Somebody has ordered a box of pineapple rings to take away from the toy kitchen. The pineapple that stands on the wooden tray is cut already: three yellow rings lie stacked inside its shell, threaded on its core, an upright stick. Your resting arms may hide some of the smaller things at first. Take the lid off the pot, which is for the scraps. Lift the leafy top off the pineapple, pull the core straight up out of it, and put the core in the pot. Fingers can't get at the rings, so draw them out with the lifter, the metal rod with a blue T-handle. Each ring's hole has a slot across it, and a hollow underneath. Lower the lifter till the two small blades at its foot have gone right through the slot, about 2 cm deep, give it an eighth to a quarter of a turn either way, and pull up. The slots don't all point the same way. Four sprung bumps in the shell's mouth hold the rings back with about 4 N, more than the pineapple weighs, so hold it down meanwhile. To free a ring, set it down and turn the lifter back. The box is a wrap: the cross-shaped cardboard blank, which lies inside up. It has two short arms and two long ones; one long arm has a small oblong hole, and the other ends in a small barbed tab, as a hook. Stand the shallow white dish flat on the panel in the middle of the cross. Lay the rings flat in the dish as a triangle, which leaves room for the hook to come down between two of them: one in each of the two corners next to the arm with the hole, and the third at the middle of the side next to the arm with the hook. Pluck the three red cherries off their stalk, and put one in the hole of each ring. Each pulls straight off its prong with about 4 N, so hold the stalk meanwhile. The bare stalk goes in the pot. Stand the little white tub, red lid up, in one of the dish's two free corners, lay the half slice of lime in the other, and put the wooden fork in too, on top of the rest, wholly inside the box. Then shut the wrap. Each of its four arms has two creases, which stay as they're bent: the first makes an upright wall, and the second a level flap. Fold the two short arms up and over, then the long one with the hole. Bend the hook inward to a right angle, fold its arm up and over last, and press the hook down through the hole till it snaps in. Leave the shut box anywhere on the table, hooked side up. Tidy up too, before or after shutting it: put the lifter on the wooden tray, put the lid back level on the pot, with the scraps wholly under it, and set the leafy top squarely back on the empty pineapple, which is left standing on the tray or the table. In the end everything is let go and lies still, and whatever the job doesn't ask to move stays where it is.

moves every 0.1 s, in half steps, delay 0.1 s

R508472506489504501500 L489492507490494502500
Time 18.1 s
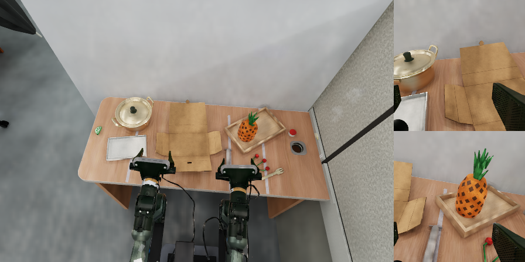C561 R548715341511533594598483495100 L466710347503526597599509494100

R517446514479506501500 L477482512482488506500
R522426518475508502500 L472474515475486508500
R519424531471508504491 L469476519471484510493
R515430541466508506491 L468482520468484510493
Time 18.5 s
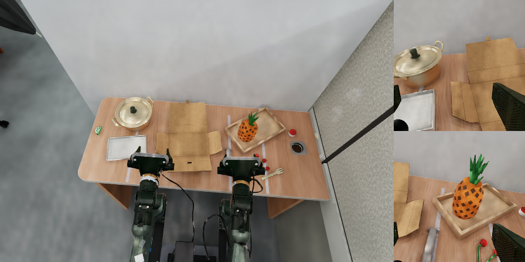C561 R549707343513543589598483494098 L463708349497534594599512498098

R510444542468508504494 L472490518471486510500
R513450550469508506491 L468492520471488510488
R522454558468508504492 L461494522468488510488
R525458557469506506500 L460494524470488509494
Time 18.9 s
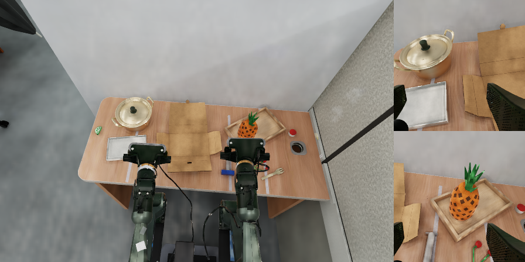C561 R552697350515559580599485493086 L458706352489549587599517504085

R524466564470504509491 L458496525468490507487
R525476570468504510491 L459498528467490502487
R527482571468502510495 L460500526469490500494
R528492573468502510495 L459506528469490500487
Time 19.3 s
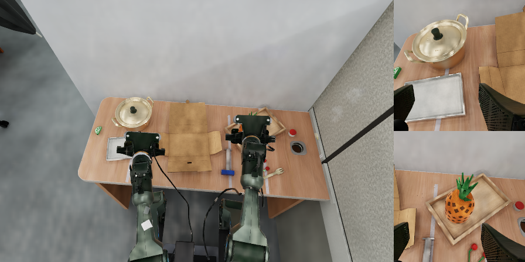C561 R556691361514572568599489492075 L451705356480562576597523507069

R528500575468502510495 L456510528470490499487
R531506578467502512500 L450512529467490499493
R534514575470502511500 L447516526467492499487
R535522573471502513500 L444518527467492496487
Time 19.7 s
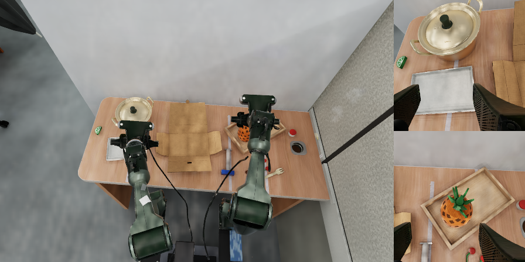C561 R561692375510584553599493492071 L444706360476574563597524508054

R535530573471502513500 L444522527468492494493
R524522549480500509500 L462516518478496495500
R512512523488500505500 L458526517475496492487
R503502505495500503500 L446532518472494490487
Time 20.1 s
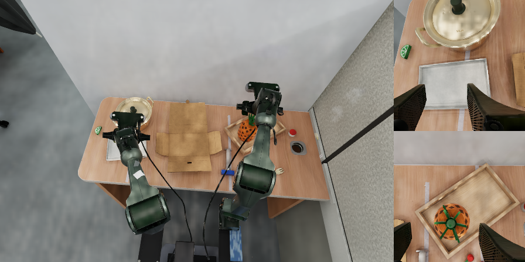C561 R566696385506591541600498491071 L435710364476584548597524508041

L444534521471492489493
L442542517472494487491
L439546514472494484491
L436550512472494484495
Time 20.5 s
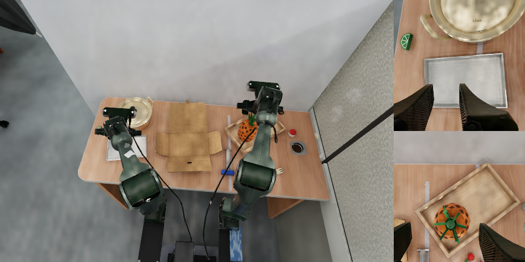C561 R566696385505592540600498491071 L425715367478592534598520508025

L437554507473494483500
L439558501474494481500
L442558498474494481500
L460544498482496485500
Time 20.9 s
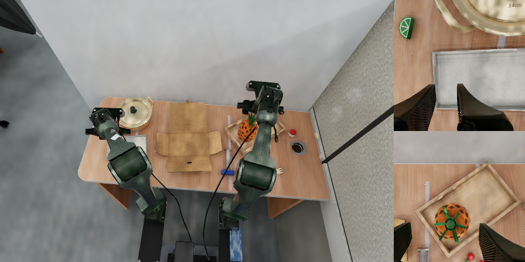C561 R566696385505592540600499491071 L414724368485597519599513509023

L468540497486498486500
L474536494487498487500
L474534494487498487500
L479530493489498488500
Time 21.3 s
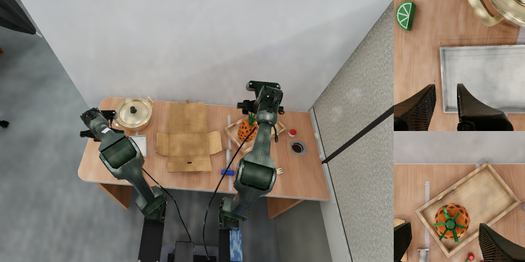C561 R566696386505592540600499491071 L408731368491599510599508510023

L483524496493498489500
L488520495495498491500
L491518498495498491500
L493516499494498492500
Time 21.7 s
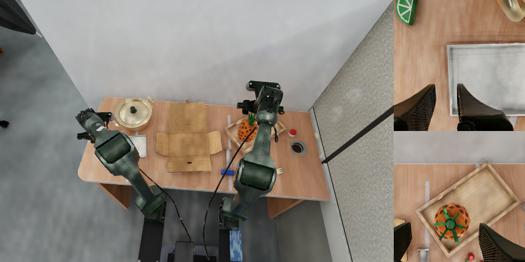C561 R566696386505592540600499491071 L404735367495600506599505510023

L493516496494498492500
L493516496495498493500
L495512496497498495500
L498508499
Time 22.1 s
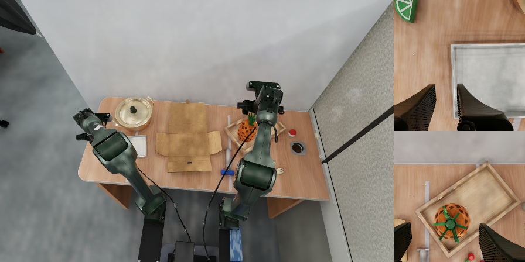C561 R566696386505592540600499491071 L403737367497600504599503511023

L501504498
hold
hold
hold
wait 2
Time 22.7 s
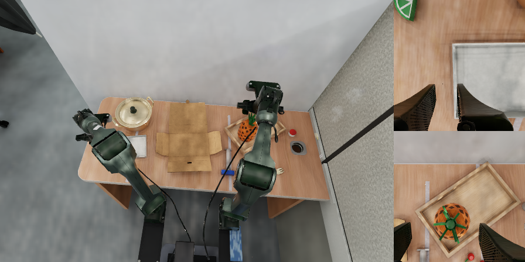C561 R566696386505592540600499491071 L402738367498600503599502511023

hold
hold
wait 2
R502522504497500500500 L505518497
R504542508493500502500 L511536493
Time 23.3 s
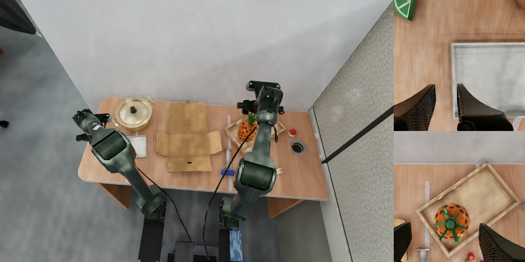C561 R566696386505592539600499491071 L403738366499600503599501511023

R504556508493500502500 L512548492
R505560507 L508554496
R503548505 L503546500
R503536505 L500536503
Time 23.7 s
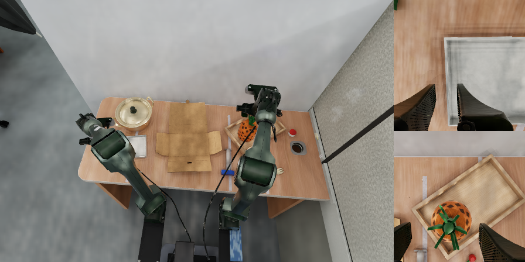C561 R566704386504593535600499491071 L404744365500600502599500511023

R502522504 L500524503
R500514503 L502516501
R500510503 L502510501
R500508503 L502508501
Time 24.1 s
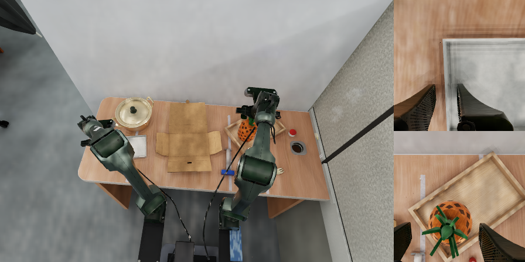C561 R567707386504593536600499491071 L404747365499600502599500512023

R500506503501500498460 L503506500500500500477
R500506503501500498460 L501506498500500500477
R500506500501500498466 L503506500500500500491
R500504500501500498480 L502504501
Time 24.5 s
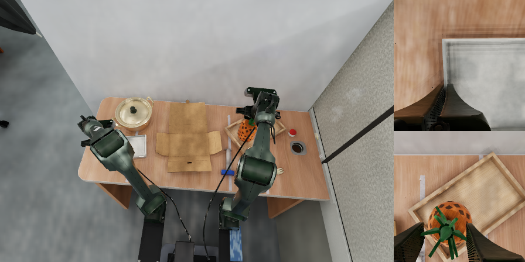C561 R567707386504593536600499491043 L404748365499600502599500512002

R500504500500500500480 L500504500
R502504501500500500480 L500504500
R500468500 L507478498
R500434500 L513450497
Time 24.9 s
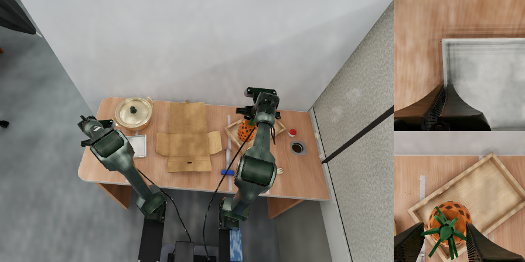C561 R567707386504593536600499491043 L404748365499600502599500512002

R521406512508508496490 L548428496500502500499
R540390520518518494490 L579408495
R558422527517526496490 L595418498
R569456526513528497490 L594436500498500499499
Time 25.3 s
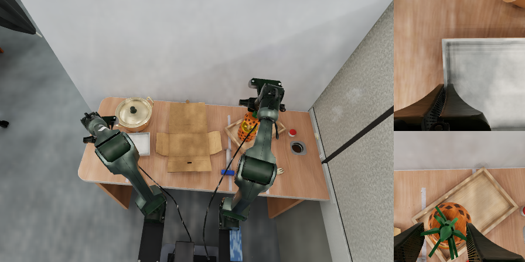C561 R570695390507590542599498487043 L411739366499600504600501510002

R570482525508528499490 L587450499
R565510522503526500490 L585460501498500499499
R560528524501524498490 L588464500
R556538523500522500490 L587468502498502499499
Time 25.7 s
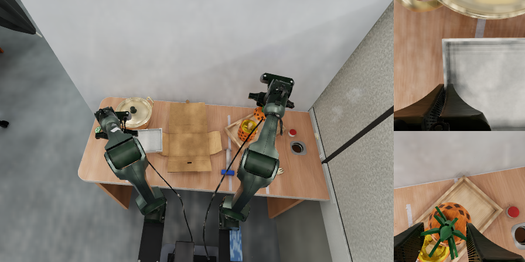C561 R580696394513590542596499473043 L426732367499600504600500509002

R549548520499518502490 L588472500
R543556514496516502490 L588476500
R536560509496514502490 L588478497
R530566504493512502490 L588484497497500500499
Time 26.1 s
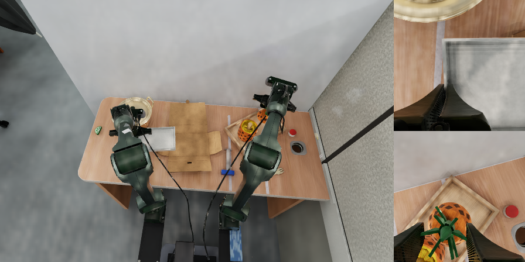C561 R587706397515591539593500464043 L440730368500600504600500507002

R528568500493510502490 L586488496
R527568499493510502490 L585490498
R520540498496508502490 L584496499499500502499
R514514499 L581502502
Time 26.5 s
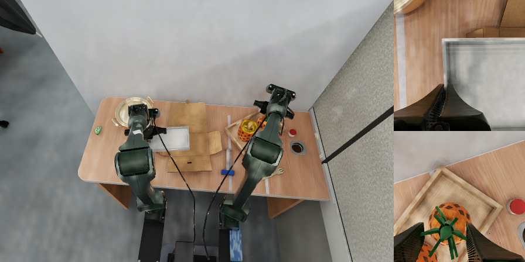C561 R590719397515593533591500459043 L456730369501600502600499506002

R510492500 L574504502502502501499
R507486501 L551502504
R507486501 L537508512
R507486501 L530512517
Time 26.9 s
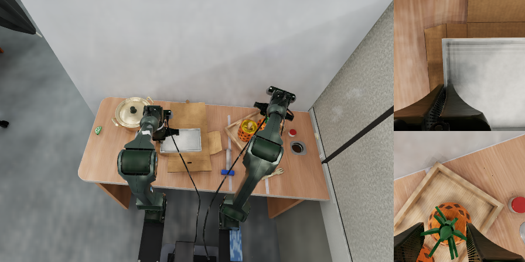C561 R591721397515594532591500458043 L467732368501600502600499504002

R507486501 L526514519
R504488501 L522512518
R503490500 L517506517
R500492500 L513502516
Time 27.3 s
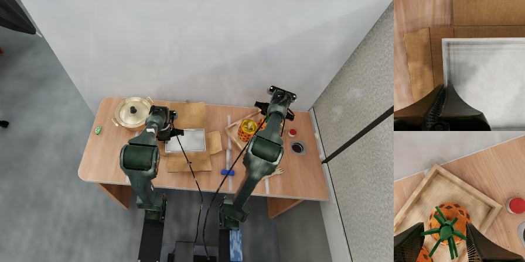C561 R592721397515593533591500457043 L472736370501600501600499505002

R500494500 L512500517
R498496499 L510500519
R498498496 L510500519
L510496519506500502499
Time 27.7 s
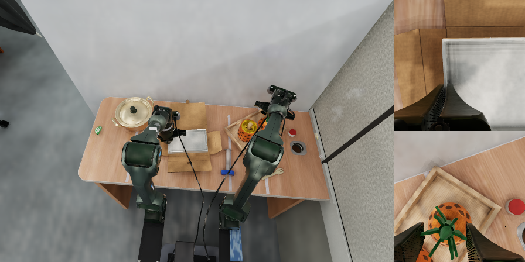C561 R592720398516593533590500457043 L474738371501600500600499505002

L506492518506500502499
L503490515
L498488514
L498488514
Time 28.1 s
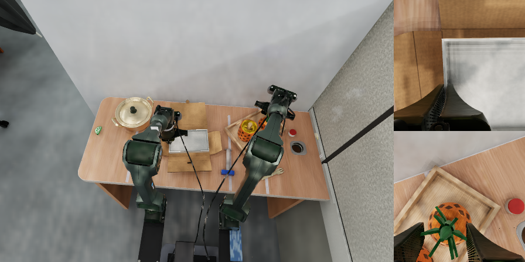C561 R592720397516593533590500457043 L475739371501600501600499505002

L500488513
L500488513
L500490510
L499492504
L499496502
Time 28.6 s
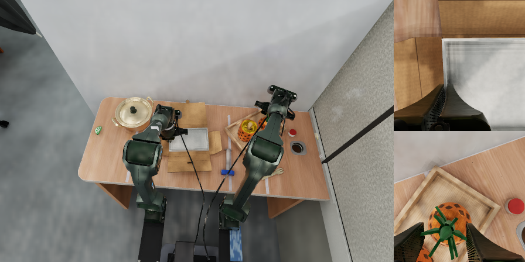C561 R592720397516593533590500457043 L475738373500600503600500505002

hold
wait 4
R502512501 L498514493
R502522501 L498530490500498500499
R503532503 L497548487
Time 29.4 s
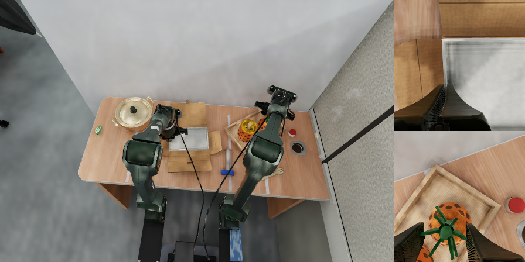C561 R591720397515593532590500457043 L475738373500600503600500505002

R505536507 L498558493
R505534509 L500552497
R505532509 L498542499
R504524508 L498528499
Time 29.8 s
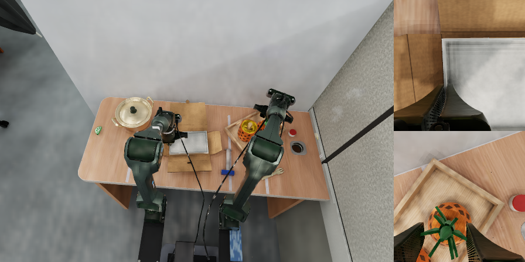C561 R591725396515593532591500457043 L475745372500600503600500506002

R504518508 L500520497
R504512508 L500516497
R504510508 L498512496
R504508508501500498528 L499512494500500500514
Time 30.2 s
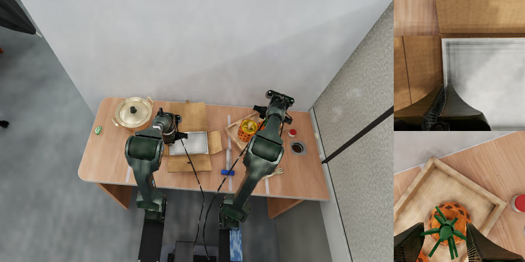C561 R591726396515593532591500458043 L475747372500600503600500506002

R504508508501500498528 L499510494500500500514
R503508505501500498521 L499510494498500499510
R500506503 L498508496
L498506496
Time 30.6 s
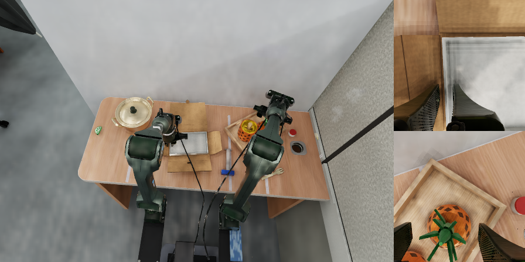C561 R592727397516593533590500457069 L475747372500600504600500506014

L498506496
L500506497
R498466499 L498478499
R498432499 L498448499
R479422493503496497494 L487432518502494501500
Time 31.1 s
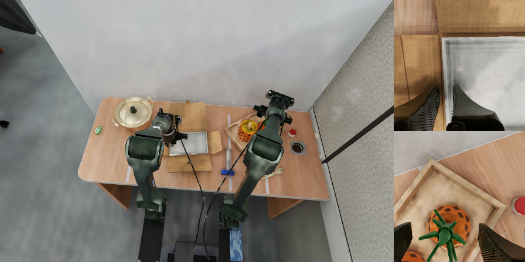C561 R592726397516593533590499457070 L475747372500600503600500505014

R459424487508490496494 L477418541506488499500
R447438485509488495500 L472422552508486499500
R433460478511486496482 L462426555510484500509
R424476473512484495482 L457432555509482502509
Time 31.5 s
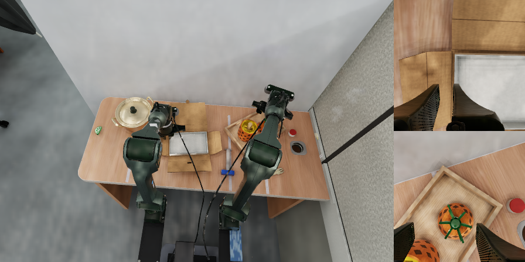C561 R587716396517591537592499460060 L472737378500600506599500510016

R424484473515484494490 L455436554509482502505
R425490471518482494493 L448442553507480504511
R427496468518482494494 L443448554507480504510
R430500468518484494500 L439452551506480502505
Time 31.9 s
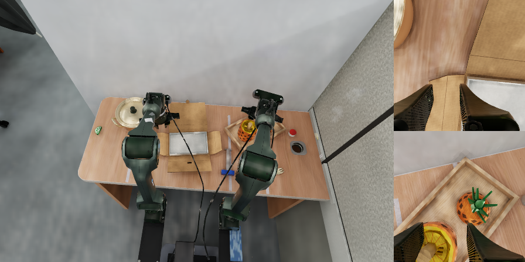C561 R575715390515588544595499469043 L465729387499599511598499519030

R454498480514490496500 L436454549507478504510
R477492494510494498500 L430456546507478504510
R493488502507498498500 L432460545507478504505
R497488503 L426464542507478504508
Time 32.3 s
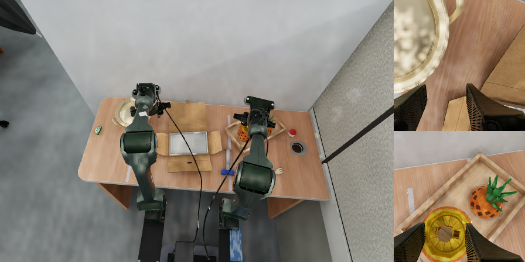C561 R568716387514586550597499474041 L455724396496599514595499530042

R496490502 L424468538507478504507
R497490500 L427470535507478504500
R497492500 L447474523506484502500
R499494502 L455478517506486502500
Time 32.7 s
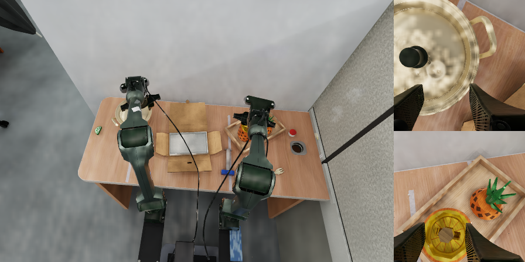C561 R567715387515585551597499474041 L444721403493598518592499540049

L459480512505488504500
L460480514505488504500
L464480512505488504500
L468480510503490503500
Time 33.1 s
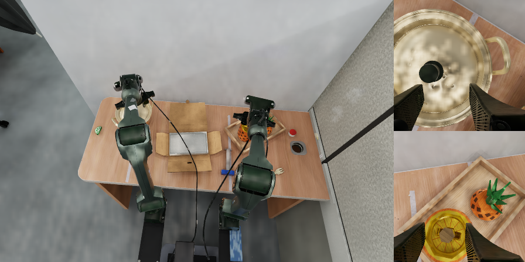C561 R567715387514585551597499475041 L438720405491598520589499545049

L474482507503492503500
L476482506503492503500
L478482505503494503500
L476482506503494503500
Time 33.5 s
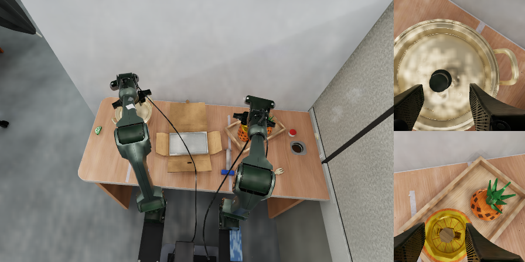C561 R567715387514585551597499475041 L434720406490597520588499548049

L479482506503494503500
L485482503
L492482501
L493482499
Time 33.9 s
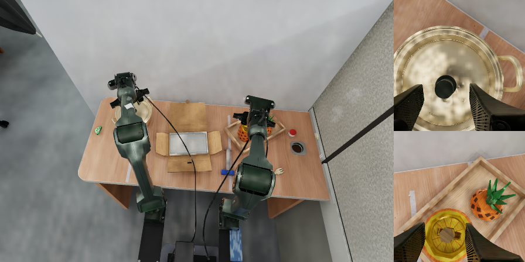C561 R567715387514585551597499475041 L432720407489597521587499549049

L493482499
L493482499
L496484499
L497490497
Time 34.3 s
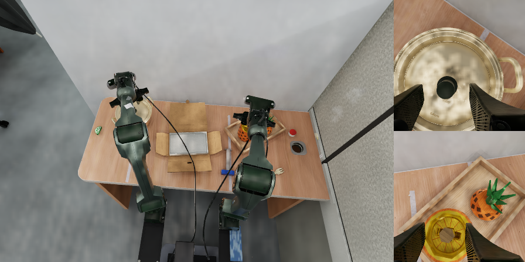C561 R567715387514585551597499475041 L432719408489597521587499550049

L498494499
L500494500
L500494500
L500496500
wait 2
R498516499 L501516498497500497500
R498530496 L501534498494500498500
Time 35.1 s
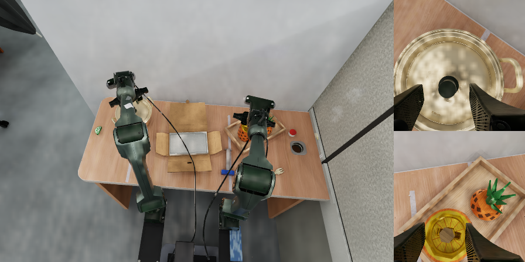C561 R567715387515585551597499475041 L431718407488597521586500550049

R498542496 L501546498494500498500
R497550495 L501558498494500498500
R498546496 L500558500
R498542496 L500552503
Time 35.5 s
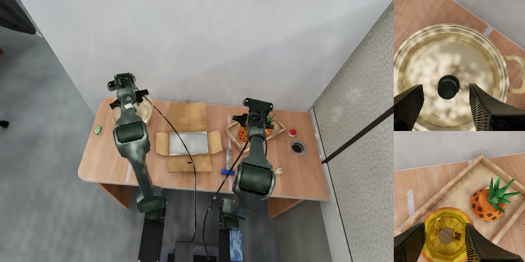C561 R567719387515584553597499475041 L431722407489598519586500550049

R500534497 L500538503
R500526497 L500530503
R498522496 L500522503
R498518496 L500520503
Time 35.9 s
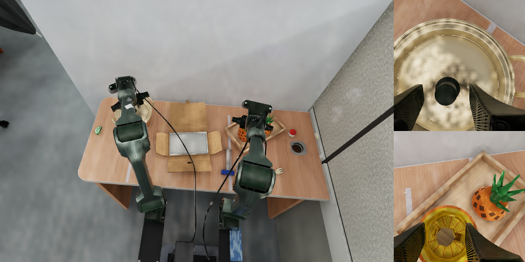C561 R567721387515584553597499475041 L431726407489598519586500551049

R499518494496500502460 L502520501498500499460
R499518494496500502460 L502520501498500499460
R498518496496500502474 L500516500498500499471
R499516494496500502483 L500512500498500499485
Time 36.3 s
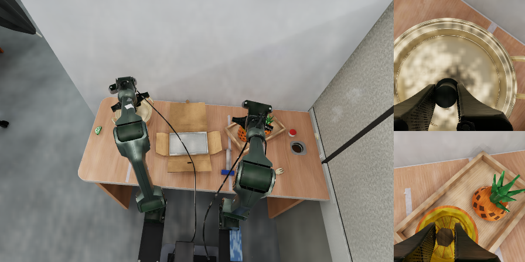C561 R567721387515583553597499475018 L431726407489598519586500551022

R499516494496500502483 L500512500498500499484
R499514494496500502483 L500510500498500499484
R497490495 L500472500503500500490
R497466495 L501434498504500501490
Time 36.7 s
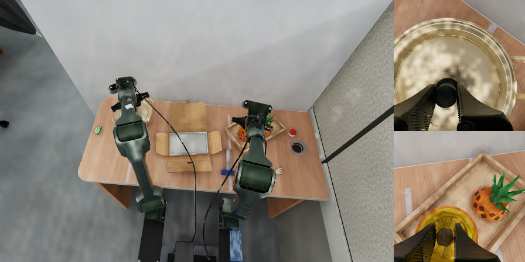C561 R567721387515583553597499475018 L431726407489598519586500551022

R498438493 L501420470509500502490
R499408494 L502408442510500503490
R498396496 L502426419509500502490
R498396496 L503450412
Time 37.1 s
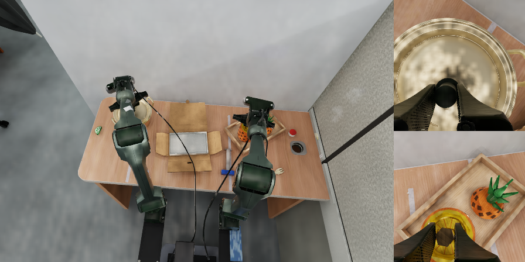C561 R567715387515585550597498475018 L431719402488597521586500552022

R498404496 L504468410502502501490
R484414507503498505490 L505474413
R469422521505496507490 L505472416503504500490
R459428531507494511490 L504472417
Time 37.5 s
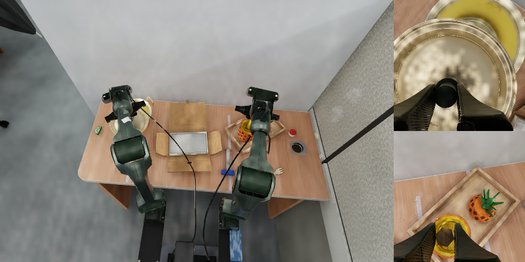C561 R567702388514585551597499475018 L431717386488598519585501552022

R446444541507494514490 L504474417503504500490
R435458547507494516490 L506474417
R428466552506492518490 L506476417502502501490
R448474538504494514490 L506476443
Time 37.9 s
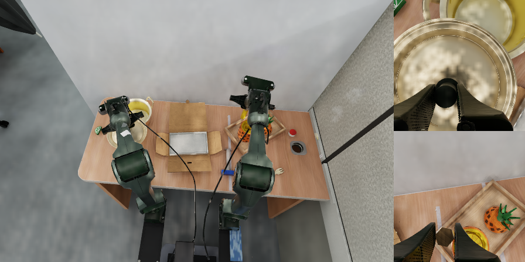C561 R559694395507584554598506479018 L431716372489598518586501552022

R446474533504494514490 L505484444
R439472535504494517490 L505492434500504500490
R425470544506492518490 L507498423
R440474531506494515490 L506492445
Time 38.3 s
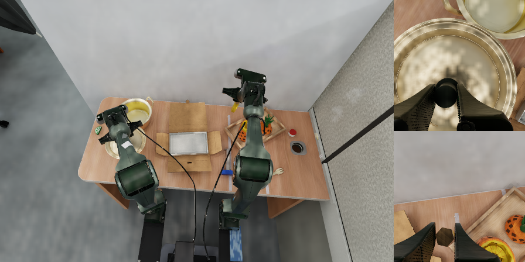C561 R550693403498583556598513483018 L431717361489598516585501552022

R439476527506494515490 L504514470
R432474529504494517490 L503538487
R420472537503490518490 L504558493
R438476524503492515490 L501538498
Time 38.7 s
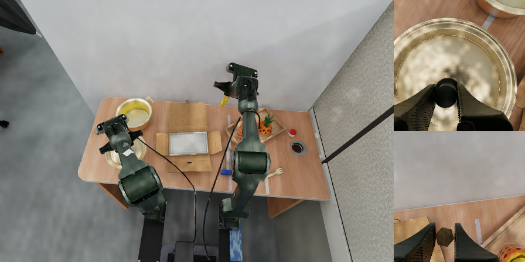C561 R540691409490581557597521486018 L431723354489598515586501551022

R437478520503492515490 L500542503
R430478522502492517490 L499552507
R415476528503490518490 L499568507
R433478518501492514490 L499548507
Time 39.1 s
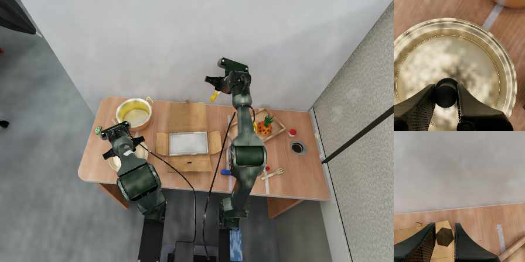C561 R529691414481580557595529491018 L432733354489598516586501551022

R433480515501492514490 L498518509
R429480514500492516490 L500496510
R413480517500490518490 L499490507
R433482509498492514490 L501490506
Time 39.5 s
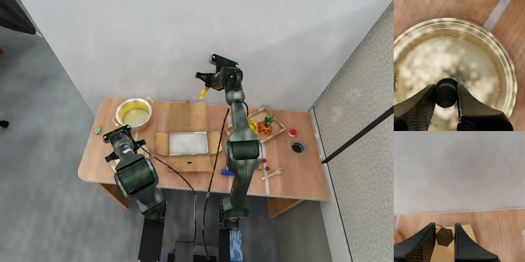C561 R518690418473578556593536494018 L432738354489598517586501551022

R430484507498492514490 L501490506
R425484506497492516490 L501490506
R411484507499490517490 L501492506
R431484502498492514490 L500492503
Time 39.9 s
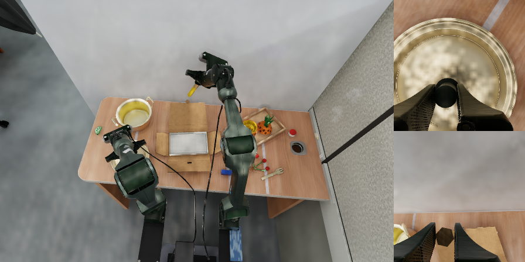C561 R507691420465577553590543497018 L432738354489598517586501551022

R430486499498492514490 L500492503
R425488500497492516490 L499494502
R412488500496490517490 L499496502
R431486495497492513490
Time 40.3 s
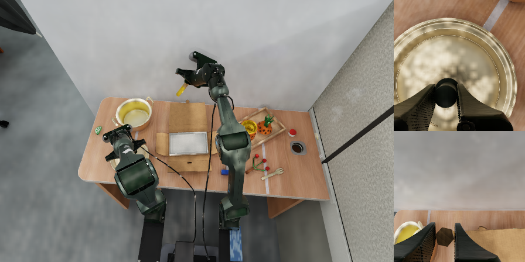C561 R495693422458575550587549500018 L432738355489598518586500550022

R431490492497490513490
R425492490496490515490
R414492491494490516490
R431490489495492512490
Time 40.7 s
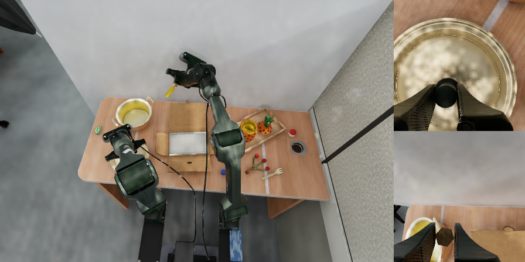C561 R484695422451574546584554502018 L432738355489598518586500550022

R432492485495490512490
R429494482493490512490
R417498481491490514490
R434494482494492511490
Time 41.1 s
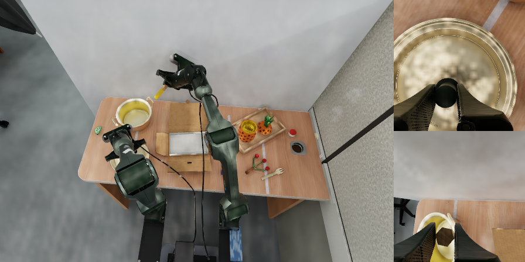C561 R472698421445573541581559503018 L432738354489598518586500550022

R434496476494490511490
R430498475493490512490
R418502474491490514490
R437496476494492511490
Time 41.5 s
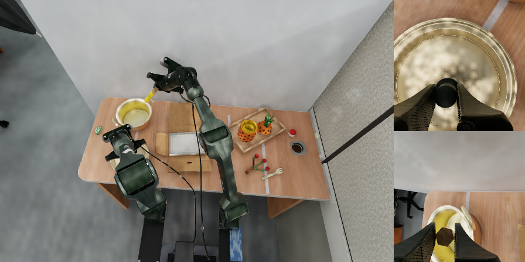C561 R461701419440572536578563503018 L432738354489598518586500550022

R438500472492490509490
R435502469490490509490
R430504468488490511490
R442502470491492508490
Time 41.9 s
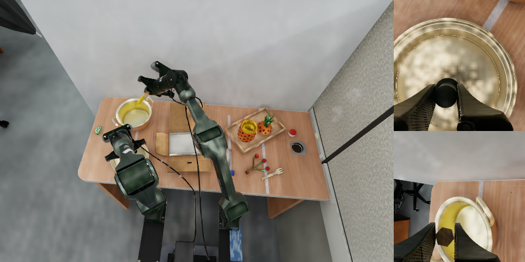C561 R451706416436571529575566502018 L432738354489598518586500550022

R450500469492492506490
R458496473495492506490
R464492475495492506490
R467490478495494506490
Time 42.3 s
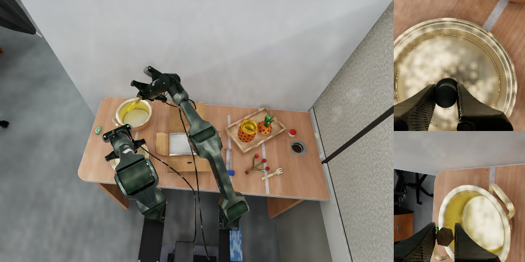C561 R443710413434571524574568501018 L432738355489598518586500550022

R471488479495494506490
R477486481498496506490
R480484481498496506490
R480484483499496504490
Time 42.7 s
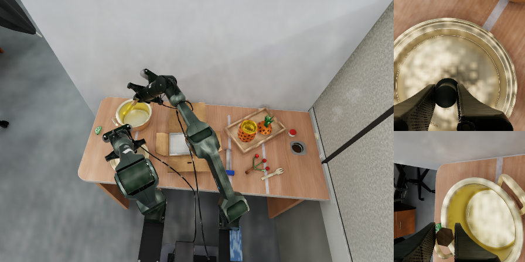C561 R439712411433571520573569500018 L432738355489598518586500550022

R480484486499496504490
R480484486499496504490
R485482487
R490478487
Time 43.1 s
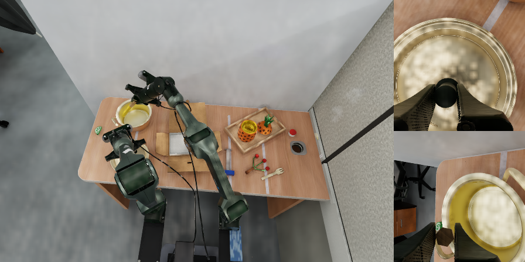C561 R437714410432571519572569500018 L432738355489598518586500550022

R493474489
R495474491
R495474491
R496476489
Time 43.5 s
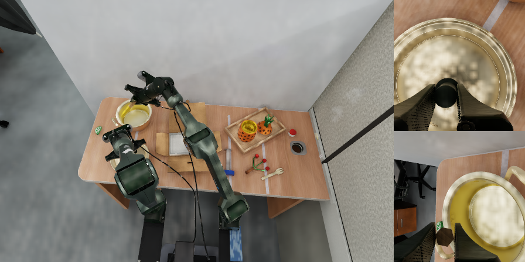C561 R436714409432571519572569500018 L432738355489598518586500550022

R496478492
R498484493
R498484496
R498490499
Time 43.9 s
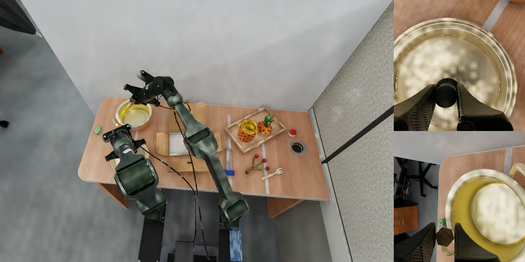C561 R436712408431570518572570500018 L432738355489598518586500550022

R500494500
hold
hold
hold
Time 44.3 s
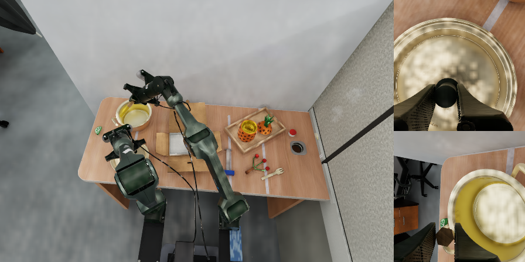C561 R436711408431570518571570501018 L432738355489598518586500550022

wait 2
R507516501495500496490 L500518500
R513530503491500492490 L500536500
R513546503489500491490 L500542500
R509564505491500490490 L501544498
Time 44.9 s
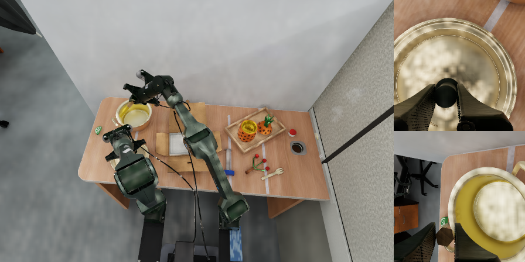C561 R436711408431571516572570500018 L431739355489598519586500550022

R509574508491502490490 L503532497
R509580508489502488490 L503522497
R508580509492502488490 L503516497
R508580509492502488490 L501514496
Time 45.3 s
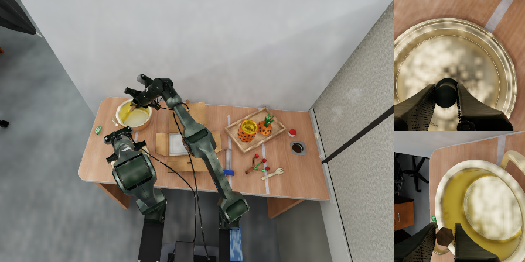C561 R436720407434574512574567497018 L431742355488598519586500550022

R506564508495502491490 L501514496497498497523
R506550508497502495490 L504514495497498497523
R506536508 L504512495498500499518
R505528509 L503506497
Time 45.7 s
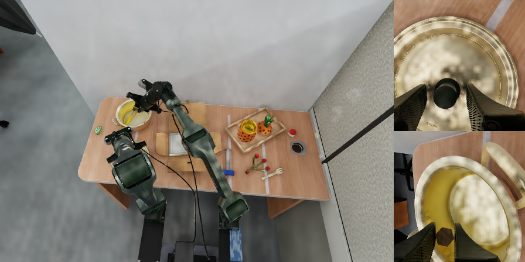C561 R437728407437577510577564494018 L431744355489598518586500550043

R504518508 L501472498
R502512507 L500440500
R502512507 L500444500
R502512507501500498515 L500460500
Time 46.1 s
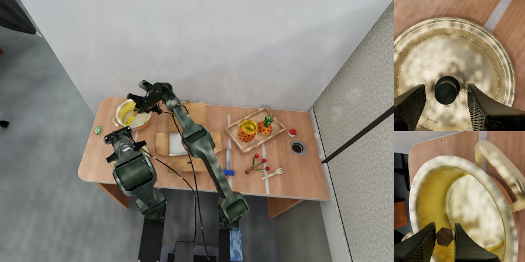C561 R437729407437577510577564494018 L432740355489598518586500551045

R504510508501500498515 L501482498
R502510507501500498512 L500486500
R502508504 L500488500
R503506503 L500488500
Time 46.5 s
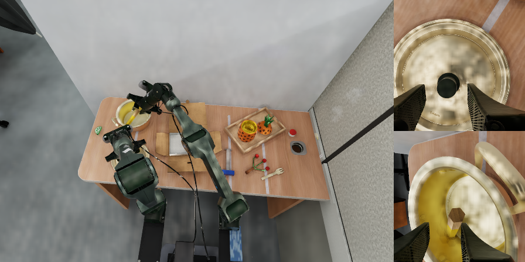C561 R437730408437577510577564494032 L432738354489598517586500551045

R503504503 L499490502
L499492502
R503472503505502504500 L499496502
R503440500508502506500
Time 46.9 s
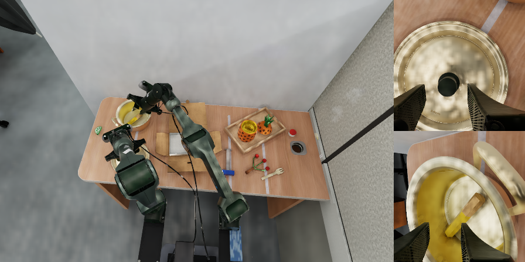C561 R437730408437577510577563495032 L432737354489598518586500551045

R503430500509500508500
R528430507510502503500
R554440513508504496500
R562454513508506494500
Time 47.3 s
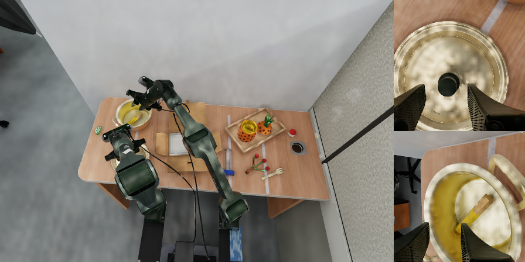C561 R438721409435575514576565497032 L432737354489598518586500551045

R576470511507506488500
R583482506504506485500
R588486510506506484500
R592488508506508484500
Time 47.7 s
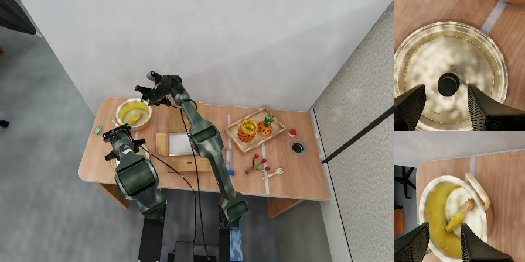C561 R450716411441578519579561497032 L432737355489598518586500551045

R596488504507508482500
R597490500507506482500
R593490494507506482500
R593494491506506484500
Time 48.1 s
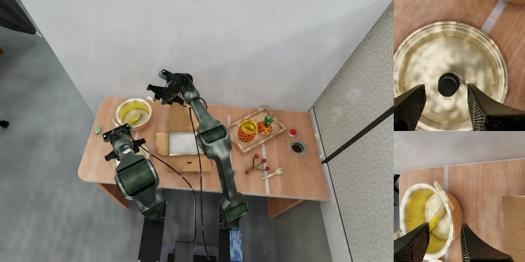C561 R466715411449583523585553496032 L432737355489598518586500551045

R592496486506506484500
R563496490503504490500
R561498486502502488500
R568500481503502487500
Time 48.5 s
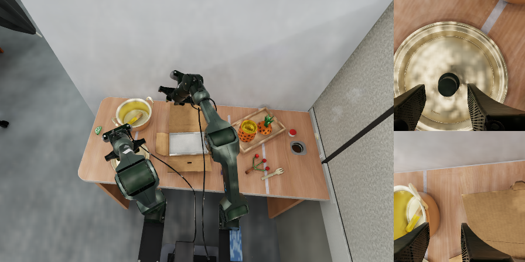C561 R479714410457586526589546495032 L432737355489598518586500551045

R583504472503504484500
R562502481502504488500
R562504479502504488500
R567506472503502487500
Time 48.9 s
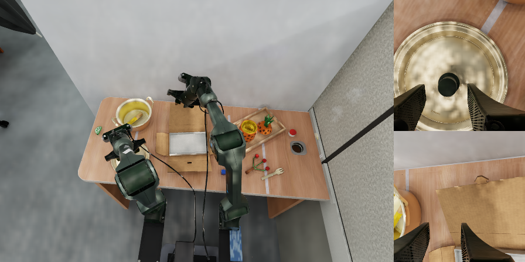C561 R490715407463589527592540494032 L432737355489598518586500551045

R579510464503502484500
R559506476502502488500
R557508472502502488500
R561512465500502487500
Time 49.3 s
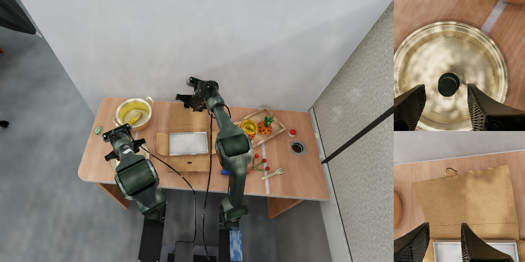C561 R500716402470591528594534493032 L432737355489598518586500551045

R574516455500502484500
R555510468499502489500
R554512467500500490500
R557516459499500489500
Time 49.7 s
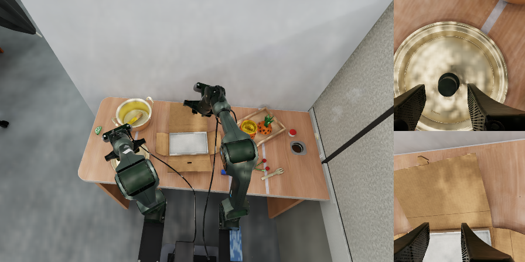C561 R509718397476593528596527492032 L432737355489598518586500551045

R567522447499500486500
R550516461499500489500
R547518459499500489500
R550522453499500489500
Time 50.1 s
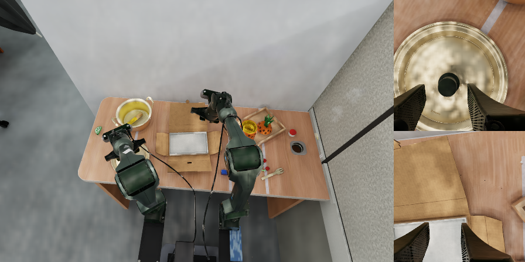C561 R518721390482595527597521492032 L432737355489598518586500551045

R559528442499500486500
R544520456498500490500
R543522455498500490500
R545526449498498490500
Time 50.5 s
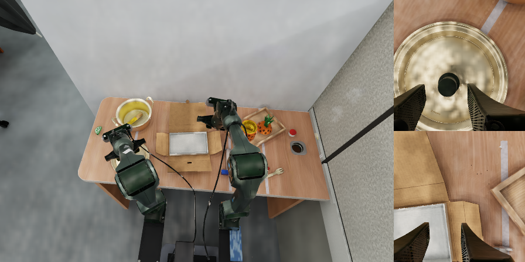C561 R526724382487596526599515492032 L432737355489598518586500551045

R552534437497498487500
R538526454498498490500
R535526451498498490500
R538528445498498490500
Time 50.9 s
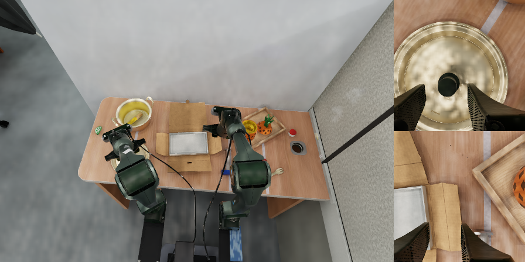C561 R533728374492597524599510494032 L432737355489598518586500551045

R542534436498498490500
R532528449496500492500
R526524456498498493500
R521520463498498493500
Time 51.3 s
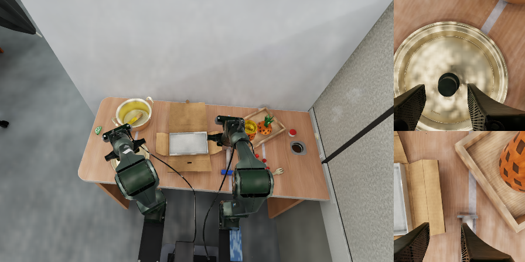C561 R538733366496597522600505494032 L432737355489598518586500551045

R518520463498498493500
R515518466
R514516470
R512514476
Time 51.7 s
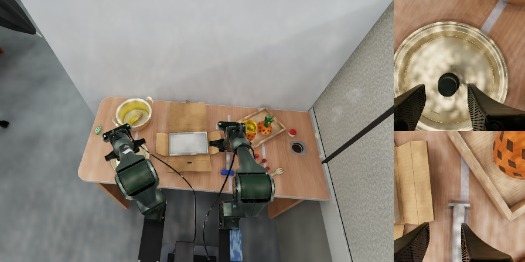C561 R541735361499598522600502496032 L432737355489598518586500551045

R511512478498500499500
R509512479497500497500
R509512479
R509512479498500496500
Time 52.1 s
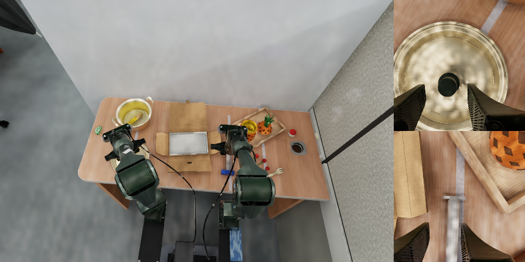C561 R542737358500598521600501496032 L432737355489598518586500551045

R507508482
R505506488
R502504491
R501504493
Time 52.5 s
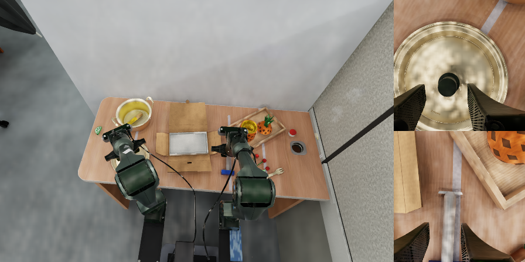C561 R543738357501598521600499497032 L432737355489598518586500551045

R501504493
R501504493
R499502494
R500502497
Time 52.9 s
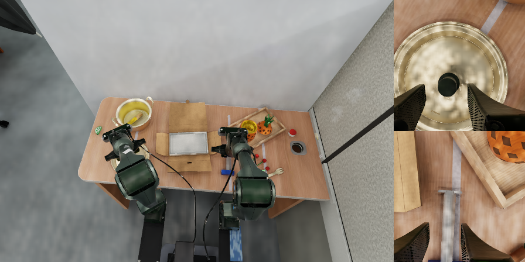C561 R544738356501598521600499497032 L432737355489598518586500551045

hold
hold
hold
R500518497500502500500 L490484525511498509500
R499534494500504500500 L478468549520496519500
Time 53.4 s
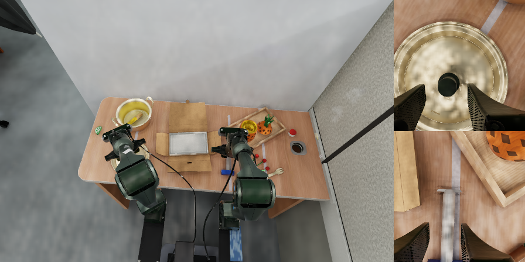C561 R544738356501598521600499496032 L432737355489598518586500551045

R499532494 L477470546520496519500
R500536497 L476462558528498523500
R499540502 L479456566533498522500
R499532502 L485462555529500519500
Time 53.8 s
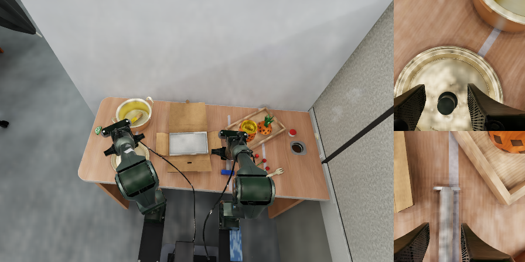C561 R544743355502598521600499494032 L429733362480594528585502553045

R497528500 L492458563533502517500
R498524499 L498454571537504518500
R498520499 L500462560530504514500
R498514499 L509458562535506511500
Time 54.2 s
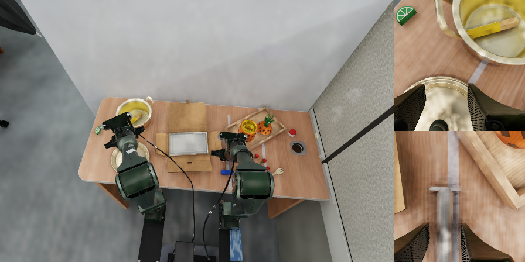C561 R544747356502598522600499494032 L428727371472586542585501553045

R498510499 L518454567538510508500
R498510499 L518462557532508508500
R500508497 L529462556533512504500
R498508496 L541462557536514501500
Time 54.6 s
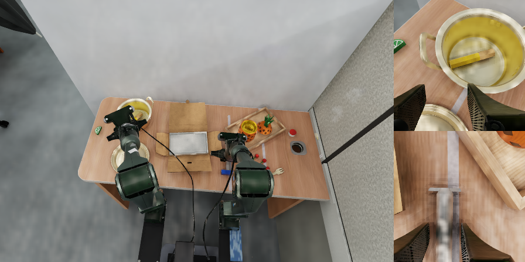C561 R544747356502598522600499494032 L429722381471576557586496550045

R498506496 L535470545528514500500
R498506496497500500468 L548470545531516497500
R498506499497500500468 L558470546534518494500
R498504499499500502482 L552474538528516495500
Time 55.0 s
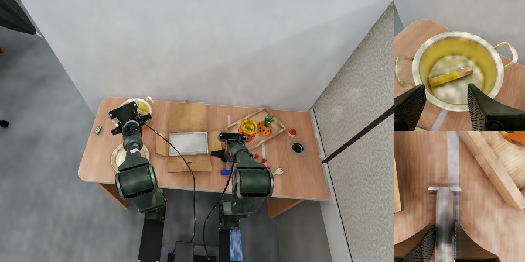C561 R544748356502598521600499494017 L435717389475566571590488543045

R498504499499500502485 L557472534528520492500
R498504499499500502485 L567472535529522487500
R500502500499500502485 L561480527523522488500
L572480523521526487500
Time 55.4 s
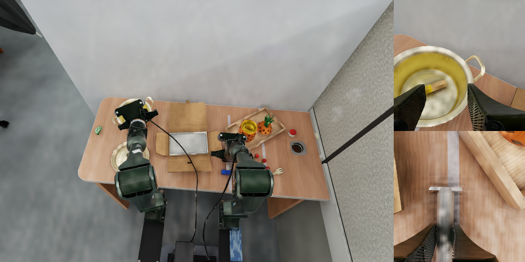C561 R544748356502598521600499494016 L442713394482557581592479534045

L583484519521528484500
L573490516517524486500
R499478502 L578488510517526483496
R499452504499502502490 L585490508515528482500
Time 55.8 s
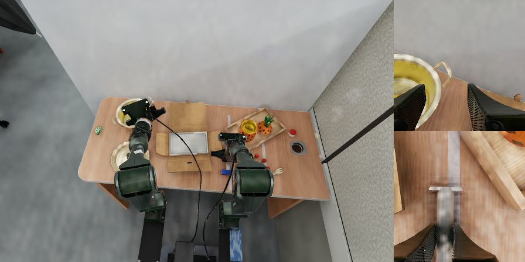C561 R544748356502598521600499495016 L454709398498546589593468518044

R499450504 L576496503511526483500
R495434522505512507490 L574496499510526482500
R491424536509518510490 L573498493510526482500
R487414544513522513490 L577498491508526481500
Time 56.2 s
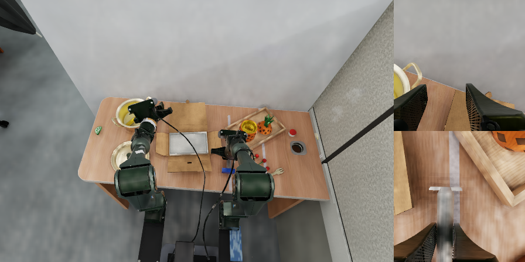C561 R543742357501598520600500492016 L464706400513538591591459504041

R482412550513528519490 L587498486508530478500
R479416553513532521490 L593496481508534475500
R484434541512526520490 L575500482504528480500
R483438543511526522490 L579500474502530478500
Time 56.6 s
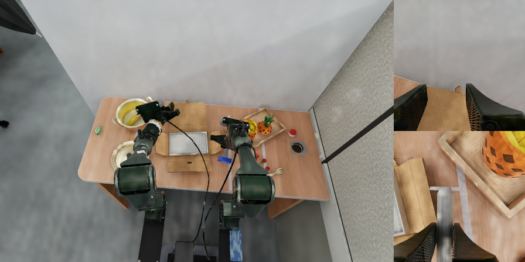C561 R541731365496597526597510479016 L476704398530531590586449489041

R480438546511528525490 L584500468502532476500
R484446538510524519490 L570502472501528480500
R483448543511526522490 L573500465499530479500
R482448547510530526490 L579498459499532476500
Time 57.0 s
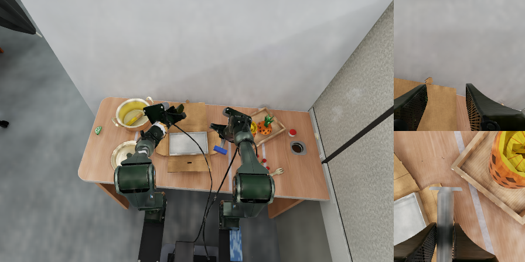C561 R538723371490594532592521468016 L487703395545525586577441477041

R485454540508524522490 L566502464498528480500
R484450544509526523490 L569500458498530477500
R483448548510528526490 L572500451496532476500
R487456538508522522490 L560502456495528481500
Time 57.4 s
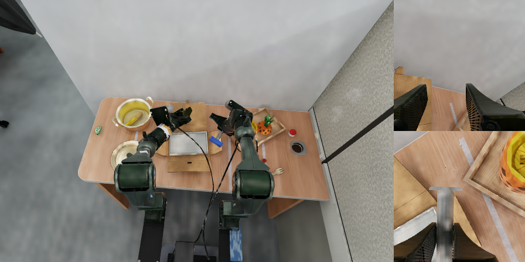C561 R535718378484591537584532457016 L496702391559518579566433467041

R486454543511524525490 L562500450494530479500
R486452545510524526490 L562498447492532478500
R488456539509522523490 L554500451493528481500
R490456544511522522490 L535504467495518488500
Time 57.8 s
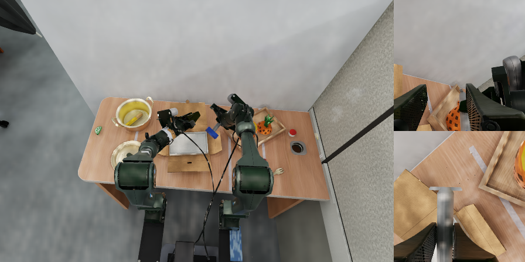C561 R533714385478588542574543448016 L505700384571513569553426459041

R491456542511522522490 L519508480495510493500
R491456545511522522490 L511508486495506496500
R495460537510516516490 L509508489497504497500
R497464532510514516490 L509508489497504497500
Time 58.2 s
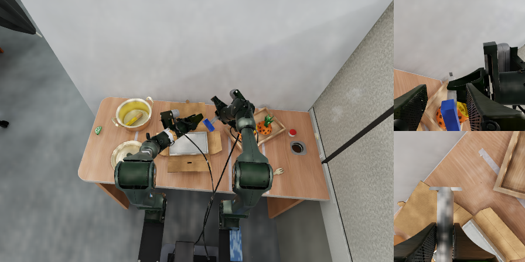C561 R531710390474585546563551442016 L508700382574511566549424458041

R499466530510514513490 L509508489497506497500
R500468528510514513490 L506506492
R500468528510512513490 L504504495
R500468528511512512490 L501502496
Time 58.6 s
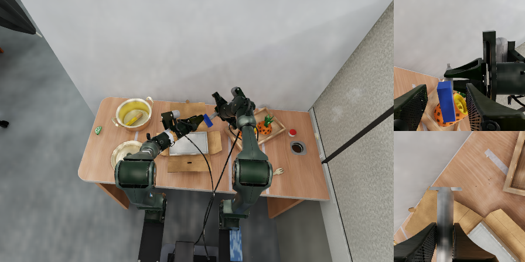C561 R530709393471583549556556439016 L509701381575511565547423458041

R500466528509512510490
R501466527509512510490
R502470520509508508490
R501472514508506506490
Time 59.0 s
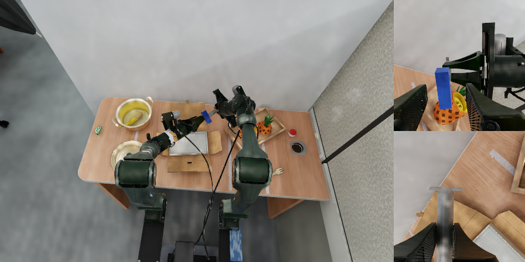C561 R529708396470581551551559437016 L509701381576511564547422458041

R501474511507504504490
R502474510507504504490
R502474510507504504490
R502474510509502502490
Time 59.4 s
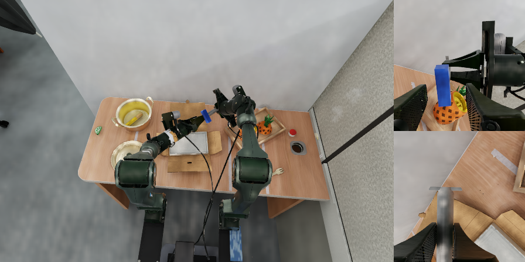C561 R529708396470580552549559436016 L509701381576511564547422458041

R504478508507502501490
R503484505
R502488501
R500492500
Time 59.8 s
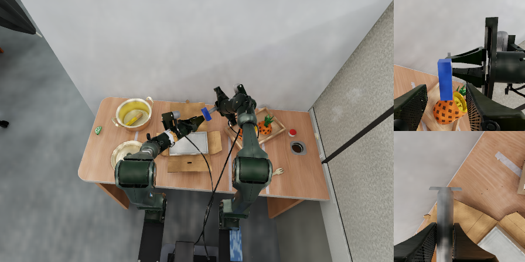C561 R530706398470579554548561437016 L509701381576511564547422458041

R500494500
hold
hold
hold
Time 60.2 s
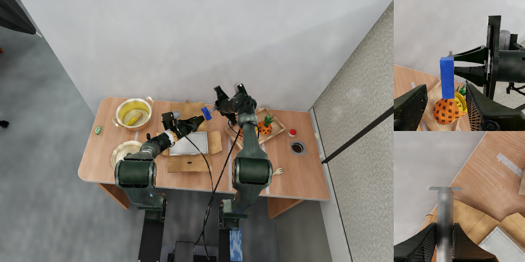C561 R530705398470578554548562438016 L509701381576511564547422458041

hold
L517502517
L536506532
L547506544
L543506551
L531506544502494501500
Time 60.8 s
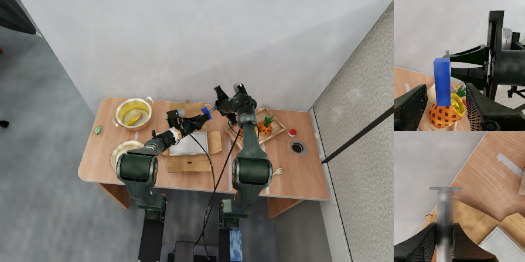C561 R530705398470578554548562438016 L515702384577510563545422457041

L523506535500494503500
L514506524
L507506519
L503506513
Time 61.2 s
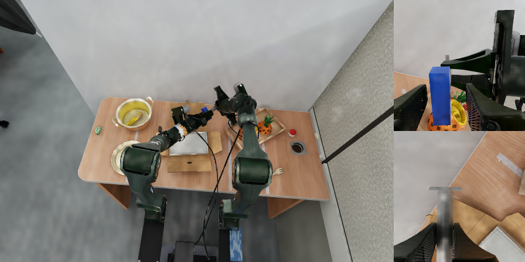C561 R530705398470578554548562438016 L519702388577510564545422458041

L501504511
L502504510502498504460
L502504510500498503460
L501502508500498503474
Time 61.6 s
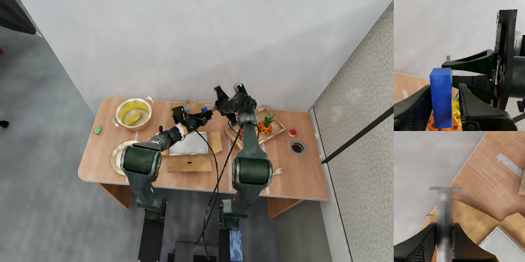C561 R530705398470578555548562438016 L519703389576510564546422458021

L500500503502500501484
L500502503502500501484
R500504497 L497502503500498500484
R500504497499500502523 L499500502
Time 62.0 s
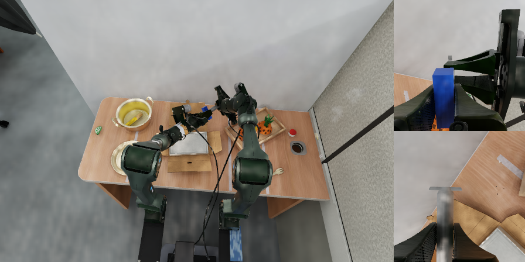C561 R530704398470578555548562438016 L519702389576511564547422458017

R498504496499500502523
R498504496497500500518
R497504497 L501496498
R500504497 L503494497
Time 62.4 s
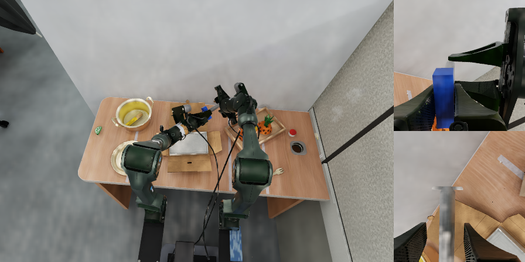C561 R530704398470578555547563438038 L519704390575512565548423459017

R500504497 L503494497
R500504497 L503494497
L501496498
L501496498
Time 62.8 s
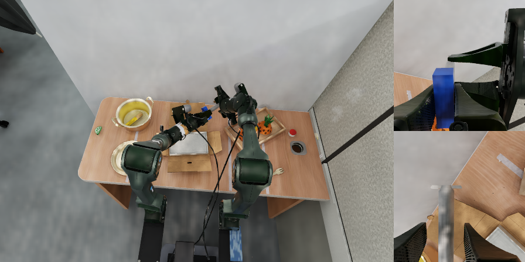C561 R530704398470578555547562438038 L519704390575512565548422459017

R508480484 L501496498
R518456466 L501496498
R519450464
R536452478510500488500 L517524501497498513490
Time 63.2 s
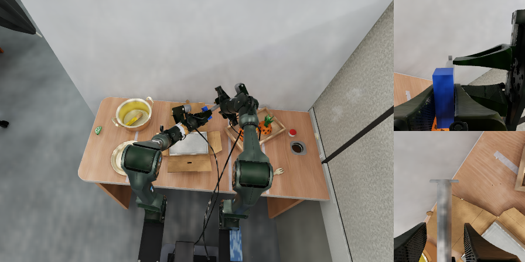C561 R530701395469579554548562437038 L519703390575511565547422458017

R550464490520500475500 L533550504493494528490
R542478496516500477500 L527548505493494528490
R548490501520500473514 L518550513493490533490
R556498502521500468514 L516546516493486536490
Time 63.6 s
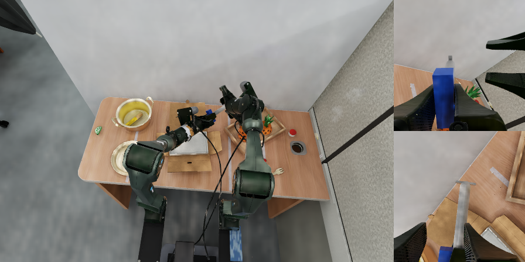C561 R536696392476577559554561442041 L523708389573520565555427461017

R567502501525500461516 L514538517494484545490
R570504501524500458510 L507532516494482547490
R570506501526498456513 L493514512492482548490
R567508501526498456509 L485494508493484546490
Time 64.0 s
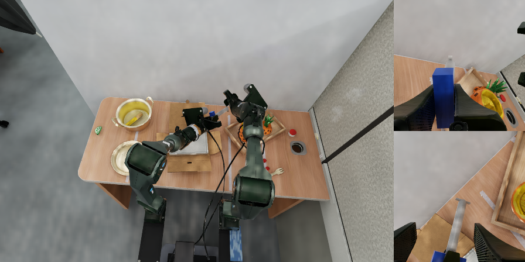C561 R545697392490574567565556449062 L526715391561538569573440467017

R564510498524496455512 L475472495487490544490
R561510499523496454509 L471460481481496544490
R556512495521496455512 L462460477482496537490
R540506499516498469508 L474462468483508527490
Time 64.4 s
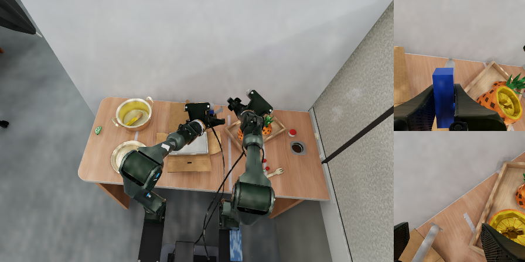C561 R554700390504567574578545456078 L523710390546555570587458475017

R535506498516496469500 L477458455476518519490
R526502500514498477500 L486464460480518512490
R529510496516496472509 L479456454480522512490
R532516493517496467509 L471452447481528513490
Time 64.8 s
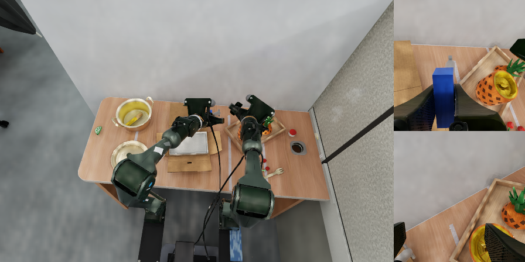C561 R559702390512561578585534460085 L520704385545567560589464473017

R528512495513496472505 L471458453485524511490
R525518492513490475507 L465460448484528510490
R514508496511492483507 L473474464489520507490
R507504498509494489500 L482484475493514505490
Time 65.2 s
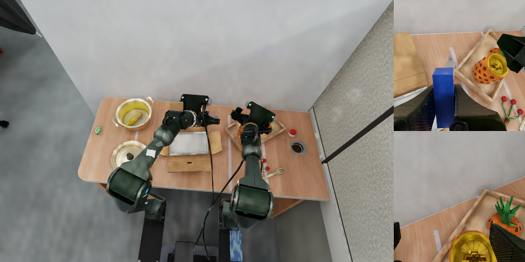C561 R564706388519555582591523464096 L515698378548573548587466465017

R502496501505496497500 L493490486496506502490
R500494503 L496494492
R502494501 L498492493
R502494501 L497494495
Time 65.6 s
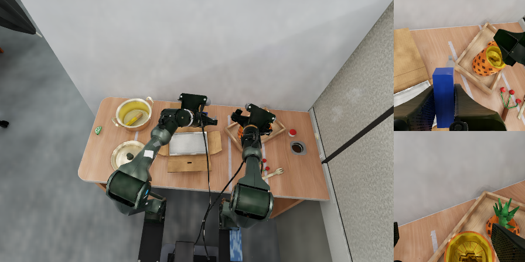C561 R564706388518553583592522466098 L514697377549575545586467462017

R502496501 L497494495
L497496497
hold
hold
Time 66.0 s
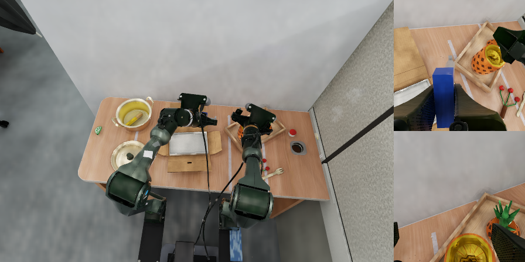C561 R564706388518552584592522467098 L514697376549575544586466462017

hold
hold
R502524488505498488500 L476496488493508505490
R502544478508496481500 L451494475487516510490
R504540480507498482500 L458496476488516508490
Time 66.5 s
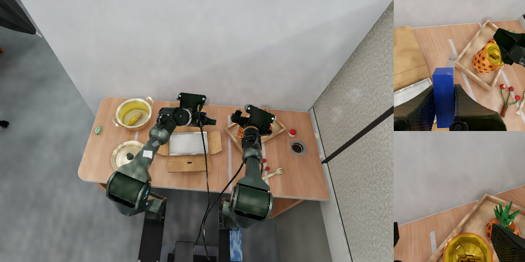C561 R564708387518550585594518470098 L512696375548577542586467461017

R509540479508502481500 L463494467488518505490
R504542483507500482500 L467492465489520504490
R500546482507496482500 L465488463487520503490
R498534490505498488500 L478492474490514502490
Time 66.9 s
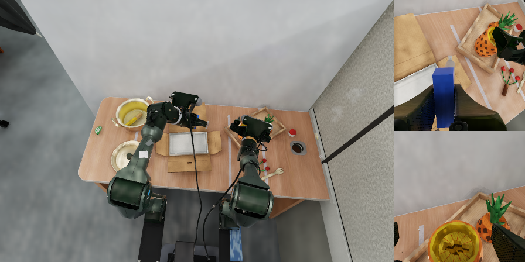C561 R565714383522544587595509471098 L504695371549581532583467455017

R498526493505498491500 L492498485494508501490
R498524493502498491500 L499502494
R496528492502498491500 L503502497
R496528492501498493500 L503502497
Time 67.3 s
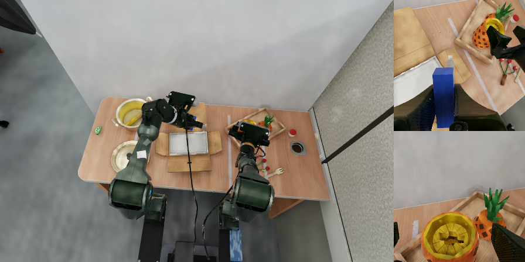C561 R565718381524540588596504472098 L502694369550582528581467452017

R498524493502498494500 L503502497
R499522494501498496500
R497522495501498496500
R497522495499498494500
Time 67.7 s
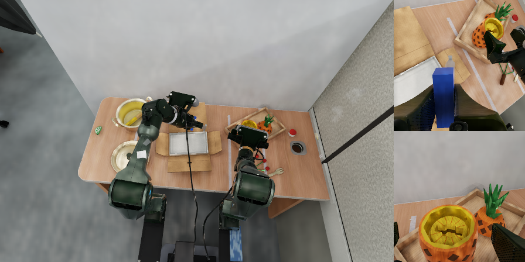C561 R565721380524538589596501473098 L503694369550582528581466452017

R498518496
R498512499
R500508500
R500508500
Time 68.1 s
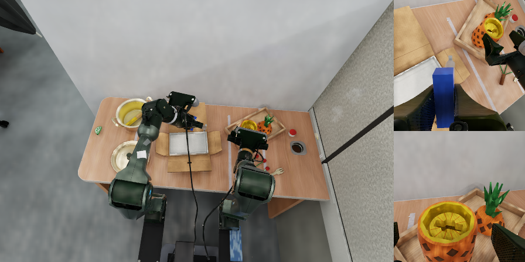C561 R565722379525536590597498474098 L503694369550582528581466452017

R500510500
R498510499
R500508500
R500504500
hold
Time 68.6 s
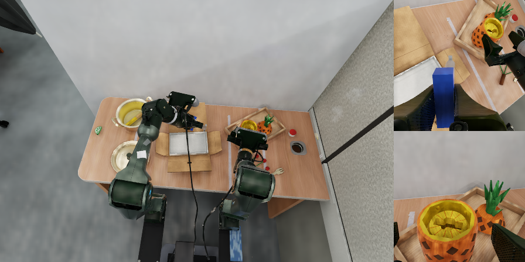C561 R565723379525537590597498474098 L503694369550582528581466452017

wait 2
R502522510
R503542521
R505552528
R506548531
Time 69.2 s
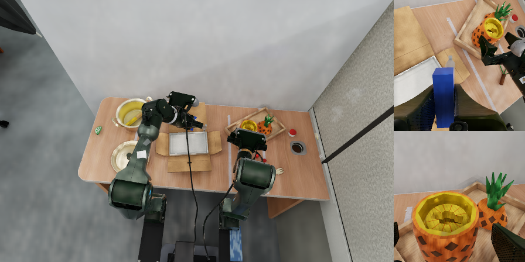C561 R566729380525539589597498474098 L503694369550582528581466452017

R506540534
R506534536507498501500
R504524532506498499500
R504516527
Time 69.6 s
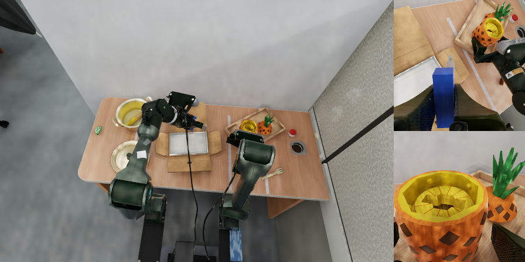C561 R566738384525540588596498474098 L503694369550582528581466452017

R503506518
R501500514
R501494511
R501492511
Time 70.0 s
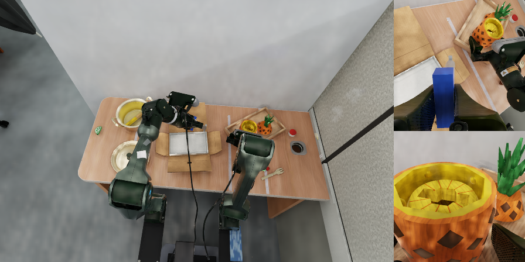C561 R567740386525539589597498474098 L503694369550582528581466452017

R500492510504500501464
R501494508504500501464
R501494506503500500477
R501496506503500500481
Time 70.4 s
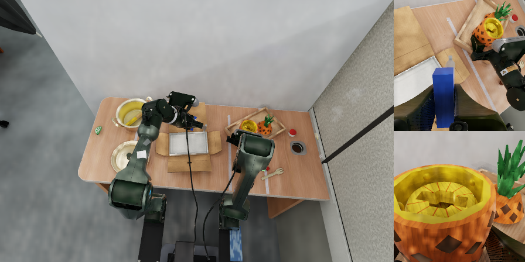C561 R567740386525538589596498474082 L503694369550582528581466452017

R499496504503498500481
R500496503502500501481
R498466506501498498490
R497438510501496498490
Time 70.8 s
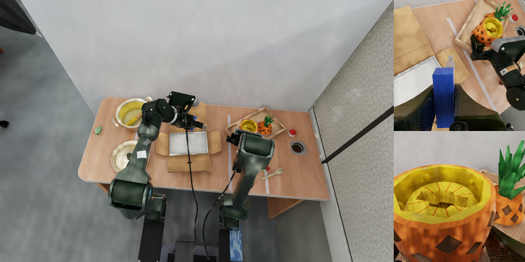C561 R567740387524538589597498474082 L503694369550582528581466452017

R498440509
R493428512505492494490
R488422511505488491490
R486408514506484487490
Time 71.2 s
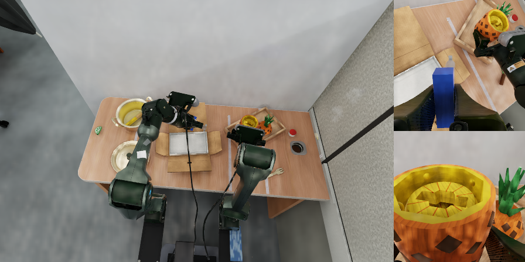C561 R566731388522538590597499477082 L503694369550582528581466452017

R491430511505488488490
R486430504504482480490
R478424498505476473490
R483438499504480477490
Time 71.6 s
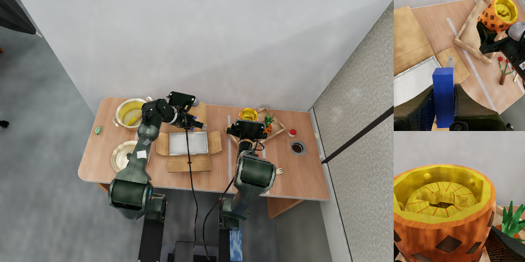C561 R563720390516535592599493486082 L503694369550582528581466452017

R480446496505478473490 L510500503506514505490
R477456494504476470490 L521498507512526510490
R472466490504472464490 L529498509517536514490
R465476489505468463490 L532496511522542518490
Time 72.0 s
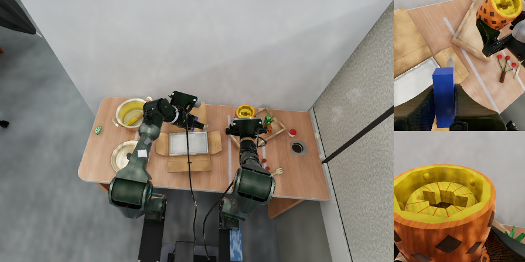C561 R559713389508533594598479499082 L505694369551582526578469446017

R460496485504466464490 L534496512523542519490
R456510484504464467490 L534498512523542519490
R448530481504462470490 L533498514523542516490
R447548479505460473490 L533498514523540516490
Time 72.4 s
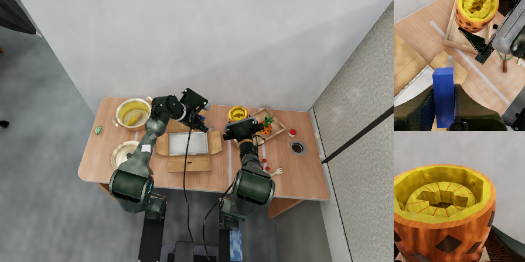C561 R552714387495532594591462518082 L511693369550584523566481427017

R460542482504470483490 L524496512518530513490
R471548481504480485490 L522496511517526511490
R481554482506488487490 L519496511517524511490
R487558479506492487490 L521496512518524510490
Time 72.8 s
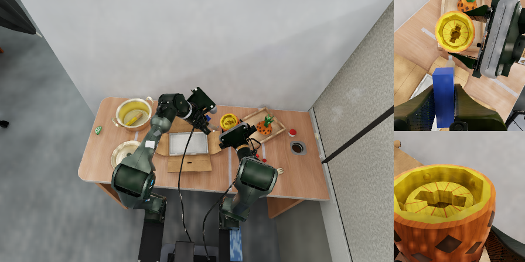C561 R545723384482534592582453533082 L515693370549585521553490416017

R494546482506496489490 L517498511515520507490
R500520490507500495490 L524496512518526510490
R505500497507502498490 L531496513521532512490
R507492498506504499490 L527494512518526510490
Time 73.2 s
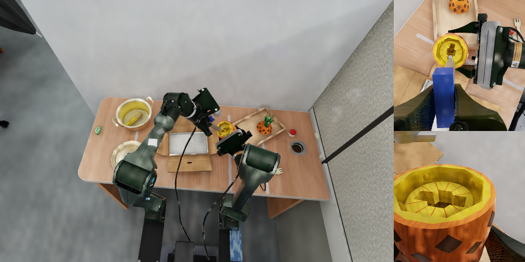C561 R543731382479534592577448537082 L519694370548586519542497409017

R505494497 L524496512519524508490
R505494497 L524496512518522507490
R505496497 L524496512519522508490
R503496497 L520494514518518507490
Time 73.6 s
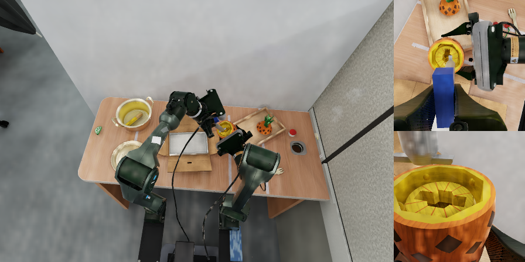C561 R544731382480533592578448536082 L523694370547586518529504404017

R503496497 L516500516512512505490
L513504516510506503490
L513508516509502502490
L510508516507502501490
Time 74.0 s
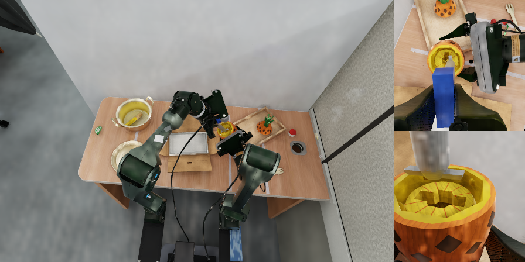C561 R544731382481533593578448535082 L525694370546587518523508403017

L507508514507502501490
L504506511
L502504510
L504502508
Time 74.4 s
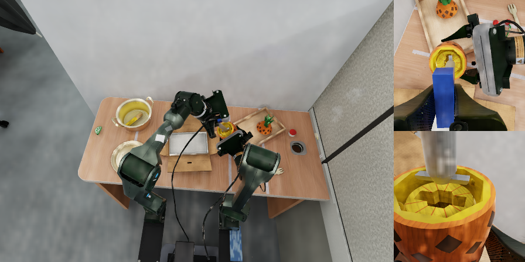C561 R544731382481533593578448535082 L526695371547586519523509403017

L504502508
L502502507
L502502507
L501502506
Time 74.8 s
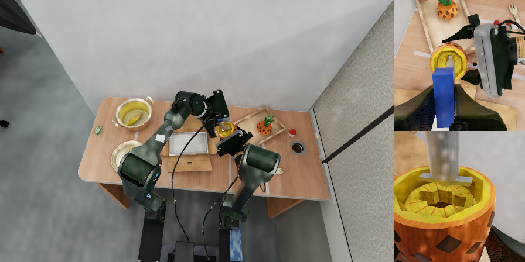C561 R544731382481533593578448534082 L526695372547586520522510403017

hold
hold
hold
hold
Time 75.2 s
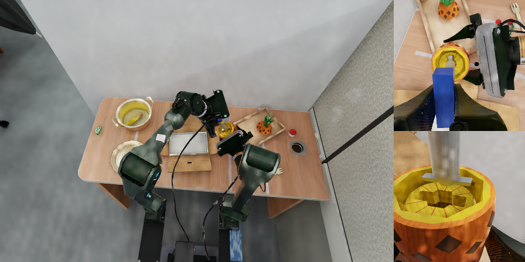C561 R544731382481532593578448534082 L526695372546586521522511403017

L498504499
L497508497502498501490
L500512497
L501508498
L503504500
L504504501
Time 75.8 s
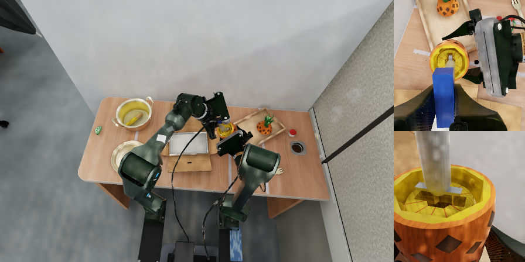C561 R544731382481532593578448534082 L526698372545587521522512403017

L503504503
L504506501
L504508501
L506510502
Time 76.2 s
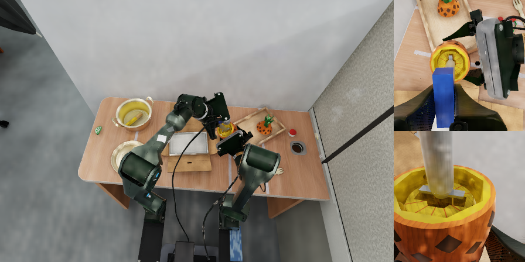C561 R544731382481532593578448534082 L527698372546586522522513403017

L506510502
L505510504
L506510502
L507514504
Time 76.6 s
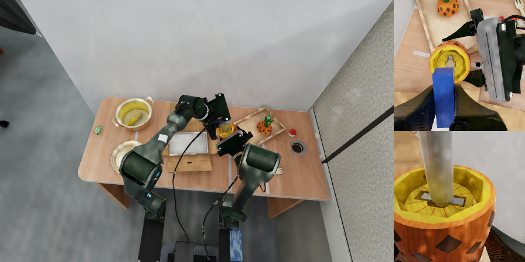C561 R544731382481532593578448534082 L528700373545586522522513403017

L506510502
L507512504
L507512504
L506510502
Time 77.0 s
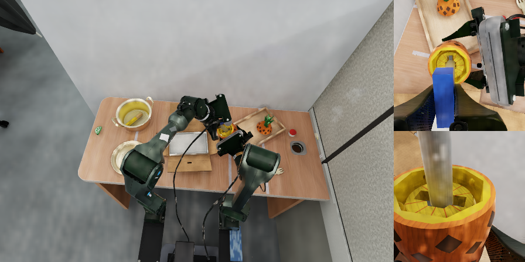C561 R544731382481532593578448534082 L529702373545587522522513403017

L504506501
hold
hold
hold
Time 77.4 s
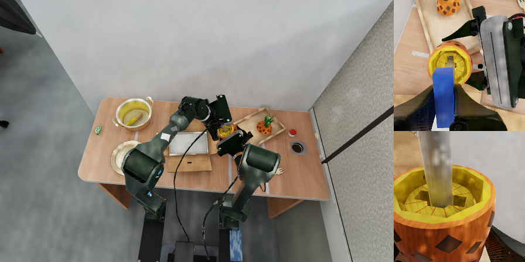C561 R544731382481532593578448534082 L529703374545587522522513403017

L501500498479464491490
L501500498460428480490
L501500498443402471490
L500500500437392469490
L500500500436390468490
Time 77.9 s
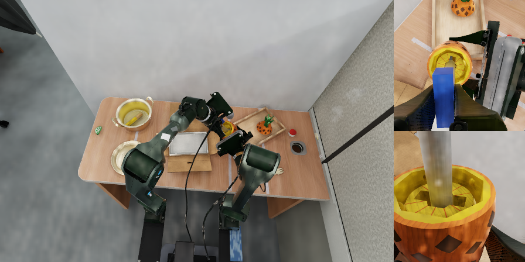C561 R544731382481532593578448534082 L529703374545587521555492417017

L500498500436388468490
L491484495455424479490
L484470492475458487490
L473448485491486495490
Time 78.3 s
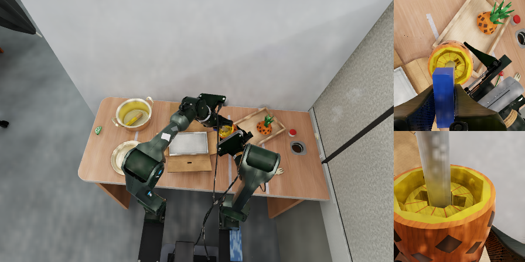C561 R544731382481532593578448534082 L528704373546587521585464462017

L466428482497496497490
L460428480494488498490
L454436480491480498490
L453460487487468497490
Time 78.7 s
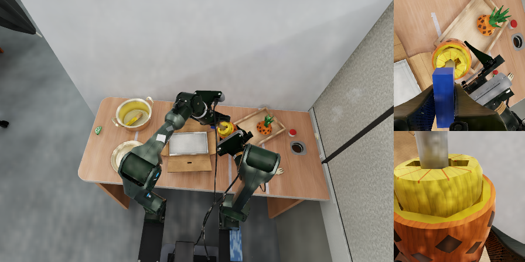C561 R544730382481532593578448534082 L524696372546587520587461469017

L454480493484460497490
L456490497483456499490
L457496495483454499490
L457502493481452497490
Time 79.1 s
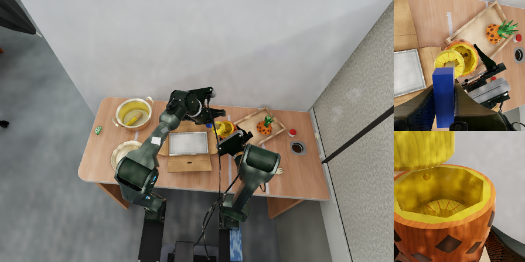C561 R544730382481532593578448534082 L518693371543588522590459490017

L457504493481452497490
L458504494481452497490
L457504495483452499490
L457506493483452499490
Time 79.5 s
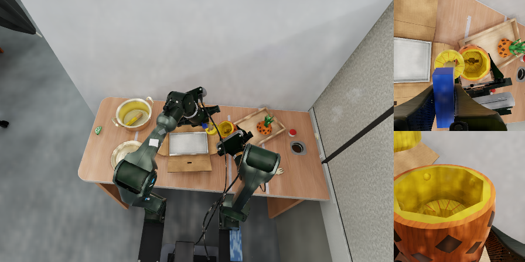C561 R544730382481532593578448534082 L513695371538590523589458518017

L455508491483452499490
L455508491483452499490
L455510491483450499490
L457510493483450499490
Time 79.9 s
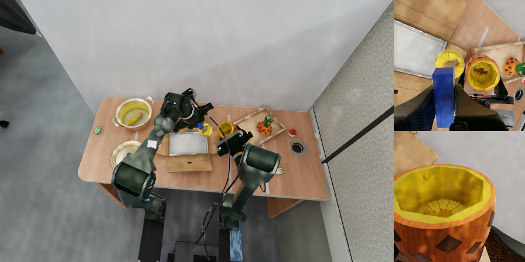C561 R544730382481532593578448534082 L507697370533591524581460543017

L458512491486450498490
L456512490486452498490
L456514490486452498490
L457514493486450498490
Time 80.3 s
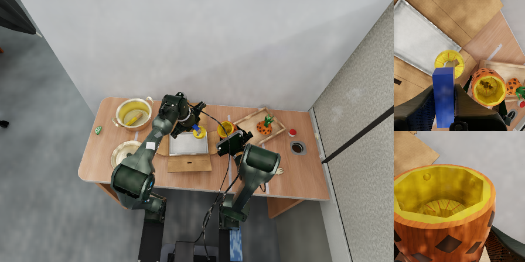C561 R544730382481532593578448534082 L502700369527593524566464566017

L458514491486450501490
L458516491486450501490
L458518491486450501490
L456520490486450501490
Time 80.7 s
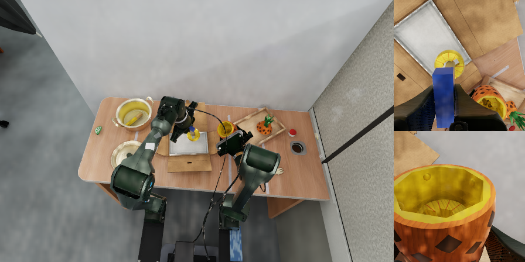C561 R544730382481532593578448534082 L497704368521595523546470584017

L458522488486450501490
L456524487485450503490
L456526487485450503490
L459526487485452506490
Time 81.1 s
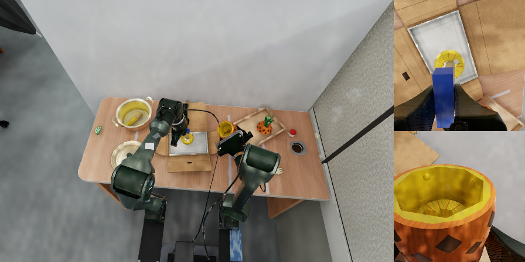C561 R544730382481532593578448534082 L492708366515597520522477595017

L463526488485458506490
L468524489488464505490
L472522490488472505490
L475520490491476505490
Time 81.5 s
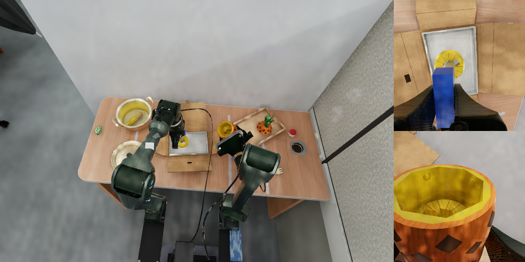C561 R544730382481532593578448534082 L488711365510598517502483599017

L476518491491480505490
L478518489491480505490
L479518491491480505490
L481514492491482505490
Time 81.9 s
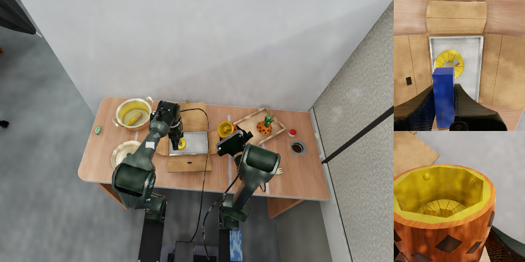C561 R544730382481532593578448534082 L486714364507599514492486599017

L482510493493488505490
L485506496496492505490
L487504494496496505490
L488502495497496503490
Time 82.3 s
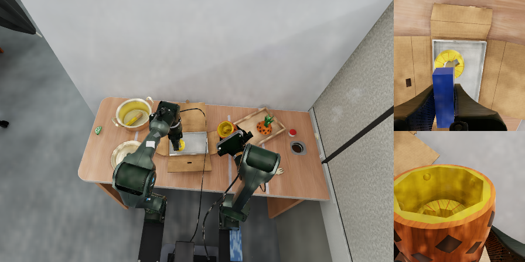C561 R544730382481532593578448534082 L485715363506599513487488598017

L489502494
L491502495
L494502495
L497500497
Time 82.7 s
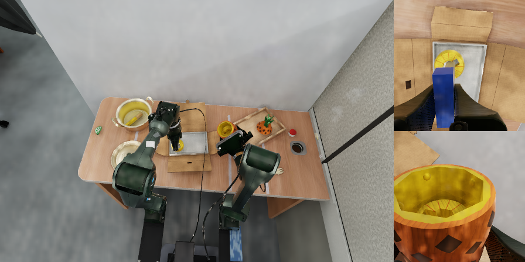C561 R544730382481532593578448534082 L484715363505599513486488598017

hold
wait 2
L498508506494500501490
L498516514490500502490
L500526518486502504490
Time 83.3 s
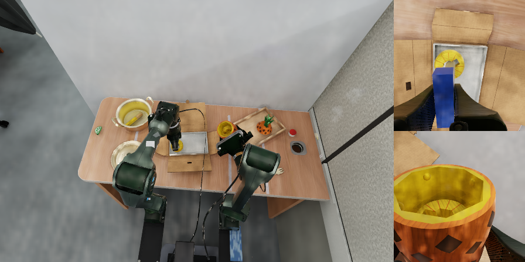C561 R544730382481532593578448534082 L483716363504599511485490598017

L505530519485502503490
L504526517490502502490
L504522514
L504512511
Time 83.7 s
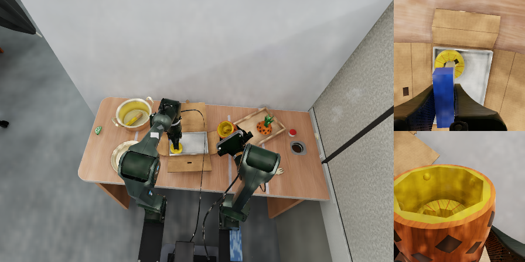C561 R544730382481532593578448534082 L483721365502600503484498599017

L505508512
L504504511
L505502509
L505502509503544500490
L504502511503586503490
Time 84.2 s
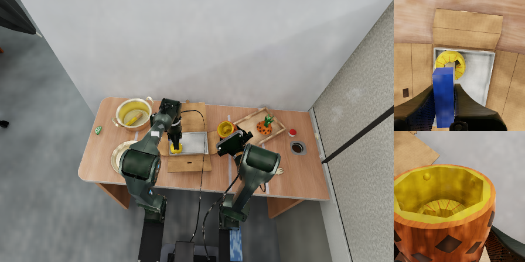C561 R544730382481532593578448534082 L483722365501600501486499599017

L504502508502618504490
L504502508502628504490
L504502508502630504490
L503502505502632504490
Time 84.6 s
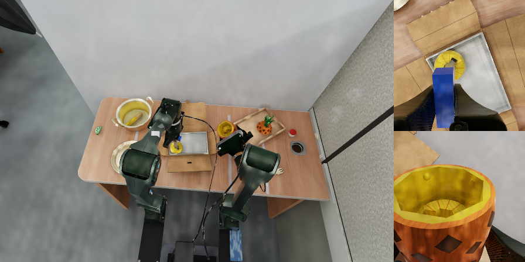C561 R544730382481532593578448534082 L483722366501600502544498590017

L503500503502590504490
L501498498500550503490
L499488494503516500490
L499476492507508498490
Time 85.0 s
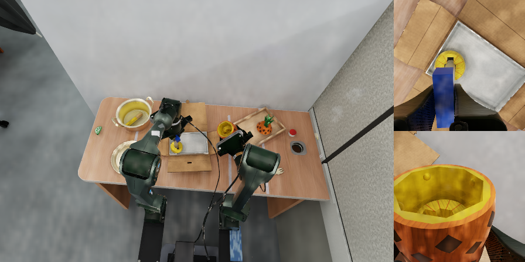C561 R544730382481532593578448534082 L483722367501600502579498561017

L497468487513504497490
L497462485515504497490
L495450481519502495490
L495440478524502494490
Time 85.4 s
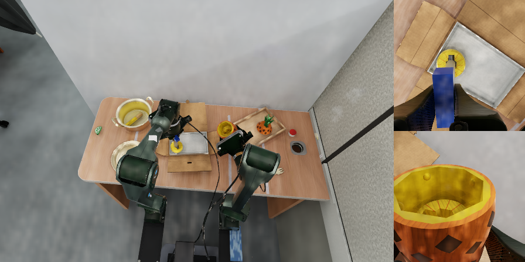C561 R544730382481532593578448534082 L482718366503600508580493560017

L497454482517502496490
L499474489510502498490
L501492493504546508490
L501496496504588517490
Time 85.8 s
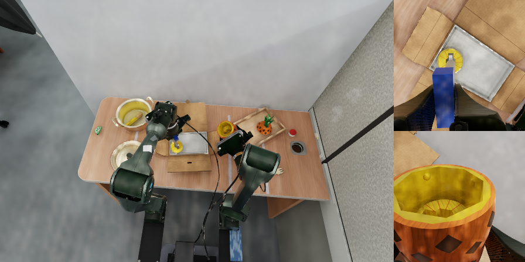C561 R544730382481532593578448534082 L482712364505599515581487557017

L501496496506622524490
L501496496508634525490
L503496497508636525490
L503496497508636525490
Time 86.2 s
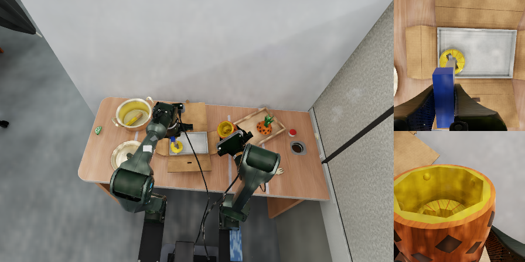C561 R544730382481532593578448534082 L482712364504599515600496500017

L526486503511608515490
L549476512513580500490
L567468519513558490490
L578462525516550484490
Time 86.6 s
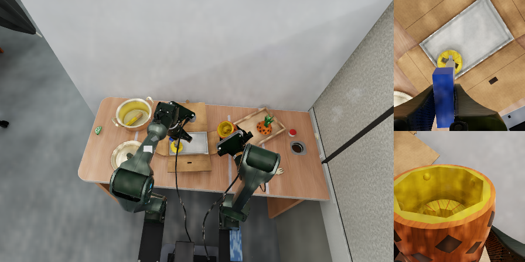C561 R544730382481532593578448534082 L485711365505599516584504445017

L582462524515548482490
L585464523515546482490
L586462522517546483490
L587460520518546481490
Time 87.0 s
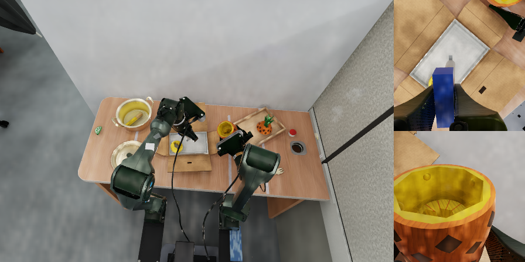C561 R544730382481532593578448534082 L496706368517597519567502426017

L587458517518546481490
L588456516519546480490
L588454513521544481490
L588454510521544481490
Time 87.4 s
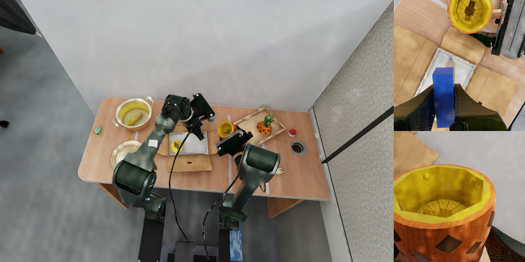C561 R544730382481532593578448534082 L508701370529594520548504412017

L586452509522544482490
L580452507521542481490
L563462505517530483490
L549486507510518488490
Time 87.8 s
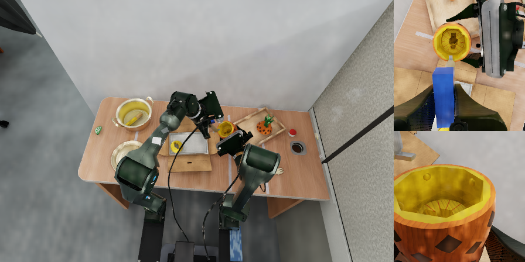C561 R544730382481532593578448534082 L519696371540589520527509404017

L539506509508508491490
L534514512505502494490
L528512510505502494490
L523510506502500494490
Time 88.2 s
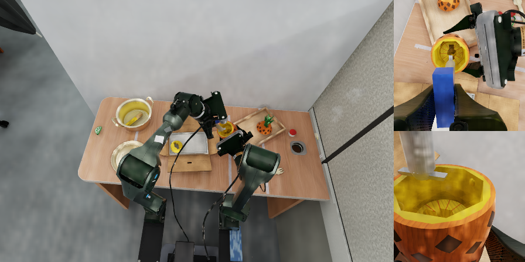C561 R544730382481532593578448534082 L524697372543588521522512403017

L522510505
L522508505
L522510505
L522510505
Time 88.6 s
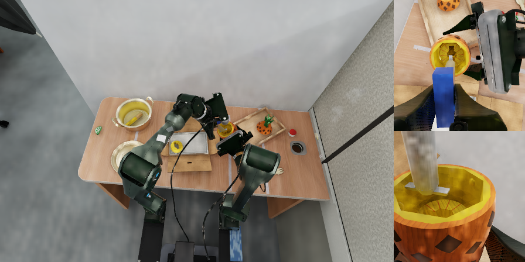C561 R544730382481532593578448534082 L525699372543588521522512403017

L522510505
L519506505
L516500503
L514496502502502494490
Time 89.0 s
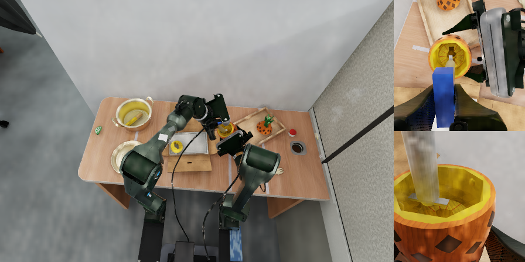C561 R544730382481532593578448534082 L526701373543588521522512403017

L514494502502502494490
L514494502
L513494500
L511496499
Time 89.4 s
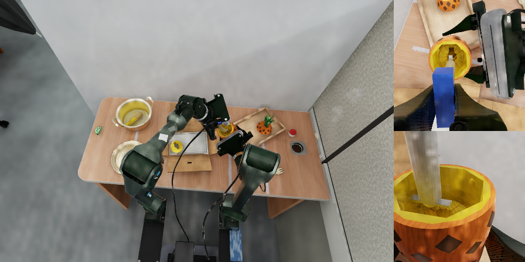C561 R544730382481532593578448534082 L527701373544587521522512403017

L508498499
L504498501
hold
hold
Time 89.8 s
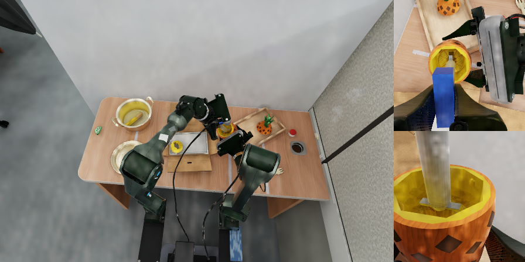C561 R544730382481532593578448534082 L528701373545587521522512403017

hold
L503500500500498500490
L503502500
L504504501
L503508503
L503510503
L503512503
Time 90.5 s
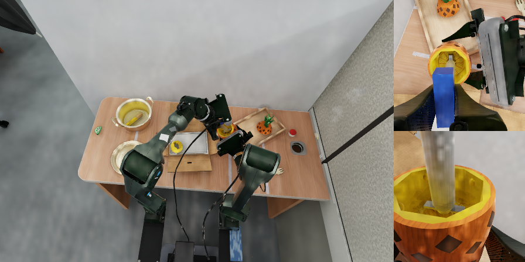C561 R544730382481532593578448534082 L529701373546586522522513403017

L503512503
L503512503
L503512503
L503512503
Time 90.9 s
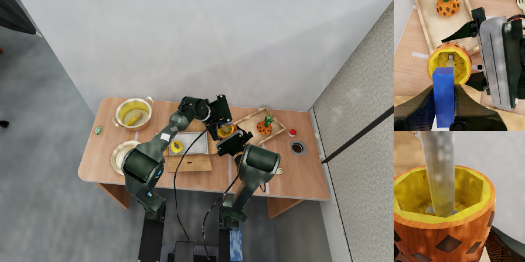C561 R544730382481532593578448534082 L530703374546586522522513403017

L503512503
L504512501
L504514501
L506516502
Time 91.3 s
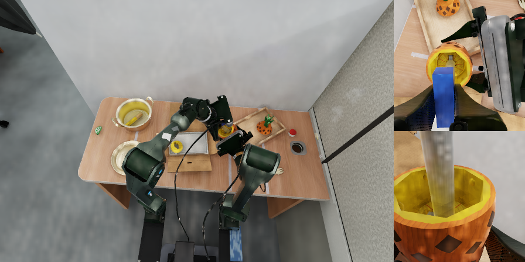C561 R544730382481532593578448534082 L530704374545586522522513403017

L506514502
L506514502
L506514502
L503512503
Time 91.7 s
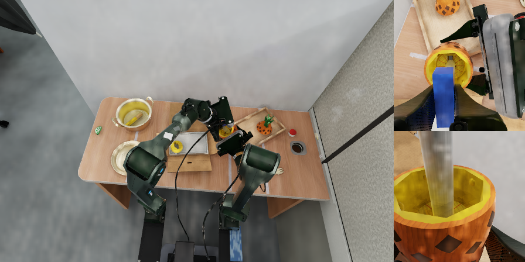C561 R544730382481532593578448534082 L531706374545586522522513403017

L502508501
L500504500
hold
hold
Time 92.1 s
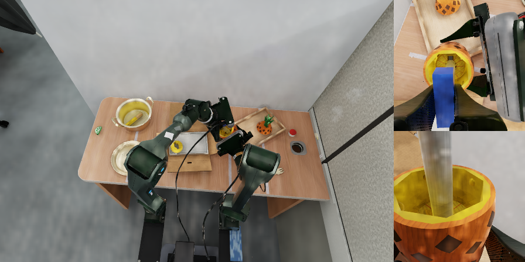C561 R544730382481532593578448534082 L532707375545587522522513403017

L503504500
L503506500
L503504500478462489490
L500504500458428481490
L500502500445402472490
L500500500439392470490
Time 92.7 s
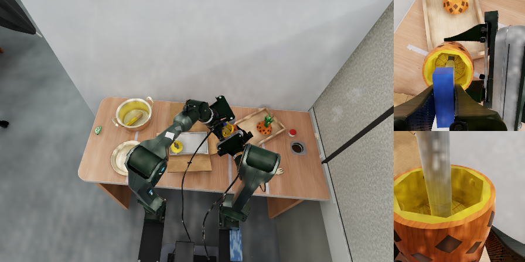C561 R544730382481532593578448534082 L532708375545587521544499410017

L500498500437392469490
L500500500436390470490
L493486496457426480490
L484470492476460491490
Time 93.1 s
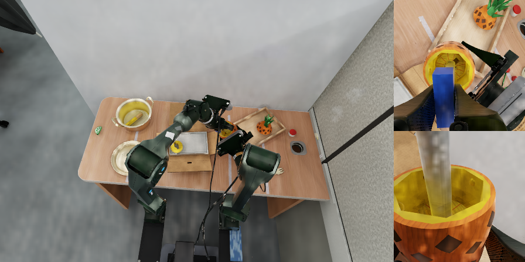C561 R544730382481532593578448534082 L531709375546586521583466456017

L473450488493490496490
L464434483
L457422480
L457416477
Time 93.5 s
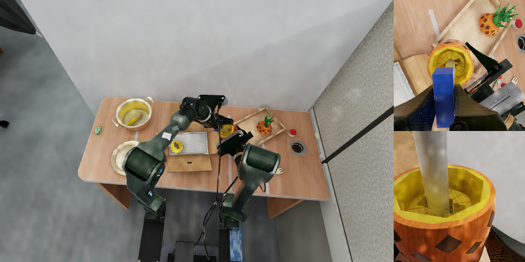C561 R544730382481532593578448534082 L528704373546587520586461468017

L457424483498490499490
L456432487494478498490
L460448495491464495490
L462462502488458495490
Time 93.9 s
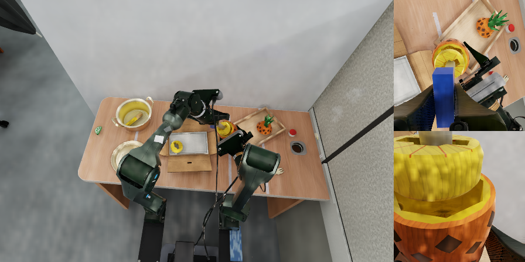C561 R544730382481532593578448534082 L523694371547586520587459475017

L462472508488454495490
L464474509488452495490
L464478509489452494490
L464478509489452494490
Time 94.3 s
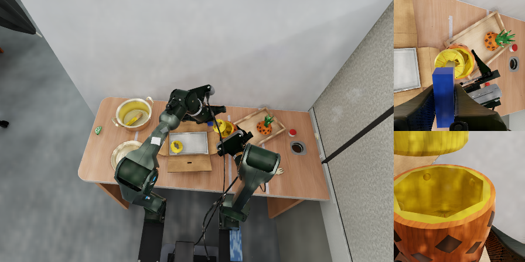C561 R544730382481532593578448534082 L519691372544587524589455501017

L464482509489452494490
L464486509488452495490
L464490509488452495490
L464492509488452495490
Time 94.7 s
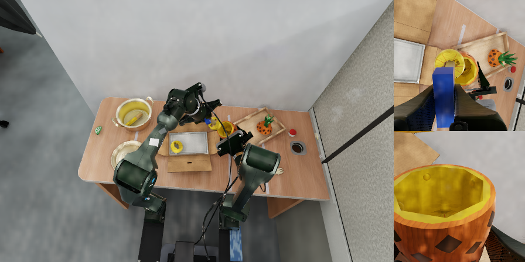C561 R544730382481532593578448534082 L515691373540587528584453528017

L462496508488452495490
L462500508485452496490
L462506508485452496490
L462512505484452497490
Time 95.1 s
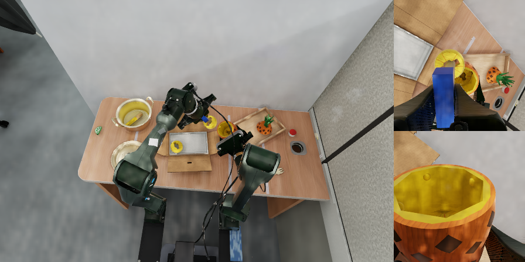C561 R544730382481532593578448534082 L511691374536588531571453552017

L462518505483454499490
L461522506482454500490
L462530508480454502490
L464538506479452503490
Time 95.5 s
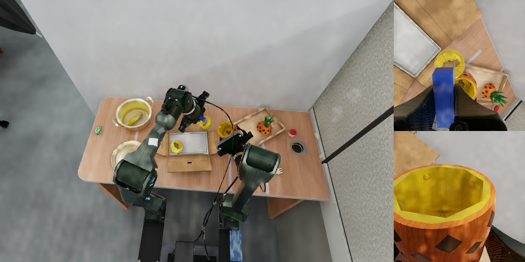C561 R544730382481532593578448534082 L508694375531590531554456572017

L463544503478452505490
L461546504476452506490
L461550504476454506490
L460552501477454509490
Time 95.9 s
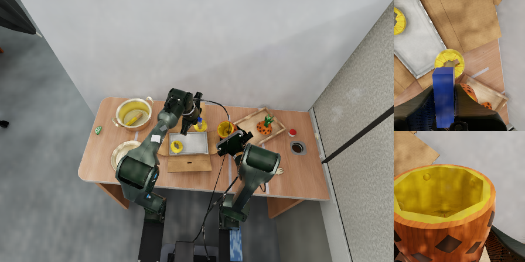C561 R544730382481532593578448534082 L504700376523593527533466588017

L461554497477458509490
L464550496478462511490
L467544496481468510490
L470536496484474510490
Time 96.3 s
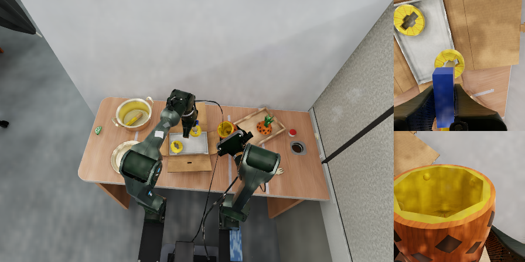C561 R544730382481532593578448534082 L501708376516597521513477596017

L471530494487480510490
L474524494488484511490
L475522492490488509490
L475520492490488509490
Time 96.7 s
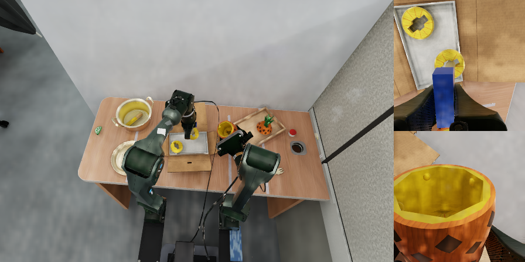C561 R544730382481532593578448534082 L499712375512598517503482598017

L477520494490488509490
L477520494490488509490
L477514494491492508490
L479508493494496508490
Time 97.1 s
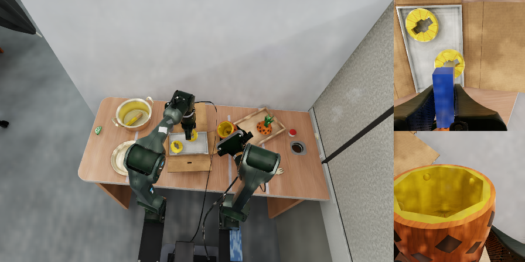C561 R544730382481532593578448534082 L499715375509599514497486599017

L481504492495498506490
L482504493495498506490
L482504493496498507490
L482504493496498507490
L485502493496498505490
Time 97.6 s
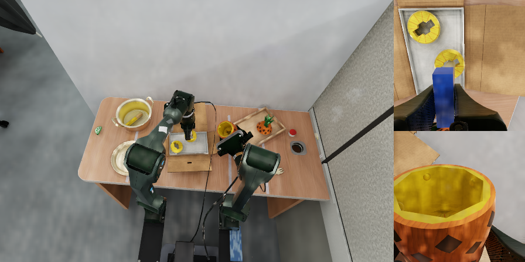C561 R544730382481532593578448534082 L498715375508599513496487599017

L490502497
L494500498
hold
hold
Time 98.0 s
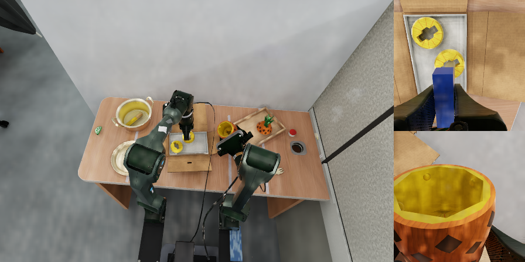C561 R544730382481532593578448534082 L496716374506599512496488599017

hold
L502520507493502505490
L503540513486502507490
L504542514488502505490
L506530515
L505512512
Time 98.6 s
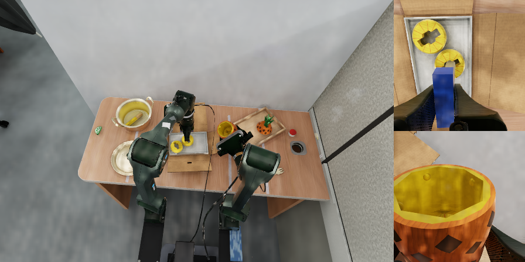C561 R544730382481532593578448534082 L496722375503600505496496600017

L507504514
L505504512
L507504511
L507502511504544501490
L507504511505588504490
L507504511505622507490
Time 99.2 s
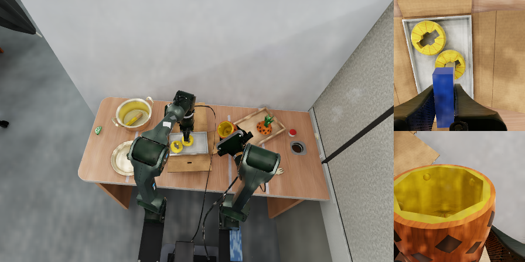C561 R544730382481532593578448534082 L496722375503600504507496600017

L505502509505634509490
L505502509505638509490
L505504509505638509490
L505502507505596507490
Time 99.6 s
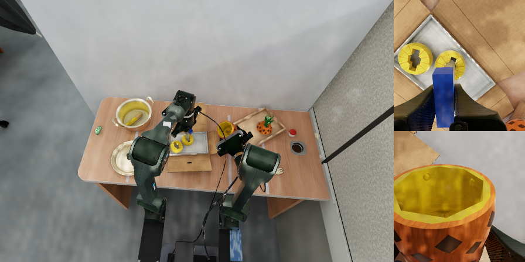C561 R544730382481532593578448534082 L495722376503600504570495571017

L503500503502552504490
L500486497504518501490
L497474495510506498490
L496460489514504496490
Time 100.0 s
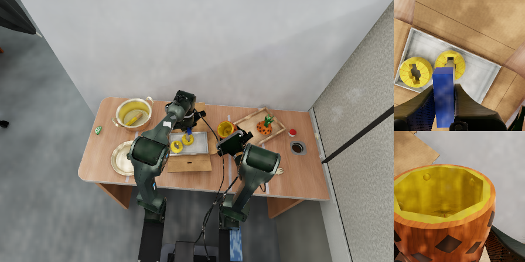C561 R544730382481532593578448534082 L495722377502600504589496546017

L497450487517504496490
L506436487522510489490
L514426486527516486490
L533426488527530483490
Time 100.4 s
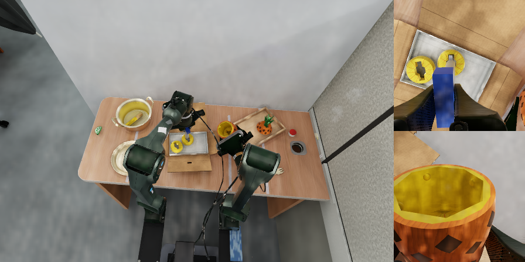C561 R544730382481532593578448534082 L494716375504599511589491545017

L549430494524540484490
L562438497522546482490
L568440499522548482490
L568442499522550482490
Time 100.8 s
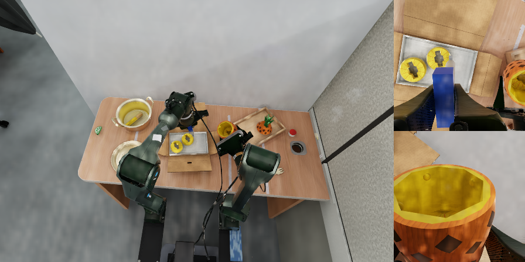C561 R544730382481532593578448534082 L499706373514597520595481524017

L570444501522550482490
L570446501522550482490
L571448499522550482490
L553458502520536485490
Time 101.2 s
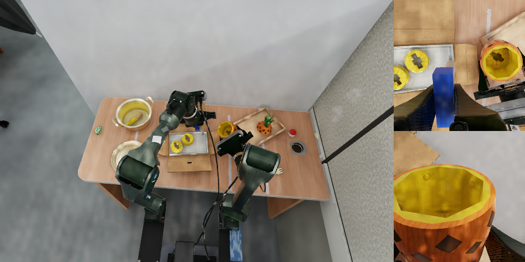C561 R544730382481532593578448534082 L508701372526594520597474497017

L548462501520532485490
L547464503517530486490
L548464501517530486490
L541466503516522487490
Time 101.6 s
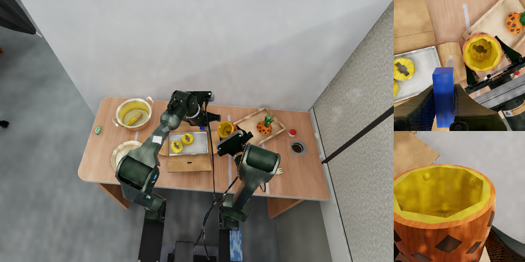C561 R544730382481532593578448534082 L513698371533592520593471478017

L537472502515518489490
L535474505515516489490
L535474505515518489490
L536474504513518487490
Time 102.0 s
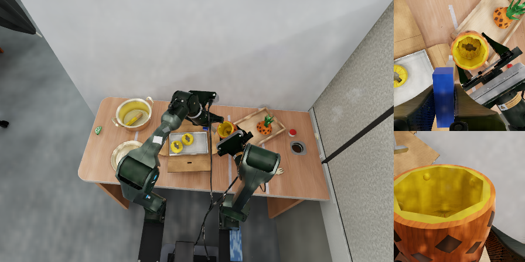C561 R544730382481532593578448534082 L517697370537591519590470468017

L537474505513518487490
L537474505513516487490
L530476507512512489490
L525480508510506491490
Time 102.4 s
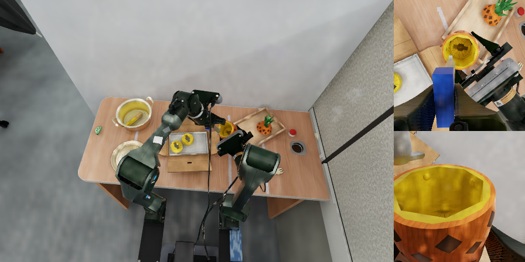C561 R544730382481532593578448534082 L520696370541589518586469460017

L521480509509504492490
L518482510508502491490
L518482510506502492490
L518482510506500492490
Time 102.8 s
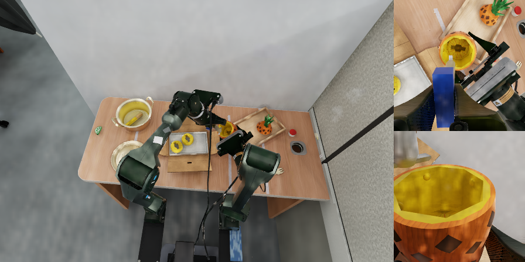C561 R544730382481532593578448534082 L521695370542589518585469458017

L514484509505500494490
L509492505
L504496501
hold
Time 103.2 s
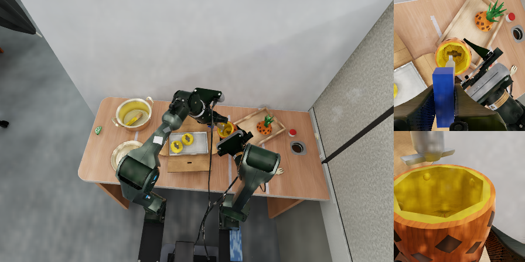C561 R544730382481532593578448534082 L522693371545587521584467457017

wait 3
L500502500482466490490
L500502500461432481490
L500502500446404474490
L500502500439394470490
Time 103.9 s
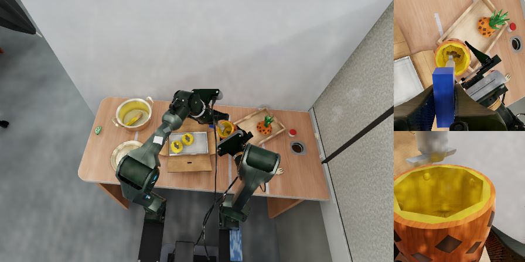C561 R544730382481532593578448534082 L523693370545587521589459478017

L497500500439392470490
L497500500439390470490
L496500502439390470490
L496500502439390470490
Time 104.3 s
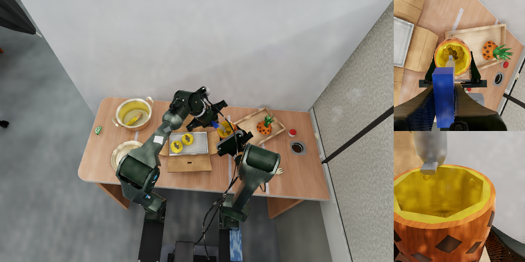C561 R544730382481532593578448534082 L523694369546586520575450544017

L503506505458424481490
L508514509476458491490
L513526513491484498490
L515536513
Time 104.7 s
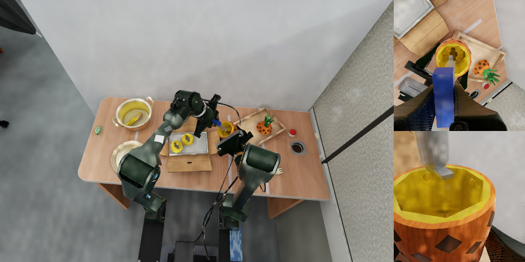C561 R544730382481532593578448534082 L524695370547586520545457578017

L517540511
L515542507
L512538505
L507532504
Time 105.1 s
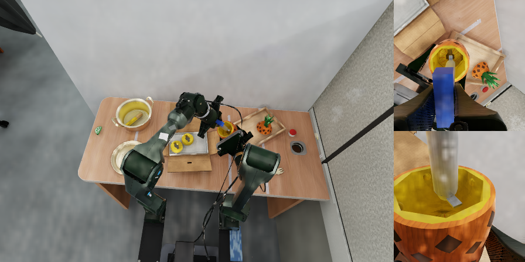C561 R544730382481532593578448534082 L527700372547586521544457579017

L504528501
L503526500
L504524498
L506524499
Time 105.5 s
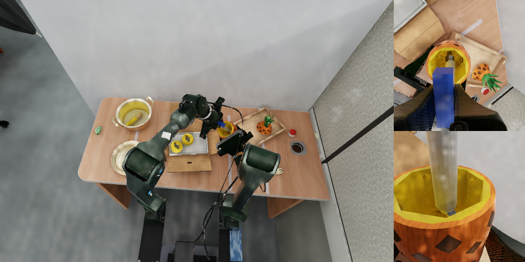C561 R544730382481532593578448534082 L529703373547586521544457579017

L506526499
L501520498
L497516497
L495510496
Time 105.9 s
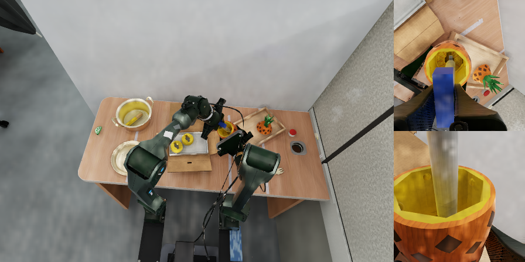C561 R544730382481532593578448534082 L530705373547586521544457579017

L495510496
L495510496
L495510496
L495508496
L497506497
hold
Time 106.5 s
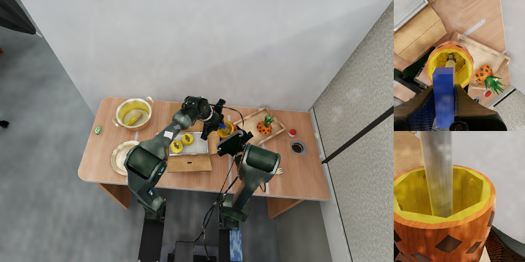C561 R544730382481532593578448534082 L530706373546586520544458579017

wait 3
L503500500
L504504501
L507506501
L507508501
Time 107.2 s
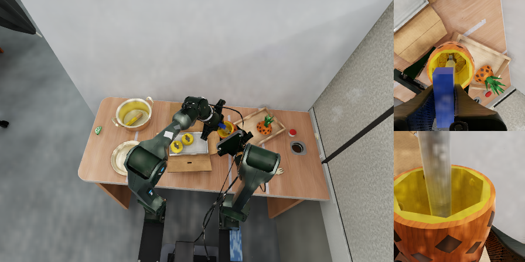C561 R544730382481532593578448534082 L530706373546586520544458579017

L507510501
L507510501
L506510502
L507510501
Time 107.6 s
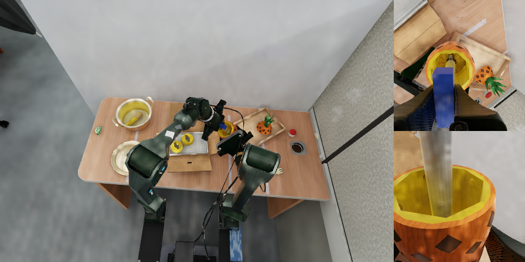C561 R544730382481532593578448534082 L531708373546586520544458579017

L507510501
L507510501
L507510501
L507510501
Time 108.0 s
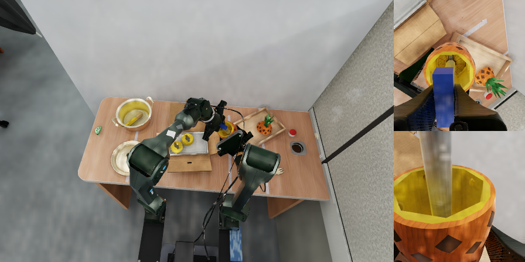C561 R544730382481532593578448534082 L531709374546586520544458579017

L509512502
L510514500
L510512500
L510512500
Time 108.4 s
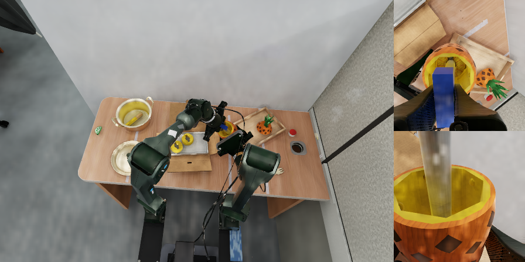C561 R544730382481532593578448534082 L532711374546587520544458580017

L510512500
L508510499
L506506499
L504502498
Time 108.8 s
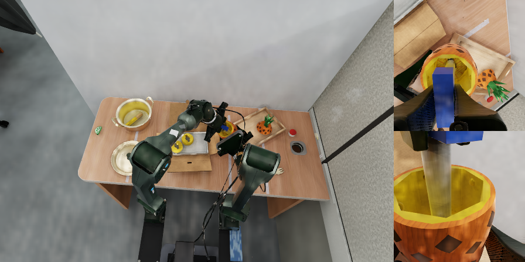C561 R544730382481532593578448534082 L533713375546587520544458580017

L504500498
L504500498
L504500498
hold
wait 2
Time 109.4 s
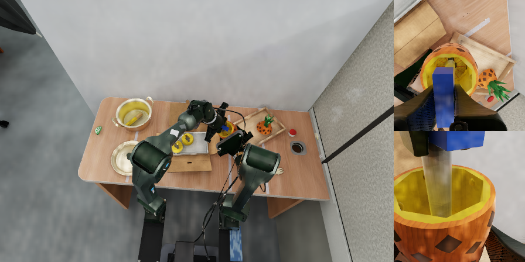C561 R544730382481532593578448534082 L534713374546587520544458580017

hold
L500500500519536511490
L500500500540572520490
L500498500555600528490
L499498502560608531490
L496498502561610533490
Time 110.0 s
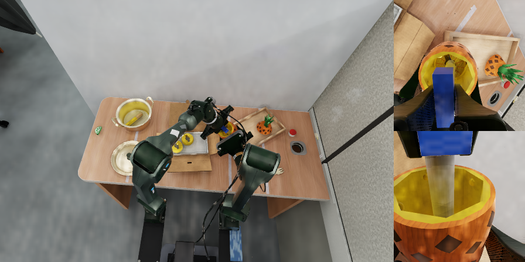C561 R544730382481532593578448534082 L534713375546587520572451549017

L496498502561612533490
L488486498542578522490
L482472493523542514490
L472454490508514506490
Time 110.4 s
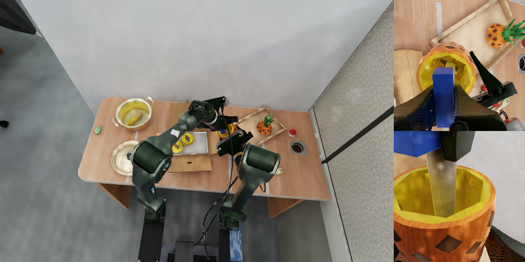C561 R544730382481532593578448534082 L534713375545587520589456491017

L464438483
L457426480
L454420480
L453418479
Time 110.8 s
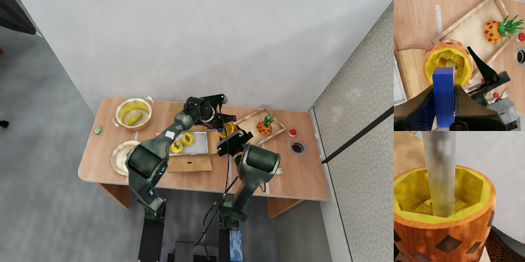C561 R544730382481532593578448534082 L530705373545587519589457487017

L453418479
L451410480508494499490
L450396482517488498490
L443430487515476507490
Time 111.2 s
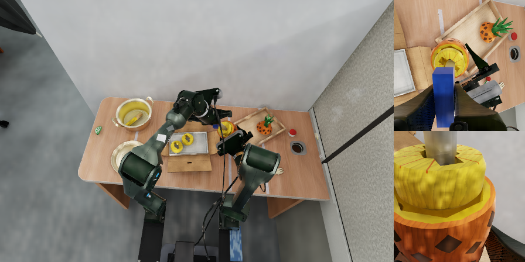C561 R544730382481532593578448534082 L524693371545587521589457486017

L437472492508466515490
L441526496496466523490
L450562495487470528490
L461562494487478525490
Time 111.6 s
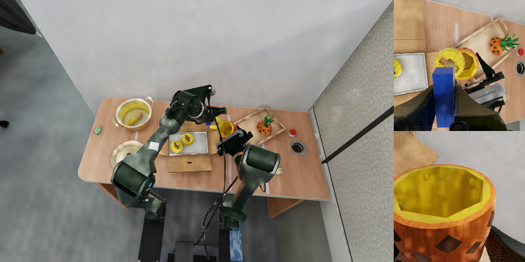C561 R544730382481532593578448534082 L516689370535588531593464498017

L468570494482484524490
L471576494480488525490
L474578494480490525490
L479556493483492520490
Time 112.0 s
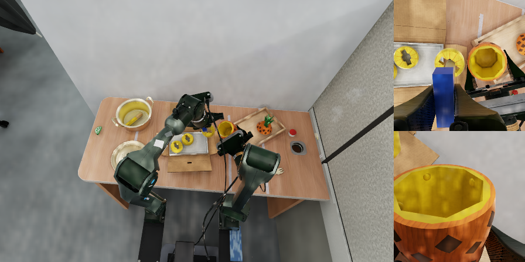C561 R544730382481532593578448534082 L513700369522594525597475508017

L481546492486494517490
L481538492487496515490
L482538490489496514490
L482536490489496514490
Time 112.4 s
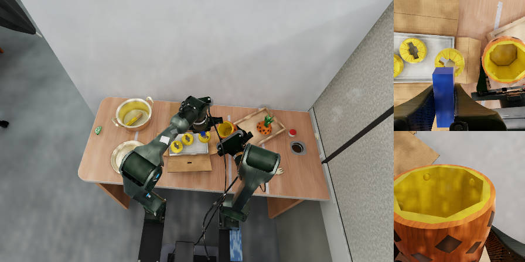C561 R544730382481532593578448534082 L512708368515597518598483511017

L482530490490496512490
L482524493491496511490
L484522492491496511490
L484522492491496511490
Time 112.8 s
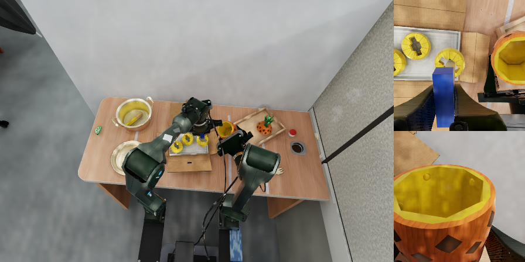C561 R544730382481532593578448534082 L511712368511598514598487513017

L484522492491498511490
L484518492492498509490
L485512493494498508490
L487508494496498507490
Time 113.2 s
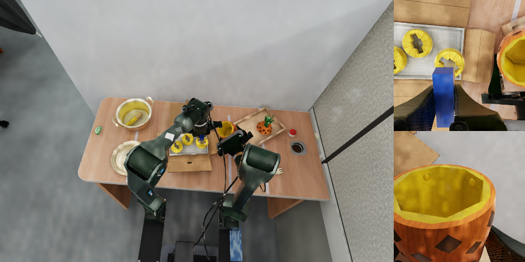C561 R544730382481532593578448534082 L510715367509599512598489514017

L485504496496498507490
L485504496498498506490
L487504494498498506490
L487502494498498506490
L488502495498498506490
L491500498
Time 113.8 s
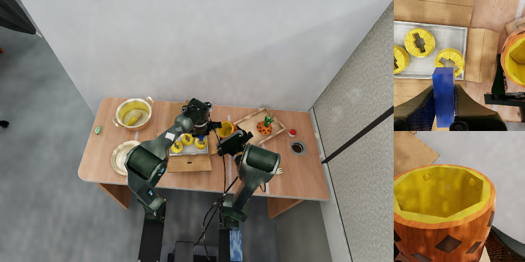C561 R544730382481532593578448534082 L509715367507599511599491514017

L496500499
hold
hold
hold
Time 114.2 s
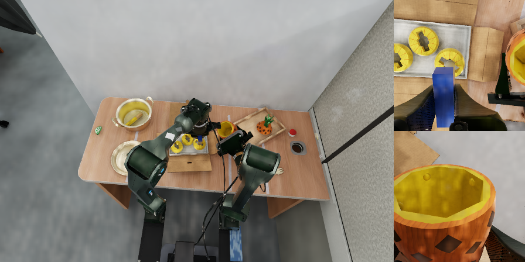C561 R544730382481532593578448534082 L508716366506599510599493514017

L506508502497500500490
L510518503495500503490
L513526506491500505490
L514530509489500507490
L511524512492500504490
L508520509
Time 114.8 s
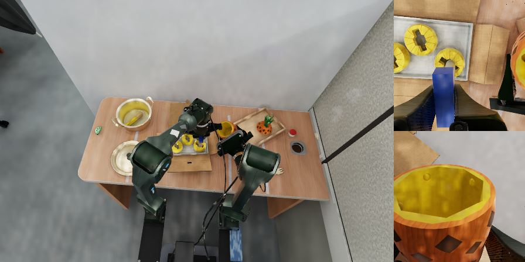C561 R544730382481532593578448534082 L510720367502600505599497515017

L508512506
L508506506
L506502505
L505502504
R505472509499502504490 L505502504500476497490
R512444517499506507490 L506504505499450494490
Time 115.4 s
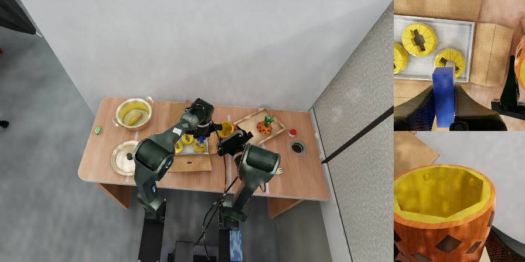C561 R544730382481532593578448534082 L510722367501600503599498516017

R515422523500510513490 L506502505498432493490
R510440516500508510490 L506502505499446494490
R521446512498516514490 L506502505498434493490
R535444514499526517490 L506502505498416493490
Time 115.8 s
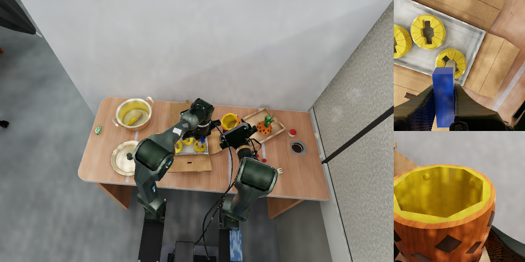C561 R547720385485531594583452529082 L510722367501600503589498545017

R532452511498524514490 L506502505498426493490
R537456512502528520490 L506502505499416492490
R541462510502532525490 L508502506498406490490
R545472511502536533490 L506500505499426492490
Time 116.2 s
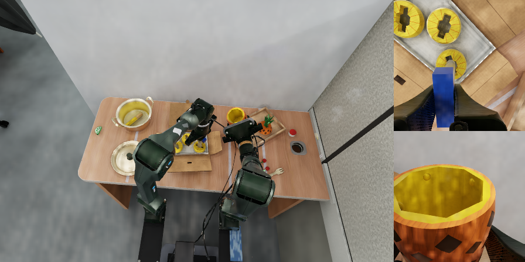C561 R553713387496532595590460518082 L510722366501600503562497578017

R545480511502538535490 L506498502501458493490
R541502510501536537490 L503488500504486493490
R536516509501534537490 L500476497508496491490
R533544507499532536490 L499468494510498491490
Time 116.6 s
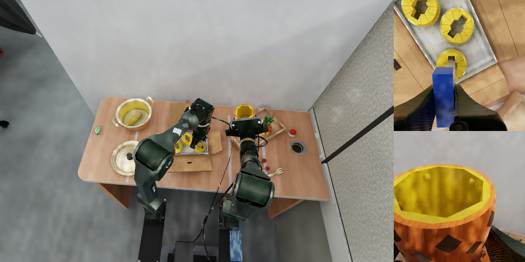C561 R560712388509532594597477498082 L510722366501600504542496591017

R530562504497530532490 L499466494510498491490
R524554502498524524490 L501472496508498491490
R515550494500518516490 L499474494508498491490
R509544492502512510490 L499474494508498491490
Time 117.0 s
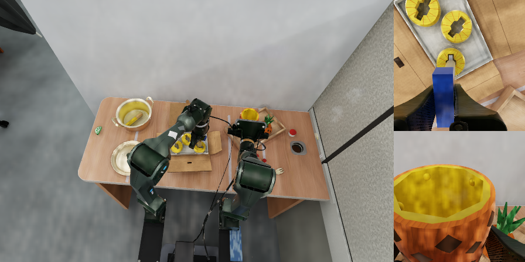C561 R565721389519538591598493483082 L509718365504600508541491591017

R505540491502508504490 L498476493508498491490
R505534491502506504490 L499478494508498491490
R504526493502506501490 L501480496508498491490
R502520494 L503482500506498492490
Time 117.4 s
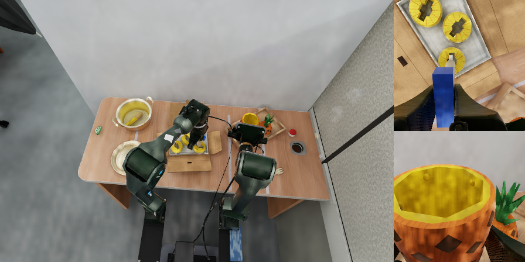C561 R566728387522539589597497478082 L508715364506599511541487590017

R502516494502504501490 L503484500506498492490
R501516496 L503486500506498492490
R499516494502502501490 L503486500506500492490
R501518493 L503486500506500492490
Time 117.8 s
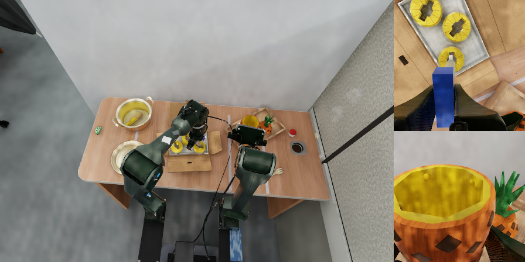C561 R567731387523539589597498476082 L508713363508599513540485590017

R499512494 L504488501505500494490
R498506496 L504490501504500495490
L506492502504500495490
L505494504504500495490
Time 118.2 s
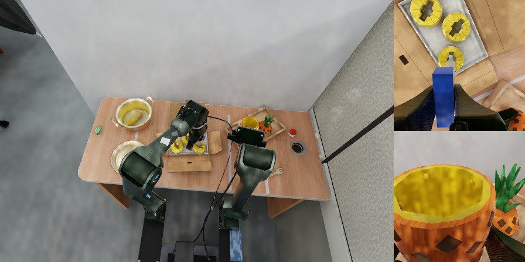C561 R567733387524539589597498475082 L507712363508599514540484590017

R500500497 L505494504502498494490
R498500496 L505492504502498494490
L504494501
L503496503
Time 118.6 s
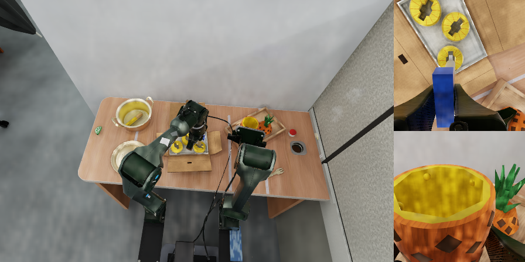C561 R567733386524539589597498475082 L508712363509598515540483590017

hold
hold
hold
hold
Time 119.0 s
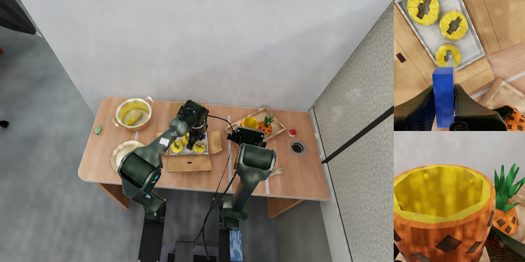C561 R567733386524539589597498475082 L508711363511598515539482590017

R500524500499502502490
R503544500
R501546498
R501534498
R502516501
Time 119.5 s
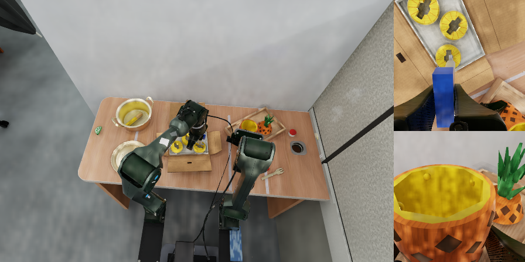C561 R567739386524540589597498474082 L508711363511598515539482590017

R502508501
R500508500
R498508499
R500508497497500500519
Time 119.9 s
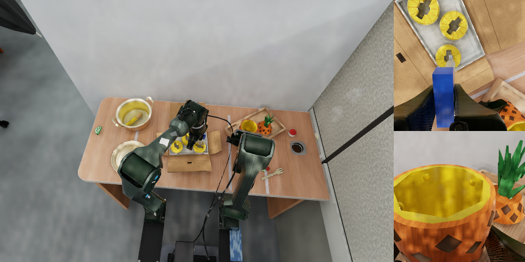C561 R567740386524538589597498474082 L508711363511598515539482590017

R500508497497500500519
R500508497497500500515
R500508497
R500506497
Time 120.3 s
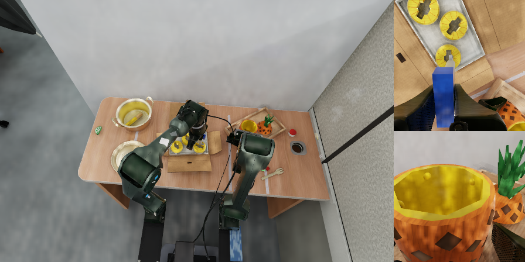C561 R567740386524538589597498474099 L508711363511598515539482590017

R500504497
R500504497
R498504499
R498504499
R496480486
R493454471
R487424456
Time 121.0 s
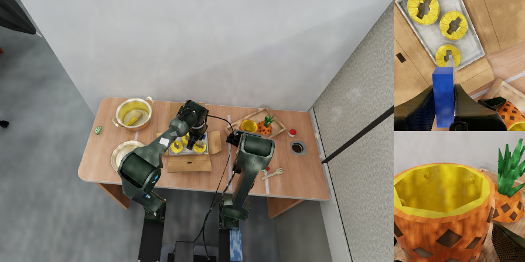C561 R566739385524538589597499474099 L508711363511598515539482590017

R485406449
R499402473492500501500
R510406500485502503500
R528424531475504505493
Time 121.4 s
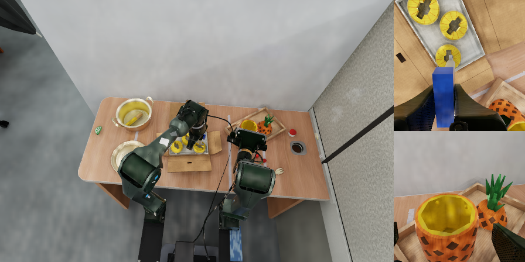C561 R565724379524540589597499474099 L508711363511598515539482590017

R542438550471508507493
R540456546472506508500
R544464544473502511494
R531482528481500510494
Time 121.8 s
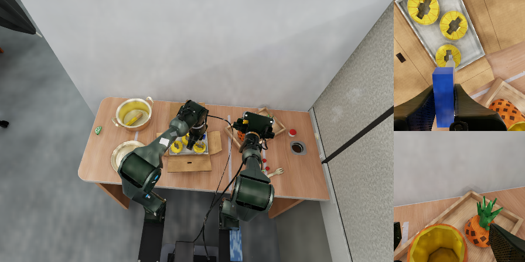C561 R571714387525553581595500470092 L508711363511598515539482590017

R518492515489498504500
R507496504
R504496501
R506492502
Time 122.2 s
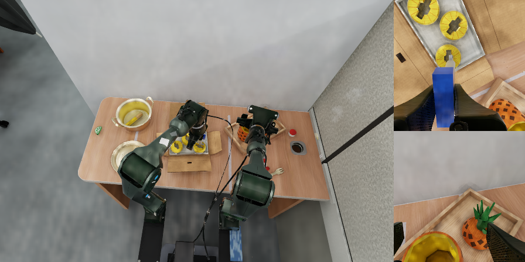C561 R573714389523559577596501471088 L508711363511598515539482590017

R506492502
R505492504
R503494503
R502496501
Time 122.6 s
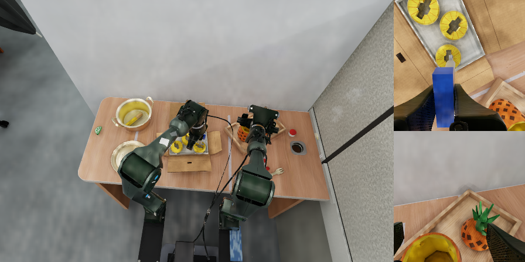C561 R574713389523559577596500471088 L508711363511598515539482590017

hold
hold
R517494511489504504500
R532488521475508508500
R544488526465512510493
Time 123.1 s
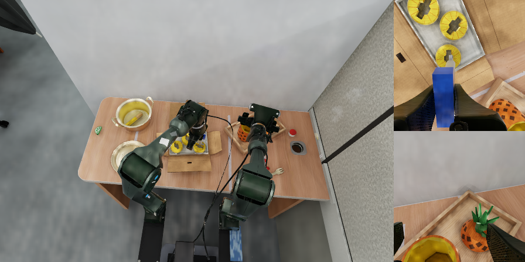C561 R575712391523561576596501471088 L508711363511598515539482590017

R546492523461512509493
R546498517460512511491
R544502516460512514494
R541508510460510514493
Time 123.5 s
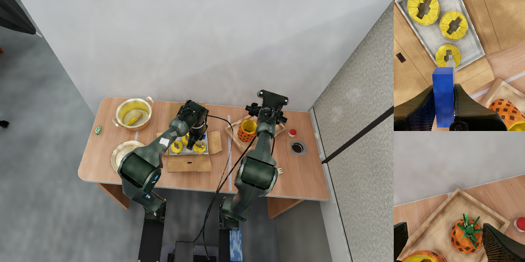C561 R582710396523576561594500465077 L508711363511598515539482590017

R536514504463510513495
R528516497470508511500
R521518494477506509500
R518518494482504506500
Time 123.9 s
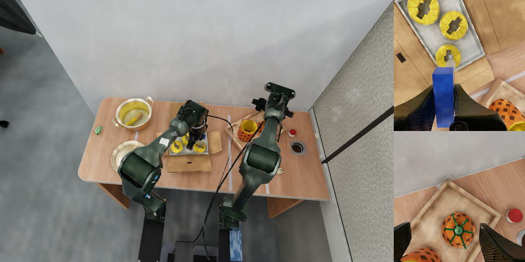C561 R588711398520587545592500460072 L508711363511598515539482590017

R514518496485504506500
R514516496488504505500
R512514495488502505500
R512514495488502505500
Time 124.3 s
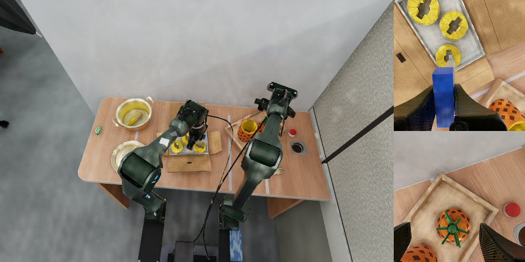C561 R591714398517591537591500458072 L508711363511598515539482590017

R508512496491502505500
R503508497493502502500
R500504497
hold
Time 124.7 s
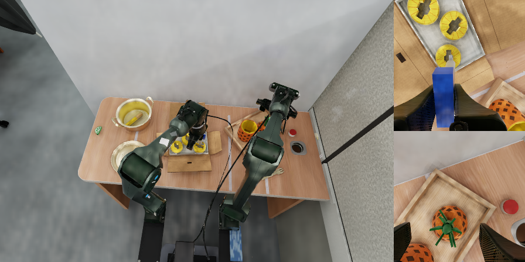C561 R592716397516593533591499458072 L508711363511598515539482590017

hold
hold
R494522498
R490542497
R493556496
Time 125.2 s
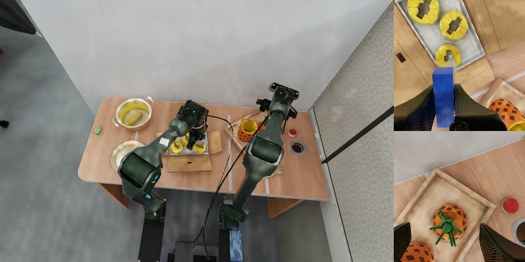C561 R592717397516593532590500457072 L508711363511598515539482590017

R494560501
R497546503
R499536504
R499522504
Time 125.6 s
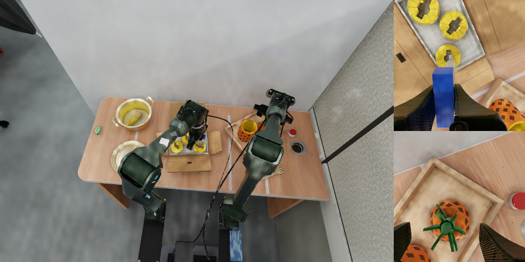C561 R591725396515594531590500456072 L508711363511598515539482590017

R499514504
R499510502
R499506502
R499506502501498498460
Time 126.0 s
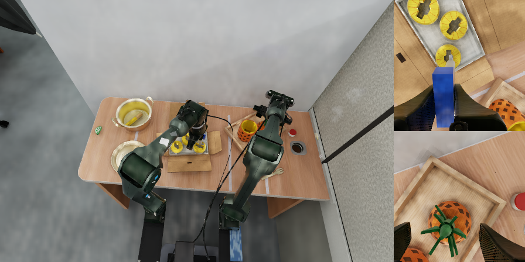C561 R591727396515594532590500456072 L508711363511598515539482590017

R499506502501498498460
R499504502501498498465
R499504502501498498480
R499504502501500498480
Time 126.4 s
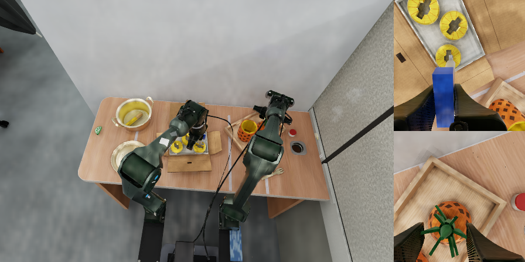C561 R591727396516593532590500457043 L508711363511598515539482590017

R499504502500500500480
R499478502
R498454499
R492414501505498497490
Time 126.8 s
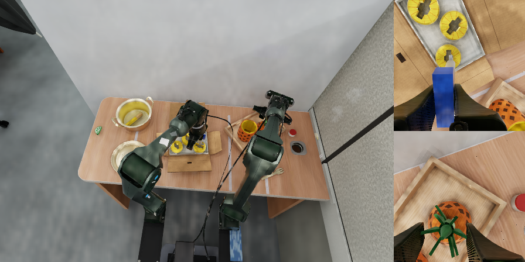C561 R591726396516593532590500457043 L508711363511598515539482590017

R483378504512498495490
R472354500516496493490
R465346495519496493490
R451356480515496494490
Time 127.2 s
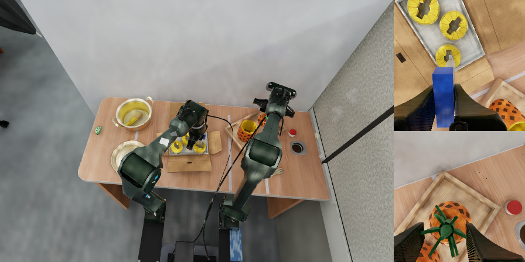C561 R588711397517591538591500459043 L508711363511598515539482590017

R440366469514496496490
R429412457506496499490
R427454453499494502490
R432486454492496504490
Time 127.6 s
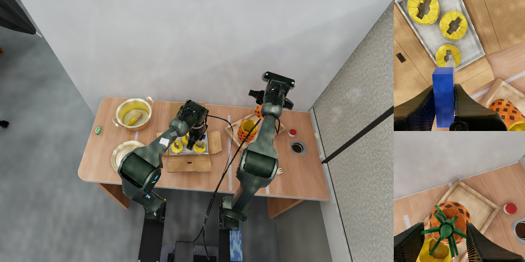C561 R578693394518588544593500462043 L508711363511598515539482590017

R449514461488496505490
R466522469488498505490
R479522475490500502490
R484518479492500501490
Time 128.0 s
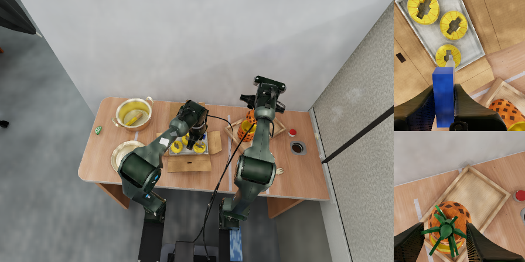C561 R570697389515591539594500465043 L508711363511598515539482590017

R487512481493500502490
R490504487
R492502488499500502490
R491500490499500502490
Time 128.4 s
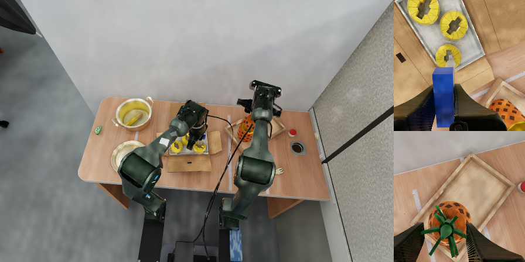C561 R568701387513593535594499465043 L508711363511598515539482590017

R492500491499500502490
R492498494
R494494495
R495490496
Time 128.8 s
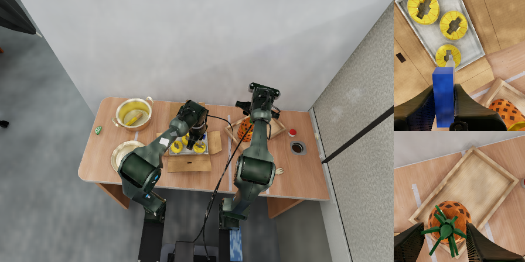C561 R567703386513594533594499466043 L508711363511598515539482590017

R498486499
R498484499
R501484498
R501484498
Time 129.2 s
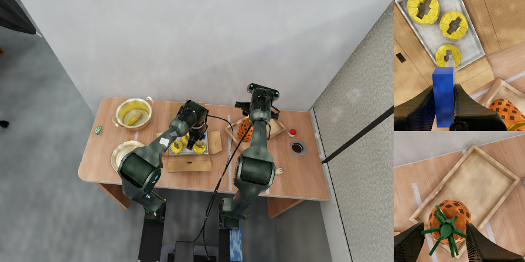C561 R567704386513594533594499466043 L508711363511598515539482590017

R501486498
R500490500
R500494500
R500496500
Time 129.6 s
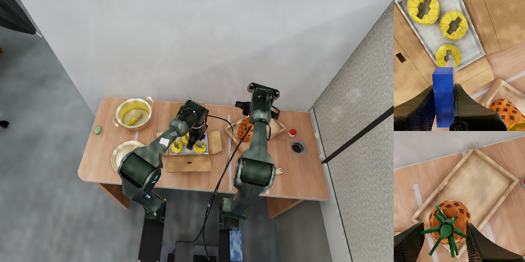C561 R567702385513593534594500466043 L508711363511598515539482590017

hold
hold
hold
hold
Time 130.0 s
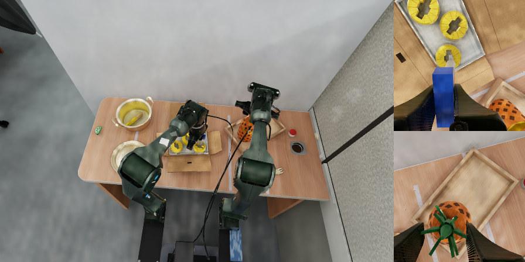C561 R567702386513593534594500465043 L508711363511598515539482590017

hold
R500514497 L487496528514498502490
R498526496497500500490 L474494556530496501490
R500528497 L477492556530496501490
R500530500 L469486568536498504490
R500528503 L466482576540498505490
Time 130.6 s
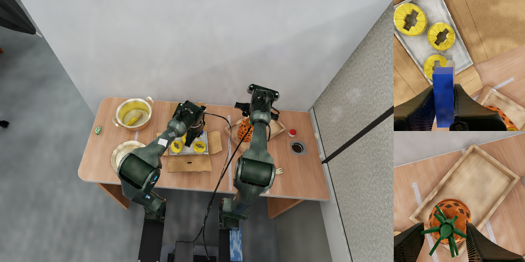C561 R566704385513594533594500465043 L505712369510596526538472588017

R500524503 L470484561534498502490
R502518504 L469480565539502503490
R502514504 L467476571543504505490
R502512501 L476478558535504505490
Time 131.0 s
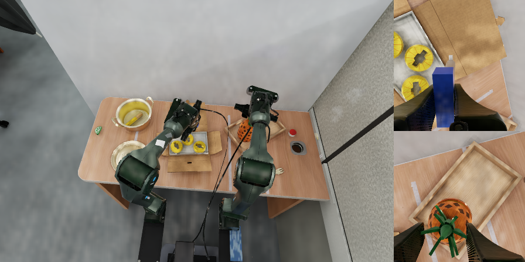C561 R566706385512593533594500465043 L501710379509590543538457582017

R502512501 L476474560537506505490
R502512501 L475472565542510506490
R502512501500500500533 L477470569546516507490
R502510501500500500533 L478468570549520510490
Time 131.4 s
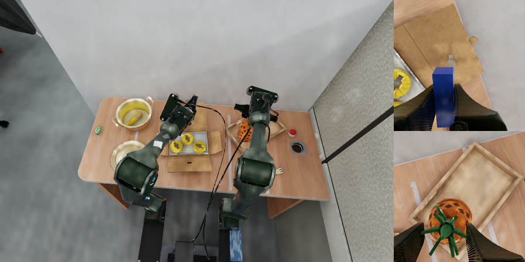C561 R566707385512593534594500465046 L496709389508580559541443571017

R502506501498500499525 L489470561548526511490
R500504500498500499506 L496474551546532510490
R501482498501500498500 L508484540542538512490
R500458500 L516490531541540510490
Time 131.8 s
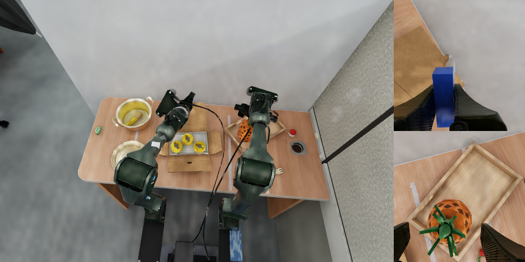C561 R567707385513593534594500465074 L493707398513565574551431552017

R498438499504500498500 L524502518536544509490
R497426497506500499500 L530514507532546508490
R483420502513502506500 L535524495523546506490
R470416509522502511500 L540530486517544504490
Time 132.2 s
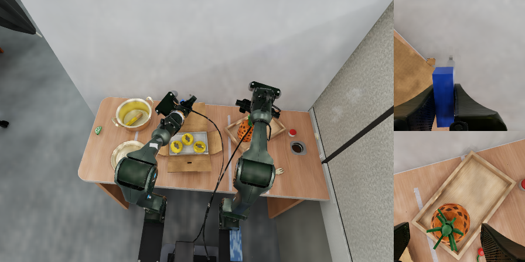C561 R567699386514592537593500464074 L495708401527552581563426526017

R463424511524502515500 L537526484514538502490
R443434515522504526492 L537532474514540499490
R428444518522504536492 L541540464515544497490
R440460513515504528500 L534530468514534499490
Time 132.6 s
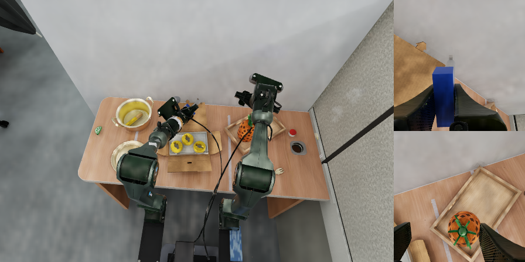C561 R562688388508588547592512463069 L500714398544546577565425508017

R436472512510502532493 L533532460515534494490
R430476515509504536494 L532534452518536491490
R443480512506502531500 L526528459515528492490
R433488515503502537493 L520512475509518495490
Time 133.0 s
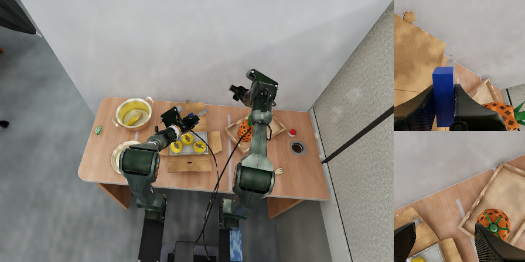C561 R553685391495585553587529461061 L505721391559540570563423491017

R428494518501502540493 L512498492507510498490
R417508519494504547491 L507494501504506498490
R412516521492504550494 L506498499504504498490
R415528521488506549491 L506498499
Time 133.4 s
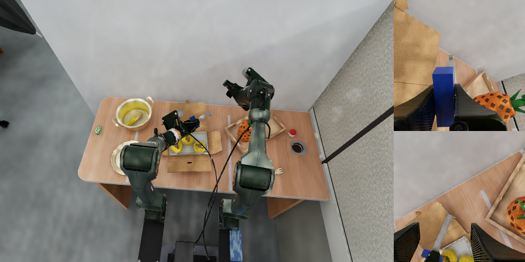C561 R542685393479582553578547459051 L506722389563538568561422487017

R418538520483506548493 L507496501
R426556517477508543493 L504498501
R432566513475508539500
R448552509480506530500
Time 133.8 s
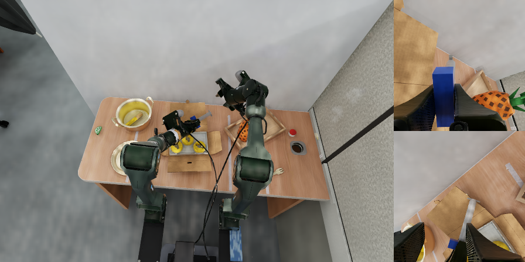C561 R530692396462580546563559450041 L507722389564537568561422485017

R459556505481504523500
R463564503479504519500
R463570501476504516500
R472552500481504513500
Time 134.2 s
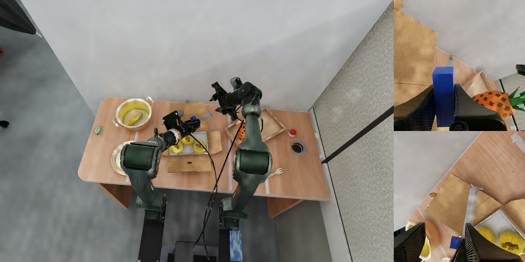C561 R525703397454580538554560441040 L507721389564537568561422485017

R477544496484502510500
R483538496488502508500
R484538494488502505500
R485536493488500505500
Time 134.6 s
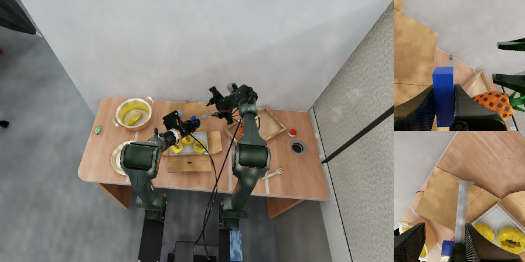C561 R522711396452582532551556435040 L507721389564537568561422485017

R487528494491500505500
R488524495493500505500
R488520495493500505500
R487518497493500505500
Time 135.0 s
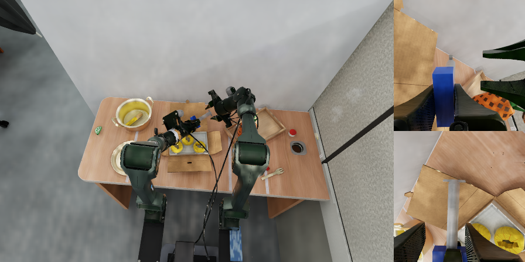C561 R521715395451583529550553432040 L507721389564537568561422485017

R487518497493500505500
R488518495493500505500
R490512497
R491508498
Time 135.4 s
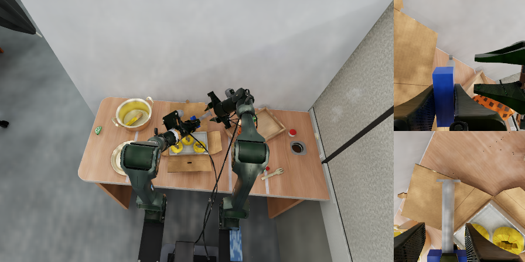C561 R521718395451583526550551430040 L507721389564537568561422485017

R490502500
R490502500
R491502498
R491500498
R493500499
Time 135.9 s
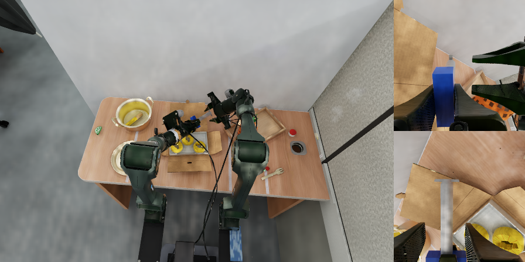C561 R520719395450583526549551430040 L507721389564537568561422485017

R496500499
hold
hold
hold
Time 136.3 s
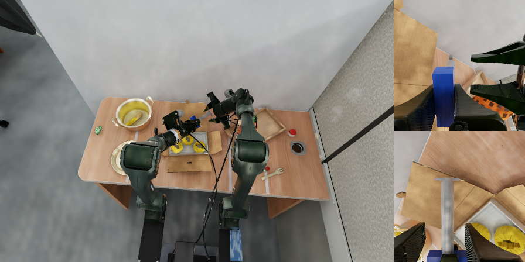C561 R520719395450582526548552429040 L507721389564537568561422485017

R495512506
R490526515
R485534518
R483534520
R486526517
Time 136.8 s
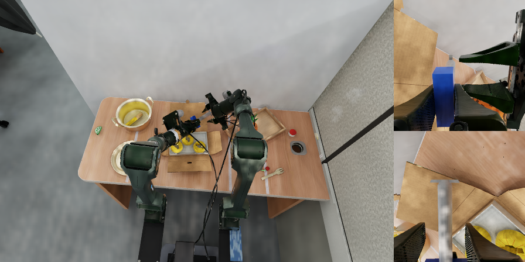C561 R518723396449583524549551429040 L507721389564537568561422485017

R489522514
R492514509
R496510507
R499504504
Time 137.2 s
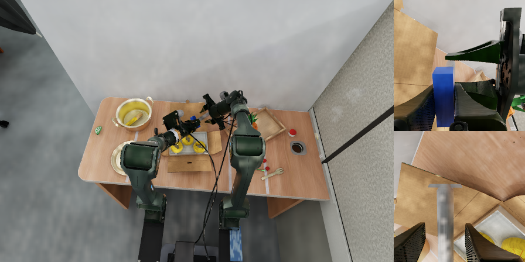C561 R516726398449583524549551429040 L507721389564537568561422485017

hold
R502502501503500497460
R502502501501500498460
R502500501503500500475
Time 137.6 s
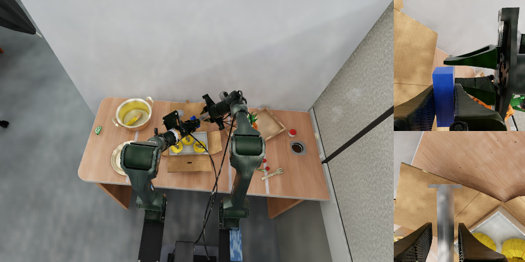C561 R515727398449583525549551429021 L507721389564537568561422485017

R503498503503500500485
R503500503501500498485
R503498503501500498485
L500498500500500500524
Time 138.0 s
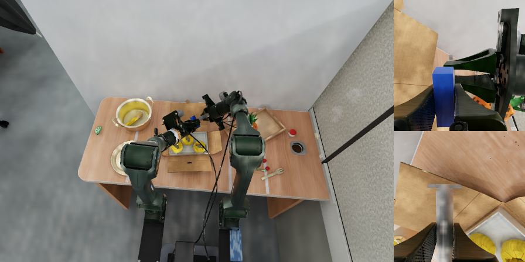C561 R515727398449583525549551430016 L507722389564537568561422485017

L500498500500500500524
L500498500500500500519
hold
hold
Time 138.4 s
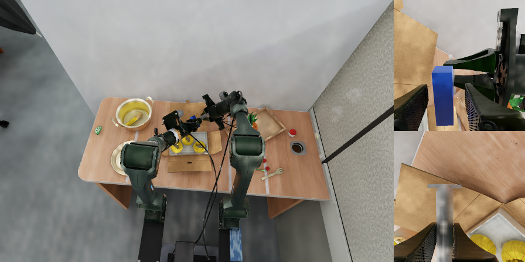C561 R515727398450583525549552430016 L507721389564536568561422485039

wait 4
L484494484
L472486469
R510474516510500498490 L466484459
R523450529519498493490 L469490456
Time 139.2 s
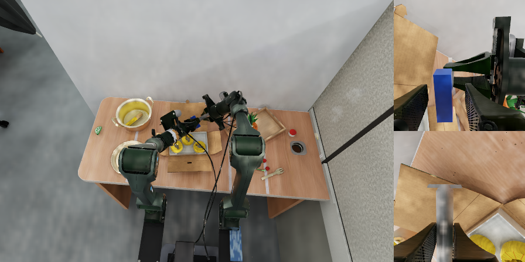C561 R516727398450583525550551430016 L504719387563536569561422485039

R529434540527498489490 L475492458
R539424540531498487490 L470504486498496509500
R545422540531496484490 L465516510499490520500
R548424540531496484490 L459524528500484526500
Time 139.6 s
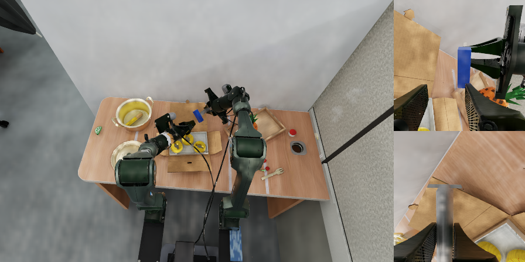C561 R520718404454582535553557437016 L499717383562537569562423485039

R553424536531496481490 L448524540501482530500
R557424532529496480490 L443520546503480531500
R558428527528496479490 L445522545501480530500
R563430521525496476490 L440524544499478530500
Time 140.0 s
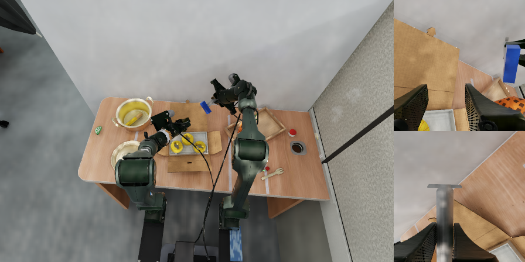C561 R528707410460579547559561447016 L492719389550543575574433489039

R567434516523496475490 L437524544497478532500
R568436515522498474490 L437522544497480532500
R575442510519498471490 L434518542496480533500
R580446507517496470490 L431516539494480532500
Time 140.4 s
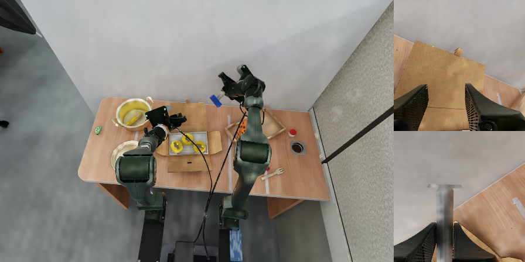C561 R538698414470577556567559455016 L482720396534549580584446498039

R581452505516496469490 L430516538493480530500
R585460501511496468490 L427514535491480529500
R589466496508496465490 L419512534490480531500
R588472495505496465490 L421508533490480531500
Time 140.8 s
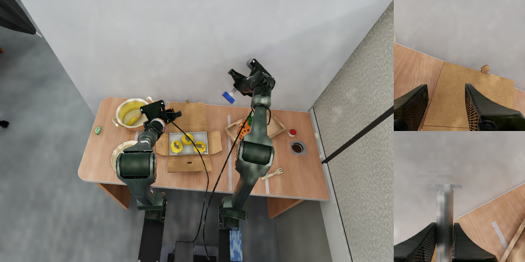C561 R551692415481577561577550460016 L472720402517554582591460507039

R590486492500496466490 L416506529487482531500
R591498490496496468490 L413506527484482528500
R593510489493496468490 L411504525483482527500
R587524489489494470490 L410502521480486527500
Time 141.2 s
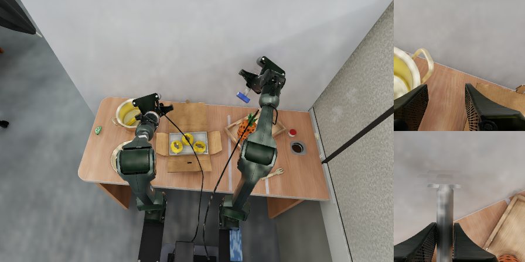C561 R566689414494579561585536462016 L459719408500559581595475518039

R583534488485494472490 L409502518481484529500
R555526491488494483490 L435506509483492517500
R553528489488494483490 L435504509480494517500
R539520494490496487490 L452506504483498512500
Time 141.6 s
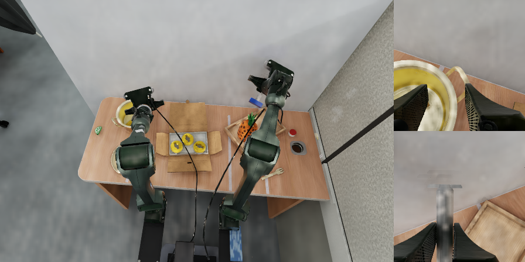C561 R577694412503583555590522462016 L446717411486563577596490526039

R543532492486494486490 L438504506478498511500
R549548488482492485490 L428502505475500511500
R554562485479490485490 L417502504473500514500
R543550489483492489490 L438504500478502511500
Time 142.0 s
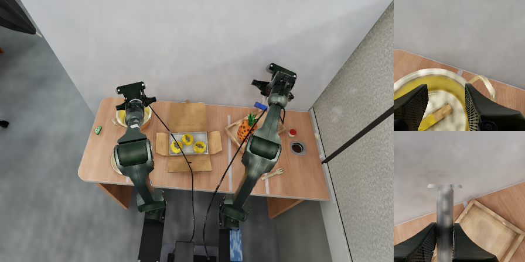C561 R584700411507587549592514463016 L436715413480568571596498528039

R533554488481492492490 L439508496478506508500
R527562489479490493490 L430510494476510506500
R529572487475488492490 L420508493474512507500
R525556489481490495490 L440510494478510505500
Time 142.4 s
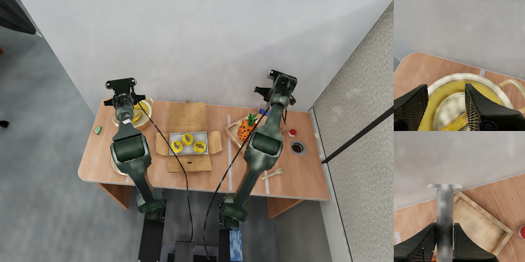C561 R589710409508592539594506467016 L424713413478574564596507525039

R519560487481490497490 L442516488479514503500
R513566487480488499490 L437524482477520502500
R509578486477486499490 L425526477475526502500
R507560488480490499490 L447524482480520499500
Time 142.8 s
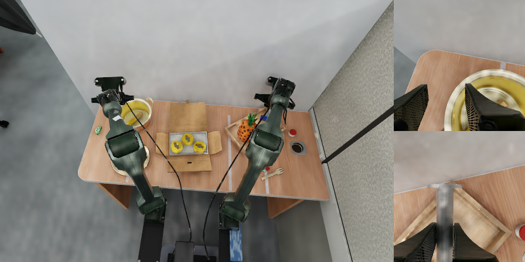C561 R591720408507595530596502472016 L412713412480579558598512517039

R502564486480490502490 L452532476481522497500
R497570485479488503490 L453542469481524495500
R494580485476486504490 L444550464478528495500
R496560486483488502490 L461540472484520494500
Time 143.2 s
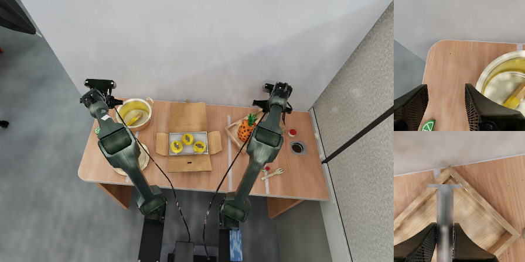C561 R591732406504598520597501477016 L402717408486584552599513505039

R498532490490494500490 L470546467485520493500
R499508494 L472554461485522490500
L469562456482526490500
L474554463485520490500
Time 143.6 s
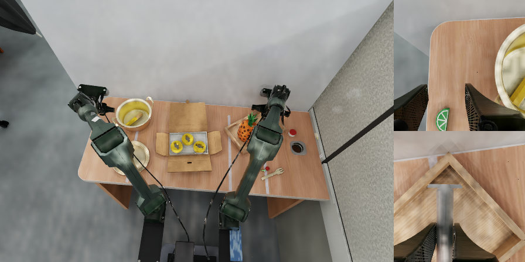C561 R591737405503599514598500479016 L395723403493588547599511493039

L484548466488518490500
L491542470491514490500
L496540473491514490500
L498538475491512490500
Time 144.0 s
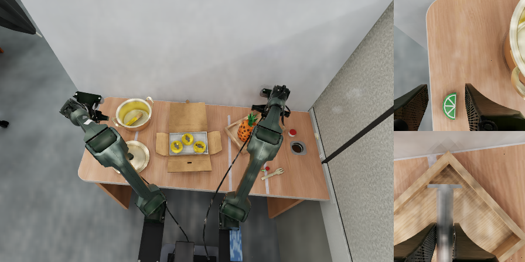C561 R591738404503599514598500480016 L391730397500591542599507485039

L499532479492510491500
L501528483494508492500
L503524487494508492500
L503524487495508491500
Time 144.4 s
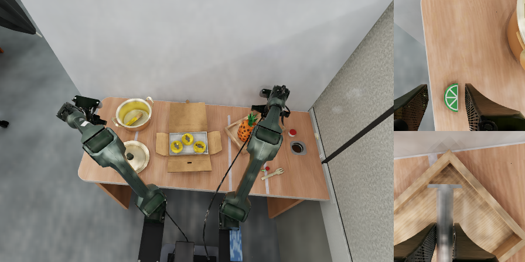C561 R591738404503599514598500480016 L389734394503592539598505481039

L504524485495508491500
L503524484495506491500
L506520489495506493500
L508514494497504495500
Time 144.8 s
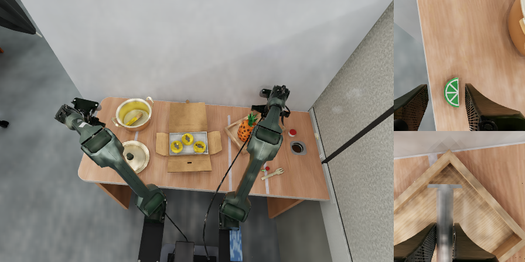C561 R591738404503599514598500480016 L388736392505593537598503478039

L508510496497504495500
L508510496498502493500
L510510498498502493500
L510512498497502495500
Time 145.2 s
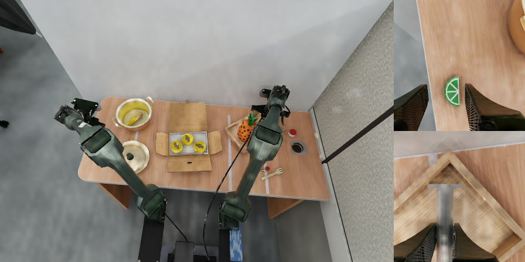C561 R591738404503599514598500480016 L388736392506593537597503478039

L508510496
L506506499
hold
hold
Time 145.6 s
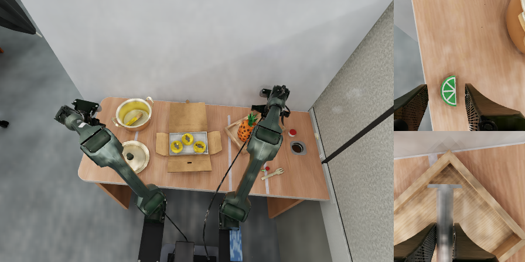C561 R591738404503599514598500480016 L389737391508593536597501477039

hold
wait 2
R501514498 L497516500
R504526495 L496536502502496501500
R503538497 L496548502
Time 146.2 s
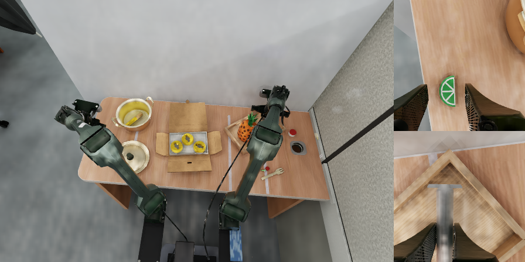C561 R591738404503599514598500480016 L389738391508593536597500477039

R506544499 L496554502
R506540502 L494546501
R506538502 L496536499
R506530499 L497522500
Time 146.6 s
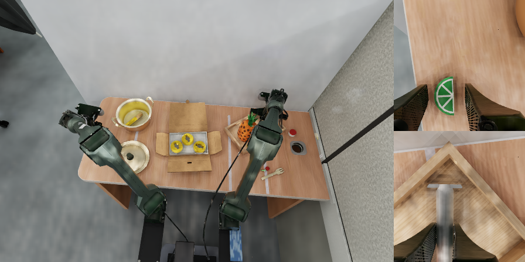C561 R591743404503599514598500481016 L389746392509593536598499478039

R504522498 L497514500
R504516498 L497510500
R504514498 L497508497
R504512498499500502519 L497508497500498500466
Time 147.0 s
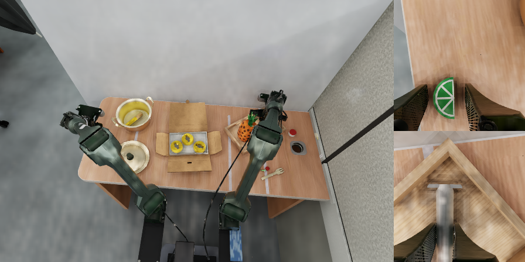C561 R591745404503599514598499481016 L389747392508593536598500478039

R504512498499500502519 L498506499500498500466
R503510500499500502515 L498506499500498500480
R503508500 L498506499499498502487
R503506500 L498506499499498502487
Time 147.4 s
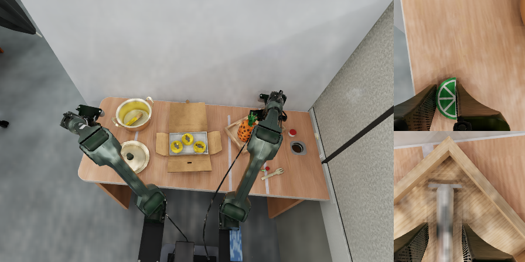C561 R591746404503599514598499481034 L389747392508593536598500478020

L498504499499498502487
L497504497
R503470500 L497504497
R503440500 L497504497
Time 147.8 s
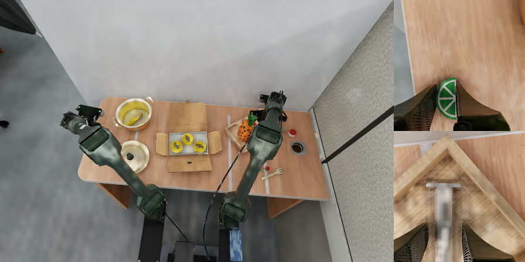C561 R591747404503599514598500481034 L389747392508593537598500478020

R518404494508502496500 L500476500502500501490
R532380490516502493500 L502448501
R555370481522504489505 L512408510506506505490
R569374477523504488505 L522372521512512510490
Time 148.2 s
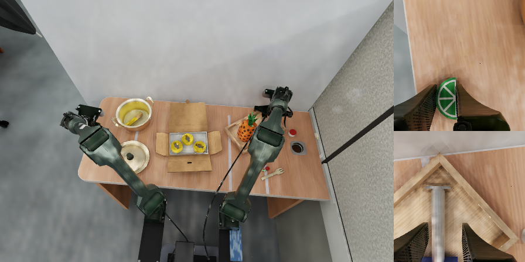C561 R595734404506598519598498480035 L389746392508593537598500479020

R572410469515504492510 L535366527514518511490
R571444465509504495508 L548380527514520511490
R568468462505504497505 L553396523511520509490
R559500463500504500505 L563408521509522508490
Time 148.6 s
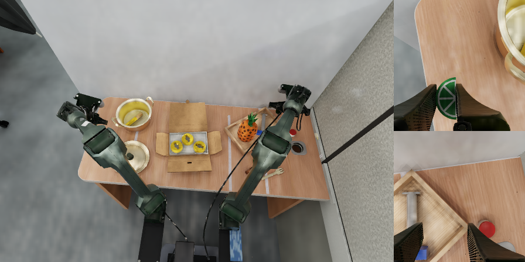C561 R609721399512595528597494477046 L392728396504590543596508473020

R557524466496504502500 L570416519509526508490
R551542470493502505500 L576418519509528508490
R543562473491502508500 L584426515508530506490
R536570475491502508500 L589436512507530504490
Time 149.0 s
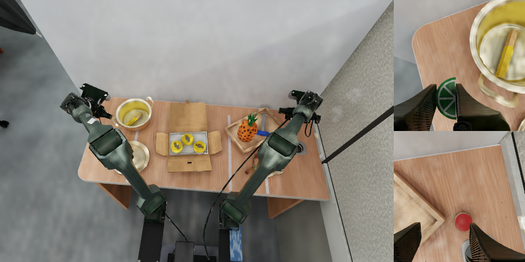C561 R619725393512596525596495474050 L401717399505588547592514463020

R531574479491502508500 L593440510506530502490
R519548490495500506500 L596448507506532502490
R507522498 L601452503505534504490
R499502504 L602458502505534504490
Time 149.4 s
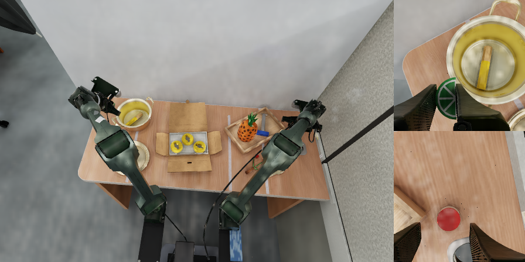C561 R624737389508598519596497473050 L414710402510587548585518450020

R498492506 L603464497503536503490
R496492505 L603470495503536503490
R496492505 L603474492502536501490
R496494505 L604480487502536501490
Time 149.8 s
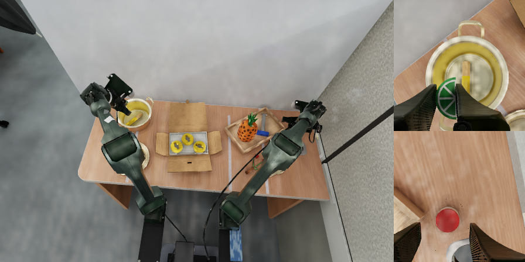C561 R624737389508598520596498474050 L429706402516586548574521436020

R496494502 L604486485502536501490
R497496500 L602490483500536500490
L599496481500536500490
L597502477498536499490
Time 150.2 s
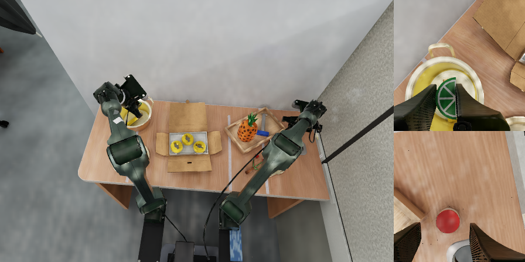C561 R624737390508598520596498473050 L444706401524587544561522424019

L594506474498534499490
L593512473497534500490
L590518470497534500490
L587522471496534502490
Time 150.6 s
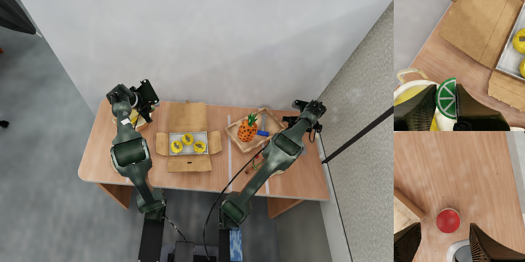C561 R624737390508598520596498473050 L459710397531588536547519414019

L580530470494532501490
L574536470494530501490
L568540468494530501490
L561548467492526501490
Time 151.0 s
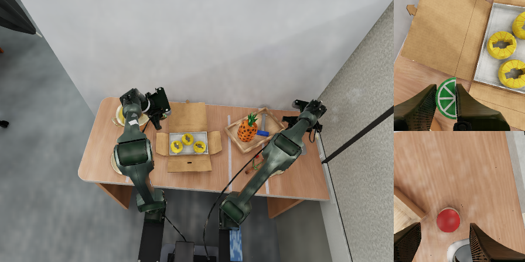C561 R624736389508598520596498473050 L471718392536590526531515406020

L555556468489524501490
L548558470486522501490
L535544477489516501490
L524536481492512501490
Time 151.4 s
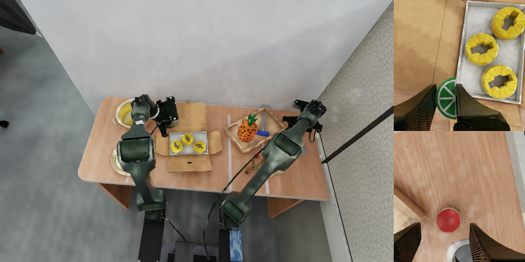C561 R624736389508598520596498473050 L480727387538591516520509402020

L517534483493510502490
L516534484493510502490
L516530484492510501490
L511522486493508502490
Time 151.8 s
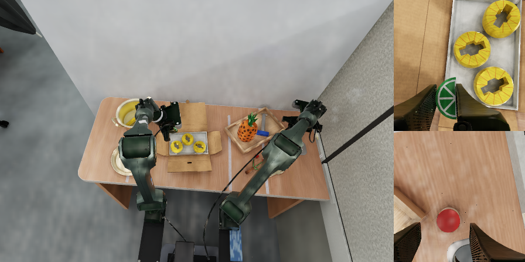C561 R624736389508598520596498473050 L482733384538592511516505401020

L510516488494506501490
L509514489494506501490
L509514489494508501490
L509514489496508502490
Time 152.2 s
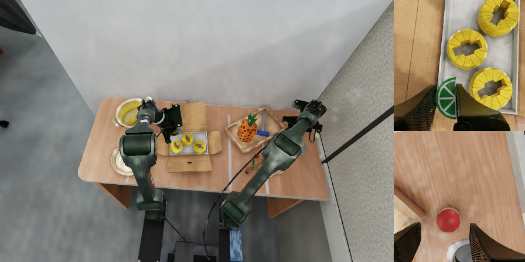C561 R624736389508598520596498473050 L483736383537592508515502401020

L509514489496508502490
L506510492496506502490
L505504494497506500490
L504500495
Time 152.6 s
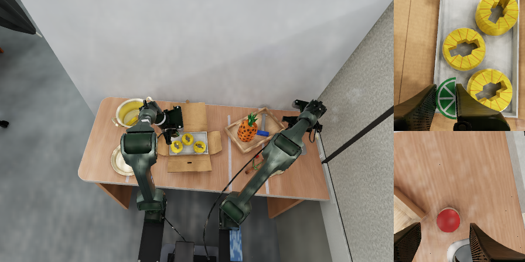C561 R624736389508598520596498473050 L484739382537593506514501401020

L504498495
L504498495
L504498495
L504498495
L501498496
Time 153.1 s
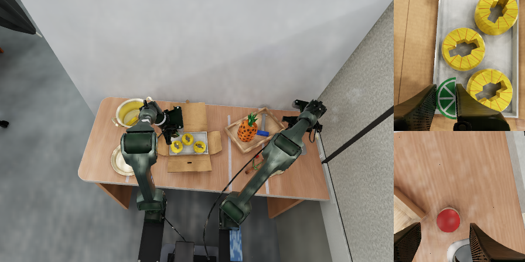C561 R624736389508598520596498473050 L484739382537593506513501401020

L501498496
L501498496
hold
hold
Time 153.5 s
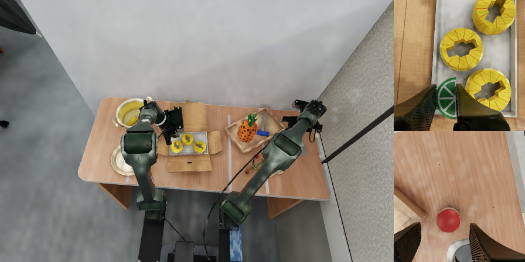C561 R624736389508598520596498473050 L484739382537593505512500401020

hold
hold
hold
R500518503497500503500 L497508503
R502536504496500505500 L496518502
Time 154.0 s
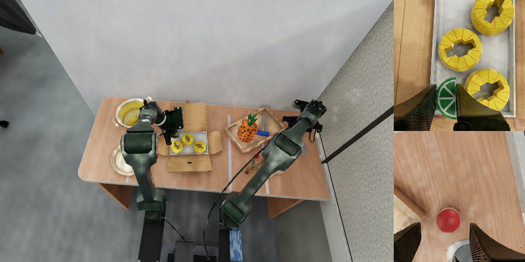C561 R624736390508598520596498473050 L484739381537593504511500401020

R502552504496500505500 L496530502
R500562500493500505500 L495538503
R500556500 L496538505
R500548500 L498532506
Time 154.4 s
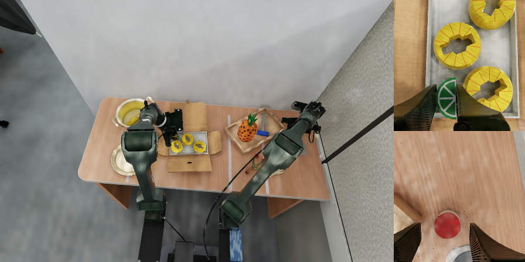C561 R624741390506598518596499473050 L484743381537593503509499400020

R500536500 L498522506
R500528500 L498514506
R500524500 L498508506
R500520500 L499506504
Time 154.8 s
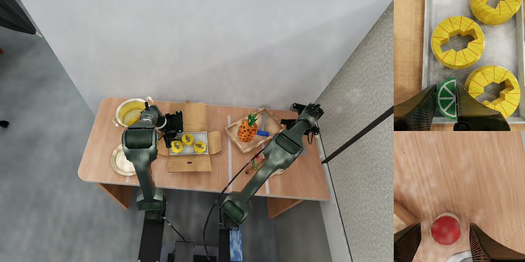C561 R624744390506598518596500473050 L484746381537593503509500400020

R498520499500500500462 L499506504502494501514
R498520499500500500462 L497504503502496501509
R498520499500500500476 L497504503500498500506
R500516500499500502482
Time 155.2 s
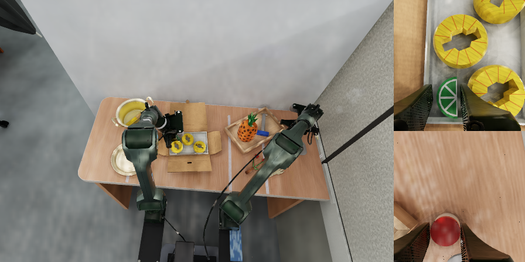C561 R624745390506598518596499473031 L484746381537593504510501400029

R500514500499500502482
R498514499499500502482
R498514499
R498512499 L500482500
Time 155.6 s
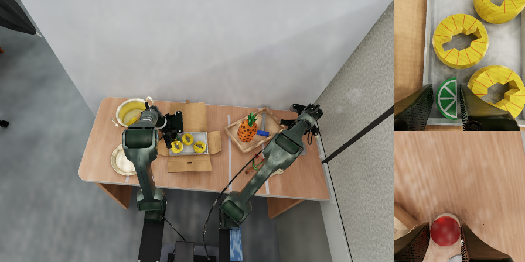C561 R624745390506598519596499473031 L484747381537593504510500401028

R498512499 L500464500
R498486499 L500450500
R497462497 L500438500
R485422508505498497490 L471428504502490501500
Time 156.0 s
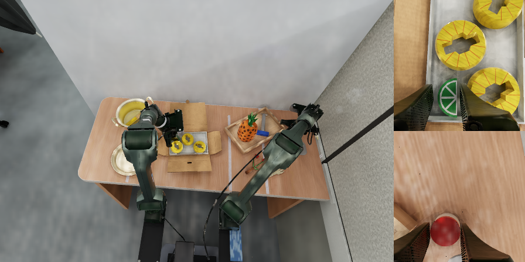C561 R625745390506598519596499473031 L484743382537593504511500401028

R472384521510496491490 L441422508502480501500
R452358536517492486490 L418416508502474501500
R435346544521488484490 L411416504500472503500
R427370538519488487490 L439440499499482502500
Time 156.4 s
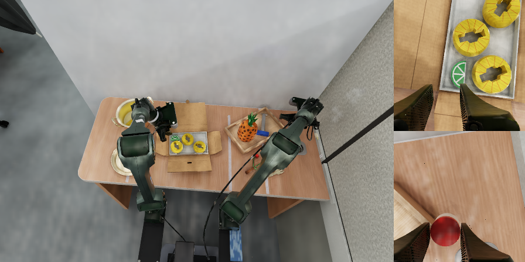C561 R620732394509597524597497477031 L475732384537593509522501402028

R425396528512490492490 L470464496499492502500
R427418520509490495490 L491482495
R447440511505494497490 L498488496
R442444507504494498490 L497488497
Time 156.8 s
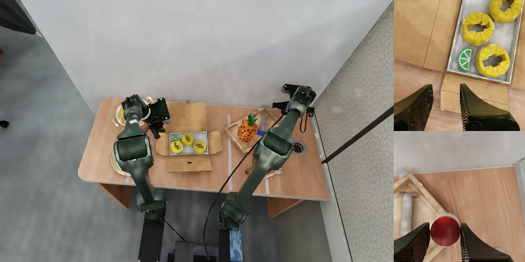C561 R609718401512594532598493483031 L470728384536593511528500404028

R434444508504492498490 L497488497
R421440510507490498490 L497490497
R438446506505492497490 L498492499
R437450504504492498490
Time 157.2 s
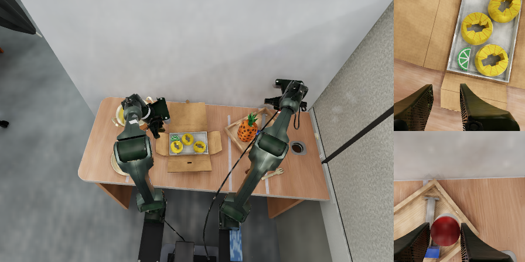C561 R599713404510593535599493488031 L469726383536593511528500404028

R431452505504492498490
R419452503504490498490
R436458499504492498490
R433460496504492498490
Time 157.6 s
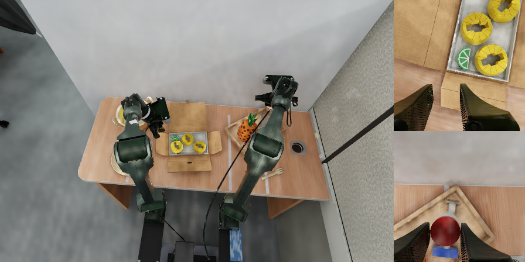C561 R588709406508592538600494494031 L469726383536593511528500404028

R429462495504490498490
R417462496504488498490
R436464499504490498490
R436468496504492498490
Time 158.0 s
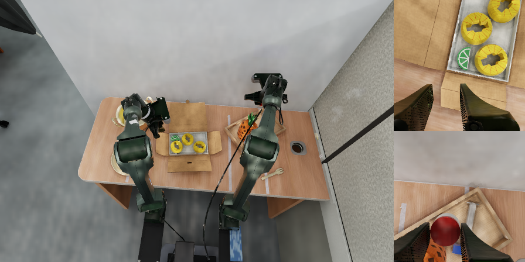C561 R576707406505592538600494501031 L469726383536593511528500404028

R430470494504490498490
R420472490503488500490
R435470493506490499490
R435474490506492499490
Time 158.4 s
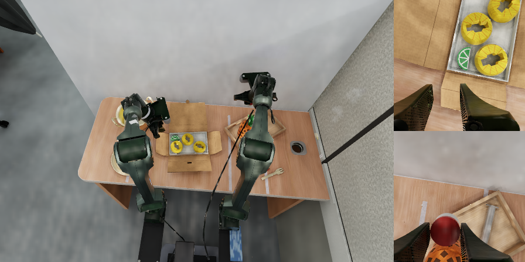C561 R564706406502592538600495508031 L469726383536593511528500404028

R431478487503490500490
R419482485503488500490
R438480487503490500490
R439486486503492500490
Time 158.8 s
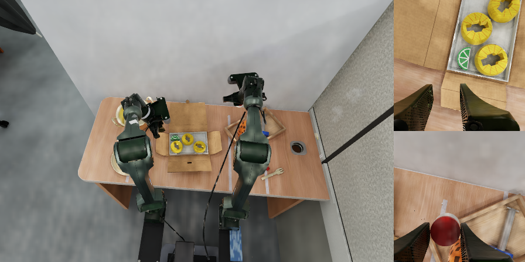C561 R552706404498593537599496514031 L469726383536593511528500404028

R434490482503490500490
R425494477501488498490
R440490481503490500490
R443494481501490498490
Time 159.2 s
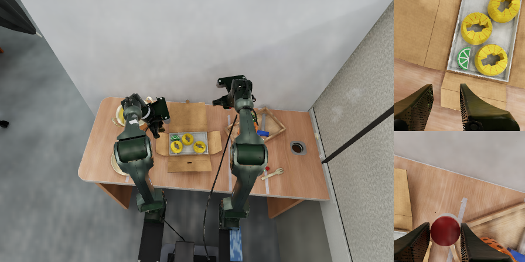C561 R541709402495593535598497521031 L469726383536593511528500404028

R441500477500490500490
R432508472498488499490
R447502477500492500490
R449506476500492500490
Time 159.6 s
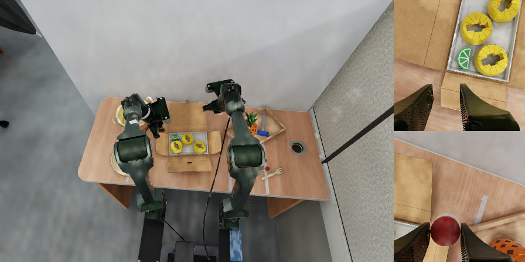C561 R530713398493595532596498528031 L469726383536593511528500404028

R449514473498492499490
R443524468497490497490
R455514476498492499490
R462520474498492499490
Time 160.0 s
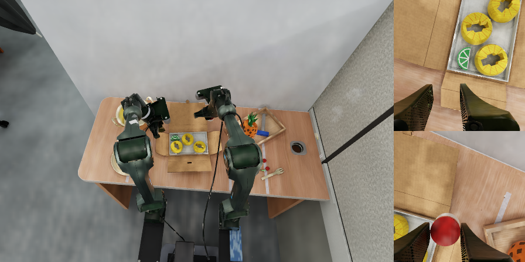C561 R521719393491596528594499533031 L469726383536593511528500404028

R465530473497492497490
R463540469494492498490
R468528476496492499490
R480528481497496497490
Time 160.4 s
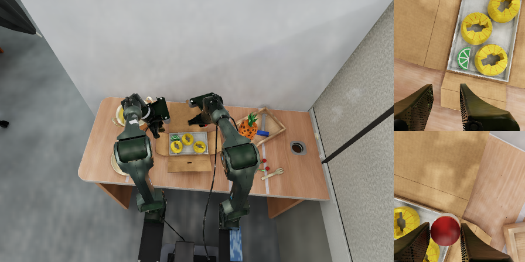C561 R515726388491597523592500538031 L469726383536593511528500404028

R487526484497498497490
R489526485497498497490
R490522487497498497490
R492516491
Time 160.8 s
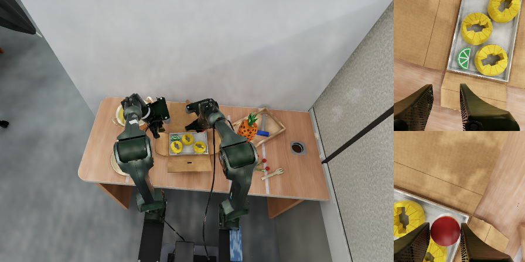C561 R512732385491598520592500540031 L469726383536593511528500404028

R495510493498498499490
R495506496
R497504495500498497490
R494504495
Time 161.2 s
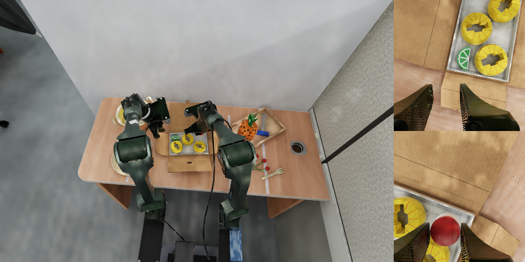C561 R512736383491598518591501541031 L469726383536593511528500404028

R495504493498498499490
R497500497
R500496500
R499492502
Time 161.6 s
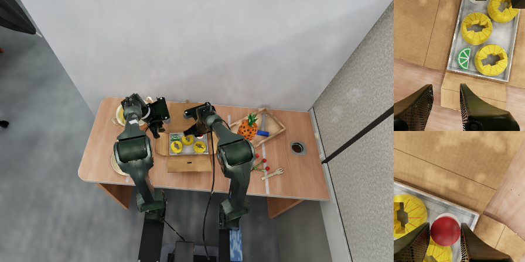C561 R511738382492598517591501541031 L469726383536593511528500404028

R499490502
R499488502
R499488502
R500490500
R500490500
R500490500
R500492500
R500494500
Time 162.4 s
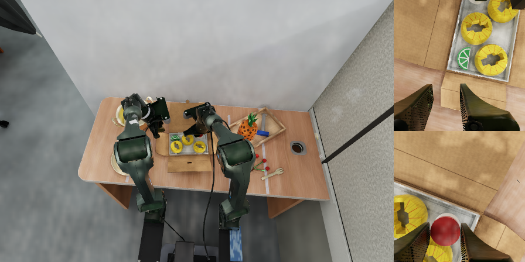C561 R511738382492598517591501542031 L469726383536593511528500404028

R502496501
R502496501
hold
hold
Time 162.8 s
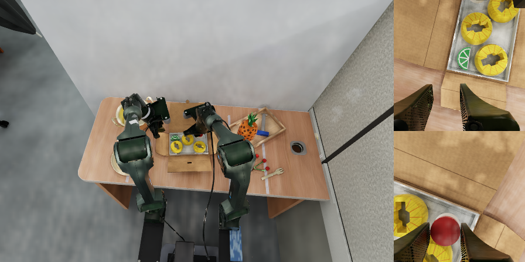C561 R511738382492598517591500542031 L469726383536593511528500404028

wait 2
R500512503
R502522504
R502532504
R500544503
R501546498
R501542498
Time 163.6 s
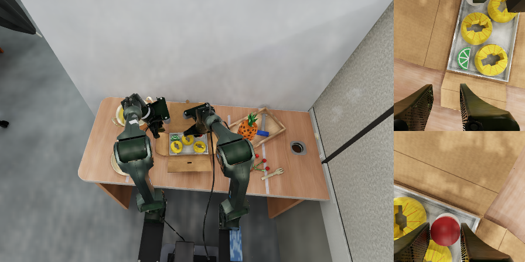C561 R511740383491598518591500542031 L469726383536593511528500404028

R501532498
R503524500
R503520500
R503518497
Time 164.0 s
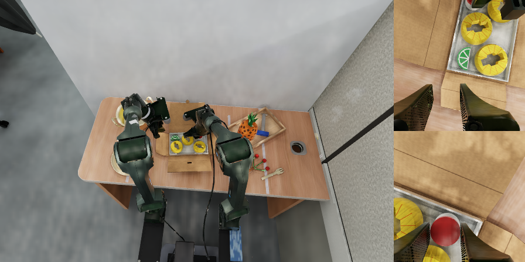C561 R511743383491598518591500542031 L469726383536593511528500404028

R503516497498500499514
R503516497498500499510
R503516497498500499507
R503514497
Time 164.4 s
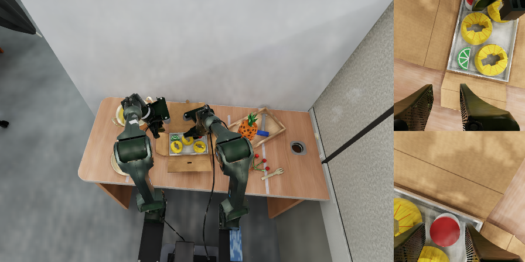C561 R511744383492598518591500542041 L469726383536593511528500404028

R501508498
hold
R504470498500502500500
R509440495501506498500
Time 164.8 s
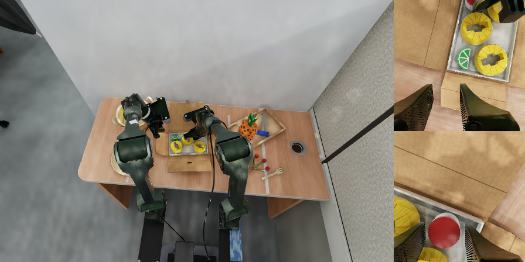C561 R511745383492598517591500542041 L469726383536593511528500404028

R536440485501522496500
R561448480504536493500
R578466471504546493500
R587480463504550493500
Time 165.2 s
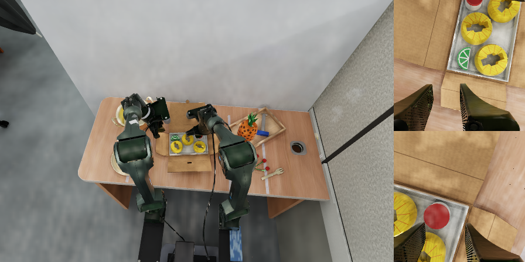C561 R515738382495598519594498534041 L469726383536593511528500404028

R587486458504550493500
R584486458505550491500
R581486458509550492500
R580486457511550493500
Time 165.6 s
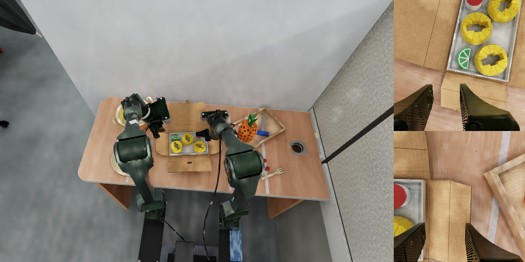C561 R530736375507597521600492504041 L469726383536593511528500404028

R578488456511550493500
R575490456512550495500
R571492455515548494500
R570494454515548494500
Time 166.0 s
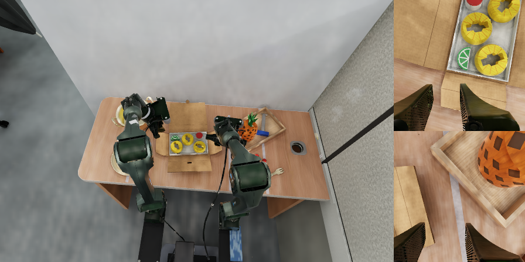C561 R543735367517596523596488476041 L469726383536593511528500404028

R566496451518548494500
R565496450518548494500
R563498446519548495500
R562500445519548495500
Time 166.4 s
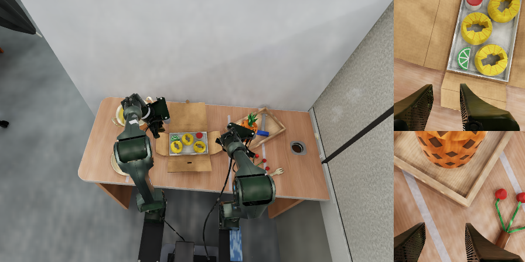C561 R553735358527593525586488451041 L469726383536593511528500404028

R541500464514534499500
R535500467513530497500
R531500469513526497500
R532502464515528497500
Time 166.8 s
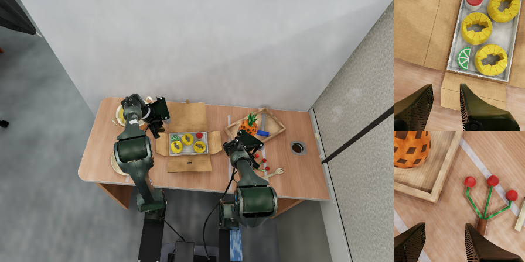C561 R560736351533591526575491434041 L469726383536593511528500404028

R523500475510520498500
R519500480510518498500
R517500483508514499500
R517500480508516499500
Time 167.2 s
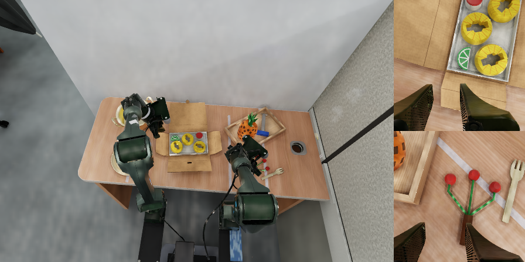C561 R564737347537589527567494426041 L469726383536593511528500404028

R515500482507514498500
R514500483507512498500
R516500484507512498500
R513500485506512499500
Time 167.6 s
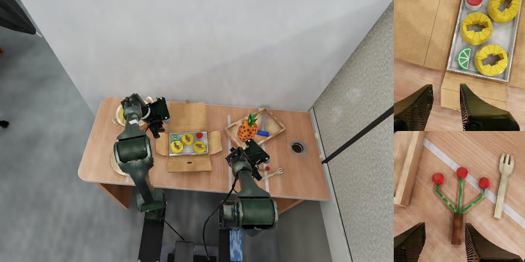C561 R566738344540588527561497421041 L469726383536593511528500404028

R511498486506510499500
R509498492504506498500
R507496495
R504496498
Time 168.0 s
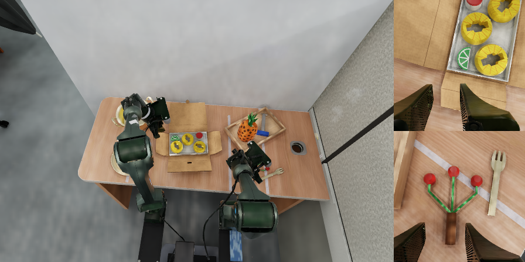C561 R567738342541587527558498418041 L469726383536593511528500404028

R504496498
R504496498
R504496498
R503496500
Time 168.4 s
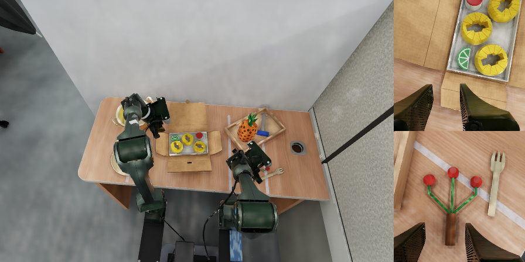C561 R567738342541587528558499418041 L469726383536593511528500404028

hold
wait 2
R503518500
R506536499500502500500
R504548498
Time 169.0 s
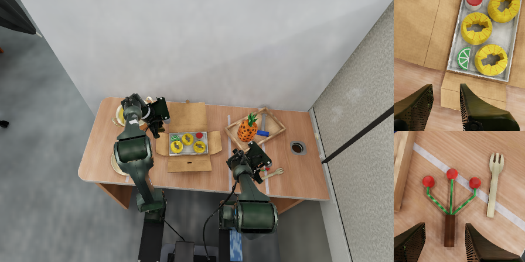C561 R568738342542586528557499418041 L469726383536593511528500404028

R501552498
R500542500
R498536499
R498524499
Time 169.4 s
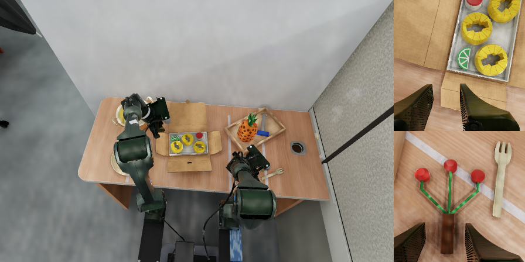C561 R568745342542586529557500418041 L469726383536593511528500404028

R500516497
R500510497
R498508496
R498508496496502502460
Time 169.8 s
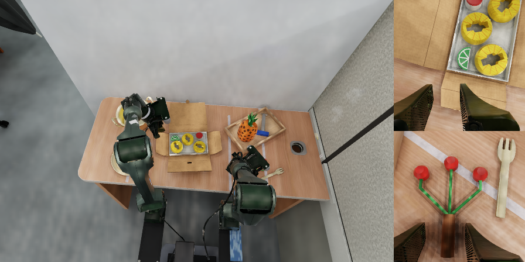C561 R568747342542586529557500418041 L469726383536593511528500404028

R498508496496502502460
R498506496497500500474
R500504497499502502488
R500504497499502502488
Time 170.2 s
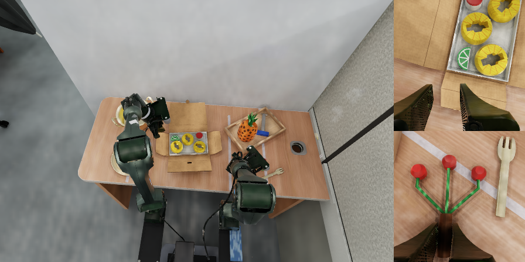C561 R568747342542586528557500418013 L469726383536593511528500404028

R498502499499500502488
R498498499
R498492499
R502482501501500498490
R503474503503500497490
R494450511504496493490
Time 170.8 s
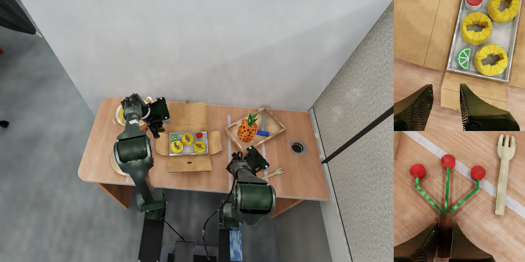C561 R568747342541587528557499418013 L469726383536593511528500404028

R484428523505490491490
R484436523504490493490
R467442522502486494490
R451444522502480494490
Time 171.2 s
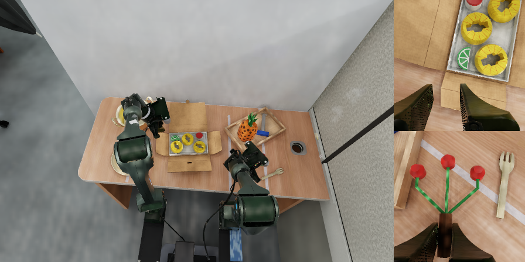C561 R565739344542585531560499420013 L469726383536593511528500404028

R441440524504476493490
R435444519504472495490 L524484494497490500500
R430450512503472497490 L547468487493482502500
R428456508501472498490 L564458483490476502500
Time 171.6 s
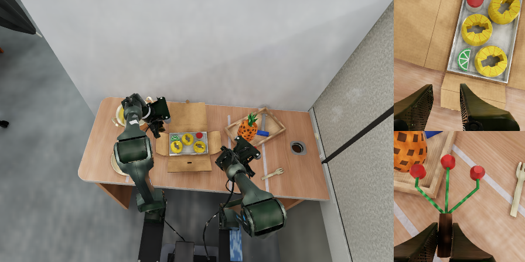C561 R555732347540584537571497430014 L471724383535593511530500405028

R423462501501470498490 L574466473486472504500
R419464495503468500490 L575474469483468504500
R428470492503472500490 L564482470483470504500
R428474487506472499490 L562490466482468503500
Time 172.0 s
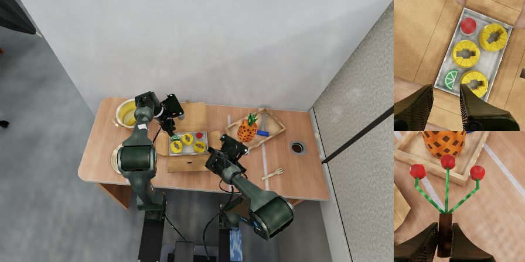C561 R542728347533584543583496445014 L482718380531594511544496410028

R424478481506470499490 L564494460481466505500
R437480485506476499490 L555496465483470504500
R436482480507474501490 L554500459484468507500
R430486475507470501490 L557502454482466509500
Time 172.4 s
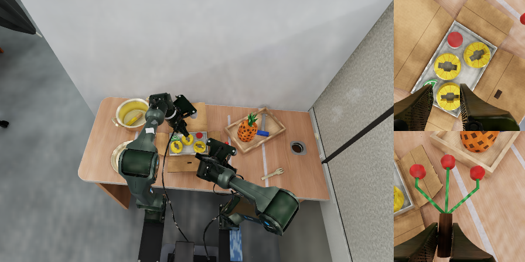C561 R530727344526583549591495460014 L492716375527596508558490419028

R441488477507476501490 L546504460486470507500
R442494473507474501490 L547506456486468507500
R439498467510470500490 L551506451487464510500
R452498476508474499490 L542506459488470508500
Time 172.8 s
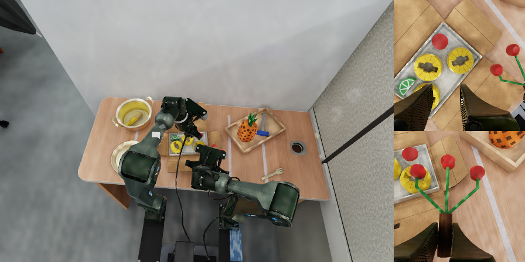C561 R519726339516583554597498475014 L501715369522597506571488431028

R455504470511472499490 L541508456490466509500
R453510463511470499490 L544510450490464509500
R460508470511476499490 L534510458494470508500
R480502486508488499490 L533512457494470508500
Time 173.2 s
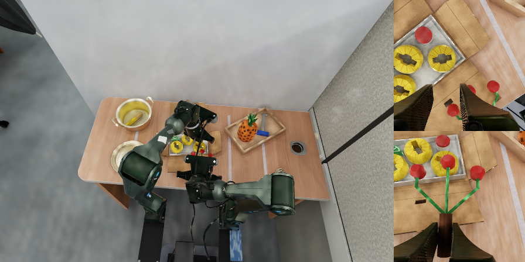C561 R510728333506580559600499492014 L509716362517598505583488446028

R496496499506496499490 L530512457495470509500
R502494504 L530512457495470509500
R502494504 L516510472496478507500
R502494504 L512514476496482507500
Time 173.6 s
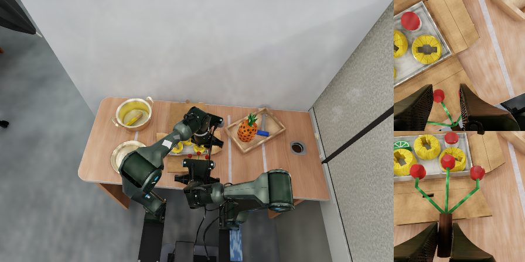C561 R509729332504580560600499495014 L514716356513599505591490460028

R502494504 L508516478496486507500
R502496504 L509518476496486507500
R503496503 L507520479496488507500
R503498503 L507520482496488507500
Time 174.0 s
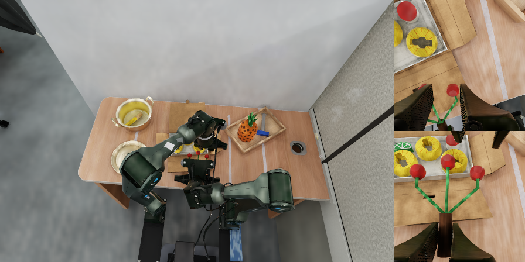C561 R508728332503579561600499496014 L516717353510599505594492468028

R503498500 L506520484496490507500
L506520484498490509500
L506522484498490509500
L502520488496494507500
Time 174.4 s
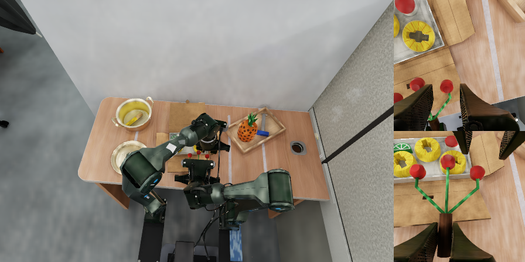C561 R509728332504579562600498496014 L518718350508599505596493473028

L499518494498498506500
L497516497498500506500
L497516497
L497516497
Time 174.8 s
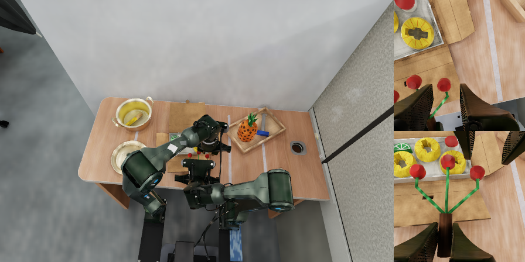C561 R509728332504579562600498496014 L518718350507600505597494475028

L497516497
L497512497
L498508499
hold
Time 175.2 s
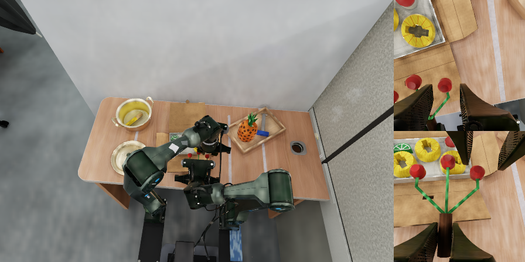C561 R509728332504579562600499496014 L518720349505600504597496475028

hold
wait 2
L499516502497500503500
L497534500493500505500
L499538502495500503500
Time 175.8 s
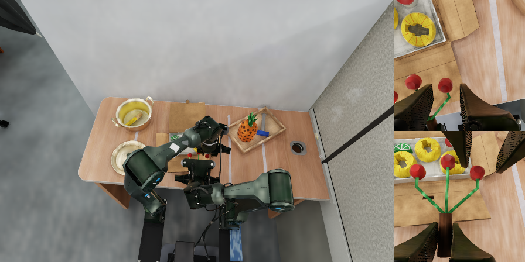C561 R509728332504579562600499496014 L518722349504600503597497475028

L500532503
L502518504
L502510504
L502504504
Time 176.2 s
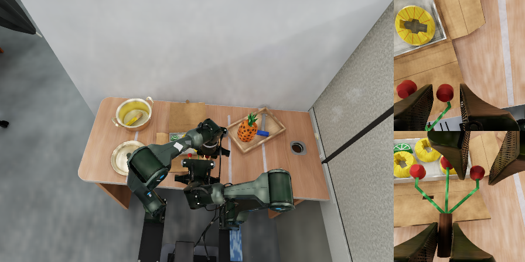C561 R509728332504579562600499496014 L517727349502600501597499475028

hold
L502500501501500498471
L502500501501500498471
L500500503501500498484
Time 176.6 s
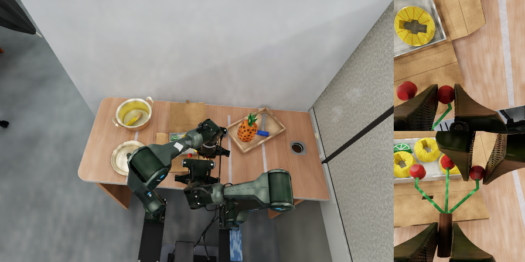C561 R509728332504579562600499495014 L517727349502600502597499475017

L500500503500500500484
L502498501500500500484
L507488516
L514478530
L518472544
L520466551
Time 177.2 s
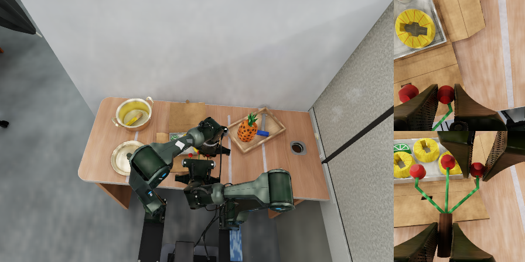C561 R509728333505578562600498495013 L518726351501600501597499476017

L513472547503500497490
L504480542
L486510543
L472530539
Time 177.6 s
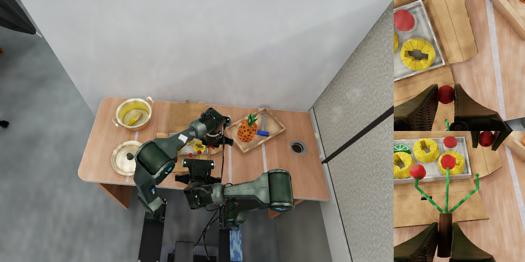C561 R509728333505578562600498495014 L521723360504600504597497476017

L465542536
L476532522
L482528516499502502490
L483524514
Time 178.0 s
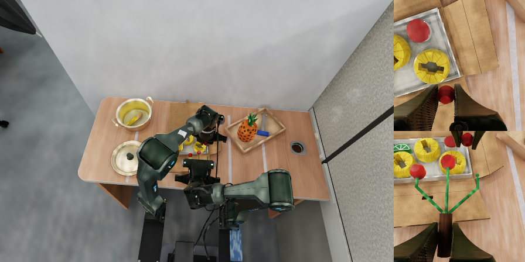C561 R509728332504578562600498495014 L516728365502600503597498476017

L483524512
L483520512
L487516510
L488514508
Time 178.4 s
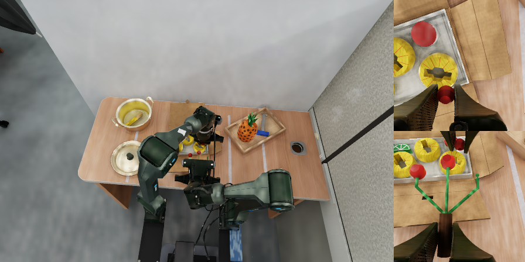C561 R509728332504578562600499495014 L513733367502600502597499476017

L489514507
L491514505
L492512506
L493508505
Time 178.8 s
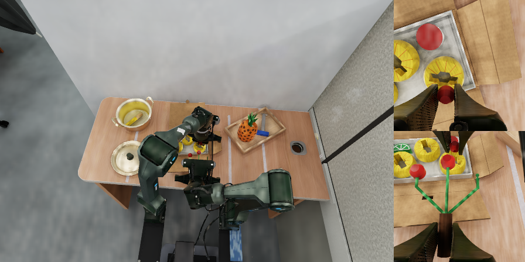C561 R509728332504578562600499495014 L511735368502600503597499475017

L496504502
hold
hold
hold
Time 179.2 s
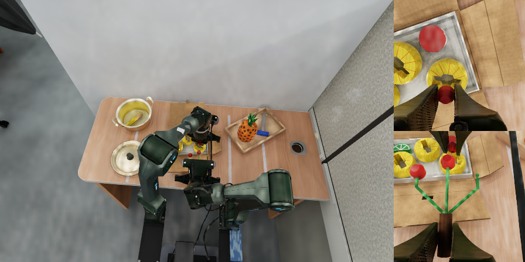C561 R509728332504578562600499495014 L510736369502600503597499475017

L501516498
L500530500499500502490
L502534501
L502530501
L502518501
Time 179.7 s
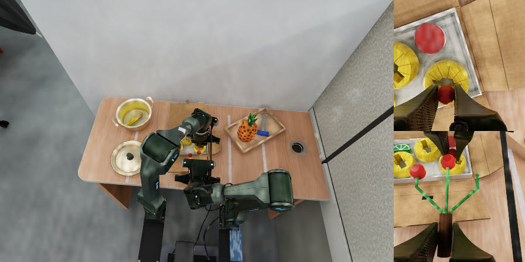C561 R509728332504578562600499495014 L510740369501600502597499475017

L502510501
L500504500
hold
L500500500500500500514
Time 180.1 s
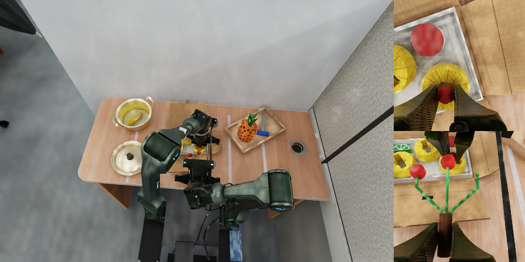C561 R509728332504578562600499495014 L510742369502600502597499475017

L500500500500500500513
L500500500500500500510
hold
hold
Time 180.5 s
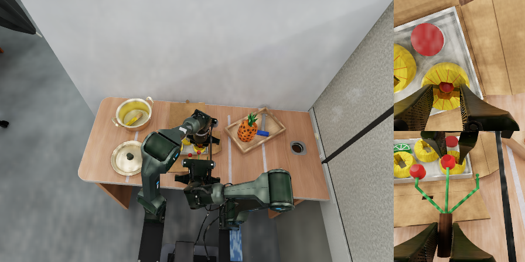C561 R509728332504578562600499495014 L510742369502600502597499475028

hold
L500464500504500498500
L500426500505500497500
L493388486511500493500
L488364474515500492500
L471376444512500492500
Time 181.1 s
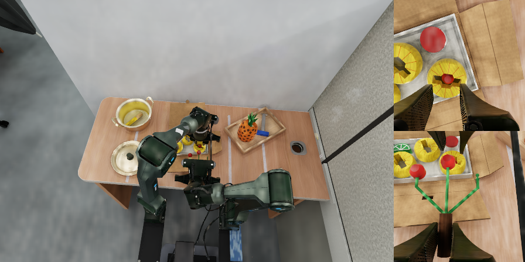C561 R509728332504578562600499495014 L510732369504600506597497475028

L459396421509500495500
L460446423501500498500
L467486436495500503500
L475508456492500506500
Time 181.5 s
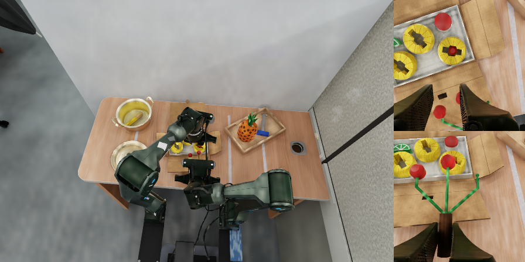C561 R509728332504578562600499495014 L505717359508599511597495475028

L481510466493498505500
L485506472495498503500
L488504474
L488504477496500502500
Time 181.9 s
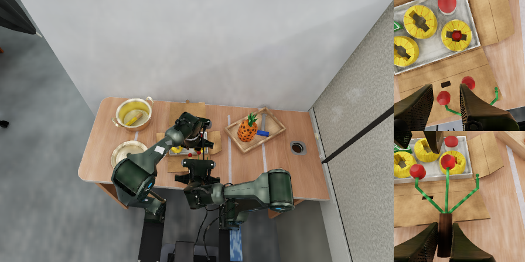C561 R509728332504578562600499495014 L502719354505600507597497475028

L489502478
L491502480497500503500
L491502482
L493498486
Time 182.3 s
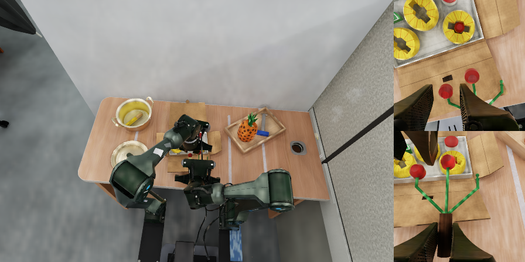C561 R509728332504578562600499495014 L500721352504600506597497475028

L495496491
L498494493
L498494493
L497494495
L497494495
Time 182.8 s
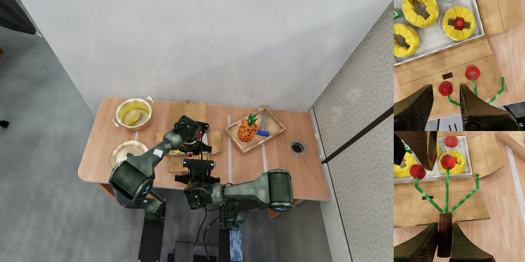C561 R509728332504578562600499495014 L500721351504600505597497475028

L498496496
L498498496
hold
hold
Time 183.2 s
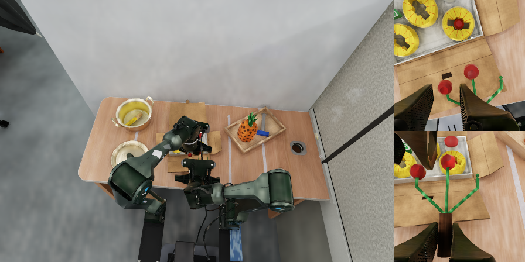C561 R509728332504578562600499495014 L500720350505600506597497475028

hold
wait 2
L498520499495500503500
L497538497491500505500
L498542499492500504500
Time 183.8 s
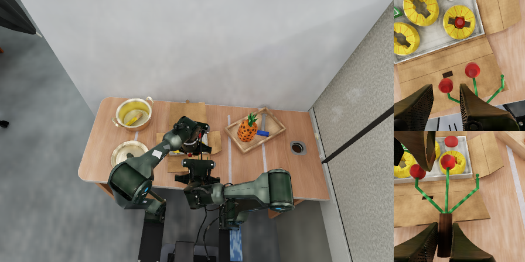C561 R509728332504578562600499495014 L500721350503600505597498475028

L500540503
L504526508
L505516509
L506510508
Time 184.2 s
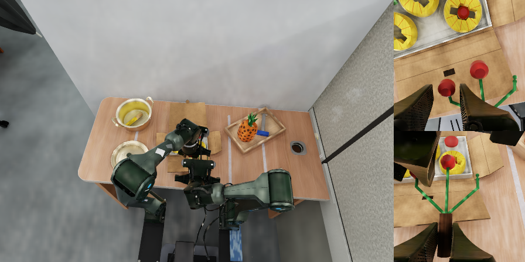C561 R509728332504578562600499495014 L499726349501600501597499475028

L505508507
L505508507501500498471
L503506505500500500471
L502504504500500500484
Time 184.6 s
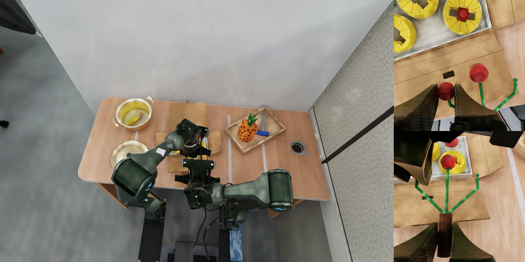C561 R509728332504579562600499495014 L499727349501600502597499475017

L502504504500500500484
L502502504500500500484
L507492519
L513482534
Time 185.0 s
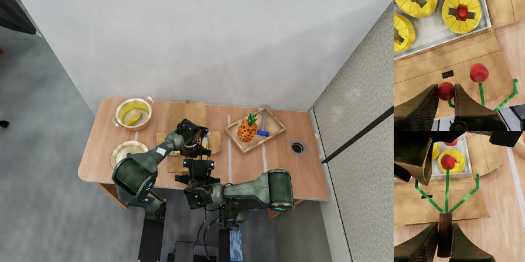C561 R509728332504579561600498495013 L499727349501600501597499475017

L519474547
L522468552
L514472546
L502478541
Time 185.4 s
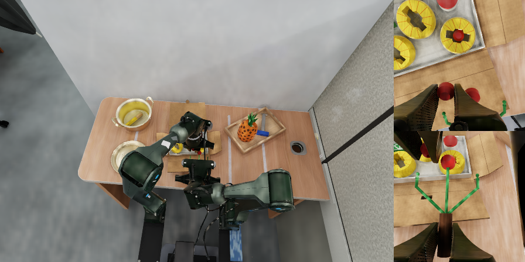C561 R509728332504579562600498495014 L503725357503600503597498476017

L475502536
L453522534500502503490
L458522522
L458526520
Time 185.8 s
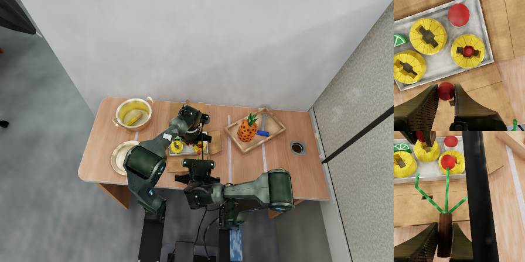C561 R509728332504579562600498495014 L499726364502600502597499476017

L456526518
L455526517
L470518509
L475514505
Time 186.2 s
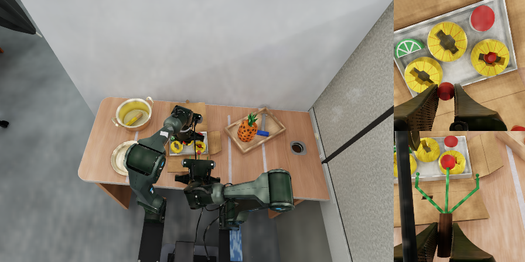C561 R509728332504579562600498495014 L492731367502600502597499476017

L476512504
L476512504500500503490
L480510502
L483508502
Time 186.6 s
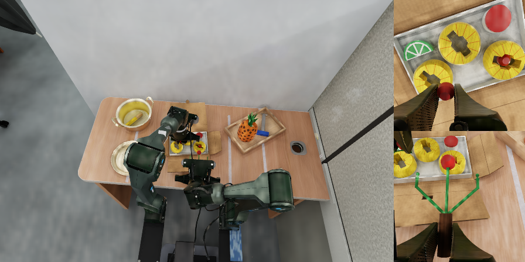C561 R509728332504579562600498495014 L489734368501600503597499476017

L483506502
L483506502
L482506500
L486504498
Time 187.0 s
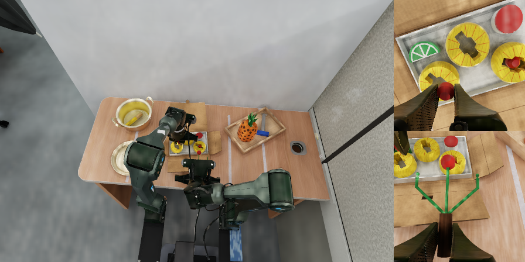C561 R509728332504579562600498495014 L486736369501600503597499476017

L491500498
L495498496
L498496496
L498496496
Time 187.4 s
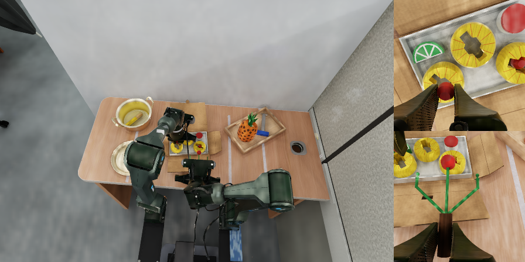C561 R509728332504579562600498495014 L485736370501600503597500476017

L498496496
L498496496
L498498496
L498498496
L500498497
L500496497
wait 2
L495512496
L489528494
L491534495
L495530503
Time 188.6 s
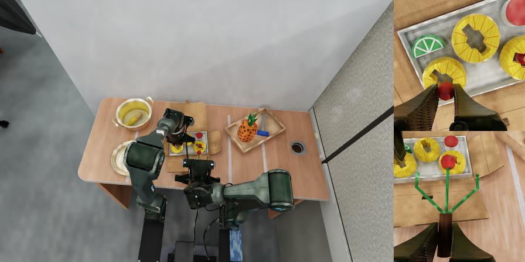C561 R509728332504579562600499495014 L484738368500600501597500476017

L499522507
L499518507
L501514506
L501510506
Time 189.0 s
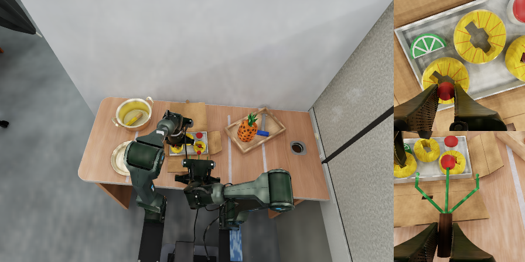C561 R509728332504579562600499495014 L484740368501600502597500475017

L501510506500500500514
L501508506500500500513
L501508506500500500510
L501506506
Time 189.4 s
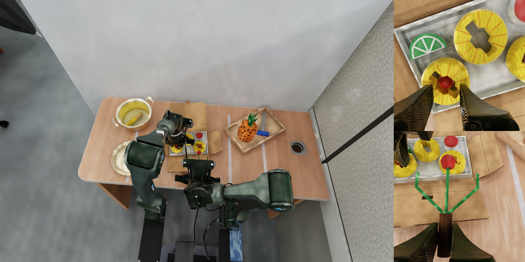C561 R509728332504579562600499495014 L483741368501600502597500475028

L502504504
hold
L507470501503500500500
L513438500504500498500
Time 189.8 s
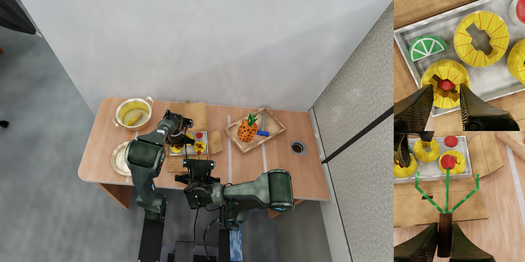C561 R509728332504579562600499495014 L484742368501600502597500475028

L528408497508500496500
L543388489512500495500
L559390473512498492500
L565396463510498491500
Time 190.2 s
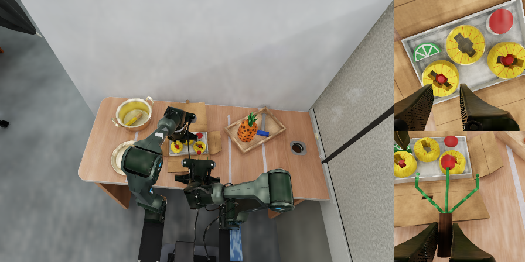C561 R509728332504579562600499495014 L488729369503600508597499474028

L569422451505498491500
L566446448499498494500
L559464450497496495500
L539476465
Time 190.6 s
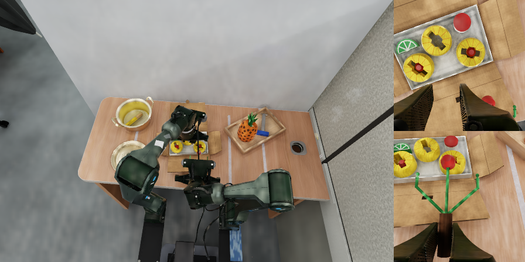C561 R509728332504579562600499495014 L499719362506599511596497473028

L531488469496496499500
L527498470
L526502472494498501500
L520504475493498502500
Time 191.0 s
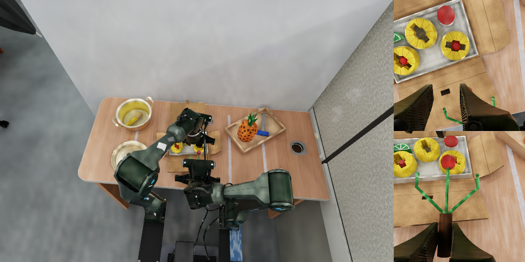C561 R509728332504579562600499495014 L504718358506599509597496474028

L516506477493498502500
L515508479493498502500
L512508479493498502500
L512508479492498504500
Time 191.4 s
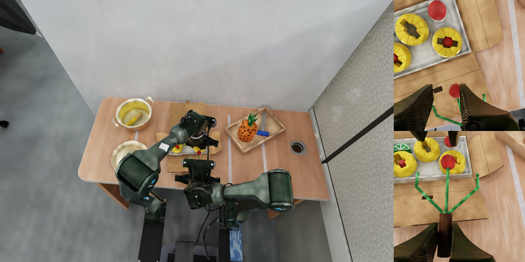C561 R509728332504579562600499495014 L507719356506599508597496474028

L512508479492498504500
L508508481492498504500
L504502485
L502500488
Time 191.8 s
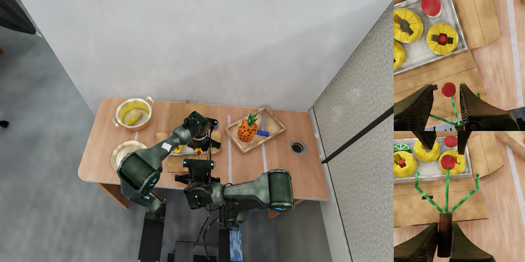C561 R509728332504579562600499495014 L509720355505600506597497474028

L502500488
L500498490
L500498490
L501498493
L503498497
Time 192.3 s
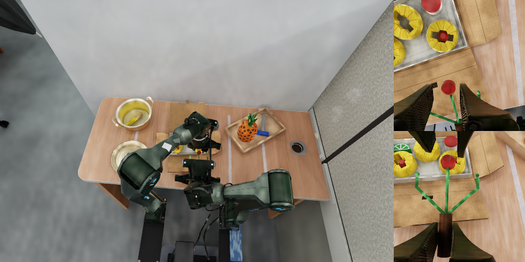C561 R509728332504579562600499495014 L509720354504600505597497475028

hold
hold
hold
hold
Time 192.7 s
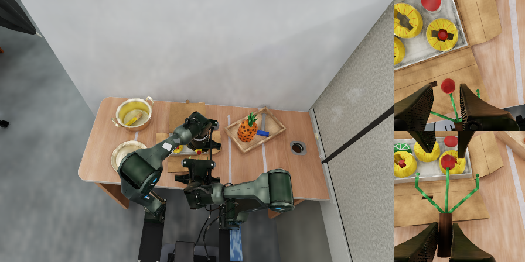C561 R509728332504579562600499495014 L509720353504600504597497475028

hold
L500520497499500502500
L500538497496500505500
L498544496496500505500
L498540499
L499526502
L500516503
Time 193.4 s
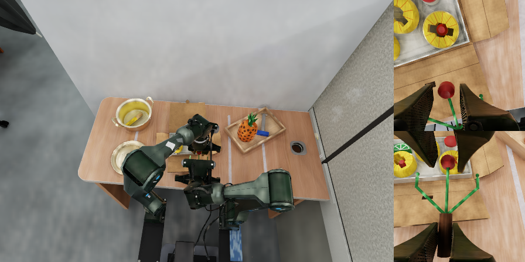C561 R509728332504579562600499495014 L509725352501600502597499475028

L500510503
L500508503
L499508502500500500471
L499508502500500500471
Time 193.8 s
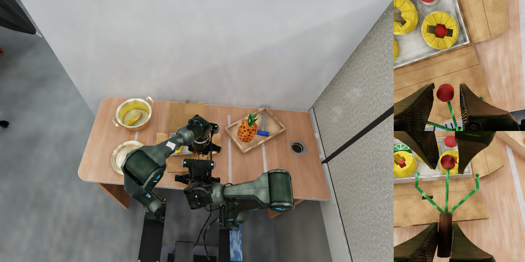C561 R509728332504579562600499495014 L509726352502600502597499475023

L499506502500500500484
L499504502500500500484
L499504502500500500484
L506492518
L513482531
L518474544
L522468555
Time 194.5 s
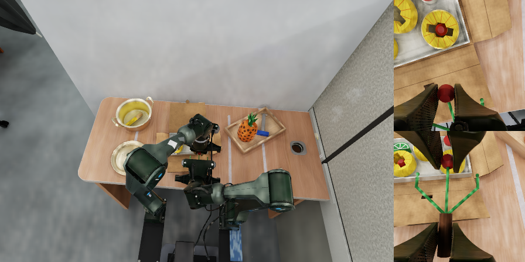C561 R509728332504579561600499495014 L509726354500600500597500476017

L517470555505502497490
L506476549
L482498550
L462518552
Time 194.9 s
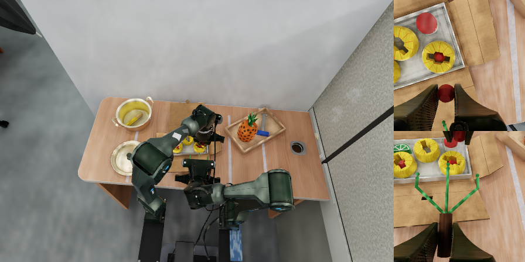C561 R509728333504578562600498495014 L513724363503600503597498476017

L463520542
L463522542502502501490
L462524539
L462526536
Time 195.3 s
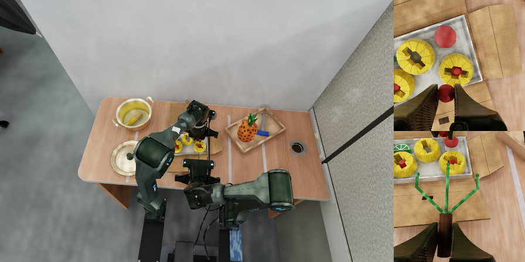C561 R509728333504578562600498495014 L506728370502600502597499476017

L471516525
L476512519
L478510518
L477510515
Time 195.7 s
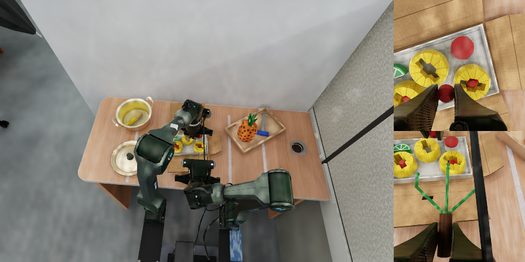C561 R509728333504578562600498495014 L502732375502600502597499476017

L479508513
L483506512500502503490
L484504510
L485504508
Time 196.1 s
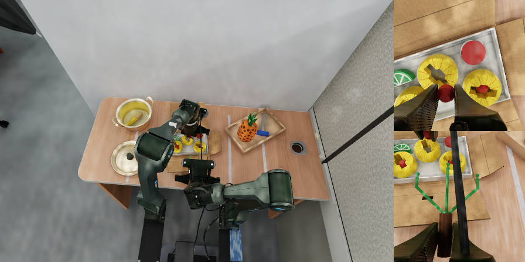C561 R509728333504578562600498495014 L499735377501600502597499476017

L484504510
L484502510
L489500507
L492496504
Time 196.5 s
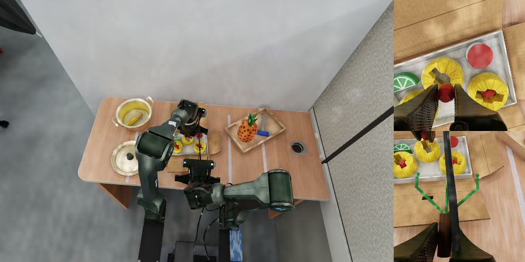C561 R509728333504578562600499495014 L497736378501600502597499476017

L496494502
L494494501
L496494502
L496494502
L496494502
L497494500
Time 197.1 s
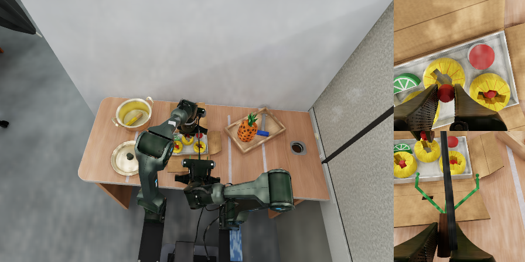C561 R509728333504578562600499495014 L497736378501600502597499476017

L497494500
L498496499
L500496500
L500496503
L500496500
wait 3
L497512500
L496528502
L496534502
L497538500
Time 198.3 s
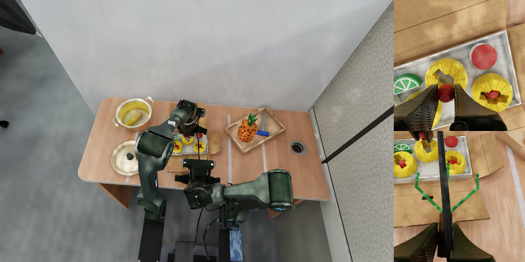C561 R509728332504578562600499495014 L496737378501600502597500475017

L498532499
L498526499
L500520500
L500516500
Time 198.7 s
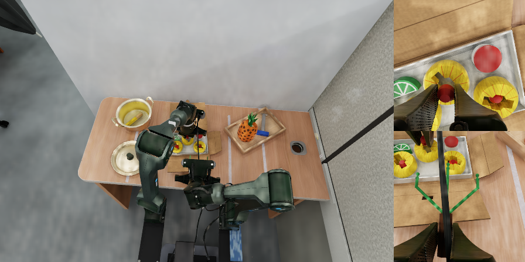C561 R509728332504578562600499495014 L496740378501600503597500475017

L498516499498500499514
L498514499500500500513
L498514499500500500510
L501512498
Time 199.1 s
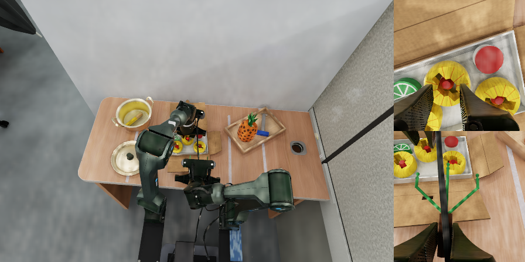C561 R509728332504578562600499495014 L496740379501600503597500475028

L501508498
L501504498
L501486498
L500468500
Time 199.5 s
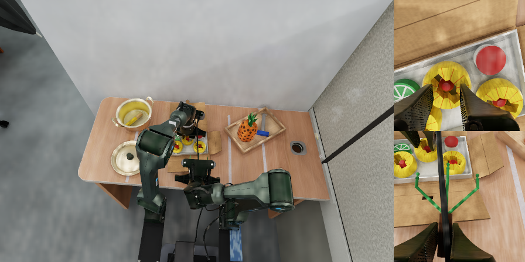C561 R509728332504578562600499495014 L496742378501600503597500475028

L472466505500490500500
L442466514504480498500
L422470519505474497500
L415474515507474498500
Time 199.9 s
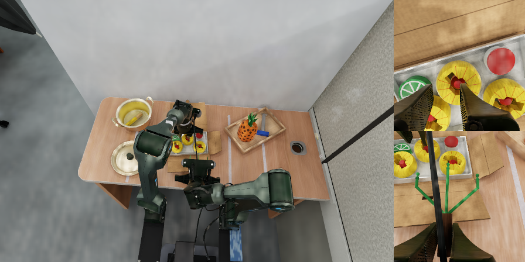C561 R509728332504578562600499495014 L491739380501600504598500481028

L413478508506474499500
L415478505506476499500
R484490523496504505490 L417478504506474499500
R468482548494508511490 L418478502508476499500
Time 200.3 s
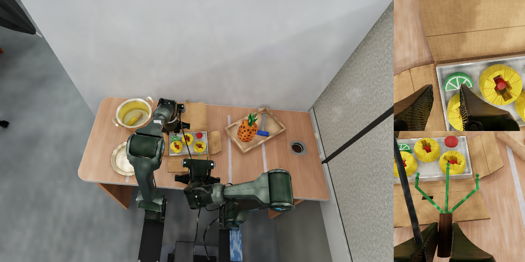C561 R509728333504579562600499495014 L476737382501600506600499497028

R456476565493510515490 L418480499508476499500
R466484550494506511490 L442482498507484501500
R463482547494504508490 L443482497507482501500
R459480552492504506490 L437482492507480501500
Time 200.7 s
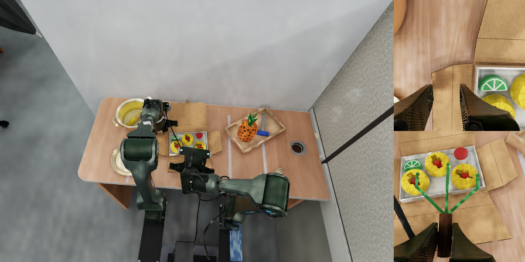C561 R502724341501581559599506490014 L464735381500600508599499510028

R450474560494504508490 L424480489507476501500
R462482546495502506490 L441484493507482501500
R457484545493502505490 L442482488507482501500
R452484549492502506490 L437482485509480502500
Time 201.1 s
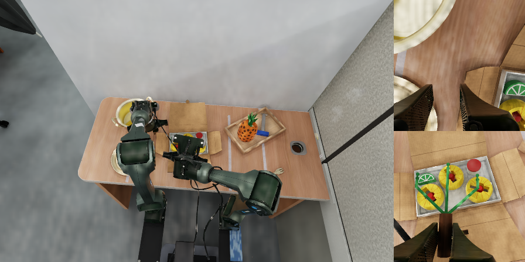C561 R496720349499583556599510487014 L453734379498600510597499522028

R443480556491502508490 L427480478509478502500
R457486542493500505490 L445482485509482502500
R453490541492500506490 L446482481507482504500
R446490543489500507490 L440482476507480504500
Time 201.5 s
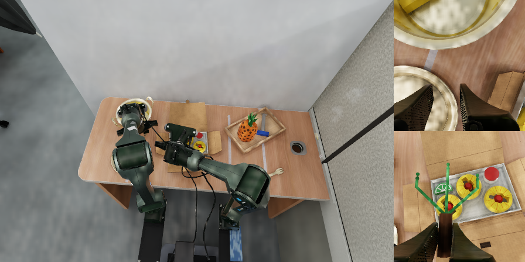C561 R487717357497585553598513486014 L443732376496599512594499534028

R437488551488500508490 L429482470507476504500
R455492538492500506490 L444484477507482504500
R455496535491500505490 L448484472507482504500
R448498538489498507490 L444482467507480504500
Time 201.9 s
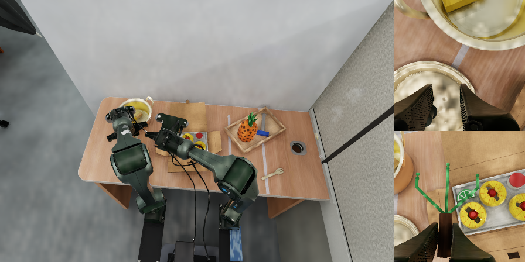C561 R477714364491587549597518486014 L433731371494599514589499545028

R436496546486498507490 L435482459506476505500
R453498534491498505490 L450484469506482505500
R452502533489498507490 L453484466506482505500
R448504535488498508490 L448482459506480505500
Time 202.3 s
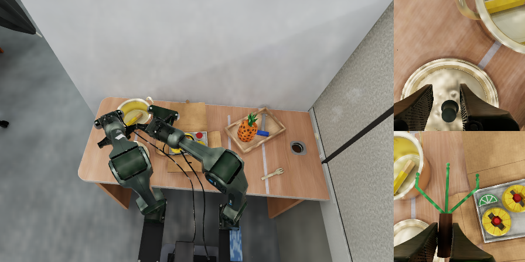C561 R467714371487589544597521486014 L424730365491598515583499556028

R434502542485498511490 L438482449508476506500
R453504531488498508490 L454484462506482505500
R453504531488498511490 L458484460506482505500
R447506536487496513490 L456482453505480507500
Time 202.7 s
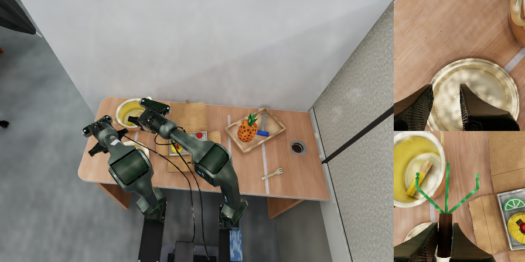C561 R457714376480590538595527486014 L416729358487598515575500566028

R435504544487496515490 L446482443506474508500
R452506533488496511490 L460484457505480507500
R457506537489498514490 L478488479503490505500
R455506545489498517490 L494490495
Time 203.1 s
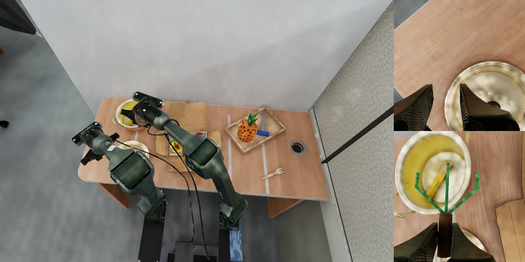C561 R447714383472590532593534487014 L409728350483597515567500575028

R448504553491498521490 L497490500
R461506543492498516490 L497490500
R474504541493498515490 L497490500
R484502538494500513490 L499492502
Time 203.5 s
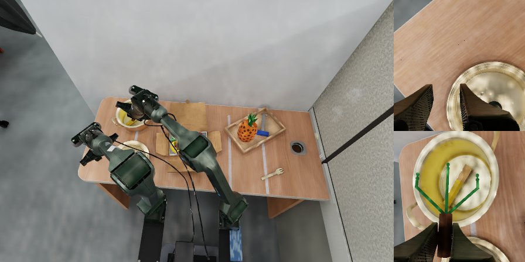C561 R439715390462588528589542486014 L408727349483597515566500575028

R488500539494500513490 L499494502
R492500535495502512490
R494502526497500510490
R495502522498500509490
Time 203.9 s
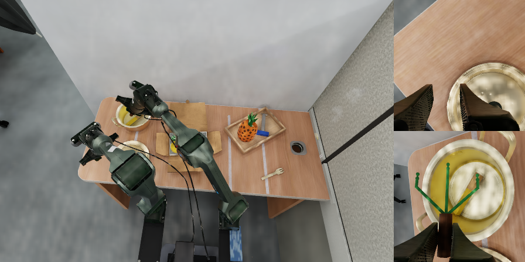C561 R436716396456586527586548485014 L408726349482597516566500575028

R496500520496500507490
R496498520498502506490
R497500519498502506490
R499500517498502506490
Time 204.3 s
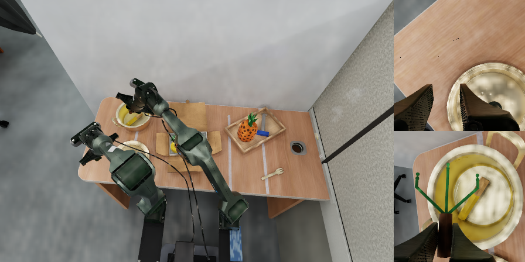C561 R435716400453584526584552484014 L408726349482597516566500575028

R500502513
R502500507
R505500504
R503500503
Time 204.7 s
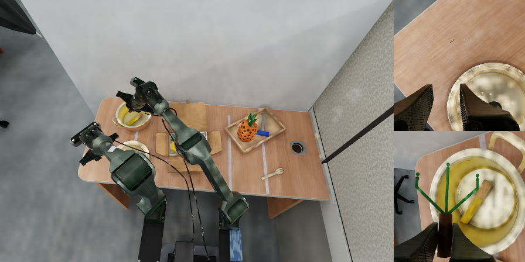C561 R434716401451584526583553484014 L408726349482597516566500575028

R503500503
R503500503
R503500503
hold
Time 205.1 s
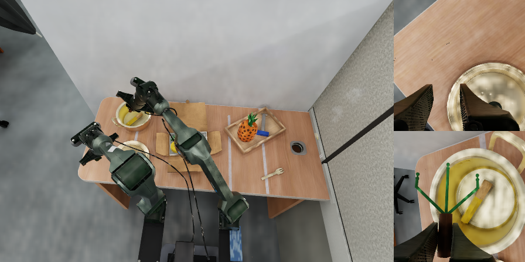C561 R434716401451583526583553484014 L408726349482597516566500575028

hold
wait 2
R498516499498500499490 L526508509500506497507
R497532497495500496490 L554516519500514497507
R498536499 L557520519498514496500
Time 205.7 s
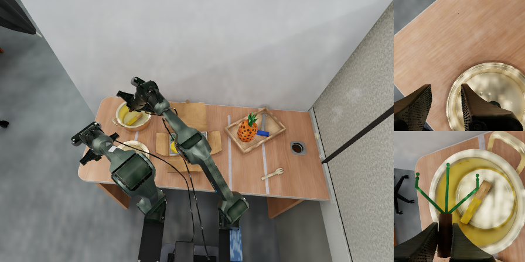C561 R435716402452584525583553483014 L410726350482597516568500573033

R497544500494500495490 L568526515497514495511
R497550500494500495490 L575528513497514495511
R496540502494500495490 L565526510495512496506
R497540500494500495490 L569528505495514496500
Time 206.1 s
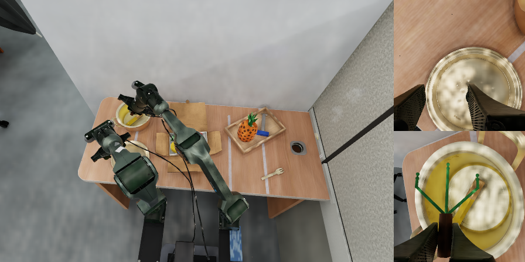C561 R435723401454586522585550481014 L420729353485598517575500567045

R497544500494500492490 L574530502495516496500
R498536499495500493490 L565526500497512497500
R498530499495500496490 L540518499497506497500
R497522500 L515510497
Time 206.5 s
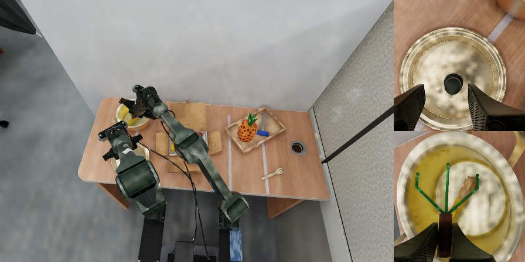C561 R435730401456588519586547479014 L430733354488598516580500560046

R496514499 L505506497
R498508499 L505506497
R498504499 L505506497
L505506497
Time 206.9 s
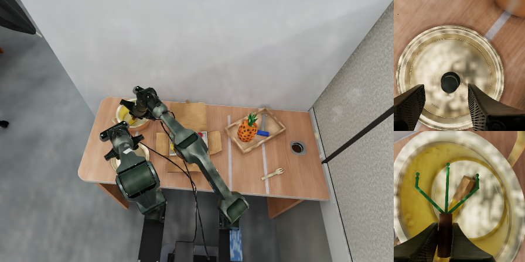C561 R435732401457588519586546479014 L431733355488598516580500560046

R498502499501498498515 L505506497
R498502499501498498515 L504506495
R498502499500498500512 L503504497
hold
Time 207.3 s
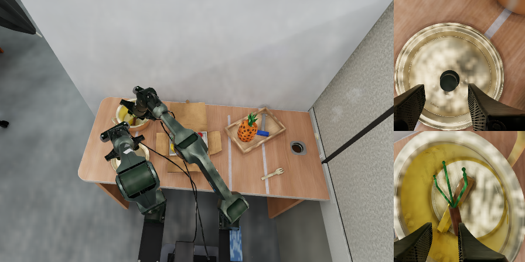C561 R435732401457588519586546479026 L432733354488598515580500560046

hold
hold
hold
R498476499503500503500
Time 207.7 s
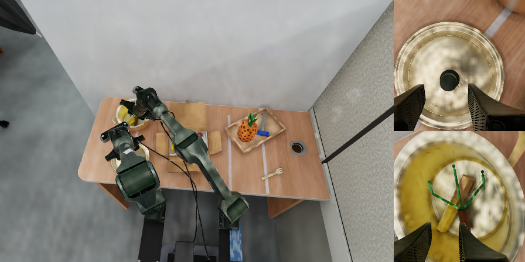C561 R435733401457588519586546480027 L432734354488598515580500560046

R498450499506500505500
R498428499509500508500
R501412498511502509500
R522418511509504508500
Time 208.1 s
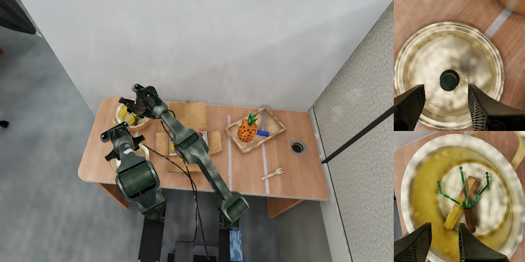C561 R435727402455587521585549481027 L432734354488598515580500560046

R545428524509508505500
R560438534509510502500
R553458531507508501500
R555458530507508501500
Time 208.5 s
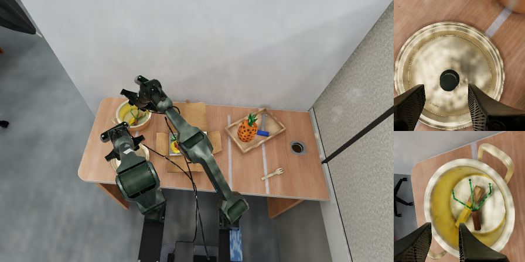C561 R439715405453584527583553481027 L432734354488598515580500560046

R558454530510508500500
R564444532512510502500
R551452529512508502500
R555452530512508502500
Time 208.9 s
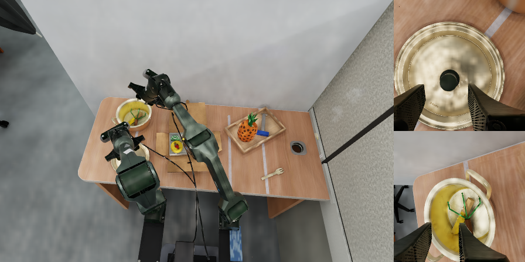C561 R448709409453583531582554480027 L432734354488598515580500560046

R562452528513510500500
R573450532513510500500
R558456527513510500500
R562456525511510499500
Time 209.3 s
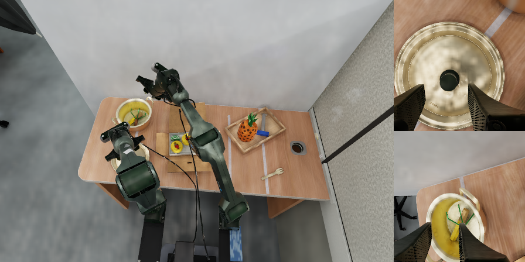C561 R457703413454581537581555478027 L432734354488598515580500560046

R568456525511510499500
R576454524513510497500
R563462521510510498500
R567462519510510498500
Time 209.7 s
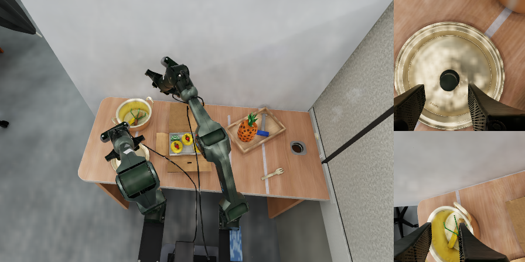C561 R467696416456579542580556477027 L432734354488598515580500560046

R573462516511510496500
R582458516511512496500
R567464516510510498500
R569466513511510496500
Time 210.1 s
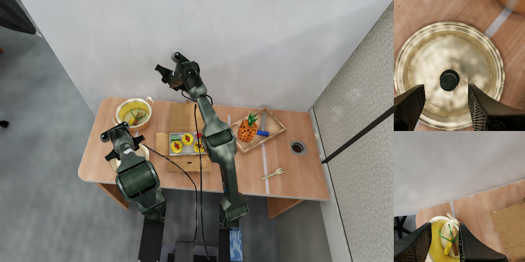C561 R477691418459578547579556475027 L432734354488598515580500560046

R575468510511510496500
R586464509511512493500
R569468511509512495500
R570470506509512495500
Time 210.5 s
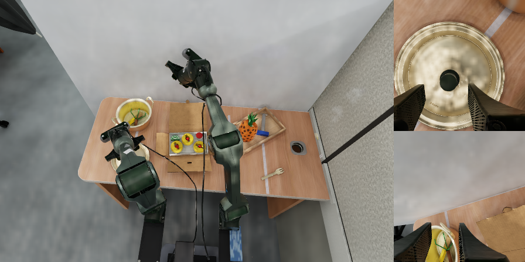C561 R488687420463577552579556473027 L432734354488598515580500560046

R578474500508512494500
R588474497508512494500
R573476503508510494500
R572478500508512494500
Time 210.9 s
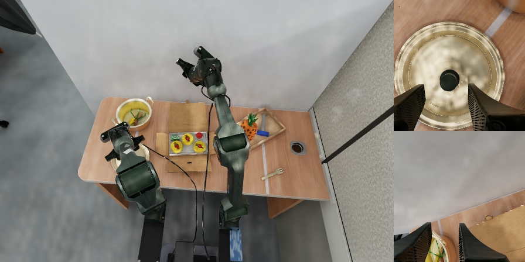C561 R500683419468577555578554470027 L432734354488598515580500560046

R579480495508512494500
R589480493506514492500
R573480496506512492500
R573482493506512492500
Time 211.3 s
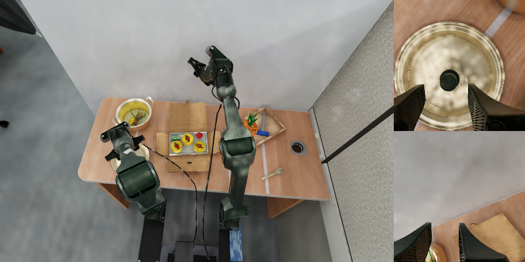C561 R511681419473577558578553466027 L432734354488598515580500560046

R578488487505512491500
R588490482505514491500
R573490488504512493500
R572492485504512493500
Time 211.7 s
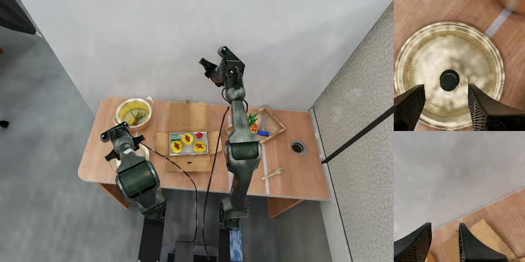C561 R523680416480577560577551461027 L432734354488598515580500560046

R578494481502512491500
R589498475500514490500
R571496483502512491500
R570500478502512491500
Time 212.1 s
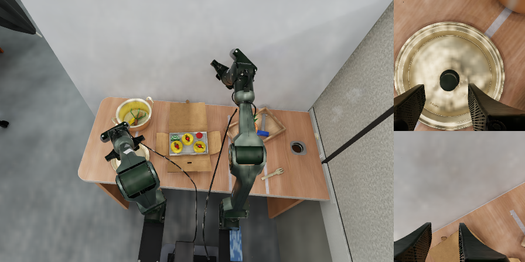C561 R535680413486578561576548456027 L432734354488598515580500560046

R574504473500514490500
R584508468499514489500
R569504477499512492500
R567508472499512492500
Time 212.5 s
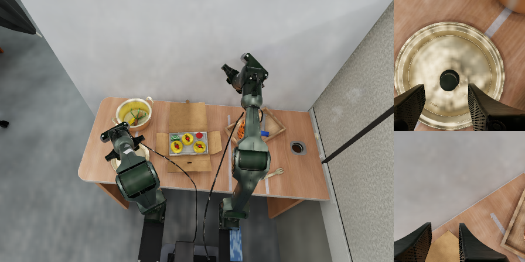C561 R546681409493580560575544450027 L432734354488598515580500560046

R569512467496512492500
R580518460495514491500
R564512470496512492500
R561516467496512492500
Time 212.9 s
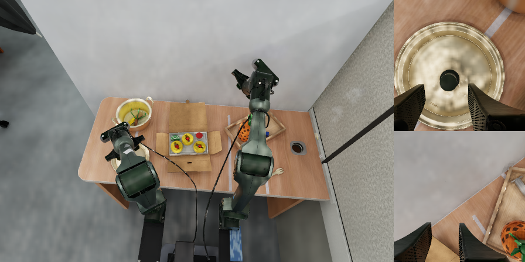C561 R556684404499582558573540444027 L432734354488598515580500560046

R563520461495512491500
R572526453494514492500
R558520465495512493500
R555522462495512493500
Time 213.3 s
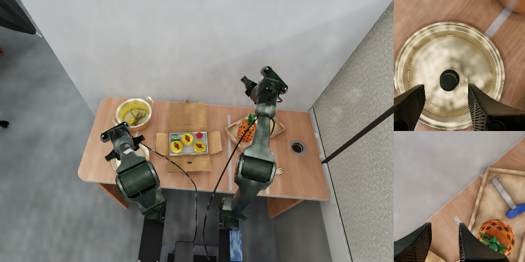C561 R565688397504584554570536438027 L432734354488598515580500560046

R557528456492512494500
R563534449489512494500
R553526461492510494500
R547530459492510494500
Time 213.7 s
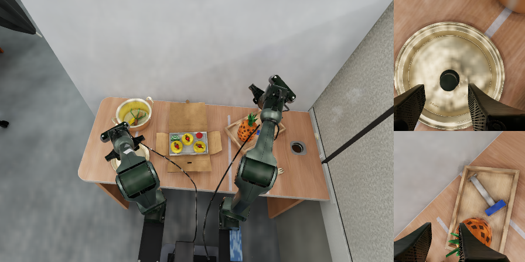C561 R573693390509587548566531432027 L432734354488598515580500560046

R548534451489510494500
R554542444488512495500
R544530456491510495500
R540534455490510497500
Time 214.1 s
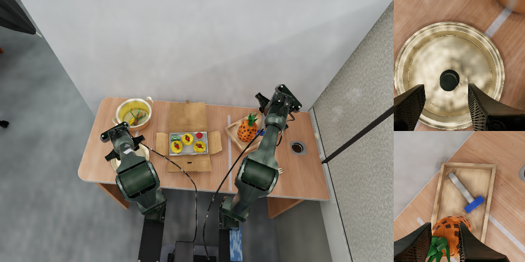C561 R580700383512590542562526426027 L432734354488598515580500560046

R539538449488510498500
R544548440486512498500
R534536453488508498500
R530538452488508498500
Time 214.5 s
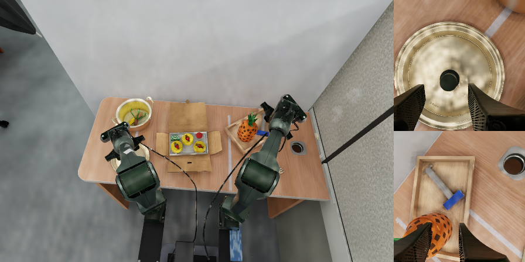C561 R586706375513593534558521421027 L432734354488598515580500560046

R529542446487508500500
R532552436486510501500
R527540449489508501500
R522540448489508501500
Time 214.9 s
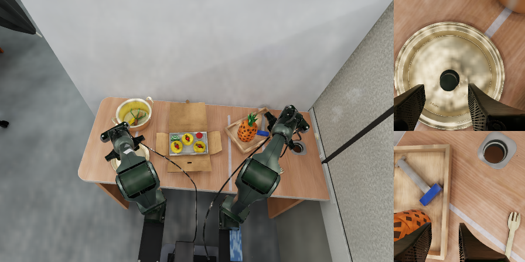C561 R589714366512596526554516417027 L432734354488598515580500560046

R518546444486508501500
R518556434483508504500
R515542447487506503500
R511544446486506504500
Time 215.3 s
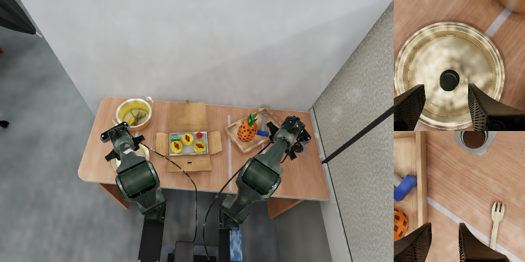C561 R591720359510598519550512414027 L432734354488598515580500560046

R506550443485508506500
R505558434484508507500
R503548446485506506500
R503544453488504505500
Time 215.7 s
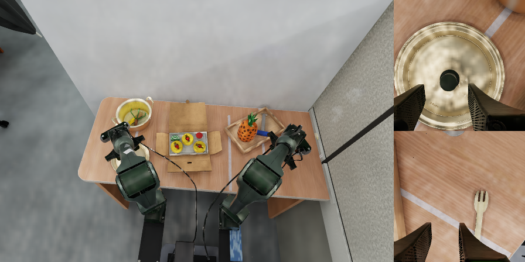C561 R592728349506599511546507411027 L432734354488598515580500560046

R500538459488504505500
R499536460491504505500
R498532465491504505500
R500528469492502504500
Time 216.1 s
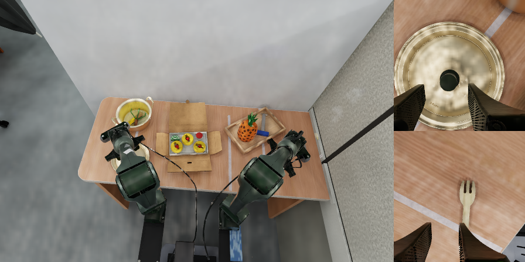C561 R591733343503600506543504410027 L432734354488598515580500560046

R500524474492502504500
R501522477493502502500
R499520479493502502500
R499520479493500502500
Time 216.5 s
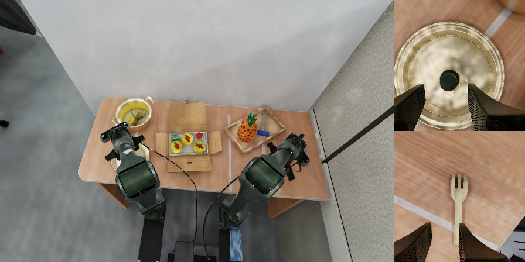C561 R591736340500600503542502409027 L432734354488598515580500560046

R499520479493500502500
R500516482
R502512486
R503508490
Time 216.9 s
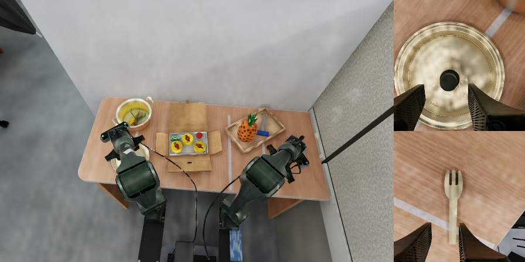C561 R591738338499600501542501409027 L432734354488598515580500560046

R502508491
R502508491
R502508491
R501506493
R501504496
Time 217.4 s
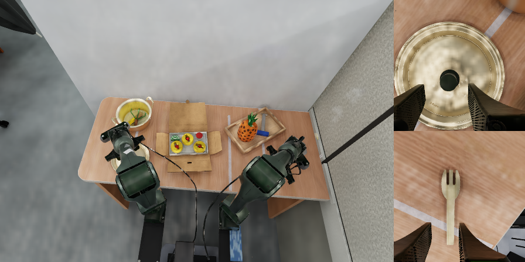C561 R591738337499600500542500409027 L432734354488598515580500560046

hold
hold
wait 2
R499518502 L496518505
R499536502 L495536509
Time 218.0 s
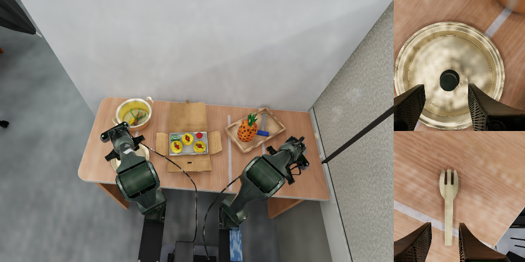C561 R591739337499600499542500409027 L432734354488598515580500560046

R499546502 L496548507
R500548503 L496554505
R500538503 L499546502
R500530503 L499536502
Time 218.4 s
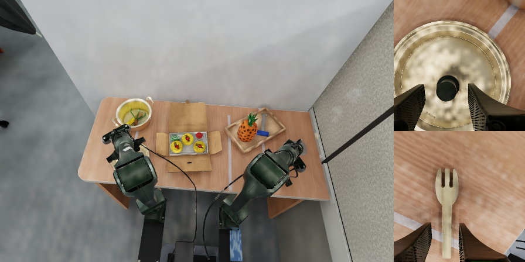C561 R591746336499600499542500409027 L431740355488598516580500560046

R500516503 L499524502
R500510503 L500518500
R500504503 L500512500
R500504503 L501510498
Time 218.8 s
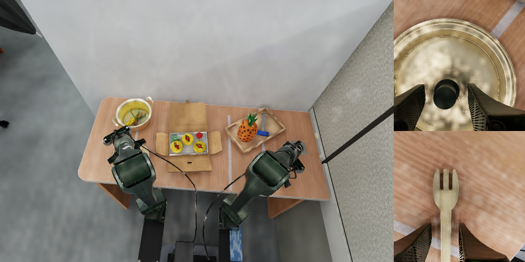C561 R591749336499600499542500409027 L431743355488598516580500560046

R500504503501502498473 L501510498498500499460
R500504503501502498473 L500508497498500499460
R500504500500502500486 L500508497498500499474
R498504499500502500487 L501508498498500499484
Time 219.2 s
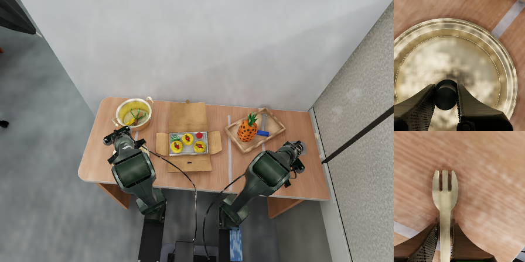C561 R591749337500600500542500409015 L431743355488598517580500560022

R498504499500502500487 L501506498498500499484
R498504499 L501506498498500499484
R492476501 L500478497
R485450503 L500450497
R450430516499506502490 L501410496
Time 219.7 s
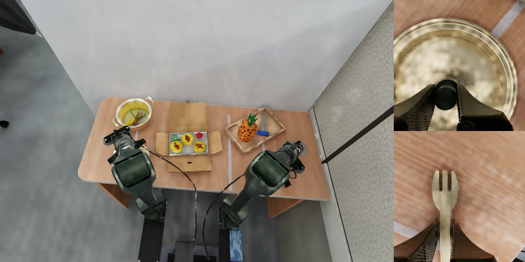C561 R591748337500600500541500409014 L431743355488598516580500560022

R419420534500508503490 L500374500
R409432544502510501490 L502372504
R412448544502512501490 L503384505
R416460542502512501490 L505396507
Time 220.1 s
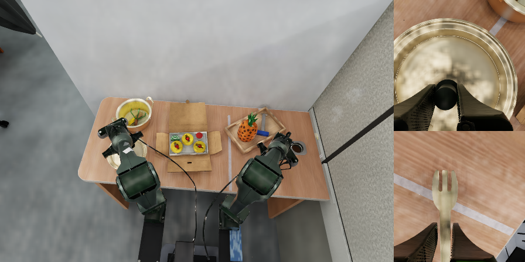C561 R580738341500600499539499408014 L430727356487598515580501560022

R443470528502510501490 L507426504
R443472528503510503490 L507448529503508500490
R433472530503510503490 L508462553504514501490
R418472539503510503490 L506464575506516499490
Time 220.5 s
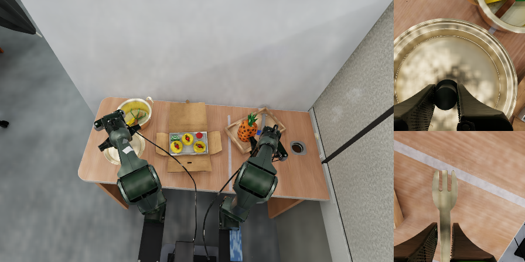C561 R570735346501600499534499406014 L430717358487598515581501559022

R440476528502508501490 L507474555504512498490
R437478526502510501490 L507482558503512500490
R430478525502510501490 L508486566503514500490
R416478529502512501490 L506488583504518501490
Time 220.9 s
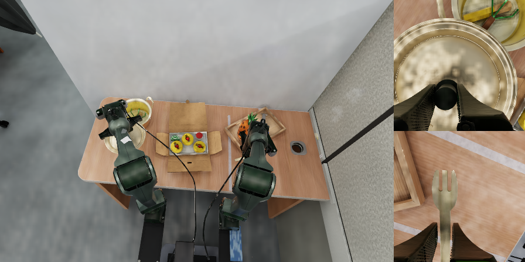C561 R560734351501600500530499405014 L430714369488598518585501553022

R438480521500508503490 L504486558504514501490
R436482517500510503490 L504486561504514501490
R428486518499508504490 L504484571507514501490
R412486521499510504490 L505484588507518501490
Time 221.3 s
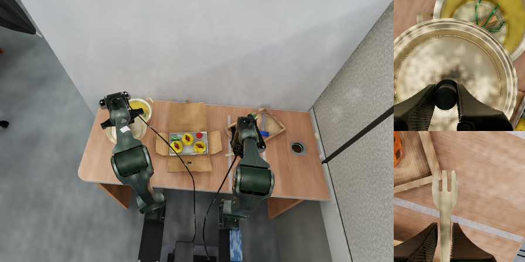C561 R549732355501600501526500404014 L430715380489598519589501546022

R435488516499508504490 L506486562506514499490
R433490512497510503490 L507484563506514499490
R424492513497510503490 L507484570506516499490
R412490515499510502490 L506482583507518501490
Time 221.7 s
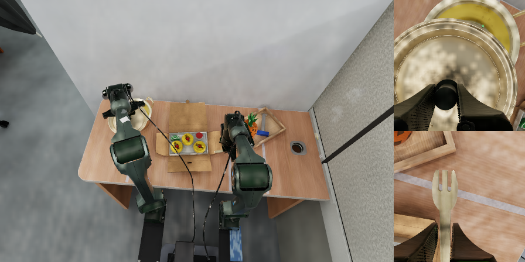C561 R538731358500600501522501402014 L430715391490597522592501539022

R436490512499506502490 L507484558504514501490
R434492510497508503490 L509500546497512497490
R426494511497508503490 L508514540493510496490
R410496514497508503490 L509526546489512494490
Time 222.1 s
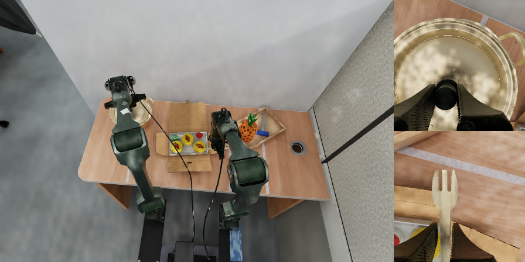C561 R527731361500600501519501402014 L430717402491597523594501533022

R434494508497506503490 L510516532494508495490
R437498510497506503490 L508500515497506497490
R429502514499506502490 L509486505
R421504517499506502490 L506480502
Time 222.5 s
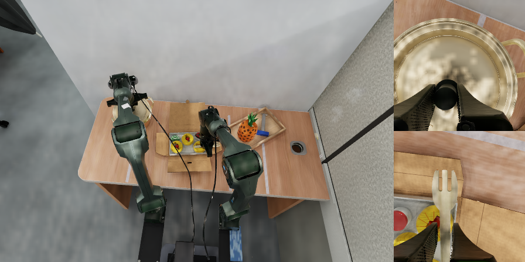C561 R516732363500600501515501401014 L430722406493598518596501529022

R437500513 L506480502
R449500515 L506482502
R455502517499504502490 L504484501
R458502517 L504488501
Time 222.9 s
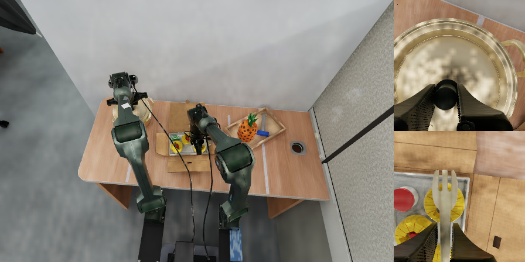C561 R508734366500600501514501401014 L430721407493598518596501529022

R463502513 L503492500
R468500510 L503494500
R474498507 L500494500
R476496506 L500494500
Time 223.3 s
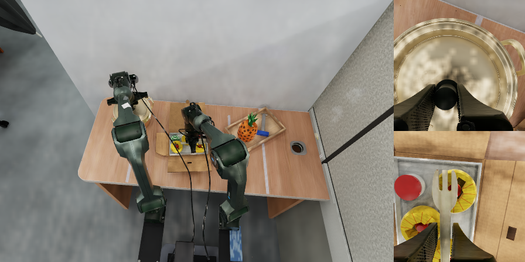C561 R502736369500600501512501401014 L431720407494598518596501528022

R478494505 L500496500
R476494506499502502490
R478494505
R482494500
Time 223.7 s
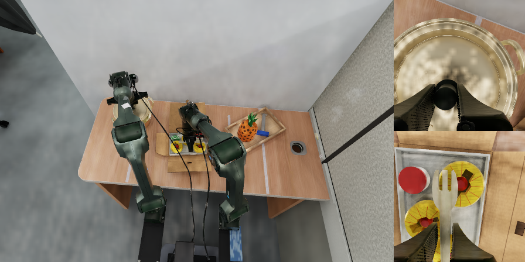C561 R500737371500600501512501401014 L431720407494598519596501528022

R488492495
R491492495
R492490494
R492490494
R492490494
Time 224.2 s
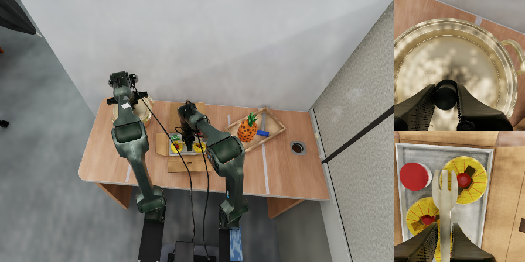C561 R499737371500600501511501401014 L431720407494598519596501528022

R494492495
R495494496
R498496499
hold
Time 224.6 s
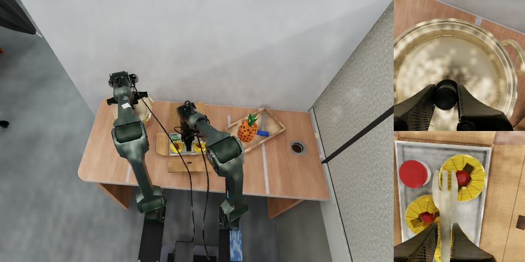C561 R498737371500600500512500401014 L431720407494598519596501528022

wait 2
R497510500 L499518502
R496520499 L498536506
R496526499 L498542506
R497532500 L499542504
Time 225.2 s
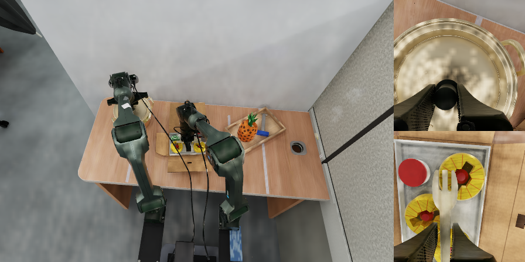C561 R498737370500600500512500401014 L431721407493598519596501528022

R500530500 L499536504
R500524500 L500530503
R500516500 L499524502
R501514498 L500520500
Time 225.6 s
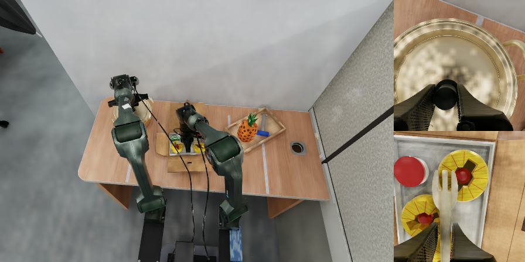C561 R497740371500600501512501401014 L431724407493598520596501528022

R501512498500500500514 L500518500498498499523
R500512497500500500511 L499518502498498499523
R501510498500500500508 L499518502498500499518
R500506500 L500516500
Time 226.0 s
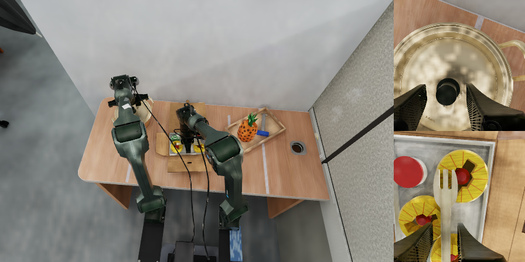C561 R498741371500600501512501401024 L431724407493598520596501528043

L501514498
L498508499
hold
R509468495502498504500 L500472497503500500500
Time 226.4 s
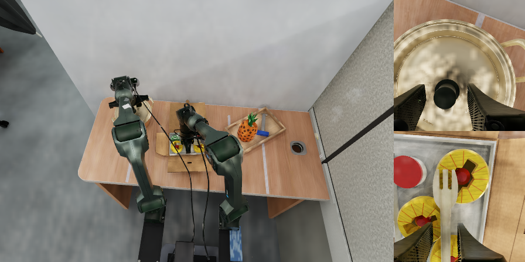C561 R498741371500600501511501401024 L431726407494598519596501528045

R519438493502496507500 L501442496507500501500
R537422484504490514500 L510440472508504491500
R555420478506484518500 L519442448508510484500
R561428473507482519500 L525456432505514478500
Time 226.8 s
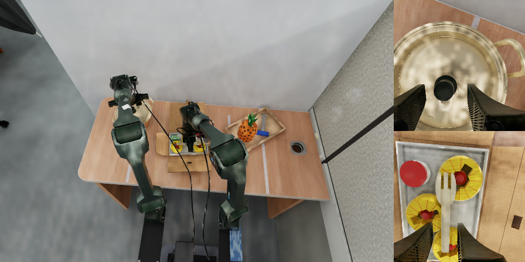C561 R500733370494600503514504401024 L432721406496597522596497527045

R561438467512478520495 L535478420505516473483
R558444465513474521495 L545490418506518468483
R546458470512478517500 L539494434505516473491
R538466477516476518500 L543502442509516474487
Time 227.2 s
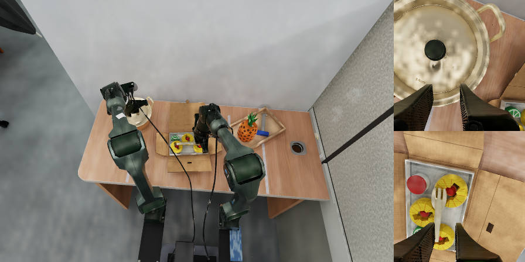C561 R510724365482598507524512404020 L437719394513596525596482520028

R533472478517474520500 L549512442511518471487
R527478483517478517500 L542510452510514475493
R520482491518480515492 L540520461513512475490
R518484497523480516492 L541530464516508474491
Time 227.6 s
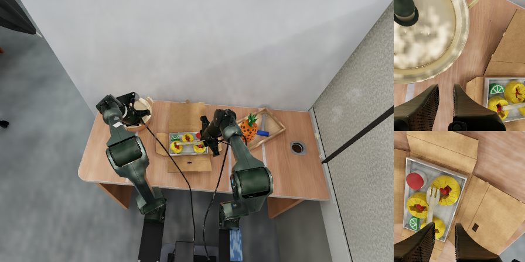C561 R515721361471595511533520408018 L445722385531592526593466512012

R516486500521480515495 L539534465516508477500
R513490503524480515500 L537544468514504480496
R511492509525482513500 L533550470514502483500
R509492510528482513500 L530558470513500482500
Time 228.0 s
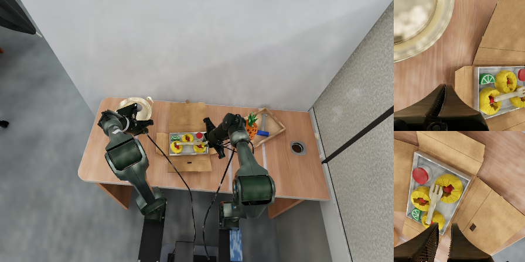C561 R517720360462591516540532414012 L451730379543585530588453507000

R511494515531484513500 L527562468509498486500
R513498519532484511500 L525568466505496488500
R512500523532486511500 L525572464500496490500
R517504532539486509494 L516548477501498493500
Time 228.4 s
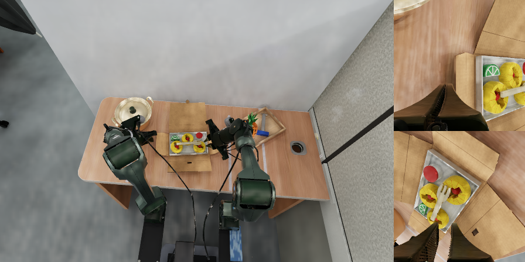C561 R518721361453585524544546423012 L456741373549580535584446506000

R524510540545488509494 L506522489
R537526549548492501493
R549540554549496497500
R539530540536500494500
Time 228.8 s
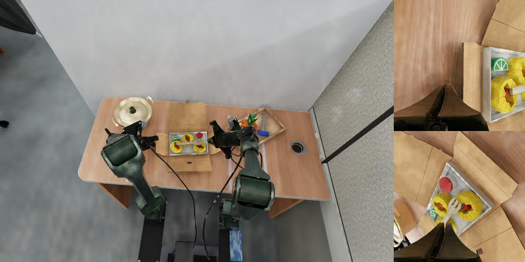C561 R522724367447575539546564438000 L457745371550579535583445507000

R544536531527504489500
R549544525521506484500 L504498498
R556554523520506483500 L504498498
R544540519516506484500 L504498498
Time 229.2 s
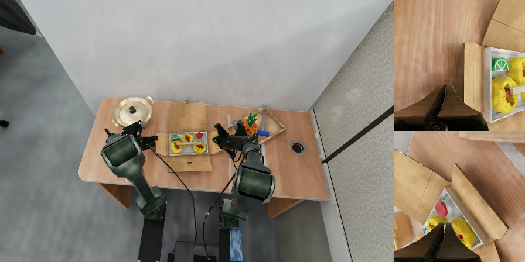C561 R528732372451571551548570447000 L457745371550579536583445507000

R537534512511504486500 L504500498
R532530506507504488500 L504500498
R530530501505504488500 L504498498
R527526502503504490500
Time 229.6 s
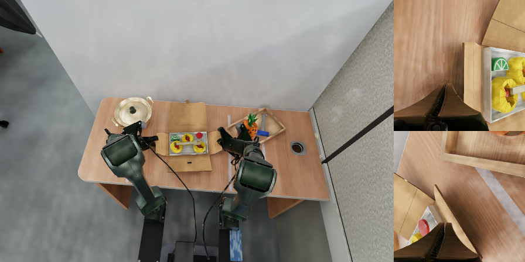C561 R534738373458572556551569449000 L457745371550579535583444507000

R523520501502502491500
R520518501502502491500
R518516500502502491500
R518516500501502493500
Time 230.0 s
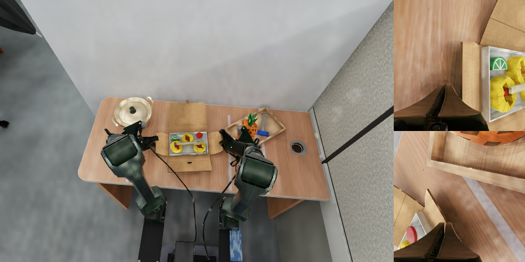C561 R536741373462573557553568449000 L457745371551579535583444507000

R518516500502502494500
R518516500502502494500
R513510500
R510504500
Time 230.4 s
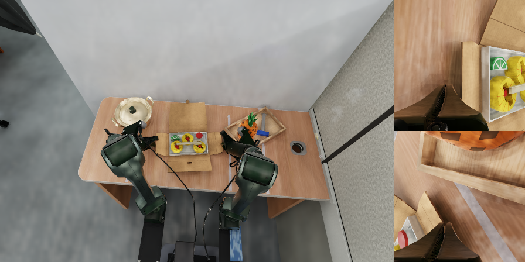C561 R539744373465574557555566449000 L457745371551579535583444507000

R506500502
R504500501
R504500501
R504500501
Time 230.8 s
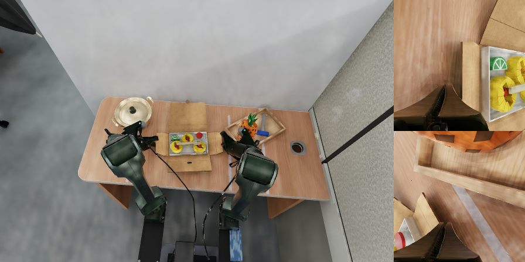C561 R539745373465574558555566449000 L457745371551579535582444507000

hold
hold
hold
hold
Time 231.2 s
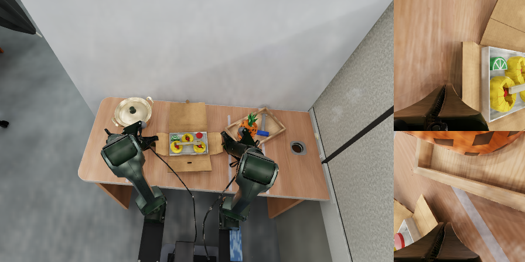C561 R540745373466574558555566449000 L457745371551579535582444507000

hold
R494492495503492487514
R489484491505482473514
R483476489505474463525
R479472488505470460516
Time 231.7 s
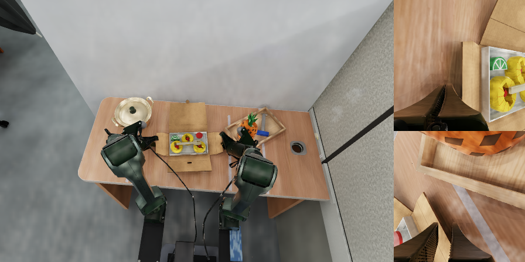C561 R539744372469576557562562452016 L457745371551579535582444507000

R478474489505466463524
R478474495504464464517
R477476502503460468525
R478476511502458473518
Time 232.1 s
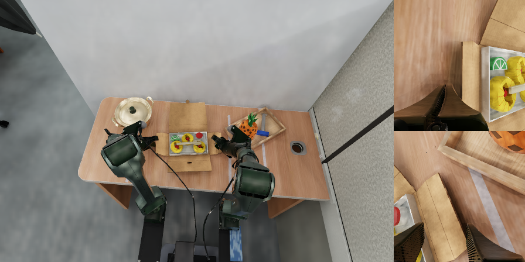C561 R534741369473581551581548466047 L457745371551579535582444507000

R477478515500454482525
R474478515498452490517
R471482513494448498524
R474484512493448502516
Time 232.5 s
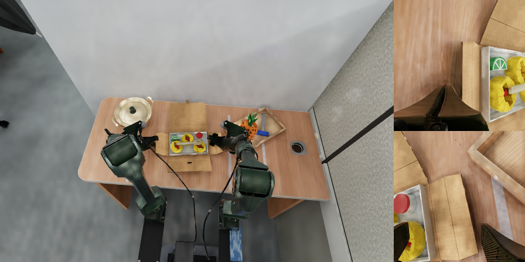C561 R531738371469584544591540487079 L457745371551579535582444507000

R481494510495456503516
R488504508496468502509
R492510506499478502505
R495508506499484502500
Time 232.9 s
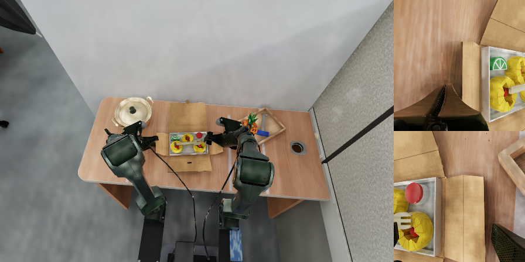C561 R528739372459585533591541505099 L457745371551579535582444507000

R498508506502490501500
R498506506
R498506506
R499504504
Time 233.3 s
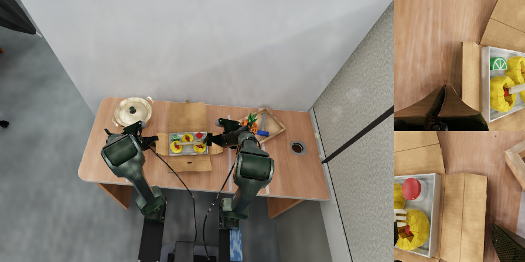C561 R528741372457585530590542511099 L457745371551579535582444507000

R502504504
hold
hold
hold
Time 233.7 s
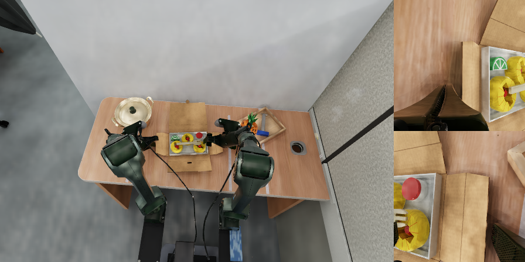C561 R527742372456585530590543511099 L457745371551579535582444507000

hold
R492500501 L517502504
R483500502 L535502508499500502500
R483498502 L526502506
R483496502 L506502505
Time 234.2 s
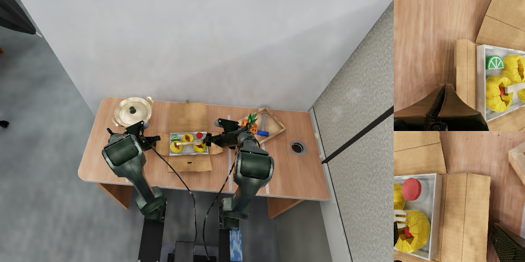C561 R527742373457585530590542511099 L460745371551579534582444506000

R484490500 L502494504502498504500
R486484498499498502500 L507486504502502504500
R478470498496492502491 L519476503502508510500
R470456496495488503491 L527470502500514516500
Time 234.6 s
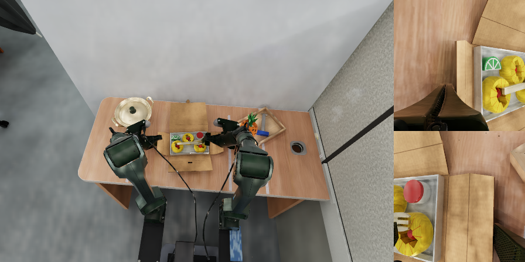C561 R526742373458585531590542508098 L462743372550579535583445506000

R454450493495484503488 L536470501502518520500
R443452487493482505492 L537472505502518520500
R439466486492482504490 L536476507503516521500
R442480486492484504493 L534480510503516521500
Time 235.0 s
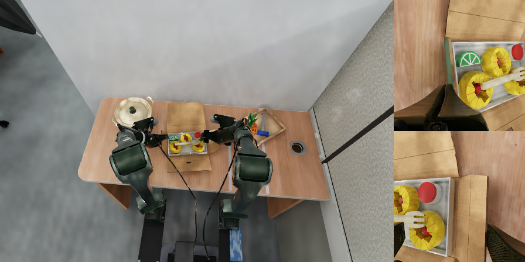C561 R521736373456586527590543512083 L468739371546583530588452497000

R444490482491484505490 L534484510505516519500
R448496481489482507493 L532484511505516519500
R463498485491486505500 L540494502501518514500
R476498488495490503500 L548500493495520509500
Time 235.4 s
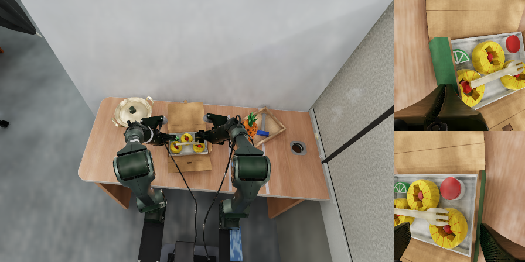C561 R514735372453586520588545517073 L473737371540588526592461489000

R487496494496494502500 L541508495497518510500
R490496497497496500500 L531514500498514512500
R494496498 L519520505501512514500
R497498500500498500500 L508524509503510515500
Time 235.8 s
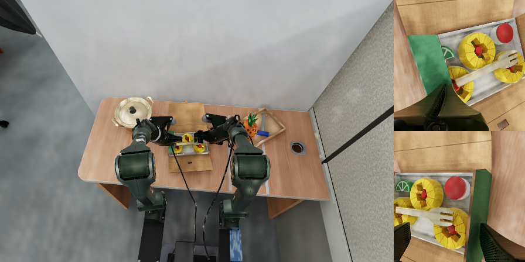C561 R514735372452586519588545517073 L479737369538590520592466480000

R499498502 L501524511501508514500
R500498503 L497522510501506511500
L497518510501502508500
R497496500 L495514509502502507500
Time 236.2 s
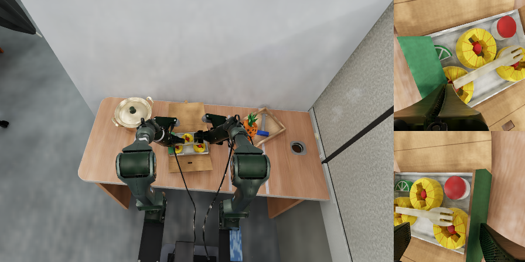C561 R514735371452586519588545517072 L481739370534592519592471476000

R500490503501498498500 L496496517505500504500
R502484504 L494478526510498503500
R499476504 L484482544497490497500
R499470502 L476490558486482491500
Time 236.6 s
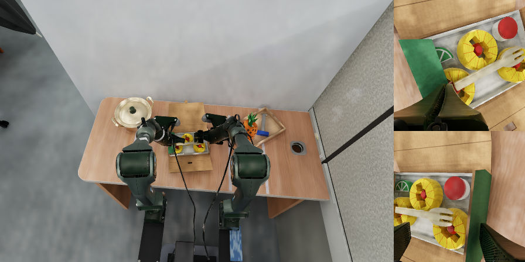C561 R514735372452586519588545517072 L480738371533592520593472476000

R497474500 L469498563476478485500
R498480499 L466508560470476483500
R498486499 L477514541479484488500
R499488502 L488520521488492493500
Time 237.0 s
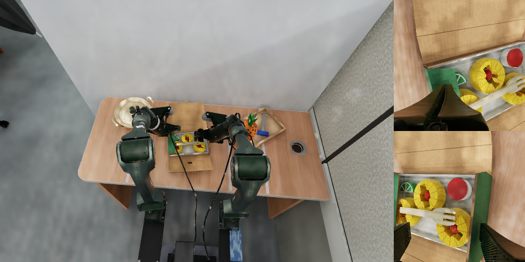C561 R514733372452586518588545517072 L476738380538592513592463490000

R499488502 L491534498490498500500
R499488502 L492544485487502503500
R494490498 L495538488490502502500
R488494495 L495536488490502502500
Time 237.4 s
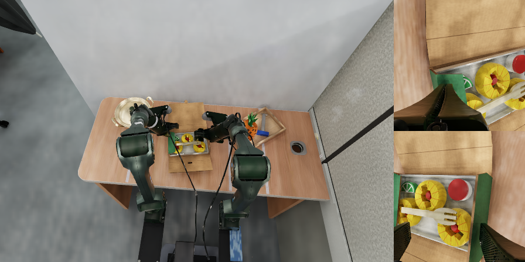C561 R514732372453586519588545517072 L475739381539591511592461494000

R477504486495494503500 L495536488490502502500
R468512479489490504500 L495536488490502502500
R468520482489490504493 L496536489490502502500
R472526484489490501493 L496536489490502502500
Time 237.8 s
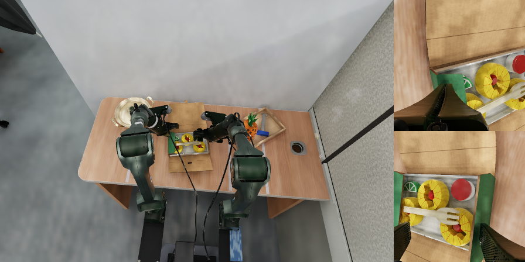C561 R513732372453586518588544519071 L475739381539591511592461494000

R480530486490492502492 L496536489490502502500
R485530490492492501500 L493536489490502502500
R491530492493494499500 L493534489490500502500
R492528494494496501500 L493536489492500504500
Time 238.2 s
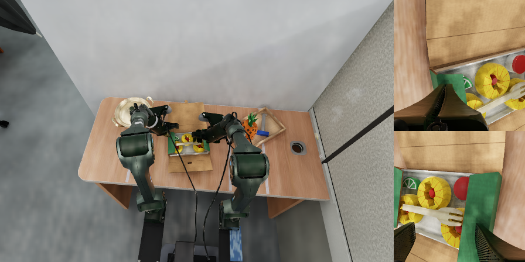C561 R511734371452587515587544521062 L475739381539591510592461494000

R495524493494498501500 L496536489492500504500
R495522493494498501500 L495536488490502502500
R493502496496498502500 L495534488490502502500
R490482502499500504500 L495534488490502502500
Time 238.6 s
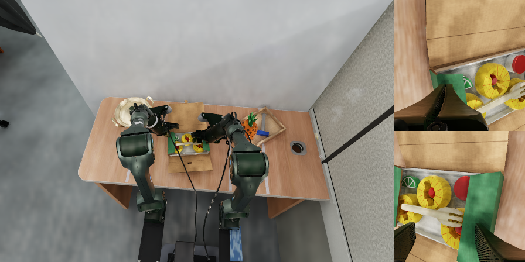C561 R511735371452587514587545522062 L475739381539591510592461494000

R490466481494508498500 L495536488492500504500
R487452456488514493500 L493536489492500504500
R487444437485518487500 L493536489492500504500
R487458424488518483485 L495534488490502502500
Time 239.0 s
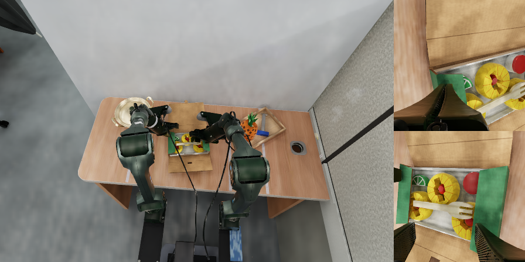C561 R509729368454588513588544516062 L475739381539591510592461494000

R484472419493518481485 L495534488490502502500
R482484412495516481492 L495536488490502502500
R490496437496512486500 L495536488492500504500
R493506437503510487485 L493536489492500504500
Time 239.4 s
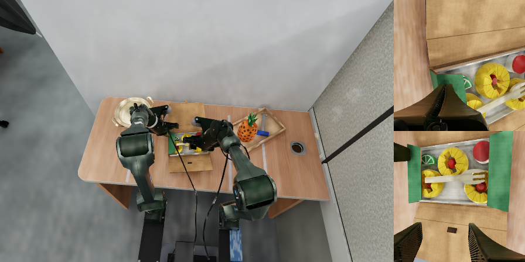C561 R506722355464592514593535508047 L475739381539591510592461494000

R489514431510510488485 L495536488490500502500
R484518419516510487492 L495534488490502502500
R491514448514510493500 L495534488490502502500
R490520453520506501483 L495536488490500502500
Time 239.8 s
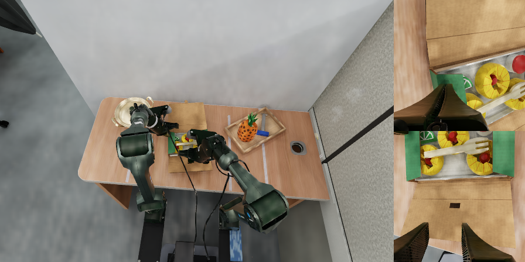C561 R504723344471594518596529506033 L475739381539591510592461494000

R487526447526502506483 L493536489492500504500
R481532438529498509491 L495536488492500504500
R480544442527496512483 L495534488490502502500
R481548453525492513484 L495536488490502502500
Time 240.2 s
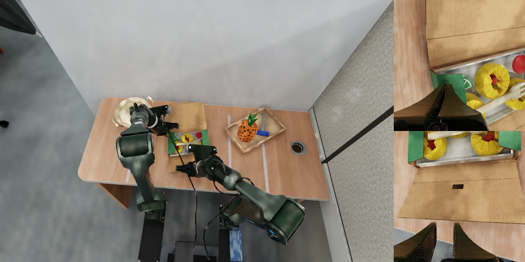C561 R502728333470590531596528508011 L475739381539591510592461494000

R481546461521490515500 L495536488490502502500
R483536470517490514500 L495534488492500504500
R488528493515496507500 L495536488492500504500
R492524509513502500500 L495536488490500502500
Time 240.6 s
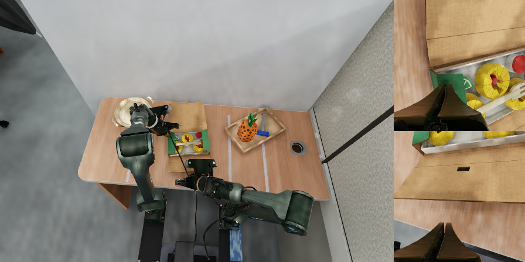C561 R500734327464585540593532516000 L475739381539591510592461494000

R497520516511504496500 L495534488490502502500
R500520516508504494500 L495534488490502502500
R501522511504502493500 L495536488490500502500
R502524510504502493500 L493536489492500504500
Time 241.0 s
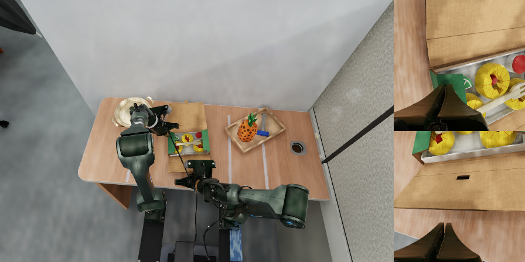C561 R500736330466581547594531514000 L475739381539591510592461494000

R504524508504500493500 L493536489492500504500
R504522508504502493500 L495534488490502502500
R502520504502500494500 L495534488490502502500
R501516498 L495536488490500502500
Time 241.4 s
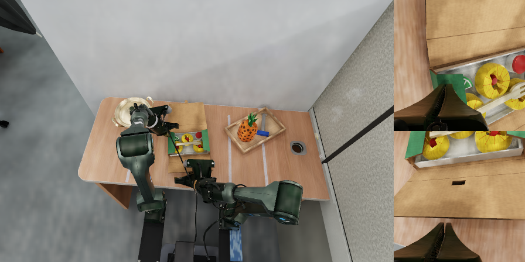C561 R500737332469581550595528513000 L475739381539591510592461494000

R504512495 L493536489492500504500
R504512493498496496500 L493536489492500504500
R504514493497496495500 L495534488490502502500
R504514493497496495500 L495534488490502502500
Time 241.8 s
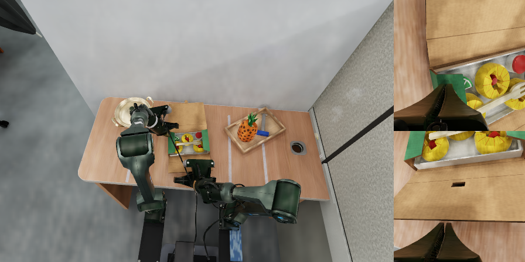C561 R500738333470581551595528512000 L475739381539591510592461494000

R502510494 L495534488490500502500
R501506496 L495536488492500504500
R501504498 L493536489492500504500
L495536488490502502500
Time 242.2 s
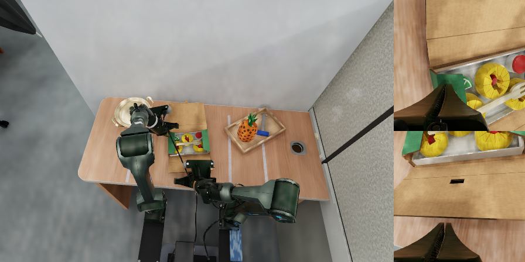C561 R500739332470581550596526514000 L475739381539591510592461494000

L495534488490502502500
L495534488490502502500
L495536488490500502500
R502488517503496500500 L493536489492500504500
R504476532505492497500 L493536489492500504500
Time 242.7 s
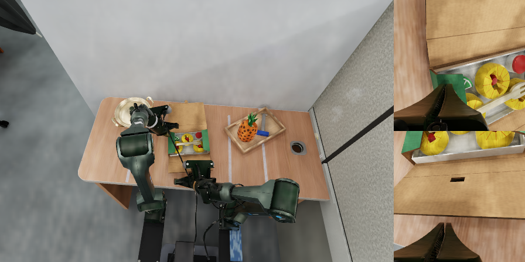C561 R500739332471582549596526514000 L475739381539591510592461494000

R500462541508488494500 L495534488490500502500
R491448545509484495500 L495534488490502502500
R486440551511482496500 L495536488490502502500
R487440554512482495500 L495536488490500502500
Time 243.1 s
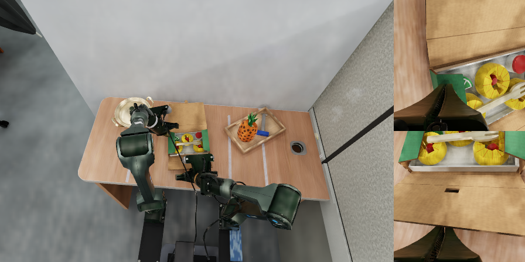C561 R502736337473583549596519520000 L475739381539591510592461494000

R487446559514480493500 L493534489492500504500
R487450562514480493500 L495536488492500504500
R489458566514480493500 L495536488490500502500
R488464568514482493500 L495536488490502502500
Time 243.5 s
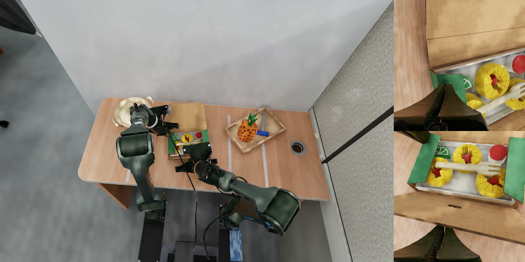C561 R501730346472582550594513531000 L475739381539591510592461494000

R487468572515480492500 L495534488490502502500
R486470574516480493500 L495534488490502502500
R486478574516480493500 L495536488490500502500
R486486574516480493500 L493536489492500504500
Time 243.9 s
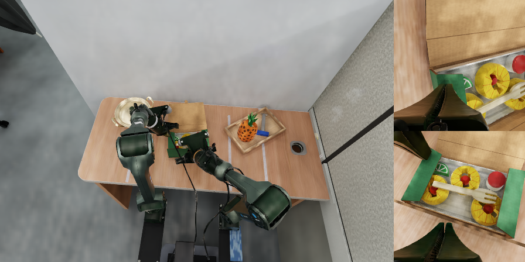C561 R501728355473582550591505541000 L475739381539591510592461494000

R488496568516482493500 L481508492497500500500
R490504562515484494500 L468482494503500500500
R489504551514486496500 L464472496
R491512542511486496500 L474450512514508502500
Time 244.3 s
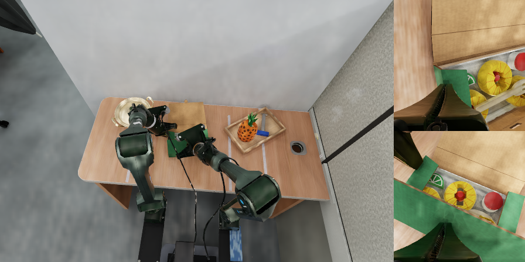C561 R500730364472581551586497550000 L472739380540591510592461495000

R492520538511486493500 L488430534526516503500
R493520533509488495500 L494428539529518503500
R495528527509486492500 L501424543530520504514
R498538524510484491500 L508422543532522503507
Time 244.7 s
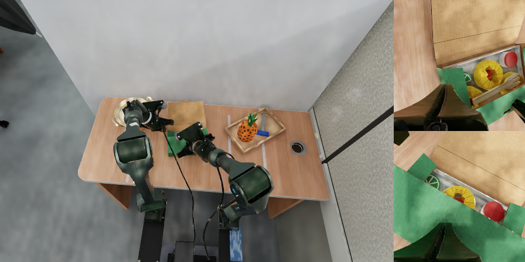C561 R499734369472580552582492557000 L470730383540590516591463485002

R500534518508488491500 L509434539529518503500
R502526510505494494500 L515430538530522504509
R503518503 L521426541532526506513
R507516498 L519440534526520503507
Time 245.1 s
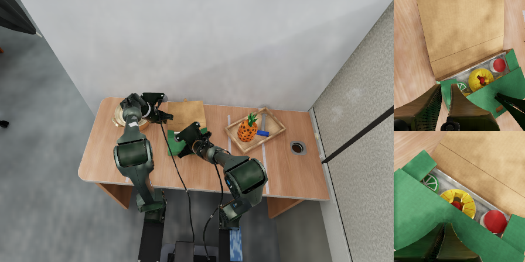C561 R498738372470579554577486562000 L471720389540588524590468471013

R507516495 L523440535526524503516
R507516495 L527440536527528505515
R511490496 L532438542532534508524
R515474497501506496500 L538442545534536510517
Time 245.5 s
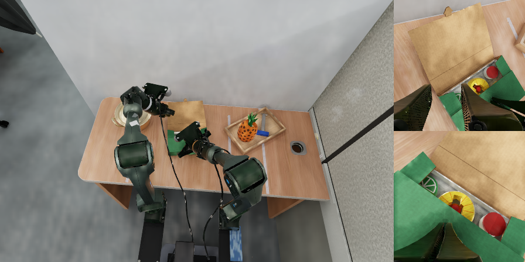C561 R498738372470578555577486562000 L474711394541586530586475455035

R514468496498504496500 L527462533523526506509
R535460498493506499500 L527476530519524505518
R553454505493508502500 L527486533516524506518
R566452508495510503500 L530490536516526506509
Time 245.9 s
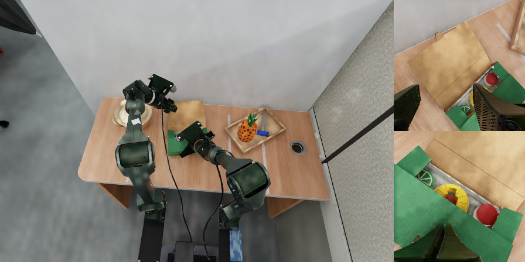C561 R502735371474581553578485561000 L478704398542584534578485440061

R570476506496510507500 L533498538515526507519
R570502506500508510500 L536504538515528507519
R567518507501508511500 L536508538515528507510
R543512502502504507500 L542528543515532510515
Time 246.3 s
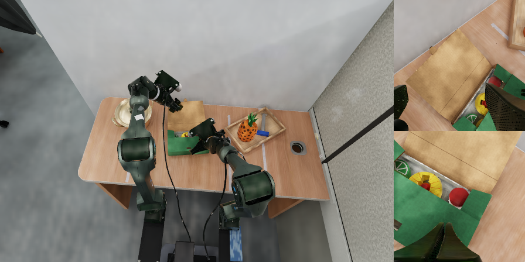C561 R514734372474582551582491557000 L483704403544583533569492428084

R521500507505502504500 L547542550517536511514
R506496505 L537536543514526509507
R503496505 L535544542512524507500
R503496505 L534552541509522508500
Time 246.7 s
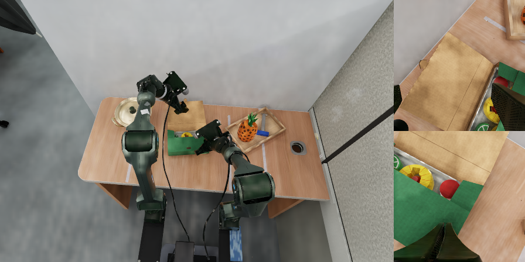C561 R517735372472581551582493556000 L489711407545584528555499416098

R503496505 L536558541511524509500
R502496504 L527542533511516506500
R502496504 L521536528509512505500
L518532525507510504500
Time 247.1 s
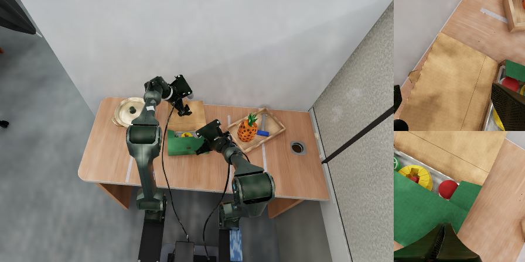C561 R518735372472581552583492556000 L494719410545586524545502411098

L518534522506510505500
L516532521507508504500
L513524521507506504500
L512520520506506502500
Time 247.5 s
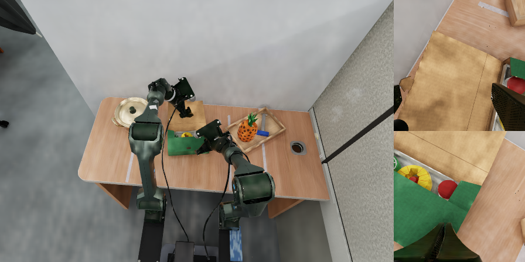C561 R518735372473581552583492556000 L496724411545586522540503408098

L512520517504504501500
L512518517506504502500
L510516519506504502500
L510516519506504502500
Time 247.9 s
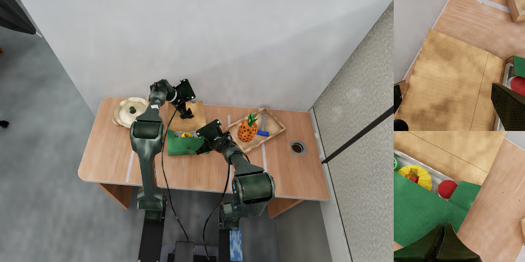C561 R518735372473581552583492556000 L498727411545587521537503407098

L507512516506504502500
L504506517507502501500
L504502517507500501500
L504502517507500501500
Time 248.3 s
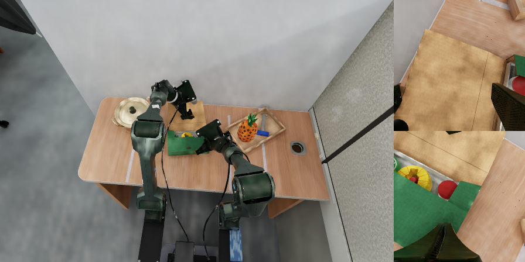C561 R518735372473581552583492556000 L498729412545587520535503406098

L504502517
L503502515
L503500513
L502500510
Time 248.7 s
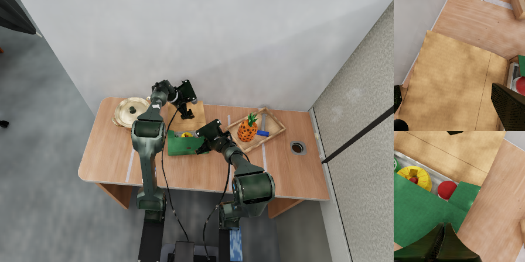C561 R518735372473581552583492556000 L498729413544587521535505406098

L503498505
hold
hold
hold
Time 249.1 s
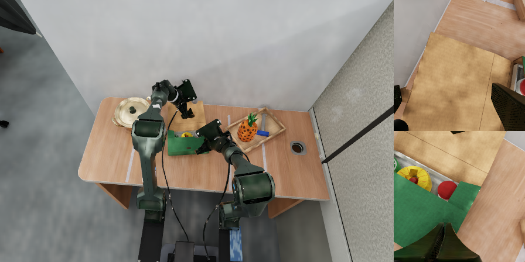C561 R518735372473581552583492556000 L499729414544587522535506407098

hold
R498514512 L481494497503514500500
R495530525 L463490495504528498500
R495542509494498498500 L447496495506534499500
R498546490488498498500 L437506492504536498500
R498532483488498498500 L448522491501530498500
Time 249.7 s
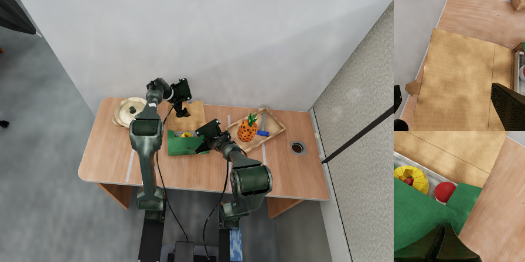C561 R517738375472581552583493555000 L494728415547586521523511403098

R498530483490498497500 L460532492501528498500
R500530482491498498500 L478544492498520499500
R500528482491498498500 L492552491498514499500
R501530483490498497500 L501538480497508497500
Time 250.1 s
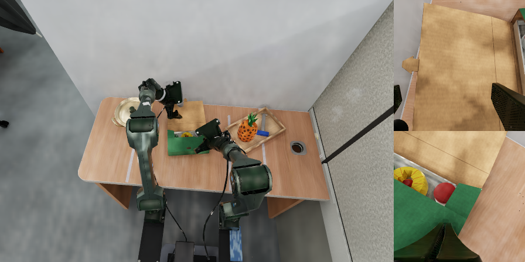C561 R517738375472581552583493555000 L488733415550585516510513401098

R501530480490498497500 L499522470
R500528482491498498500 L498504467497498500500
R500528482491498498500 L499486470499496504500
R503528481491498498500 L501462470501494508500
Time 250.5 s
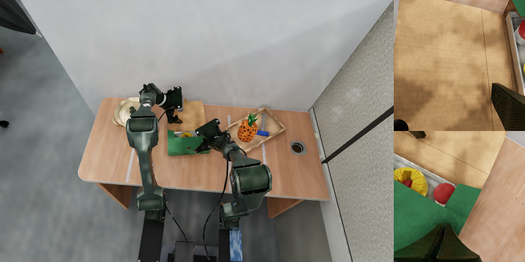C561 R517738375472581552583493555000 L488738411551585513507511401098

R501528480490498497500 L502450463500492513500
R501528480490498497500 L504450454499490517500
R501528480491498498500 L505454447497490519500
R501528480491498498500 L504458441497490519500
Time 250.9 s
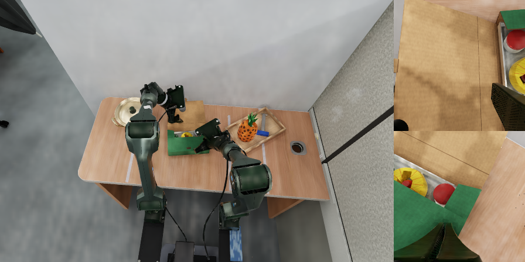C561 R517738375472581552583493555000 L489730407545588518511514402098

R501528480491496498500 L504462439497490519500
R501528480490498500500 L505470434496490517500
R499528479488498498500 L505474431496490517500
R499528479488498498500 L505480429496490517500
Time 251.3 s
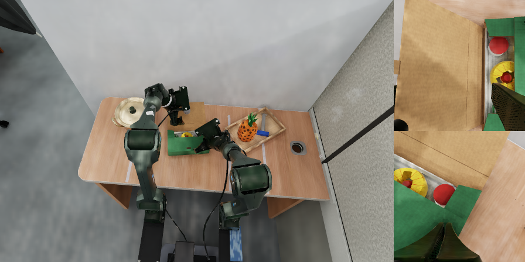C561 R517738375472580552583492556000 L490723400536591521515517403098

R499528479490498500500 L504484426496490517500
R499528479490498500500 L503490424497490519500
R501528477491496498500 L501498423497488519500
R501528477488498498500 L501502423497488519500
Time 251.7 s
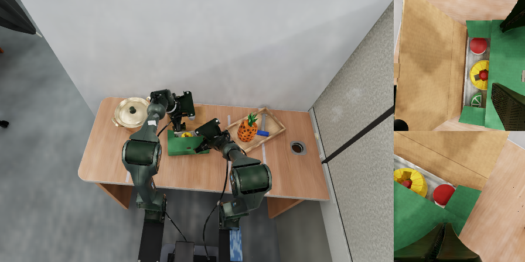C561 R517738375472581552583493555000 L492719390526594523518519403098

R501528477488498498500 L502502426497488519500
R501528477490498500500 L498504446497490513500
R501528477490498500500 L494494479498496509500
R501528477490496497500 L493486505497502503500
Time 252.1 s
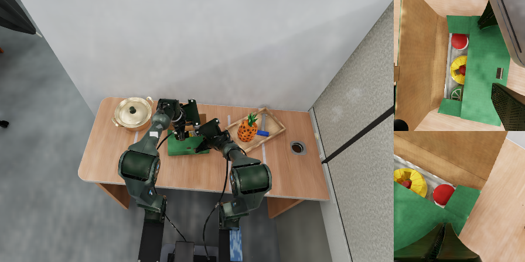C561 R517738375472581552583493555000 L493718381518595524521520404098

R501528477488498498500 L492484509
R501528477490498500500 L497484503497512500500
R501528477490498500500 L502488494494520501500
R501528477490496497500 L505490491494522501500
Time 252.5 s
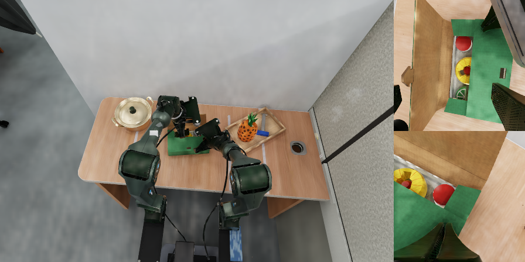C561 R517738375472581552583493555000 L494715383519595525517522404098

R501528477488498498500 L502494491494516501500
R501528477490498500500 L502494491496514499500
R501528477490498500500 L502494491494516498500
R501528477491496498500 L504492493494518498500
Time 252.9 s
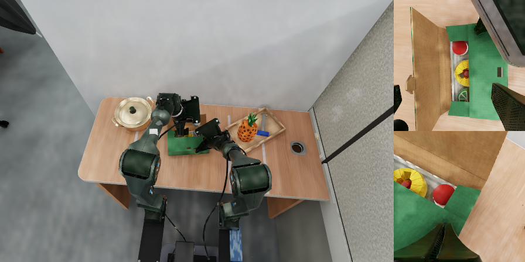C561 R517738375472581552583493555000 L495713382522595522507521403098

R501528477488498498500 L505492491494520498500
R501528477488498498500 L502496491494512501500
R501528477490498500500 L496500492494506501500
R501528477490498500500 L495504493
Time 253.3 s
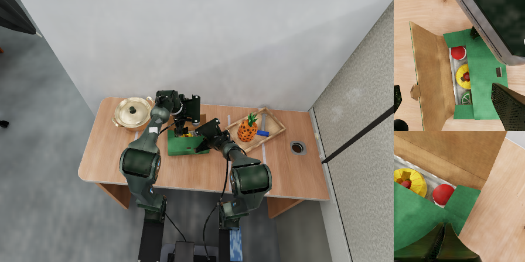C561 R517738375472581552583493555000 L497711382526595520498521402098

R501528477490496497500 L494504492
R501528477488498498500 L494504492
R501528477490498500500 L494504492
R501528477490498500500 L494504495
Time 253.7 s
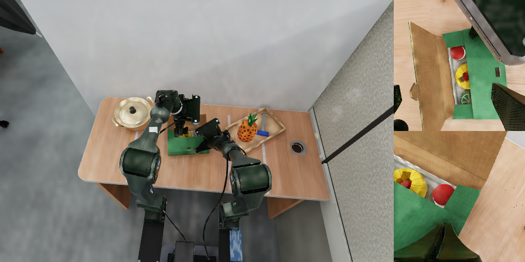C561 R517738375472581552583493555000 L497711382526595519498520402098

R501528477490496497500 L497502497
R501528477488498498500
R501528477490498500500
R499528479490498500500
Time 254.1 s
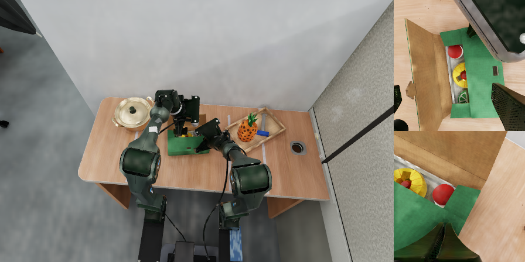C561 R517738375472581552583493555000 L496711381525595518498519402098

R501528477491496498500
R501528477490498500500
R501528477488498498500
R501528477488498498500
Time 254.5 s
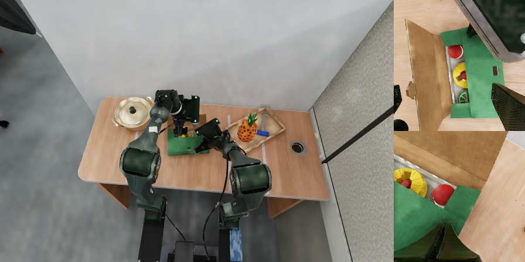C561 R517738376472580552583492555000 L496711381525595518498519402098

R501528477490498500500
R499528476490498500500
R501528477490496497500
R501528477488498498500
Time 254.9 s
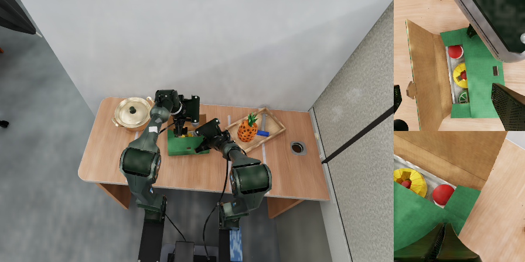C561 R517738376472581552583493555000 L496711381525595518498519402098

R499528476490498500500
R499528476490498500500
R501528477490496497500
R501528477488498498500
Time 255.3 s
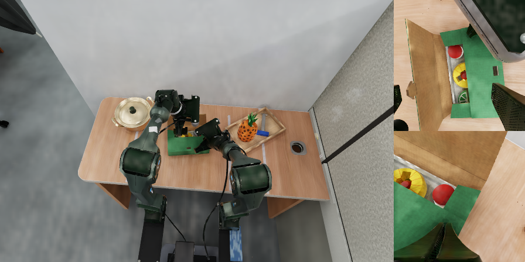C561 R517738376472581552583493555000 L496711381525595518498519402098

R499528479490498500500
R499528476490496500500
R499528476490496497500
R499528476488498498500
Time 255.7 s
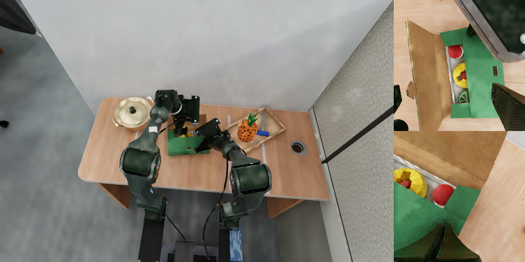C561 R517738376472581552583492555000 L496711381525595518498519402098

R499528476490498500500
R501528477490496500500
R499528476490496497500
R499528476488498498500
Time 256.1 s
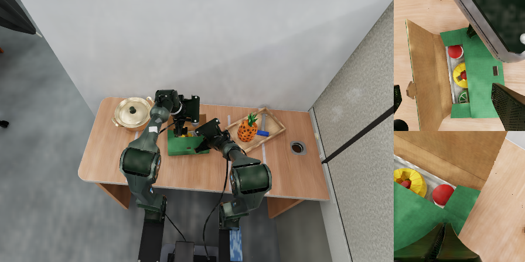C561 R517738376472581552583492555000 L496711381525595518498519402098

R499528476490498500500
R501528477490496500500
R499528476491496498500
R499528476488498498500
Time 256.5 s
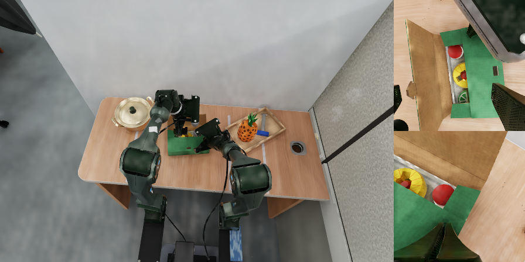C561 R517738376472581553583492555000 L496711381525595518498519402098

R499528476488498498500
R501528477490498500500
R501528477490496500500
R499528476490496497500
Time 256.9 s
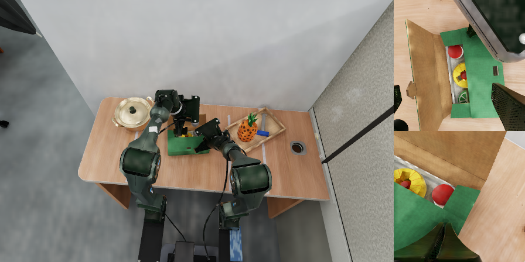C561 R517738376473581552583492555000 L496711381525595518498519402098

R499528476488498498500
R499528476490498500500
R501528477490496500500
R499528476491496498500
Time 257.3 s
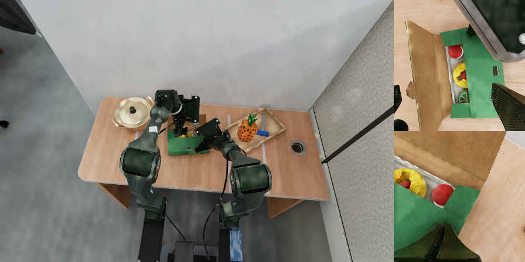C561 R517738376473581553583492555000 L496711381525595518498519402098

R499528476488498498500
R499528476488498498500
R501528477490498500500
R499528476490496500500
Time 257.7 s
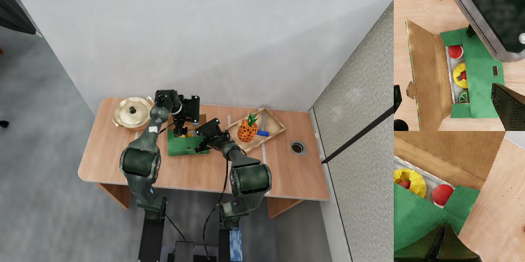C561 R517738376473581553583493555000 L496711381525595518498519402098

R499528476488496498500
R499528476488498498500
R499528476490498500500
R499528476490496500500
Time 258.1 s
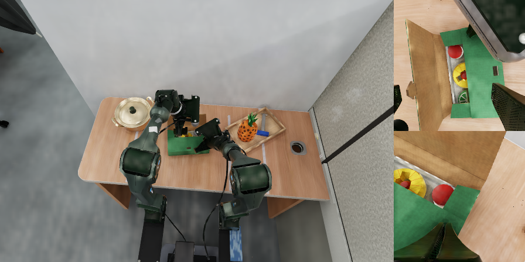C561 R517738376473581553583493555000 L496711381525595518498519402098

R499528476488496498500
R499528476488498498500
R499528476490498500500
R499528476490496500500
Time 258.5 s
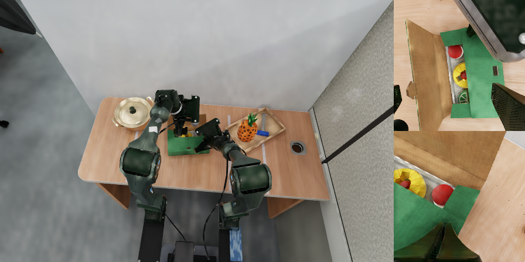C561 R517738376473581553583493555000 L496711381525595518498519402098

R499528476490496500500
R499528476488498498500
R499528476488498498500
R499528476490498500500
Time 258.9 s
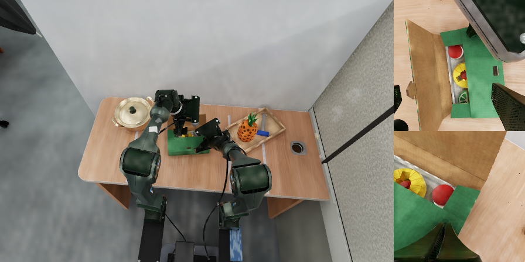C561 R517738376473581553583493555000 L496711381525595518498519402098

R499528476490496500500
R499528476488496498500
R499528476488498498500
R499528476490498500500
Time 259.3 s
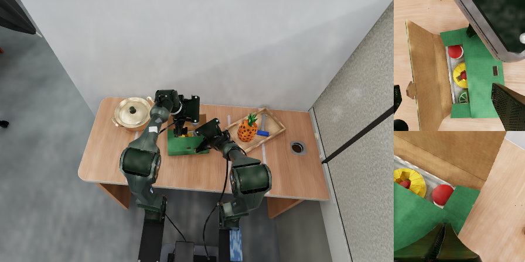C561 R517738376473581553583492555000 L496711381525595518498519402098

R499528476490496500500
R499528476490496497500
R499528476488498498500
R499528476490498500500
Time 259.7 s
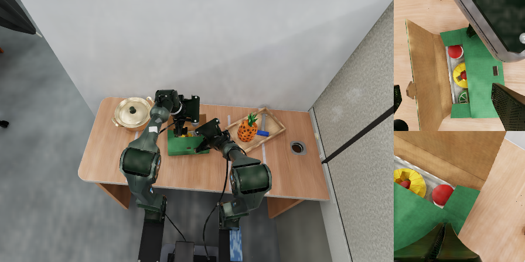C561 R517738376473581553583493555000 L496711381525595518498519402098

R499528476490496500500
R499528476490496497500
R499528476488496498500
R499528476490498500500
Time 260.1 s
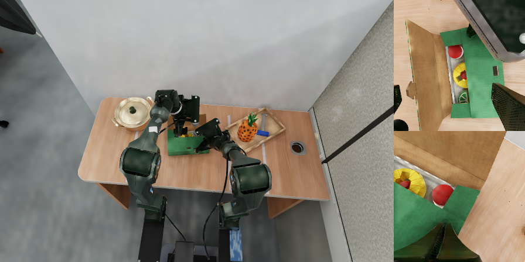C561 R517738376473581553583492555000 L496711381525595518498519402098

R499528476490496500500
R499528476490496500500
R499528476488498498500
R499528476488498498500
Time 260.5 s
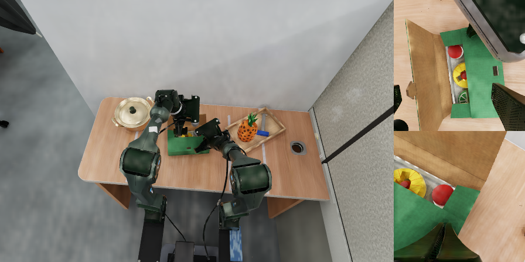C561 R517738376473580553583492555000 L496711381525595518498519402098

R499528476490498500500
R499528476490496500500
R499528476488496498500
R499528476488498498500
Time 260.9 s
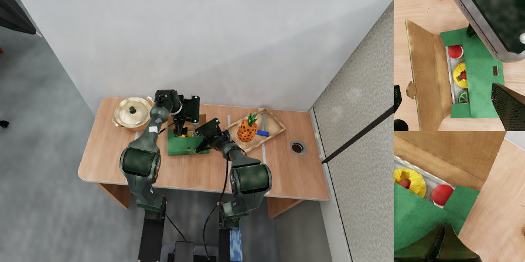C561 R517738376473580553583492555000 L496711381525595518498519402098

R499528476490498500500
R499528476490496500500
R499528476488496498500
R499528476488496498500
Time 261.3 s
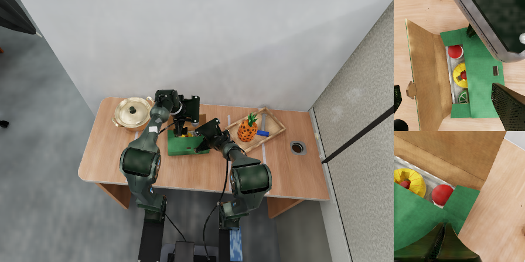C561 R517738376473580553583492555000 L496711381525595518498519402098

R499528476490498500500
R499528476490496500500
R499528476488496498500
R499528476488498498500
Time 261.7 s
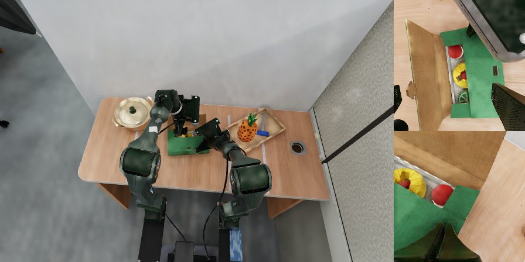C561 R517738376473580553583492555000 L496711381525595518498519402098

R499528476490498500500
R498528475490496500500
R499528476488496498500
R499528476488496498500
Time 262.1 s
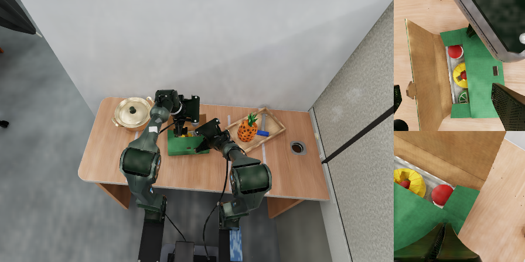C561 R517738376473580553583492555000 L496711381525595518498519402098

R499528476490498500500
R499528476490496500500
R499528476488496498500
R498528475488498498500
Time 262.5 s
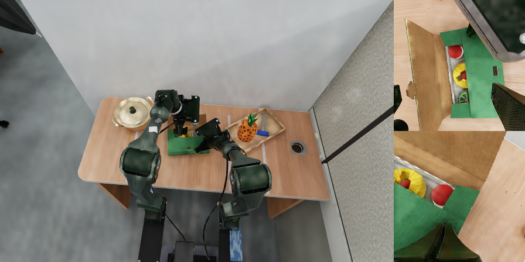C561 R517738376473580553583492555000 L496711381525595518498519402098

R499528476489498501500
R499528476490496500500
R498528475488494498500
R499528476488496498500
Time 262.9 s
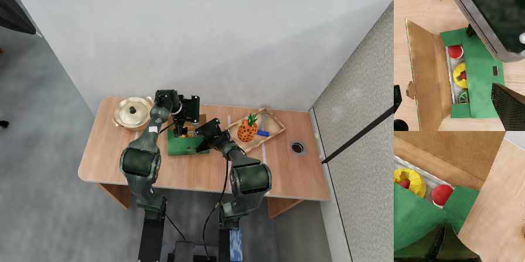C561 R517738376473580553583492555000 L496711381525595518498519402098

R499528476490498500500
R499528476490498500500
R499528476488496498500
R498528475487498500500
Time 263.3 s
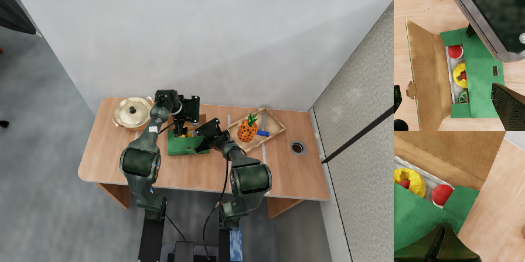C561 R517738376473580553583492555000 L496711381525595518498519402098

R498528475489498501500
R499528476490496500500
R499528476490494497500
R499528476488496498500
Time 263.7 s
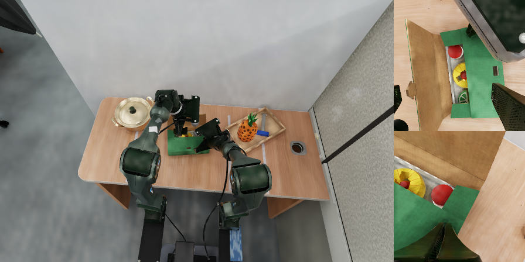C561 R517738376473580553583492555000 L496711381525595518498519402098

R498528475489498501500
R498528475490496500500
R499528476488496498500
R499528476488498498500
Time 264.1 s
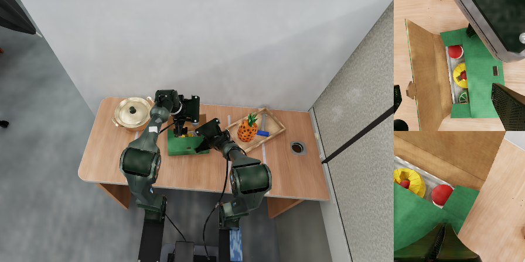C561 R517738376473580553583492555000 L496711381525595518498519402098

R498528475489498501500
R499528476490496500500
R498528475488494498500
R498528475488496498500
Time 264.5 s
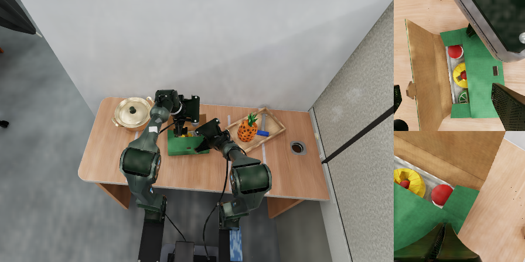C561 R517738376473580553583492555000 L496711381525595518498519402098

R498528475490498500500
R499528476490498500500
R498528475488496498500
R498528475487496500500
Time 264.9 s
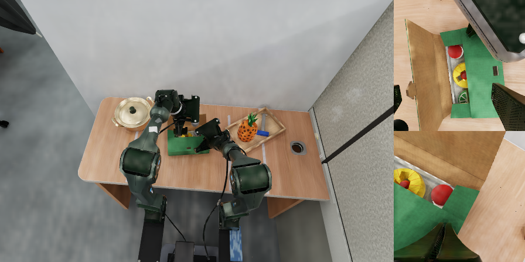C561 R517738376473580553583492555000 L496711381525595518498519402098

R498528475489498501500
R498528475490496500500 L500514500
R499528476490496500500 L500528500
R499528476488496498500 L498540499
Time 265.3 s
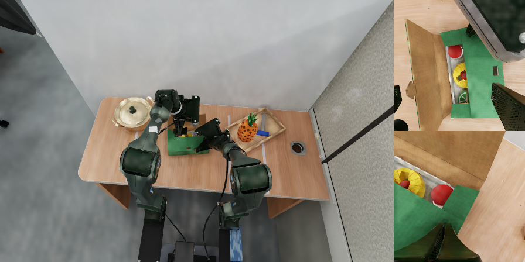C561 R517738376473580553583492555000 L496712381525595517498519402098

R498528475488496498500 L500546500498500499500
R499528476490498500500 L501532496
R499528476490498500500 L502518491
R498528475488496498500 L504508477498498499500
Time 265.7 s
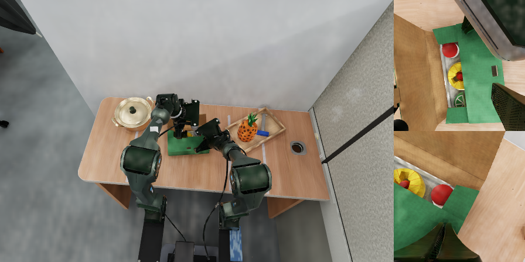C561 R517738376473580553583492555000 L496717381525596516497517402098

R498528475487496500500 L504502467
R498528475489498501500 L505500457497496497500
R498528475490496500500 L507500451497496497500
R499528476490496500500 L507502451495496496500
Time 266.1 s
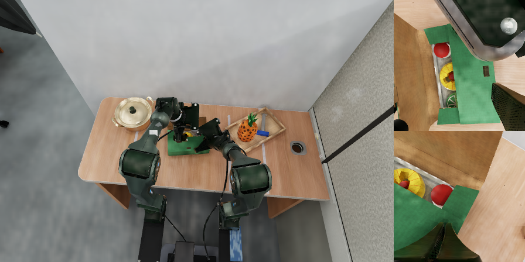C561 R517738376473580553583492555000 L496718376525596515497516401098

R499528476488496498500 L508504450495496496500
R498528475488496498500 L510504454497496497500
R499528476490498500500 L509506458497496497500
R499528476490498500500 L507504470
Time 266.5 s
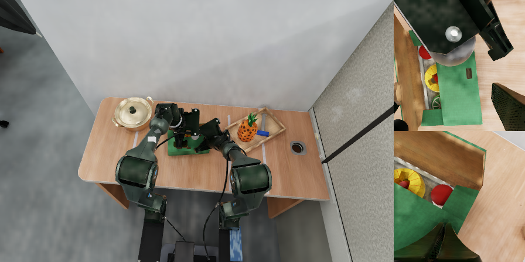C561 R517738376473580553583492555000 L497719369526596513498514401098

R498528475488496498500 L505502481
R498528475487498500500 L503500490
R498528475487498500500 L505490491
R498528475490496500500 L505480491
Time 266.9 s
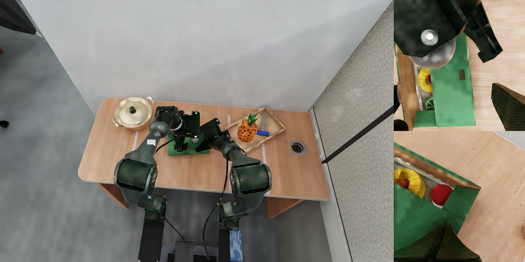C561 R517738376473581553584492554000 L497719367526596512499513401098

R498528475490496500500 L505472488
R498528475490494500500 L505466491
R498528475487496500500 L504472493
R498528475488496498500 L502482494
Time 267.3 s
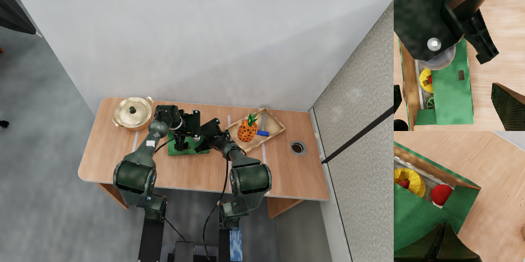C561 R517738376473580553583492555000 L497716366526596513500513401098

R499528476490498500500 L501490496
R499528476490498500500 L501492496
R498528475488496498500 L501492496
R498528475487496500500 L501492496
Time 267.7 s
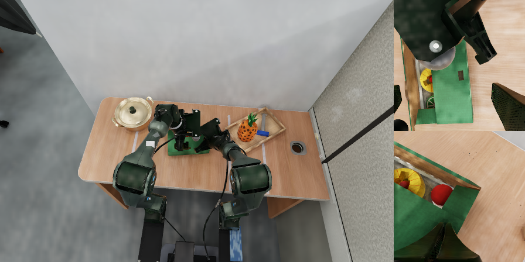C561 R517738376473580553583492555000 L498715366526596512500513401098

R498528475489498501500 L501494498
R496528476490496500500
R499528476490496500500
R498528475488496498500
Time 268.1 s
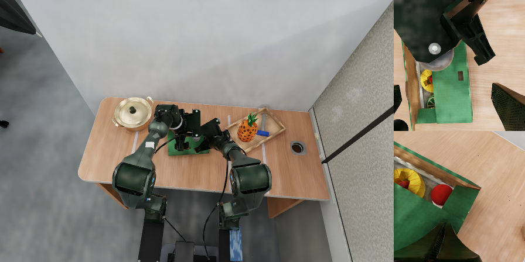C561 R517738376473580553583492555000 L498714366526596513500514401098

R498528475488496498500
R499528476489498501500
R498528475490496500500
R498528475488496498500
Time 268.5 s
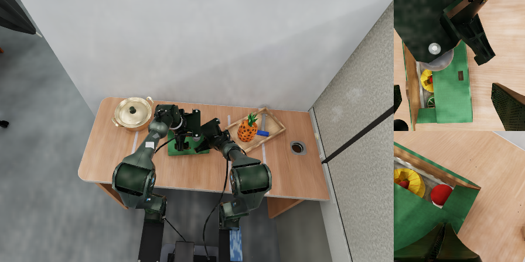C561 R517738376473580553583492555000 L498714366526596513500514401098

R499528476488498498500
R498528475489498501500
R496528476490496500500
R498528475488494498500
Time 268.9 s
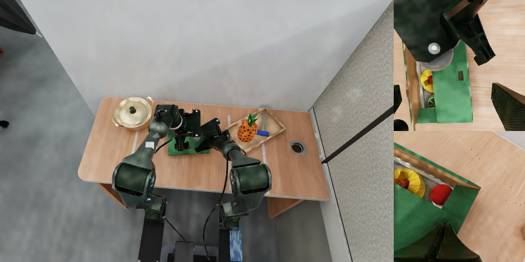C561 R517738376473580553583492555000 L498714366526596513500514401098

R498528475488496498500
R498528475489498501500
R499528476490498500500
R498528475488496498500
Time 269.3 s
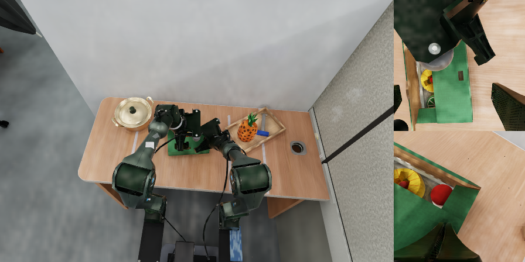C561 R517738376473580553583492555000 L498714366526596513500514401098

R498528475488496498500
R498528475489496501500
R498528475490496500500
R498528475490496500500
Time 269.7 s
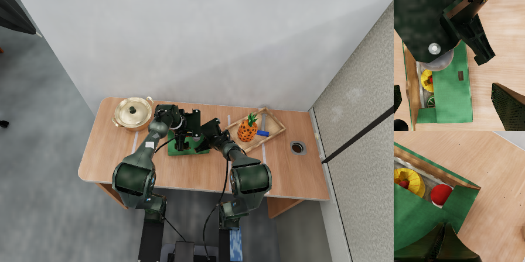C561 R517738376473580553583492555000 L498714366526596513500514401098

R499528476488498498500
R498528475487498500500
R498528475489498501500 L499504492
R498528475490496500500 L500510482
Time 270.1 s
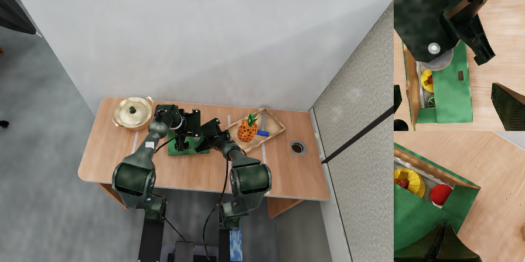C561 R517738376473581553584492554000 L498714366526596513500514401098

R498528475488496498500 L501512480
R498528475487496500500 L500516482
R498528475489496501500 L500516490
R496528476490496500500 L499516492
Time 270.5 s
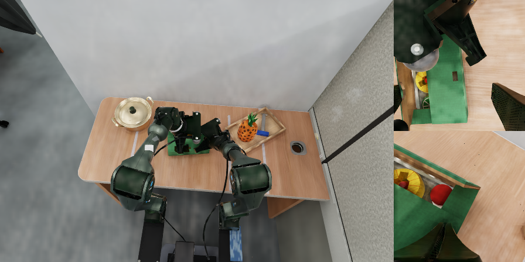C561 R517738376473581553584492554000 L498715363526596513499513401098

R498528477490496500500 L499518494
R499528476488498498500 L499518494
R498528475488498498500 L499516494
R498528475489498501500 L499514494
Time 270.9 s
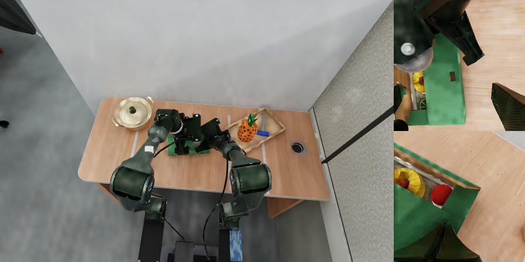C561 R517738376473580553583492555000 L498716362526596513499513401098

R498528475490496500500 L501514496
R498528475488494498500 L500514497503498500500
R498528475488496498500 L501512498
R496528473489496501500 L501510498
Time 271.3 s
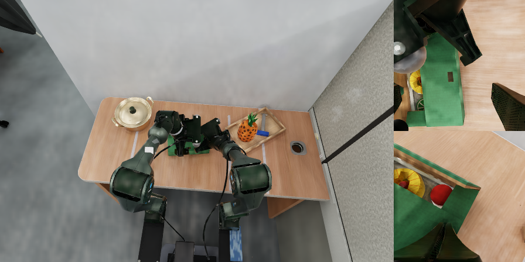C561 R517738376473580553583492555000 L498718361526596513499514401098

R496528476490496500500 L496492499
R498528475488496498500 L490478500
R498528475488498498500 L481478513498492496500
R498528475489498501500 L473484527495486493500
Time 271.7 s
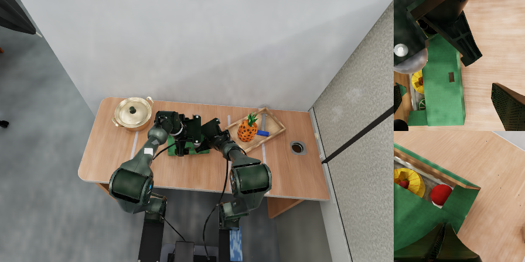C561 R517738376473580553583492555000 L498716362527595514500515401098

R498528475490496500500 L478494523495488493500
R498528475488494498500 L482504524494490492500
R498528475487496500500 L486510523492492491500
R498528475489498501500 L486512523492492491500
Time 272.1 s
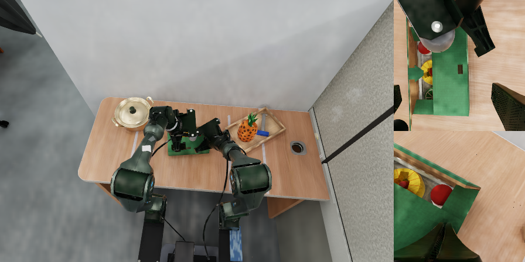C561 R517738376473580553583492555000 L494714366528595515508514401098

R496528476490496500500 L490510518495494493500
R499528476490496500500 L495514512497496495500
R498528475488496498500 L499518507
R498528475488498498500 L501524506
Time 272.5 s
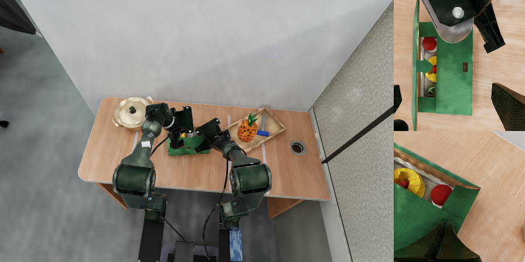C561 R517738376473580553583492555000 L492715368530594515511512401098

R496528476490498500500 L500528503
R498528475490496500500 L499532504
R498528475488494498500 L499526504
R498528475487496500500 L499520504
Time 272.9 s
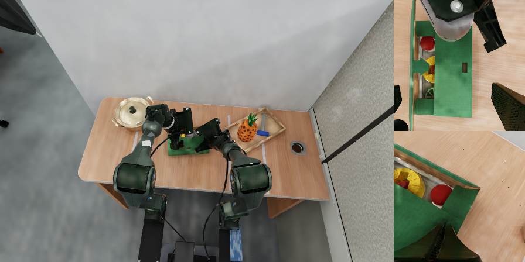C561 R517738376473580553583492555000 L492717368530594514511511401098

R498528475489498501500 L499514504
R499528476490498500500 L500514503
R499528476488496498500 L500514503
R498528475488496498500 L500514503
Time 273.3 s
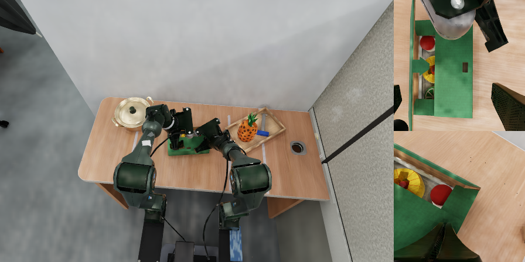C561 R517738376473580553583492555000 L492717368531594514511511401098

R498528475489496501500 L499510502
R496526476490496500500 L499506502
R498528475490496500500
R499528476490498500500
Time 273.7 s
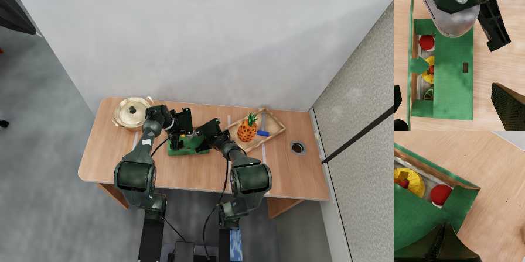C561 R518738376473580553583492555000 L492719369531594513512510401098

R498528475488498498500
R498528475487498500500
R498528475487498500500
R498528475490496500500
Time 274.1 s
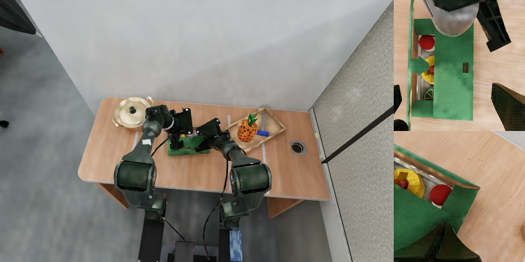C561 R518738376473581553584492554000 L492719369531594513512510401098

R496528476490496500500
R498528475488494498500
R496528473487496500500
R496528473489496501500
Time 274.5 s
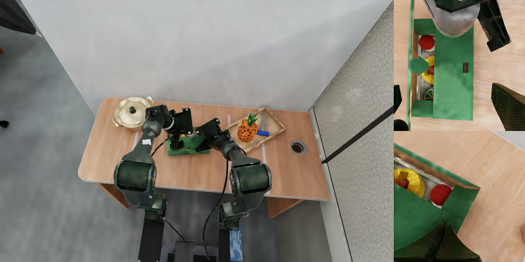C561 R518738376473580553583492554000 L492719369531594513512510401098

R496526476490496500500
R499528476490496500500
R499528476490498500500
R498528475488496498500
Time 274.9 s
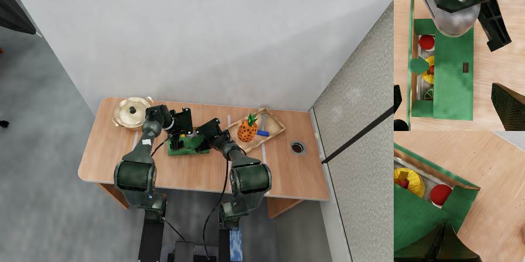C561 R518738376473580553583492555000 L492719369531594513512510401098

R498528475488498498500
R498528475489498501500
R498528475490496500500
R498528475488494498500
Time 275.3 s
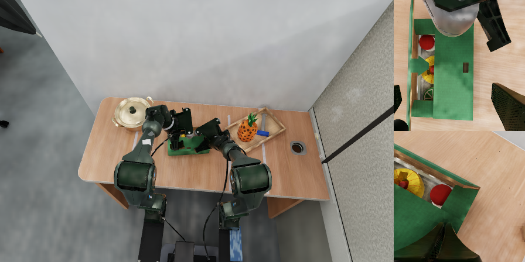C561 R518738376473580553584492554000 L492719369531594513512510401098

R496528473487496500500
R496528473489498501500
R498528475490496500500
R498528475488496498500
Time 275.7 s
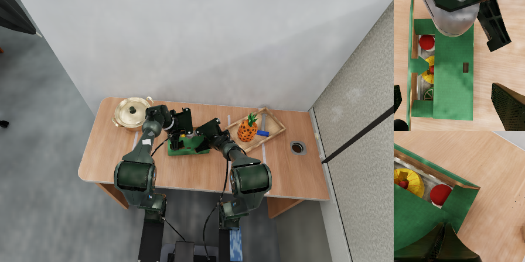C561 R518738376473580553584492554000 L492719369531594513512510401098

R498528475488496498500
R498528475490498500500
R498528475490496500500
R498528475488494498500
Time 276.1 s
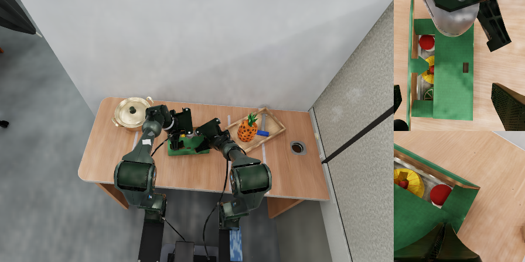C561 R518738376473580553584492554000 L492719369531594513512510401098

R496528473487496500500
R496528473489498501500
R498528475490496500500
R496528476490496500500
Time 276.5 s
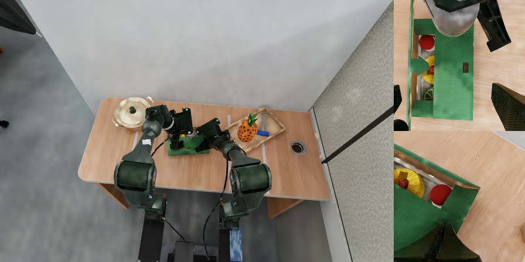C561 R518738376473580553584492554000 L492719369531594513512510401098

R498528475488496498500
R498528475488496498500
R498528475489498501500
R498528475490496500500
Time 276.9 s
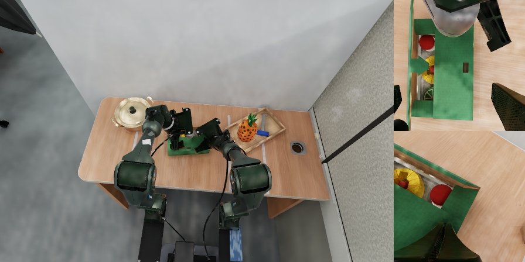C561 R518738376473580553583492554000 L492719369531594513512510401098

R498528475488496498500
R498528475487496500500
R496528473489498501500
R496528476490496500500
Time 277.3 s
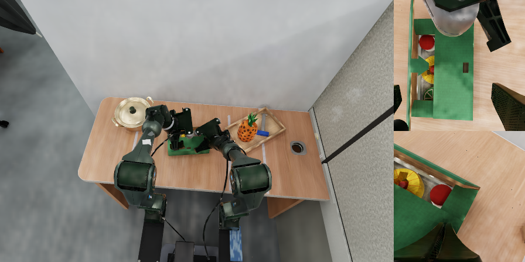C561 R518738376473580553584492554000 L492719369531594513512510401098

R498528475488496498500
R498528475488496498500
R498528475489498501500
R498528475490496500500
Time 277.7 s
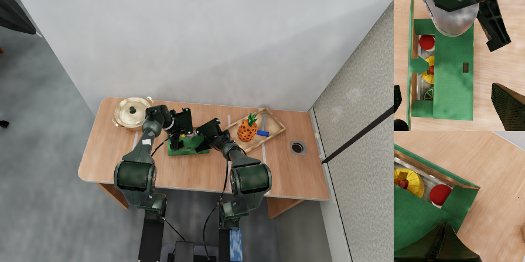C561 R518738376473581553584492554000 L492719369531594513512510401098

R498528475488494498500
R498528475488496498500
R495528475489498501500
R496528476490496500500
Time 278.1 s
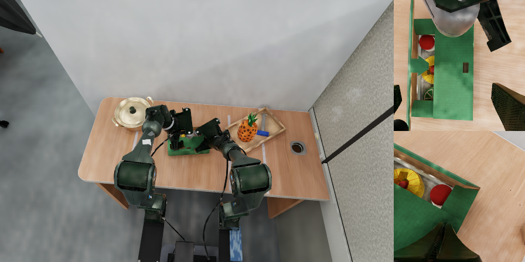C561 R518738376473580553584492554000 L492719369531594513512510401098

R498528475490496500500
R516504472494498501500 L503508487497498497500
R533480470500500500500 L506514474494496495500
R533478470 L505514475495494496500
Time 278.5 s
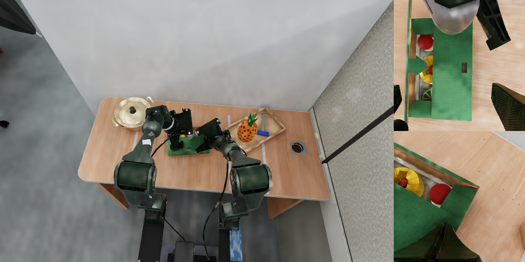C561 R519738375474581553584491554000 L492720367532594512512509401098

R535458477502500504514 L507512472494490492500
R538442482502502507511 L510514466491486490500
R528452485503502505507 L510510472491488490500
R519450495502504504523 L511514471487482487500
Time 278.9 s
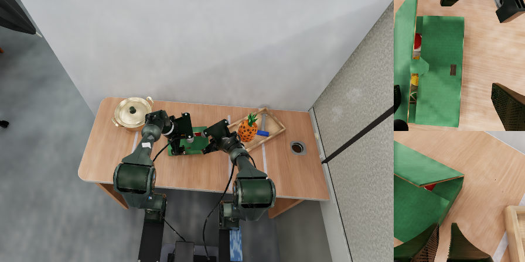C561 R526732371473580553585493553011 L493723364535593510517504402098

R517446504503504503523 L513518469486478486500
R526438506503508503537 L514528467483474480500
R532436503502510501525 L516534469481472479500
R538436495500514500525 L511530478486480486500
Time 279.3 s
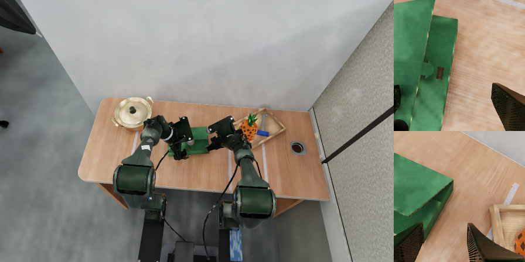C561 R530725372474580555586493550051 L494727359541591507528495404098

R540440492500516497514 L508526484494490492500
R539448491498516496507 L503522490
R533456491498512496500 L502520491
R522468492500508497500 L502514491
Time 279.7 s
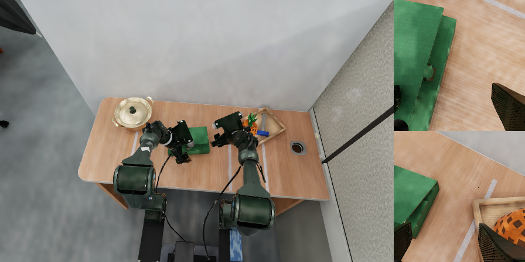C561 R536717371481581556590493542070 L495731357545589508535490407098

R509478495 L502516491
R503486497 L502522491
R498488499 L501526493
R498488499 L501526493
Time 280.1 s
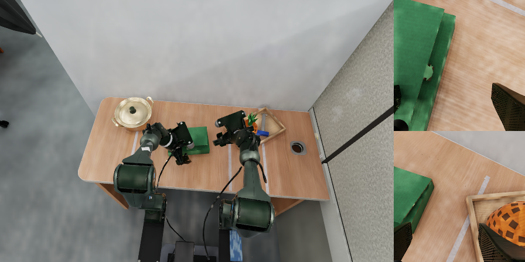C561 R539715370483581555592492539070 L495733357545589508535490407098

R498488499 L499522494
R500490500 L497524487495500503500
R500494500 L496526483492500504500
L494528482491500505500
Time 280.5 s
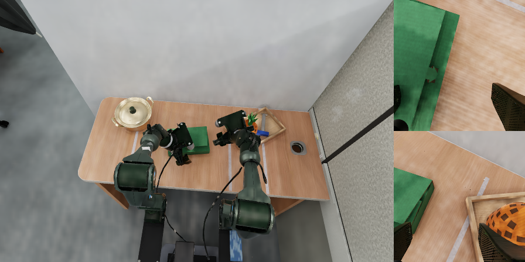C561 R539714370483581556592492539070 L496734357546588509534492406098

L495526481489500504500
L495524481489500504500
L495522481490500502500
L494520482492500504500
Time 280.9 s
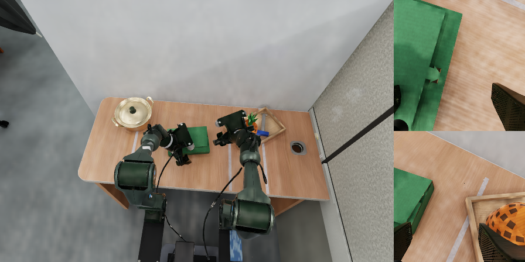C561 R539713370483581556592492539070 L496735357545589509534492406098

L494518482492500504500
L497518482490500502500
L497514485493500502500
L499510486493500502500
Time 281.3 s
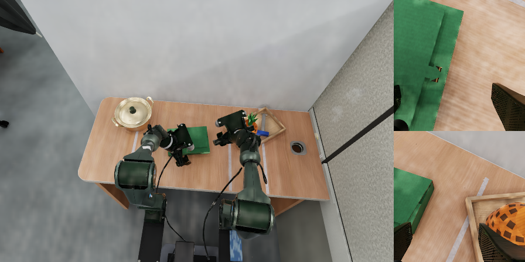C561 R539713370483581556591491540070 L495736357545589509534492407098

L499510486493500502500
R489474514498502509500 L498504490496500502500
R478448526497502516500 L499496494497500500500
R471430535496504523500 L500490500500500500500
R475452526495504519500 L500490500
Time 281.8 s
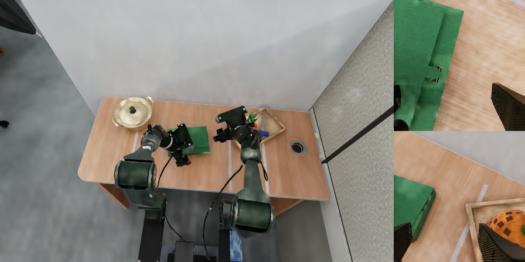C561 R537707373480580557592495539070 L495736357545589509535492407098

R466462529492502522477 L502490504508504506500
R456464534488502527477 L504490508517508511500
R447456539487500531487 L505488512524512515500
R437472544486498535476 L507486519530514517500
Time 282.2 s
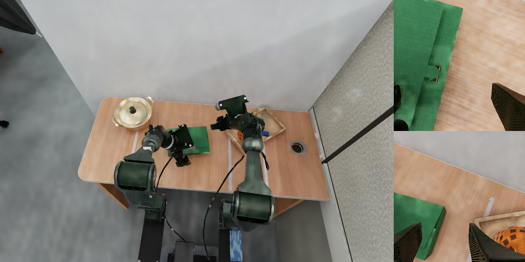C561 R533698379472578556592507538048 L495736357541590510533495406098

R428490549484496538478 L510482526536514519500
R438506540486496533488 L508478528533512517500
R442526538486496533481 L507476529533512514500
R442544538487496531482 L508476528533512514500
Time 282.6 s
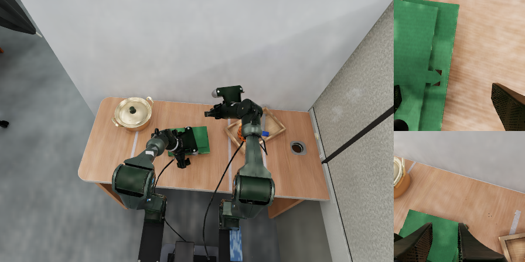C561 R523695386457575551589526537021 L496737358533593518525510404098

R441552542487496531492 L511476527534512515500
R448564540490498528494 L510476529534512515500
R458576538491502524495 L510476532534512512500
R463586535492504519500 L510476532534512512500
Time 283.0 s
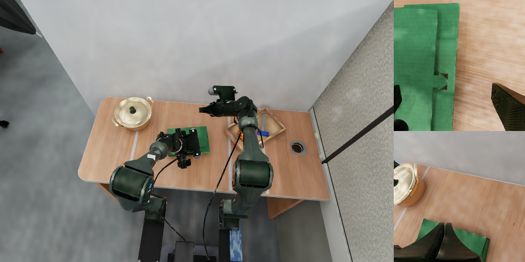C561 R515703392444569545582543536000 L497736360526593528516524404098

R474568522493504512500 L511476527528510507500
R483572514492506509500 L509482530520506504500
R487580510492508506500 L507488532517504501500
R488596508491508508500 L508494535514502499500
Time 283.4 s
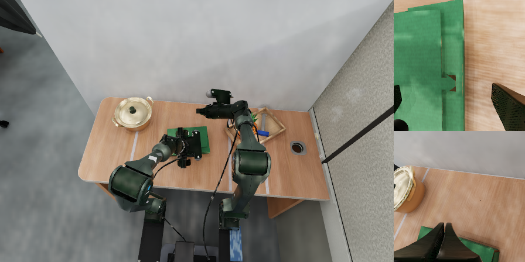C561 R511713396439566544579551533000 L497736362522591535510534406098

R491578505492506504500 L509496530511502499500
R496580499493506502500 L508492522510502498500
R497584495492506501500 L506486518510502498500
R496578492493506499500 L506484515510502498500
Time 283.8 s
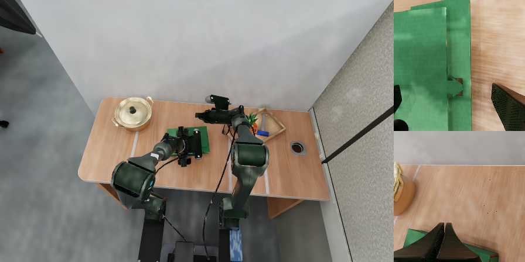C561 R511725397439565545579555528000 L498738365521590537509536407098

R497570487493504499500 L507484514507502498500
R497560482 L507484514507502498500
R497552479 L505484512507502498500
R498548477495498496500 L505484512507500498500
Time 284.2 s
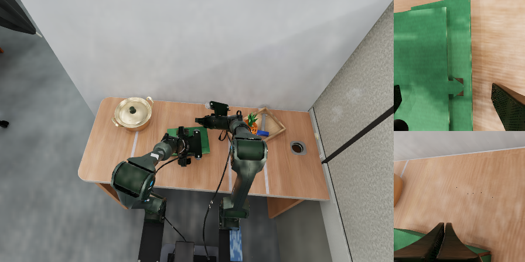C561 R511734396440566545580555525000 L498738365522590538508537407098

R505558473488498493500 L503486521505500497500
R510572466483498489500 L503488528
R505566465482498490500 L502482541510498498500
R503564461482496490500 L502480548515496497500
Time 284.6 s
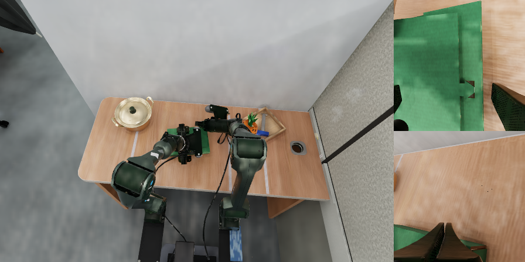C561 R511738395441567545580555524000 L498736368523588541508540409098

R497564456482494493500 L500478550517496496500
R496566452479494493500 L498472558521494497500
R492568450479492493500 L499466564524494496500
R492566450479492493500 L501462568525494495500
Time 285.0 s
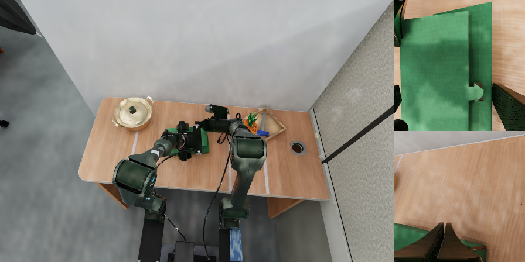C561 R511738395441567545580555524000 L498735371523588543509542410099

R494566451479492493500 L503464559524494494500
R494566451479492493500 L503466552522496495500
R498558462482494493500 L505484522508498496500
R501550470485498493500 L504500498497498497500
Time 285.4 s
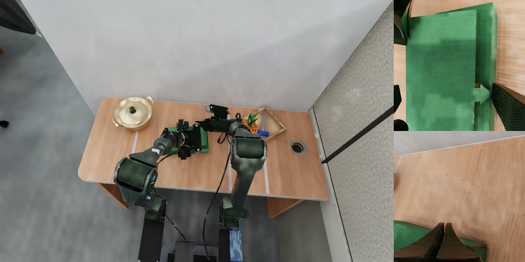C561 R511737395441567545580554524000 L498735373523587544508543410099

R501552470485498493500 L504500498
R502546473487498494500 L504502485494500498500
R499536479490498497500 L503508468490500500500
R501538477488498495500 L494498469492500501500
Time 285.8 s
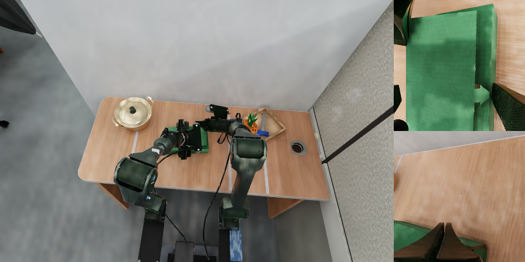C561 R511737395441567545580554524000 L498735373523587544509543410099

R501540477489498494500 L486490473492500501500
R501540477489498494500 L487492479493500502500
R501540477489498494500 L482492485493502502500
R501540477489498494500 L482492490
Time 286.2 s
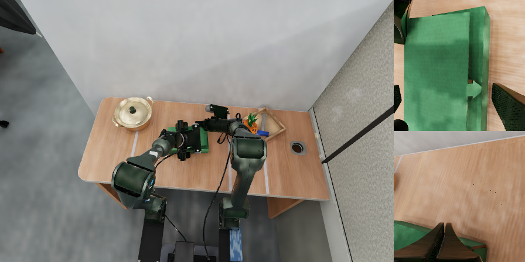C561 R511737395441567545580555524000 L497733371523588542509541409099

R501540477489498494500 L481490495
R501540477489498494500 L486490498
R501540477489498494500 L486492501
R499540476488498495500 L485496503
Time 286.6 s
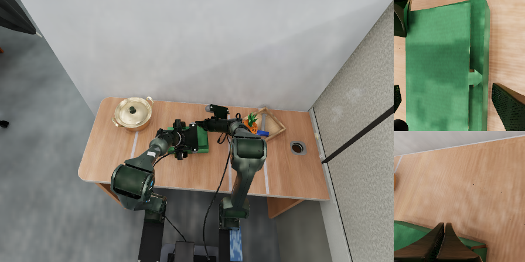C561 R511737395441567545580555524000 L494732371523588541508540409099

R499540476488498495500 L486498504
R499540476489498494500 L492498501
R501540477489498494500 L497500497
R501540477489498494500 L501504493
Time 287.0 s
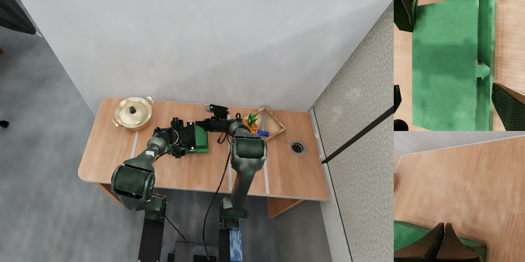C561 R511737395441567545580555524000 L492731372523588542508541409099

R499540476488498495500 L499504492
R501540477489498494500 L499504492
R501540477489498494500 L499504492
R501540477489498494500 L501504493
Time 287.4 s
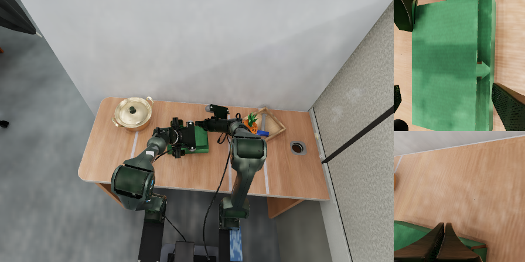C561 R511737395441567545580555524000 L492731372523588541508541409099

R499536476490498497500 L501502496
R499536476490498497500
R499536476490498497500
R499536476490498497500
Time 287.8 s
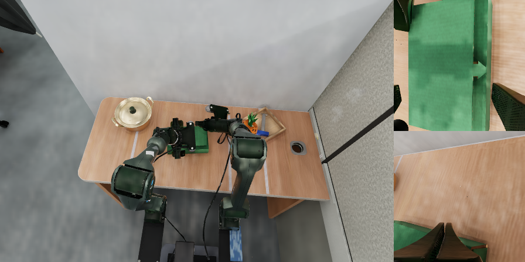C561 R511737395441567545580555524000 L492731371523589540508539408099

R499536476490498497500
R499536476488498495500 L497506513499502504500
R501536477488498495500 L492512525500506510500
R501536477488498495500 L492510535501506508500
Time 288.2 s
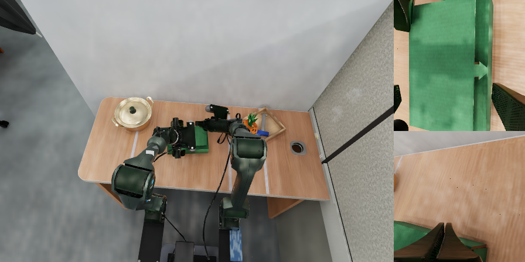C561 R511737395441567546580555524000 L492732372523589540507539408099

R499536476491496495500 L491506536503504505500
R499536476491496495500 L493496533507502504500
R499536476491496495500 L495490527509500502500
R499536476488498495500 L499484520507498501500
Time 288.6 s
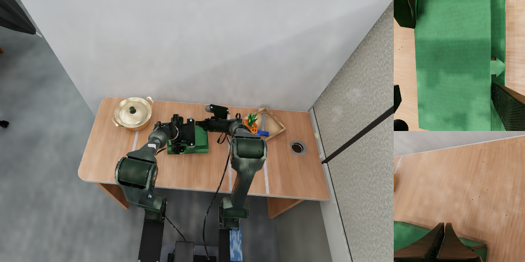C561 R511737395441567546580555524000 L491732377521589540504540408099

R499536476488498495500 L498482514
R499536476488498495500 L497474516
R499536476490496497500 L497468516506498499500
R499536476491496495500 L497464516506500499500
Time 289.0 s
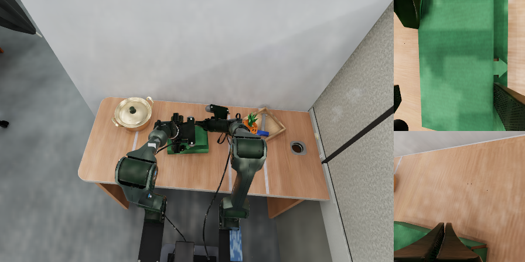C561 R511737395441567546580555523000 L491731377521590539504539408099

R499536476491496495500 L497462516507500501500
R501536477489498494500 L497468513507498501500
R499536476488498495500 L498474512507498501500
R499536476488498495500 L498482493504500501500
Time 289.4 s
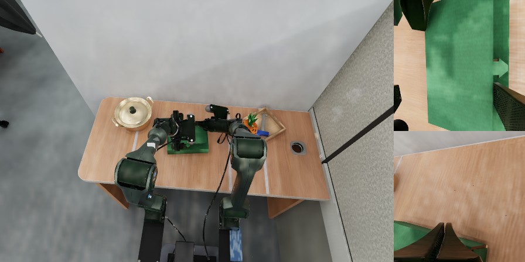C561 R511737395441567546580555524000 L491728378521590538505538408099

R499536476490496497500 L498488477
R499536476490496497500 L498492477
R499536476491496495500 L507500472
R501536477489498494500 L515502473497500503500
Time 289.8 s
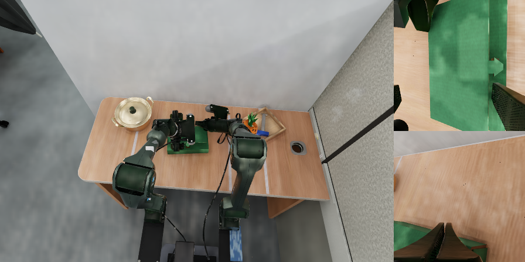C561 R511737395441567546580555524000 L491726376522589540505540409099

R501538477489498494500 L515502476
R499536476488498495500 L514502483
R499536476490496497500 L513502487
R499536476490496497500 L515502492
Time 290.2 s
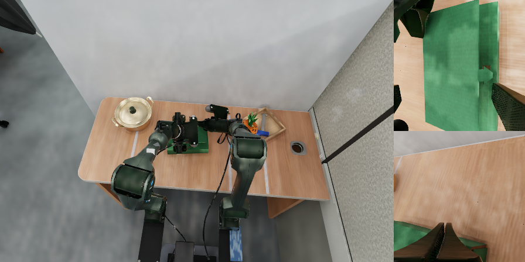C561 R511737395441567546580555523000 L494725374521589539505539408099

R499536476489496494500 L516502493
R501538477489498494500 L517502496
R501536477489498494500 L513500497
R499536476490496497500 L508500499
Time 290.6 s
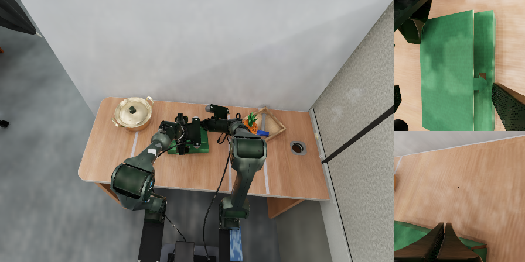C561 R511737395441567546580555524000 L496726373521590539505539408099

R499536476490496497500 L504500501
R499536476488496495500
R501536477489498494500
R501536477489498494500
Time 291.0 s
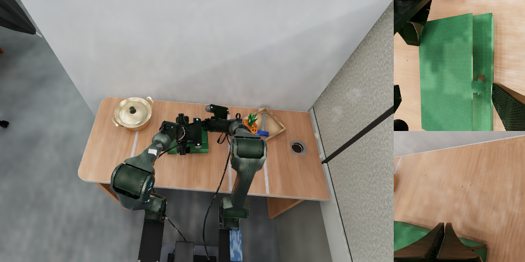C561 R511737395441567546580555523000 L497726373520590539505539408099

R501538477489496494500
R499536476490496497500
R499536476491496495500
R499536476491496495500
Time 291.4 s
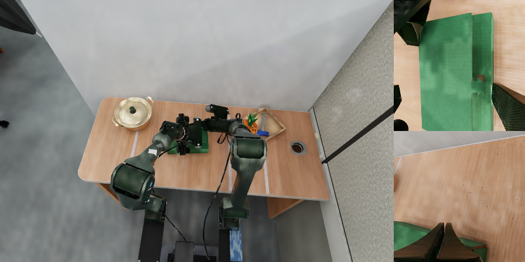C561 R511737395441567546580555523000 L497726373520590539505539408099

R501536477489498494500
R499536476488498495500 L500504510
R499536476488498495500 L500508516
R499536476490496497500 L497510519
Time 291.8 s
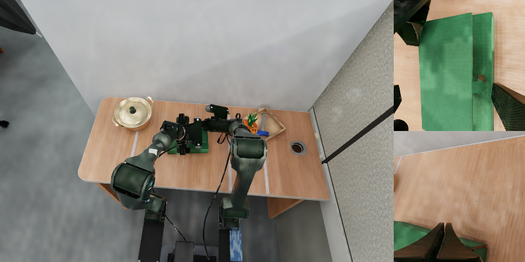C561 R511737395441567546580555523000 L497726373520590539505539408099

R499536476490496497500 L497508516
R499536476491496495500 L497504513
R501538477489498494500 L500504510
R501538477489498494500 L500502513
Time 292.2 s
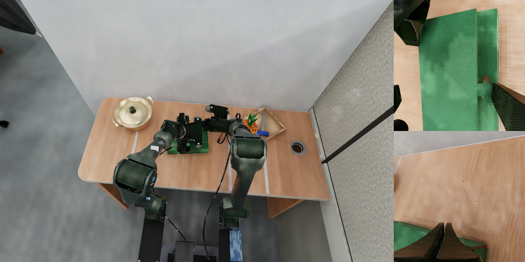C561 R511737395441567546580555524000 L497728375519590538503538408099

R499536476488498495500 L498502514
R499536476490496497500 L498500514504500495500
R499536476490496497500 L498498514
R499536476491496495500 L500496513
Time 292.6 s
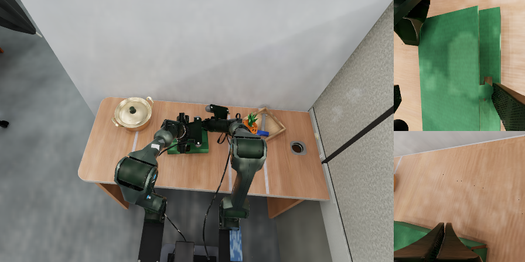C561 R511737395441567546580555524000 L497729376520590538503538408099

R501538477489498494500 L500498510
R501538477489498494500 L500498510
R499536476488498495500 L498496509
R499536476490498497500 L499496507
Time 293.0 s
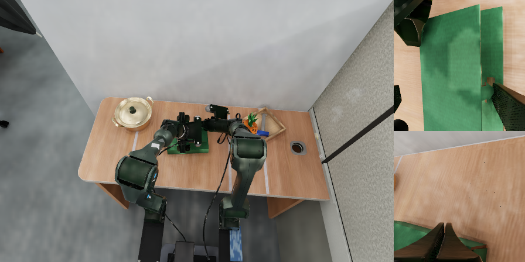C561 R511737395441567546580554524000 L497729377521590538503539408099

R499536476490498497500 L499494507
R499536476488496495500 L499494507
R499536476488496495500 L498496506
R499536476488498495500 L499498504
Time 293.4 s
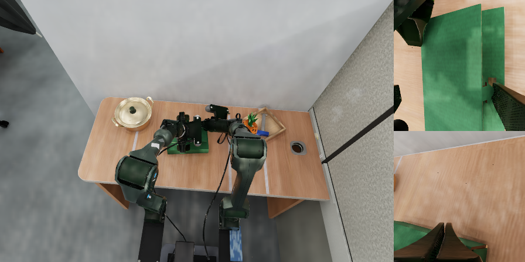C561 R511737395441567546580555524000 L497729377521590539504539408099

R501536477491498495500 L500498503
R501536477491498495500
R499536476489496494500
R499536476488496495500
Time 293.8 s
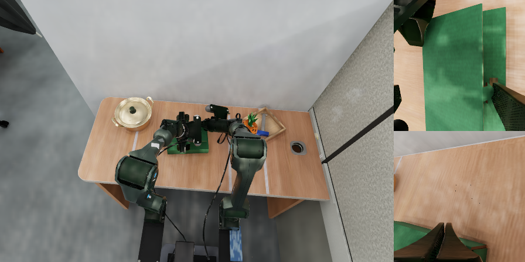C561 R511737395441567546580555524000 L497729377521590539504539408099

R499536476488498495500
R499536476490496497500
R499536476491496495500 L499502502
R499536476489496494500 L500504503
R501538477489496494500 L499504504
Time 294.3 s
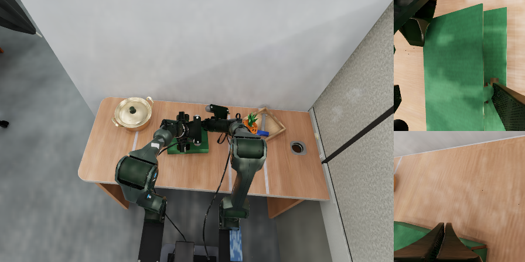C561 R511737395441567546580555523000 L497729378521589540504540408099

R499536476488498495500 L500504503
R499536476490496497500
R499536476490496497500 L500504500
R499536476489496494500
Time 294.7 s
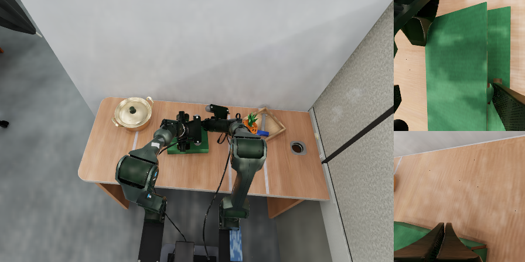C561 R511737395441567546580555523000 L497729378521589540504540409099

R501538477489496494500
R501538477489498494500
R499536476489496494500
R499536476489496494500
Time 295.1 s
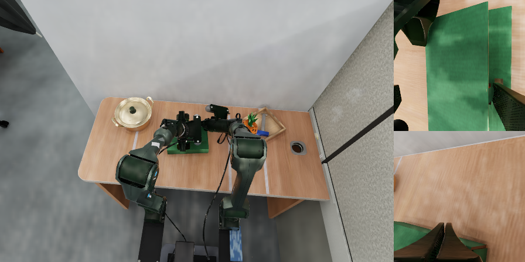C561 R511737395441567546580555523000 L497729379521589540504540409099

R499536476490496497500
R499536476490496497500
R499536476491496495500
R501538477489496494500
R501538477489496494500 L500498490
R499536476488498495500 L501496483496500502500
R499536476488498495500 L492482478
R501536477491496495500 L484466479
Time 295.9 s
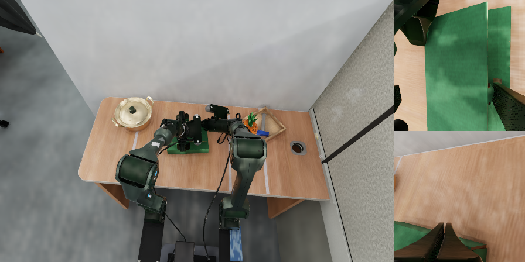C561 R511737395441567546580555523000 L497729378521589539505539408099

R499536476491496495500 L476454491
R499536476491496495500 L473452501
R501538477488498495500 L476466516
R499536476488498495500 L480482525
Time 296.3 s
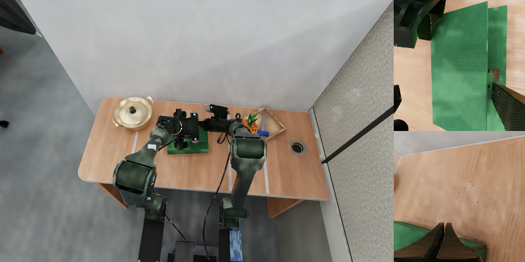C561 R511737395441567546580554524000 L494723378521590539505539408099

R499536476490498497500 L488498524
R499536476490498497500 L493516518
R499536476488496495500 L499526504
R499536476488496495500 L500526497
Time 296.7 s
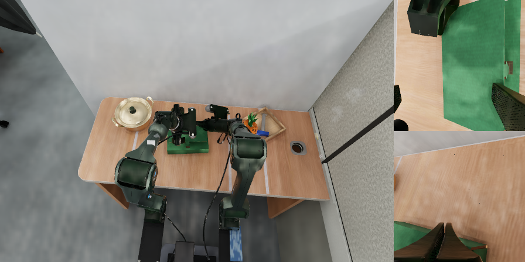C561 R511737395441567546580555524000 L492722382521590539504539408099

R501536477488498495500 L499520494
R501536477491498495500 L499524492
R501536477491496495500 L498526490
R501536477491496495500 L499524489
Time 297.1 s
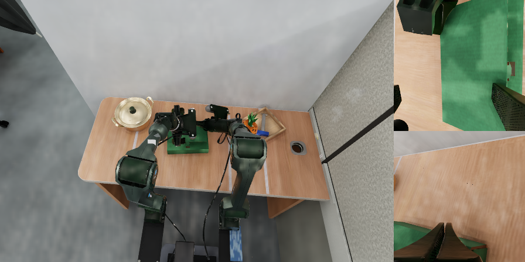C561 R511738395441567546580555523000 L492724382521589540504540408099

R499536476488498495500 L499526489
R501538477489498494500 L499528489
R501536477490498497500 L499524489
R499536476490496497500 L499520489
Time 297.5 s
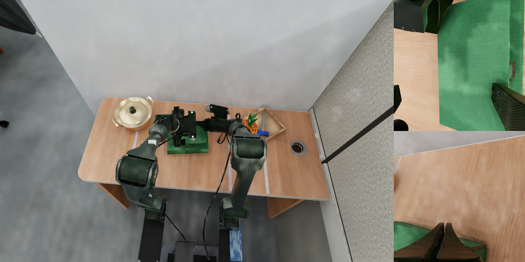C561 R511738395441567546580555523000 L492726382521589540505540408099

R499536476490496497500 L498514490
R501536477489498494500 L498514490
R501536477489498494500 L498514490
R501538477488498495500 L499514489
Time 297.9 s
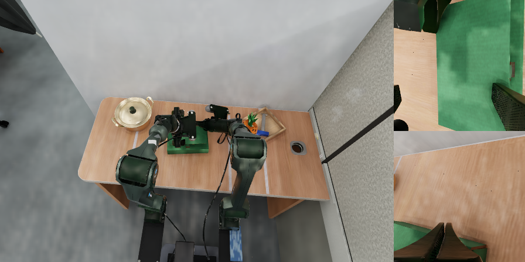C561 R511738395441567546580555524000 L492727382521589540505540408099

R499536476490496497500 L499512492
R499536476490496497500 L499508494
R499536476491496495500 L500504497
R501536477489498494500
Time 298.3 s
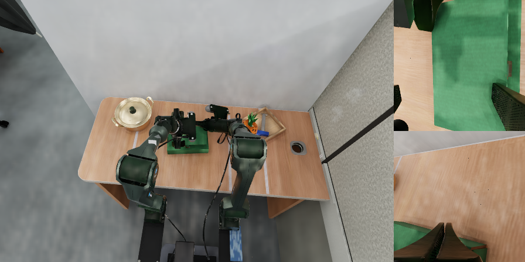C561 R511738395441567546580555524000 L492728381521590539505539408099

R501538477489498494500
R501536477490498497500
R499536476490496497500
R499536476490496497500
R501536477488498495500 L500506497
R501536477488498495500 L501512496
R501536477488498495500 L499520494499502502500
R501536477491498495500 L501522496499502502500
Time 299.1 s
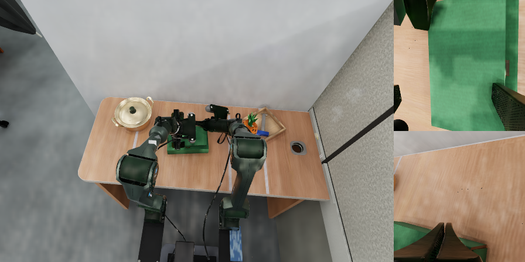C561 R511738395441567546580555523000 L491730380521590538504538408099

R501536477491496495500 L503516497
R501536477491496495500 L503514497497500500500
R499536476490496497500 L501518496
R501536477489498494500 L501522493
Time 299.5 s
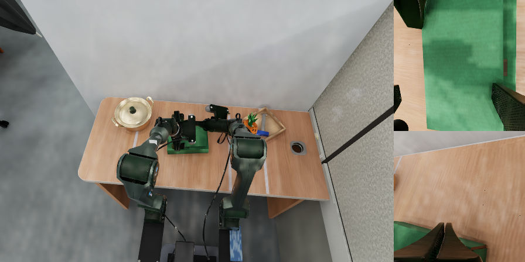C561 R511738395441567546580554524000 L491732379520591537503538407099

R501536477489498494500 L501514496
R501538477488498495500 L501518493497500500500
R499536476490496497500 L499522489494500501500
R499536476490496497500 L499524489493500502500
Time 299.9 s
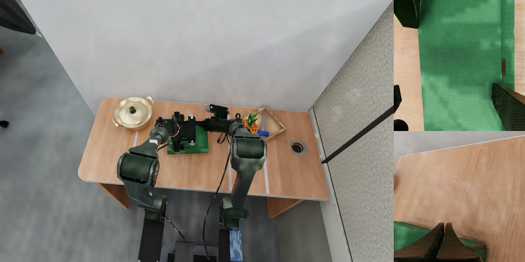C561 R511738395441567546580555523000 L491733379520591537502537407099

R499536476490496497500 L499524489493500502500
R501536477489498494500 L499522489494498501500
R501536477489498494500 L499522489494498501500
R501536477488498495500 L499522489494500501500
R499536476490496497500 L499524489494498501500
R499536476490496497500 L499522489494500501500
R501536477491496495500 L499522489494498501500
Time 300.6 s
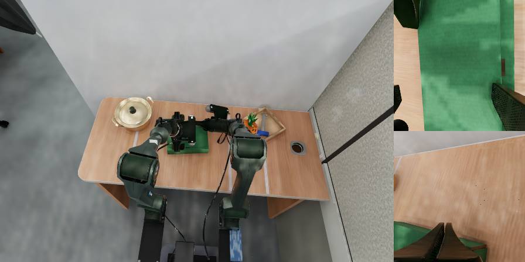C561 R511738395441567546580555523000 L492733379520591537502538407098

R501536477489496494500 L499524489493498502500
R499514489494498498500 L499508494497500500500
R499492502499500502500 L500492500500500500500
R498478499500500500514 L500478500
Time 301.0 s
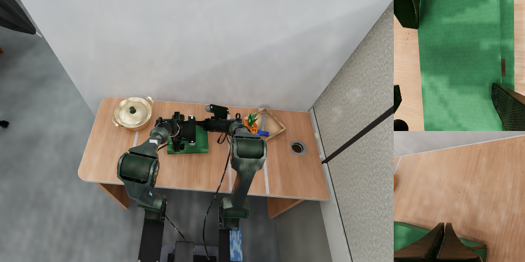C561 R512738395441567546580555523000 L492733379520591537502538407098

R498466496500498500512 L498464499
R504444493500498500533 L494440495
R508426491500498500524 L487418497
R511414486502498501537 L480406496
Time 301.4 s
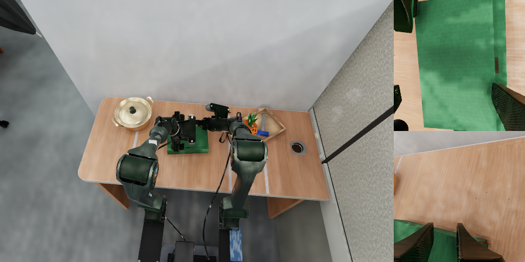C561 R512734394442568545581554522029 L491729378520592534500535406098

R520412483502498501526 L474406491
R514438486502498501513 L479432493
R508464491 L487458497
R499482494 L493476502
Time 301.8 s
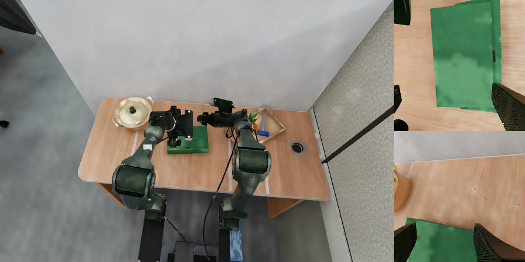C561 R515723393442568545581554523060 L489719376521592535501535406098

R498486499 L495478503
R498486499 L495478506
R498486499 L495478506
R497488500 L496482505
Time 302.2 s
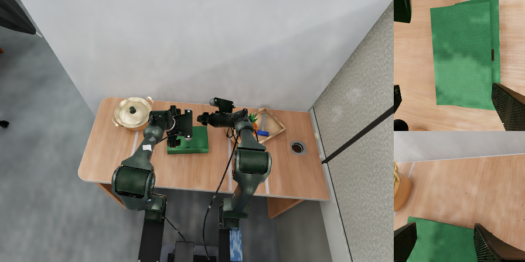C561 R515722392442568545581554523060 L488718376520592535501535406098

R499492502 L497490503
L499496502
hold
hold
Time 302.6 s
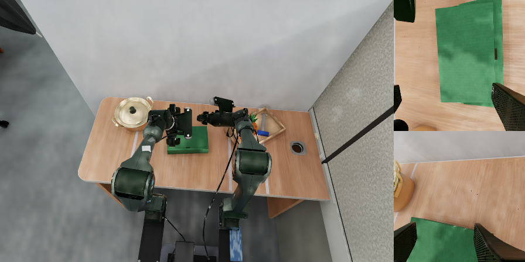C561 R515721392441568545581554524060 L488716377520591536501537407098

hold
hold
hold
hold
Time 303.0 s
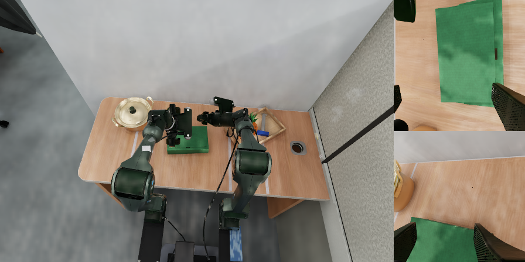C561 R515721392441568545581554524060 L488716377520591536501537407098

hold
hold
hold
hold
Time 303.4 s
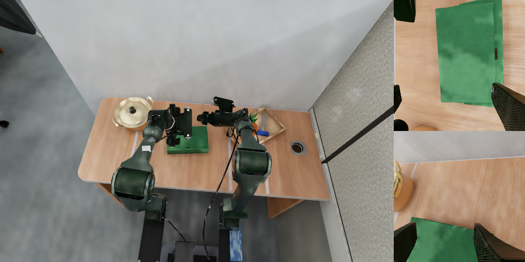C561 R515721392441568545581554524060 L488716377520591536501537407098

hold
hold
hold
hold
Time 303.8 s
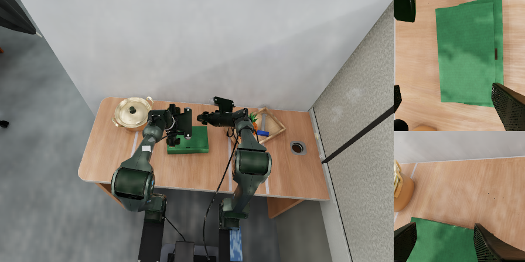C561 R515721392441568545581554524060 L488716377520591536501537407098

done
